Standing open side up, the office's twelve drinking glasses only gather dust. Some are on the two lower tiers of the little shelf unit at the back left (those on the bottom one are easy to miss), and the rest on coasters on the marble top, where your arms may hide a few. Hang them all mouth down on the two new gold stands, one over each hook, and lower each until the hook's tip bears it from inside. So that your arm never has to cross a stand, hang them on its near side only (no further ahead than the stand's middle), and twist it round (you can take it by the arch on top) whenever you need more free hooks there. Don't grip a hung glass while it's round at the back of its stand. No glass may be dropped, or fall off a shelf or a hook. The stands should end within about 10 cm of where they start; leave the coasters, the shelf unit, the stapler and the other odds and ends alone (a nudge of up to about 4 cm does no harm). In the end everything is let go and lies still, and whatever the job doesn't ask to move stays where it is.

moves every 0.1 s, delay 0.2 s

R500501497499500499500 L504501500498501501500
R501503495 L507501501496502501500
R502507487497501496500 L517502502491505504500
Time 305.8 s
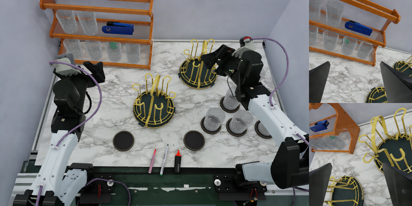C560 R557671399472523593585550513086 L446655380501495600595468497086

R503508480496502494500 L526499503488507505500
R505510469494503491500 L535495502485510508460
R507510462494504488500 L538496501483511509460
R510515457492505485500 L537502499480511511461
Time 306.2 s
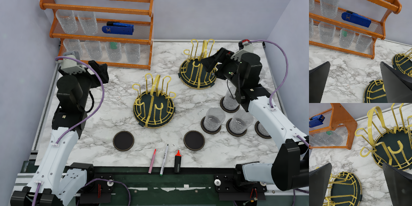C560 R558675394473529592587549510086 L452657381508507599595470494076

R512521456490505483500 L536507497478510512488
R512519469492505486500 L523507496484507510492
R513522468491504486500 L522507493484507510500
R515524466491505485500 L523507492483507510500
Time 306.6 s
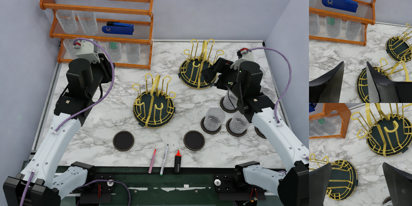C560 R559678382478537590592539506086 L465657382519526595596476487035

R512519471493504487500 L520500495488506508500
R513518468493503487500 L526501494487508509500
R515519467492504486500 L525506491485508510500
R513518473493503487500 L520501494488506509500
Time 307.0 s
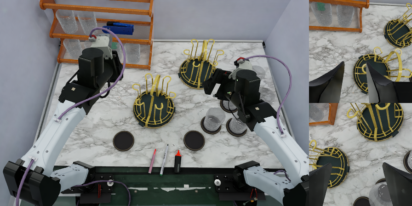C560 R561683373484545588595531502086 L472660381523542588597480484035

R513521469492503486500 L526502493487508509500
R515523467491503485500 L525506490485508511500
R514520472492503487500 L521502492488506509500
R514522469492503487500 L526505490487508510500
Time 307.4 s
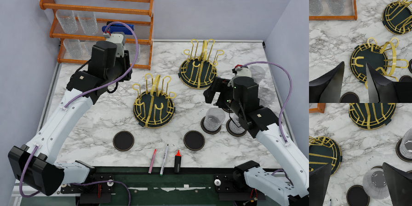C560 R563688364489553584598521499086 L480662380526556579597485479035

R516523469492503486500 L524509487485507511500
R514521474493503488500 L520504490488506509500
R514521475493503489500 L522505489488506509500
R513520479494504490500 L517508488488505509500
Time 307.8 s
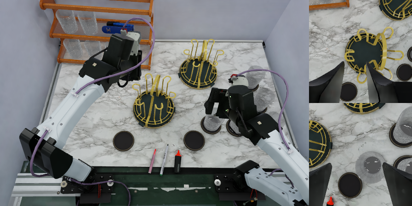C560 R564694355494561579599511499086 L490664379527568568596490473035

R511521479494504490500 L518504489489505508500
R510516482495504492500 L517503490491505507500
R511512486497504493500 L512504490492503506500
R511510490498504494500 L508502490494502505500
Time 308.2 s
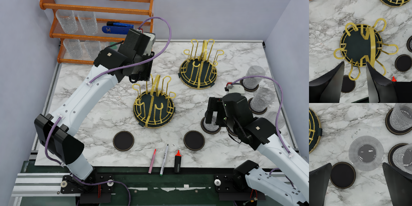C560 R565699349498566575600503500086 L497667377525577558595494468035

R509509491498504495500 L508500492495502504500
R508508492498503495500 L508499493496501503500
R507507493499503496500 L508499495496501503500
R508508493499503495500 L508499495496501503500
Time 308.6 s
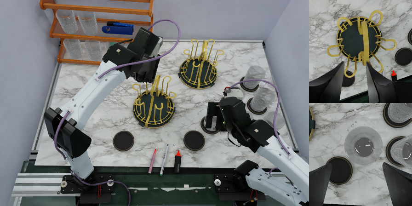C560 R567702346501568574600500499086 L500669375523582553594496465035

R507508493499503495500 L508499495496501503500
R507505495500503496500 L506498495498501502500
R507502497500504497500 L503497495
R508501499500504497500 L501496496
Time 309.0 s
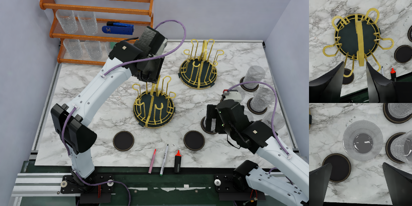C560 R567704344502569572600498500086 L502671375522585549593497464035

R507500499501503497500 L500495498
R507500500501503497500 L500495498
R506499500501503497500 L500495498
R505500500501502498500 L501495498
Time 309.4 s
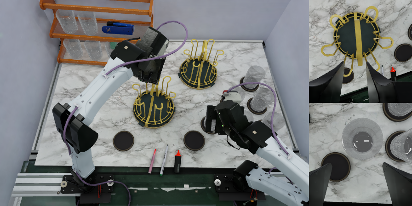C560 R567704344503569572600497498086 L502671374521585548593497464035

R504500500 L501495499
R502499500 L501496500
L500498501
hold
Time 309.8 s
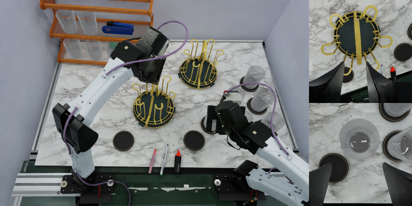C560 R568704344505569573600496497086 L503670374521585549593497464035

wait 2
R500504504 L502503502
R500508508 L504506504499499499500
R499516517 L507514508499498499500
R497520526 L510522513499497498500
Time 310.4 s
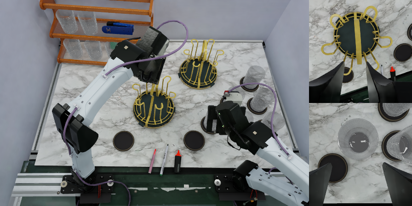C560 R569705343506569572600495496086 L503670374521585549593497464035

R494524533 L512527516499497498500
R490524536502496503500 L512530517
R488518535504495504500 L510525515
R487513534505495505500 L508519513
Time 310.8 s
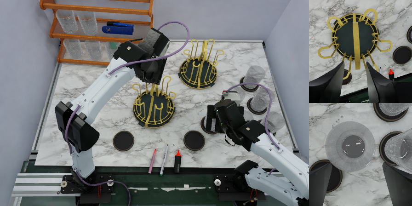C560 R571714349512572569599491493086 L505675376521585548594496466035

R488505529506496505500 L505513510
R489502524506496505500 L504510508
R491499517505496504500 L503509506500500499464
R492497512504496504500 L502509504500500500464
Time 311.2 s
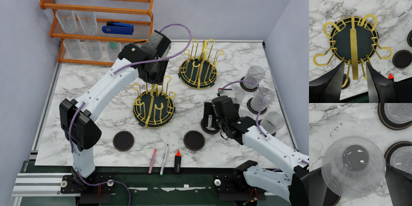C560 R570720355510571570599492494087 L506677378521585549594496467035

R493497509503497503500 L502510504499500500477
R494497507502497503500 L502510503
R495498506502497503500 L502509503
R495499506501497503500 L502509503
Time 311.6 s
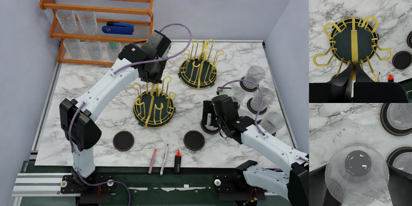C560 R569719357509570571600493494087 L506677378521585549594496467004

R495499505501497502500 L501509503
R496499503 L500509502
R497499502501499501460 L499509500
R499498501501500501460 L498509499
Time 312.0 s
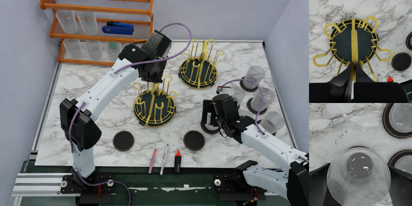C560 R568719358506569572600495496087 L507677379522583551594495467004

R499499501501500500460 L497509498497500502496
R500499500501500500460 L497509498497500502496
R500499501501500500460 L497509498497500502496
L496509497497502503496
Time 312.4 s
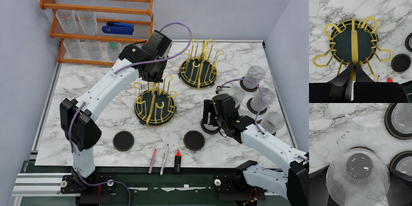C560 R568719358505569572600495497076 L507677380523583551594495467004

L496509496497504503496
L497509495497508504496
L497509495498513505496
R501494500 L497509493498519507496
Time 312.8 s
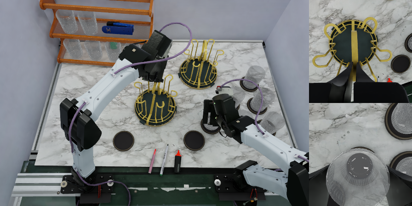C560 R568719359505569572600495497076 L508677381523582552594495466004

R501489500 L497509491498524508496
R499478501500501502490 L497509489498528509496
R498467502501501504490 L496510487498530510496
R493457507502502511490 L496510486499532510496
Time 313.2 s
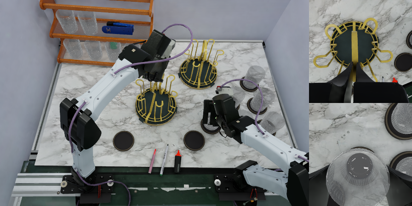C560 R568719358505569572600495497076 L509677381529581551588498453004

R489450511505503518490 L496509485499533511496
R487452512505503523490 L495510483499533511496
R485457510504503526490 L494510482499533511496
R482459510504502528490 L493510482499533511496
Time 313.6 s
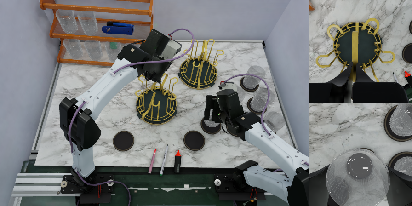C560 R567710360500568573600505496076 L511677381538580546574504432004

R480459510504502529490 L491510482499533511496
R479456511505501530490 L490510482499533511496
R479453513506501530490 L490510481500533511496
R479451515508501531490 L489510481500533511496
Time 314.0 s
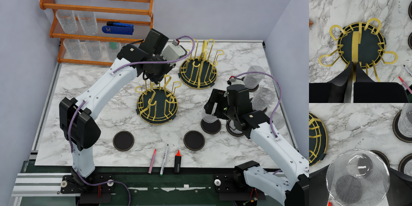C560 R564704361488567573596526492076 L512677380546580539553510416004

R478448516509500531490 L489510481500532511496
R478445517510500532490 L488509480500532511496
R478443518510499532490 L488509480500532511496
R479441518511499532490 L488509479500532511496
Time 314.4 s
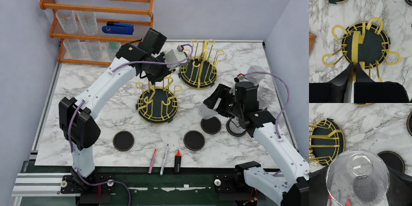C560 R561699363476563574588547488076 L512677379552580532530518406005

R480439518511498532490 L488509480500532510496
R481438518511497532490 L488509480499532510496
R482438517510497532490 L488509480499531510496
R483438516509496532490 L488508481498528509496
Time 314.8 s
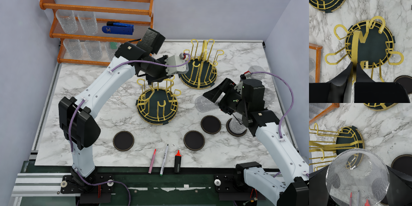C560 R557691366464553576573567488076 L511678377555580523504525403005

R483440515508495532490 L487508480498525508495
R484440514507494531490 L487508480497519508495
R485439513507493531490 L487508481496515507495
R487438511507492530490 L487508482495510507495
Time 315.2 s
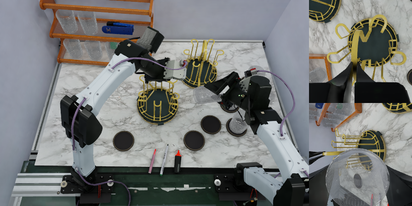C560 R555682370452541578554584488076 L511678377557581515483529406005

R489436511507491530490 L487508482493508507495
R490435509507490529490 L487507483493506506531
R491437507507490527490 L488507483493504506531
R492443504508491521490 L488506484493503505527
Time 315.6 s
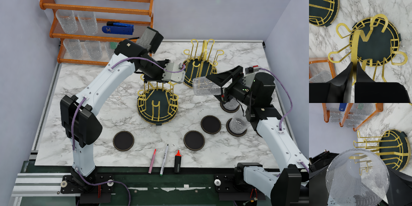C560 R552674374442529576531594488076 L511678376557581513477531408008

R494446502508491518490 L492497488496502503500
R495450502507492515490 L494492491
R496454502507493513490 L497491493
R497460501506494510490 L497488495
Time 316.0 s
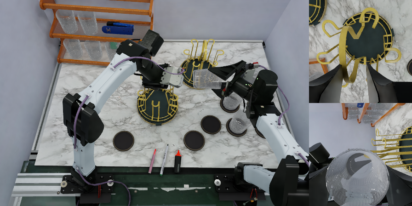C560 R551666375434517573515598490076 L508682373552585506472523407035

R498465500506495508490 L497486497
R499469500506496506490 L496484498
R500470501506497505490 L496485499
R500472501505497504490 L497486500
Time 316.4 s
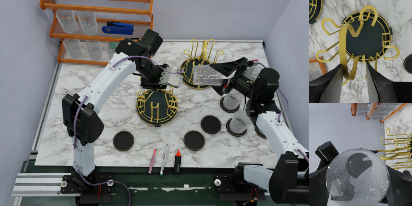C560 R550662376431513571509599491076 L506680372551586505472522406035

R500473501505497504490 L500488500501500497500
R500475501505498503490 L502489500502500497500
R500476501505498503490 L503492500502500497500
R500477501505498502490 L504492500502500497500
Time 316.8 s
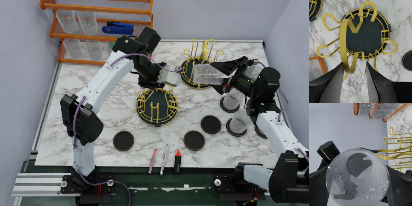C560 R550661376430511571507599491076 L505679372550586504472521406035

R500477501505498502490 L504492501502500497500
R500479500505499502490 L504492500502500497500
R500486500504499501490 L504492501502500497500
R500495499 L504493501502500497500
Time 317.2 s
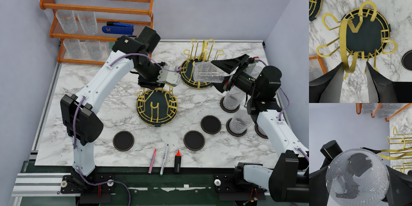C560 R550656376429508570506600495076 L505679372550586504472521406035

L504493501502500497500
L504493501502501497500
L503493501502500497500
L503495501
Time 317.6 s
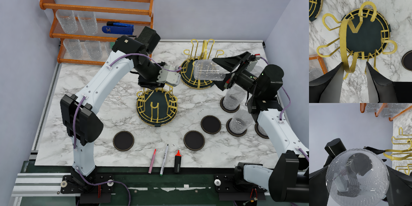C560 R550655376428506570505600496076 L505678372551586504472521406035

L502498502
L501501502
L501503502
L500504501
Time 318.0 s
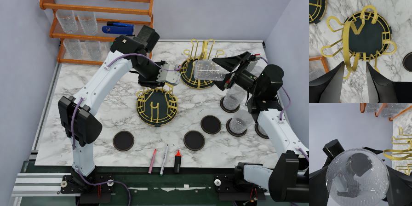C560 R550655376428506570505600496076 L506676372554584506473524407035

L499504500
L499504500
L499504500
L499504500
L499504500
L499504500
L491491499
L482478498
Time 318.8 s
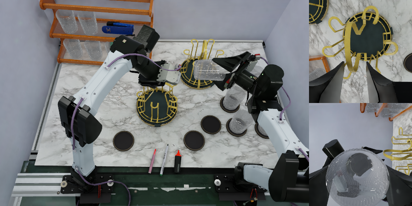C560 R550655376428506570505600496076 L506676372554584506473524407035

L482470498497497498500
L485471498495494496500
L496485494490490492500
L505496492485486490500
L511498493484482487540
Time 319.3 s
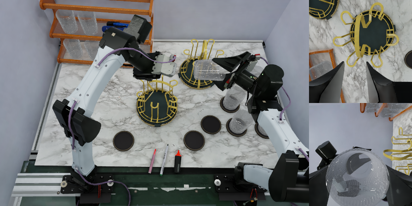C560 R550655376428506570505600496076 L502664373558581512480528406035

L514493497485480484540
L516487500488478482539
L517480501490478480511
L517477502491477480508
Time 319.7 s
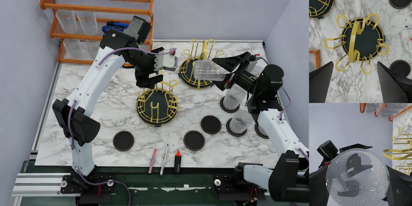C560 R550655376428507570505600496076 L505667371563577509499513401077

L518477503491477480500
L519479505491477480500
L519481505491478480500
L520481505491479480500
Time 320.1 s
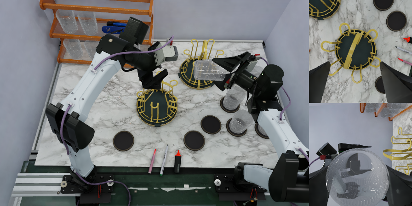C560 R550655376428507570505600496076 L509663371571568518523501403085

L520480505491479479500
L521479505491479479500
L521479504491479479500
L521478504492479479500
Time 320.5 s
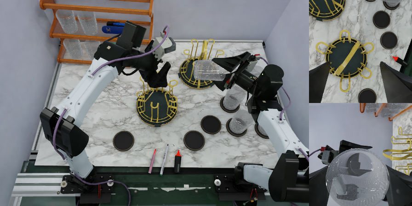C560 R550655376428507570505600496076 L512662372576560526543485411085

L519479506492479479500
L517480508493478479500
L516480510493478479500
L515480510493478478500
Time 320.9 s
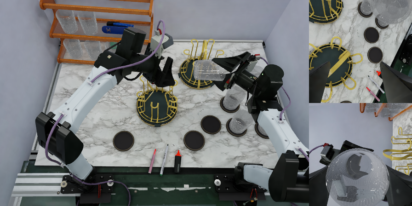C560 R550655376428507570505600496076 L517660371579551534554466423085

L515479510493478478500
L514478510493478477500
L513477510493479477500
L511477511494479476500
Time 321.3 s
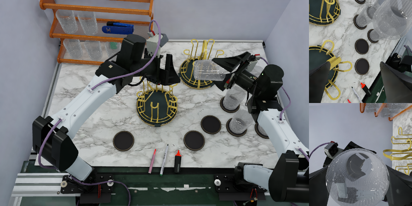C560 R550655376428507570505600496076 L520660372580542543560448440085

L510477511494479475500
L509477510494480475500
L509476510494481474500
L508474510494481473500
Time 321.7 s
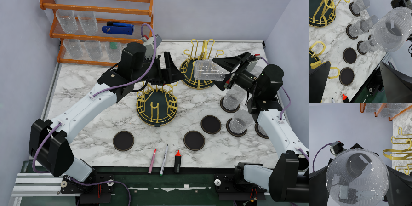C560 R550655376428507570505600496076 L523660372578534553558431458085

L507474510493482473500
L506475509493482472500
L505474508493483472500
L504475507493483471500
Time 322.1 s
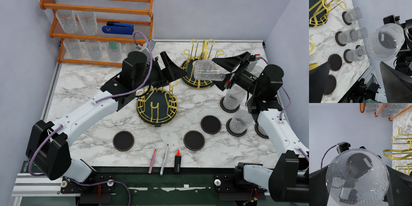C560 R550655376428507570505600496076 L525659373576525560547416475085

L503473507494484471500
L501473507494485470500
L500473506494485470500
L499474506494486471500
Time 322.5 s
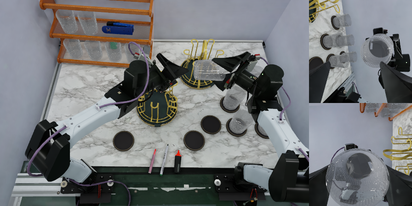C560 R550655376428507570505600496076 L527659373572517567530405491085

L499474505495487472500
L497476505498490479500
L496479506501492485500
L496483506503494491500
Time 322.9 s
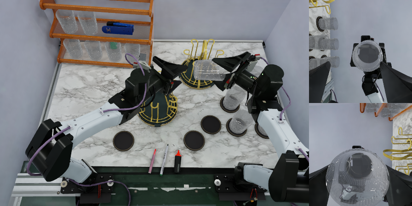C560 R550655376428507570505600496076 L527657373568508573509400503085

L497486504503495494500
L498490503503496496500
L498492503503496497500
L498493502503497498500
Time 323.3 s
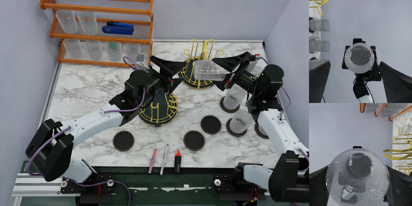C560 R550655376428507570505600496076 L527654374566504575503400503085

L499496501502498499500
L499498501
hold
hold
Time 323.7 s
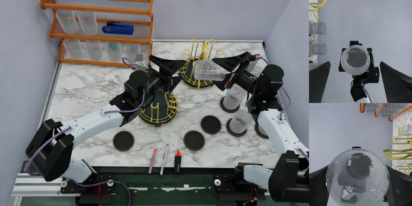C560 R550655376428507570505600496076 L526652375564501577500400501085

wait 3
L500503499
L500505500
L500505500
L500503500
hold
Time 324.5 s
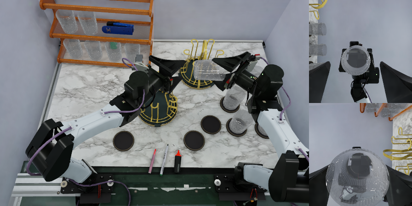C560 R550655376428507570505600496076 L526653375564502577501400501085

hold
R494500501
R488500501 L500500501
R478500500 L499500502
R471500500 L499501502
R468500500 L498501503
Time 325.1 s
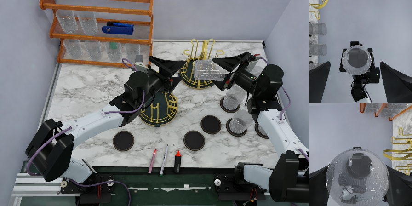C560 R548655375428507569505600496076 L526653375564501577501400501085

R472500501 L498501503
R480500503500504501490 L499501502
R484500504500505501490 L499501502
R487500503500504501490 L499502502
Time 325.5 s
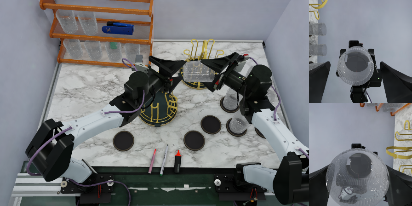C560 R539655374426506567505600496076 L526653375564501577500400501085

R488500502500504501490 L499501502
R489500502500503501490 L499501502
R490500501 L499501502
R493500501 L499501502
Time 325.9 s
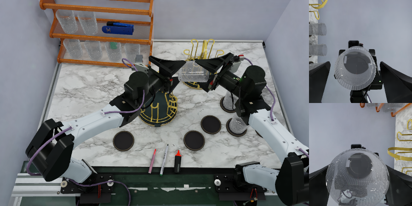C560 R535655374427506568505600496076 L526653375564501577501400501085

R492500501 L499501502
R491500500 L499501501
R492500500 L500501501
R494500500
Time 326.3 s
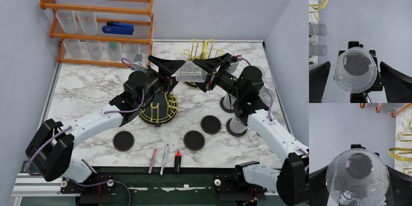C560 R533655374428506569505600496076 L526653375564501577501400500085

R497500502
R498500502
R498500501
L500501501500500500460
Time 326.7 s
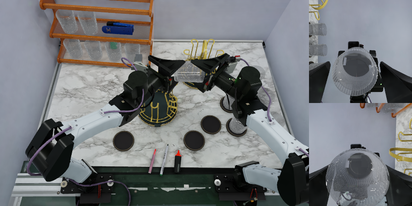C560 R532655374429506570505600496076 L526653375564501576501400500085

L500501501500500500460
L500501501500500500460
L500501501500500500460
L500501501500500500460
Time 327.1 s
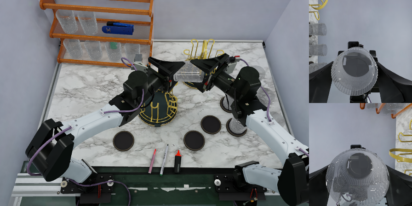C560 R532655374429506570505600496076 L526653375565501576501400500069

L500501500500500500460
hold
hold
hold
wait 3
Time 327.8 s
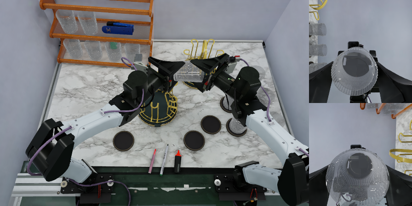C560 R532655374429506570505600497076 L526653375565500576501400500069

hold
L500502500
hold
hold
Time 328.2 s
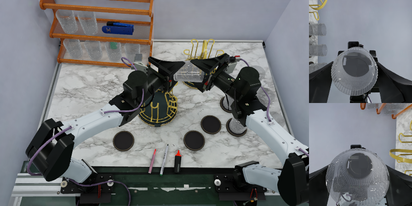C560 R532655374429506570505600497076 L526653375565500576501400500069

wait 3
R499501500499500500514
R499501500499500500511
R500500500499500500511
R500503500
R499503500 L501498500
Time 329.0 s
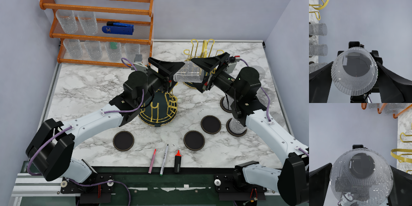C560 R532654374429505570503600496086 L525654375565501576501400501069

R499503500 L501498500
R500503500
R506503501 L496498504
R513503503 L492498508
R525504506500500497500 L482498516501500503490
R537505508500501496500 L472498524501499505490
R545511514501504491500 L476498520501498511490
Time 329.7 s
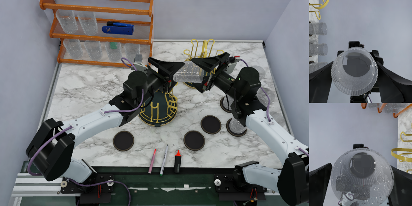C560 R532654373428505569503600496086 L525654376566501575500400501069

R545515515502505487500 L485498511501498516490
R535515512502504486500 L497496501502499517490
R532522512500504482500 L504485493504501517490
R533531514497506479500 L506474491506501517490
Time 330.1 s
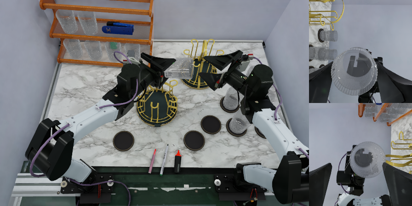C560 R546655379434507575511599500086 L518661382562515577515401507069

R529531512496505482500 L507469491507501512490
R533535513495507481500 L507470489507501514490
R535537513495508479500 L506475488505500516490
R529531510495506483500 L505475490505499513490
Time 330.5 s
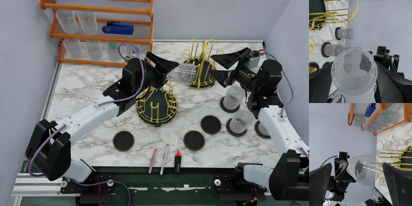C560 R554660383440515579527596502086 L520661380560526576532405508069

R533532511495507481500 L507474489505500514490
R536535511494508478500 L507481490504500516490
R532531510494508482500 L505483493504499513490
R537533511493509480500 L505484491504500515490
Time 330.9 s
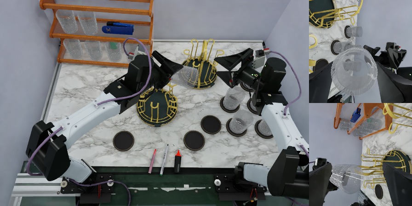C560 R561666386447524581543590501086 L523660377555537575547412508069

R540535510493509478500 L504485490504500517490
R535530508493508482500 L503481493504500513490
R539532508493508480500 L504481491505500514490
R540535507492507478500 L502484489504500516490
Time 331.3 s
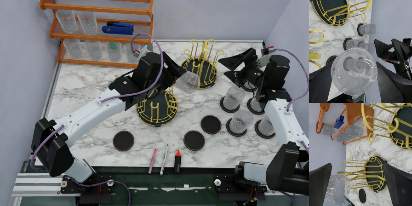C560 R570672390458533585558581497086 L526661374549547573562422508069

R534529505492506482500 L501483492504499513490
R539532505491506480500 L502484490504500515490
R541533504490506478500 L499486490504500517490
R536528503491505482500 L498485493504499513490
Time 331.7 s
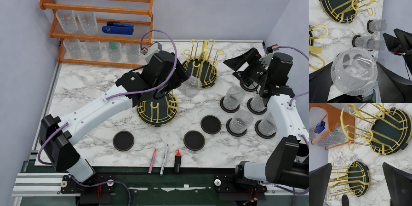C560 R578678393468540586571570493086 L528662371543555572574433507069

R539531503490505480500 L498486492504500515490
R542534502489505478500 L496489491504500517490
R536528501490504482500 L496486494505500514490
R540531501489504480500 L496488492505500516490
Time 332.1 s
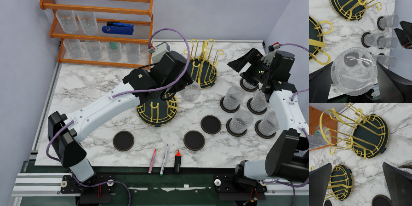C560 R587683396480548585582556488086 L529663368534562571584446507069

R543532500488504479500 L493490491504500518490
R537527499490504482500 L493487494505499515490
R541530499488504481500 L493489494505500517490
R542531498487503479500 L489493493505499519490
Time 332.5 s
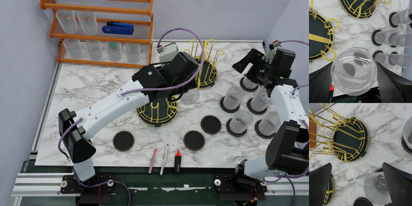C560 R597689399491554583591539484086 L531663366526566570592460504069

R537526497488502483500 L489490495505499516490
R538528496487502483500 L489491495505499516490
R535527493487502484500 L487491496505499516490
R535525495488502485500 L487488497506499515490
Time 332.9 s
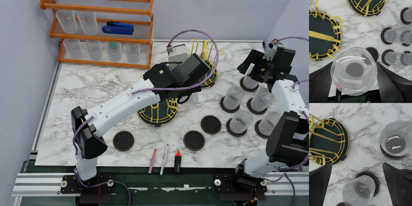C560 R605695401501560580596523482086 L531666364516570570597474503069

R530523494489502487500 L488488498506499513490
R527521492489502489500 L487490497506499512490
R524518491490502491500 L487488499506499510490
R522516492490502492500 L488487499506499509490
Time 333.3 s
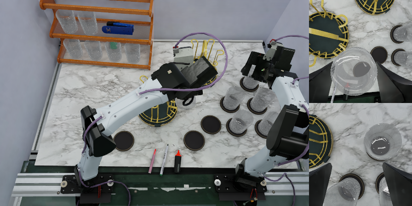C560 R612699402509563577598509481086 L531667363509571570599486502069

R521516491490502493500 L489486500506499508490
R520516491490502494500 L490486500506499507490
R520516490490502495500 L490486499506499507490
R519516490491502495500 L490487499506499507490
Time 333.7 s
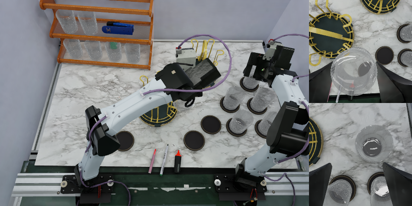C560 R615701403513564576598502482086 L530668363504571571600492502069

R517514489491503496500 L490486500506499506490
R514513489492503498500 L491485500506499505490
R511511489493503499500 L490485501506499504490
R510510489493502499500 L491484501506499503490
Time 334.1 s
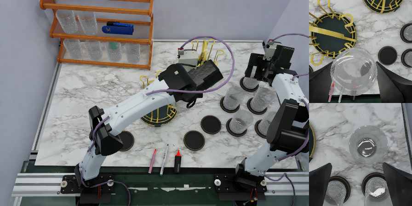C560 R618702403516565574598497482086 L530668362502571571600496502069

R510510489493502500500 L491484500505499503490
R510510489493502500500 L492485500505500502490
R508510490494503500500 L494488501504500501490
R505508492495502500500 L496496501
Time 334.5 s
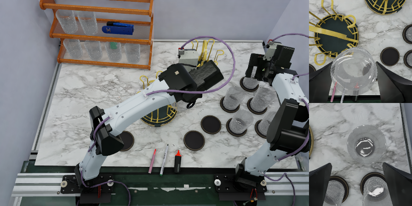C560 R619703403517566573598496481086 L529665362500568573600498502069

R501505495497501500500 L497497500
R499503497 L498498499
L498498498
L498499498
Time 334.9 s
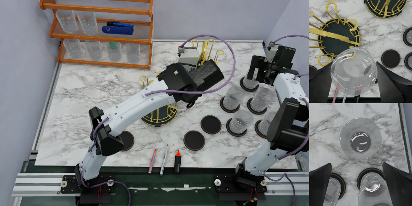C560 R620705400518570569598495480086 L528665363499567575600499502069

L499498498
L499496499
L500494499
L501495499
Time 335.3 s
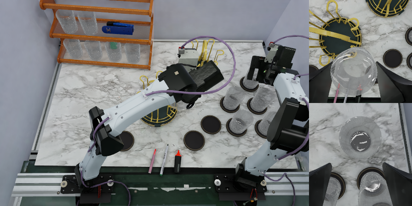C560 R620705400518570569598495480086 L528666363498567574600501502069

L501497500
L502499500
L502501500
L503501500
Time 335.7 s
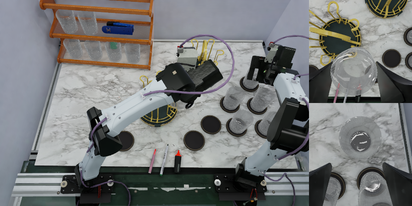C560 R620705400518570569598495480086 L527664362499567575600499502069

R501502505 L500503504
R503505509 L498506507
R505513517 L496512511
R508520526 L494516513
R509521532 L496519514
R509520535504500500500 L498520513500499498490
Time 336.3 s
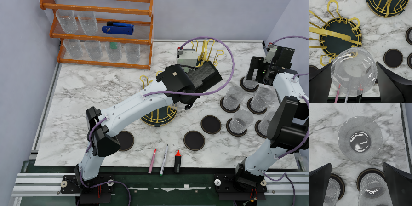C560 R621710402518571568598495480086 L526668363498567574600502501069

R508515533505500499500 L503526510500499497490
R506511531505499499500 L506531508500500497490
R504504526505499499500 L505537508500500497490
R503500522505499499500 L504542508499500497490
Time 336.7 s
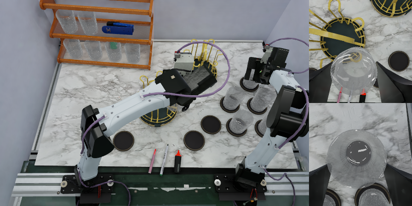C560 R623719410517572567598495480086 L525675365497566575600502502069

R501496516504500499500 L504541509499500496490
R500494512504500500500 L504538509500500495490
R500494509 L504529509500500494490
R501495508 L505522509501500494490
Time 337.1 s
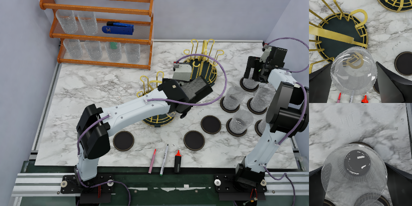C560 R624720413518571569598495480086 L524689365495567574600505502069

R500495508502500500460 L505513508501500494490
R499496507502500500460 L504509508501500495490
R499496506502500500460 L502506506500500496490
R499497504502500500460 L501506505
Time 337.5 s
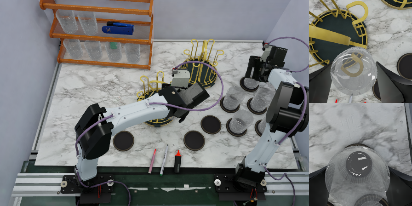C560 R625719414519570569598495479076 L525694366498566575600502501069

R499497504502499500460 L499506504498500499514
R499497504 L498506504498500499510
R499497504 L498506504498500499509
R500497503 L498507503
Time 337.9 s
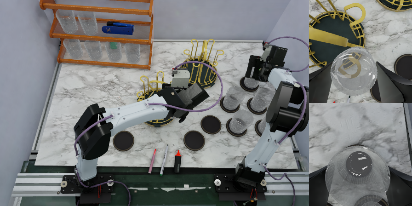C560 R625719414519570569598495479077 L526694366499565576600500501079

R500497503 L497510502497500501500
R500497502 L497511499496500502500
R500492502 L499510498497501502500
R500486501 L500508498498501502500
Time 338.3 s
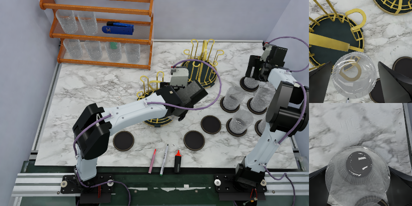C560 R625719414519569569598495479077 L525693368500565576600498502078

R497473500502500503490 L499502495
R493462497503500506490 L499494494
R484454492505501513490 L499480488
R476445487508501518490 L499467483
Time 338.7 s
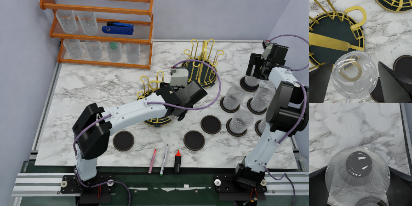C560 R625716416518569570598496479077 L525694367500566575600498501078

R470438484511501522490 L500451481500499496500
R467435483513501523490 L499444478501499492500
R466440480513501525490 L494448482501498485500
R465452474510501526490 L492452487501497479500
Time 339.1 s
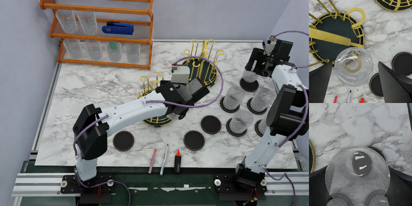C560 R618703415508564576597513478077 L525685364501567574600498501078

R464461471508500528490 L494459493501497474508
R464464471507500528490 L498469497500497472508
R473471478506500521490 L503482502500497478506
R472468479507499521490 L507484505500497477500
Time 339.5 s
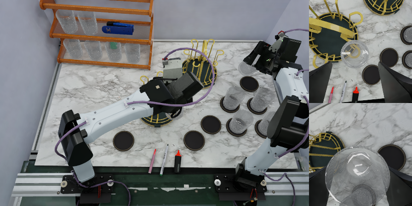C560 R608692410496558581591536479077 L521672361513565575598479502085

R470466479508499521490 L510482505501498475500
R474472481507498518490 L509484504501498479500
R470469479507498519490 L508477506502498476500
R466466479508497521490 L510472507503498473500
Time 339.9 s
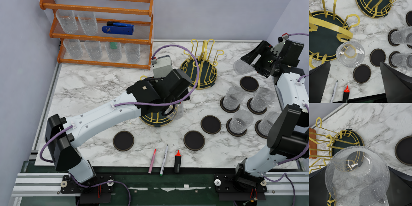C560 R601685406487553584583552480077 L520671362521563575593464504085

R469473480507497518490 L508479506502498477500
R465471478506495520490 L508478507502498475500
R460470478507494520490 L510475507503499473500
R463475480506494518490 L510479506503499476500
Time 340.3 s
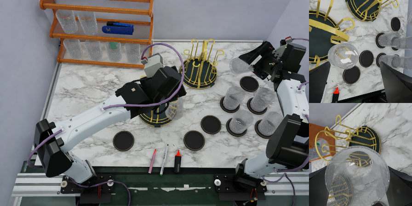C560 R595679402480546586574565482077 L520667363530557576585448506085

R458475477505493519490 L509476507503499475500
R457473477505492520490 L511473508503499473500
R463477479504493518490 L509476508503500475500
R459477477504492519490 L508476508503500474500
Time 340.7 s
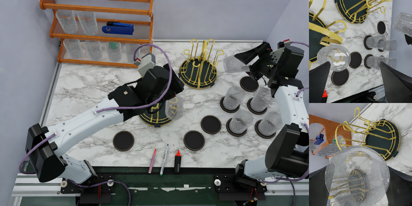C560 R585673398470539587562577487077 L520665364539550577574433506085

R458476477503492520490 L509473508503500473500
R462480478503492518490 L509474507503501475500
R459479476502491519490 L508473508503501474500
R458478475502490519490 L507473508504502472500
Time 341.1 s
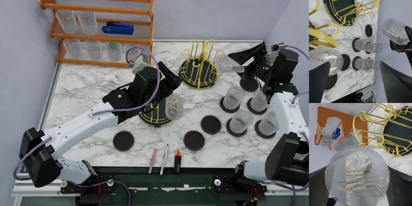C560 R574668393459532586549586491077 L519664367546542578561421507085

R463482477502491517490 L507474506503502475500
R460481475502490518490 L506472506504502473500
R460480475501490519490 L506468507505503472500
R466483477501492516490 L505471506504503474500
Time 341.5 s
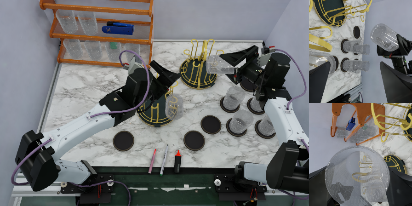C560 R563664388449525582536593495077 L518663369552534579546412507085

R466482476501491516490 L504471506504503475500
R471483478501492515490 L505470504505504475500
R473485479500492514490 L504472503505504477500
R476487481500493512490 L503474503505504479500
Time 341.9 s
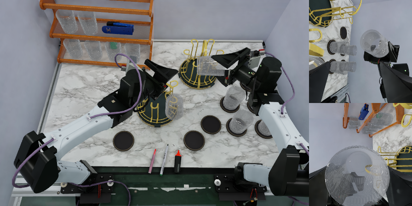C560 R552660384440517578523597496077 L517661372557523579529404506085

R481488483500494510490 L503474502505504481500
R485490484501495509490 L504476501505504483500
R488491485501496508490 L504480501504504486500
R489492486501497507490 L504482501503503488500
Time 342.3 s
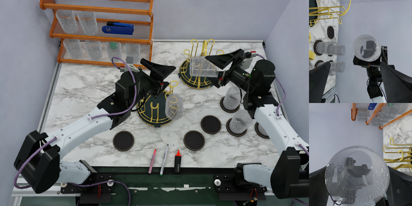C560 R546658381434512574514599496077 L516658373561513579515401504085

R490493486501497506490 L504485501502503489500
R491493487501497505490 L503489502502503490500
R492494487501497505490 L503492502501503491500
R494495488501498504490 L503493502501503492500
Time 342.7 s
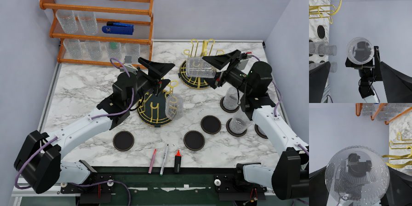C560 R542656379430509571509600495077 L516655373562506578508400502085

R496497490501499503490 L505494501501503493500
R498498491 L505495501501503495500
R499498492 L505496501501502496500
R499499492 L505497501501502497500
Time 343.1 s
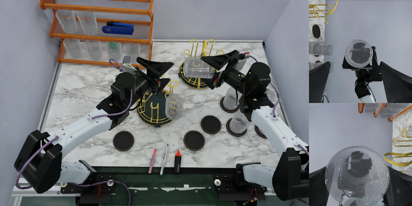C560 R541655378429508570506600495077 L516654374563503578504400501085

R499499492 L504497501501501497500
R500498493 L503497500
R500498496 L501497500
L501498499
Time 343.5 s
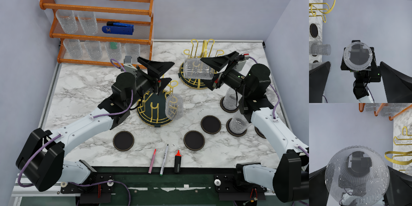C560 R540655376429507570506600496077 L517654374564501577501400501085

hold
R501502501
R501502501 L501502500
R501501501 L501502500
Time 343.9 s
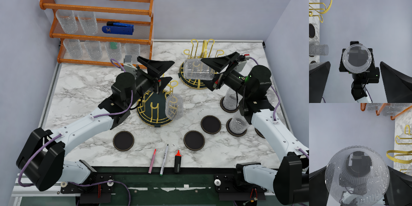C560 R540655375429506570505600497077 L517653374564500577500400500085

R501502501 L501502500
R501501501
R501501501
R501501501
R501501501
R495501500 L500501500
R489501500 L500500500
R480501498 L500500499
R474501496 L501500499
R473501496 L501499499
R477501497 L501499498
R483501499499503500490 L502499498
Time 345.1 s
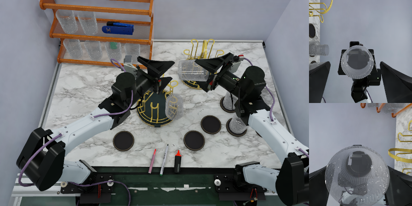C560 R533654373427506568505600497077 L517653374564500577500400500085

R487501500499503500490 L502499498
R490501501499503500490 L502499498
R491501500 L502499498
R491501500 L501499498
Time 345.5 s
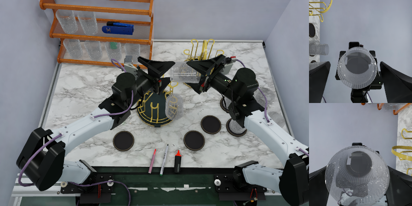C560 R527654371427505569505600497077 L517653374564500576500400500085

R491501499
R491501499 L500498500
R491501499 L500497500
R494501500 L500496499
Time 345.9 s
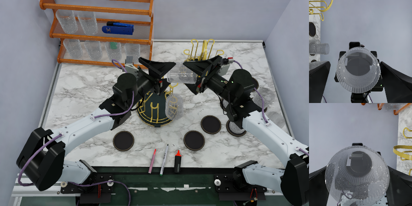C560 R524654371428505569505600497077 L518654373564501577501400501085

R497501501 L500495499
R499501501 L500495499
R499502501 L500495499
R498501501 L500495499
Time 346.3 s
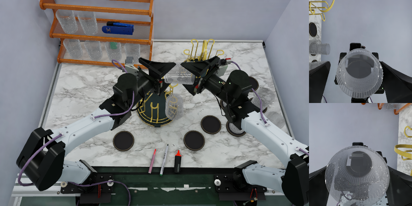C560 R523654370428506570505600497077 L518654373564502577501400501085

R498501500 L500495499501501499460
L500495499501501499460
L500496499501501500460
R500497501 L499498500500500500460
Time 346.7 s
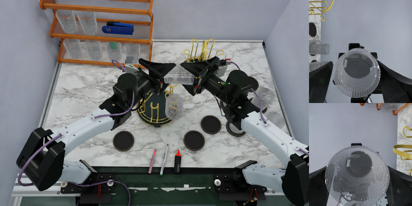C560 R523655370429507570505600495077 L518654373564501577501400501070

R500497501 L499498500500500500460
R500498500 L499498500500500500460
R500498500
R500498500
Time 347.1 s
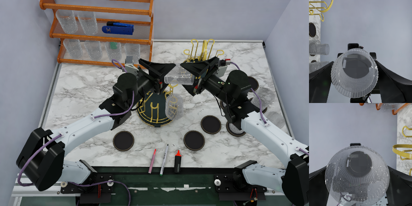C560 R523655370429507570505600495077 L518654373564501577501400501070

R500498500
R500498500
R500498500
R500498500
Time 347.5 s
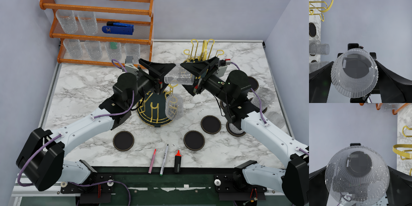C560 R523655370429507570505600495077 L518653373564501577501400501070

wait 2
R500499501501500500514
R500499501501500500510
R500499501501500500510
hold
R500502500
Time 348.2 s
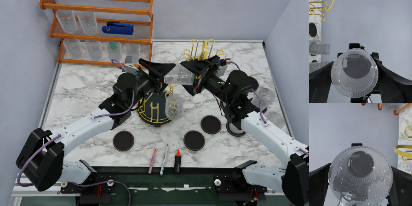C560 R523654370429505570504600497086 L518653373564502577502400501070

R500502500
R500503500
R506503503 L496499504
R512503505 L491499508
R525504508499500498500 L481499514501501500490
R537505512499501497500 L472499520501500501490
R544511510500503491500 L475499514502501507490
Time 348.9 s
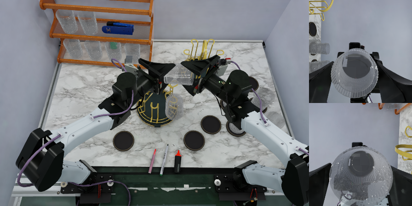C560 R525654371428505569504600497086 L516653374565502576501400501070

R544516503500504485500 L483499503503503512490
R530516496499502485500 L494496494504505512490
R529521491498503481500 L499488485507506514490
R532528490496504479500 L498486483509505517490
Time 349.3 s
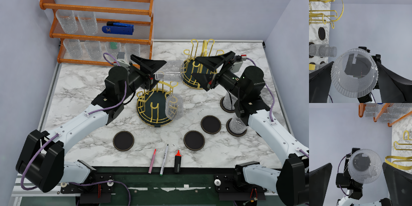C560 R539655377435508576512599500086 L510657378565510575511401504070

R527530492495504482500 L497488487508504515490
R531533492494505480500 L498491485508504517490
R532534491494505479500 L500496483507504520490
R527530492493504483500 L502498486505504517490
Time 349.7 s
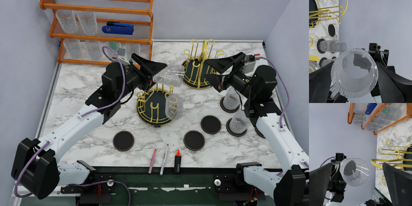C560 R548659376442516580528596502086 L509654374566515573525403498070

R531530491494506481500 L500498486506503518490
R532532489493506479500 L497498488507502520490
R528528490493505483500 L496499491507501517490
R533529490493506481500 L496498491507501518490
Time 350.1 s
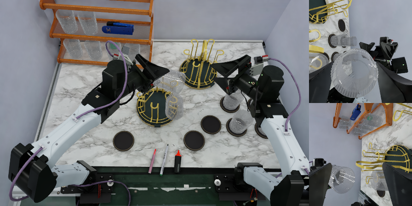C560 R557664376451525583545590499086 L510655369567526570541409494070

R536532490493507480500 L494499491508501520490
R531530490492506483500 L495498494507500517490
R534531489492507481500 L495499495508500519490
R536531488492506479500 L493502495507500520490
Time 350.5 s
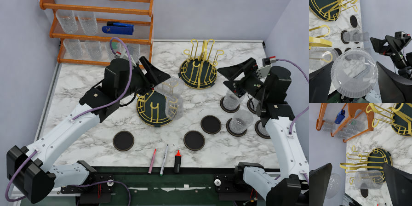C560 R567670375462533586559581495086 L510655364564535568557418488070

R531527489492505482500 L494502498506500517490
R535529488492505481500 L494503499506500519490
R536531487491505480500 L493508501506500521490
R531529487491504483500 L495508502505500519490
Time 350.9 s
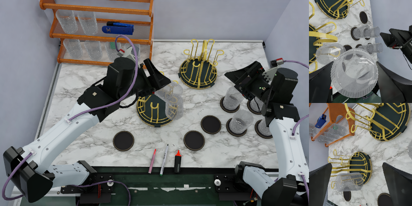C560 R576674375473540587571569490086 L509655361561541568568429483070

R534531487489505481500 L496512503505500521490
R536532487489504480500 L494514505505500523490
R532530488489503483500 L496513505504500520490
R536534487488503482500 L495512505504500521490
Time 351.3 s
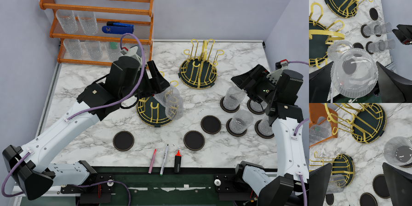C560 R587679374485546587582555486086 L508656359555549568579442478070

R536535487487503481500 L493513506505500522490
R532531487488502484500 L494511506505500520490
R535533487487502483500 L494512506505501521490
R537534486486501482500 L493513506504501522490
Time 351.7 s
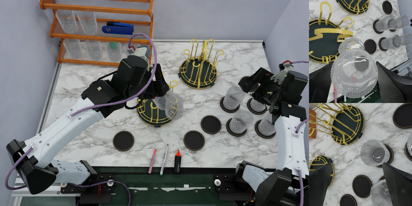C560 R598685373497552585590538480086 L508659359548556568587457474070

R533532487486501484500 L494511506504501520490
R534533486485500484500 L494512506504501521490
R532531486486500485500 L493513506504501521490
R531531486486500486500 L493512506504500520490
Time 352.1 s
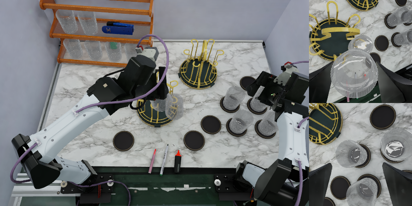C560 R608692373507558581595521477086 L507661358541562567591472470070

R524527487488500490500 L494511507504500517490
R519524488489499492500 L494510506503499515490
R516521489491499494500 L494508507503499513490
R515520490491500494500 L495506507503499511490
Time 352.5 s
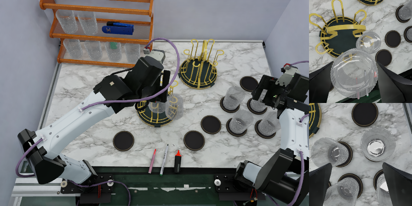C560 R616697371514563577597507476086 L507664358534566567593486467070

R513518491492500495500 L496506507503499510490
R511516491493500496500 L496506506503499510490
R510515491493500497500 L497505506503499509490
R510515490494501498500 L497506506503499509490
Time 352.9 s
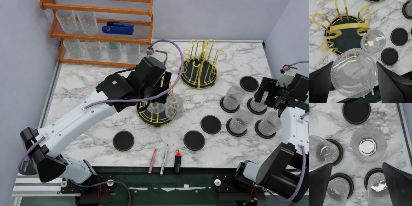C560 R620700371517565574597500478086 L506664358531567567593492466070

R509516491493501498500 L497506506503499509490
R507515491494501499500 L497505507503498508490
R504514491494501500500 L497505507502498507490
R502512490495501501500 L497504507502498506490
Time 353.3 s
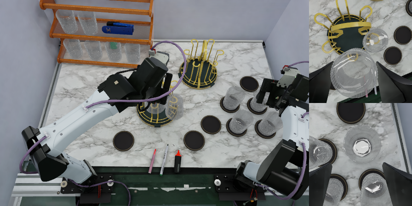C560 R623702371519565573597496478086 L506665358529568567593495464070

R501511490495501501500 L497504507502498506490
R500511490495501502500 L498504506502498505490
R500512490495501502500 L498503503501498503490
R499512490495501502500
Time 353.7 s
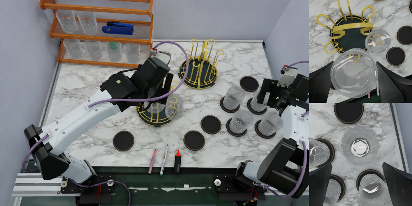C560 R624702371520565574598495478086 L506666359526568569594500465070

R498511491495501502500
R496511492495501503500
R496510493496500503500
R496508494497500502500
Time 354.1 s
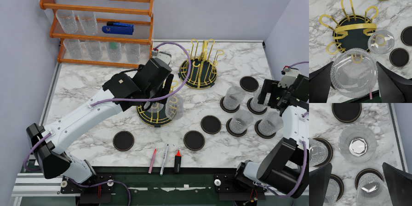C560 R625703370521566572597494478086 L505666360524568569594502466070

R497505496
R498502499
hold
R500497501
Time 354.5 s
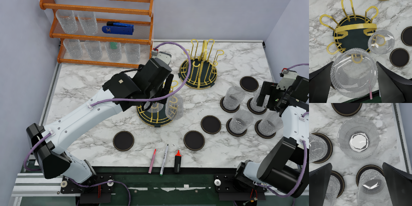C560 R624705368519569570597496478086 L505666360524568569594502466070

R500497501
R500497501
R500497501
R500497501
R500498501
R500498501
R501498501
R501501506 L502504501
R502504510 L502509502
R505512519 L503518502501500499490
R507520528 L503526502
R509526533 L502535502
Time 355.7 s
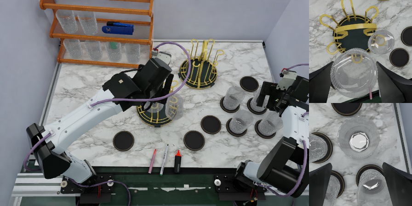C560 R624706369519569570597495478086 L505667360524568569594502466070

R507525537 L503534503502500498490
R507518536504501498500 L504534504503500496490
R507514535505501498500 L505535504504500495490
R507506530505501498500 L505535504504500495490
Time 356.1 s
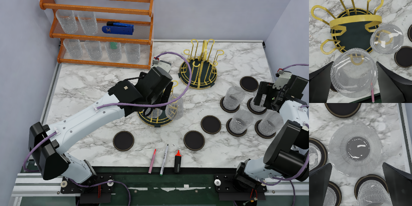C560 R626716375518572567597496478086 L505679359522570568594504466070

R506501526505501498500 L505534505504500495490
R505495521506501498500 L505527505504500496490
R504491518506500498500 L505522505504500496490
R503491515505500498500 L505514505504500496490
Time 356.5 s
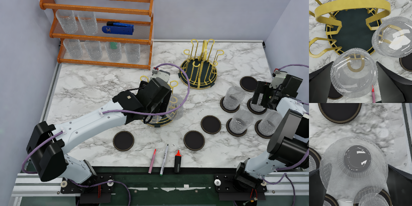C560 R627721379519572567597496477086 L505692359522570568594503466070

R502493513504500499500 L504511504503500496490
R501493513503500499460 L503508503502500497490
R501493512503500499460 L502506502
R502494511503500499460 L501506501
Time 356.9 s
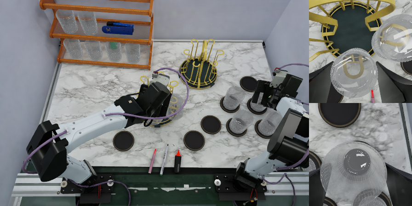C560 R627720381519571568597495477077 L506694360524568569594502466070

R501494509503500499460 L500506501
R501494507503500499460 L499507500
R501494506 L499506500501500500514
R502494505 L500502500501500500509
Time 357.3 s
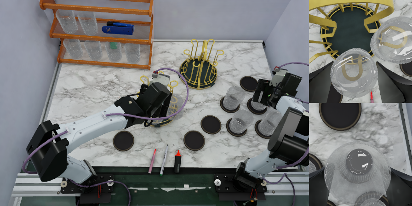C560 R627720382519570568597496477077 L506695360524567570594501466070

R502495504 L499502500500500500508
R502496503 L497503498
R501498501 L495505497498500503500
L495506497498500503500
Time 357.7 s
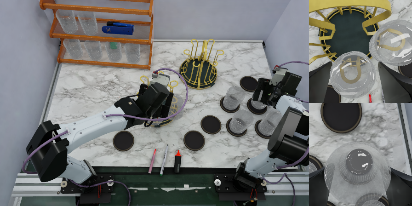C560 R628719383520569570597495477077 L507694361526565571594499466078

L496506497498500503500
L496506497498500503500
R500492499 L495499495498500503500
R500485499 L494492493
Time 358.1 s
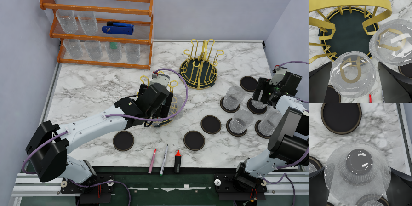C560 R628719383520569570597495477077 L507695361526565571594499466078

R501469501503502502490 L493476487
R501456501506503503490 L494458484
R497441501511506507490 L495444487501500495500
R494431501516508510490 L494442491501498491500
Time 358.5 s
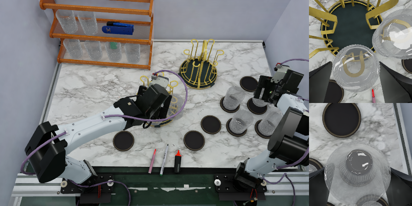C560 R628714386521567571597496476077 L505693357524569569594502465078

R485430500519509515490 L493451499498497485500
R479433499520509518490 L496459503495498481500
R473444497518508520490 L500467509494498478508
R468452497516506520490 L505469510494499477508
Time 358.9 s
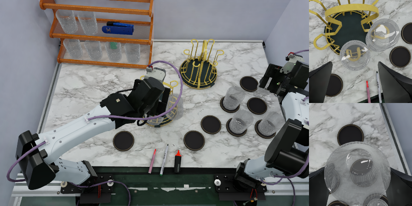C560 R626694388523554581594508468077 L503677356531564570594491466078

R468461497513505518490 L510472507496501478506
R462465498512503519490 L514470508497502477500
R458468497511502519490 L516467511498502475500
R460472496511503518490 L516466513499502475500
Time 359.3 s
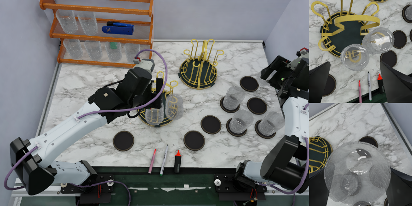C560 R618681389521545587589527464077 L501672358538563568592475471085

R458475495510503519490 L517465514499502474500
R458480494510503519490 L517465513500503474500
R461486494508503519490 L517465513500503474500
R461490494508503519490 L516466513500503474500
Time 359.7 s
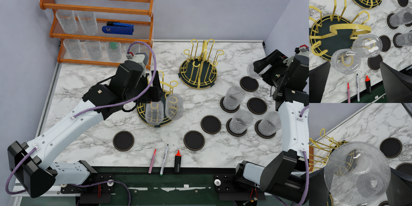C560 R604671389514537592583546469077 L503668361548558566587457474085

R461489495508503520490 L516469513499503474500
R462488496509503519490 L515472512499504476500
R461488495509502519490 L514475512498504476500
R462487495510502519490 L514476513498505476500
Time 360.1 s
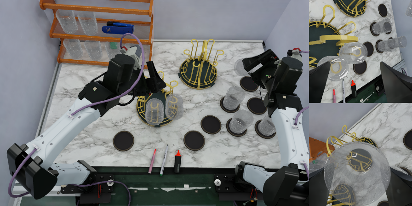C560 R590667388506534594574561473077 L504662365558548565576440476085

R464489495509502519490 L513478514498505477500
R464489494509501520490 L514480515497505477500
R464488494509501521490 L514482516497505477500
R466489494508501520490 L514485516496505478500
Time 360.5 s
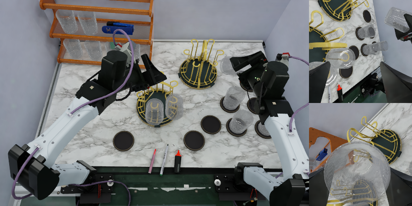C560 R575664386498528596563575479077 L506657368567538564563426478085

R465488493508500520490 L512487517495505478500
R465488492508500521490 L511485517495506477500
R469489492507500520490 L510486516496506478500
R468489491507500521490 L509487516495506478500
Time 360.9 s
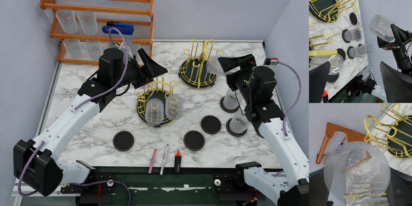C560 R562662384490523597550586485077 L507655373573529561548414483085

R467487490506500522490 L509487516495507478500
R471488491506500521490 L507488515496507480500
R471488490505500521490 L506489515495507480500
R476490492504500520490 L505490513495507481500
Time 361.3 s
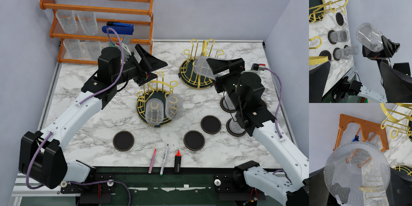C560 R548659380481517597534593490077 L509655378579520558531406490085

R478493493503501519490 L504490512496507482500
R483496495503501516490 L503492510497506485500
R487500498501502513490 L502493508498505487500
R490501498501502511490 L502493506499505489500
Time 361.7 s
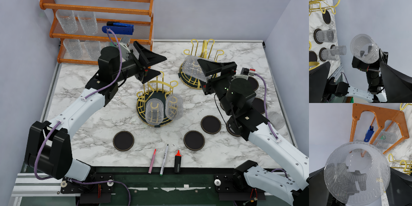C560 R539655376475511596519598494077 L509654382583512555516401496085

R492501499501502510490 L501494506500505491500
R493502498501501508490 L500496506500504493500
R495503499500501507490 L499498506500504494500
R495504499500501506490 L499499506500504494500
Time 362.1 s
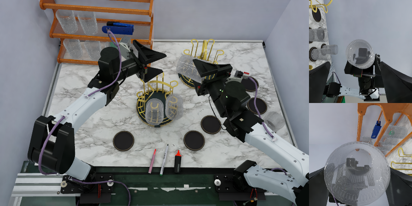C560 R534654375474508596510599495077 L510653383585506553508400499085

R494505498500501506490 L499500506500504494500
R494505498500501506490 L499502506499503495500
R497506499500501504490 L499502505500503496500
R500507500500501503490 L499500503501503498500
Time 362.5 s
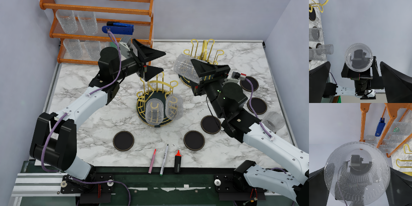C560 R532653374472506596505600495077 L510653384586503552503400501085

R503507501 L499500503502502498500
R503508501 L499501503
R502508501 L498502503
R502508501 L499503503
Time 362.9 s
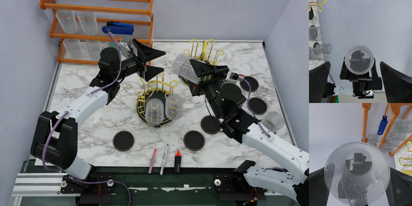C560 R531653374472505596503600495077 L510652384586501551501400501085

R502507501 L499502502
R502504501
R502501501
hold
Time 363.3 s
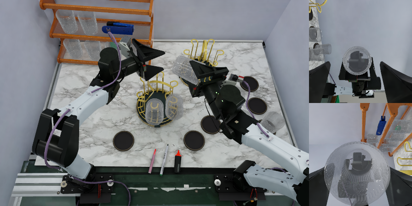C560 R531655374473506596503600494077 L510653385587500550501400500085

hold
hold
hold
hold
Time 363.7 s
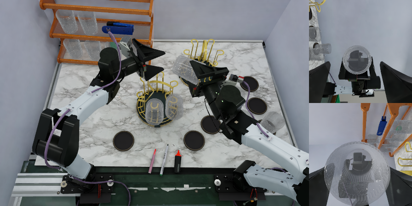C560 R531654374473505596502600495077 L510653385587500550500400500085

R498501499 L505500498
R497501498 L510500496
R495501496 L517500493
R494501495 L524500490
R492501494 L528500487
R493501494 L526500489
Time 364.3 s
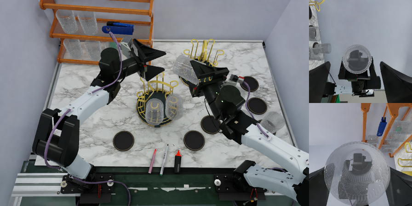C560 R531654374473505596502600495077 L513653383587500549500400500085

R495501496 L519501493
R495501496 L515501495
R496501497 L513501496
R496501497 L513501495
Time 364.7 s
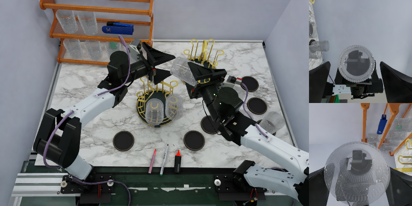C560 R529654373473505596502600495077 L519653380588500548500400500085

R496501497 L512501494500499501500
R496501497 L511501495
R496501497 L511501495
R496501497 L512501495
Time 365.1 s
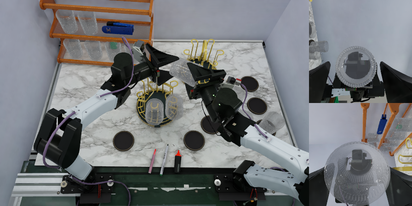C560 R529654372473505596502600495077 L522653379588500548500400500085

R497501497 L510501495
R497501498 L507501497
R497501498 L505501499
R498501498 L504501499
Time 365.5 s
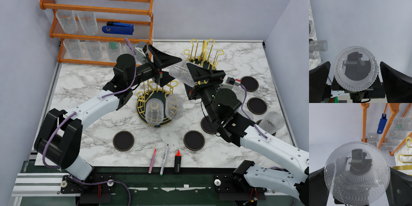C560 R528654372473505596502600495077 L524653377588500548500400500085

R497501498 L504501499
R498501499 L503501499500499501460
L502501499500499501460
L501500500500499501460
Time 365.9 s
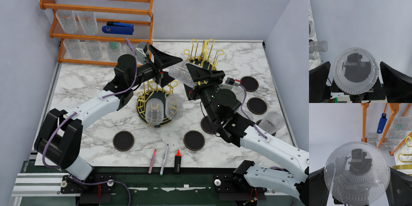C560 R528655371473505596502600495077 L525653377587500549500400500075

L501500500500499501460
L500500500500499501460
L500500500500499501460
hold
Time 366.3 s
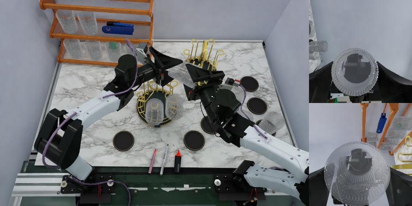C560 R528655371473506596502600495077 L525653377587500549500400500069

hold
hold
hold
hold
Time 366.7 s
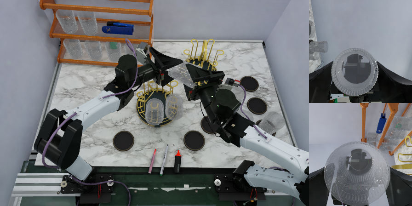C560 R528655371473506596502600495077 L525653377587501550500400501069

hold
hold
R500499500500500500514
R500499500500500500510
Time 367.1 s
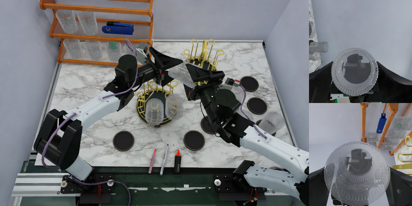C560 R528655371473506596502600494077 L525653377587501550501400501069

R500499500500501499510
L500497499
L500496499
L500496499
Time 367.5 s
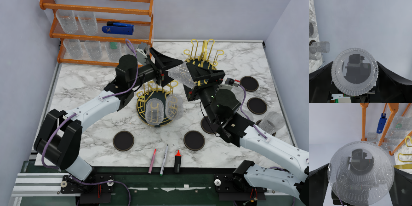C560 R528655371473506596502600495086 L525654377586502550502400501069

L500496500
R502499501 L494496504
R503499503 L489496507
R509498508 L478496512502501499490
R515498512 L469496516502502500490
R519499516 L464495513506504504490
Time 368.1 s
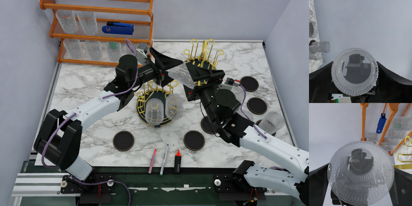C560 R527655371473506596503600495086 L524654377587502549502400501069

R522499518 L466494506510506508490
R520499519499498497500 L473493494514511513490
R518499522498497494500 L476493485516513516490
R513505523495494490500 L478487479519515516490
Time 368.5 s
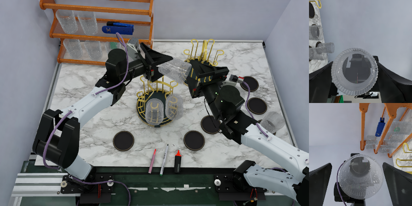C560 R534654376475505597503600495087 L514656382588506548509401496069

R507517523491492485500 L479480476521516514490
R503529521486490482460 L479479475523517514490
R503535520484490480460 L479484477522517514490
R504536518483490480461 L478490479522517514490
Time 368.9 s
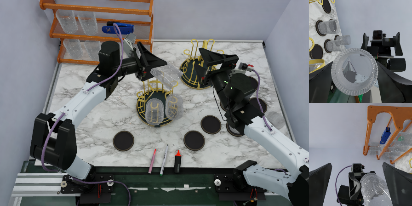C560 R539649384474504596509600498075 L509655379591516539525405480069

R506537518483490480488 L478494480521517514490
R508538517482490481492 L479496480521517513490
R509538517482490482500 L480496480521517513490
R510538515482490482500 L481498481521517512490
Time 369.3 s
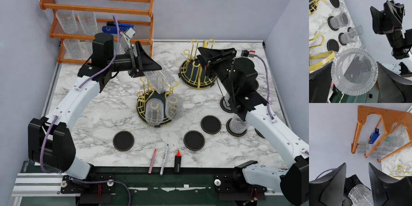C560 R541651391470515594525597493036 L504655375592525530536417458069

R510538514482489482500 L482500483520518512490
R511538514482489483500 L483503485519518511490
R513538513482489483500 L484506487518518510490
R514539513482489484500 L486510489517518510490
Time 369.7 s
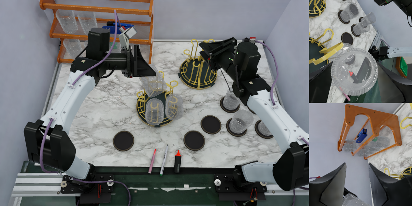C560 R544654399466527590540591488036 L499654371591533524540435436069

R514539511482489484500 L487512490516519509490
R515538511483488485500 L488510492516519508490
R516538510482488485500 L489509493517519507490
R517539509483488486500 L490508493516520506490
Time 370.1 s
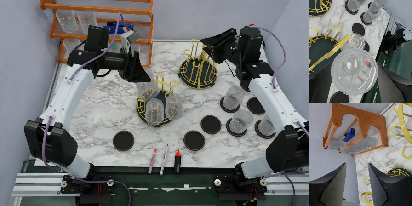C560 R548657406464538585553583485036 L496658369589542517537454419069

R517540508483488486500 L491508494516520506490
R517541507483488486500 L492508495516520505490
R516539506483488487500 L493509496515519505490
R513535500485490490500 L494506495510514503490
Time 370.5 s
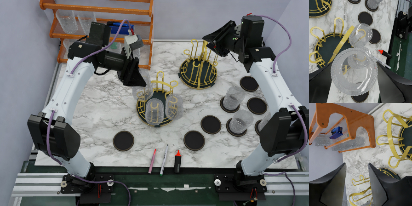C560 R553662413463549579566574486036 L494660368587548509524475406069

R512534496485491492500 L495505497508513502490
R512532493486492493500 L496505497506512501490
R511528496487493494500 L497504498505511501490
R511527495488494495500 L498505498504509500490
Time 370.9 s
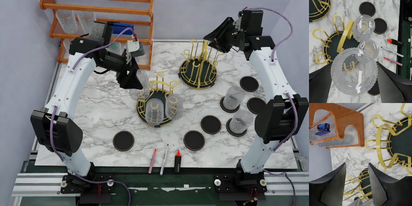C560 R555666418462556574574566488036 L492662368585552503511489401069

R510527494488495496500 L498504498503507500490
R510526493488495497500 L499502498502507499490
R510524494488495497500 L499502499501507499490
R510524494489496498500 L500502499501507499490
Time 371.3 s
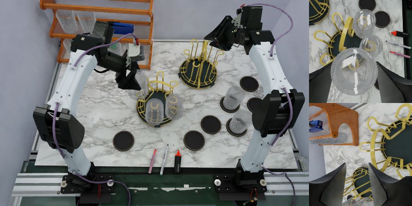C560 R557669420462559571578562491036 L491664368584554500502497400069

R510523492489496498500 L500503498500505499490
R508522489489497499500 L500502496498503499490
R507519489489498500500 L501500496496501498490
R506518488489499501500 L501499496495500498490
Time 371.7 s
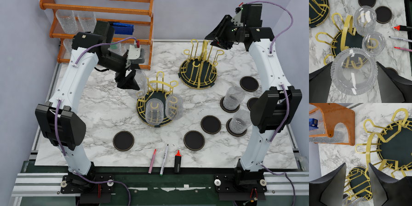C560 R559670422462561569581559493036 L491665368583556498495503400069

R505518488489499502500 L501498497495500497490
R505518488489500502500 L502498497495500497490
R505518489490500502500 L502499497495500497490
R505516490491500502500 L502499497495500497490
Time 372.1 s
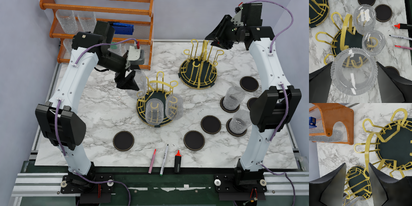C560 R559671421461562568581558493036 L490665368583556497495503400069

R503513491492500501500 L502498498496500497490
R500510493494500501500 L502496498498500496490
R499507495496500500500 L502495499499500497490
R499502498 L501496499
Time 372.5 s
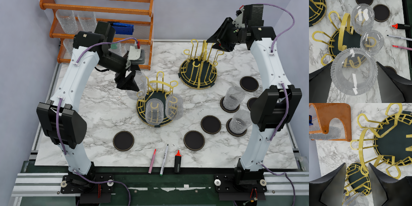C560 R560674419461566564580558489036 L491666368583556495494499400069

L500498500
hold
hold
R499499501
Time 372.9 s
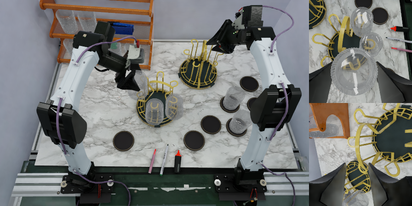C560 R560675418461568562580558488036 L491665367584554495494499400069

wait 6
R497503506 L501504501
R495507511 L502509502
R490514518502500500500 L502518502
R487520525 L502527502502499500490
R486517523 L502534501
R487511519 L502532501504500500490
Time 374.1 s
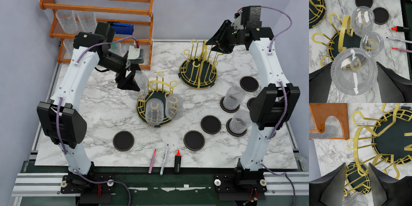C560 R559679421460568562580558488036 L491670368584554494495496400069

R492500514503500499500 L503530503507500499490
R496492510504501499500 L503533504507501499490
R498490508504501499464 L503536503506501499490
R498494505503501499464 L503535504506501500490
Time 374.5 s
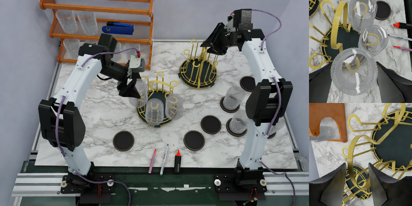C560 R557683425460568561580558488036 L491681367584554494496495400069

R498494504502501499477 L503530505507501499490
R502501500 L503525504507501499490
L503518504506501500490
L503512503505501500490
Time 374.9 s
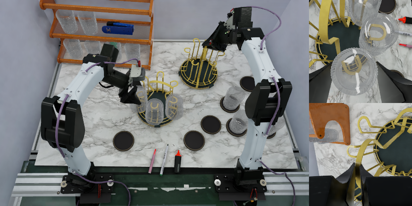C560 R555681426459566563580559490005 L491692367584554494496495400069

R501500500499502500496 L503507502505501500490
R502500501500504500496 L503506499503501500490
R502500502500509501496 L502506497502501501514
R502500502500513501496 L502504497502501501510
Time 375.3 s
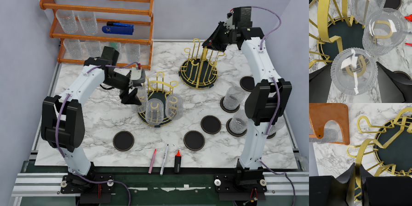C560 R556681426460567563581558489005 L491694369584553496496499400069

R502500502500519501496 L502505497501501501509
R503499500499524501496 L501505496
R504499499499527501496 L497500496
R505499499499529502496 L493494496
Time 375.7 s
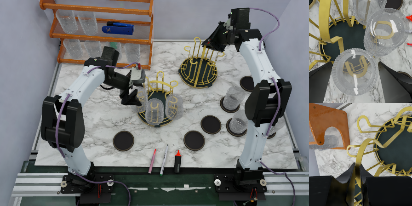C560 R555682428468566568578559479005 L491694369585553496496500400078

R507499500499530502496 L486479498
R508499500499531502496 L480467498
R508499499499525502496 L481468500
R509499497499525502496 L477472498500498501500
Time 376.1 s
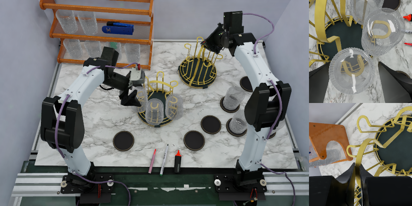C560 R554682429486566573571559461005 L490690369585553496495500400078

R511499496499526502496 L475478494498497501500
R511499495499529502496 L466482500499490500500
R510499494499530502496 L460483508502485499500
R509499493499531503496 L459493515503480499507
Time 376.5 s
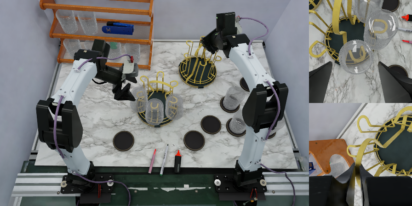C560 R554682431502566575560559446005 L483683370585553500500501400078

R509499494499531503496 L461504522503478499507
R509499494499524503496 L474509521501483499506
R509499497500523502496 L475512530502483500500
R509500499501523502496 L473513535504481500500
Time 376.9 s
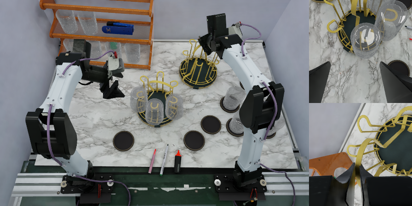C560 R554681430520567572544559433005 L472681374584551519519505402085

R508499499501521502496 L474513532504483501500
R506499499501521502496 L470513536505480501500
R506499497501521503496 L469511542506479502500
R505499497501519502496 L470512539506480503500
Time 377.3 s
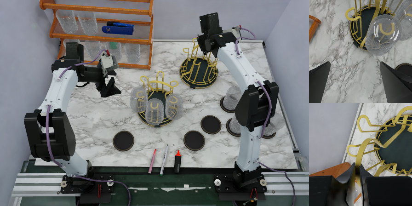C560 R556682431532566567531560426005 L467684381582548531533505406085

R505499496501518502496 L466513542506478503500
R504499496501516502496 L464515545506477503500
R503499496501514502496 L467515541505478503500
R503499496501511502496 L464517544505476502500
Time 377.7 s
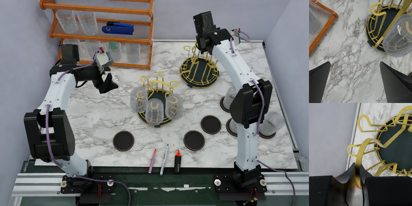C560 R557682432542566562519560422005 L461687389576545546548509412085

R502499496501509502496 L462521546504475501500
R501499496501507502496 L465522542503477501500
R500499497500505502496 L462524544503475500500
R499499497500503502496 L460523545505474500500
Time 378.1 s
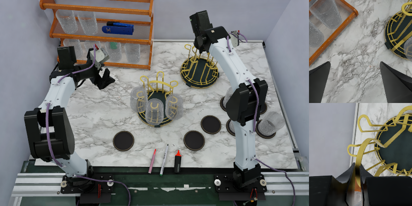C560 R557681432547566558512561421005 L454690398568542560562512422085

R499500497 L464519540505477500500
R499499497501501501532 L461520542506475499500
R498500497501501501532 L459519543507473498500
R499500497500500501528 L464515537506476498500
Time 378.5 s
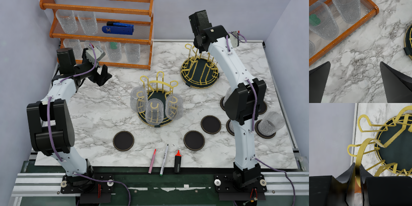C560 R558681432548567557510561421008 L449695407558539571574511433085

R500499497 L461517538507474497500
R501497498 L458515540508473496500
R501497498 L454517543511470494500
R501496499 L453519541511469493500
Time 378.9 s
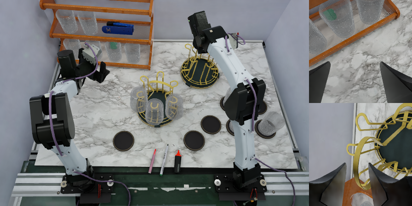C560 R557682432548567557508561421036 L443699415547533582584511447085

R501495499 L460513532510474495500
R500493500 L463505529511476495500
R500494500 L465499527512478495500
R500496501 L465501525511479495500
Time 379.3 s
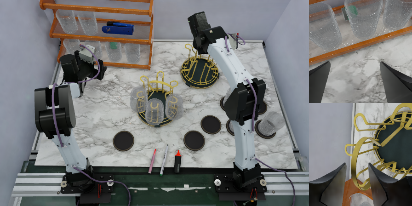C560 R557682431548567557508561421036 L436705423533526591593507464085

L467506521509480496500
L469504518508482497500
L470501517508483497500
L472500515508484497500
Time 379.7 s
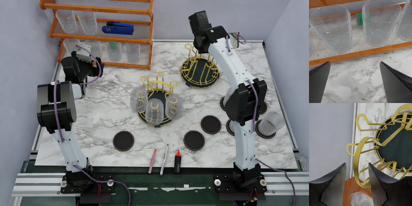C560 R557681431548567557509561421036 L432707428524519595597503475085

L473501515508485497500
L473501515508485498500
L474501514507486498500
L476499512506487499500
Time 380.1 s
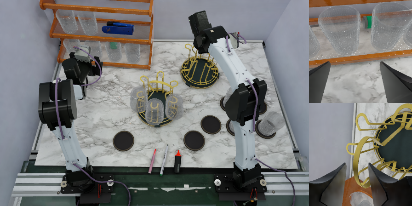C560 R557681431547567557509561421036 L430708430519514597598501481085

L478496511506489500500
R500502501 L479494510506490501500
R500503500 L480495509505491501500
R500503500 L480497509504491501500
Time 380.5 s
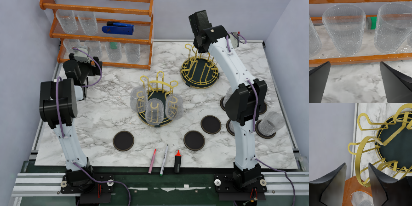C560 R557680431547567558509561422036 L429708431516512598599499484085

R499504500 L481498508504491501500
R500504500 L482498507503492501500
R500504500 L486498505503493501500
R501503500 L491496503502496501500
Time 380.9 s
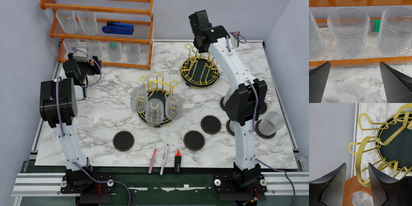C560 R557680431547567558509562422036 L427708432512511599599500488085

R500504500 L496496502
R500504499
R500503499
R501504500 L502501499
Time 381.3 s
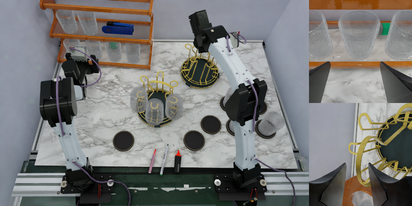C560 R557680431547567558509562422036 L424707433508508599600501492085

R501504500 L502501499
R500504500 L502501499
R500503499 L502501499
R500503499 L501501499
R501503500
R500503500
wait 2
L502502505
L504502511
L507502524
L511506534
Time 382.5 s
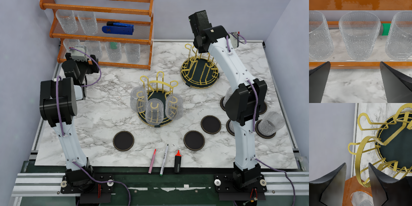C560 R557681431547567558509561422036 L424706434508508599600501492085

L513512539497500499500
L516516539495500499500
L513516527495500499500
L510515523495500499500
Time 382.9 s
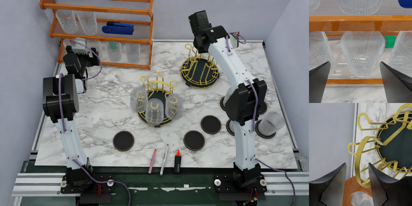C560 R557681431547567558509561421036 L425705445508505600600502492085

L507514520495499499500
L507513518496500499500
L508513514496500499500
L508513510496500499500
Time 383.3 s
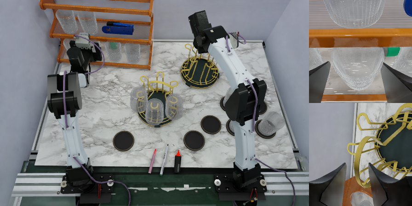C560 R557681431547567557509561421036 L425706453508506600600502492085

L508511507497500499500
L508510505497500499500
L508510502497500499500
L508509502
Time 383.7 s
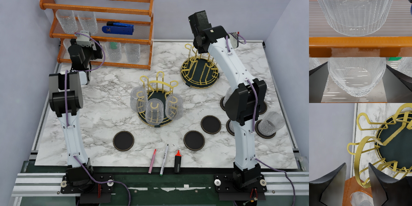C560 R557681431547567557509561421036 L425707455507507599600502493085

L508509502
L508508502
L508508501
L506506501
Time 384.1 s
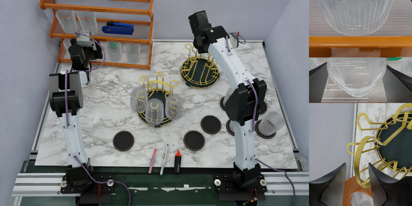C560 R557681431547567557509561421036 L426708455507508599600502493085

L503503500499500500460
L500500500500500500460
L499498500500500500460
L500499500500501500460
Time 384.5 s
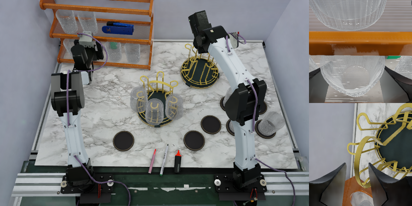C560 R557681431547567557509561421036 L427710455506510599600501493074

L500499500500501500460
L500499500500501500460
hold
hold
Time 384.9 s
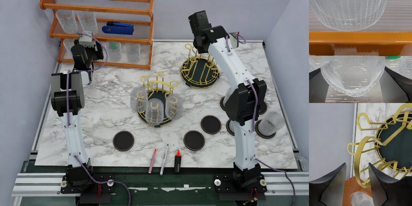C560 R557681431547567557509561421036 L427710455507510599600501493074

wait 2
L501493500
L501487500
L502484500
L502481499
L501481497
L501481494
L501481494
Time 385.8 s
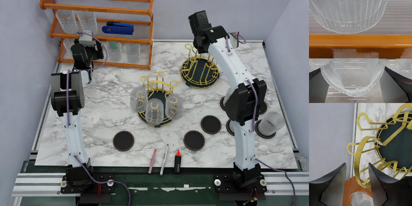C560 R557681431547567557509561421036 L427710456507511599600501493074

L501482494
L501482495
L501482495
L501482495
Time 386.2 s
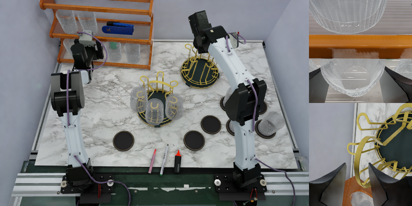C560 R557681431547567557509561421036 L428709456507511599600501493074

L501482495
L501482495
L500482498504500500490
L499483501505499501490
L498483503506499501490
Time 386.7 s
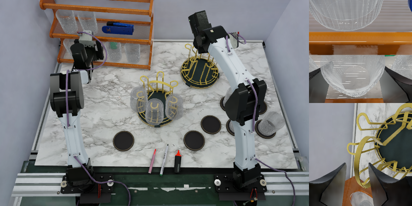C560 R557681431547567557509561421036 L428709454508514599600500492074

L498484503506499501490
L498484503506499501490
L498485503505499501490
L498488502504499501490
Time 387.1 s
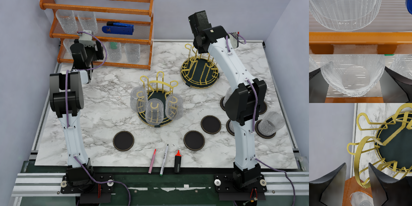C560 R557681431547567557509561421036 L428708454508514599600500492074

L498492502503499500490
L498497501
hold
L498503500
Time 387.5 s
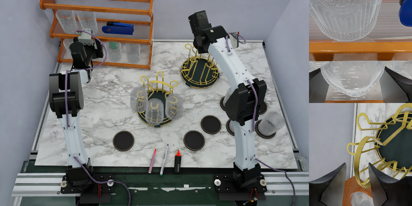C560 R557681431547567557509561421036 L428705454508509599600501492074

L499504500
L499504500
L499504500
L499504500
L499504500
L500504500
L500504500
R499497498 L499504495
R498496496 L499504490
R494490490 L498504482
R490484485 L497499477
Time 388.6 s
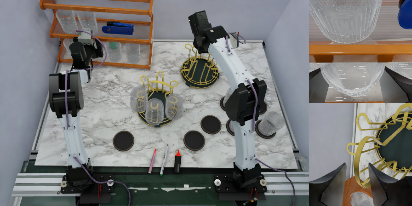C560 R557682431547567557509561421036 L428706454508510599600500492074

R484476479 L496488476
R481468475 L494487476503500501490
R479463472504498502500 L493486473504500501490
R480463469505496503500 L493486469504500501490
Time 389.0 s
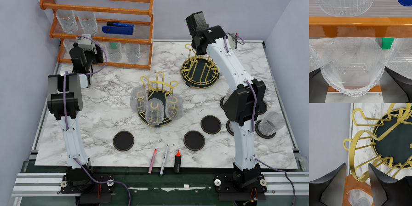C560 R553680427546569556510559420036 L428708446507513599600500493075

R481463467507493505500 L496485466503501500490
R481462467510491508500 L498482467504501500490
R480464472512490510540 L508473469503502495490
R477467480513488512540 L516467470502502490490
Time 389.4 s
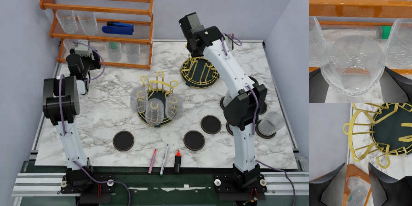C560 R547674417542569559513560421036 L426707436505513599600500495075

R477474487512489510538 L519468476501502488490
R476480489511488510512 L525470477499502485490
R475481487511487509508 L529479476496502482490
R477481487510488509500 L531492476493502481490
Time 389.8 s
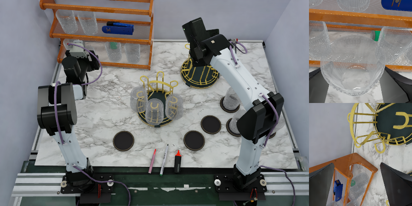C560 R543669411533566568514567427085 L428693428505506600600492496075

R477476485512487509500 L533495475491502479490
R477473484513487510500 L533493476491501478490
R479477485512487509500 L528496478491500480490
R478477484513487509500 L529493477492500480490
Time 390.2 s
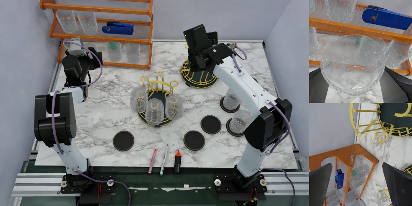C560 R539668406523563574516572433086 L437685421509506599596474493075

R477477484513486510500 L530493477492499479490
R479480485512488509500 L526500479491499481490
R478478484513487509500 L528499478491499479490
R478477483514487509500 L529498477491500478490
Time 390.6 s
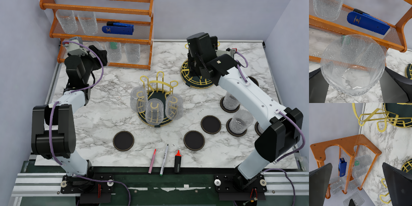C560 R536666401513559580517578439086 L445676415510506599590457493075

R480480484512487508500 L525503480491499481490
R479478483513487509500 L528500479491500480490
R479477483514487510500 L530499478492500479490
R480481483513488508500 L526504481491500481490
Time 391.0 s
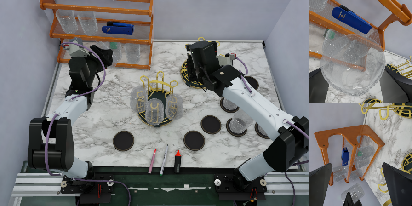C560 R533664396504553584517583447086 L453670408511505599581441494075

R480480481514487509500 L528503479492501480490
R480477481515486509500 L528501479492501479490
R482479482513487509500 L525505482492500482490
R481477481514487509500 L529502480492501481490
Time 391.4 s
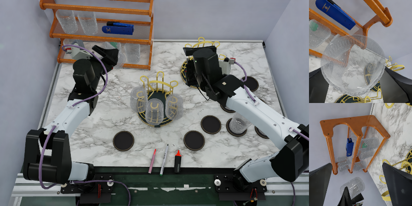C560 R530664391494547588517588455086 L461664402514504599568427493075

R480476480515486509500 L530501480492501480490
R482480480513487508500 L526505483492501482490
R482480478514487508500 L528505481492502481490
R482477478515487509500 L528505480492502480490
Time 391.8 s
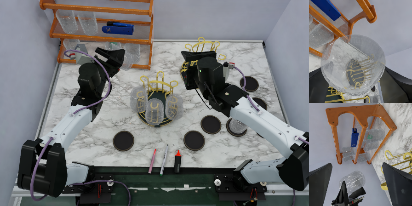C560 R527663385484540590516591463086 L470659395517502598553416492075

R484480479514488508500 L525508483492502483490
R484479478515487509500 L528506481492503482490
R484477476516486510500 L529504481491503481490
R485479478515487509500 L525507485491502484490
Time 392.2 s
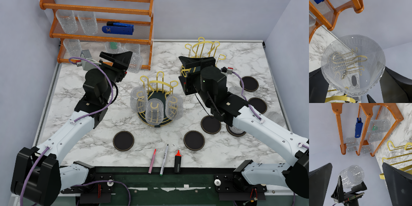C560 R524661380476532592513595471086 L478655389521499598537407491075

R485478477514487508500 L526508484491503485490
R485476479514488508500 L522510487491503486490
R486478479514489507500 L521512488491502487490
R488480481512490507500 L520513489492503490490
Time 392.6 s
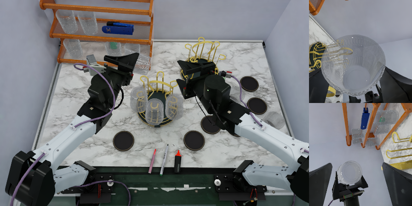C560 R522660375467523592510597479086 L485651383524498597520402493075

R490481483512491506500 L517514492492502492490
R492481484511492506500 L513514494493502494490
R492483485510492505500 L512514495493501495490
R492483485509492504500 L512515495493502496490
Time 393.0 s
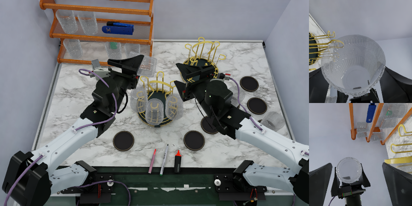C560 R521659372463517591507599485086 L490650379527497596509401495075

R492484486509492504500 L512515496493502497490
R493485486509493504500 L512516496494502497490
R493487486508493504500 L512516496494502498490
R493486487508493503500 L511516497494502499490
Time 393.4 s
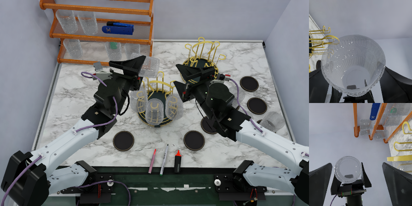C560 R520658371460513591506599488086 L492649377528497596502400496075

R494486488507494503500 L508515499495501500490
R494486489507494503500 L506515501495501501490
R495487490506494503500 L505515501496500502490
R495488491506495502500 L506516501496501502490
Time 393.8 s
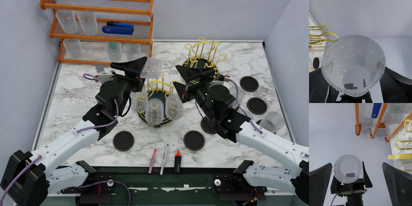C560 R519658370459512591505599490086 L493649376529497596500400497074

R495489491506495502500 L506516501496501502490
R496489492505496502500 L506515501496501502490
R497492494504497502500 L505513502496501502490
R498495497502498501500 L504511502497501502490
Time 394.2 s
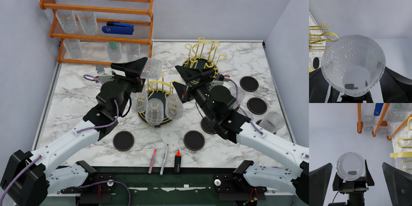C560 R519656368456508590504600493086 L494650376529498596499400498074

L502510503497500502490
L501506502
R500502501 L500502501
R501502501
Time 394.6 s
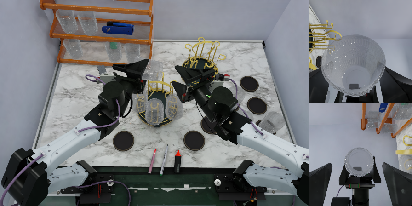C560 R518654367454505589503600496086 L495653376530502596501400501074

R501502501 L500498500
R501502501 L500498500
R501502501 L500498500
R501502501 L500498500
R501502501 L500498500
R501502501 L500498500
R501502501
hold
R500503501 L500498500
R500505500 L500498500
R500504500 L500498500
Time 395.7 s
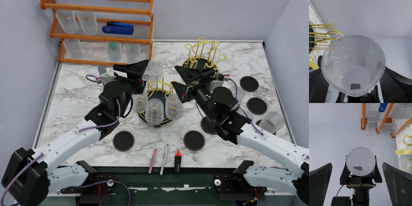C560 R518655367454506589503600495086 L495654376530502596501400502074

R500504501
R500502501
hold
R498501499 L504498497
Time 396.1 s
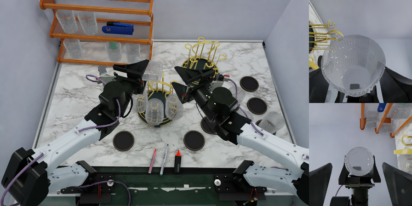C560 R518655367454506589504600495086 L495654376530502596501400502074

R497502497 L507498494
R494501495 L513498488
R491501492 L516498485
R491500491 L516498483
R493500493 L513498484
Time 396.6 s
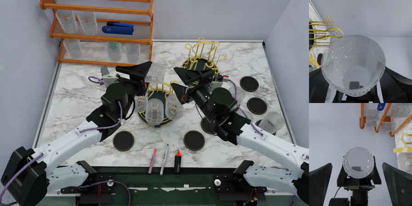C560 R516656365453507588504600495086 L499654373531502595501400502074

R496500496500503501500 L507498489501497500490
R498500498500503501500 L504498492501496500490
R499500498500503501500 L502498494501496500490
R499500498500503501500 L502498494501497500490
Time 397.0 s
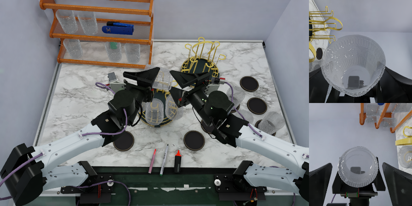C560 R514656363452507587504600495086 L504654368532502595501400502074

R498500498 L502498494
R499500498 L502498495
R499500499 L502498494
R499500499 L503498493
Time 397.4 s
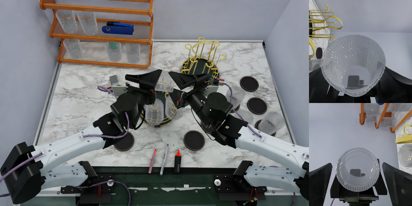C560 R513656362452507588504600495086 L505654366531502595501400502074

R499500499 L501498495
L500498498
L498498500
L498498501
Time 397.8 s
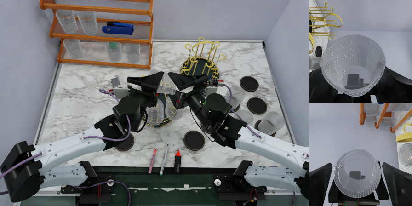C560 R512656361453507588504600495086 L507654364531502595501400502074

L498498500
R501500501501502501460
R500500501501501501460
R500499501501501501460
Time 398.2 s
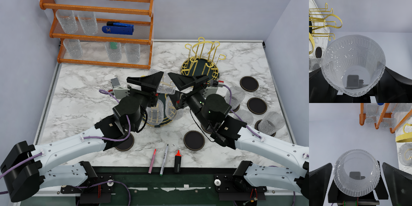C560 R513656361454507588504600495075 L507653364530502595501400502074

R500501501500500500460 L499498500
R500501501500500499460
R500501501500500499460
hold
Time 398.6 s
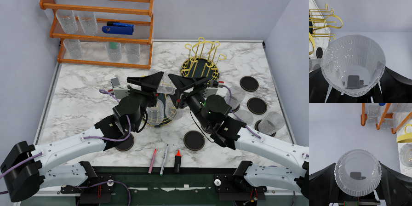C560 R513655361454505589503600495069 L507654364530502595502400501074

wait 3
L499499500500500499514
L500499500500500499512
L500499500500500499511
L500502500
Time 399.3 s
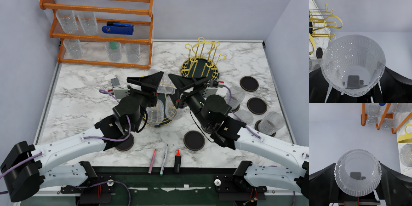C560 R513656361454505589503600495069 L506653364529501596501400500084

L500503500
L500503500
L500503500
R504500504 L496503505
R508500509 L492503510
R517499519500500498490 L483504520499500502500
R526499528500501497490 L474505530500499504500
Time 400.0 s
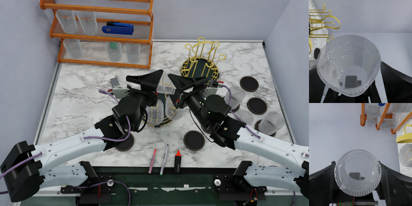C560 R513656361453506588503600495069 L506652364530500595500400500086

R524499525500501497490 L475504527500499504500
R522497521499501492490 L474507525501499508500
R518495517499501487490 L474509523502499513500
R519485518500501486490 L471516525502499518500
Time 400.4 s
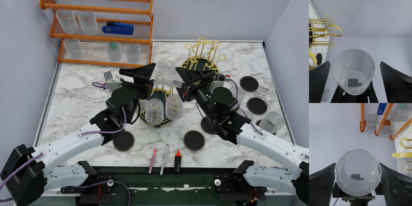C560 R521659370458509590507599493069 L498652373526500596500400500086

R520471519503501488490 L471526526501500523500
R519467518504501489490 L473532526499501525500
R517471516503501489490 L476536525498501526500
R516476515502501488490 L477542525496501527500
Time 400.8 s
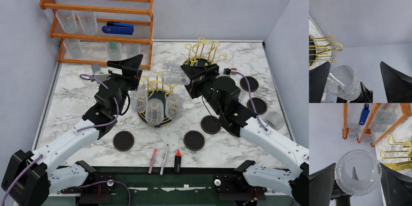C560 R528661376464522591526596487069 L486651381520497598510401494086

R517478515501501488490 L477546526495501527500
R518477516501502488490 L475547527494501527500
R519477516502502488490 L473546527494501526500
R518477516502502488490 L473546526494502526500
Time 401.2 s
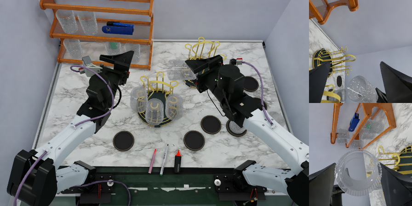C560 R534662381471532590541589481069 L476656389516499599529404494086

R519478516502502488490 L472544526494502525500
R513477512503501493490 L482535518495503520500
R513477512503501493490 L482532518495503519500
R514477512502501492490 L480529519496503519500
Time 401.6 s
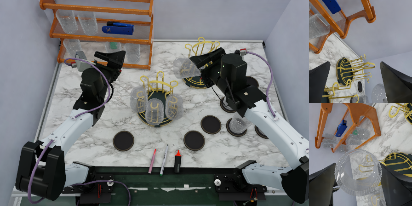C560 R540663385479541589555580476069 L466665396513505599546411499086

R517476516502502490490 L471531524497501521500
R514474514504502493490 L477526520497501517500
R516477514504502493490 L478524519497502517500
R518479515503503491490 L477522520498503518500
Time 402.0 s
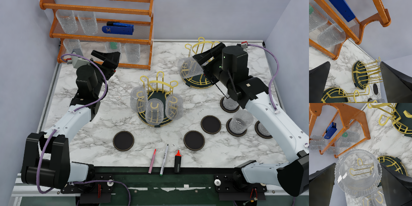C560 R544663388484548587564572472069 L458671402510508599558419501086

R522478519502504489490 L469524525498502520500
R517476517504504492490 L475524520497502516500
R519478516503504491490 L476526518497503517500
R521480516502504490490 L476524519498503517500
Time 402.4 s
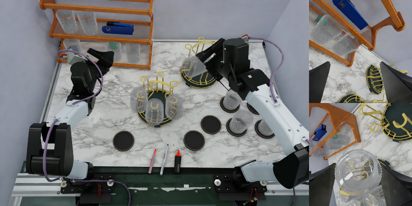C560 R549664391490553584572562469069 L450676407508510599568427502086

R524480520502504488490 L468525523498503520500
R520479518504504491490 L474523519497502516500
R521482517503504490490 L474525517497503516500
R522482517502504489490 L474524518498503517500
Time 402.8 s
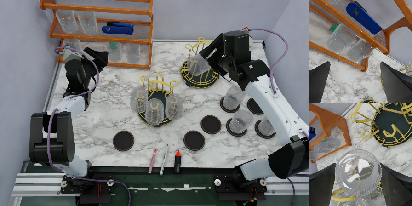C560 R554665394498558582578552466069 L442680412506511599577436502086

R525481521501504488490 L467527522498503519500
R522481518503504491490 L473526518497502516500
R523483517502504490490 L473527516497503516500
R523485517502504488490 L473526517498503517500
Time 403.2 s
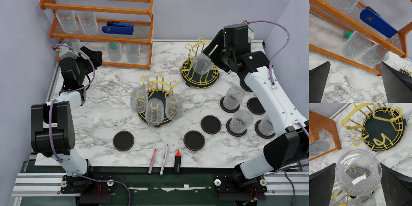C560 R559666398505562578584540463069 L433685418504512599585447503086

R526484522501504486490 L466527521499503519500
R522483519503504490490 L472526516498502515500
R524486519502504489490 L472528515498503516500
R525486519501504488490 L471527516498504517500
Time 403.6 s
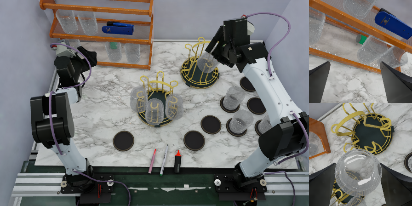C560 R563667402512565575588528462069 L425690423503511599591458502086

R528485524501504486490 L465528521499504519500
R524485521502504489490 L471527515498502515500
R526488520501504488490 L471530513498502516500
R526489520501504487490 L473528513498503516500
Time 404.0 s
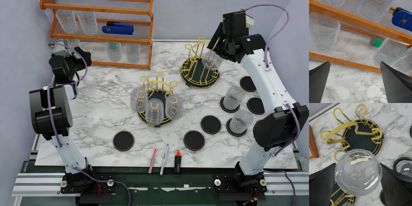C560 R568669408520566572591515461069 L416695428502510599596471501086

R526487523502504487490 L470527516499503517500
R525488522502504488490 L470528513498502515500
R524488519502504489490 L475528509498503513500
R522486517503504490490 L481524508498503512500
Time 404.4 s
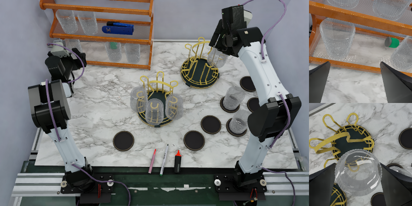C560 R573671413527567569592503461069 L408699432501508600599484501086

R520485515504504492490 L484521507498503510500
R519484513505505493490 L486521506497502509500
R518484512505505494490 L487520504497502507500
R517483512506505495490 L488521504497502506500
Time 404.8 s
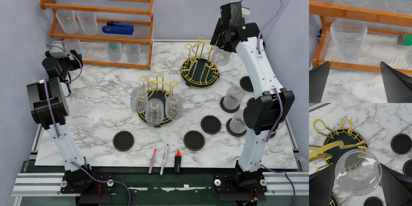C560 R576673416532568567592495462069 L404702434501507600600493500086

R516483512506505495490 L488522503496502505500
R516484511506505495490 L488523503496502505500
R516483511506505495490 L489522503496502505500
R514483509506505497490 L491520502496502504500
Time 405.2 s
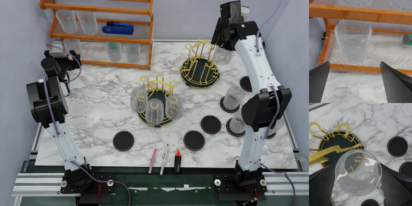C560 R578673418534567566592491462069 L402703435501505600600497499086

R513481507506505498490 L493520501495501502500
R512481505507505498490 L495519500495501502500
R511480504507505498490 L495518500495501501500
R511481504507505499490 L495519499495501501500
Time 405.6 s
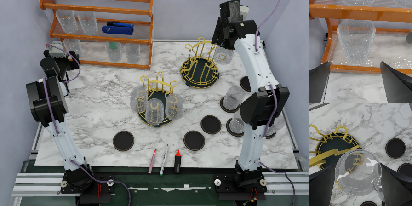C560 R579674420535567565592489462069 L401703436501505600600499499086

R510481504507505499490 L495519499495501501500
R509481504507504499490 L496519499495501500500
R507483504506503500490 L498516499496501500500
R504488503505502500490 L500510499496501499500
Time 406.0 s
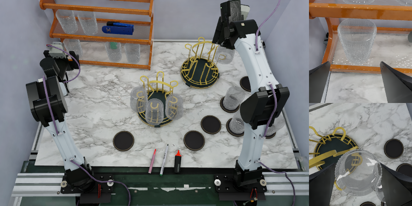C560 R581672420538565566591488460069 L400705436502506600600501498086

R501490503504501501490 L501505499
R499493502503500501490
R498494501
R498495501 L500498500
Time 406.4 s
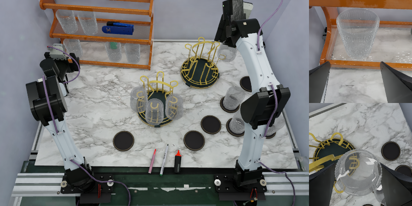C560 R582671421540563567590488458069 L400709435503509600600500497086

R498496500 L500497500
R498496499 L500496500
R498497499 L500496500
R499497499 L499496500
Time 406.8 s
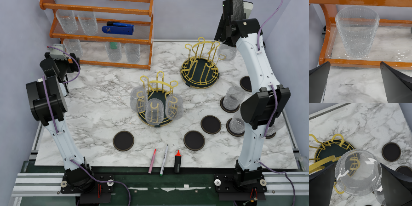C560 R582670421540563567590489458069 L400709435503510599600500497086

R499497498 L500496500
R499498498 L499496500
R499498498 L500496500
L500496500
R498503500 L500497500
R498505500 L500497500
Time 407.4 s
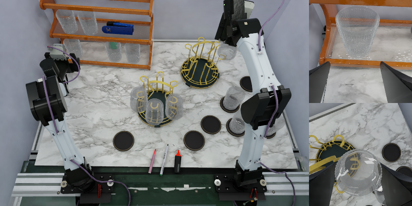C560 R582668421539562568590490457069 L400709435503510599600500497086

R499506500 L500496500
R499506500 L500497500
R497511502 L501497507
R496515503 L502496513
R495522503 L503497527
R496525502 L506504536500499500500
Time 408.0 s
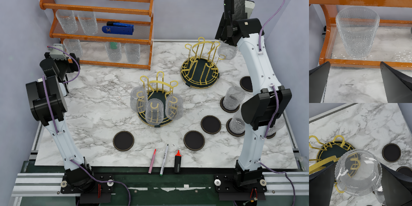C560 R582670421539562568590490457069 L399707436503509600600501497086

R496527502 L509517543
R497527502 L512532544494499497500
R497527504504500501490 L512538540492499497500
R497530505504500501490 L508536536492499497500
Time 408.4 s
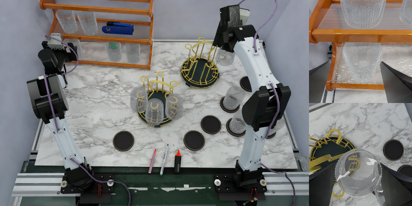C560 R582681420540565565590487458069 L399700449503502600600504496086

R497531506504499501490 L505532525492498497500
R496530506504499500490 L504530518493498497500
R496518506504499500490 L504529509493498497500
R496512505504499500490 L504529505494498498500
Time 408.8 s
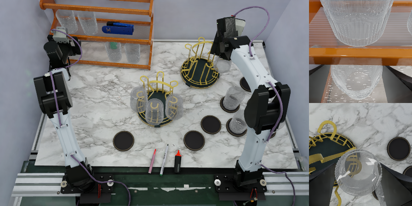C560 R582693420540565565590487458069 L400702458504503600600503496086

R498508505505499501490 L505529503494498498500
R498509503503500500490 L505528503495498498500
R498510501 L505528502495498498500
R497505502 L505528502495498498500
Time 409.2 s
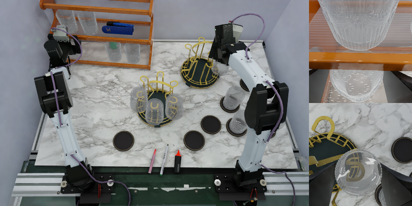C560 R582698421540563567590489457069 L400702459504504600600503496086

R498505500 L505525502495499498500
R499505499500499500514 L504516501496500498500
R499505499499499500510 L503504501
R499505498499499499509 L501495501
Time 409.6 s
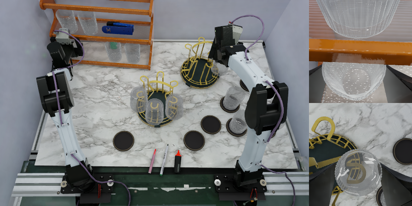C560 R582698422539562568590490457069 L401711459502510600600501498086

R498507496 L500491501
R499510495496499499500 L500493501
R500511495496500499500 L500494500
R501510495496500499500 L500494500502500501460
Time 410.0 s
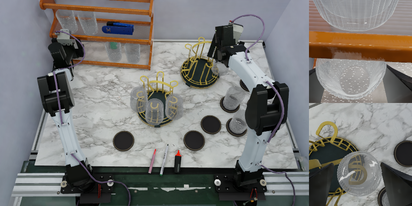C560 R581696423539560569590492457079 L401711459502510599600500498086

R500509496496500499500 L500495500502500501460
R501508496497500499500 L500495500502500501460
R501507497497500499500 L500495500502500501460
R501506497 L500495500501500501460
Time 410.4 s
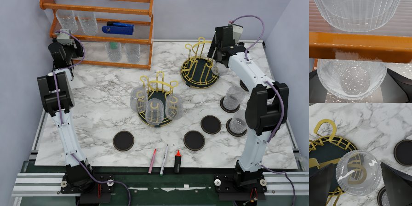C560 R582697422539561569590491457079 L401711459502510599600500498074

R500504499 L500495500501500501460
R500503500 L500495500
R500503500 L500495500
R500502501 L500495500
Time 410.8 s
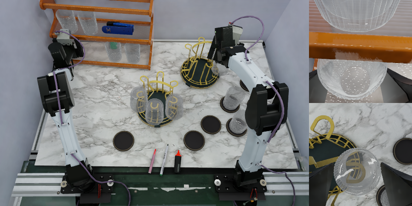C560 R582698421539562568590490457079 L401711459502510599600500498074

R500502502 L500495500
R500502502 L500491500
R500501502 L500488500
R500501501 L500485500
L500484500
L500481500
L500478500
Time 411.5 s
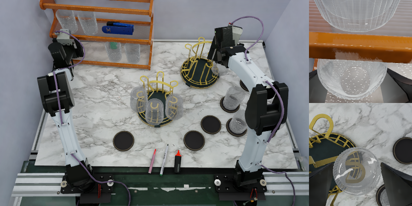C560 R582699421539563567590490457079 L401711459502510599600500498074

L500478500
L500478498
R500498501 L499478496
R500498501 L499478496
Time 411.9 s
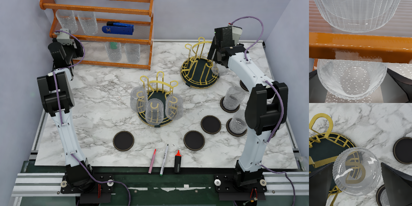C560 R582699421539563567590490457079 L401711459502511599600500498074

R500498501 L499478497503500501490
L501478498503500501490
L501478499503500501490
L500478499503500501490
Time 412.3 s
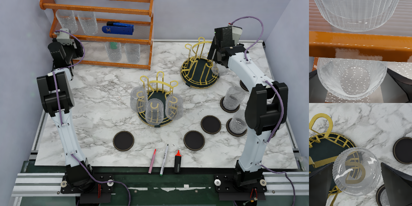C560 R582699421540563567590489457079 L401711459502512599600499498074

L500478499504500501490
L499479499504500501490
L500482500504500501490
L500489501
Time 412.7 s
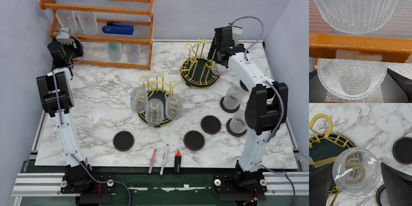C560 R582699421540562567590490457079 L401708458502511599600500498074

L500497501
L500502501
hold
hold
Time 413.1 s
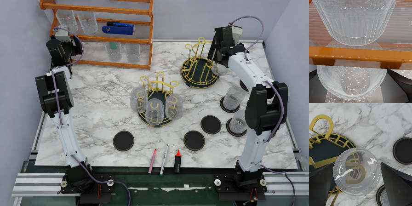C560 R582698421540562567590490457079 L401705458502509600600500498074

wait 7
R499495498 L499502495
R498491496 L498503490
R495478491 L498503483
R493467486 L497502478
R491459481501500501500 L496494474
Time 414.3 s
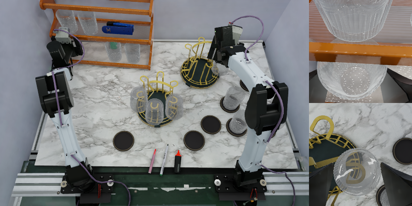C560 R582697421540562567590489457079 L402707456502508600600501498074

R490454477 L494486473
R485453472505502506500 L492486472
R479451470509504509500 L492485471
R479457472510504511500 L493486475
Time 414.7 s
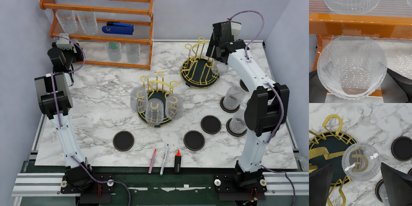C560 R578689418539563568590489459079 L402709449501509600600500499075

R475463472512504513508 L495485474
R473472471511504514508 L497485473499502499490
R476482473509504513506 L498487474
R471480476511503515500 L504479473498502494490
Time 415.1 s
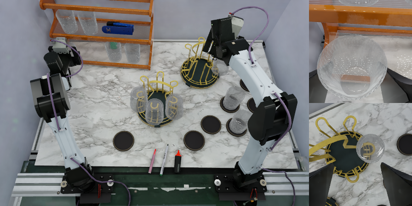C560 R569677412534558574590502457085 L401707442500508600600500500075

R470478477513503517500 L511472471498502490490
R474479480512503516500 L514473472498502488490
R472476481513502517500 L520471472497502484490
R471476482513502517500 L524475473495502481490
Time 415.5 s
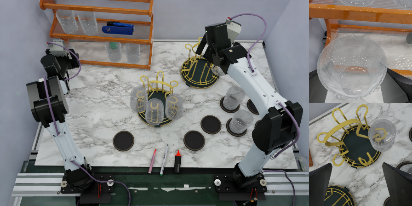C560 R559674405527556578589516458086 L403700434501507600600496500075

R473480482512501516500 L526485473493502479490
R469481481512500518500 L531490472491503476490
R468479481512500519500 L534493471490503474490
R473481483511500518500 L533499474488503476490
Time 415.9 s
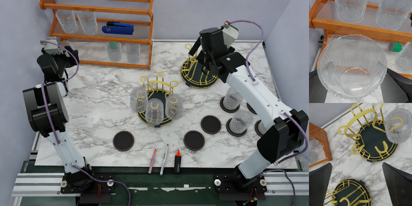C560 R549669400519551584587531461086 L407688427501503600599483499075

R471481483511499519500 L535498473488503475490
R471482482511499520500 L535498473488503474490
R474484484509499518500 L530504474488502476490
R471484483509498519500 L532504473488502475490
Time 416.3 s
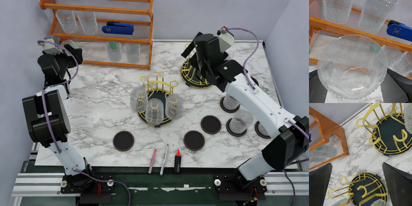C560 R539665396510546588582547466086 L416681421505504600594465497074

R471483484509498521500 L532503472488501475490
R476487485508498519500 L529507475487501477490
R474486484508498520500 L531503473488501476490
R473484483508497521500 L530502473488501475490
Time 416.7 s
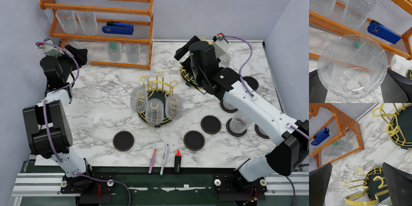C560 R529663391500542591575560473086 L425675413509505599586449495074

R476486484507497519500 L526508475487500477490
R475486483507497520500 L528507474487501476490
R476486484507497521500 L529505473487501475490
R478487485506497520500 L525509475487501477490
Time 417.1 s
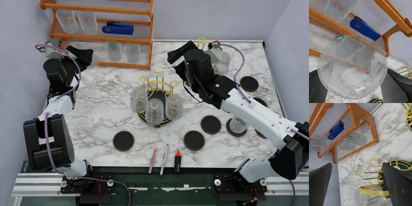C560 R521660387491536593567572479086 L434669407512503599575435493074

R477488483506496521500 L527507474487501476490
R476486483506495522500 L527506474487502475490
R479487483506496521500 L524511477486501477490
R477486482505495522500 L526509475486502476490
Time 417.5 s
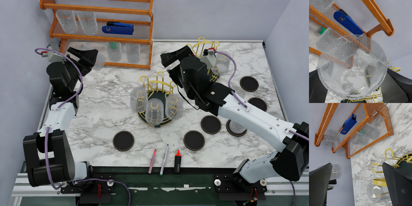C560 R512660383482531593556581484086 L442663399516501599562422491074

R476486481505494523500 L526507474487502475490
R481487483504495521500 L523511477486502478490
R479488481504494522500 L524510476486503477490
R477488480503493523500 L524508477486503476490
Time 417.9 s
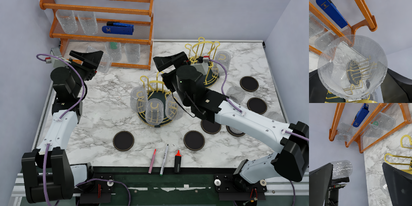C560 R504659378473524593543590489086 L451658391521498598545411489074

R480490482503494520500 L520514481485503479490
R479493482502494519500 L519514481485503480490
R481496485501494518500 L516514484486503481490
R481501486501494517500 L515517486485503482490
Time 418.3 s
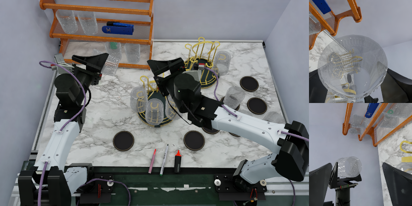C560 R498655373465516592527596493086 L458652384525495597528405487074

R484505488500494514500 L513518488485503485490
R486505489500495512500 L510518492486502487490
R489503490500495510500 L508520494486501489490
R490503490500495509500 L507523496486501491490
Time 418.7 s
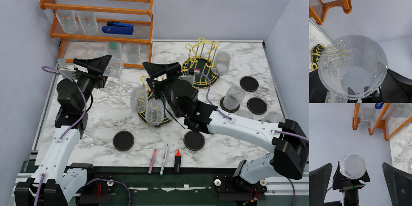C560 R493655370460511591515599495086 L462649379529492595514402488074

R491505491499495508500 L506523498486501492490
R492507491499495507500 L504523499486501493490
R491508491499495506500 L504523499487501494490
R491508490499495506500 L505523498487501494490
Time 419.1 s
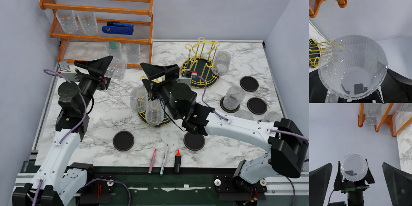C560 R490654369458508590508600496086 L464648376531491595506401489074

R492508491499496504500 L505524499487501495490
R495508492499496503500 L503525501487500497490
R497508494499497502500 L501526504487500498490
R499508495499497501500 L499527505487499499490
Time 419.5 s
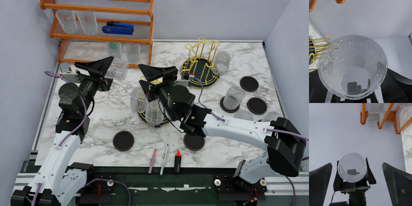C560 R488654367456506590504600495086 L466647375532491594502401489074

R499508496499497501500 L500527505488499499490
R499509496499497501500 L500526505488499499490
R499508496 L500525505489500500490
R498503496 L500521504491500500490
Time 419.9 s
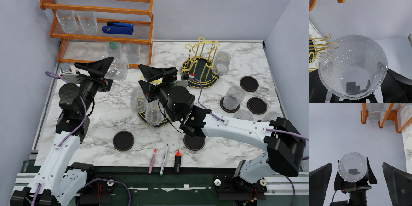C560 R489655367456506590504600495086 L466648375531493595501400492074

R498499497 L500516503493500501490
R498498498 L500511502495500501490
R499498499 L500505501
hold
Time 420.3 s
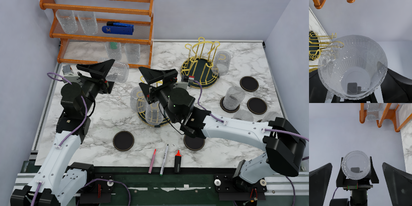C560 R488656367455506589503600495086 L466653376531501595501400500074

L500497500
L500496500
L500495500
L500496500
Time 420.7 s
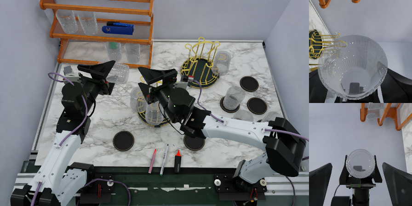C560 R488656366454506589503600495086 L466654376531502595501400502074

L500496500
L500496500
L500496500
L500496500
L506496499
L511496498
L520496496
R501500500 L524496494
L524496494502498499490
L520496494502497499490
L512496497502496499490
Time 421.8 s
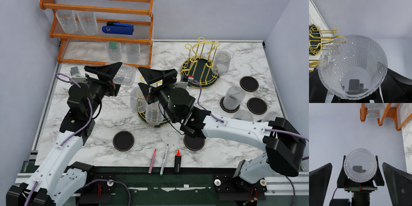C560 R488656366454506589503600495086 L474654373535502594501400502074

L508496498502496500490
L505497498501496500490
L506497497501496500490
L507497497501497500490
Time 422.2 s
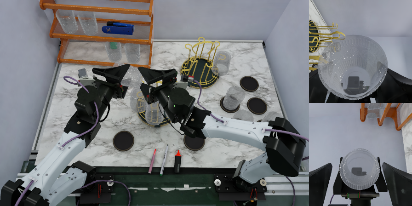C560 R488656366454506589503600495086 L479654372534502594501400502074

L506497497
L505497497
L505497497
L503497498
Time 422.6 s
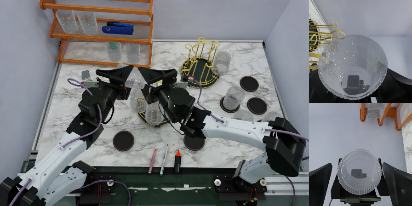C560 R488656366454506589503600495086 L482654370533502594501400502074

L501497499
L499497500
L499497500
L500497499
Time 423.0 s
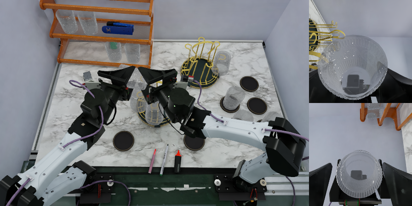C560 R488656366454506589503600495086 L483654370532502595501400502074

R500500500500501500460 L500497499
R500500500500501500460 L501497499
R500500500500500500460 L500497499
R500499499500500500460 L500498499
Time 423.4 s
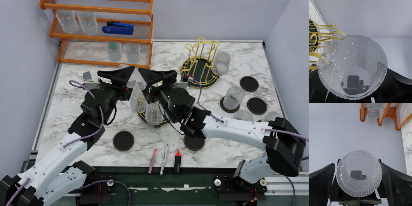C560 R488656366454506589504600495069 L483654370531502595501400502074

R500499499500500500460 L500498499
R500499499500500500460 L500498499
L500498500
L500498500
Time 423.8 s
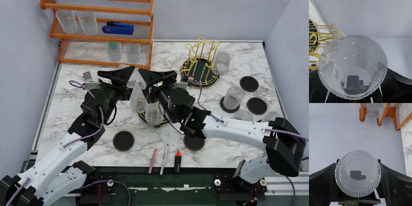C560 R488656366454506589504600495069 L483654370531502595501400501074

L500498500
L500498500
L500498500
L500498500
L500498500
L500498500
L500498500
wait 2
L500499500501500500514
L500499500501500500512
L499498500501500500511
R500498500
R500498501
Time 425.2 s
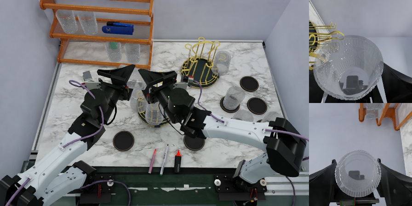C560 R488656366454507589504600494069 L483653370531500595502400499086

R500498501
R500498501
R503498506 L494501503
R506498511 L489501506
R515497523501500499490 L479502511
R522497533501500497490 L470502515499499500500
R522497531501501497490 L477502512
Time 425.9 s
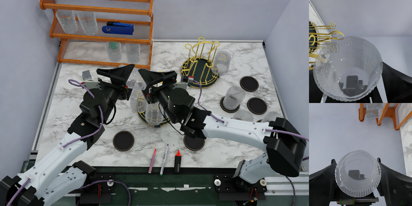C560 R488656367453507588503600494069 L481653371532500595502400499086

R526496530501502489490 L479505516500500507500
R527493527501502482490 L482508520500500513500
R532492528501502475490 L477511529501497520500
R536490529501503472490 L476515533500496525500
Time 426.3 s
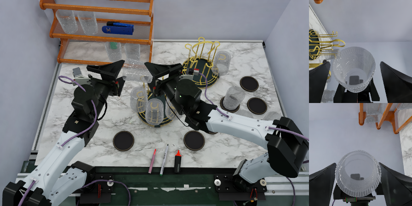C560 R495656374453510588509599493070 L472653376528500596505400499086

R535484525502501474490 L482527533497497528500
R532479521503499475490 L482535534495497530500
R534481520502499475490 L480536535495496531500
R535484521502499475490 L479536536495496531500
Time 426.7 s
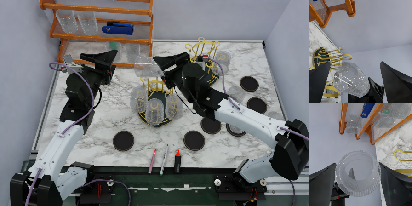C560 R505659383462526589537592489070 L465651386521499598526404494086

R537487521501499475490 L477534536495496531500
R537490522500499474490 L476533536495496531500
R537494523499500474490 L474533537495496531500
R537498524498500473490 L474534537495496531500
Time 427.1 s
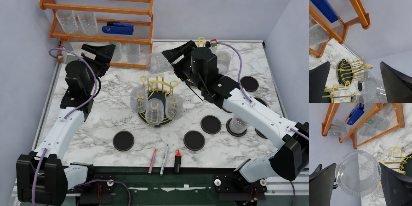C560 R517657388469536588559580488070 L458654397514504599551414496086

R538506525496499472490 L472535538494496531500
R540509525495499472490 L471535538494496530500
R541509525495499472490 L469534538494496530500
R541508524495498473490 L468534538495496530500
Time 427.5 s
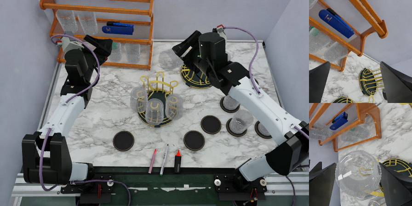C560 R528657393480546586577562485070 L452658409508506599572431498086

R529504518497498480490 L476532526494497523500
R531505519497498480490 L476532526494496523500
R533506520497498479490 L474531528494496524500
R528502520498499483490 L477527524495496519500
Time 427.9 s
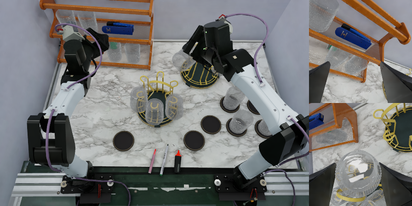C560 R539661397490555583589542483070 L446661418504507600586449500086

R533504523498500482490 L472532527494495521500
R536506522496499480490 L471535527493495522500
R531503520498500483490 L476530523494496518500
R534505521497501483490 L475531523494496518500
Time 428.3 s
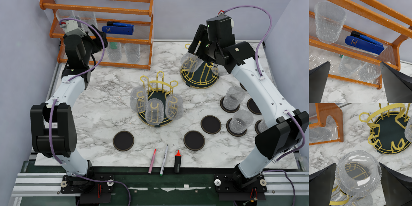C560 R546663400497561579596525485070 L441663427501505600594466501086

R533506518497501484490 L477532519493496517500
R532505519497501484490 L477529520494496516500
R530503519499501486490 L479529517493496514500
R528503517499502487490 L480531513493496512500
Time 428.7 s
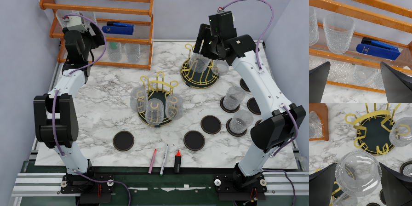C560 R553665403503565576598511486070 L437664434498503600598482503086

R525502515499502489490 L482530511493497510500
R523500516500502491490 L483529510493497509500
R522500516500502492490 L485529509492497507500
R522501515500503492490 L485529508492497507500
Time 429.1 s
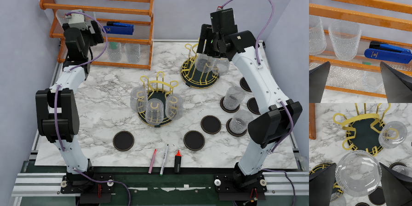C560 R558667405508567574599502488070 L434665438496502600600492504086

R521501515501503492490 L486530507492497506500
R520501514501503492490 L485532507492497506500
R518499513501503493490 L487532505492497504500
R516498513502504495490 L488531503492498503500
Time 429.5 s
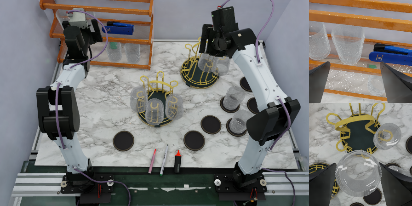C560 R560668406510568572599497489070 L432665440495501600600498505086

R514497513502504496490 L490529501492498502500
R514497512503504497490 L491527501492498501500
R513497512503504497490 L491528501492498500500
R513497512503504497490 L492528501492498500500
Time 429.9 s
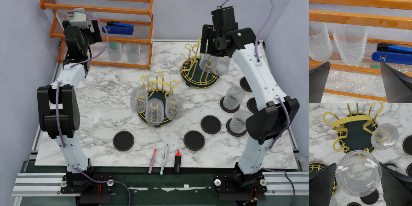C560 R561669406511569572599495490070 L432666441494501600600500506086

R512497512503504497490 L492528500492498500500
R507496509503503498490 L495524499493499500500
R503496506 L498516498494499500500
R499496503 L500510497496500500500
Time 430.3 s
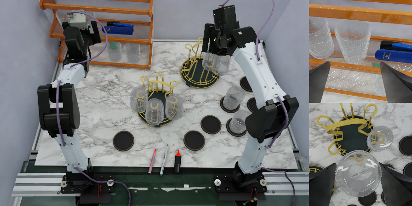C560 R565669408516568571599492486070 L430670442493505600600501507086

R498496503 L501508498
R498497502 L501504498
R498498501 L501503499
R498499500 L501502499
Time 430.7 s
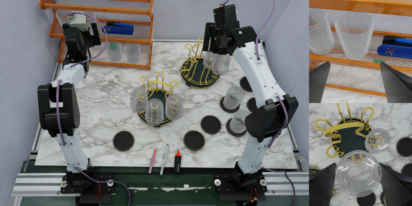C560 R565668409517567572599492485070 L429673441492508599600501508086

L501502499
L501501499
hold
hold
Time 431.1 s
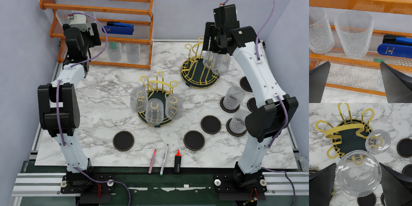C560 R565668409516566573599492485070 L429673441492509599600501508086

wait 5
R500505501 L499499507
R499510502 L498499514
R499518502501499500490 L497499528
R499527501 L495499541
R500532498 L494499547
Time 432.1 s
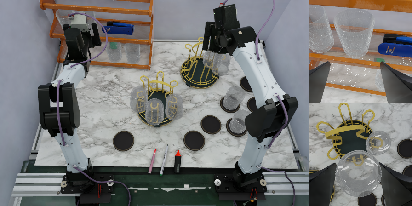C560 R564670410516566574599492485070 L429674443492509599600501508086

R500526498 L494502547
R500522500505499502490 L494503542
R499523501506499502490 L495502538
R499525501506499502490 L495502527
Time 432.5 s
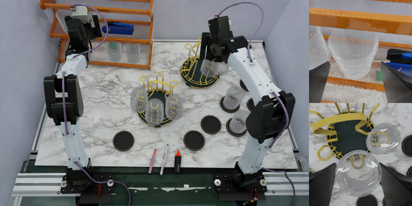C560 R565684409517569570598490486070 L428674458492507599600501508086

R499526502505499502490 L496501518
R499515502505499502490 L497501509
R499508502505499502490 L497498505
R499506502505499502490 L497497504
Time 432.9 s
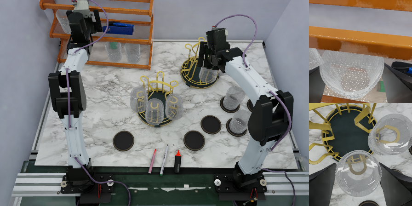C560 R565695409517569571598490486070 L427676465492509599600501508086

R499504500504499501490 L497497504
R500505497 L497496504
R500504497 L497497503
R501504495 L498499502
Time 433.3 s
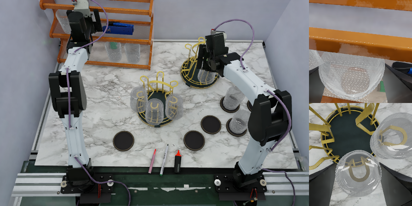C560 R564697411516566573599492485070 L427675465492509599600501508086

R502504493
R502504492498499500514
R502505491498499500510
R502505491498499500509
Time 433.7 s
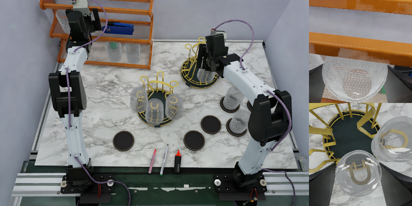C560 R564697412516564575599493485070 L426675466492508599600501508086

R502506490497499499500
R502507490496499499500
R501507493496499499500
R501507494496499499500 L501499500500500500460
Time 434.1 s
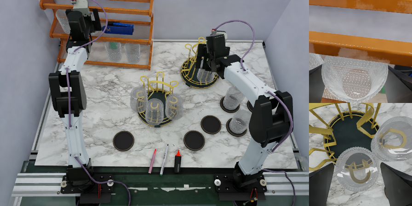C560 R564696412516563576599493485079 L426675466492509599600501508086

R501507494496499499500 L501499500500500500460
R501506495497499500500 L501499500500500500460
R500505496 L501499500500500500460
R500503498 L501499500500500500460
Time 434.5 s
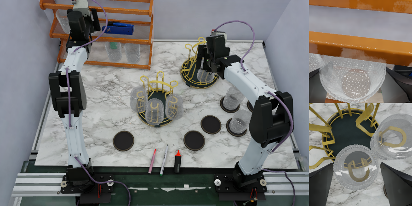C560 R564698410516565575599492486079 L427675466492509599600501508075

hold
R500497501
R501497501
R501497501
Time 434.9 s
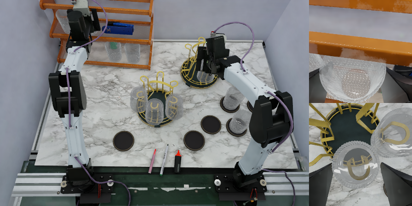C560 R564699410515566574599492487079 L427675466492509599600501508075

R501497502 L501494500
R501498502 L501491500
R500499502 L501488500
L501487500
L501485500
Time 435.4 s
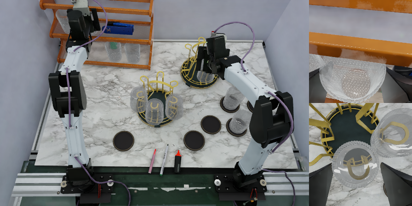C560 R564698410515566574599492487079 L427675466492511599600501508075

L501482500503500500490
L501481500504500500490
L501481498504500500490
L501481496505500500490
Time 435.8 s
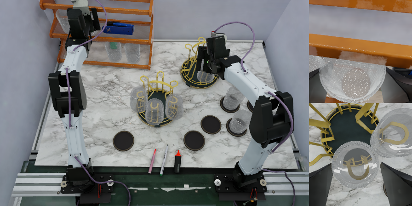C560 R564698410515566574599492487079 L427675466492513599600501508075

L501481496505500500490
L501482496505500500490
L501482496505500500490
L501482496505500500490
L501482496505500500490
L501482496505500500490
L501482496504500500490
L501482496504500500490
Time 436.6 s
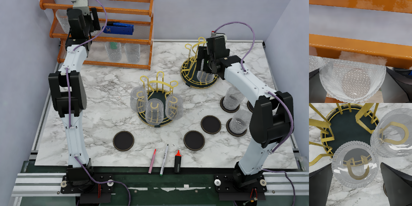C560 R564698410515566574599492487079 L427675466492512599600501508075

L501483496503500500490
L501483497503500500490
L501483497
L501484498
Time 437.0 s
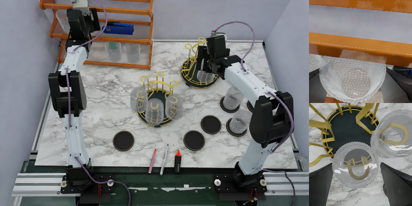C560 R564698410515566574599493487079 L427675465492511599600501508075

L501487499
L500493500
hold
L500504502
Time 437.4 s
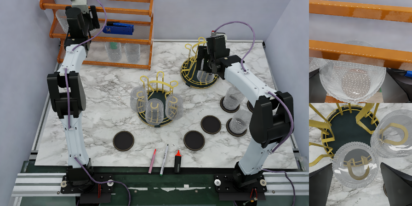C560 R564698410515566574599493487079 L427670464492509599600501508075

L500504502
L500504502
L500503502
L500503502
L500503502
L500503502
L500503502
L500503502
R500496498 L500503497
R500491496 L499503492
R499479490 L498503484
R499468483 L498501476
R499459475499501501500 L497490470
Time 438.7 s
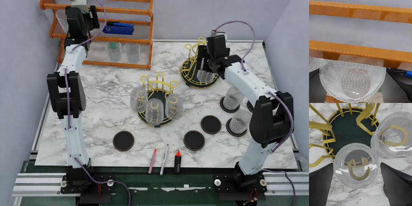C560 R564696411515565575599493487079 L427673464492511599600501508075

R500452469500502504500 L495486467
R499459471500502504500 L494485475503500500490
R495467469501503510500 L492484469504500500490
R491476467501503515500 L491483462504500500490
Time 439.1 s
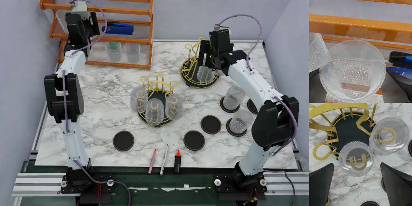C560 R564684407514563576599496485079 L427674456492513599600501508075

R491488471500502513500 L493485466504500500490
R487491470500501516507 L501480466504501496490
R483495471500500519507 L509479468505501492490
R479499471500500521506 L521482464504502486490
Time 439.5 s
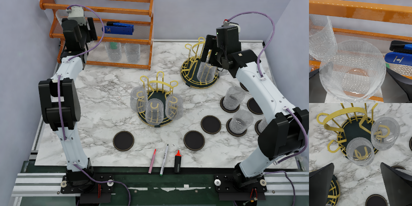C560 R563675402510560580598508482080 L425671447491511599600501509075

R477496473502500522500 L531480463504502482490
R478493479504500520500 L533477469505502481490
R477492481505500520500 L539479471505503479490
R477493482505499520500 L540483471504502477490
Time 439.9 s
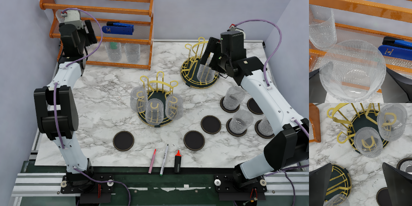C560 R559674395502559581595525480085 L430667437492511599599488509075

R478495483504499518500 L534490474502501479490
R477494483504499519500 L534491473502501478490
R477492483504499520500 L535490472502501477490
R478494484504498519500 L531494473501500479490
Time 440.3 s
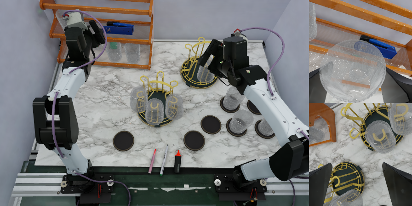C560 R555671392494554584589540480085 L442662430497508600595470505075

R478494483504498519500 L533493473501501478490
R478493483504498520500 L534492472501501477490
R478495483503498519500 L530496474500501478490
R479494483503498519500 L533497472500501478490
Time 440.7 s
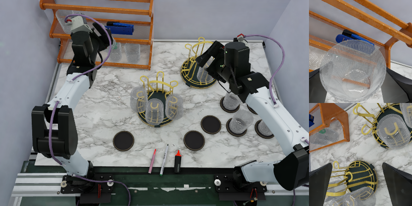C560 R550669389487549586582555482085 L452658423501507600588452503075

R479493483504498520500 L533497472500501477490
R480495484503498518500 L529500474500501479490
R480494483504498519500 L531499473500502478490
R480493483504498520500 L531497473500502477490
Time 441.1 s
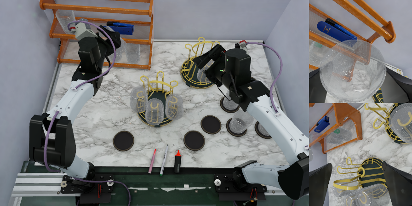C560 R545666385480543588572568484085 L463656415505506600577437500075

R482495484503498519500 L528498475500502478490
R482494483503497519500 L531497473500503478490
R482492484503497520500 L531496472500503477490
R483495484503497518500 L527498475499502479490
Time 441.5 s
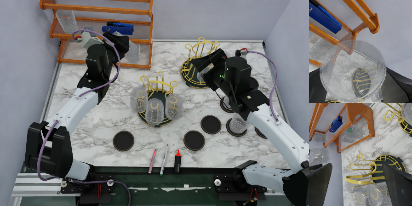C560 R541664382474535590560579486085 L472654407510505599565424498075

R483495483503497519500 L529499473499503478490
R483494482503496520500 L529499472499503477490
R485495483502496518500 L525502475498503479490
R486494483502496519500 L527502473498504478490
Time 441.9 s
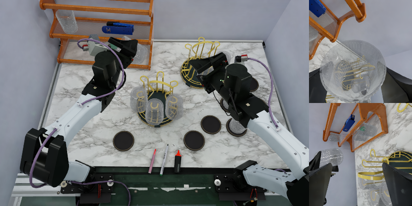C560 R537661378468527591546588490085 L482653399515504599549413496075

R485493483502496520500 L527500473497505477490
R486496483501496518500 L524501475497504479490
R487496483501496518500 L525501474497505479490
R489495485501496517500 L522502476497504480490
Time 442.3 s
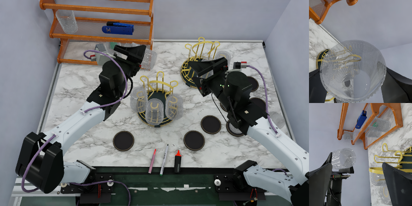C560 R533659374462520591531595492085 L491653391522503598532405496075

R491497486501497516500 L520504477497503482490
R492498488501497513500 L516504481497503485490
R494499489500498511500 L512503485497502487490
R495500490500498509500 L508503488497502488490
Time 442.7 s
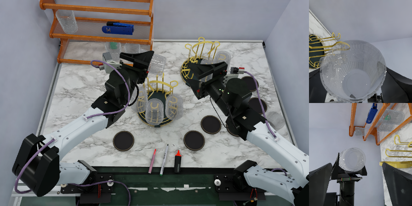C560 R530656371458513590517598494085 L499652385528502596518402497075

R497502491500498508500 L507504488498501490490
R497504492500498507500 L507506489498502491490
R497506492499498506500 L507506490498502492490
R496506492499498505500 L506506491498502493490
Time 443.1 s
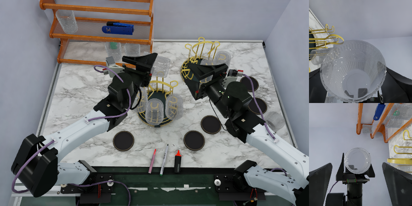C560 R529654370456508590509599496085 L502652382529501596509400498075

R496505492499498505500 L506506491498501493490
R497506492499498504500 L506506490498501494490
R498507493499499503500 L504507492498501495490
R499508494 L501507495498500496490
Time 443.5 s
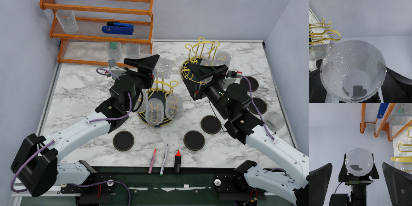C560 R528653369455506589505600496085 L504652380531500595504400499075

R499509494 L498507497499500497490
R499509495 L498507497
R499510495 L499507497
R499508496 L499507497
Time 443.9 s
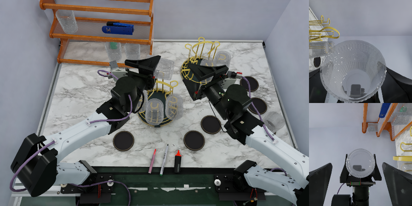C560 R528653368455505589503600496085 L504652379531500595502400500075

R499505498 L499506498
L500503498
hold
L501498499
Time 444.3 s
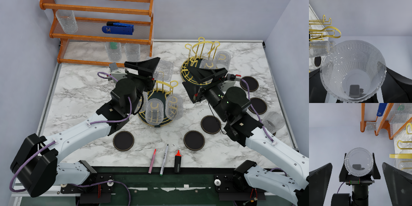C560 R528655367454506589503600495085 L504654379531501595501400501075

hold
hold
hold
hold
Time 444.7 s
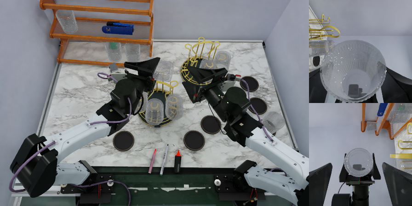C560 R528655367454506589503600495085 L504653378532500595500400500075

R498501498 L504502497
R496500497 L507501494
R493500494 L512501488
R491500493 L514502485
R491500493 L514502483
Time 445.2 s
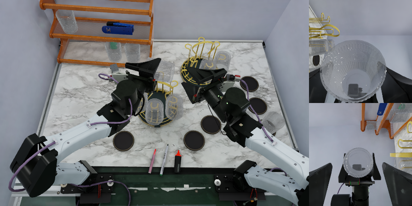C560 R527655366454506588503600495085 L506653377532500595500400500075

R493500493 L512501484
R496500496 L507501489
R497500497 L504501492500497501490
R498499498 L502501494500497501490
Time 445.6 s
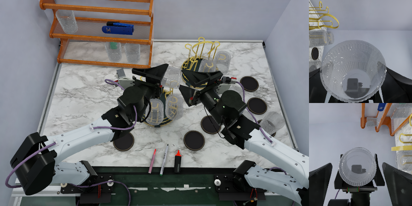C560 R523655363453506588503600495085 L512653370534500594500400500075

R498499498 L503501493
R498499498 L503501493
R498499498 L503502494
R498499497 L502502495
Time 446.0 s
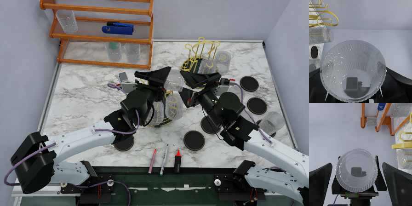C560 R522655362453506588503600495085 L514653368533500594500400500075

R498499497500500500500 L502502494
R499499499 L502503496
R500500500 L501503498
L499503500
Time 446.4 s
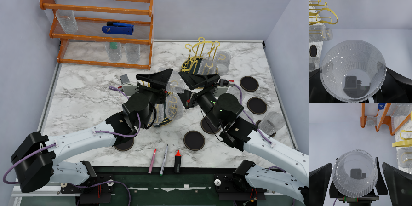C560 R521655361453506588503600495085 L515652366532500595499400500075

L499504501
L499504501
R500500500500500500460 L500504500
R500500500500500500460 L500504500
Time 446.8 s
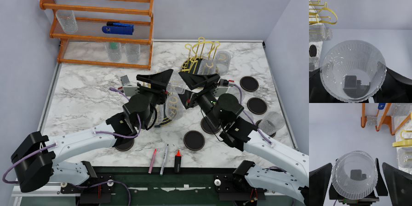C560 R521655362453506588503600495085 L515652366532499595499400500075

R500500500500500500460 L500503500
R500502500499500499460
R500502500499500499460
R500502500499500499460
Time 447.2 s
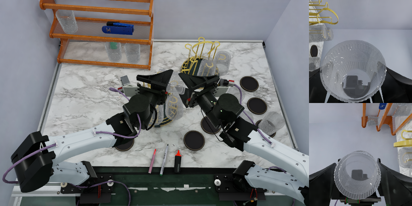C560 R521655362453505588502600496069 L515653365532500595499400500075

hold
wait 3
L500501501499500501514
L500501501499500501512
L500501501500500501511
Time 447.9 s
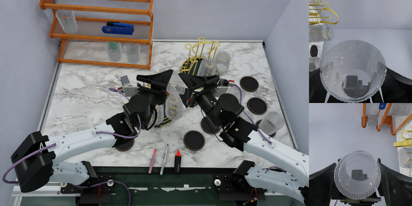C560 R521655361453505588502600496069 L515653365532500595499400500075

hold
R500497500
R500497500
R500497500
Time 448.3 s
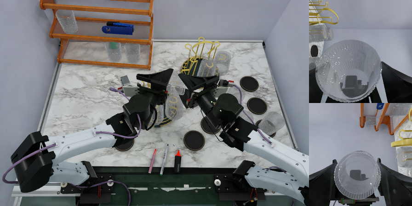C560 R521656362454507588503600494069 L515653365532500595500400500086

R505497504 L499501502
R509497509 L497501504
R518497516502499499490 L493501510
R525497523 L488501517
R526495528503498491490 L483500524498499501500
R519494528504495485490 L481499526497500500500
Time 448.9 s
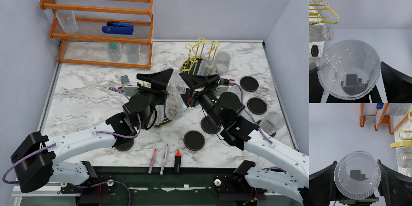C560 R525656365453507588503600493069 L514653367532500595501400500086

R508492525504491479490 L486498519493502500500
R502492523505489476490 L492497511489504500500
R498488519506486476490 L500504502483507501500
R497483518509485477490 L503514499479507503500
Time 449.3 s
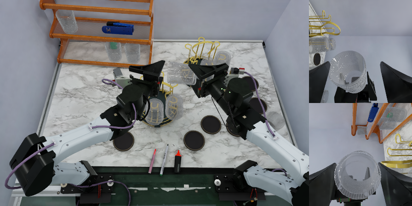C560 R532659375456518588522597491069 L507650374529501596501400501086

R498482520509485477490 L503524499476506505460
R499485521509485477490 L503530499475505506460
R499488522509485477490 L502532499475504506461
R500489523509484477490 L501534499474503507488
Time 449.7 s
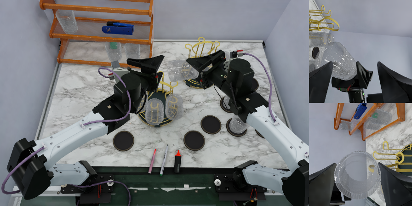C560 R533659381452529583545589496069 L507647374534513593501401514047

R501491523509484477490 L502536500474502507492
R501491524509484478490 L502539501473502508500
R502492524509483478490 L501542500473502509500
R503494525508483478490 L500542500473501509500
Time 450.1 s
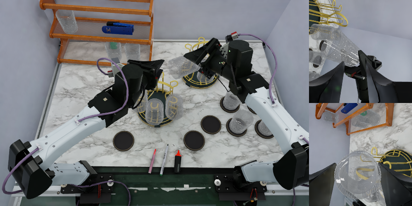C560 R534660388450539577566575504069 L508648374535528589505404529035

R504495525508483478490 L499541498473501509500
R505497525508482479490 L498540498474500508500
R505500524508482479490 L497540497474500508500
R505501524508481480490 L496541497474499509500
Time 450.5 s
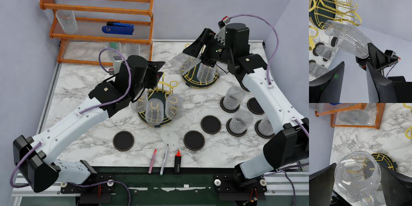C560 R536661396450549572580558516069 L508651375535545582511411544035

R506502524509481480490 L496541496474499509500
R506503524509481480490 L495540496474499509500
R507504524509481480490 L493541494473499509500
R507504523509481481490 L492540494474498509500
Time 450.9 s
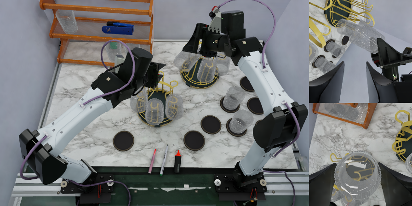C560 R538664403451557566587538531069 L508656375533559574516420558035

R507502517507485487490 L493535493478498507500
R507502514506486489490 L493534492480498507500
R507501513506488491490 L493532493481498506500
R506498515507489492490 L493529495482497506500
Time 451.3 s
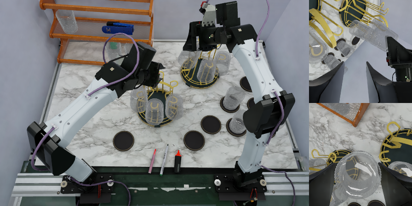C560 R540667409453564561587521545069 L508660375530571564521430568035

R504499515507490494490 L494528496484497505500
R505499513506491495490 L494527495484497505500
R505498514506492495490 L493526495485497505500
R505497515506493495490 L493524496486497505500
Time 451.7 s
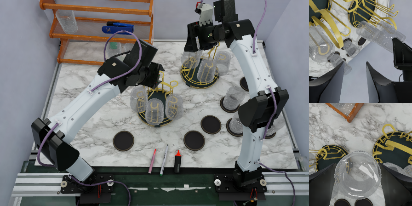C560 R541669411453566558583512554069 L508663374528577558523436573035

R505498515506493496490 L493525496486497505500
R505498513506494497490 L494524496487497505500
R505498510505496498490 L494522497488496504500
R504495509504498500490 L494521497489496503500
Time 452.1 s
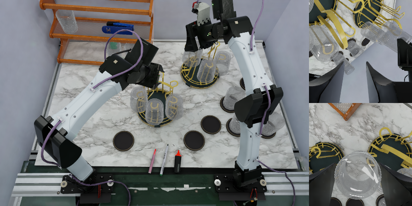C560 R542670414453568557580505560069 L507664374527580554524440576035

R504493510504499501490 L494520497490496503500
R503492511505500502490 L494519497491496503500
R503493510504500502490 L495517498492497503500
R502495509504500503490 L497511498494498502500
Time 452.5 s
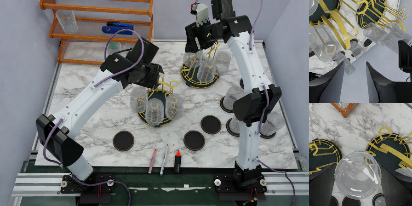C560 R542670414453569556579503562069 L507667374525583551524444579035

R500494508504500503490 L498505499497499501500
R498495506503499503490
R496497503502499502490
R495499500 L500498500
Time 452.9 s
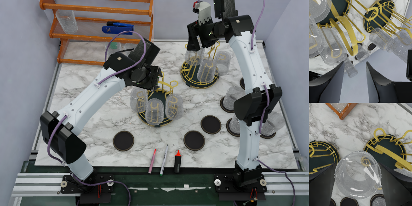C560 R544669416454567559580502560069 L506670374522586546523449583035

R497500499 L500498500
R497501498 L500498500
R498501497 L500498500
R499500497 L500498500
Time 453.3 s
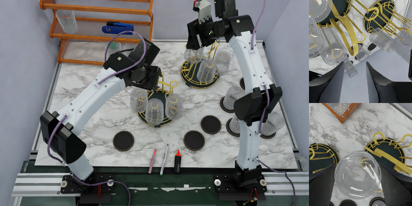C560 R543669417452565559579502561069 L506670374522586546523449583035

R499499497 L500498500
R499499497 L500498500
R499497498 L501498500
R500496498
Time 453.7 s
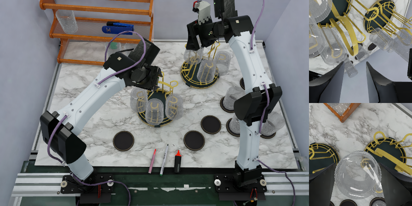C560 R543670417453566558579503561069 L506670374522586546523449583035

R500496499 L501498500
R502499502 L502502502
R503502506 L504506503
R503507506 L507514508
R501512505501500501490 L509523512501501499500
R501520506 L510531514
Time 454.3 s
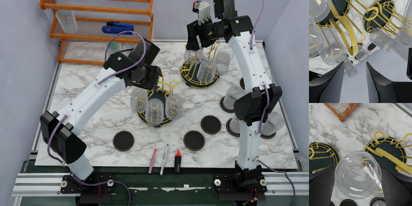C560 R543670417452566558579503561069 L506670374523585547523448582035

R502522504 L510534515
R502519505505500502490 L509528514
R502518506508500503490 L507524513
R501519506508500503490 L505518509
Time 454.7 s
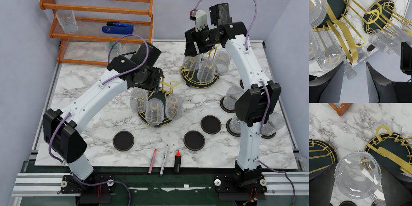C560 R543683417453570554579505561069 L508676377523585548522448582035

R501521508508500503490 L503515506
R501518509507500502490 L502514504499501502464
R501515509507501502490 L501515503499501503464
R502505509507501502490 L500515502498501503477
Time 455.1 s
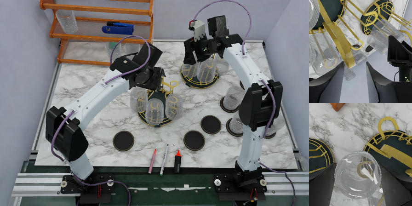C560 R543695416452569555578505562069 L509676378524584549522446581023

R502501507506501502490 L502512505
R503497503503501501490 L502512504
R504497502 L502512504
R505498500500501500514 L500511502499501502496
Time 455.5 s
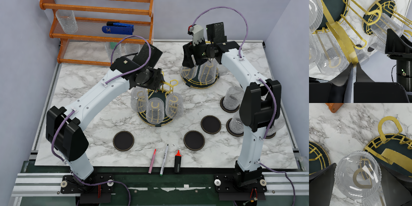C560 R542697418451565558578503562069 L510677378525584548524447581004

R505497500500501500510 L499511500499503503496
R504497500500501500510 L497511498499508505496
R506500500 L496511496500512507496
R507498498 L495511495501518510496
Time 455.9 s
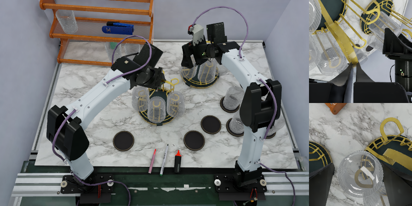C560 R542696418450564559578503563079 L511677379526583549524445580004

R508494497 L493512493502523513496
R509487494 L492512490503528516496
R509482491 L489512488504531518496
R511472487 L487512486505532520496
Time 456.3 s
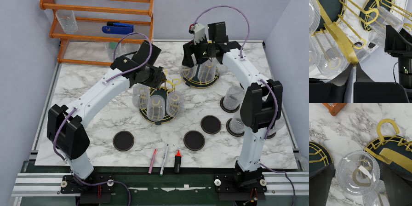C560 R543695419450563560578503562079 L512677381531581549534442574004

R512464485 L485512484505533521496
R516460479500501498500 L483512484505533522496
R519460474500502497500 L482512484506533522496
R515474476499501497500 L481513485504527520496
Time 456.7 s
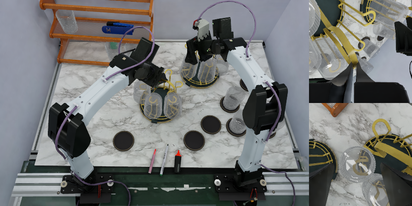C560 R546685417451562562580502561079 L513677381537580546554441559005

R519483472498503496500 L480513485504526520495
R524492470498505495500 L479513486504525520495
R525500470496506494500 L479513487504523520495
R529506466495508494507 L479513487504523520495
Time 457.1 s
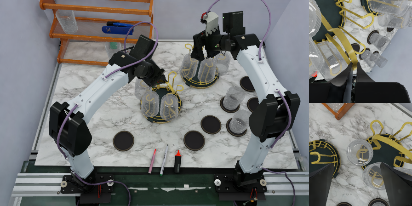C560 R550674410452559565581500559079 L513677380541580544569441543006

R530510465495509494507 L478513487505524520495
R529518466493509494506 L478513488504523519495
R531519466493510495500 L478514488505524520494
R531519467493511496500 L478514489506525520494
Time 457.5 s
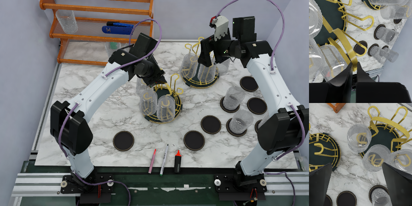C560 R558672399458560568584497554085 L513677379543580542578443527006

R529523468492511497500 L478514490505523519494
R528523467492512497500 L478514490506524519494
R528524466492512497500 L478514491506524519494
R526526468491511498500 L478514491506523519494
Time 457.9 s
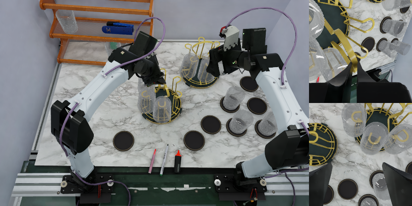C560 R566673389465562571588497547085 L512676378546580539584447511007

R527526467492512498500 L478514492506523519494
R528527466492512498500 L478515493507524519493
R525529467491511498500 L478515493506523519493
R526528467492512497500 L478515493507524519493
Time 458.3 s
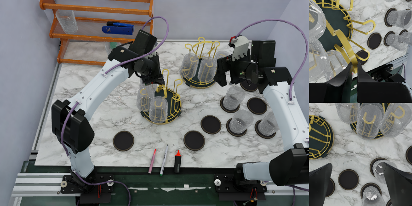C560 R573677379471563572592498539085 L512676377548580537587451493007

R526529466492512497500 L478515494507524519493
R524532467492511497500 L478515494507523518493
R525532466492512498500 L478515494507524518493
R525533465492513498500 L478515494507524518492
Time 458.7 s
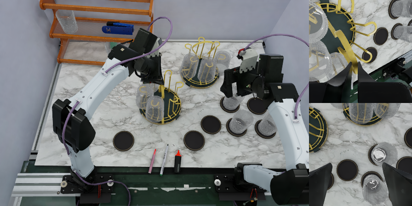C560 R580681369479564574595497530085 L511676376549580535587458475008

R523533467492512498500 L479516495507523518492
R523535466492513498500 L479516495507523518492
R523537465492513498500 L479516495508524517492
R522537467491513498500 L480516495507523517492
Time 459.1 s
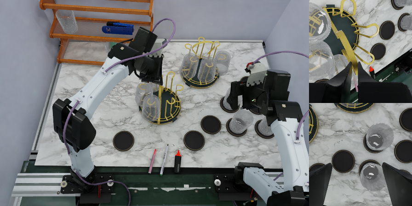C560 R586685360487563577598496520085 L511676376551580533583464458008

R521538467491513499500 L480516496507524517492
R519537469491512499500 L480517496507523517492
R517539470490512500500 L481517496506522516492
R512532477490509500500 L482517495504518515492
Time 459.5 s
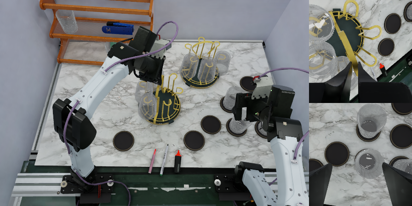C560 R592692351496563578599495509085 L510676376552580531577473442009

R510529481490508500500 L483517495504518515492
R509527483490508500500 L483517495504517515492
R510529482490508501500 L483517495504517514492
R509527483490508501500 L484517494503516514492
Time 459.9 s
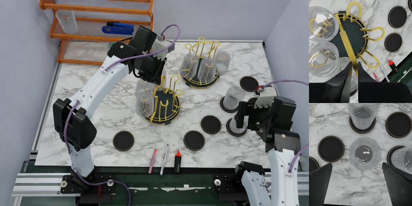C560 R594696346502562578600494502085 L509676376553579530570480431009

R507523485491506501500 L485517494502514513492
R505522487491505501500 L485518494503517514492
R505523486490505501500 L485518494504520515492
R505523487490505501500 L485518493504521514492
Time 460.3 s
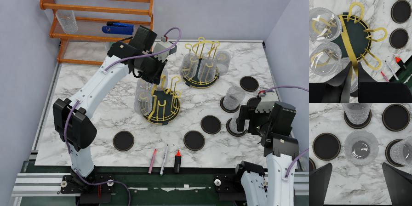C560 R596699343506562578600494497085 L508676376553579530563486424009

R504521488490504502500 L485518493505524515492
R503519490490504502500 L485518493507526515492
R503517491491503501500 L485518493508529516492
R501517492491502501500 L486518492508531516492
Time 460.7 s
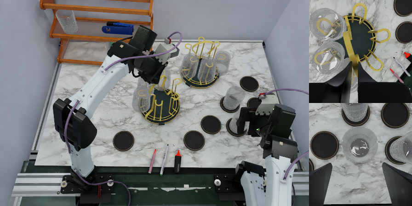C560 R597700342508563578600494495085 L508676376554579528551496414008

R501517492491502501500 L486518491508532516492
R501515493491502501500 L487518491508532515493
R501512494493501501500 L487518490507531515493
R500506497496501501500 L488518488506531514493
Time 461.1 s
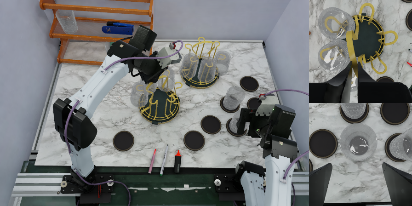C560 R597703341508566575600495494085 L506676378554580527530512405007

R500502499 L489518486504528513493
L490518485502525512493
L490518484500520510494
L491517482498517509494
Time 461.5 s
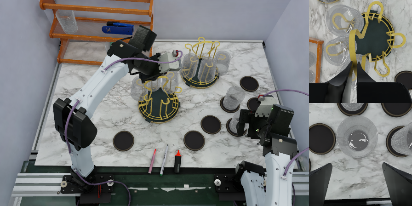C560 R597705340508569572600495493085 L505676379555580526508526404007

L491517481495513508494
L491517481494510508494
L491517480492508507530
L491517480492506507530
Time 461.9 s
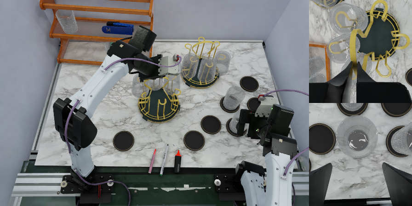C560 R597705340508569572600495493085 L505677380555580525498531405006

L491517480491505507526
L494506485494503503500
L498496489497502500500
L498495489497501500500
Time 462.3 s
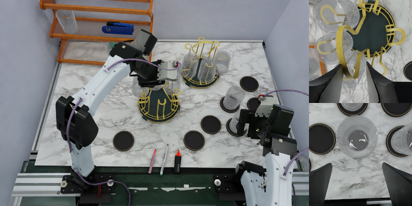C560 R597705340509569572600495493085 L503682377551584518492526404036

L498495490497500500500
L499495491
L500494493
L501494495
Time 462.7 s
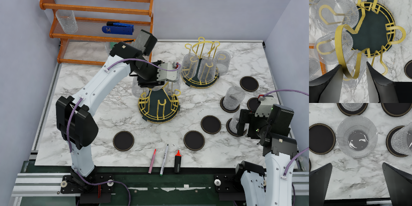C560 R597705340508569572600495493085 L503682376550585517490525404036

L501494498
L502494500
L502495501
L502495501
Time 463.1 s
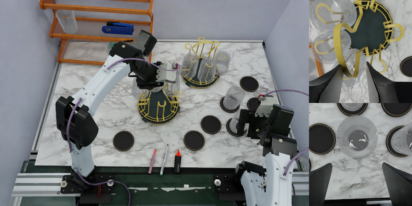C560 R597705340508569572600495493085 L502682374549586514490522403036

L502495502
L502495502
L502495502
L502496502
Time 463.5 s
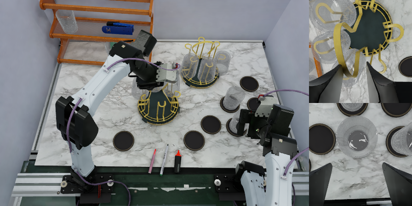C560 R597705340509569572600495493085 L502682374549586514491521403036

L502496503
L501498503
L501500504
L501501504
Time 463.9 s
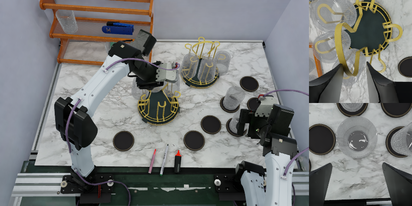C560 R597704340509569572600495493085 L502681374550585515491522403036

L501501504
L501501504
L501501504
L501501504
L501501504
L501501504
L501501503
L500502502
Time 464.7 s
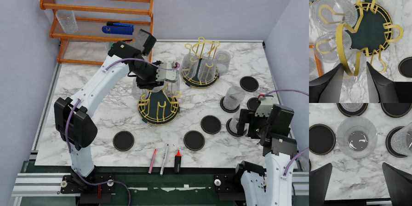C560 R597704340509569572600495493085 L502681374551585515491523403036

L500502501
L499502501
L499502501
L499502500
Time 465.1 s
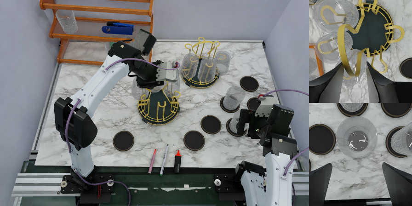C560 R597704340509569572600495493085 L503680375551584516491523403036

L499502500
L499502500
L499502501
L499502501
L499502500
R500503504 L497498500
R499506508 L494494499
R499514518 L487482497
R499521525 L481471494
R500525531501500499500 L476466492498497498500
R503524534503501499500 L474468490495494496500
R504517534505502498500 L479477486491490492500
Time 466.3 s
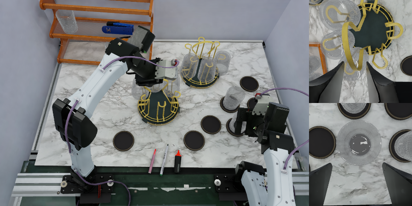C560 R596711345507571570600496494085 L500673375552584519492526404036

R505512533506502498500 L486479484490487488500
R504506527506501498500 L493480484489485484540
R503504521505501498500 L497482484489484483540
R503499514505501498500 L500485488489483482539
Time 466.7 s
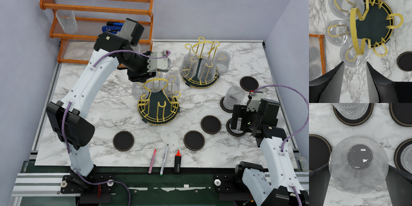C560 R597719352507572569600496494085 L495669374554582519503521402045

R501498509503501498500 L502488493489482481511
R501499504 L503488495489482481507
R500500502 L503487497490482480500
L504485497491482480500
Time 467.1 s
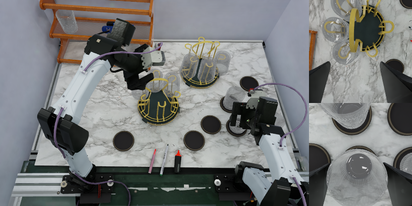C560 R597718355508569572600495493085 L493667372561576522521511403085

L505484497491482480500
R501501501500500500460 L505483498491482479500
R501501500500500500460 L505484499491483479500
R500501500500500500460 L504485500491483479500
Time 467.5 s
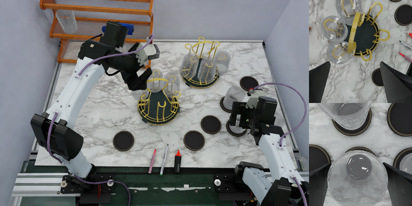C560 R597718356509569572600495493076 L494665371567569527538499408085

R500501499500500500460 L504485500491483479500
R501501500500500500460 L504484500491483479500
L504483500491484479500
R500494499 L503483501491484479500
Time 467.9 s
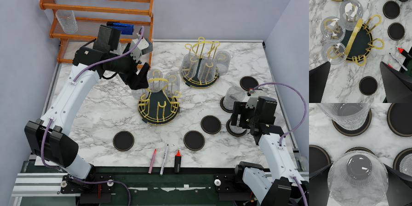C560 R597718356509568572600495493076 L493664371572561533552484416085

R500487499 L503483502491484479500
R494474501501500504490 L502485501491485479500
R489460502502500508490 L502484501492485479500
R480449507506501514490 L502484501492486480500
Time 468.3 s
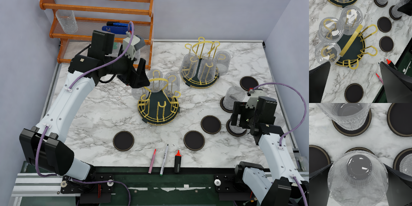C560 R597718355509569571600495493076 L493662371574554540561468428085

R473442512510501518490 L502483502493487480500
R471450511510500518490 L502484503495489483500
R466453509509499521490 L501486502495490483500
R463453509508500523490 L500486502494490483500
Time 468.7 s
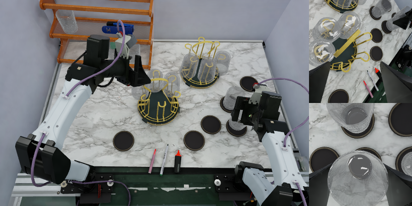C560 R593708357504568574599506489076 L493661372576546546565454440085

R467455509509500521490 L499487502495491485500
R464449512510499522490 L499486502495491484500
R463447512511499524490 L499486502495490483500
R466450511510499521490 L499488501496491485500
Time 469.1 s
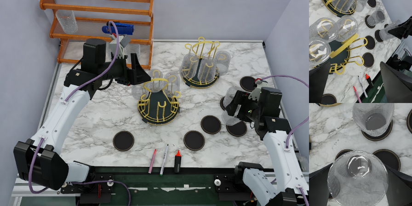C560 R584701358494566575596524488076 L493660372576540551564443449085

R463447512511498523490 L498487502496491484500
R462445513511498524490 L498486503496490484500
R465445513512498522490 L497488504497491486500
R462440515513497523490 L496488504496490485500
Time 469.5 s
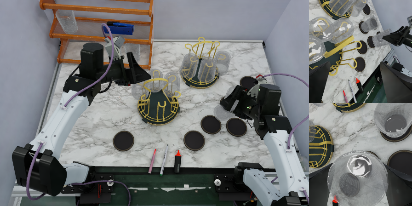C560 R575695359483562576590541486076 L493659371577534554560432458085

R461438516513497525490 L495487505496489484500
R464441515512497523490 L494489505496489486500
R461440516512496524490 L494488506496489485500
R459440516511495525490 L494487507496489484500
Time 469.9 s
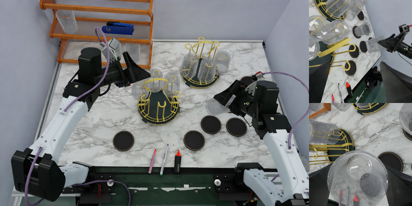C560 R566687362472556578581557488076 L492659371576529558554423467085

R461442514511495523490 L494489507497490485500
R459440515511494524490 L493488506496489484500
R457438515511495525490 L493487506497489484500
R460440514511495524490 L493487506497490485500
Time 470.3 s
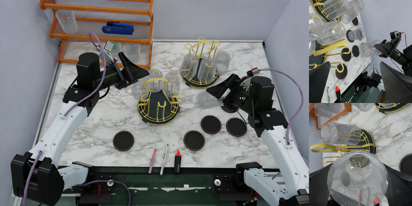C560 R556681364462550578570571489076 L492658371575524562547415476085

R457440514511494525490 L493486506497490484500
R456439514511494526490 L493487507497490483500
R458441514511494525490 L492488506497490484500
R455441513510494526490 L492488505497491484500
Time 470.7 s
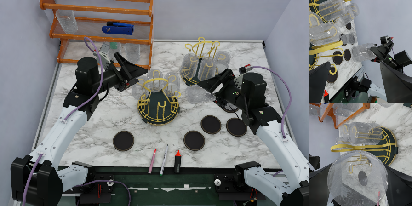C560 R545676368452542577556582490076 L491657372573518566537409484085

R454440513510494527490 L492486505497491483500
R457440512510495525490 L492486505498491484500
R457441512509496526490 L491487505497491484500
R461440511510497525490 L491487505498492484500
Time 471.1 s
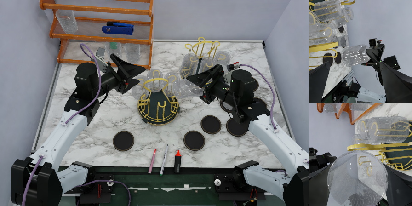C560 R531673370441535572541591491076 L490657372571513569526404492085

R465439511510498524490 L492487504498493485500
R471441510511498522490 L492489504499493487500
R476442510511499520490 L493488504500494489500
R480444508511500519490 L493489503501494490500
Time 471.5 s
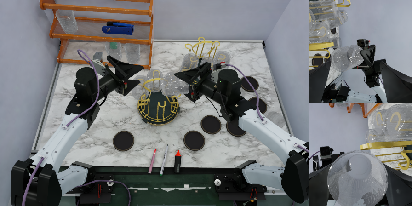C560 R520670372434528569528595488076 L489656372569509572515401498085

R482446506511500517490 L494490502501495491500
R485447505511500516490 L494491502501496492500
R487449505510500515490 L495491502501496493500
R488450505510500514490 L495491501501496494500
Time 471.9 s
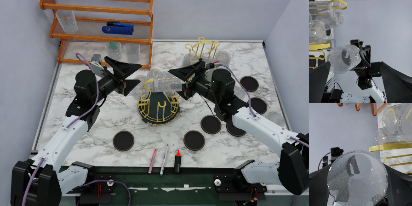C560 R515668373431522569520597488076 L488655372567506574508400501085

R488451505510499514490 L495492501501496494500
R488451504510499513490 L495493501501497494500
R491452503511499512490 L496494501502497495500
R494453502511500511490 L496495501502497496500
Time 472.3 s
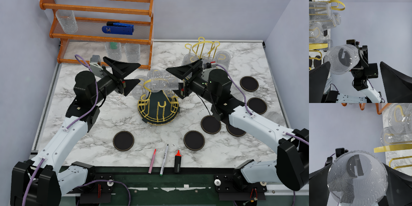C560 R512667374430520569515598487076 L488655373567505574505400502085

R496453501511500510490 L496495501502497497500
R497454502511500509490 L497495501502498497500
R497456501511500508490 L497494501503498498500
R497457501511500508490 L498496501
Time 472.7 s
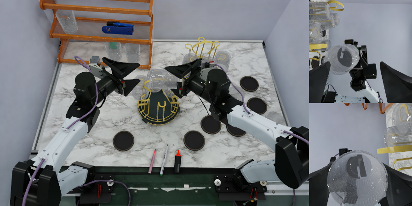C560 R511666374430518569513598487076 L487654373566503575502400502085

R498460501510500508490 L498497501
R499471500507500506490
R501484499504500503490
R501494499
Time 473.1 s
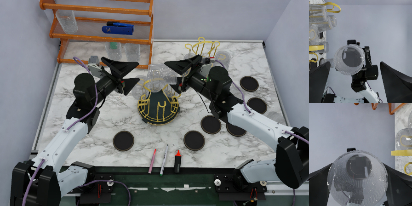C560 R510657375429508570506600495076 L487653373565500576501400499085

R501499498
R501500498
hold
hold
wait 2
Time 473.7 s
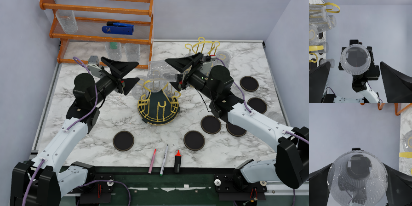C560 R510655375429506570505600497076 L487653373565500576501400499085

R500503500
R500504501
R500504501
R500504501
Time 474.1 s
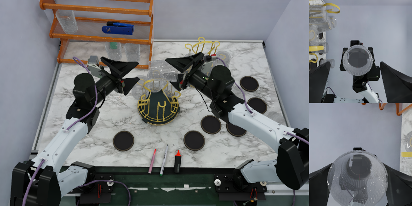C560 R511654375429505570505600497076 L487653373565500576501400499085

R497504499 L503501499
R495503497 L505501498
R490502494 L510501497
R487502492 L514501495
R487502492 L517501493499502500500
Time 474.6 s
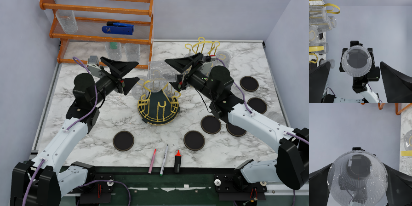C560 R509655374428506570505600496076 L487653373564500577501400499085

R489501493 L516501494
R492501496 L512501495
R494501497 L511501496
R495501498 L510501496
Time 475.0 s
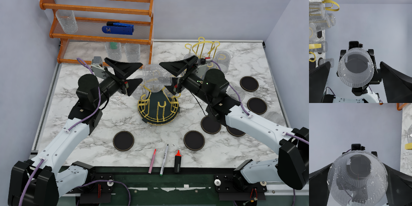C560 R505655370428506569505600496076 L491653372565500576501400499085

R495501497 L511501496
R495501498 L510501496
R496501498 L509501496
R496501498 L508501496
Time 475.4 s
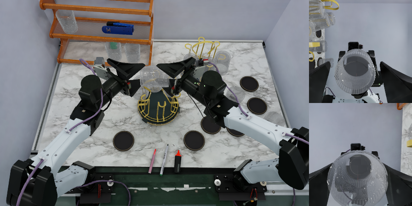C560 R503655369428507569505600496076 L493653371565500576501400500085

R498501499 L507501497
L506501497
L505501497
L505501497
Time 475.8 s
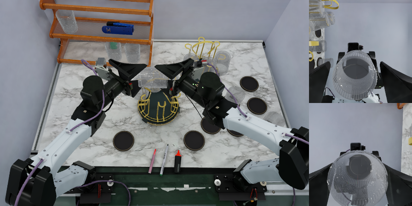C560 R502655368428507569505600496076 L494653371565500576501400500085

L505501497499501501460
L504500497500501501460
L502499499500501500460
L502500499500501501460
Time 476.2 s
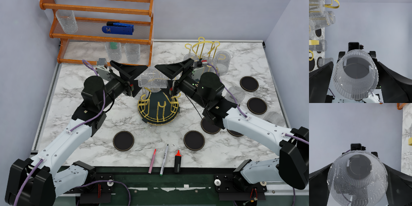C560 R502655368429507570506600496076 L494653370565501576501400500068

L502500499500501501460
L501500499500501501460
hold
hold
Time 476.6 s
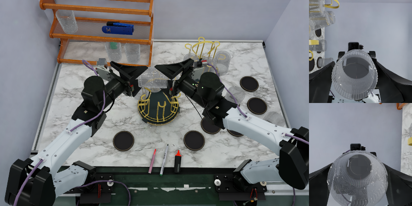C560 R502655368429507570506600496076 L494653370565501576501400500068

hold
hold
hold
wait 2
R500501501501500500514
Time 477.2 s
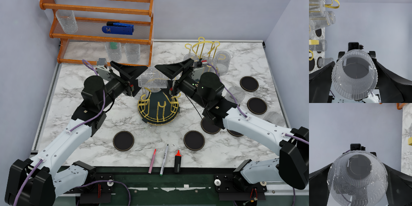C560 R502655368429507570505600496076 L494653370565501576501400501068

R500501501500500500511
R500501500500500500511
L501498500
R500502501 L501497500
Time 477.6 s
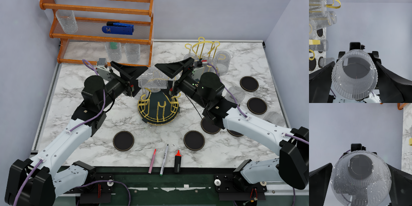C560 R502655368429506570505600496086 L494654370565502576502400501068

L500497500
L500497500
R505502505 L494497502
R510502509 L489497504
R520503515500500499500 L477498508501500500490
R530504521 L466498510502501502490
R540509520501502491500 L470500507503501510490
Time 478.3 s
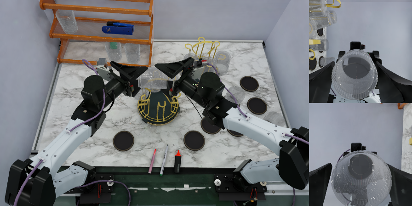C560 R503654369428506569505600497086 L493654370566502575502400501068

R543515513501502485500 L481501501505502517490
R528516501500499485500 L495498495504503514490
R526527494497499480500 L502491491508505515490
R527539493494500475500 L503490491509504517490
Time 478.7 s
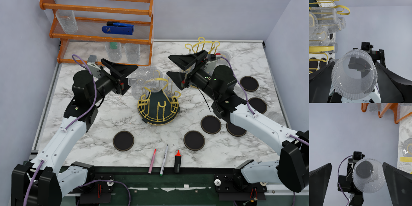C560 R516652376434504575510599504086 L486657373565511575515401502068

R537548495493502471500 L504489490510504521490
R543549495493504469500 L506487489512504523490
R544550492492504468500 L504490490512503524490
R543553491491504468500 L501494493511502525490
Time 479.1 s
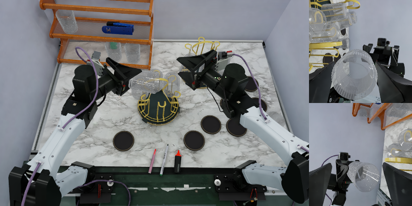C560 R526655376440513579529595507086 L488657370567521571533406496068

R530546491490502475500 L497495497508500518490
R532545491489502475500 L496496499508499519490
R534545490489502475500 L496498501508499520490
R530538491490502479500 L497497502507499516490
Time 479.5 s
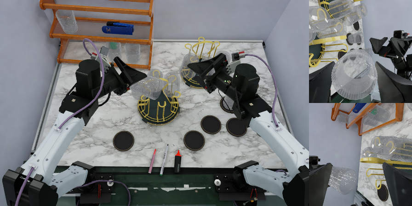C560 R537663375448525582550586505086 L490657367565530569552416488068

R535536490491503478500 L498497503507500517490
R537536490491503477500 L497499504507500518490
R532533492491503480500 L498498505506499515490
R536535491491504478500 L498497505506500516490
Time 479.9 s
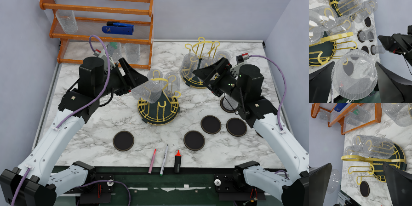C560 R546670374457536583566575502086 L491658365561540568567427483068

R538537490491503477500 L497498506507500518490
R533533490491503480500 L497497507506500515490
R537535490490504479500 L498497507507501516490
R538539488489503477500 L497499507506501518490
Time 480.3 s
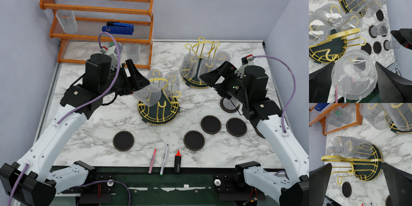C560 R556675374468542585579562499086 L493660364557548567577441477068

R533536488489503481500 L498497508506500515490
R537539488488503479500 L499498509507500516490
R538542486487502478500 L497500509507500518490
R533541486487502481500 L497498509506500515490
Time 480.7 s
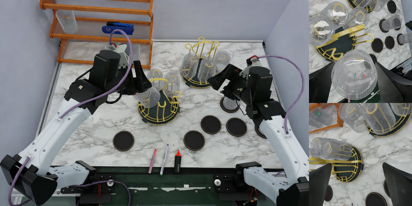C560 R565680374478547585588547496086 L493661364552556565585455472068

R536546486485502480500 L498497511506501516490
R538551485484502478500 L497499511507501518490
R534550484483502481500 L497498511506500515490
R534553484482501481500 L497499511506500515490
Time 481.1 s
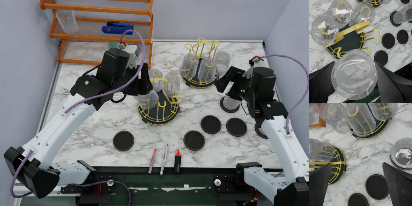C560 R574684375489550586595531494086 L494663364545562564589471466068

R531551484481500483500 L495499511506499514490
R530551484481500484500 L496498512507499514490
R526547484482501487500 L497497511506499511490
R521544483483501489500 L496497511506499509490
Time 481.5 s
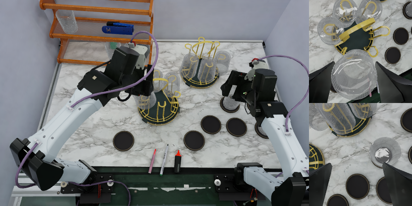C560 R584690375500555583599514491086 L495665364538567563591485461068

R517540483484500492500 L496496511505498507490
R516538484485501493500 L496494511505498506490
R515536484485501494500 L498494510505497505490
R513534484486501495500 L498494510505497504490
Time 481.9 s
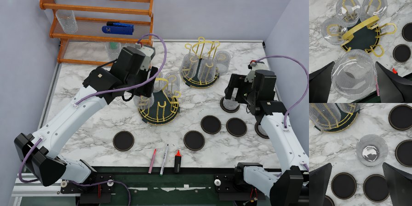C560 R589695374505559581600504491086 L495666365534570563591494458068

R512532485486501496500 L498495509505497504490
R511532485487501496500 L498494510505497504490
R511532486487501497500 L498494510505497503490
R508530485488501498500 L498493510505497502490
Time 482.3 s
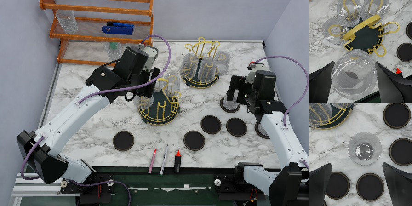C560 R591698374508561579600498491086 L496667365531571563590499457068

R507527486488502499500 L497493509504496501490
R504525486489502500500 L497493509504496500490
R503524486489502500500 L498493509504496500490
R503524486489501501500 L498494508503496499490
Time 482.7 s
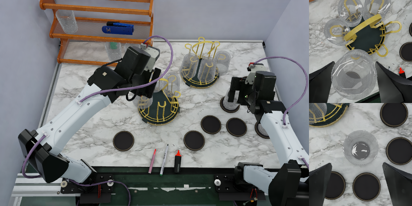C560 R593699374510562578600496491086 L495667366530571564590502456068

R503524486489501501500 L499495507503497499490
R502522486490501501500 L501496505502498498490
R500518487491501501500 L501497504
R499510490494500501500 L502497503
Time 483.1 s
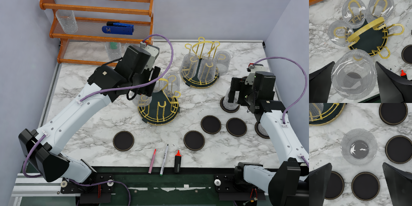C560 R594702373511565575599495490086 L495666367527570566591504458068

R499504495497500501500 L502498502
R500501498 L502498501
hold
hold
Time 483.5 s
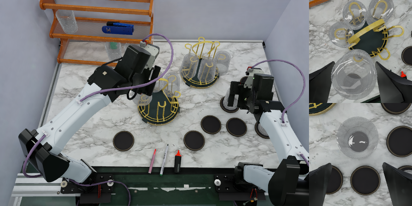C560 R594705370510569572599495491086 L495665367528569567591503459068

R499499502
R498498502
R499498502
R499499502
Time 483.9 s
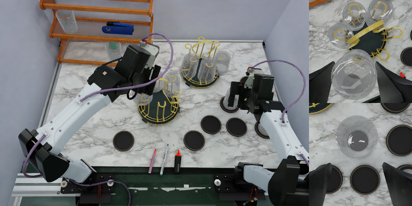C560 R594705370511569571599495490086 L495665367528569567591502459068

R499499502
R499498502
R500499501
R499501506 L501505502
R499504510 L503509504
R499512519 L503518505
R499516527 L503528505
R499519533503500500500 L501539503
R499519536505500500500 L499541502
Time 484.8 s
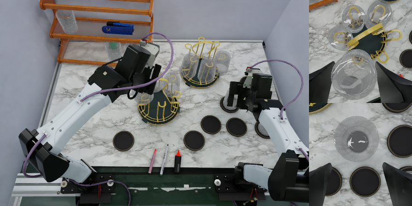C560 R594709373511571569599495490086 L496667369529567568591502459068

R499515534506500500500 L499541502
R499510532507500500500 L500540503
R499504526506500500500 L500536503
R498500521506500500500 L500532503504500498490
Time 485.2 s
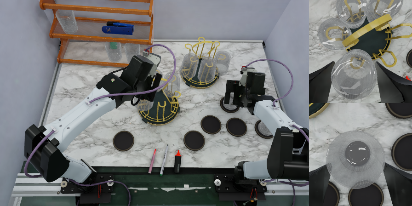C560 R595718380511572568599495490086 L496682369526571565591503459068

R498494516506500500500 L500524503504500498490
R498491513506500500500 L500519503504500498490
R498490510505500500500 L500512502504501498490
R498492508504500500500 L500509502503501498490
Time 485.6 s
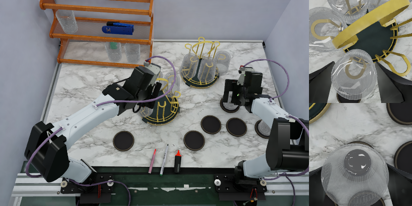C560 R595720383511571570599495490086 L496693369527571565591503459068

R498493507503500500500 L498506500
R498493507503500500500 L497505498
R498493506503500500460 L495505497500500501514
R499494506502500500460 L495505496500500501511
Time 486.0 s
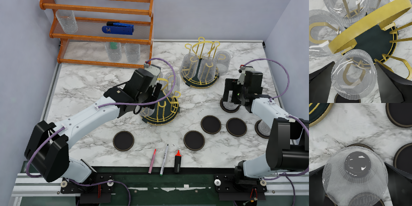C560 R595720384511570571599495490086 L497694370528568567591502459068

R499494505502500500460 L495505496499501501510
R499495504502500500460 L493507494
R499495504502500500460 L492509493497501503500
R499495504 L492510494497500503500
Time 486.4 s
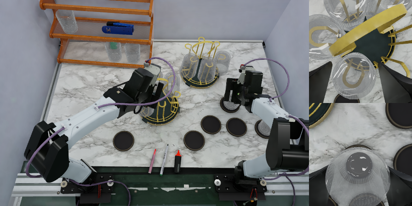C560 R595720384511570571599495490076 L498693371530566569591501459078

R499495504 L494508496498500503500
R500495503 L495506497498500503500
R500496502 L495498496
R501498501 L495491494
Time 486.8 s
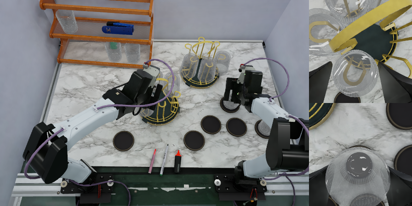C560 R594719385510569571599495490076 L497695370529568568591502459078

R501492501 L494479490
R501486501 L494467488
R497474500502500503490 L495454487501499497500
R492465498502500506490 L494448486501499495500
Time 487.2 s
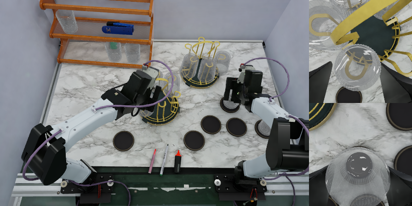C560 R594718386510569572599495490076 L495693367527570566591503459078

R482458493503500513490 L494454488499496489500
R473454491505500519490 L494462492497494483500
R465457488505499523490 L496473497496492478507
R461461486504498526490 L499478500495492476507
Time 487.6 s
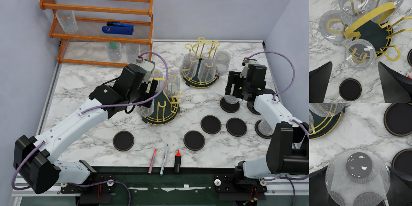C560 R592707387508565575599502488076 L492678365531565570592498461078

R468474488502498521490 L505484499496495480506
R468474489502498522490 L509486500496496479500
R466471489503498522490 L511487502497496477500
R471474491502498519490 L510490503497496480500
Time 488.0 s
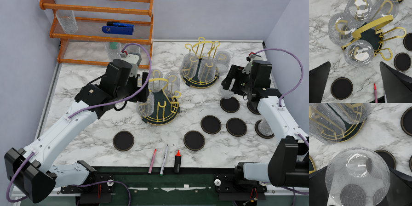C560 R583698386496562579597522488076 L489672365537561570593480469085

R468467491504497521490 L510486504498496478500
R466464492505497522490 L512483505499496476500
R470470492504497519490 L511485505499497479500
R466467491504496521490 L511484505499496477500
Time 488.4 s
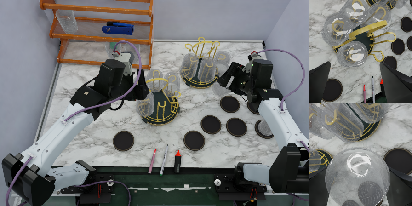C560 R576691384485558580592539489076 L489670365543556571590464475085

R465464492505496523490 L512482506499497475500
R470467494504497520490 L511485505499497478500
R466463494506496521490 L510483506499497477500
R464459494506495523490 L511480506499498475500
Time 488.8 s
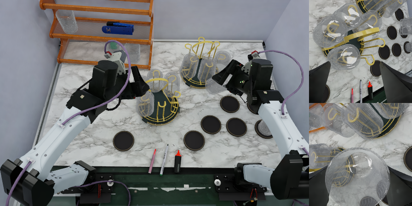C560 R567685382475553581583554490076 L489669366548550572583448481085

R469464495506495520490 L510482506499498478500
R466461494506495521490 L509481506499498477500
R463460494506495523490 L510479506499498475500
R468464494505495520490 L509482505499499479500
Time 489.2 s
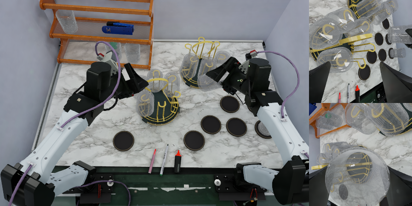C560 R558678381465547581573567492076 L489666367553542574574434485085

R465463494505494522490 L507481506499499477500
R464464493504494523490 L508478506499499476500
R468469494504494519490 L507481505500499479500
R463470493504493521490 L506480505499499477500
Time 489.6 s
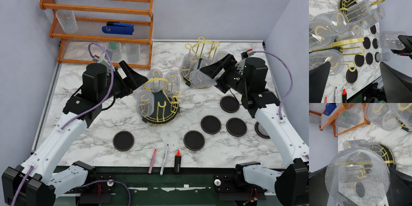C560 R548671380455539580561579495076 L489664369557534575561421490085

R462472493503493522490 L506477505500500476500
R467478494502494519490 L504480505500500478500
R464483494500494520490 L504479504499500477500
R462489496498494521490 L504477504499501476500
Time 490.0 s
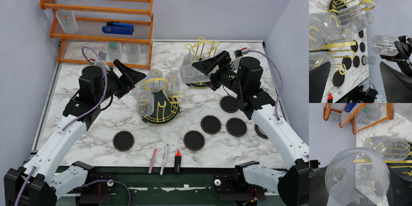C560 R537661378444527578545589501076 L488662370559526576546411495085

R467495497497495518490 L504478503500501479500
R467495497497496518490 L503478503500501479500
R473494498498498517490 L504479502500502480500
R474492499498499517490 L503481502500502481500
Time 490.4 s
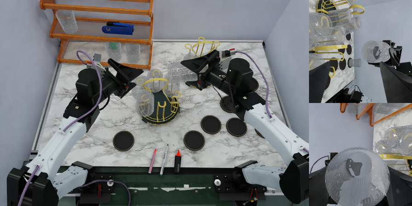C560 R525659376435521573530595500076 L487659372561517577530405498085

R478494500499499514490 L502483502500502484500
R483496501499500512490 L502484502500502486500
R488497502499501511490 L502486502500502488500
R490499501499501509490 L503489502500502489500
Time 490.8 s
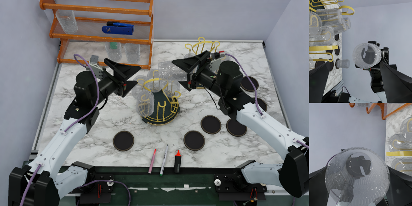C560 R517656375430514570518598499076 L487656372562510577516401499085

R492501500499501508490 L503492502500502491500
R493502500500501507490 L503493502499502491500
R493502500500501507490 L502494502499502492500
R493503500500500506490 L502495503499502492500
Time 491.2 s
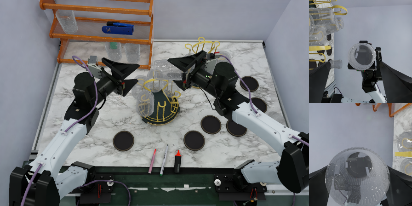C560 R513655375429510570511599497076 L486654372563505577509400500085

R494503500500500505490 L502497503499502494500
R498503501500501504490 L503498503500502495500
R500503501500501503490 L503498503500502497500
R502503501 L503500502500502497500
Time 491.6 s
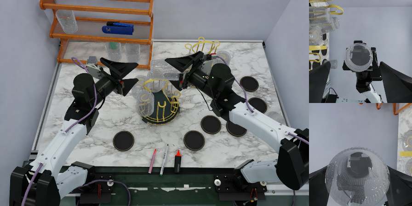C560 R510654375428508569508600496076 L486653372563502578504400500085

R502504500 L503500502
R502504500
R502504500
R501504500
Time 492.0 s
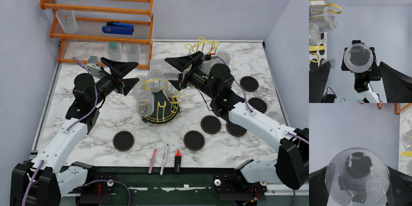C560 R510654375428507569506600496076 L487653373564501577501400500085

R501503501
hold
hold
hold
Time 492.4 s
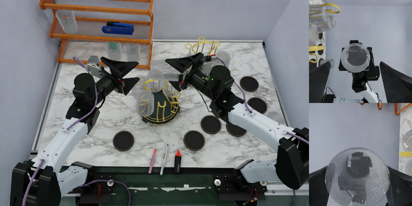C560 R510655375429506570505600497076 L487653373565500576501400500085

hold
R500502500
R500502500
R497502498 L503501499
R494501496 L506502498
R489501493 L511502497
R485501490 L514502496
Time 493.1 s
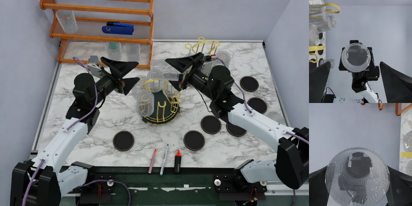C560 R510655375429506570505600497076 L487653373565500576501400500085

R485501489 L516502496
R486501490 L514502497
R491501494 L510502499
R493500496 L508502500499497501500
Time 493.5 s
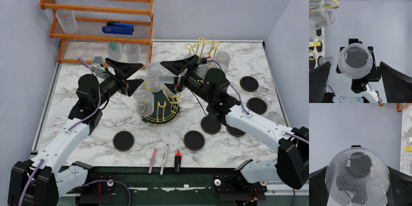C560 R505655371428506569505600497076 L492653371567500575500400500085

R494500496 L506502500499497501500
R494500495 L506503500
R493500494 L507503499
R494500495 L507503499
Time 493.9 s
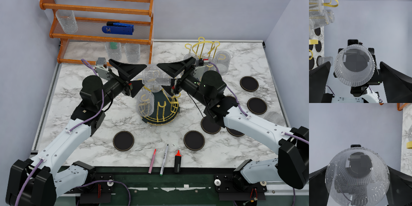C560 R503655369428506570505600497076 L494653370566500575500400500085

R495500496 L507503499
R497501497 L504503500
R498500498 L502503501
L501503501
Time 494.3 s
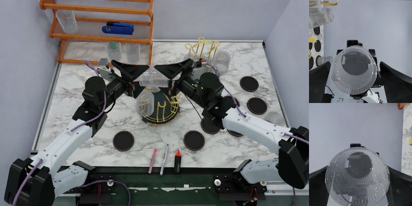C560 R501655368429506570505600497076 L496653369566500575500400500085

L501503501
L501503501500498501460
L501503500500499501460
L500503500500499501460
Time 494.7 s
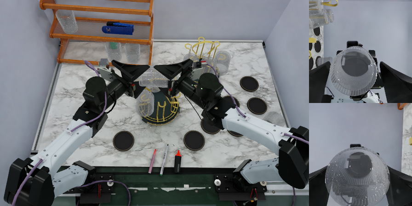C560 R501655368429506570505600497076 L496653369565500576500400500075

L500502500500499501460
L500502500500499501460
L500502500500499501460
hold
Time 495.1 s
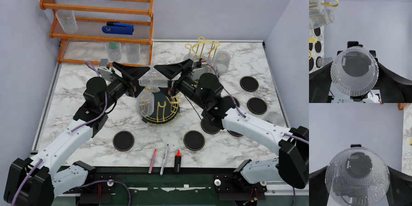C560 R501655368429506570505600497076 L496653369565500576500400500069

hold
hold
R499501498
hold
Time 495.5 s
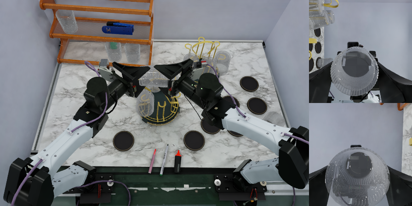C560 R501655368429506571505600497076 L496653369564500577500400500069

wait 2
R499500499500499500514
R499501499500500500511
R500501499500500500511
R501500501 L500497500
R501498501 L500495500
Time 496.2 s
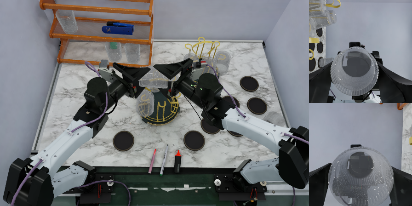C560 R501656367429507570506600496086 L496655369564502577503400501069

R501498501 L500495500
R502498501 L500495501
R506498505 L495495503
R511498509 L490495505
R521498516 L479496509
R528499521501500500500 L468496513501501500490
R541502521501503495500 L476496511502502504490
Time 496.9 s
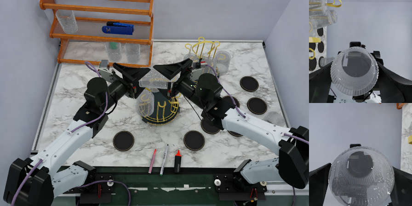C560 R501656367428507569506600496086 L495655369565502576502400501069

R547506513501504490500 L491497504503505509490
R540506504500503489500 L505496498503507509490
R540515496499503484500 L514488495505509510490
R539532494495503479500 L518479495508508511490
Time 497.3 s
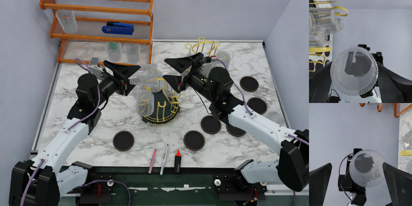C560 R514651374432504573507600501086 L488659373563510577510401505069

R539543496492504477500 L520475495510508511490
R543546495491505476500 L522476495510508512490
R544547493490506476500 L520480498509506512490
R542548492490505477500 L518482500508505512490
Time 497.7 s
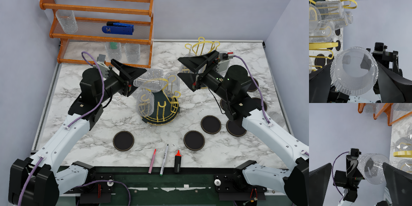C560 R525651372436510576520598504086 L493659371567517572524403500069

R544548491490506476500 L519482501508504512490
R545549489489506476500 L518481502509504513490
R543548489489506477500 L517481502509503512490
R545547487489506477500 L517481503509503512490
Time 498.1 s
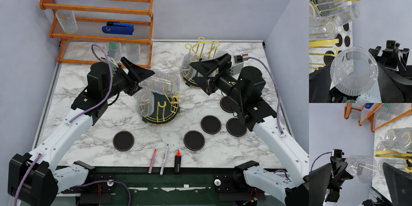C560 R537656370445520581537593502086 L500659371568526569538408496069

R545546486489506477500 L517482503509503512490
R543544486489506479500 L516482504509502511490
R544543484489506479500 L516481504509503512490
R544543482489506479500 L516481504509502512490
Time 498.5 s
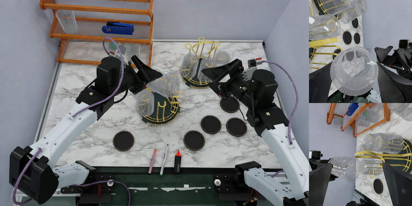C560 R551662368457530585553585497086 L505660370567534566552415491069

R542541482489506480500 L515480505509502511490
R542542481488506480500 L516482505509502511490
R542543480487506480500 L516484505508503512490
R540543481487506481500 L515483505508502511490
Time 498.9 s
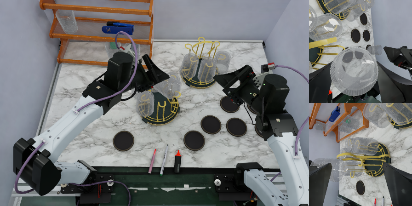C560 R563666364469537588566574492086 L510661369563542565565425485069

R541543480486506481500 L516483505508503511490
R542544479486506481500 L515484505508502511490
R540543479486506482500 L514484506508502510490
R541544478485506482500 L515485507508502510490
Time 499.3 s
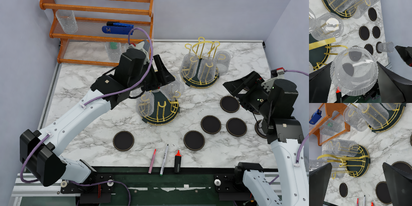C560 R575672361483543588577562485086 L515662369559550563575437480069

R541544476484506482500 L514486507508502511490
R539542477484506484500 L514485507508502510490
R539544476483506484500 L514486507508502511490
R540544475483506484500 L514488507508502511490
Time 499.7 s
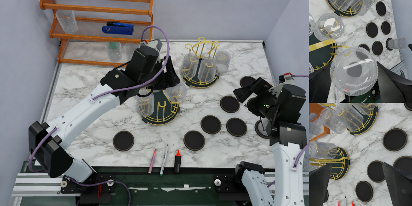C560 R587677357498549587585547476086 L520663369554557562583450474069

R539542475483506485500 L513488508508501510490
R540543473483506485500 L512489508508501510490
R540542472482505485500 L511490508508501511490
R539543472482505486500 L511489509509501510490
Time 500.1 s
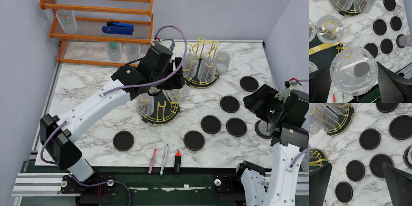C560 R599684353511554583589531468086 L524665369548562562588464468069

R539543471481504487500 L511489509509501510490
R536542472482503489500 L510490508509501510490
R533540474483502491500 L509489509508500509490
R526537477484502494500 L508488509508500506490
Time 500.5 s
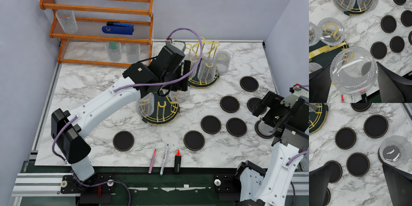C560 R612690348526557578591513460086 L527667370541566563591479463069

R520534481486500496500 L506487508507499505490
R516529484488500497500 L504487508506499503490
R514526486490500498500 L504485508506499502490
R512524487490501499500 L505486507506499500490
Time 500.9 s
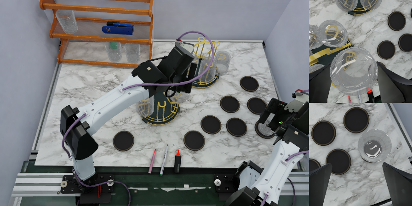C560 R619696343532562572591502458086 L529669370536567565591490460069

R510522488491501500500 L505486506505498499490
R508522488492501501500 L506486506505498499490
R508522487492502501500 L506485507505498498490
R507522487492502502500 L506485507505498498490
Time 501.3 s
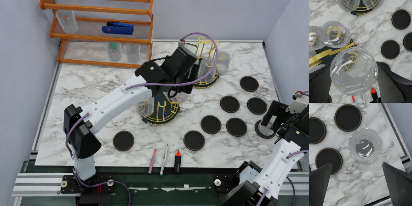C560 R623699342534563570591497459086 L529669371534568565591494459069

R506521488492502502500 L505485507505498498490
R504520489493502503500 L505484507504498497490
R501519490493502504500 L505484506504498496490
R500517490493502505500 L504484506504498496490
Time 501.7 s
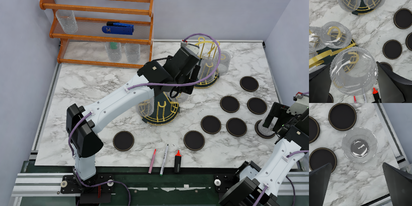C560 R625700341536563569591493459086 L530670371532568566591497458069

R499516490494502505500 L503486505504498496490
R499516490494502505500 L503489504503498497490
R499515490494502504500 L503494503502499497490
R498515491494502505500 L503495502501499497490
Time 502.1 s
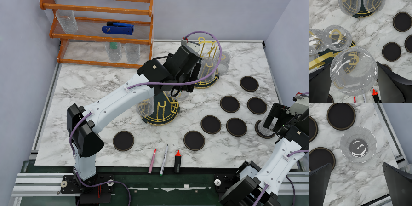C560 R626701341536564568591493458086 L530667372532566568591497459069

R496513493495501504500 L503498501
R496509494496501503500 L503498501
R497505495 L502498501
R498501497 L502499500
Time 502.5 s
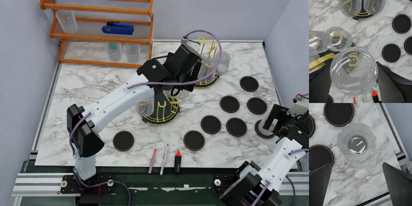C560 R625704340534568565591495458086 L530666372533565568591497459069

hold
hold
R500498501
R500498501
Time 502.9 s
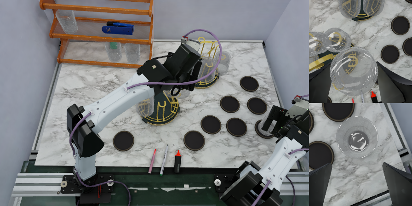C560 R625705339534569564590495458086 L531666373533565569592496460069

R500498501
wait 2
R501502505 L498505499
R503505510 L497510499
R506513518 L497519499501500502490
R510519526 L495525497501500503490
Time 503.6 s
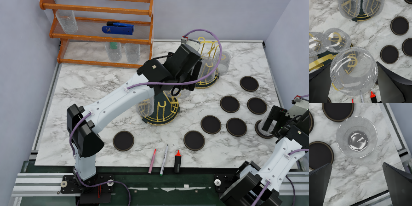C560 R625705339535569564590494457086 L531666373533564569592495460069

R512525532 L495525498
R516523534503501499500 L495522499503500499490
R517517533505502498500 L496521500504500497490
R517511531507502497500 L497522501505500497490
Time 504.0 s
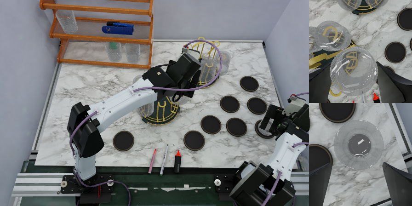C560 R626714344531573561591496459086 L531679372530568567592499460069

R514506526507502496500 L498523502505500497490
R511503521506501497500 L499524503505500497490
R507499516505501497500 L499519503504500497490
R505497512504501498500 L499514503504500497490
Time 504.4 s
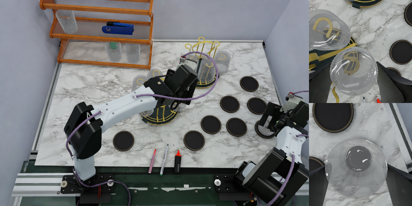C560 R629719350532571562591495458086 L530691371530568567592499460069

R503497509503501498500 L500506503504500497490
R502498507503501499500 L499505502504501498490
R502498506 L495505499
R501499506 L493505497
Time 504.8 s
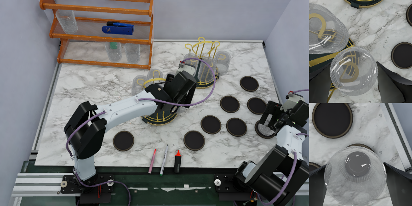C560 R630719352534570563591495458086 L531695373532564570592496460069

R500499505502500500460 L492505496500501502514
R500500503501500500460 L492505496499501503509
R500501501500500500460 L492505496499501503509
R500500500500500500460 L491506495499501504500
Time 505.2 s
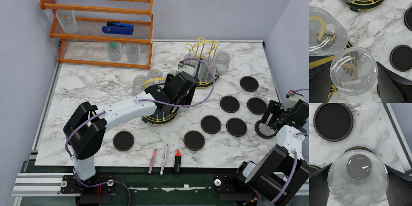C560 R631718353534568564590495457077 L532695373533562571592495461079

R500500500500500501460 L491507495498501504500
L492506496499501504500
L494504497499501503500
L495504498
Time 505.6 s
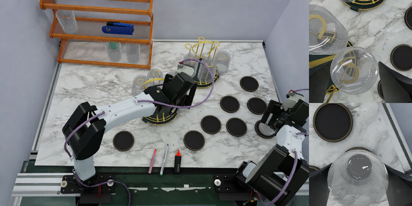C560 R631718353534568565590495457077 L531695373533563571592496460078

L495498496
L495493494
R500494499 L493479489
R500488499 L492466485
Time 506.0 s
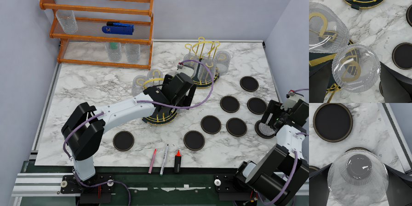C560 R631718353534568565590495457077 L530695372532564570591498460078

R495477501501500502490 L492454483499500497500
R490466503503500503490 L493445484499499493500
R480457508507500506490 L493452489497499489500
R473450515512500507490 L495463492495498486500
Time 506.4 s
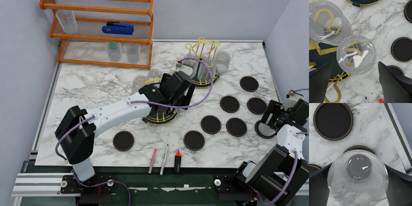C560 R629718352532571562590497456077 L527685368534563570591497458078

R468449518514500509490 L497475494492499485500
R463453518515500512490 L499481497491499483507
R460456518515500514490 L499482500491499482507
R460458518515500515490 L500483500491499481506
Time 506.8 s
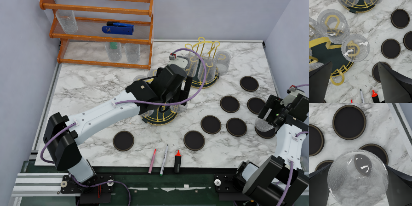C560 R621708355528569567589507456077 L524674365541560569590486459079

R459457519516499516490 L501484500491500480500
R459456520517499516490 L503487500491500479500
R461457519516499515490 L505488501492500480500
R459455519517498516490 L506486502492501479500
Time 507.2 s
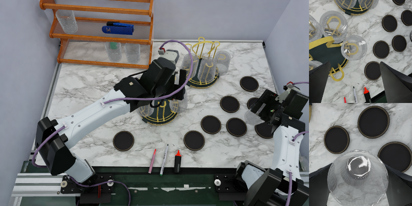C560 R609703358518567572587524457077 L521669365548558566588471462084

R459454519517498517490 L507483503492501477500
R463454518516498516490 L506483504493501478500
R461452518517498517490 L506482504493501477500
R460449520518498517490 L507481503493502477500
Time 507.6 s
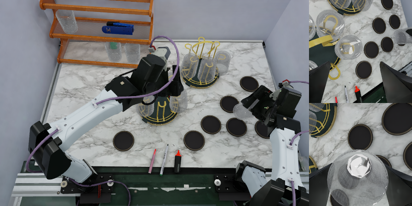C560 R597698361507564577582540459077 L519666366555554564583455466084

R463450519519498516490 L507482503493502478500
R461447520519497517490 L506481504493502478500
R461446520520498518490 L506480504493502477500
R464449518518497516490 L506482504493503479500
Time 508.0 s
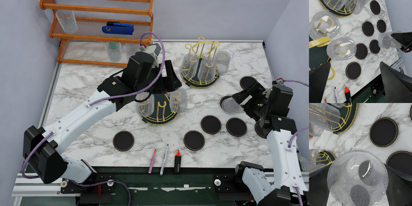C560 R586693364496559580575555463077 L518663367563548561575441470084

R462447518519497518490 L505482505493503478500
R463446517518498519490 L505481505493504477500
R467448516518498518490 L504483504493504479500
R465448515517497519490 L503482505493504478500
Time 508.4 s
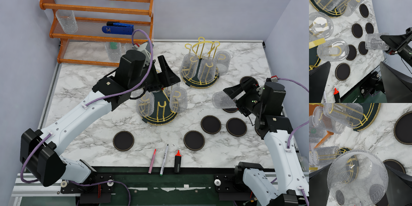C560 R574687367485553584566568469077 L517661368570541559564428475084

R464448515517498520490 L503480506493505477500
R467452514516498518490 L503482505494505479500
R465452513515497520490 L501482506493505478500
R465452513515498521490 L501482506493506478500
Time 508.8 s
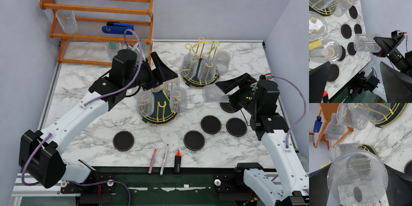C560 R562680369472544586555580477077 L515659370576533556551417480084

R471456512514499519490 L501484506493506480500
R467454510514498521490 L499485508493506479500
R466451510514498522490 L498487509492507479500
R471453509513499520490 L498492509492507482500
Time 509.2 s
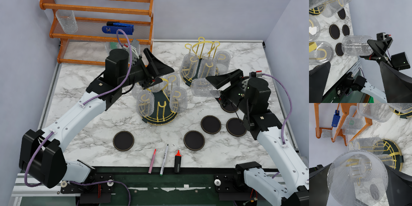C560 R552675371463536586542589481077 L514655372581523554537408485084

R471452507513498521490 L497495511492508483500
R476452507513499520490 L498497510492508484500
R478451506513500520490 L497499509492508485500
R481455505512500517490 L498500508492507487500
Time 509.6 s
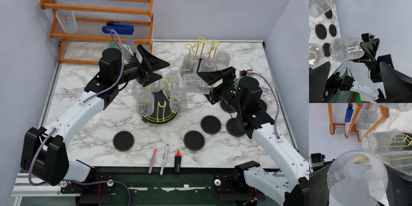C560 R542670373455528585528595484077 L511653375585513551521403490084

R485456503512500516490 L498499507494507489500
R489457503512501514490 L498500506495507490500
R490458503512501513490 L498502507495506492500
R491460502512501512490 L498505507495506493500
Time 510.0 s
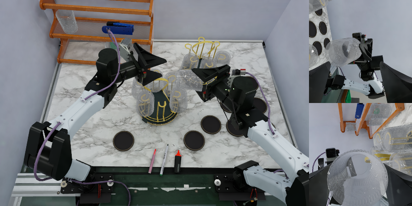C560 R536666374451522585518597485077 L510652377588507547511401494084

R492460501512501512490 L498506506495505494500
R493460501512500512490 L497506506495505494500
R493460501512500512490 L497507506495505495500
R495463500511500510490 L498506506496504496500
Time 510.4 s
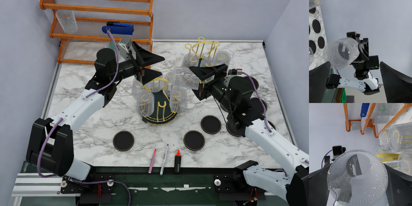C560 R532664374450518584513598486077 L509652378589503545506400496084

R497465499511501508490 L499507505496504497500
R500465499511501507490 L500508504497504498500
R501465499511501507490 L500509505497503498500
R501466499511501507490 L499510505497503499500
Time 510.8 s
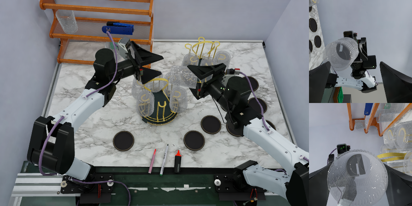C560 R531663375449517584510599486077 L508651378590501544503400497084

R501467499511501506490 L499509505497502499500
R501468499510501506490 L499505502
R501473499509501504490
R501477498507501504490 L501498499
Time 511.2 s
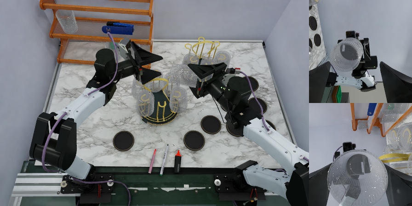C560 R531660375449513585507599490077 L508654380591502542502400500084

R501482498505500503490
R501486498504500502490
R501492499
R500497500
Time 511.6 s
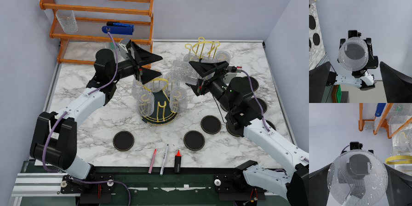C560 R531656375449506586504600495077 L508653380591501541501400500084

hold
R500502501
R500502501
R500503501
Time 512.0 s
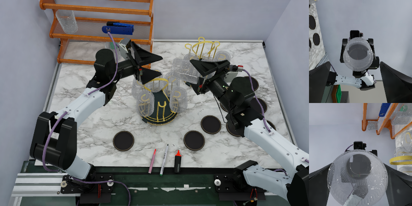C560 R531654375449504586503600497077 L508653380591501541501400500084

R500504501
R500504501
R500504500
R500504500
R499504500
R499504500 L500499500
R499504500 L500497500
R500504500 L500497500
R500504501 L500496500
R500503500 L500496500
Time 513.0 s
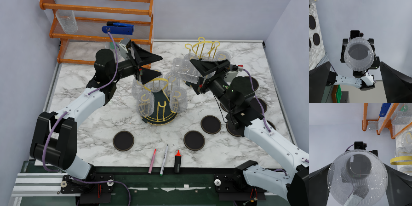C560 R531654375449504586503600497077 L508653380591501541501400500085

R499502500 L500496500
R497502499 L504495498
R496502498 L507495497
R493501497 L512495495
R490501495 L516495493
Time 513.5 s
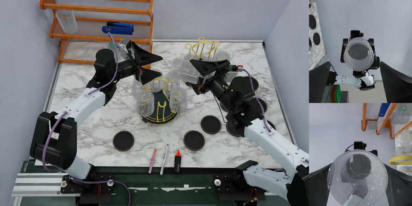C560 R531654375449505586503600496077 L508654380591501542501400501085

R489501495 L519494492
R491501496 L518494492
R495501499 L514494495
R497501500499503500490 L511494496
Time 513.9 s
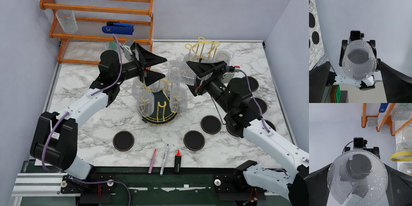C560 R527654372447505585503600496077 L513654377591502541501400501085

R497501500499503500490 L509493496
R497501499 L509493496
R496500499 L509493495
R497499500 L509493495
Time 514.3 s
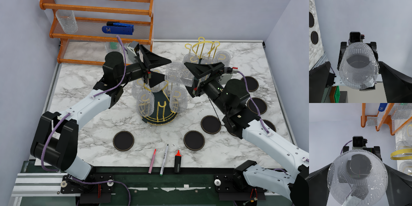C560 R526655371447506585504600495077 L516654376591502541502400502085

R498499500 L508493495
L506493496
L503493497
R501499501 L502493498
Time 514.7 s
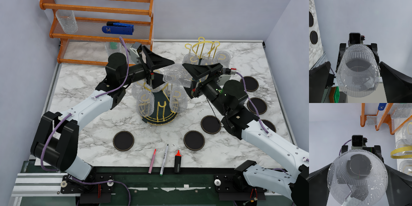C560 R525655371448506585504600495077 L518655375591502541502400502085

R500499501 L501493498
L501493498502501500460
L501493498502501500460
R500498501 L501493497502501500460
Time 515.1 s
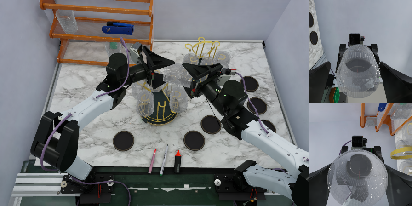C560 R525655371449506586504600495077 L518654376591502542502400502075

R500495500 L501494498502501500460
R500495500 L501495498502501500460
R500496500 L501495498502501500460
R500496500 L501496498
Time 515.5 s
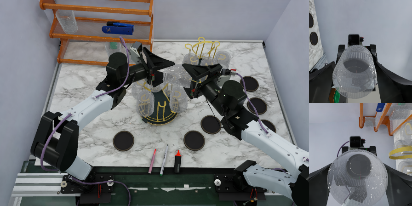C560 R525656371449507586504600494077 L518654376591502542502400502068

R500497500 L501496497
R500497500 L501497497
R500497500 L501497498
R500497500 L500497498
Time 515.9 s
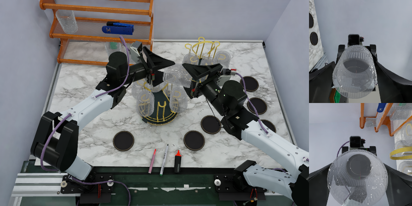C560 R525655371449506586504600495077 L518653376591502542502400501068

R500497500 L500497498
R500498500 L501497498
R500498500 L500498498
L500498498
L501498498
L501499498
L501499498
L501499498
L501499498
L501499498
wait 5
R499500500500500500514
R499500500500500500510
R499500500500500500510
R500505500 L498500501
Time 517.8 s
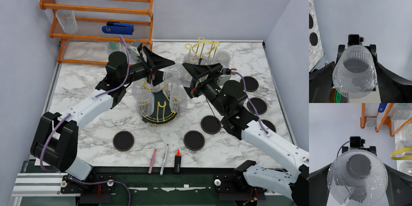C560 R525654371449505586503600496085 L519653375591502541502400500068

R500508500499500497500 L495502506
R500509500498500497500 L495503506
R500509500498500497500 L496503505
R503509502498500497500 L490503508
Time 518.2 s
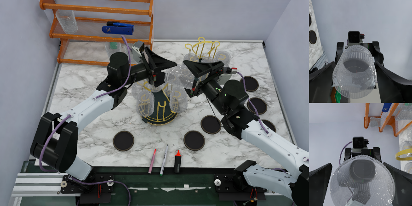C560 R525652371449503586501600497086 L520652374592501540502400499068

R506509504498500497500 L484503510
R513509508498500497500 L473503515500499502490
R521509512498500497500 L465503518503499504490
R526509516497501497500 L472503513508502509490
R526508518497502497500 L483503505513504514490
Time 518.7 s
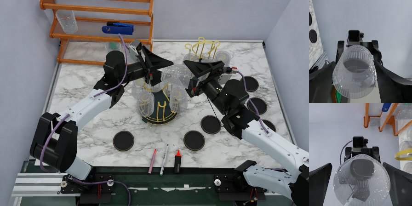C560 R527653372448504586502600497086 L514652376592501539502400498068

R520509520493503495500 L496502496517507517490
R515514523488504494500 L503500491519509518490
R512521527482506492500 L504501489520510519490
R512531529478508490500 L505503488520510519490
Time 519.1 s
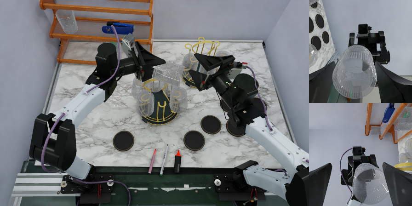C560 R535649379454502589501600498086 L510652377593508535515402484068

R512538529475510489460 L506505487520510519490
R514541529474512489460 L507508485519511520490
R517543530473514489461 L507510484518511520490
R519543529473515488488 L506510485518511520490
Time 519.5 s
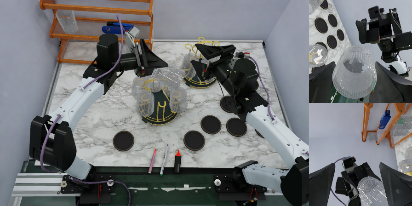C560 R536647387459514590506599487048 L512651374594518529528412463068

R520543528473516489492 L505514487517510521490
R521543526473516489500 L504518489516510522490
R522544525473516489500 L504522491515509522490
R523545523473516488500 L503525492515509523490
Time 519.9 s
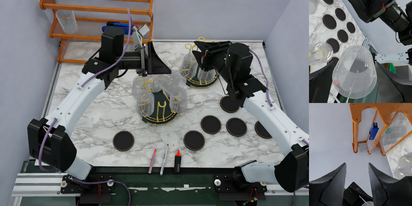C560 R537649397470530590510595471036 L514649368593527523536427441068

R524546522474517488500 L502526492514510523490
R525546520474517488500 L502524492515510523490
R526546518474518488500 L501523493515511523490
R526545517474518488500 L500524492515512524490
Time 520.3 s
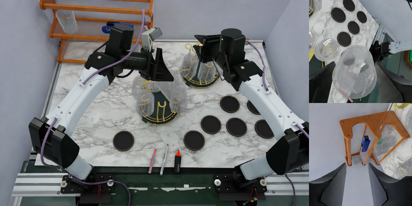C560 R539652406483545588511589457036 L516651364590541518540445426068

R527546515474518487500 L499525492514513524490
R528547513474518487500 L498526492513513524490
R529549511474518486500 L496528492512513524490
R530549508475518486500 L496527492512513524490
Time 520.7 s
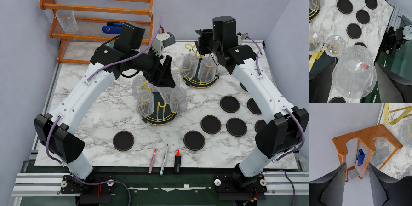C560 R542655416497557582510582444036 L518654361583554514537466414068

R528544501479515488500 L495523495508510519490
R528543497480514488500 L495522496507509517490
R527539495482514489500 L494520497506508516490
R526534498483513489500 L495519497506508515490
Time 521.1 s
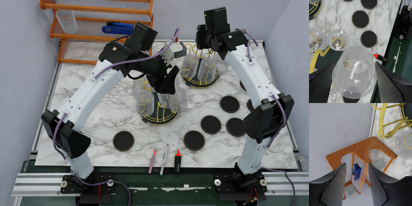C560 R544661421509566575508574433036 L518658358575565511530481407068

R524535497484512490500 L497516497505508513490
R523536494484511490500 L497517497503507512490
R523535492485510490500 L497516498503506512490
R523532493486510490500 L497516498503506512490
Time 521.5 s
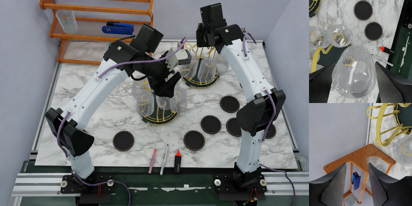C560 R546663425517569570505571429036 L518660357570571510524490403068

R523531493486510490500 L497516497503506512490
R522530492487509491500 L497514498502505510490
R520530490487507491500 L497512499500503508490
R519529487488506492500 L497511500499502507490
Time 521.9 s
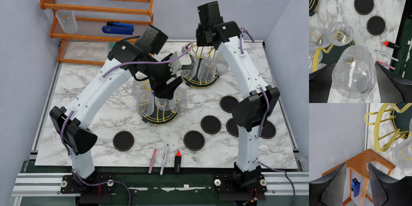C560 R548665427522570568502569428036 L518662356566575508518495402068

R518525487489505492500 L497510500499501506490
R517524488489505492500 L498510500499500505490
R517524488489504492500 L498510500499500505490
R515523489490504493500 L498509499498500504490
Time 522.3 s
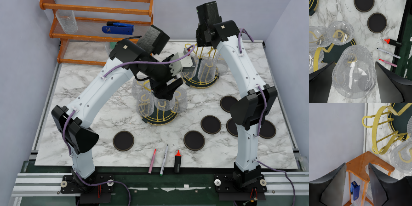C560 R549666427524571566502567426036 L518663356564576508516497401068

R512519490492502495500 L499507500498500503490
R509513492494502497500 L499503500
R506510494496501498500
R502504496 L500497499
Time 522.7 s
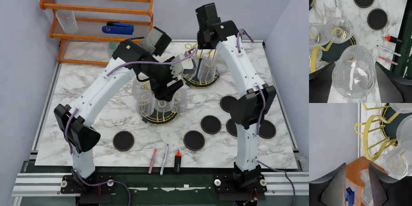C560 R552671425530574560503562422036 L517666356561579506516495401068

R500502498 L500497499
R499498499 L500498499
R498498500 L500498499
R498496500 L500498499
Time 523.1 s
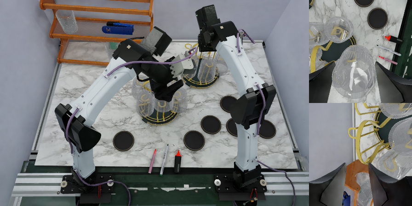C560 R553673424532575558503560420036 L517665356561579506516495401068

R499496500 L500498499
R499495501 L500498499
R498494501 L500498499
R498492501 L500498499
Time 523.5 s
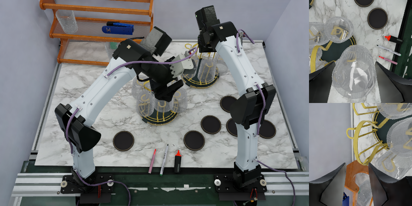C560 R553674424532576557504559419036 L517665356561579506516495401068

R498492501 L500498499
R499492501 L500498499
R499493501
R499493500
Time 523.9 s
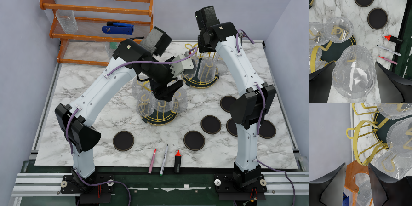C560 R553674424532576557503559420036 L517665356561579506516495401068

R499494500
R499494500
R499496500
R499497500
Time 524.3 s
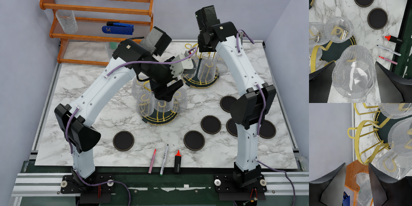C560 R553673424531575558503560420036 L517665356561579507516496401068

R499498500
R499498500
R499498500
hold
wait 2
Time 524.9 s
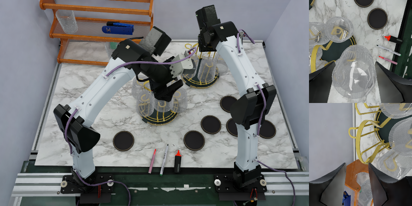C560 R553672424531575559503561421036 L517665356561579507516496401068

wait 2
R501504502 L499506503
R503507505 L499511505
R505514511 L498518505501500500490
R508521517 L499520505
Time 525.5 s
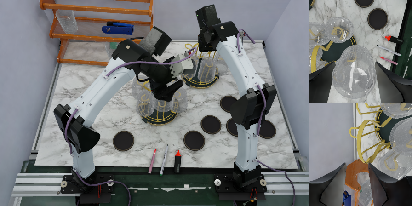C560 R553672425531575559503561421036 L517667356561579506516495401068

R511528520 L500522504503500498490
R511535520497499500500 L501522506504500497490
R507537517495498499500 L500531505503500499490
R503538514494498499500 L501538506
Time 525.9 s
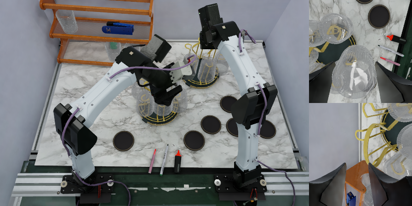C560 R556671429531572562500565424036 L517675356561579506516495401068

R500533511494497499500 L501539506
R499533509494497498500 L501536506
R500533507494498498464 L500527506503499498490
R500533506493498498464 L500520506503499498490
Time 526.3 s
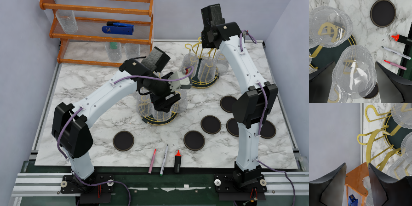C560 R556672431530572563500566424036 L517689356560580505516495401068

R501533505493498498477 L501511506503499498490
R501533505493498498500 L501506506503499498490
R501530504493499498500 L499505505
R500523502495499499500 L498505504
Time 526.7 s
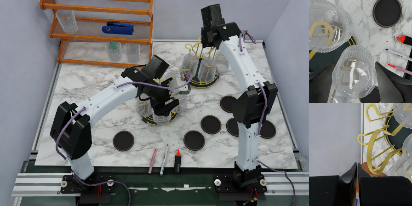C560 R556675431530572562501565424000 L517694357561579507516497401068

R499511501497498499500 L497505503499499501514
R500506495496496498500 L497505502499499501511
R500505494495492495500 L497505502499499501510
R500505493495489493500 L497506500
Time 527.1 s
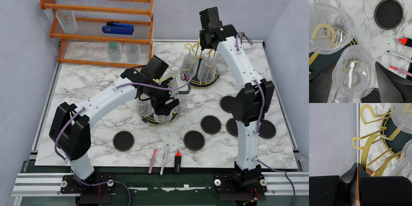C560 R556679433530573561503563423000 L518694357563578508516498401078

R500504492494484491500 L495504499498499502500
R500504491494480489500 L494501499498499502500
R501502488492476487500 L492492499
R502502486492475485500 L489484498
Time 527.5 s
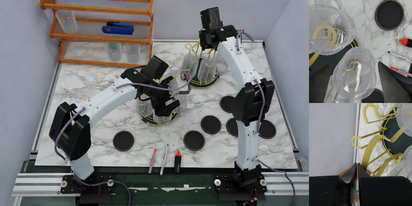C560 R555680434526572564515562423000 L518694357563577509516498401078

R502500484492474484500 L486474498
R503500482492473483500 L484464499
R504501481491473482500 L484462498
R505502480491473481500 L482466496
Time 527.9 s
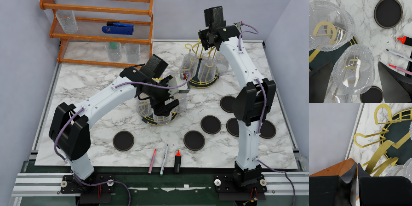C560 R555680435519570568538559429000 L516690358562578509517498401078

R505502480491474481500 L477470492500499502500
R506503479491474480500 L472472491501497502500
R507503479491474480500 L465473493503494500500
R508504479492474480500 L461473497505491499500
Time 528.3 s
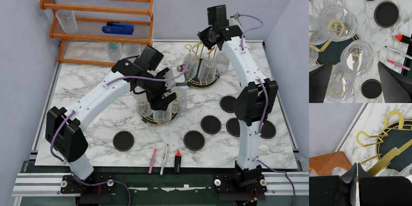C560 R555680434513569572562551440000 L512681357563577511518499402078

R509504479492474480500 L458480505506488499508
R509504480492474480500 L457490509505486500508
R510505479492475479500 L459499517504485501506
R510505480492475479500 L461502524504483500500
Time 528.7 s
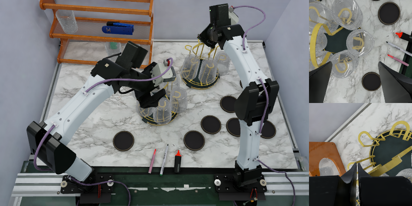C560 R555680433506567574581540457000 L502670356566572522526506404085

R510506481493476479500 L463501531505482499500
R510506482493476479500 L463500534506482499500
R509508483494476480500 L464499536506482498500
R509508484494476480500 L464499537506482498500
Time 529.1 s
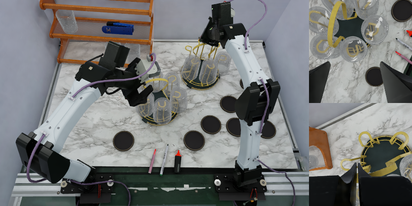C560 R556679432500566575594525478000 L491670362563570534540508409085

R509509485495476481500 L463500538506481498500
R510509485495476480500 L463500538506481498500
R510509485495477480500 L462500538506482497500
R510509485495477480500 L462499539507482497500
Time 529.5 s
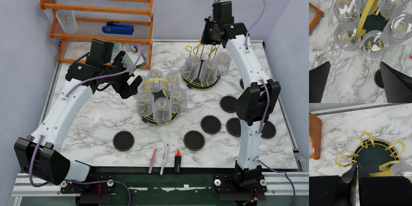C560 R557679431493565576600510500000 L481671372558566548555512417085

R510509486496477481500 L461499539507482497500
R510508486496477481500 L462499539506482496500
R510509487497477482500 L462500540506483496500
R509509486497477482500 L461502541505483496500
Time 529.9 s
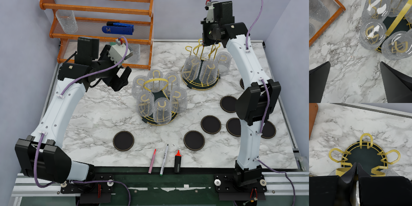C560 R558679431487564576597492523000 L470670382552560561568515428085

R509509486497477482500 L462506541504484496500
R510509486497477482500 L462509541503484496500
R510510485497477482500 L462509541504485495500
R510510485498477482500 L461508541504485495500
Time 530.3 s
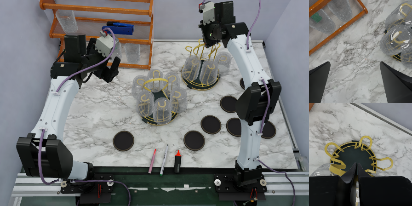C560 R559679432480563575587476543000 L459668392544554572578516440085

R509510485498477483500 L461508541505485494500
R508510484498477483500 L461507541505485494500
R508508484499478484500 L461506541506486494500
R509507484499478484500 L461505541506486494500
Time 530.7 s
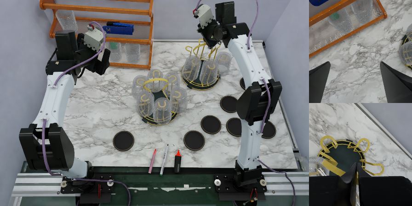C560 R560679433473562574570461559000 L448670402536549580586515452085

R509507483499478485500 L460505541507486494500
R509507483499478485500 L460502541508487494500
R509506483499478485500 L458499542509487494500
R510505484500479486500 L457496543510487494500
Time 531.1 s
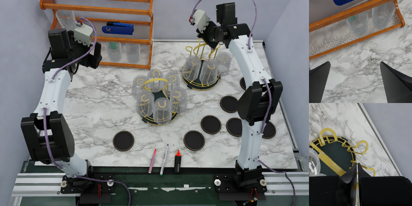C560 R559679434465562570549448570000 L438672411529543586592513463085

R512505485499482488500 L457494543511487494500
R513505485499486489500 L457491543512487494500
R515505486498490491500 L457491542513488494500
R515505487497494493500 L455491542513487494500
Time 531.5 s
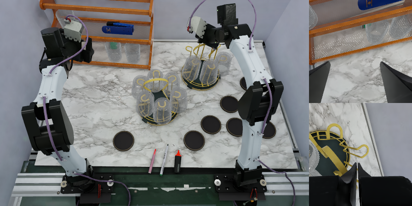C560 R558679434457562565527440575000 L427674421521536591596509473085

R516505487496498495500 L454492542514487494500
R516505488495501496500 L455492540513488494500
R517504488494503497500 L464491531511490496500
R517504488494504498536 L466491527511490497500
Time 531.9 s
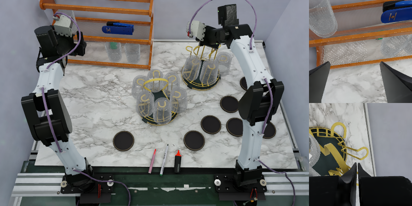C560 R558679434454562563517436575000 L417675431515527595598506483085

R517504488494505498536 L469490524510491497500
R516504488494505499530 L469491524510491497500
R509515483489504499500 L469494522508491497500
R494511486492500501500 L471497518507491498500
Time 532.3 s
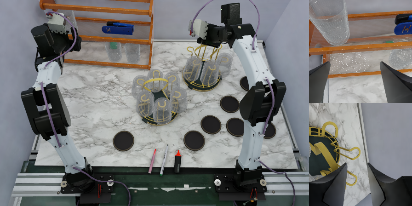C560 R564677435458562567518434573035 L411674437512519598599504487085

R486507487494498502500 L474497516506492498500
R484506488495497502500 L476496515506492498500
R483505489495497503500 L476496514506492498500
R483504490496497503500 L475497513505492499500
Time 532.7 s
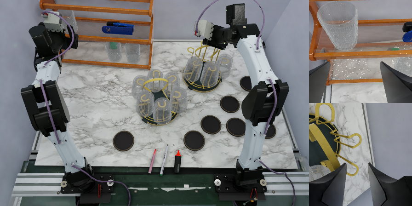C560 R568679434462565566520436574034 L408674440510514598599502490085

R483504491496497503500 L475498513505492499500
R484503493497497503500 L477498512504493499500
R486502496498497502500 L479499510504493499500
R489501499499497502500 L482499508503494499500
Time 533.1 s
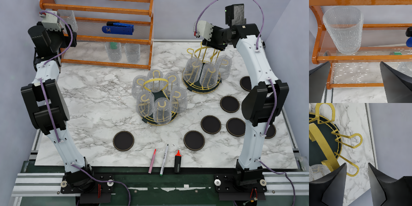C560 R567679432462567564520438576034 L406673441508511599600501492085

R492499501501497502500 L483499507502494499500
R494498503502497502500 L483500507502494499500
R495498503502498502500 L483501507501494499500
R495498503502498502500 L485502506501495500500
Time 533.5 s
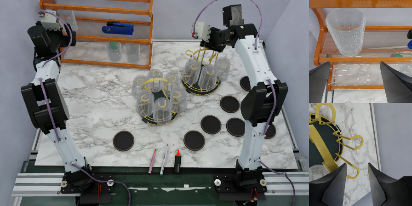C560 R565680431461568562520440578034 L405673442508510599600501492085

R496498504 L490502503500496500500
R497498504 L496500501
R498498504 L500498501
R499499504 L501497500
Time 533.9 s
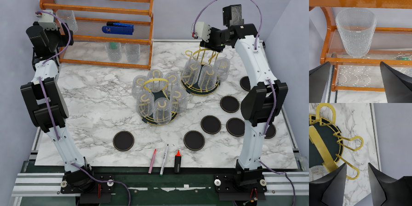C560 R564680430459567562520441578034 L401674444503510599600501497085

R499499503 L502498500
R500499503 L502500500
R500500502 L502500500
R501500502 L502500500
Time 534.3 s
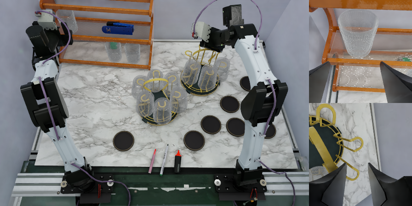C560 R564680430458567562520441578034 L400673444502509600600501498085

R501500502
hold
hold
hold
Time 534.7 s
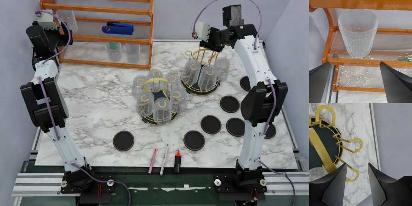C560 R564680431458566562520440578034 L400673444502509600600501498085

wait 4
R502495502
R501491503
R501481503
R502473504
R504466504
R507461504504502499500
R510464501504503500500
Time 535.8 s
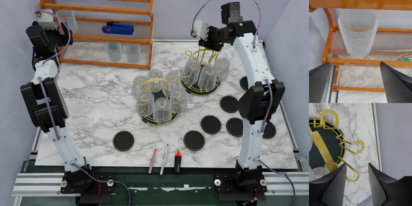C560 R561678430457569558518443580035 L400673444502509600600501498085

R511470499504505500500
R510476496502510503500
R510475498502516506500
R509469502503522509525
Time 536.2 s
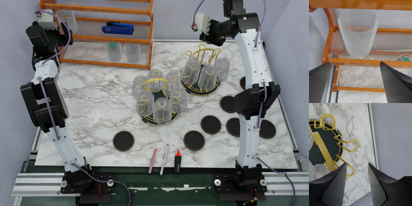C560 R562672428457570557519445581035 L400673444502509600600501498085

R510464503504526511525
R512461504505529512518
R514463505505531512500
R515462505506532512500
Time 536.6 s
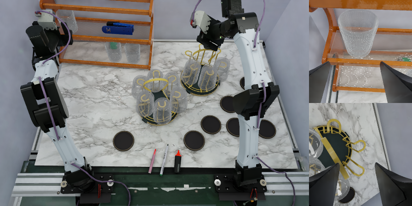C560 R560672426460571559537454581060 L400673444502509600600501498085

R515459505507533513500
R514457505508533513500
R514454507509533513500
R514455507510533513500
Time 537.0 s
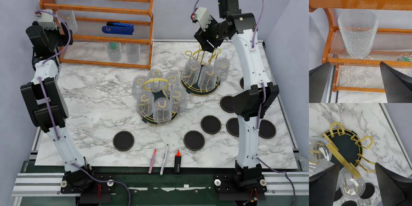C560 R559673422468573561560466572060 L400673444502509600600501498085

R514457507510533513500
R515458506510533513500
R515457507510533514500
R514457508510533514500
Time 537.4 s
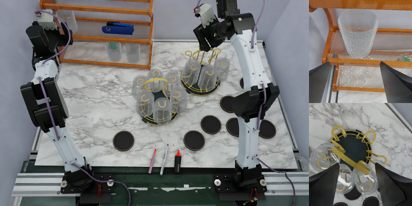C560 R558673420476574563580478556060 L400673444502509600600501498085

R514459508510534514500
R514460507510534513500
R514461506510534513500
R514461505510534513500
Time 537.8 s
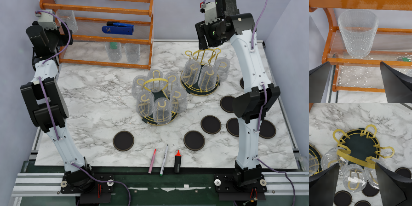C560 R557672418484575564593490535060 L400673444502509600600501498085

R515462504510534513500
R515464503510534513500
R516466502509533513500
R515466504510534513500
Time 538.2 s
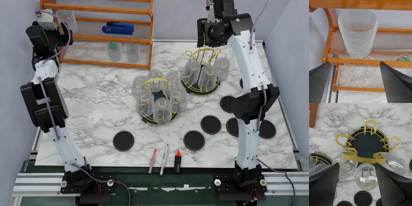C560 R556672416492577564600502510060 L400673444502509600600501498085

R515465506511534513500
R515467506510534513500
R515468506510534513500
R516468506511534512500
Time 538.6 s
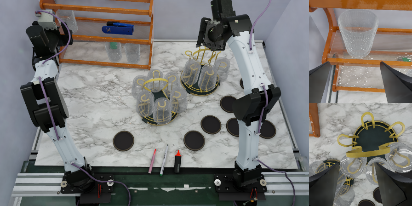C560 R554673414499579562598514484060 L400673444502509600600501498085

R516469505510534512500
R516470505510534512500
R516469506511534512500
R516470506511534512500
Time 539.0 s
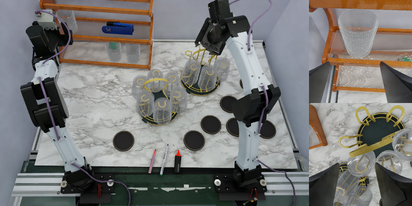C560 R553674413505581558588524459060 L400673444502509600600501498085

R517471505511534511500
R517471506512534511500
R517472506512535511500
R517472507512535511500
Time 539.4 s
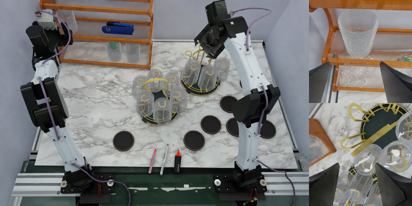C560 R551675412510584554572531438060 L400673444502509600600501498085

R517472508512535510500
R518473508512535510500
R518476508512535509500
R519478508512535509500
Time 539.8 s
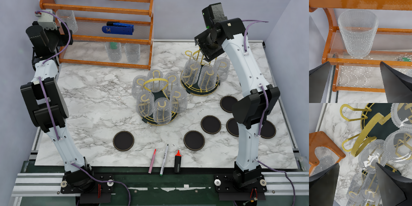C560 R550676411514586550548538421060 L400673444502509600600501498085

R519479508512534509500
R519477508512533508500
R519475508513531507500
R520472509513524503500
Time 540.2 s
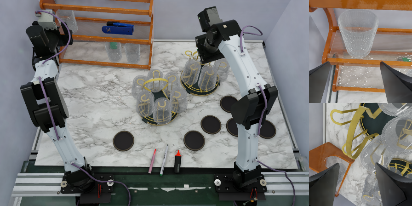C560 R548679411518588544522540411060 L400673444502509600600501498085

R520472510513517500500
R521471510512512498500
R521471510512509497500
R520471510512508496500
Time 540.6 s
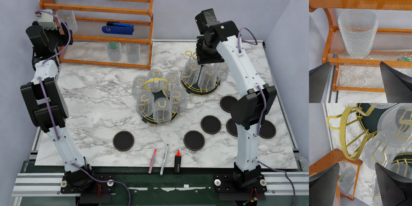C560 R548679412519589542506541409060 L400673444502509600600501498085

R520471509512507496500
R519472509511506496500
R516476509510505496500
R510485508507503497500
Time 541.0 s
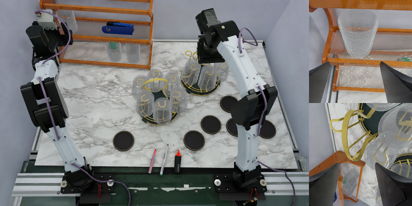C560 R550675412522587545504545411060 L400673444502509600600501498085

R506494508504502498500
R503498506
R502499504
R501501503
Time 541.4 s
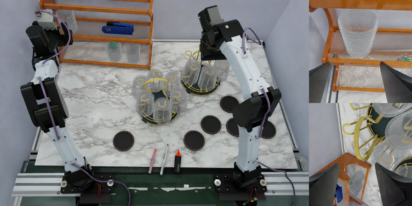C560 R552671413525583549503550414060 L400673444502509600600501498085

R500503502
R500504501
R499505500
R499505500
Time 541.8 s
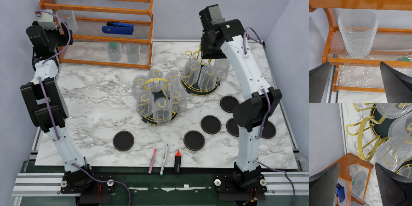C560 R553670414526582550502552414060 L400673444502509600600501498085

R498505500
R498505500
R499505500
R499505500
R500508502 L501500505
R502512504 L502500511
R504520509 L503501523
R507529513497499500500 L504504535
R506531514497498500500 L505513542
R504528515498497501500 L505522543497500498500
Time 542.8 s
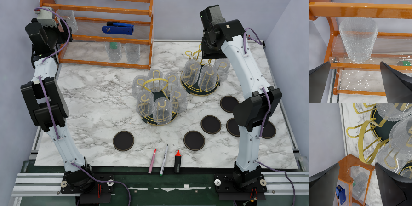C560 R555674416527583549501551414060 L401669448502506600600502498085

R500524512499497501500 L503523539496500498500
R497519509499496501500 L501520535496499498500
R496513505499497501500 L500516523496499498500
R496509502499497501500 L501514519497499498500
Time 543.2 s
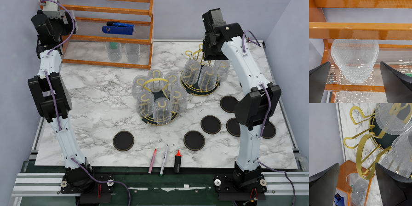C560 R557680420527583549501551414060 L402672461503506600600502497085

R496509500498497500500 L501515517497500498500
R497510498497497500500 L501513516
R497510498497497500500 L502516513497500498500
R497509498497498500500 L502519507496500498500
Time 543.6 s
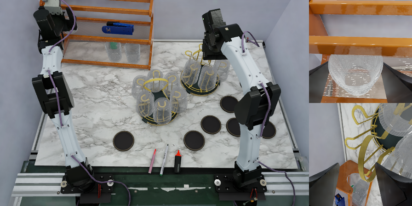C560 R557680421526582550501552414060 L402671466503505600600503497085

R497509498498498500500 L502516505497500498500
R498507498 L502512504
R499504499 L501511504
R499497500500500500460 L501511504
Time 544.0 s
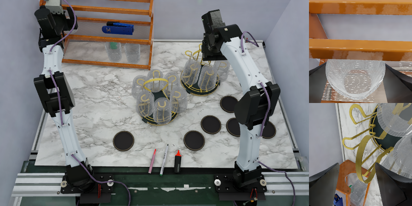C560 R556683421526584548503549413060 L402673467503508600600502497085

R499494501501500501460 L501511504
R500494501501500501460 L502510504
R500495500501500500478 L502508503
R500495500501500500483 L501503501
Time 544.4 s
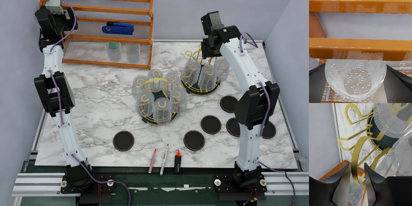C560 R556683420525584548503549413018 L402675468503508600600501497085

R501498497499500500495 L500498500
R499498497 L499496500
R499498497 L499496500
R499498497 L499496500
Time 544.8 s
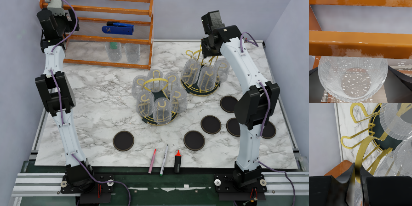C560 R556683421525583549505550413005 L402676468503509600600500497085

R499498498 L499498499
R499498498
R499498499 L499500499500499500460
R499498500 L500500499500499500460
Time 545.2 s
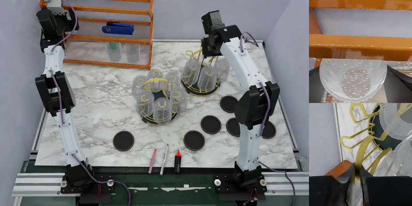C560 R556683420525584548504549413005 L402675468503509600600500497085

R499498500 L500500499500500500460
R499498501 L499500499500500500460
R499498501 L499500499500500500460
R499498501 L500500500500500500460
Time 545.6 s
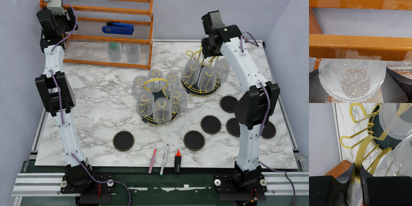C560 R556683420525584548504549413005 L402675468503509600600500497075

R499498501
R499498501
R499498501
hold
R500498501 L500495499
L501492499
R500498501 L501489499
L501488499
L500485499
L500482499
L501482500
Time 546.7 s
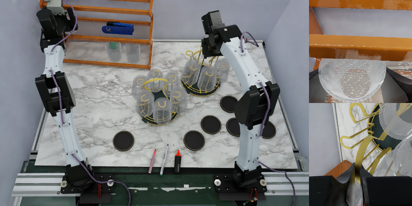C560 R556683420525584548504549413005 L402675468503510599600500497075

L501482499
L501482498503500501490
L500482498504500502490
L501482498504500502490
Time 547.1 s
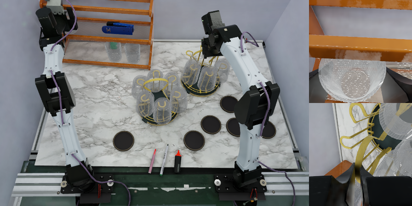C560 R556683420525584548504549413005 L402675468503512599600499497075

L501482498504500502490
L501482498504500502490
L500483498503500501490
L500482498503500501490
L501483498503500501490
L501483498503500501490
L501483498503500501490
L500483498503500501490
L501483498503501501490
L501484498503501501490
L501484498503501501490
L501486499503500501490
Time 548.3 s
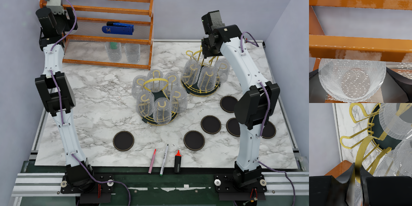C560 R556683420525584548504549413005 L402675467502512599600499498075

L501491500
L500498502
L499503502
L499504502
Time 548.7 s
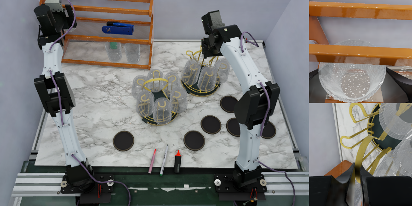C560 R556683420525584548504549413005 L403670467502510599600500498075

L499504502
L500504503
L500504503
L500504502
L499504502
L499505502
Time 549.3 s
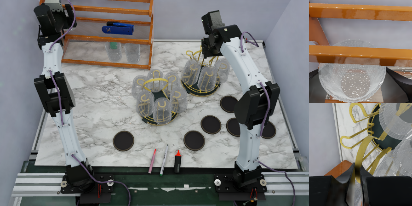C560 R556683420525584548504549413005 L403670467502509600600500498075

L499505502
R500499501501498499496 L499505499
R499499501500496498496 L499505497
R499499500499492496496 L499505492
R499499501499487494496 L499504487
R499499500498480492496 L499497482
R499499500497475489496 L498488479
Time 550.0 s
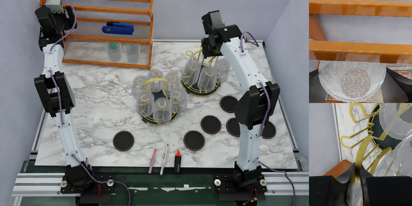C560 R556683420524584548505548413005 L403674467502509600600500498075

R501499500497471486496 L496488477
R503499499497469483496 L494487476
R505499499498468481496 L492487471
R507499499498467479496 L491486467
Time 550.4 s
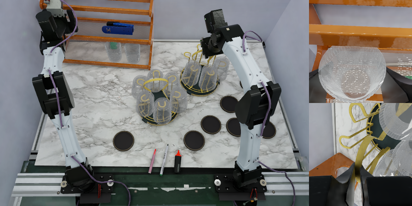C560 R554683420516585550523546414005 L404674462502510599600500498075

R509499500499467478496 L491485461
R511499501499467477496 L493484458
R513499503500468476496 L501481457501502497490
R514499505501468476496 L509479457501502493490
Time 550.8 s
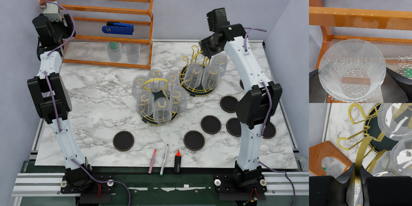C560 R553683418510585552549541423005 L402674453501511599600500499075

R514499505502469477496 L520478459500502487490
R514499506503469477496 L528478460500502482490
R514499506503475480496 L524482469500502484490
R514499508504476480496 L529486471499502482490
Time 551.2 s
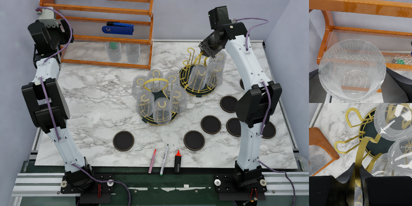C560 R554683416505585553572534439005 L405670441501511599600492500075

R514498509504475480496 L533491471497502480490
R513498510504479482496 L531498475496503482490
R513498511505477482496 L535497473496502480490
R513498510505476482496 L535496472496501479490
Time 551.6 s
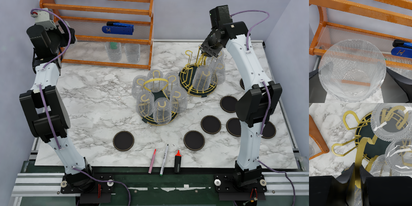C560 R555683416503584554585526454005 L411665433503510599597478500075

R512498510505479483496 L528500475495501481490
R512498511505477483496 L530498473495500480490
R511498511506476482496 L531498472495500479490
R511498511506479484496 L526505474494500481490
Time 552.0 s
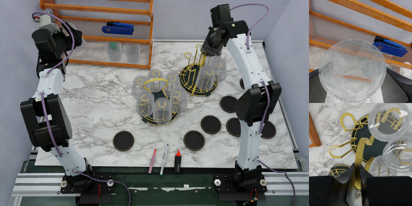C560 R556684416500584555593520469005 L420661427506509599593463498075

R511498511506477483496 L530505473494500480490
R511498511506475483496 L531505472494500479490
R510498512506478484496 L526509475493500481490
R509498512506477484496 L529506473494500480490
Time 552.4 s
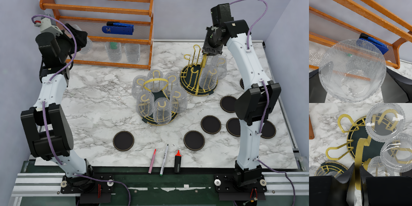C560 R557684415497583556598512486004 L428659420508509599586449498075

R509498512507475484496 L530503473494500478490
R508498511507478485496 L525508476493500481490
R508498511507476485496 L528507474494500480490
R508498511507475484497 L529507473493500478490
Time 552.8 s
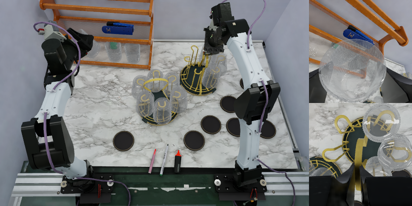C560 R558684416494582556600505504004 L437657412511508599576436497075

R508498511507478486497 L524513476492500481490
R507498512507476485497 L527509475493501480490
R507498512508474484497 L527508474493501479490
R506498512507477486497 L522513478493500482490
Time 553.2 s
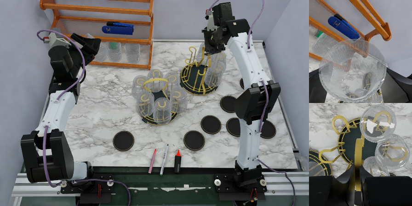C560 R560684416490582557598498520004 L445655405514506599565425496075

R506498512508475485497 L525511476493501480490
R506498512508474484497 L526509475493501478490
R507498512508478486496 L519512480493500482490
R507498512508476485496 L523509477494502480490
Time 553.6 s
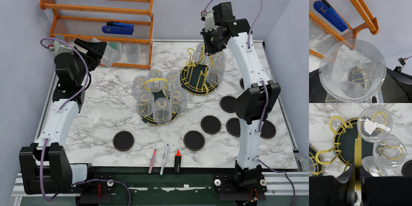C560 R560683417486581557592489537005 L453654398517505598552415496075

R506499512509473484496 L523507476494502479490
R506498512509470483496 L528509472493503476490
R505499512510468483497 L531507471493505475490
R504499511509474486496 L521506480494503480490
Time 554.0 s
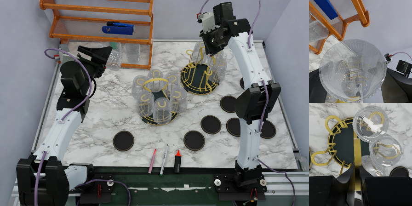C560 R562683418483580557583480552005 L461654390521504598536407495075

R504499511508475486496 L515506484494502482490
R504499510508476487496 L512509488493501484490
R504499510508476487496 L514511487493502485490
R503499509507480489496 L511510490494502489490
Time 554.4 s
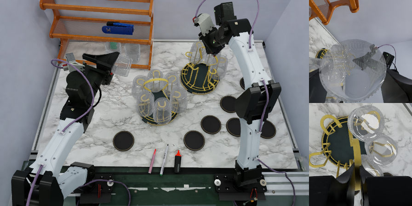C560 R563683419478579557570472566005 L468652383527500596520402495075

R503499509507480489496 L508510492494501490490
R502499509507480489496 L506510494495500491490
R502500508507480489496 L507512494494501492490
R502500508507480489496 L507512494495501493490
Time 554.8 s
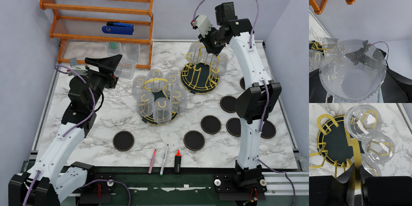C560 R563683421475579556559467573005 L471651380529499596510401496075

R502500508508476488496 L506511495495501493490
R502500508509472487496 L506512495495501493490
R502500508510469486496 L504512498495501495490
R501500508510468485496 L502512500495500496490
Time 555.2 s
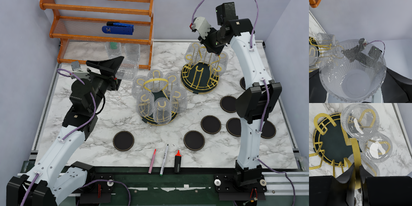C560 R564683422471578555546461580005 L474651377531498595504400496075

R501500507510470485496 L500512501495500498490
R500501506509472486496 L500513502495500499490
R500501505508476488496 L500513501495500499490
R501501504507480490496 L500513501495500499490
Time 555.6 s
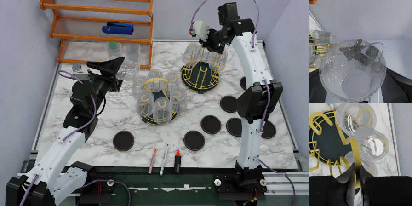C560 R564682424466577553526453584005 L474651377531497595502400497075

R501502503505484491496 L500513501495500499490
R501501502504487492496 L500512501496500500490
R501502502504490493532 L500509501497500500490
R501502501503491494532 L500507501
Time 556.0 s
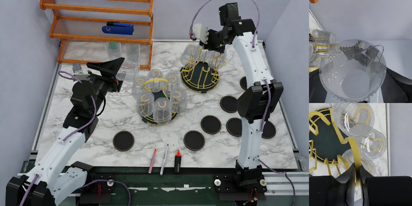C560 R564682425463577552516450585005 L474652377531499595501400498075

R501502501502492494528 L500506501
R501506497499494495500 L501504501
R501507495498497496500 L501504501
R501508495497499498500 L500503501
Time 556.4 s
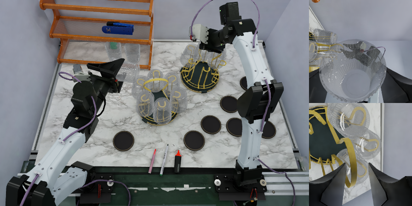C560 R564680427462575554508445583036 L474653377531500595500400500075

R501508494496500499500 L500502501
R501508494496501499500 L500502501
R501507495496501499500 L501501501
R501506497
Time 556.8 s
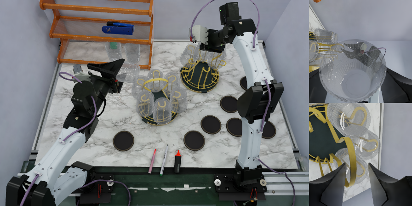C560 R564681427462576553506445583036 L474653377531500595501400500075

R501505498
R500504500
R500503501
R500503501
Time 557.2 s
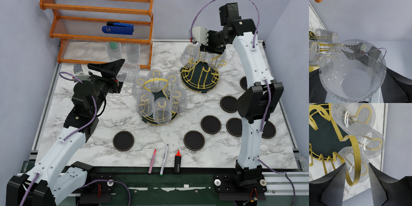C560 R565681425463577552506446584036 L474654377531501595501400501075

R500503501
R499503501
R499503501
R500502501
R500502501
R500502501
R500502501
R500502501
R500502501
R499502501
R499502501
R499502501
R503496498
R505491495
R510479487
R514466481
R512460478501501503500
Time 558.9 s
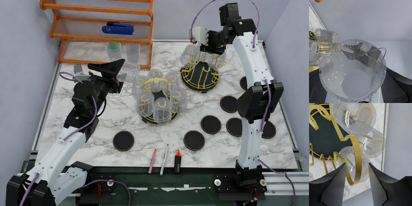C560 R565681424463578551506448585036 L474654377531501595501400501075

R508459477501503506500
R495466473499507511500
R483464470499511517500
R474461469500514522540
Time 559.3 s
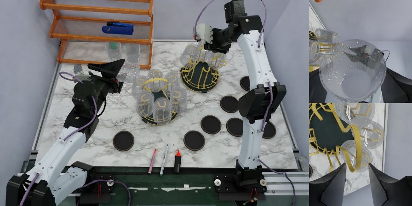C560 R568676421464579550510450586036 L474654377531501595501400501075

R468461472500516524540
R461463477501516526539
R458467481501516527512
R460471480500517527507
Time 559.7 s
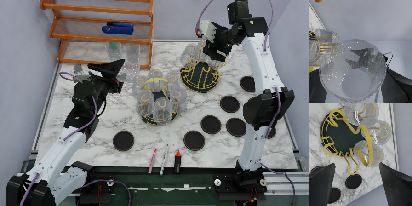C560 R563670412460574553532457584078 L474654377531501595501400501075

R462469482501518527500
R463466483502518527500
R463465483503518528500
R464466484503518528500
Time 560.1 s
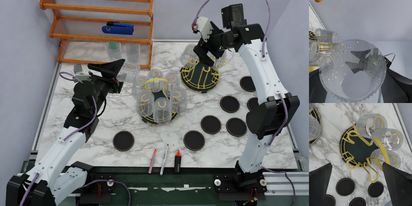C560 R553670405456569557555471578086 L474654377531501595501400501075

R465467485503518528500
R466467487503518528500
R468468488503519527500
R469469488502519527500
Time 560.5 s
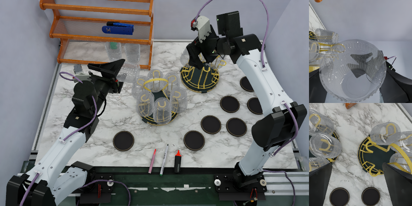C560 R543667398451561562572488568086 L474654377531501595501400501075

R470469488502519528500
R472469488503518528500
R474470489503518529500
R475469489503518529500
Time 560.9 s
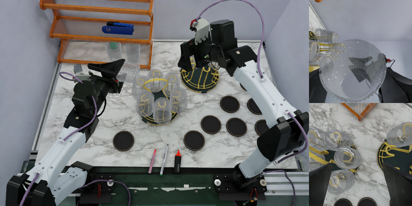C560 R533666392449554567583508556086 L474654377531501595501400501075

R475468490503518530500
R476468490502517530500
R477469490502517530500
R479469490502516531500
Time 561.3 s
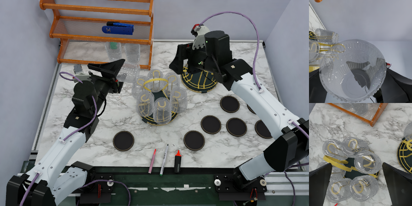C560 R524666386449546573586530542086 L474654377531501595501400501075

R480470490502516531500
R481469490502516532500
R482468491502515532500
R483468491501515533500
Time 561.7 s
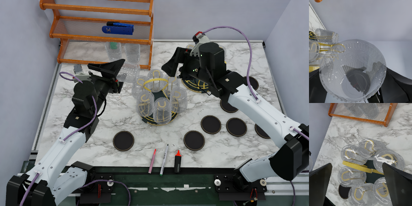C560 R517666381449538577581551528086 L474654377531501595501400501075

R485468491501514533500
R486468490500514534500
R487468489500513534500
R488468489500512534500
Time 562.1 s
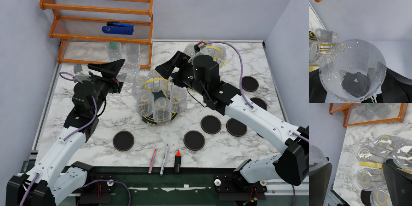C560 R510665377450531581568571515086 L474654377531501595501400501075

R489468489500512534500
R490468489499511535500
R492469489499510534500
R497469492501509528500
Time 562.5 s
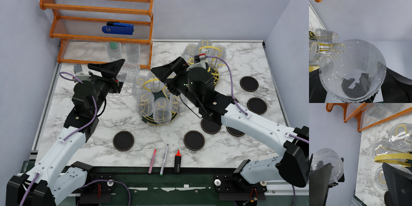C560 R503664372450524584549587505086 L474654377531501595501400501075

R499470493501508525500
R500471494501507523500
R499474493501506522500
R500478493501505519500
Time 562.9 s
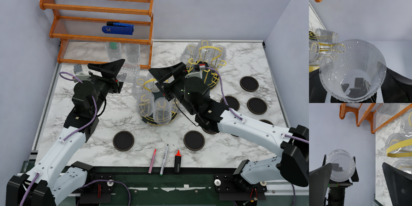C560 R500661370451517586530595498086 L474654377531501595501400501075

R500480494501505518500
R500482494500504517500
R499484493500504517500
R499486494500504514500
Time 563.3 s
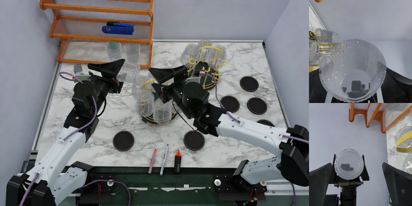C560 R498659368452512587516599495086 L474654377531501595501400501075

R501488496501503510500
R502490499502503507500
R503492501502502505500
R502493500502502503500
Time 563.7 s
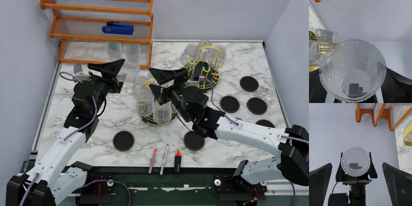C560 R498657366452510587506600493086 L474654377531501595501400501075

R502494500502502502500
R502495500502501502500
R501496499
R500498499
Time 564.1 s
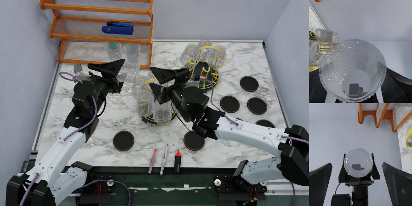C560 R498656367454508588504600493086 L474654377531501595501400501075

hold
hold
hold
hold
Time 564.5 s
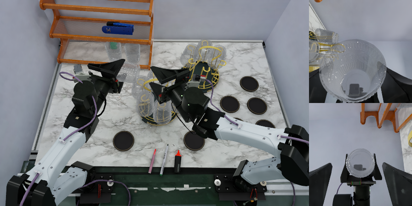C560 R498655367454506588502600494086 L474654377531501595501400501075

hold
R499501499 L505500498
R499501498 L510500497
R498501497 L518500493
R498501496 L521500491
R498501497 L521500490
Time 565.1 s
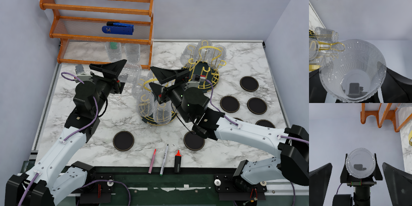C560 R498655366453506588502600494086 L477654376533501594501400501075

R499501497500502499500 L517500491500496500490
R500501498 L509500494500495500490
L505500496500495500490
R501502500 L502500497500495501490
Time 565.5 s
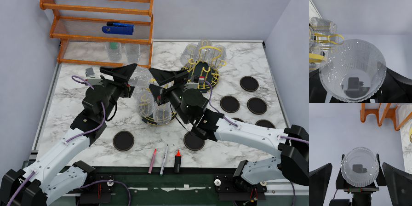C560 R497655364453506588502600494086 L486654372535501594500400501075

R501502501 L503500497500496501490
R500502500 L504500496
L503500496
R500501500 L503500496
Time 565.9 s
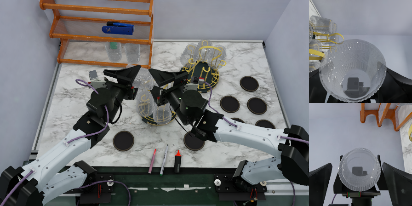C560 R497655364454506588503600494086 L488654370533501594500400501075

R500501500 L503500496
L501500497
hold
L498500500
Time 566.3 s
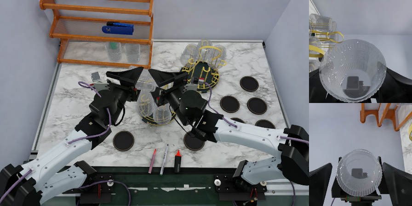C560 R497655364454506589503600494086 L491654369533501594500400501075

L498500501
hold
R500501500500500500460
R500501500500500500460
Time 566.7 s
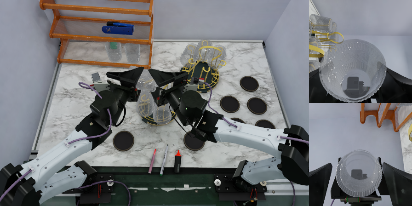C560 R497655364454506589503600494086 L490654369531501595501400501075

R500501500500500500460
R500501500500500500460 L499502500
R500501500500500500460 L499502499
R500501500500500500460 L499502500
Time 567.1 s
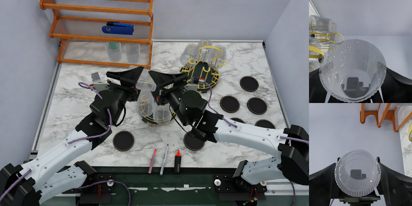C560 R497655364454506589503600495069 L490653369531501595501400500075

L499502500
L499502500
L500502500
L500502500
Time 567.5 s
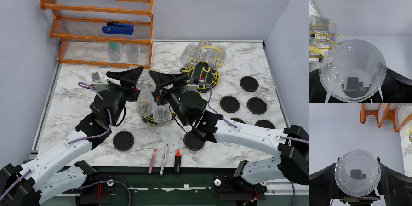C560 R497655364454506589503600495069 L490653369531501595501400500075

L500502500
L500502500
L500502500
L500502500
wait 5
L500502500500500500514
L500501500500500500512
L500501500500500500511
R500497500 L500502500
R500496500 L500502500
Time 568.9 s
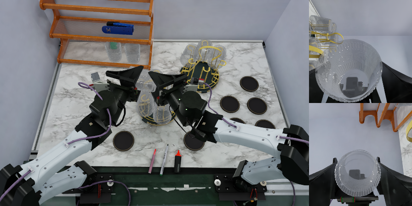C560 R497657364454507589504600494069 L490653369531501595501400500086

R500497500 L500502500
R500497500 L500502500
R503497505 L496502503
R507496510 L491502507
R514496520 L483502513
R520496527501500499490 L474502518
R530493530500503493490 L475506522500499505500
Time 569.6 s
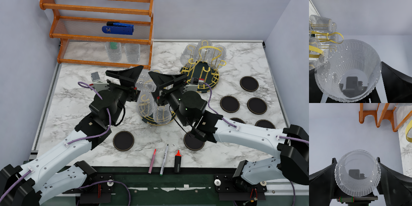C560 R497657365454507588504600494069 L489653370532501595501400500086

R538489529500505487490 L479510523500498509500
R529489517500504488490 L491508516501500509500
R532480512501504486490 L497513518501500514500
R533465508503504487490 L500519521500500519500
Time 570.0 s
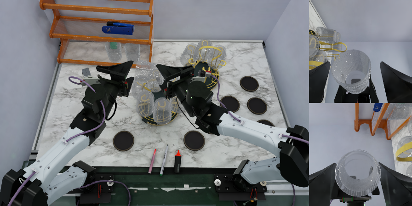C560 R507662376461516591516598490069 L480655376527502596505400501086

R539454509504506486490 L499526527499498525500
R546449512504508485490 L498530530499497527500
R547454511503509484490 L498531530499497528500
R547463510501509481490 L496531530499495529500
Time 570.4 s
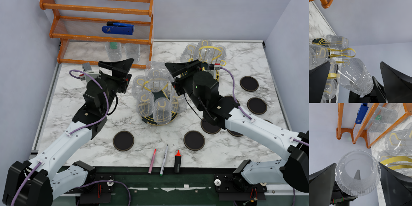C560 R517660379470525592534593486069 L480660382525507597522402502086

R548470510499510480490 L495531531499495529500
R549473509497510479490 L493530531500494529500
R549472510497511480490 L493531531500494529500
R548475510496511480490 L493532531499494530500
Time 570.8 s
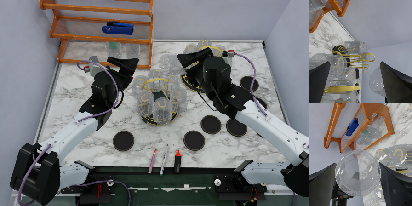C560 R530655382483534592553582479069 L481667390520514597544410503086

R546482511494511479490 L494531531499494530500
R546488511492510478490 L494530531499494530500
R545491510491510478490 L495531530499495530500
R545490509491510478490 L495533529499495530500
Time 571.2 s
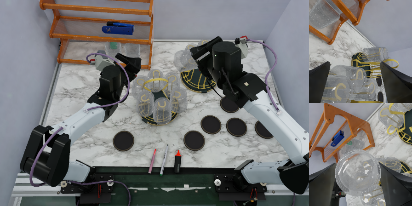C560 R542652386499543590567567469069 L480675399511518598565425507086

R543491508490510479490 L497533528498495530500
R541493509489509479490 L498533528498496530500
R539498510488509480490 L498533528498496529500
R537502510487509479490 L497533528498496529500
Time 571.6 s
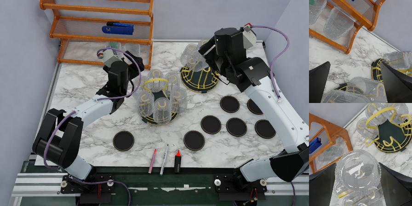C560 R553652389515553584577547457069 L480684408502522598582444511086

R533507511486509480490 L497535528498496530500
R529510512486508480490 L497535528497496530500
R523514514486508481490 L497534525497496529500
R519515513487507483490 L497532522497496526500
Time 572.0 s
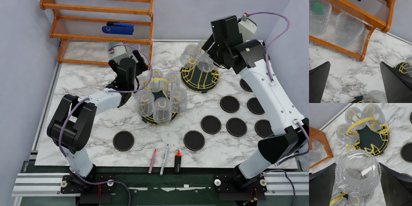C560 R559657393529562573582523448069 L480692417494522597593466513086

R516512512490506485490 L497527517497496523500
R514508508493505489490 L497526512497497519500
R512502505496505491490 L498529506495498516500
R511496504499505494490 L498533503493499514500
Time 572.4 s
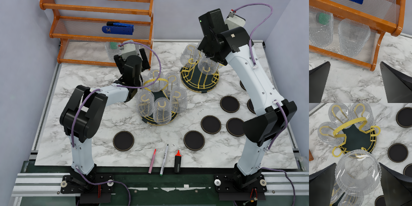C560 R560666398539568563584503445069 L480695424486517598597483517086

R510494504500505495490 L499535501492499513500
R509494504500505495490 L500538500491500512500
R508495504501504495490 L500540499490499511500
R508496504501504495490 L499542498489499511500
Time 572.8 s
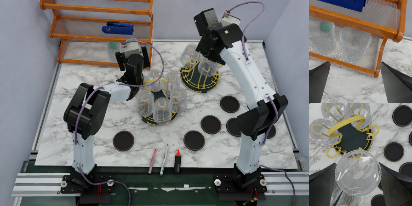C560 R560668399541569559583497445069 L480694427484514598598489517086

R508497503501504496490 L499544498489499511500
R508494503502504496490 L498545496489499510500
R508491503503504497490 L498545495488500510500
R508488501504504497490 L498545494488500509500
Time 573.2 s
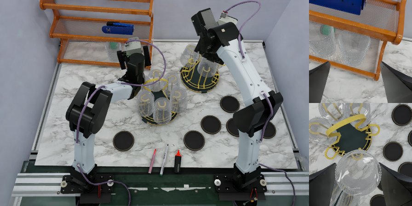C560 R560671400543570557583494445069 L481694428483512598598491518086

R509486500504504497490 L498546493488500509500
R509486500504504497490 L498546493488500508500
R510487501504504497490 L498546493488500508500
R508489501504504498490 L498546493487500508500
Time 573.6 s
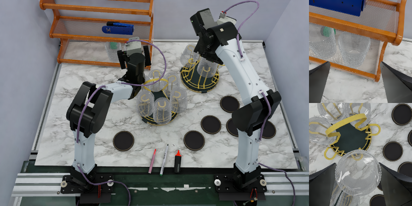C560 R560671400543570556583493445069 L481693428483511598598492518086

R506494500502503498490 L497546492487500507500
R503497500 L497546491486500507500
R502498500 L497544490487500507500
L496544490486500507500
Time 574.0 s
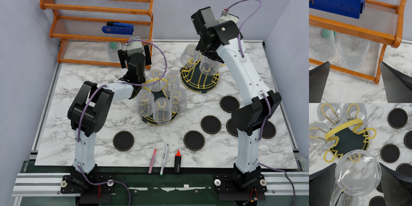C560 R562668401547568557582492443069 L481693429482509598598492518086

R499502501 L497541490487500506500
R499502501 L497538490488500506500
R499502501 L497535490488500506500
L497535490488500506500
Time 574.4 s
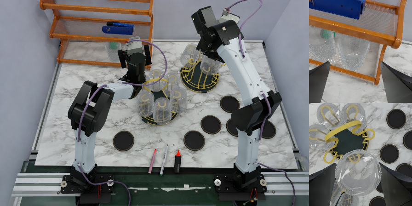C560 R562668401547567557581493442069 L481693430482509598598492519086

L497534490488500506500
L497534490488501505500
L497534490489501505500
L497534490489501505500
L497534490489501505500
L497534490489500505500
L497534490489500505500
L497534490489501505500
L497534490489501505500
R500500500 L500500500500500500500
hold
L500500500
L500497496
R499498500500498500490 L500491496
R498496500501496500490 L500486496
R493491502502491501490 L500481497
R489486502503485502490 L500474497
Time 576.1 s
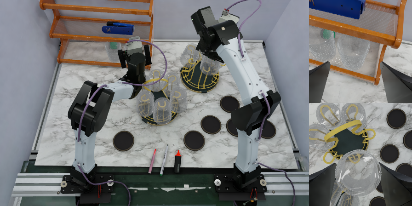C560 R562668401547567557581492442069 L481693430482509598598492519086

R483481503504479503490 L500460497
R478477504505475504490 L499444498
R475477507506473504490 L493435497504500498500
R472483510505471504490 L488425498509500496500
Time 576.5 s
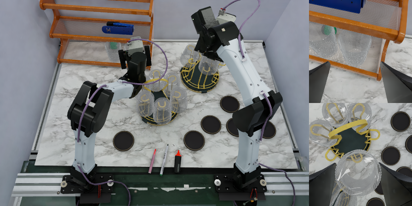C560 R559667402539568563588493453069 L481696428481518597598499519086

R477489508504478503490 L489421501513500493500
R483492506503484503490 L492418505516500491500
R489491503504491503490 L496415508520500490500
R493490502504494503490 L496414510521500489500
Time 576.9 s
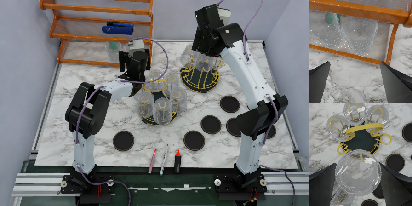C560 R554665404525567570596495471069 L479700425480527594598507519086

R495490501504496502490 L497413511522500489500
R496488500504496503490 L497413511522500489500
R496488500504497503490 L497413511522500489500
R497491500502498502490 L497413511522500489500
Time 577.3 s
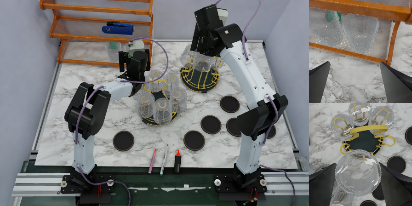C560 R553665404522567571597495474069 L479700424480528594598507519086

R498496501 L497413511522500489500
R499501501 L497413511522500489500
R500501502 L497413511522500489500
R500501502 L497413511522500489500
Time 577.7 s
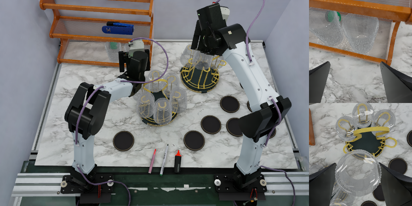C560 R553663404519566573597498476069 L479700424480528594598507519086

L497413511522500489500
R500500500500500500490 L500500500500500500500
R500500500
R500502500 L499497501
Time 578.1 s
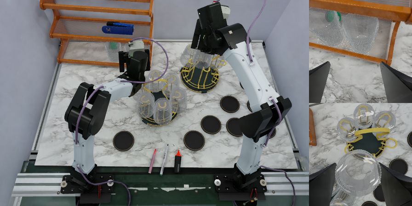C560 R553661404518565574597499476069 L479700424480528594598507519086

R500502500 L499491503
R500505500 L499488503503500498500
R500509499 L499489503503500498500
R500509499 L499489503503500498500
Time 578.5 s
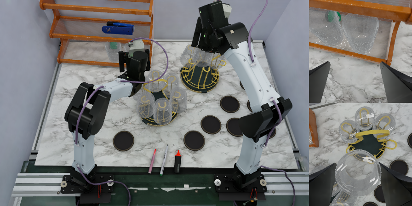C560 R552659404518564575597500476069 L479700424480528594598507519086

R500509499 L499489503503500498500
R500508500 L499489503503500498500
R500506500 L499489503503500498500
R500503500 L499489503503500498500
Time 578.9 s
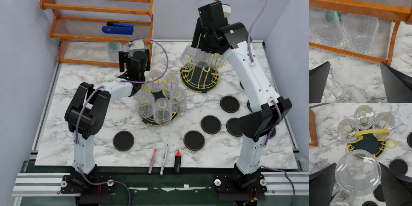C560 R553661404519565574597499477069 L479700424480528594598507519086

L499489503503500498500
L499489503503500498500
L499489503503500498500
L500480504505500497500
L501472506507500496500
L501473506507500496500
L501478506506500497500
L501478506506500497500
L501478506506500497500
L501478506506500497500
L501478506506500497500
L501478506506500497500
L501478506506500497500
L501478506506500497500
L501478506506500497500
L501478506506500497500
L501478506506500497500
L501478506506500497500
L501478506506500497500
L501478506506500497500
L501478506506500497500
L501478506506500497500
L501478505506500497500
L501478506506500497500
L501478505506500497500
L501478505506500497500
L501478505506500497500
L501478506506500497500
L501478505506500497500
L501478505506500497500
L501478505506501497500
L501478505506500497500
L501478505506500497500
L501478505506500497500
L501478505506500497500
L501478505506500497500
L500500500500500500500
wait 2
L500494500
R499500501501498501490 L500494500
R497500502501496501490 L500495500
R493500505501491501490 L500494500
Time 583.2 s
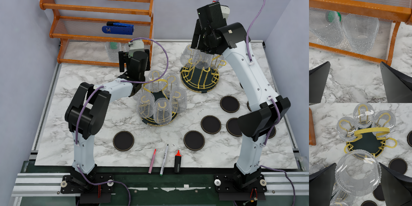C560 R553662404519566573597498477069 L479700425480528594598507519086

R489494507502486501490 L500494500
R484493510503480502490 L500494500
R480495512502477502490 L500494500
R478499514502474502490 L500494500
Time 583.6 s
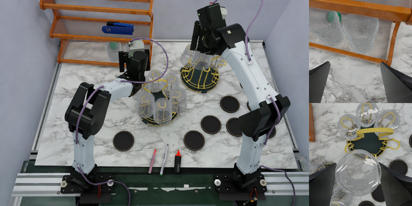C560 R551664405512567573599497486069 L479700425480528594598507519086

R477500515503474502490 L500494500
R480501514503479502490 L500494500
R481504514503480501490 L500494500
R482508514502482501490 L500494500
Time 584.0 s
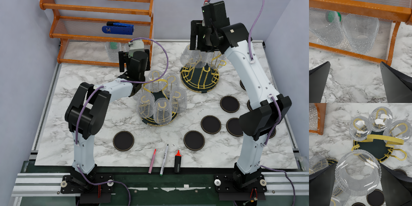C560 R548663408495566575600499507069 L479700425480528594598507519086

R483511514501483501490 L500494500
R485512514501485501490 L500494500
R486512514501486501490 L500494500
R486511513501486501490 L500494500
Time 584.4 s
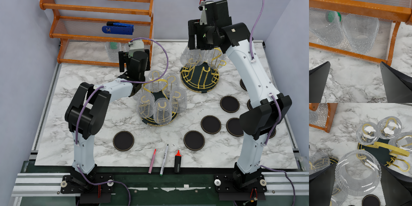C560 R545664410485565575598499521069 L479700425480528594598507519086

R486510514502486501490 L500494500
R487509512502488501490 L500494500
R489507510502491501490 L500494500
R490505508501494502490 L500495500
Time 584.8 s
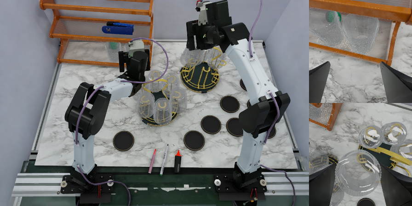C560 R544666413478564573595498531069 L479700425480528594598507519086

R491505507501496502490 L500494500
R492505506500497502490 L500495500
R493505507500497501490 L500494500
R494505505 L500494500
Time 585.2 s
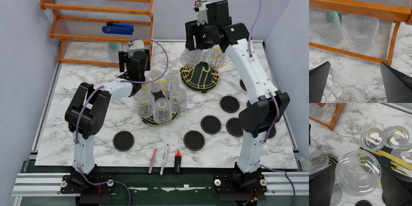C560 R543666413475563573594498534069 L479700425480528594598507519086

R496503504 L500494500
R498496502 L500494500
R499491501 L500494500
R500490501503500501490 L500494500
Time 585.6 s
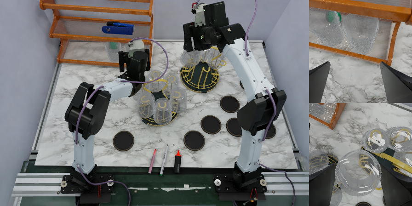C560 R542670414474565571593499536069 L479700425480528594598507519086

R500491501 L500494500
R501493500 L500494500
R501494499 L500494500
R501495499 L500494500
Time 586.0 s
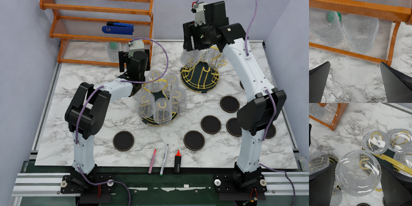C560 R542669415473564572593499536069 L479700425480528594598507519086

R501495499 L500494500
R501496498 L500494500
R501497498 L500494500
R501497498 L500494500
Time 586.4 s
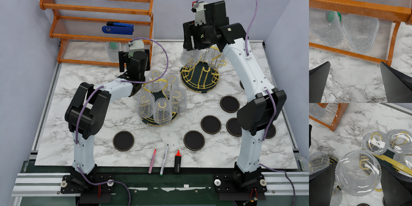C560 R542668415473563572593499536069 L479700425480528594598507519086

R501498498 L500494500
R501498498 L500495500
R501497498 L500494500
R501498498 L500494500
R501498499 L500495500
R501498499 L500494500
L500494500
R501502500 L500494500
R500503500 L500494500
R500503500 L500494500
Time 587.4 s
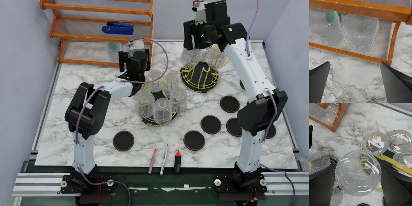C560 R542667415473563573593499536069 L479700425479528594598507519086

R502507501 L500494500
R504512502498500500490 L500494500
R504521502 L500495500
R504526502497500500490 L500494500
R500532502 L500494500
R497532502 L500494500
R496535503 L500494500
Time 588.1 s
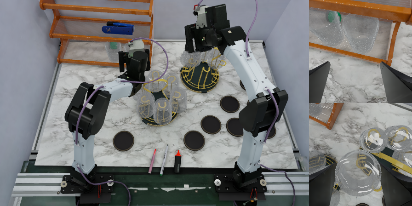C560 R544675415475566571594499535069 L479700425479528594598507519086

R496536503 L500494500
R495534505503499502490 L500494500
R495532506504499502490 L500494500
R495526507504499502490 L500494500
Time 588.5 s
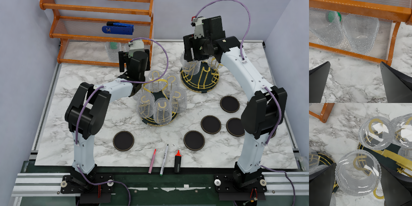C560 R544688414475568569594499535069 L479700425479528594598507519086

R495521506504499502490 L500494500
R495512505504499502490 L500495500
R496508504503499502490 L500495500
R496504503 L500494500
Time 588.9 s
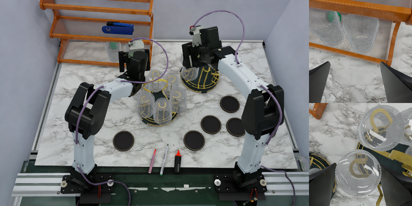C560 R544697415475567570594499535069 L479700425479528594598507519086

R497503501 L500494500
R497503499500499501514 L500494500
R498504498500499501511 L500494500
R498504498499499501510 L500494500
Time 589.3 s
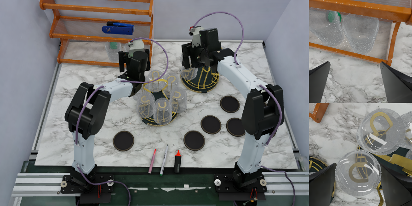C560 R543696416474565572594499535069 L479700425479528594598507519086

R499508496 L500494500
R500515494495499499500 L500495500
R500518494494499498500 L500494500
R501517495495500498500 L500494500
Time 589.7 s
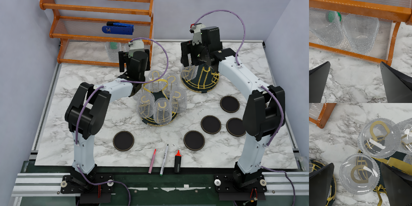C560 R543693417472561574594499535079 L479700425479528594598507519086

R501514496495500498500 L500494500
R502508493495500498500 L500494500
R503500492496500499500 L500494500
R505484488 L500495500
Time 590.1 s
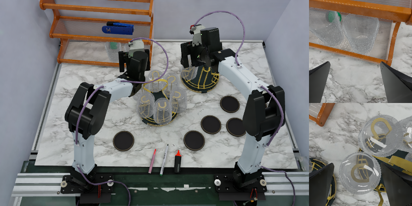C560 R543695416473562573593500536079 L479700425479528594598507519086

R507467484 L500494500
R509449479501501505500 L500494500
R509431477504502512500 L500494500
R507431479505503519500 L500494500
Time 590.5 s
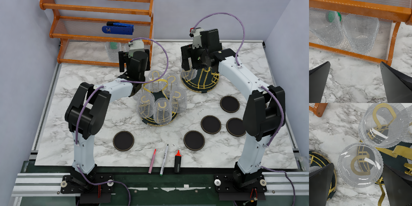C560 R545695411474568568593500536079 L479700425479528594598507519086

R503441481504505525500 L500494500
R497461482501504528507 L500494500
R492479482497504529507 L500494500
R489484485496503530506 L500494500
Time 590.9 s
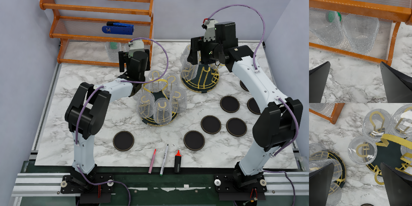C560 R548678405465559573593515533080 L479700425479528594598507519086

R487480488497503531500 L500494500
R487474489499502531500 L500494500
R487471489500502531500 L500494500
R487470489499501531500 L500495500
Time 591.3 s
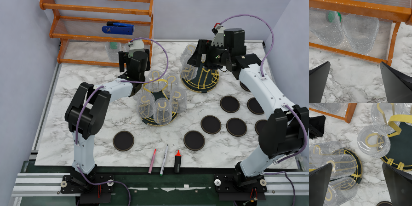C560 R546679399454555569588541526085 L479700425479528594598507519086

R488471489498501531500 L500494500
R488473488497500531500 L500494500
R489474487497500531500 L500495500
R489473486497499531500 L500494500
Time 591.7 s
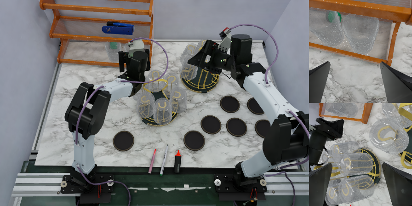C560 R543677395443546568574564520085 L479700425479528594598507519086

R490471486497498531500 L500495500
R491470485497497530500 L500494500
R492470484496497530500 L500494500
R492471481495496529500 L500495500
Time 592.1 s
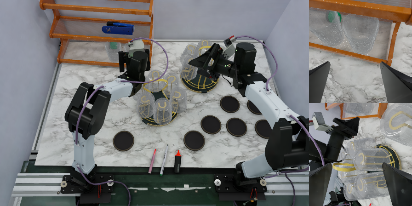C560 R541675390433535565555583513085 L479700425479528594598507519086

R493471480495495529500 L500494500
R494473486498496521500 L500495500
R496473487499496519500 L500495500
R496474488499496517500 L500494500
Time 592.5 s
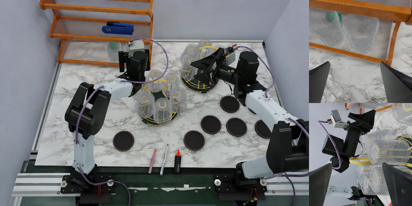C560 R539673385424523561533594504085 L479700425479528594598507519086

R498478486498496516500 L500495500
R498481488499496513500 L500495500
R499481490499496512500 L500494500
R499481490500497511500 L500494500
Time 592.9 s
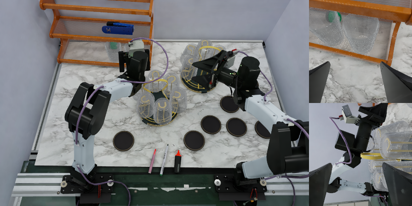C560 R538670382420516558519598500085 L479700425479528594598507519086

R499483489499497511500 L500495500
R499485489499497511500 L500494500
R500485492500498508500 L500495500
R500486495502499505500 L500494500
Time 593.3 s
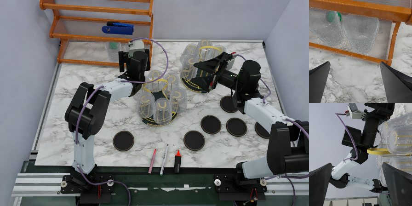C560 R537669379417511555510599496085 L479700425479528594598507519086

R501487498503499503500 L500494500
R501489499503500502500 L500494500
R501490499503500502500 L500495500
R501491500 L500495500
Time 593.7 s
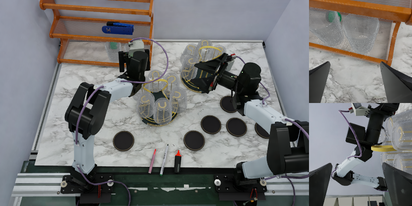C560 R537667378416508553507600496085 L479700425479528594598507519086

R501492500 L500494500
R501494500 L500494500
R500496500 L500494500
L500495500
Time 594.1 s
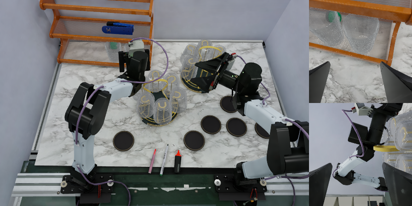C560 R538665378416506554506600498085 L479700425479528594598507519086

L500495500
L500495500
L500495500
L501487502503500498500
L502480503505500497500
L502480503505500497500
L502482503505500497500
L502485503504500498500
L502485503504500498500
L502485503504501498500
L503485503504501498500
L503485503504501498500
L502485503504501498500
L502485503504501498500
L503485503504501498500
L503485503504501498500
L502485503504501498500
L503485503504501498500
L503485503504501498500
L502485503504501498500
L502485503504501498500
L502485503504501498500
L502485503504501498500
L503485503504501498500
L503485503504501498500
L502485503504501498500
L502485503504501498500
L503485503504501498500
L503485503504501498500
L503485503504501498500
L502485503504501498500
L503485503504501498500
L502485503504501498500
L503485503504501498500
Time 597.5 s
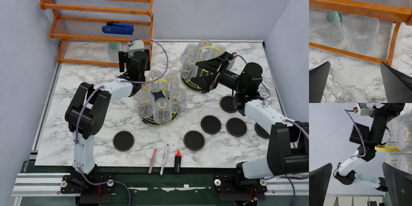C560 R538665378416505554505600498085 L479700425479528594598507520086

L502485503504501498500
L502485503504501498500
L503485503504501498500
L502485503504501498500
L502485503504501498500
L503485503504501498500
L503485503504501498500
L502485503504501498500
L503485503504501498500
L503484503504501498500
L503483503504501498500
L502482503504501497500
L503481503504501497500
L503480503505501497500
L503478503505501497500
L502477503505501497500
L503475503505501497500
L503473503505501497500
L503472503505501497500
L502470503506501497500
L503468503506501497500
L503465503506501496500
L503463503506501496500
L503461503507501496500
L503459503507501496500
L503456503508501496500
L503454503508501495500
L503451503509501495500
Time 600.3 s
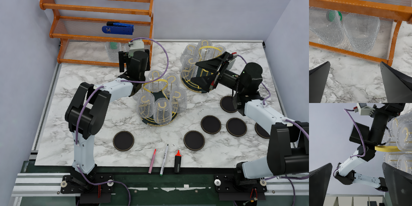C560 R538665378416505554505600498085 L478700424479529593598508520086

L503448503510501494500
L503444504511501494500
L503440505512501493500
L504437506513501493500
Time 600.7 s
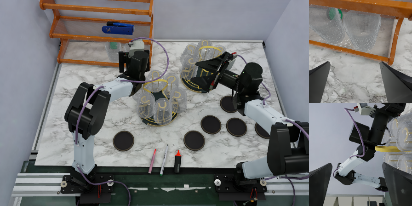C560 R538665378416505554505600498085 L478701424478531593598510519086

L504433507514501492500
L505428508515501492500
L505428508516501491500
L505427509517501491500
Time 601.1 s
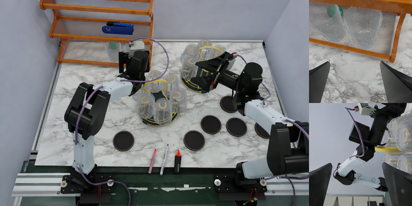C560 R538665378416505554505600498085 L478702423478533592597512519086

L505426510518501490500
L506426510518501490500
L506426510518501490500
L506426510518501490500
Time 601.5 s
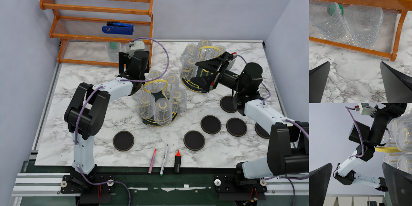C560 R538665378416505554505600498085 L478702422478534591597513519086

L506426510518501490500
L506426510518501490500
L506426511518501490500
L506426511518501490500
L506426511519501490500
L506426511519501490500
L506425511519501490500
L500500500500500500500
hold
L500498500
L501492501
L504461507510500495500
L508395514526500486500
L508398513525500487500
L507337511540501479500
L507338511540501479500
L507339512541500479500
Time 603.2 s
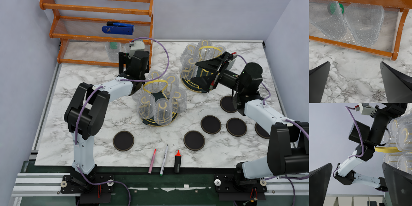C560 R538665378416505554505600498085 L477702422477536591597514519086

L506341515542500478500
L504343517542500478500
L503344517542499478500
L503343517542499478500
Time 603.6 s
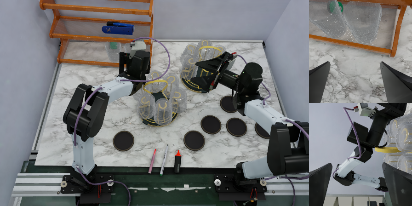C560 R538665378416505554505600498085 L478701420478537590597515518086

L504346517541499478500
L504357515539500479500
L502379511534500482500
L499375503535500481500
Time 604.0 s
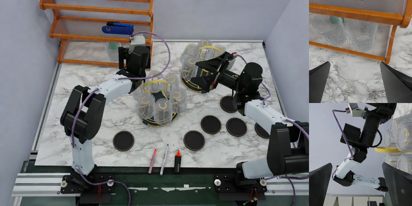C560 R538665378416505554505600498085 L480686423480527594598507519086

L497401501529500485500
L497424501523500488500
L498451501517500491500
L498470503512500494500
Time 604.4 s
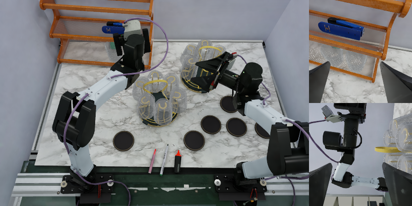C560 R538665378416505554505600498085 L480662423482509598598492519086

L498475502510500495500
L498476502510500495500
L498477502509499495500
L499480501508500496500
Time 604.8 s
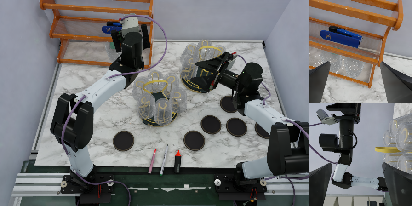C560 R538665378416505554505600498085 L480660424482506598598490519086

L500484500506500497500
L500487499504500498500
L499492499
L499495499
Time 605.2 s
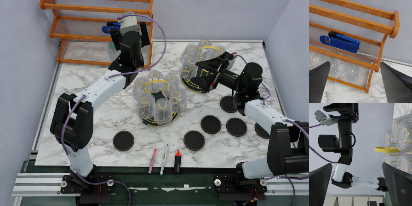C560 R538665378416505554505600498085 L480656424482501598597486518086

hold
hold
hold
hold
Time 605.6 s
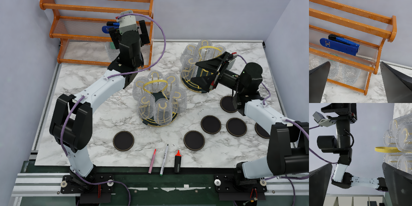C560 R538665378416505554505600498085 L479654424482499598597485518086

hold
L500502500
L500502500
L500502500
L500502500
L500503500
L500503500
L500503500
L500502500
hold
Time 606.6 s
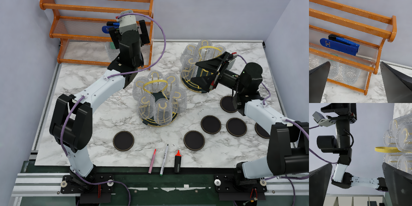C560 R538665378416505554505600498085 L479654424482500598597485518086

hold
L497507502499501500500
L493513503499503501500
L486526505497506502500
L482538506495509504500
L484541506495511504500
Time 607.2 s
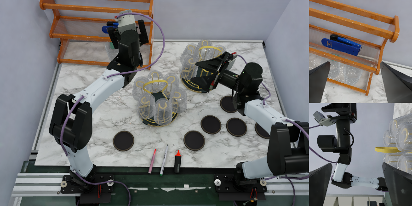C560 R538665378416505554505600498085 L476656425481501598597486519086

L486539505496514504500
L489535505497516503500
L489537505497517503500
L495527504499514502500
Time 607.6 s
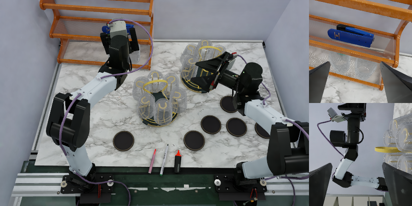C560 R538665378416505554505600498085 L467670427488509599599493513086

L496529504499514502500
L497534504499515502500
L492544505497516503500
L492542505497513503500
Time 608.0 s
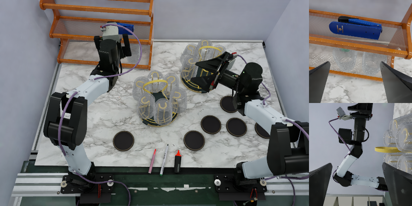C560 R538665378416505554505600498085 L462676427497511599600495504086

L493547505496514503500
L495547503496515503500
L494547503496515503500
L493545502496513503500
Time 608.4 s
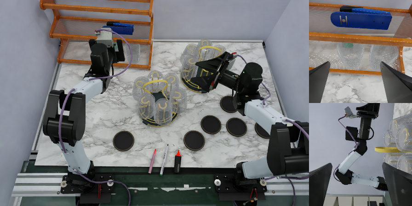C560 R538665378416505554505600498085 L456685429505515599600498495086

L496541501497512502500
L501535499498512502500
L502530499499511501500
L502528498499509501500
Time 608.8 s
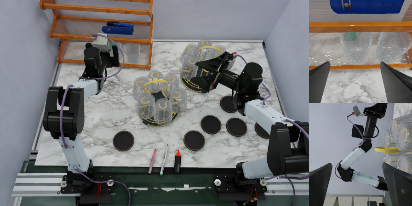C560 R538665378416505554505600498085 L451694430512519597599500487086

L502526498499508501500
L502525498499507501500
L502525498498506500500
L501526498498506500500
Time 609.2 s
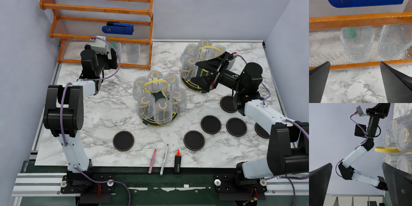C560 R538665378416505554505600498085 L449698430517519597598501482086

L501526497498506500500
L502524497498505500500
L504521497499504500500
L506519497499504500500
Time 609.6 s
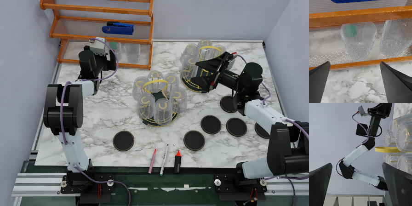C560 R538665378416505554505600498085 L448700430519520596598501480086

L506518496499504500500
L506519496498503499500
L505519496498503499500
L504518497498502499500
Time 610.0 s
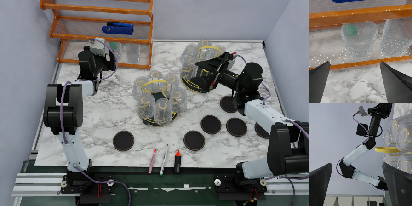C560 R538665378416505554505600498085 L448700430520519596598502479086

L503511498
L503502500
L502495501
L501495501
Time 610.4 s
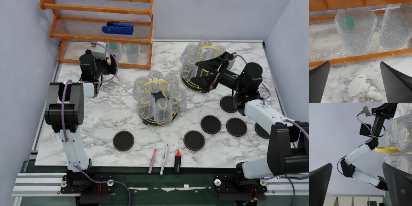C560 R538665378416505554505600498085 L449706429522522595597501477086

L501497500
L501498500
L501498500
L501498500
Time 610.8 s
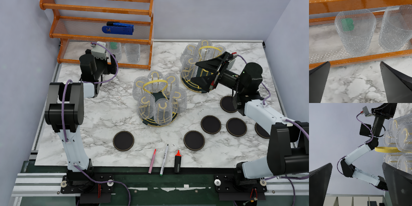C560 R538665378416505554505600498085 L449705429522521595597501477086

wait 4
L501498500
hold
hold
L501499506
L503501512
L506503525
L510507537
L512517543
L512524541495499500500
L507523528495499500500
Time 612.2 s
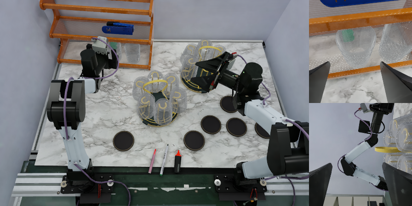C560 R538665378416505554505600498085 L451702439524517596597502476086

L505520524495498501500
L504517521496498501500
L504515521497498501500
L504516516497499501500
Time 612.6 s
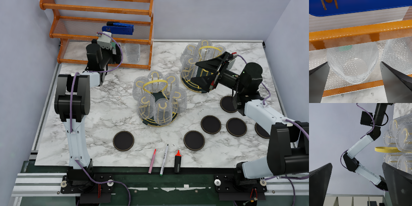C560 R538665378416505554505600498085 L453705447524519595597501476086

L503518512496499500500
L502516508496499500500
L501513506497499500500
L501512503497499501500
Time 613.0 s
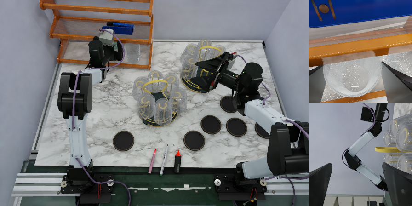C560 R538665378416505554505600498085 L454706451524519595597501476086

L501512503
L501512503
L501511503
L501510502
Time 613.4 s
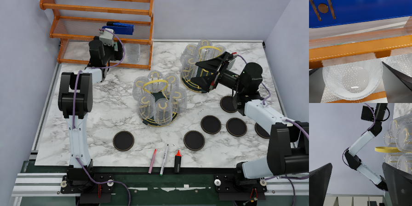C560 R538665378416505554505600498085 L454707451524520595597501476086

L500508501
L499504501499499500460
L499499501500500500460
L500498501501500500460
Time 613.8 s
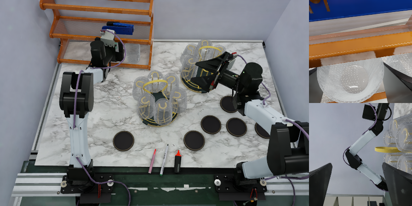C560 R538665378416505554505600498085 L455710452522522595597501477075

L500497501501500500460
L500498501501500500460
L500498500
L500498500
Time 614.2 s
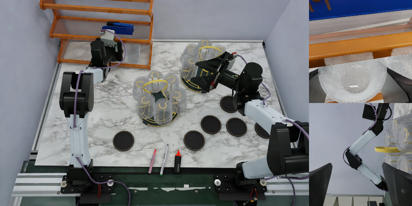C560 R538665378416505554505600498085 L454710452522522595597501477075

L500498500
L500498501
L500492500
L500486500
L500483500
L500480500
L500480498
L499480496
L499480496
L499480496
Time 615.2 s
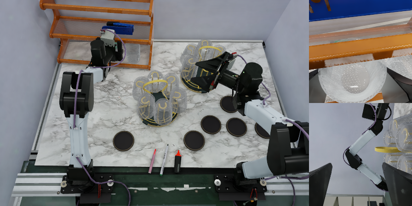C560 R538665378416505554505600498085 L454710452522523595597500477075

L499480496
L499480496
L499481496
L499481497503500500490
L500484498503500500490
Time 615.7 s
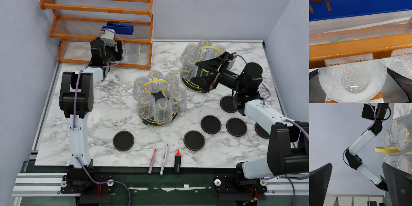C560 R538665378416505554505600498085 L454709451522524594597500477075

L500487501504500500490
L501492503504500500490
L500496503
L500497503
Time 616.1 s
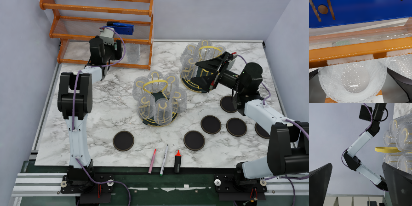C560 R538665378416505554505600498085 L454706450522524595597500477075

L500497503
L500498502
L500499502
hold
L500503501
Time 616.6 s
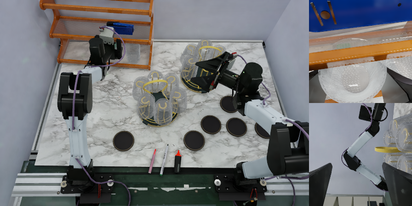C560 R538665378416505554505600498085 L454705451522521595597501477075

L500504500
L500504500
L500504500
R499499499500502500500 L499504494
R497498497500503500500 L499504489
R493495494500508500500 L498504481
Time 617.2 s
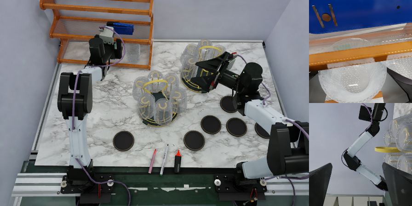C560 R538665378416505554505600498085 L454704451522521595597501477075

R489491491499513500500 L498497477
R486489485499518500500 L497486474
R486489485499522500500 L497486472
R491493489497526500500 L497484467
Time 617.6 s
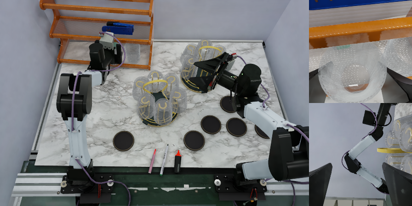C560 R534661375419504558505600500085 L454709444522523595597500477075

R494497493496529500500 L497483462
R500501497495530500500 L500475464503501497490
R503504498495530499500 L503468469503501494490
R508507502494527498500 L510456478504500487490
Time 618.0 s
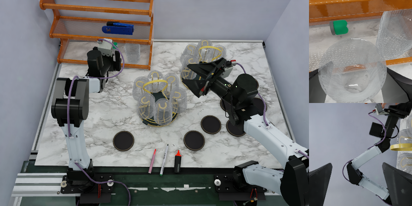C560 R527654368430501572502600501085 L454709432522525594597500478075

R511509504495524498500 L516451481503500481490
R512511506495520497500 L517458484501500481490
R512511506496516497500 L520461484498501478490
R510510504497512497500 L524466482495501477490
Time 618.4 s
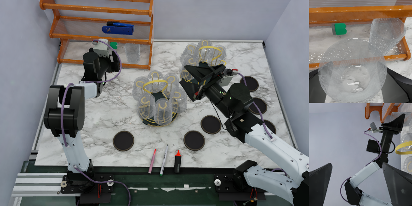C560 R526653366445502583501600498085 L455695427522517596597491479075

R508508502498509498500 L522478483493501479490
R507506501499506498500 L523478482492501477490
R505506500499504498500 L523478481491500476490
R505506500499503498500 L518486484490500479490
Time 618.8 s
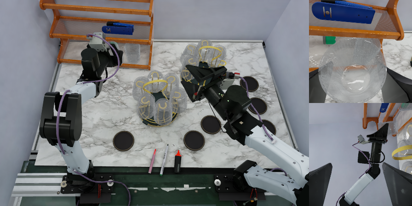C560 R527654367451504587501600496085 L460682423525510596594474478075

R504506499500503498500 L520481482490499478490
R503505499 L522478481490499476490
R502505499 L517485484490499480490
R500504500 L520481482491499478490
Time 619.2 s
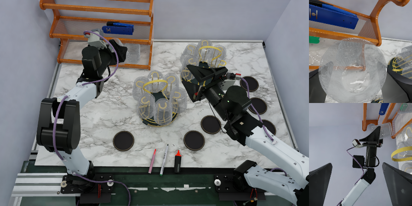C560 R528654368454505588502600496085 L466675419528509596587455479075

R500502500 L521479480490499476490
L517486484490498480490
L521483480490499478490
L522483478490499476490
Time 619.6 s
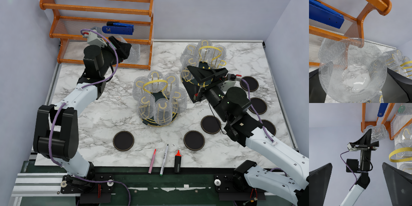C560 R528655368455505589503600496085 L472666414530507595576439481075

L517489482490499480490
L521489478490500479490
L522491476490500478490
L519497478489500480490
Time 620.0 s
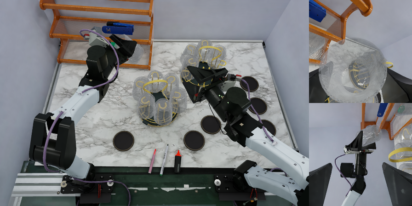C560 R528655368455506589503600495085 L479659409532504595564425482075

L523497474489501479490
L524496473489501478490
L521499476490500480490
L524500472489502480490
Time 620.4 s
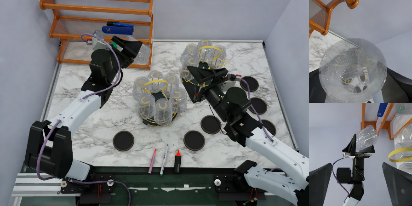C560 R528655368455506589503600495085 L486655402534502594548414485075

L524501471489502479490
L520502474489501481490
L522502473490502481490
L519502476490502482490
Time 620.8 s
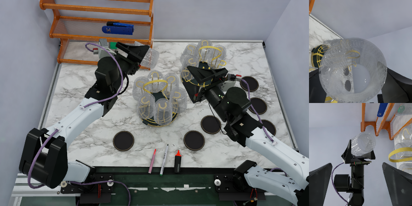C560 R528655368455506589503600495085 L494653392539502592532406488075

L517504478490501483490
L514503482492501485490
L511501486493500487490
L508500489494500489490
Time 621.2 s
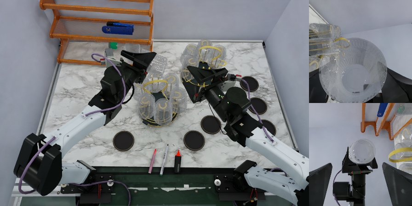C560 R528655368455506589503600495085 L501653384542502591518402494075

L506499491495500490490
L505499491496500491490
L505500492496500492490
L505500493497500492490
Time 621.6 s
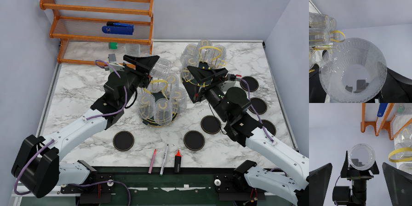C560 R528655368455506589503600495085 L503653381543502590510401498075

L506500493497501493490
L505500493497501493490
L503499496497500495490
L502498497498500496490
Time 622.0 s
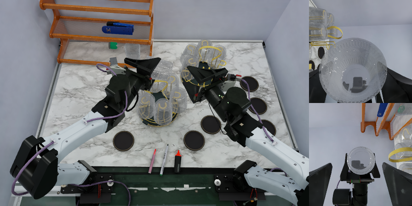C560 R528655368455506589503600495085 L505654379544502590505400499075

L501499499498500497490
L501500500498500497490
L501500500498500497490
hold
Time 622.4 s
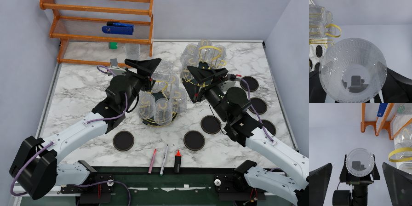C560 R528655368455506589503600495085 L505653378544501590503400500075

hold
hold
hold
hold
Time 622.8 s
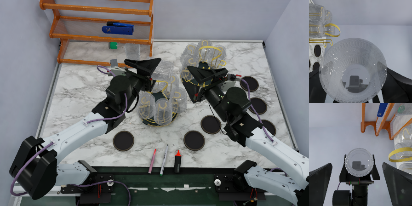C560 R528655368455506589503600495085 L505653378544501590501400501075

hold
R498500499 L504501497
R496500497 L508501494
R493500495 L513501489
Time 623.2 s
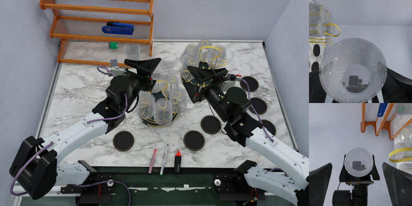C560 R528655368455506589503600495085 L505653378544501590500400501075

R492501494 L516501486
R494501495 L516501485
R496501497500502500500 L514501486
R498500499500503500500 L509501490
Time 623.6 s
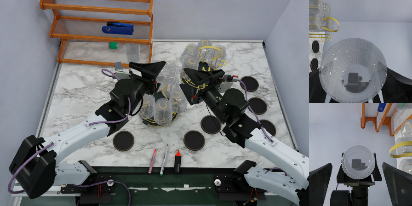C560 R524655364451506587504600495085 L511653373546501589500400501075

R500500500500503501500 L505501493500497501490
R500500500500503501500 L503500495500497501490
R500500500500503501500 L503500495
R500499501500503501500 L504500494
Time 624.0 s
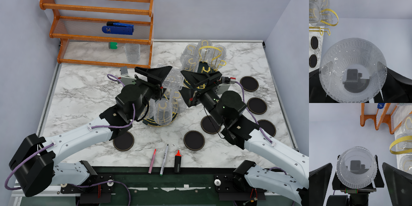C560 R523656363451506587504600495085 L514653369545501589500400501075

R500498501500503501500 L503500495
R501498501500503501500 L503500495
R501499501500503501500 L503500495
R501499501500503501500 L502500496
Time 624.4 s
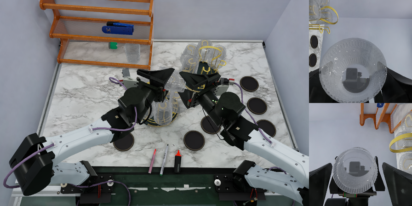C560 R522656362451506587504600495085 L516653367545501589500400502075

R502499502500503501500
R503498503500503501500
R503498503500503501500 L498500501
R503499503500503501500
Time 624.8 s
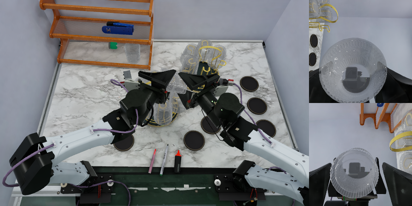C560 R521656361451506587504600495085 L517653366544501590500400502075

R503499503500503501460
R503499503500502501460
R502499502500502500460
R502501502500501499460
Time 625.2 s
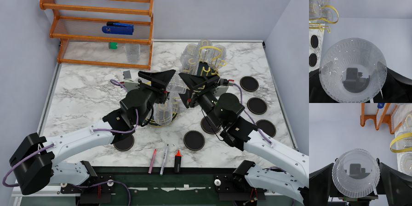C560 R521655362452505588503600495070 L517653366544502590501400502075

R502501502500501499460
R502501502500501500460
R501501502
R501501502
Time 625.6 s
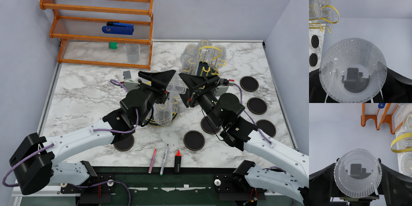C560 R521655362452505588503600496070 L517653366544502590501400501075

R501501501
R501501501
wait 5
R500502501
R500502501
R500502501
hold
L501500501500500500514
L501500501500500500512
L501500501500500500511
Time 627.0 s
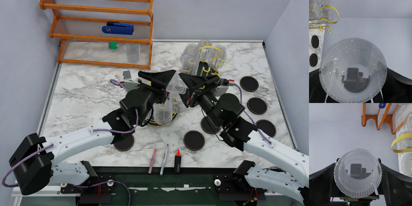C560 R521655362452505588502600496070 L517653366544502590502400501075

hold
hold
hold
hold
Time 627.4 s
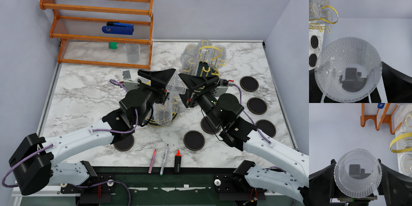C560 R521656362452506588502600495070 L517653366544501590501400501086

R505498504 L498501505
R510498508 L494501509
R521498517501500497490 L487501518
R528499523501499495490 L480501527
R526499521502496489490 L474498534502499505500
R519498516502492483490 L473494536504498508500
R506496507502489482490 L478492531505498509500
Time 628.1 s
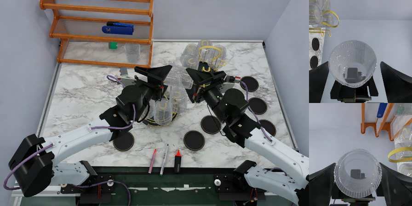C560 R532656371459506591504600495070 L512653371544502590502400501086

R500485502505486482490 L484504529504501516500
R500474501508485483490 L486519530502501523500
R500469501509486487490 L490528527499501522500
R503470504509486485490 L489536531498500525500
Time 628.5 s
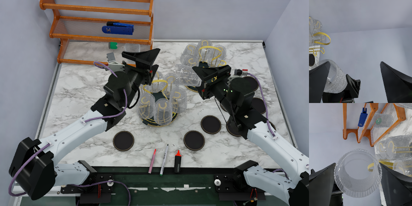C560 R538664375459522589526596489070 L502642381537492592505401490086

R504474504509486482490 L489543532497501528500
R501475501508487486490 L492543528495501525500
R503474502509487485490 L489547530495500526500
R504475503508486484490 L490550530495501526500
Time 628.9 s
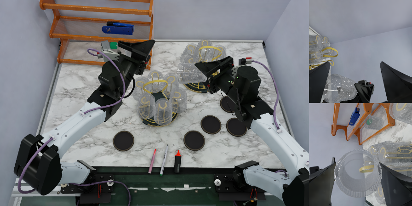C560 R543663379459528586543590491070 L496642391534493594522404484086

R503475503508487486490 L491547527495501523500
R506474505509486485490 L487552531495500524500
R507477504508485484490 L487552530496500525500
R504476503508486486490 L489546526496501522500
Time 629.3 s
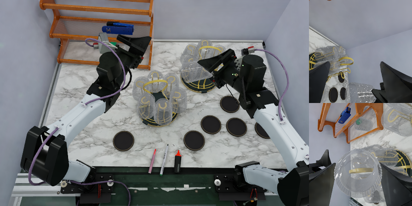C560 R547664382459535584558581494070 L492648398533497594538409484086

R506476506508486485490 L486547528497500522500
R507478505508484484490 L486548528498501523500
R505478505507485487490 L487544525498501521500
R508479507507485486490 L485549526499501522500
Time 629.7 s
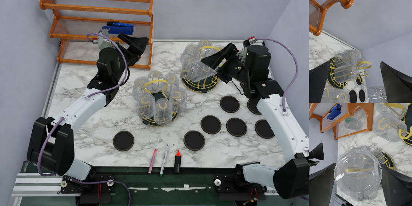C560 R552664386459543581571570499070 L488655406531502595554417484086

R508481506507484484490 L485551525499501523500
R505480505507484487490 L487545521499502520500
R509481507507484486490 L486549522500502521500
R510484508507483485490 L485551522501502522500
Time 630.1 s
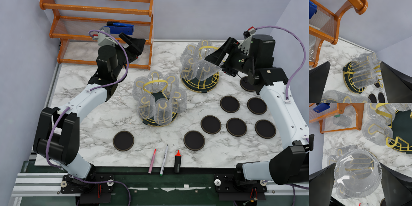C560 R558664390461550577582557505070 L484663414529505596568429483086

R507482506506484488490 L487545518500502519500
R508484508507483486490 L486551518500502521500
R510485508506481485490 L486553517501502523500
R505483506506483489490 L489545513501502519500
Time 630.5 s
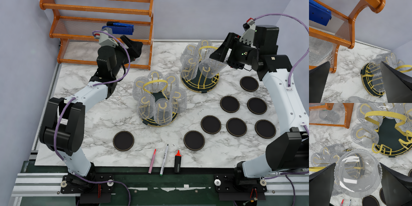C560 R564666394463556574590543513070 L480672420528506596578441481086

R508485509506482487490 L488552512501502521500
R509489509506481486490 L488555510501502522500
R512490513506478484490 L487561509503502525500
R514491515507478484490 L486568507501502526500
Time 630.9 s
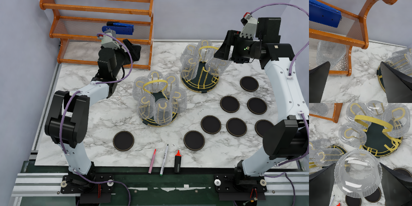C560 R570667398464562570593527523070 L478679424527504596587457477086

R509491509506481488490 L488562502498502521500
R505491505506481490490 L489556498498502520500
R502488504506482492490 L490550496498502518500
R502486507507483493490 L491550495498502517500
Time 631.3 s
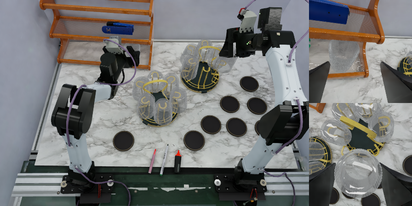C560 R577670404466568565592511537070 L476689427527504596593475475086

R501486507506485495490 L491553495496502515500
R500488505506487497490 L492552494494501514500
R498487503505488498490 L492549493494501512500
R497486503506489499490 L492546492494501511500
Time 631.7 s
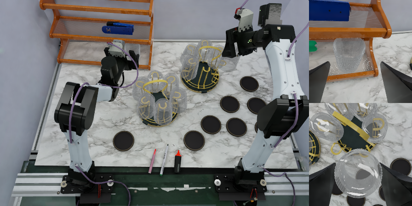C560 R580671407466571562588501547070 L475694428527502596596488473086

R497484504506490499490 L492546491494501510500
R497485504506490500490 L493548491493501510500
R497485504506491500490 L493547491492501510500
R496484502505492501490 L493544491492501508500
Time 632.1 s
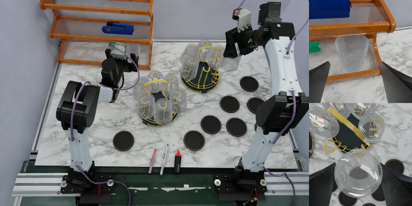C560 R582672409466572560585496553070 L474697428527500596596495473086

R494484500505494503490 L494541491491501506500
R492482500505495504490 L495540491491501505500
R492482499505496504490 L495540491490501504500
R492482499505496505490 L495541491490501504500
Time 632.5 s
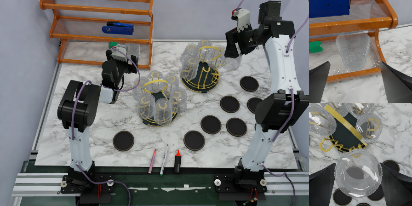C560 R583672410466573560583493555070 L474698428527500596596499473086

R492482499505496505490 L495541491489501504500
R492482499504496505490 L495538492490501503500
R492484499504497504490 L496525494493500502500
R493488499503497503490 L498512497496500501500
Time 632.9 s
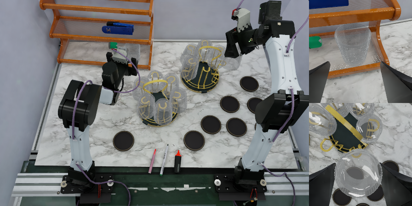C560 R583671410464571560582494556070 L473705427528506596596500472086

R496497498 L500503499
R498499498
hold
L501498500
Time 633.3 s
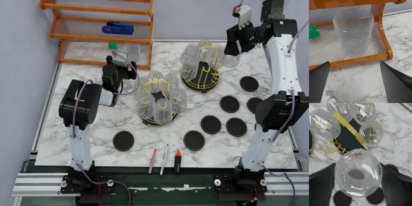C560 R581668410461569561581495558070 L472708426528509596596500472086

L501497500
L501496501
L501496501
L501496501
L501496501
L501496501
R501498499 L501496501
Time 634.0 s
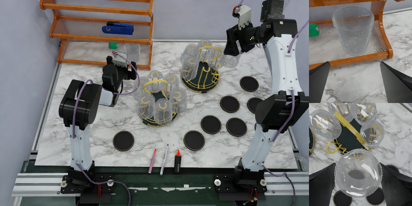C560 R581669410460569561581495558070 L472708426528510596596500472086

R500497500 L501497501
R501498500 L501497501
L501497501
L501497501
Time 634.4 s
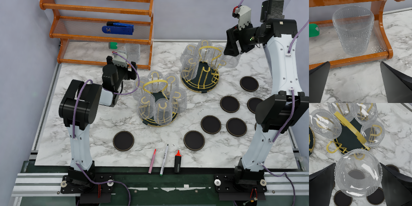C560 R581669410460569561581495558070 L472708426528510596596500472086

L501497501
L501497501
L500497501
R498504504 L501497507
R496508507 L503497514
R495515508501501499490 L507499527
R494520509 L509507535
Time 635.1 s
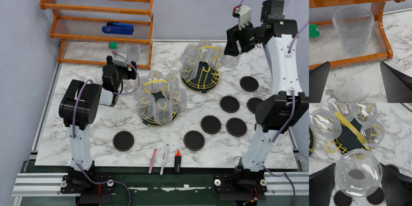C560 R581669410460569561581495558070 L473706427528508596596500472086

R496527509503501499490 L510520539496500501500
R497526510504501499490 L510526539494500502500
R496530512505501499490 L509526535494500502500
R496541511 L509523533494500502500
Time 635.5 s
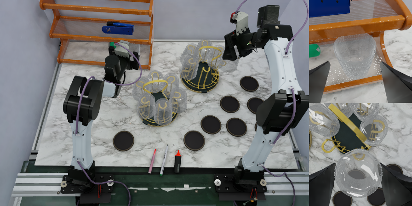C560 R581676410461569561581494558070 L476703440528504596596500472086

R495552511 L507522523494500501500
R494555509 L506522515494500502500
R495539509 L504522506494500502500
R496530508 L503521502495500501500
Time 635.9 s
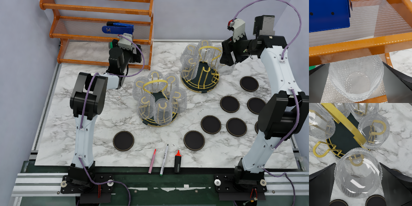C560 R581687411461568562581493558070 L478704450528504596596500472086

R496526508 L502519500496500501500
R495522507 L502517499496500501500
R496518507 L503517499496500501500
R496516507 L503516499497500501500
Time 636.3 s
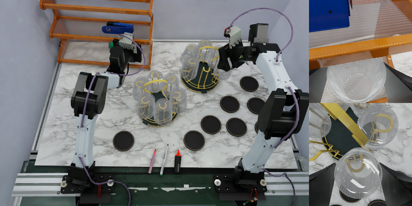C560 R580694412462568562581493558070 L478705450528506596596500472086

R496514506 L502514500497500501500
R496513506 L502510500
R496511505499500500514 L500504500
R496510505499500500510 L500498500
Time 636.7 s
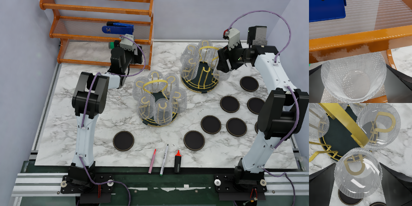C560 R580696412462568563581492558070 L479710450528510595596500472086

R495510505499500500509 L500496501
R495511503 L500496500
R496512501497501501500 L500496501
R496513499496501501500 L500497500
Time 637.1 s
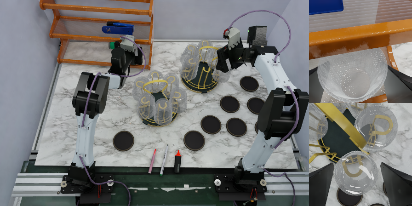C560 R580695414462566565581490557079 L479710450528510595596500472086

R498513499496501500500 L500497500501500500460
R499514498496501500500 L500497500501500500460
R500512498496501500500 L500497500501500500460
R501508498 L500497500501500500460
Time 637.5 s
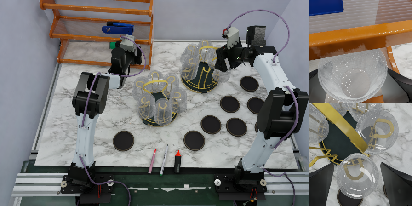C560 R579696414462567564581491557079 L479710450528510595596500471074

L500497500501500499460
L500497500501500499460
R500498499 L500497500
R500498499 L500497500
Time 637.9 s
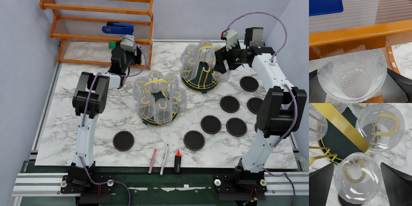C560 R579698413462568563582493557079 L479710450528510595596500471074

R500498499 L500497500
R501498499 L500497500
R500498499 L500493500
R500498499 L500489500
R500498499 L500487500
R501498499 L500486500
R500498499 L500483500
L500480500
R500498500 L500480500
R500498500 L499480498
R500498500 L499480496
R500497500 L499480496
R500497501 L499480496
R500498500 L499480496
R500498501 L499480496
R500497501 L499480497
R501498501 L500482499
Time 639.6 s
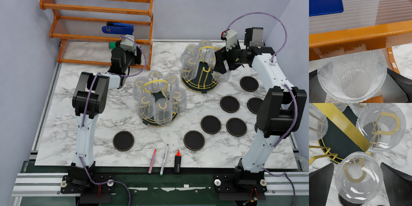C560 R579698413462569562582493557079 L478710449528511595596500472074

R500498501 L500488501
R500498501 L501495501
R500498501
R500498501
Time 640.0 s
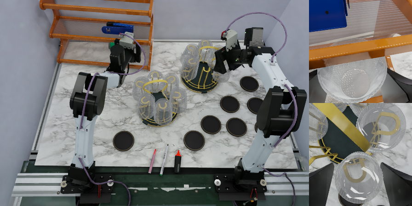C560 R579698413462569562582493557079 L478705449528510596596501472074

R500498501
R500498501
R500498501
R500498501
R500498501
R500498501
R500498501 L500502501
R500498501 L500503501
R500498501 L500503501
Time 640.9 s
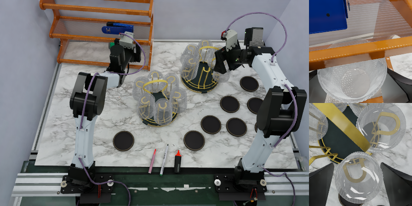C560 R579698413462569562582493557079 L478704449528509596596500472074

R502492498 L499503495
R504485496 L499503489
R507473490 L498503483
R509462485 L498500479
R508464484 L500489483
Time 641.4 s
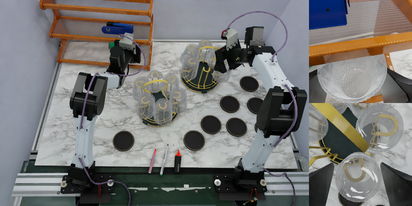C560 R579696413462568563582493557079 L478708446528511596596500472074

R507463482501502503500 L499485479
R505465480500506506500 L500485476
R502475481499506507500 L499484478
R495474482500510512500 L499483472
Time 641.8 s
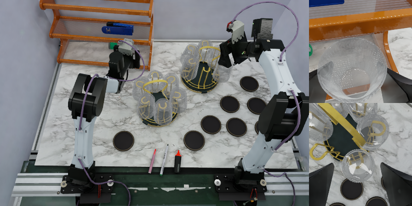C560 R581683410464565566583490555079 L477709440528511595596500472074

R489475482501514516500 L498482467
R481478480500517521507 L496476468502498497490
R475482481500518523507 L496468475502498494490
R471486484500519525506 L494455486501496487490
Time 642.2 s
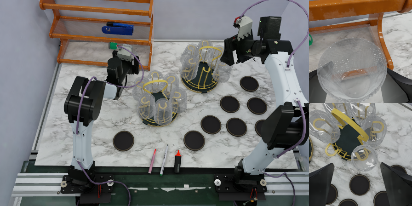C560 R579673404465560572589499545080 L477709430529513595596500471074

R466490486500519525500 L491447490499494481490
R467494487499519525500 L490444491497493477490
R469494489499519525500 L491448490494494474490
R479496495500515520500 L491468492492495480490
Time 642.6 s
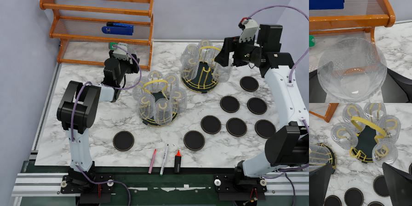C560 R569668396464552578593519531085 L477694427528505596595487473074

R481497496500515520500 L492474490490495480490
R480499495500515520500 L492474489489494479490
R483502496500512517500 L492478490490495483490
R480500494500512518500 L496468486492495481490
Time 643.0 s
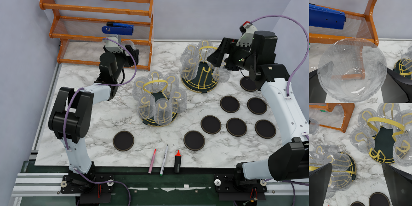C560 R561665392465545582591537519085 L477683424526503596591466476074

R481497495501514520500 L500463482493495479490
R484501496501512517500 L500471485492496482490
R482500494501512519500 L504470480492496480490
R483498495502513520500 L510472476492497479490
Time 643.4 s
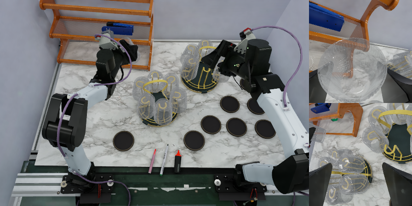C560 R553664387464539585584552511085 L476672420523502597584449481074

R486500497501512517500 L510480479492498482490
R485500495501511519500 L513480474492499480490
R486498495502512521500 L513482472491498479490
R489502497501511518500 L510492476490498482490
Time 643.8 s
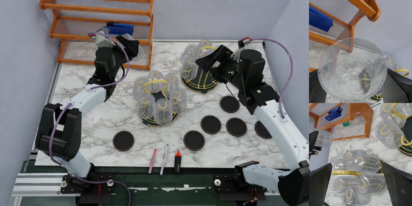C560 R547661383465532588575565506085 L479662414523500597573434482074

R487500495501510519500 L514494471489499481490
R488497496502511521500 L515495469489499480490
R491501497501510518500 L512502474489499483490
R490501494501509520500 L516500471490500481490
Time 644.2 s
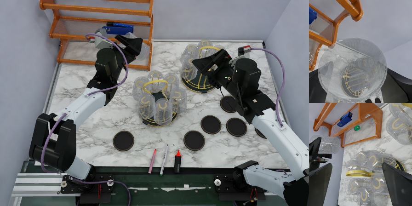C560 R541660379466526590563578502085 L484655407524499597559421485074

R490498495501510522500 L517500470490499480490
R492501496501509519500 L513505474490499483490
R490501494500508521500 L517504471490500482490
R492500495500509522500 L517504471490500480490
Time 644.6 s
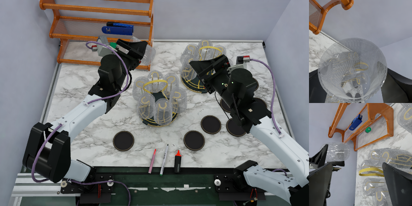C560 R536658375466519592547588499085 L491652397526499596543410487074

R493502496500508519500 L513507476491499483490
R493502495499507519500 L515508475491500483490
R496501496499507518500 L513507479491500485490
R496503496499506517500 L511507480492499485490
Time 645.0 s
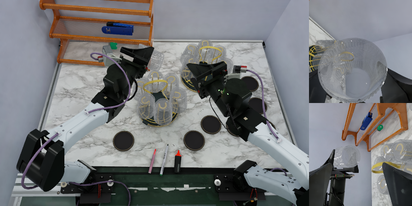C560 R532656371467513593530595498085 L498651389530499595526404491074

R497505497499505515500 L510504483493500487490
R498506499499505512500 L506505486494499489490
R499508499499505510500 L504504490495499491490
R498508499499504508500 L503504491496499493490
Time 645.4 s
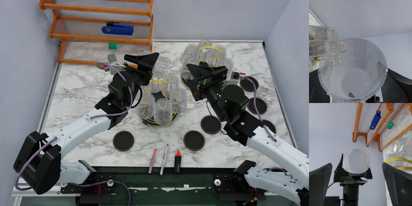C560 R530654369467509594516599496085 L503652383532500595513401496074

R499509499499504507500 L503503491496499494490
R499510500499503506500 L502502492497499494490
R499511500499503506500 L502502492497499494490
R499512500498503505500 L502503492497499494490
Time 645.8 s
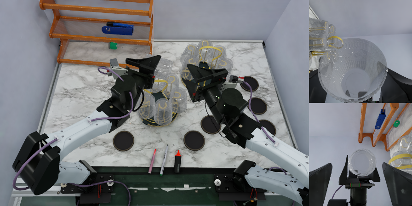C560 R529653368468506595508600496085 L505653381532501595506400498074

R499511500498503504500 L502504494497499496490
R500511501499502502500 L500503496498499497490
R501512502 L498502498
R501513503 L497503499
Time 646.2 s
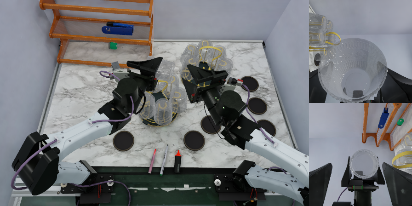C560 R528652367468505595502600496085 L506653379533501594502400500074

R500514503 L497503499
R500515503 L497503499
R500514503498502499500 L498503499
R499510503 L499502499
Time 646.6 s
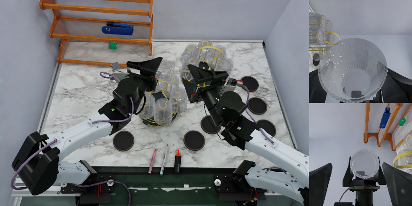C560 R528653367469504595502600496085 L506653379532500595501400500074

R499505502 L500503499
R499503501 L500504500
R499502500 L500504500
R499502499 L500504500
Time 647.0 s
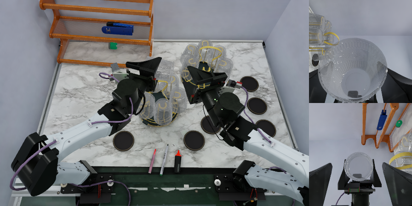C560 R529655368470505595502600495085 L505653378532500595500400500074

L500503500
L500503500
L500503500
L500502500
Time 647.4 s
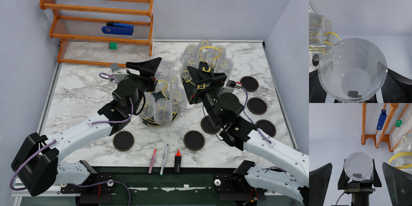C560 R528655368470505595502600495085 L505653378532500595500400500074

hold
hold
hold
hold
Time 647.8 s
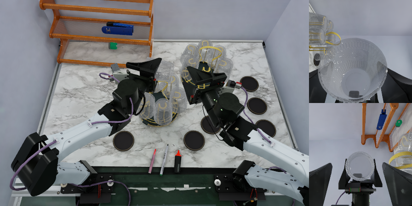C560 R528655368470505595502600495085 L505654378532501595501400501074

hold
R498501498 L504499497
R496501497 L507499493
R493501493 L513499487
R492502491 L517499482
R492502490 L516499480
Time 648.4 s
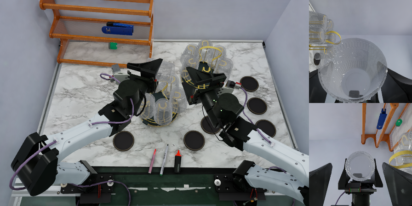C560 R527655366469505595502600495085 L507654376532501595501400501074

R493502491 L514499482
R496500494 L508499488500497500490
R498500496 L504499491500496500490
R499499497 L503499492500496500490
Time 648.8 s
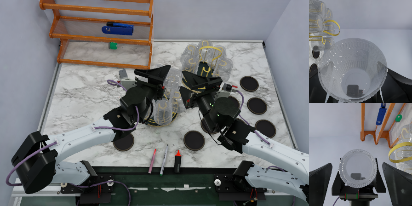C560 R524656363468506595503600495085 L514654369535501594501400501074

R498500497 L503499492
R498499497 L504499492
R498499497 L503499494
L501499497
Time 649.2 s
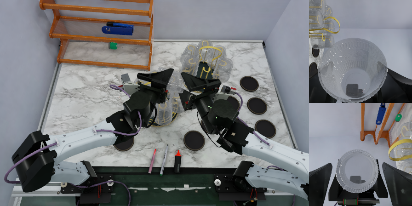C560 R523656361469506595503600495085 L515654366533501594501400501074

R499499498 L502499496
R498499498 L502499495
R498500498 L503499495
R499499498 L502499497
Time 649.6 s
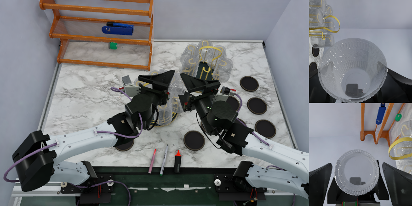C560 R523656361470506595503600494085 L516654365532502595501400501074

hold
hold
hold
R500499500500500500460
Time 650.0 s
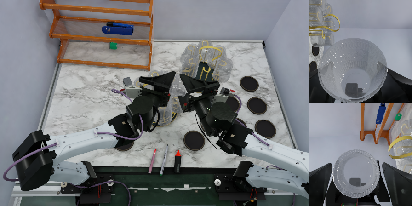C560 R522656360470506595502600494085 L516654364532502595501400501074

R499499500500500500460
R499499500500500500460
R499500500500500499460 L501498500
R499500500500500500460 L501498500
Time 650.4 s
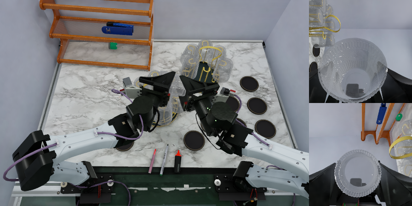C560 R522656360470506595502600495069 L516654364531502595501400501074

R499500500500500500460 L501498500
L501498500
L501498500
L501498500
L501498500
L501498500
L501498499
L501498499
L501498499
L501498500
L501498500
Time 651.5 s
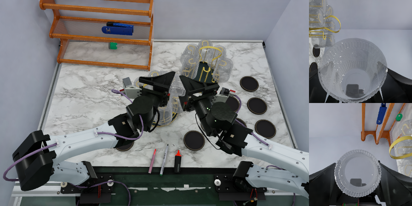C560 R522656360470505595502600495069 L516654364530502595501400501074

L501498500
L501498500
L501498500
L501498500500501499514
L501498500500501499512
L501498500500501499512
hold
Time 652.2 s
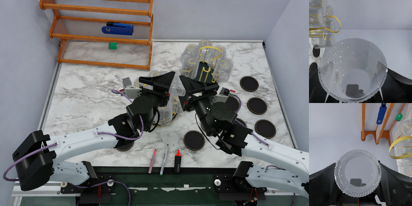C560 R522656360470506595502600495069 L516653364530501595500400501084

L501502500
L501502500
L501503500
R505499505 L498502505
R508499510 L495502509
R517499520501500498490 L489502517
R524499529501500496490 L483503525500500501500
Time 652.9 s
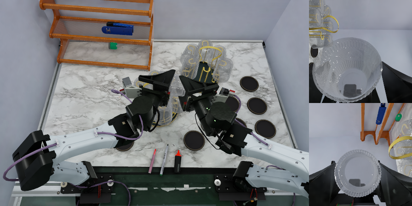C560 R522656361470506595502600495069 L516653364531501595500400501086

R527499531501500489490 L478503523
R524500528501500481490 L477503517500497502500
R517501521500499474490 L476502497499497502500
R513504517499498470490 L473502482499498501500
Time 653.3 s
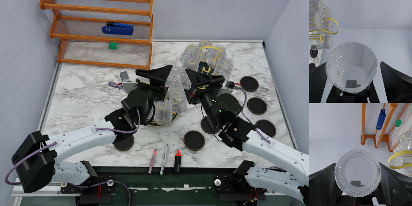C560 R529655369471506596506600495069 L513653370533501594500400501086

R514508516498499470490 L467503469499497501500
R516514516497500470490 L465507463498496502500
R513511513498499475490 L471518465496495505500
R510493510502497480490 L474538470492494510500
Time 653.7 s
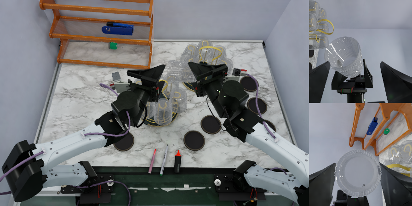C560 R534659374474517595533594492069 L505643361534493594492400495086

R510478511505497483490 L475551473490494514500
R510472512507497486490 L477554477490494515500
R512474515506497484490 L476551478491494515500
R514478517505497481490 L478550480492494515500
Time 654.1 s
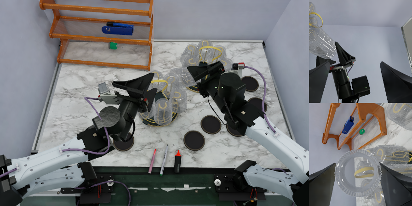C560 R536663377476528593553584489069 L498641349535491593487401495086

R516480519504496478490 L484552486492495517500
R517480520505496477490 L488551492493495518500
R517481521504495476490 L493549501494494518500
R518483521504494476490 L499549505494494518500
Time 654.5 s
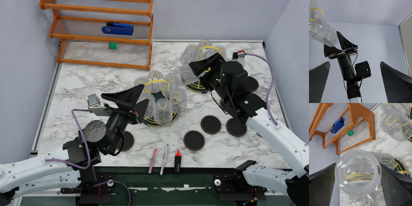C560 R541663381479534592571570490069 L492641341535491593484401496086

R518484523504494476490 L502549506494495518500
R519485524504494475490 L502546506495496518500
R519487525504493475490 L503545505495496517500
R520487526503493475490 L503545505495497517500
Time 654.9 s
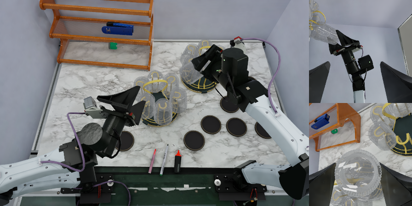C560 R546665387484542589587550492069 L491642341533492594485401497086

R521489527503492476490 L503540504495497516500
R521489527503492476490 L502528503497498512500
R516487520504494483490 L501515502498499508500
R515487518504494485490 L500507501499500504500
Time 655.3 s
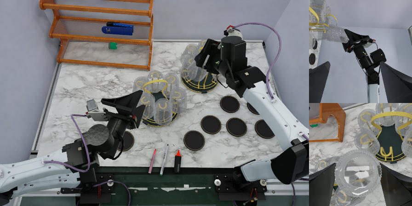C560 R552667394489549587597526498069 L492651342531499595497400500086

R513486517504494487490
R514484519505495488490 L500498500
R513484519506496490490 L500496500
R511485516505496492490 L500495500
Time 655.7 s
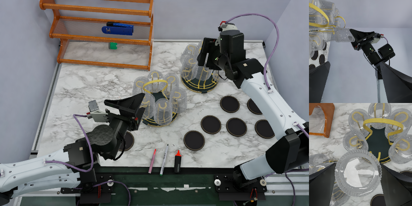C560 R555669398491553584599510504069 L492654342531502595502400502086

R510484514505497494490 L499495500
R509482515506497495490 L500495500
R510482515506498495490 L500495499
R510483515506498495490 L500495499
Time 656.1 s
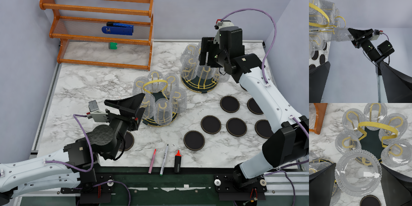C560 R557671400493555583600501508069 L492654342531502595502400502086

R509482514506498496490 L500495499
R507481512506499498490 L500496500
R506479510507500500490 L500496500
R505478509507501501490 L500496500
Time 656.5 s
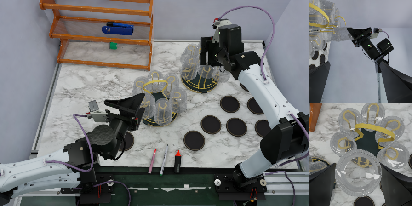C560 R559672402494557582599495511069 L492654342531502595502400502086

R505478509508501502490 L500496499
R505478509508501502490 L500496499
R504480509507501502490 L500496499
R502482508507501502490 L500497500
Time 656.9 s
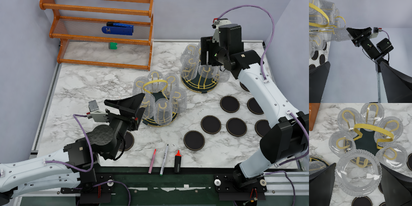C560 R559672402494557582599494511069 L492654342531502595501400501086

R500485506506500502490
R499491504504500502490
R499495501
R500496499
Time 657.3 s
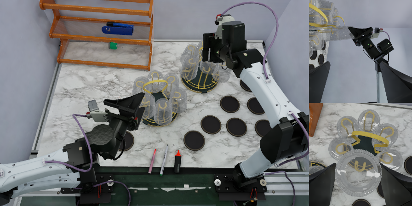C560 R560668404494553585599495510069 L492653342532501595501400501086

R500498499
R500498498
R500498498
R500498498
R500498498
R500498498
R501499498
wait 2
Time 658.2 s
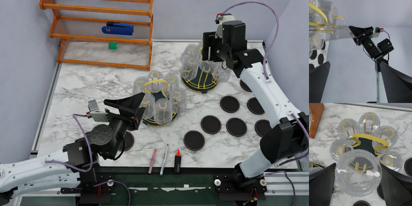C560 R560667405493552585599496510069 L492653342532501595501400501086

hold
R500503500
R500503500
R500508502
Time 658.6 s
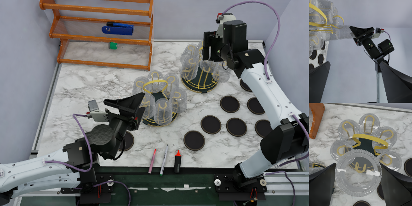C560 R560666404493551586599496510069 L492653342532501595501400501086

R500513503
R500522504
R500531504498500499490
R500540502
R500540502
R499542503
R499542503
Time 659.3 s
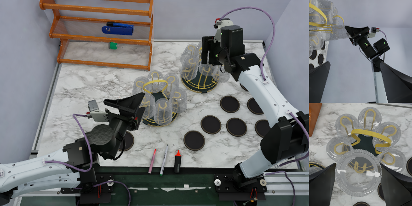C560 R560676405494553584599495510069 L492653342532501595500400501086

R499540504
R499538504503500500490
R499531505503500500490
R499527506503500500490
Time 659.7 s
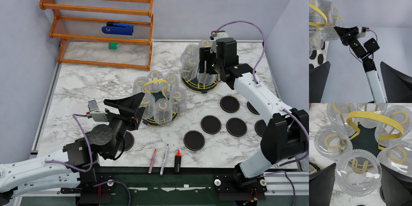C560 R560689404494555584599495510069 L492653342532501595500400501086

R499521506
R499521505
R500519503
R500519502
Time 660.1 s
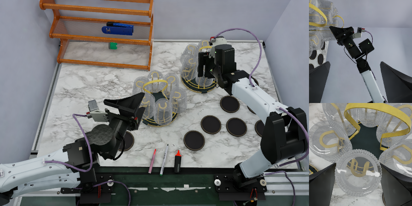C560 R560693405493551586599496510069 L492653342532501595500400501086

R500519501498500499514
R501519500497500499511
R501520499496500498510
R502524496494500498500
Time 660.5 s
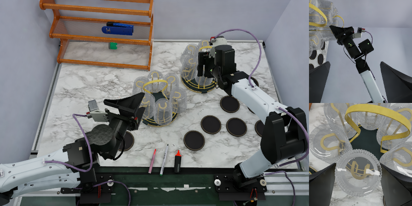C560 R559692406493548588599497510079 L492653342532501595500400501086

R502526494493500497500
R502526494493500497500
R502520496494500498500
R501510497497500499500
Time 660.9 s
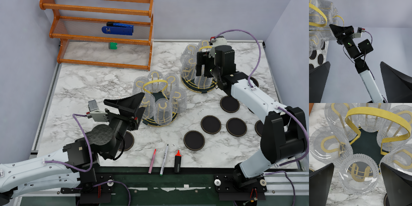C560 R559695406493549587599496510079 L492653342532501595500400501086

R501498495
R502490492
R503481487
R503470483
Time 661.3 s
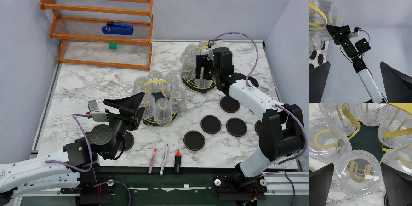C560 R560698406494552585599496510079 L492653342532501595500400501086

R504452475
R504437470
R505428460503500500507
R507427452503500500507
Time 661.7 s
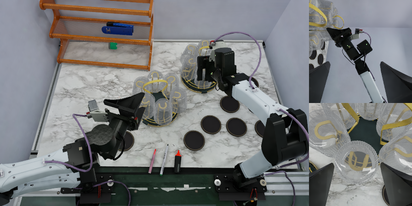C560 R561692400494554584599495510079 L492653342532501595500400501086

R507437448501500500506
R505447448
R502466463
R501482477497501499500
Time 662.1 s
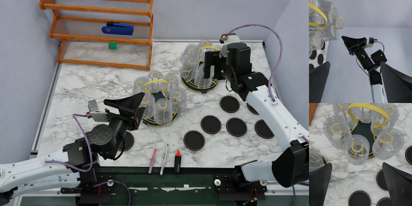C560 R564672388493550586599496511085 L492653342532501595500400501086

R501493487497502499500
R500495492
R498491495
R497489497
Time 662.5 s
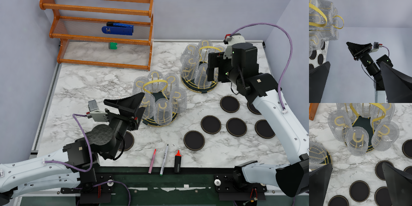C560 R565670383494553584599495511085 L492653342532501595500400501086

R498489498
R499491499
R501495499
R500497499
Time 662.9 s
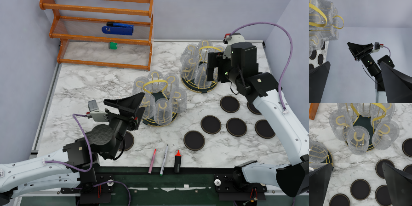C560 R564668382494553585599495510085 L492653342532501595500400501086

hold
hold
hold
hold
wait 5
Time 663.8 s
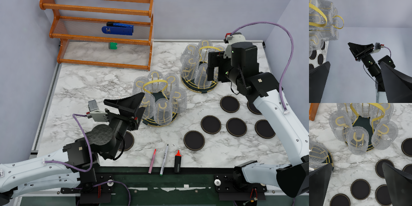C560 R564667382495552585599495509085 L492653342532501595500400501086

hold
hold
hold
hold
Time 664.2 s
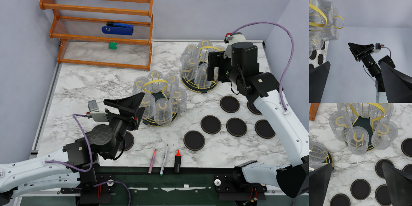C560 R564667382495552585599495509085 L492653342532501595500400501086

hold
hold
hold
hold
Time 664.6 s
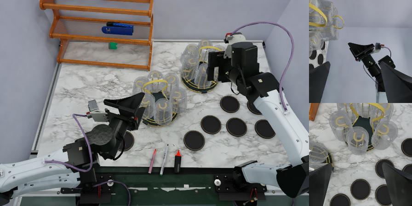C560 R564667382495552585599495509085 L492653342532501595500400501086

hold
hold
hold
hold
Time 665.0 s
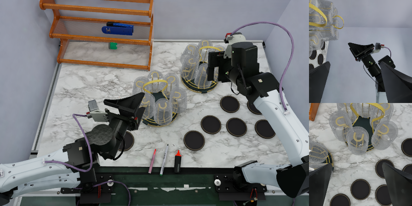C560 R564667382495552585599495509085 L492653342532501595500400501086

done
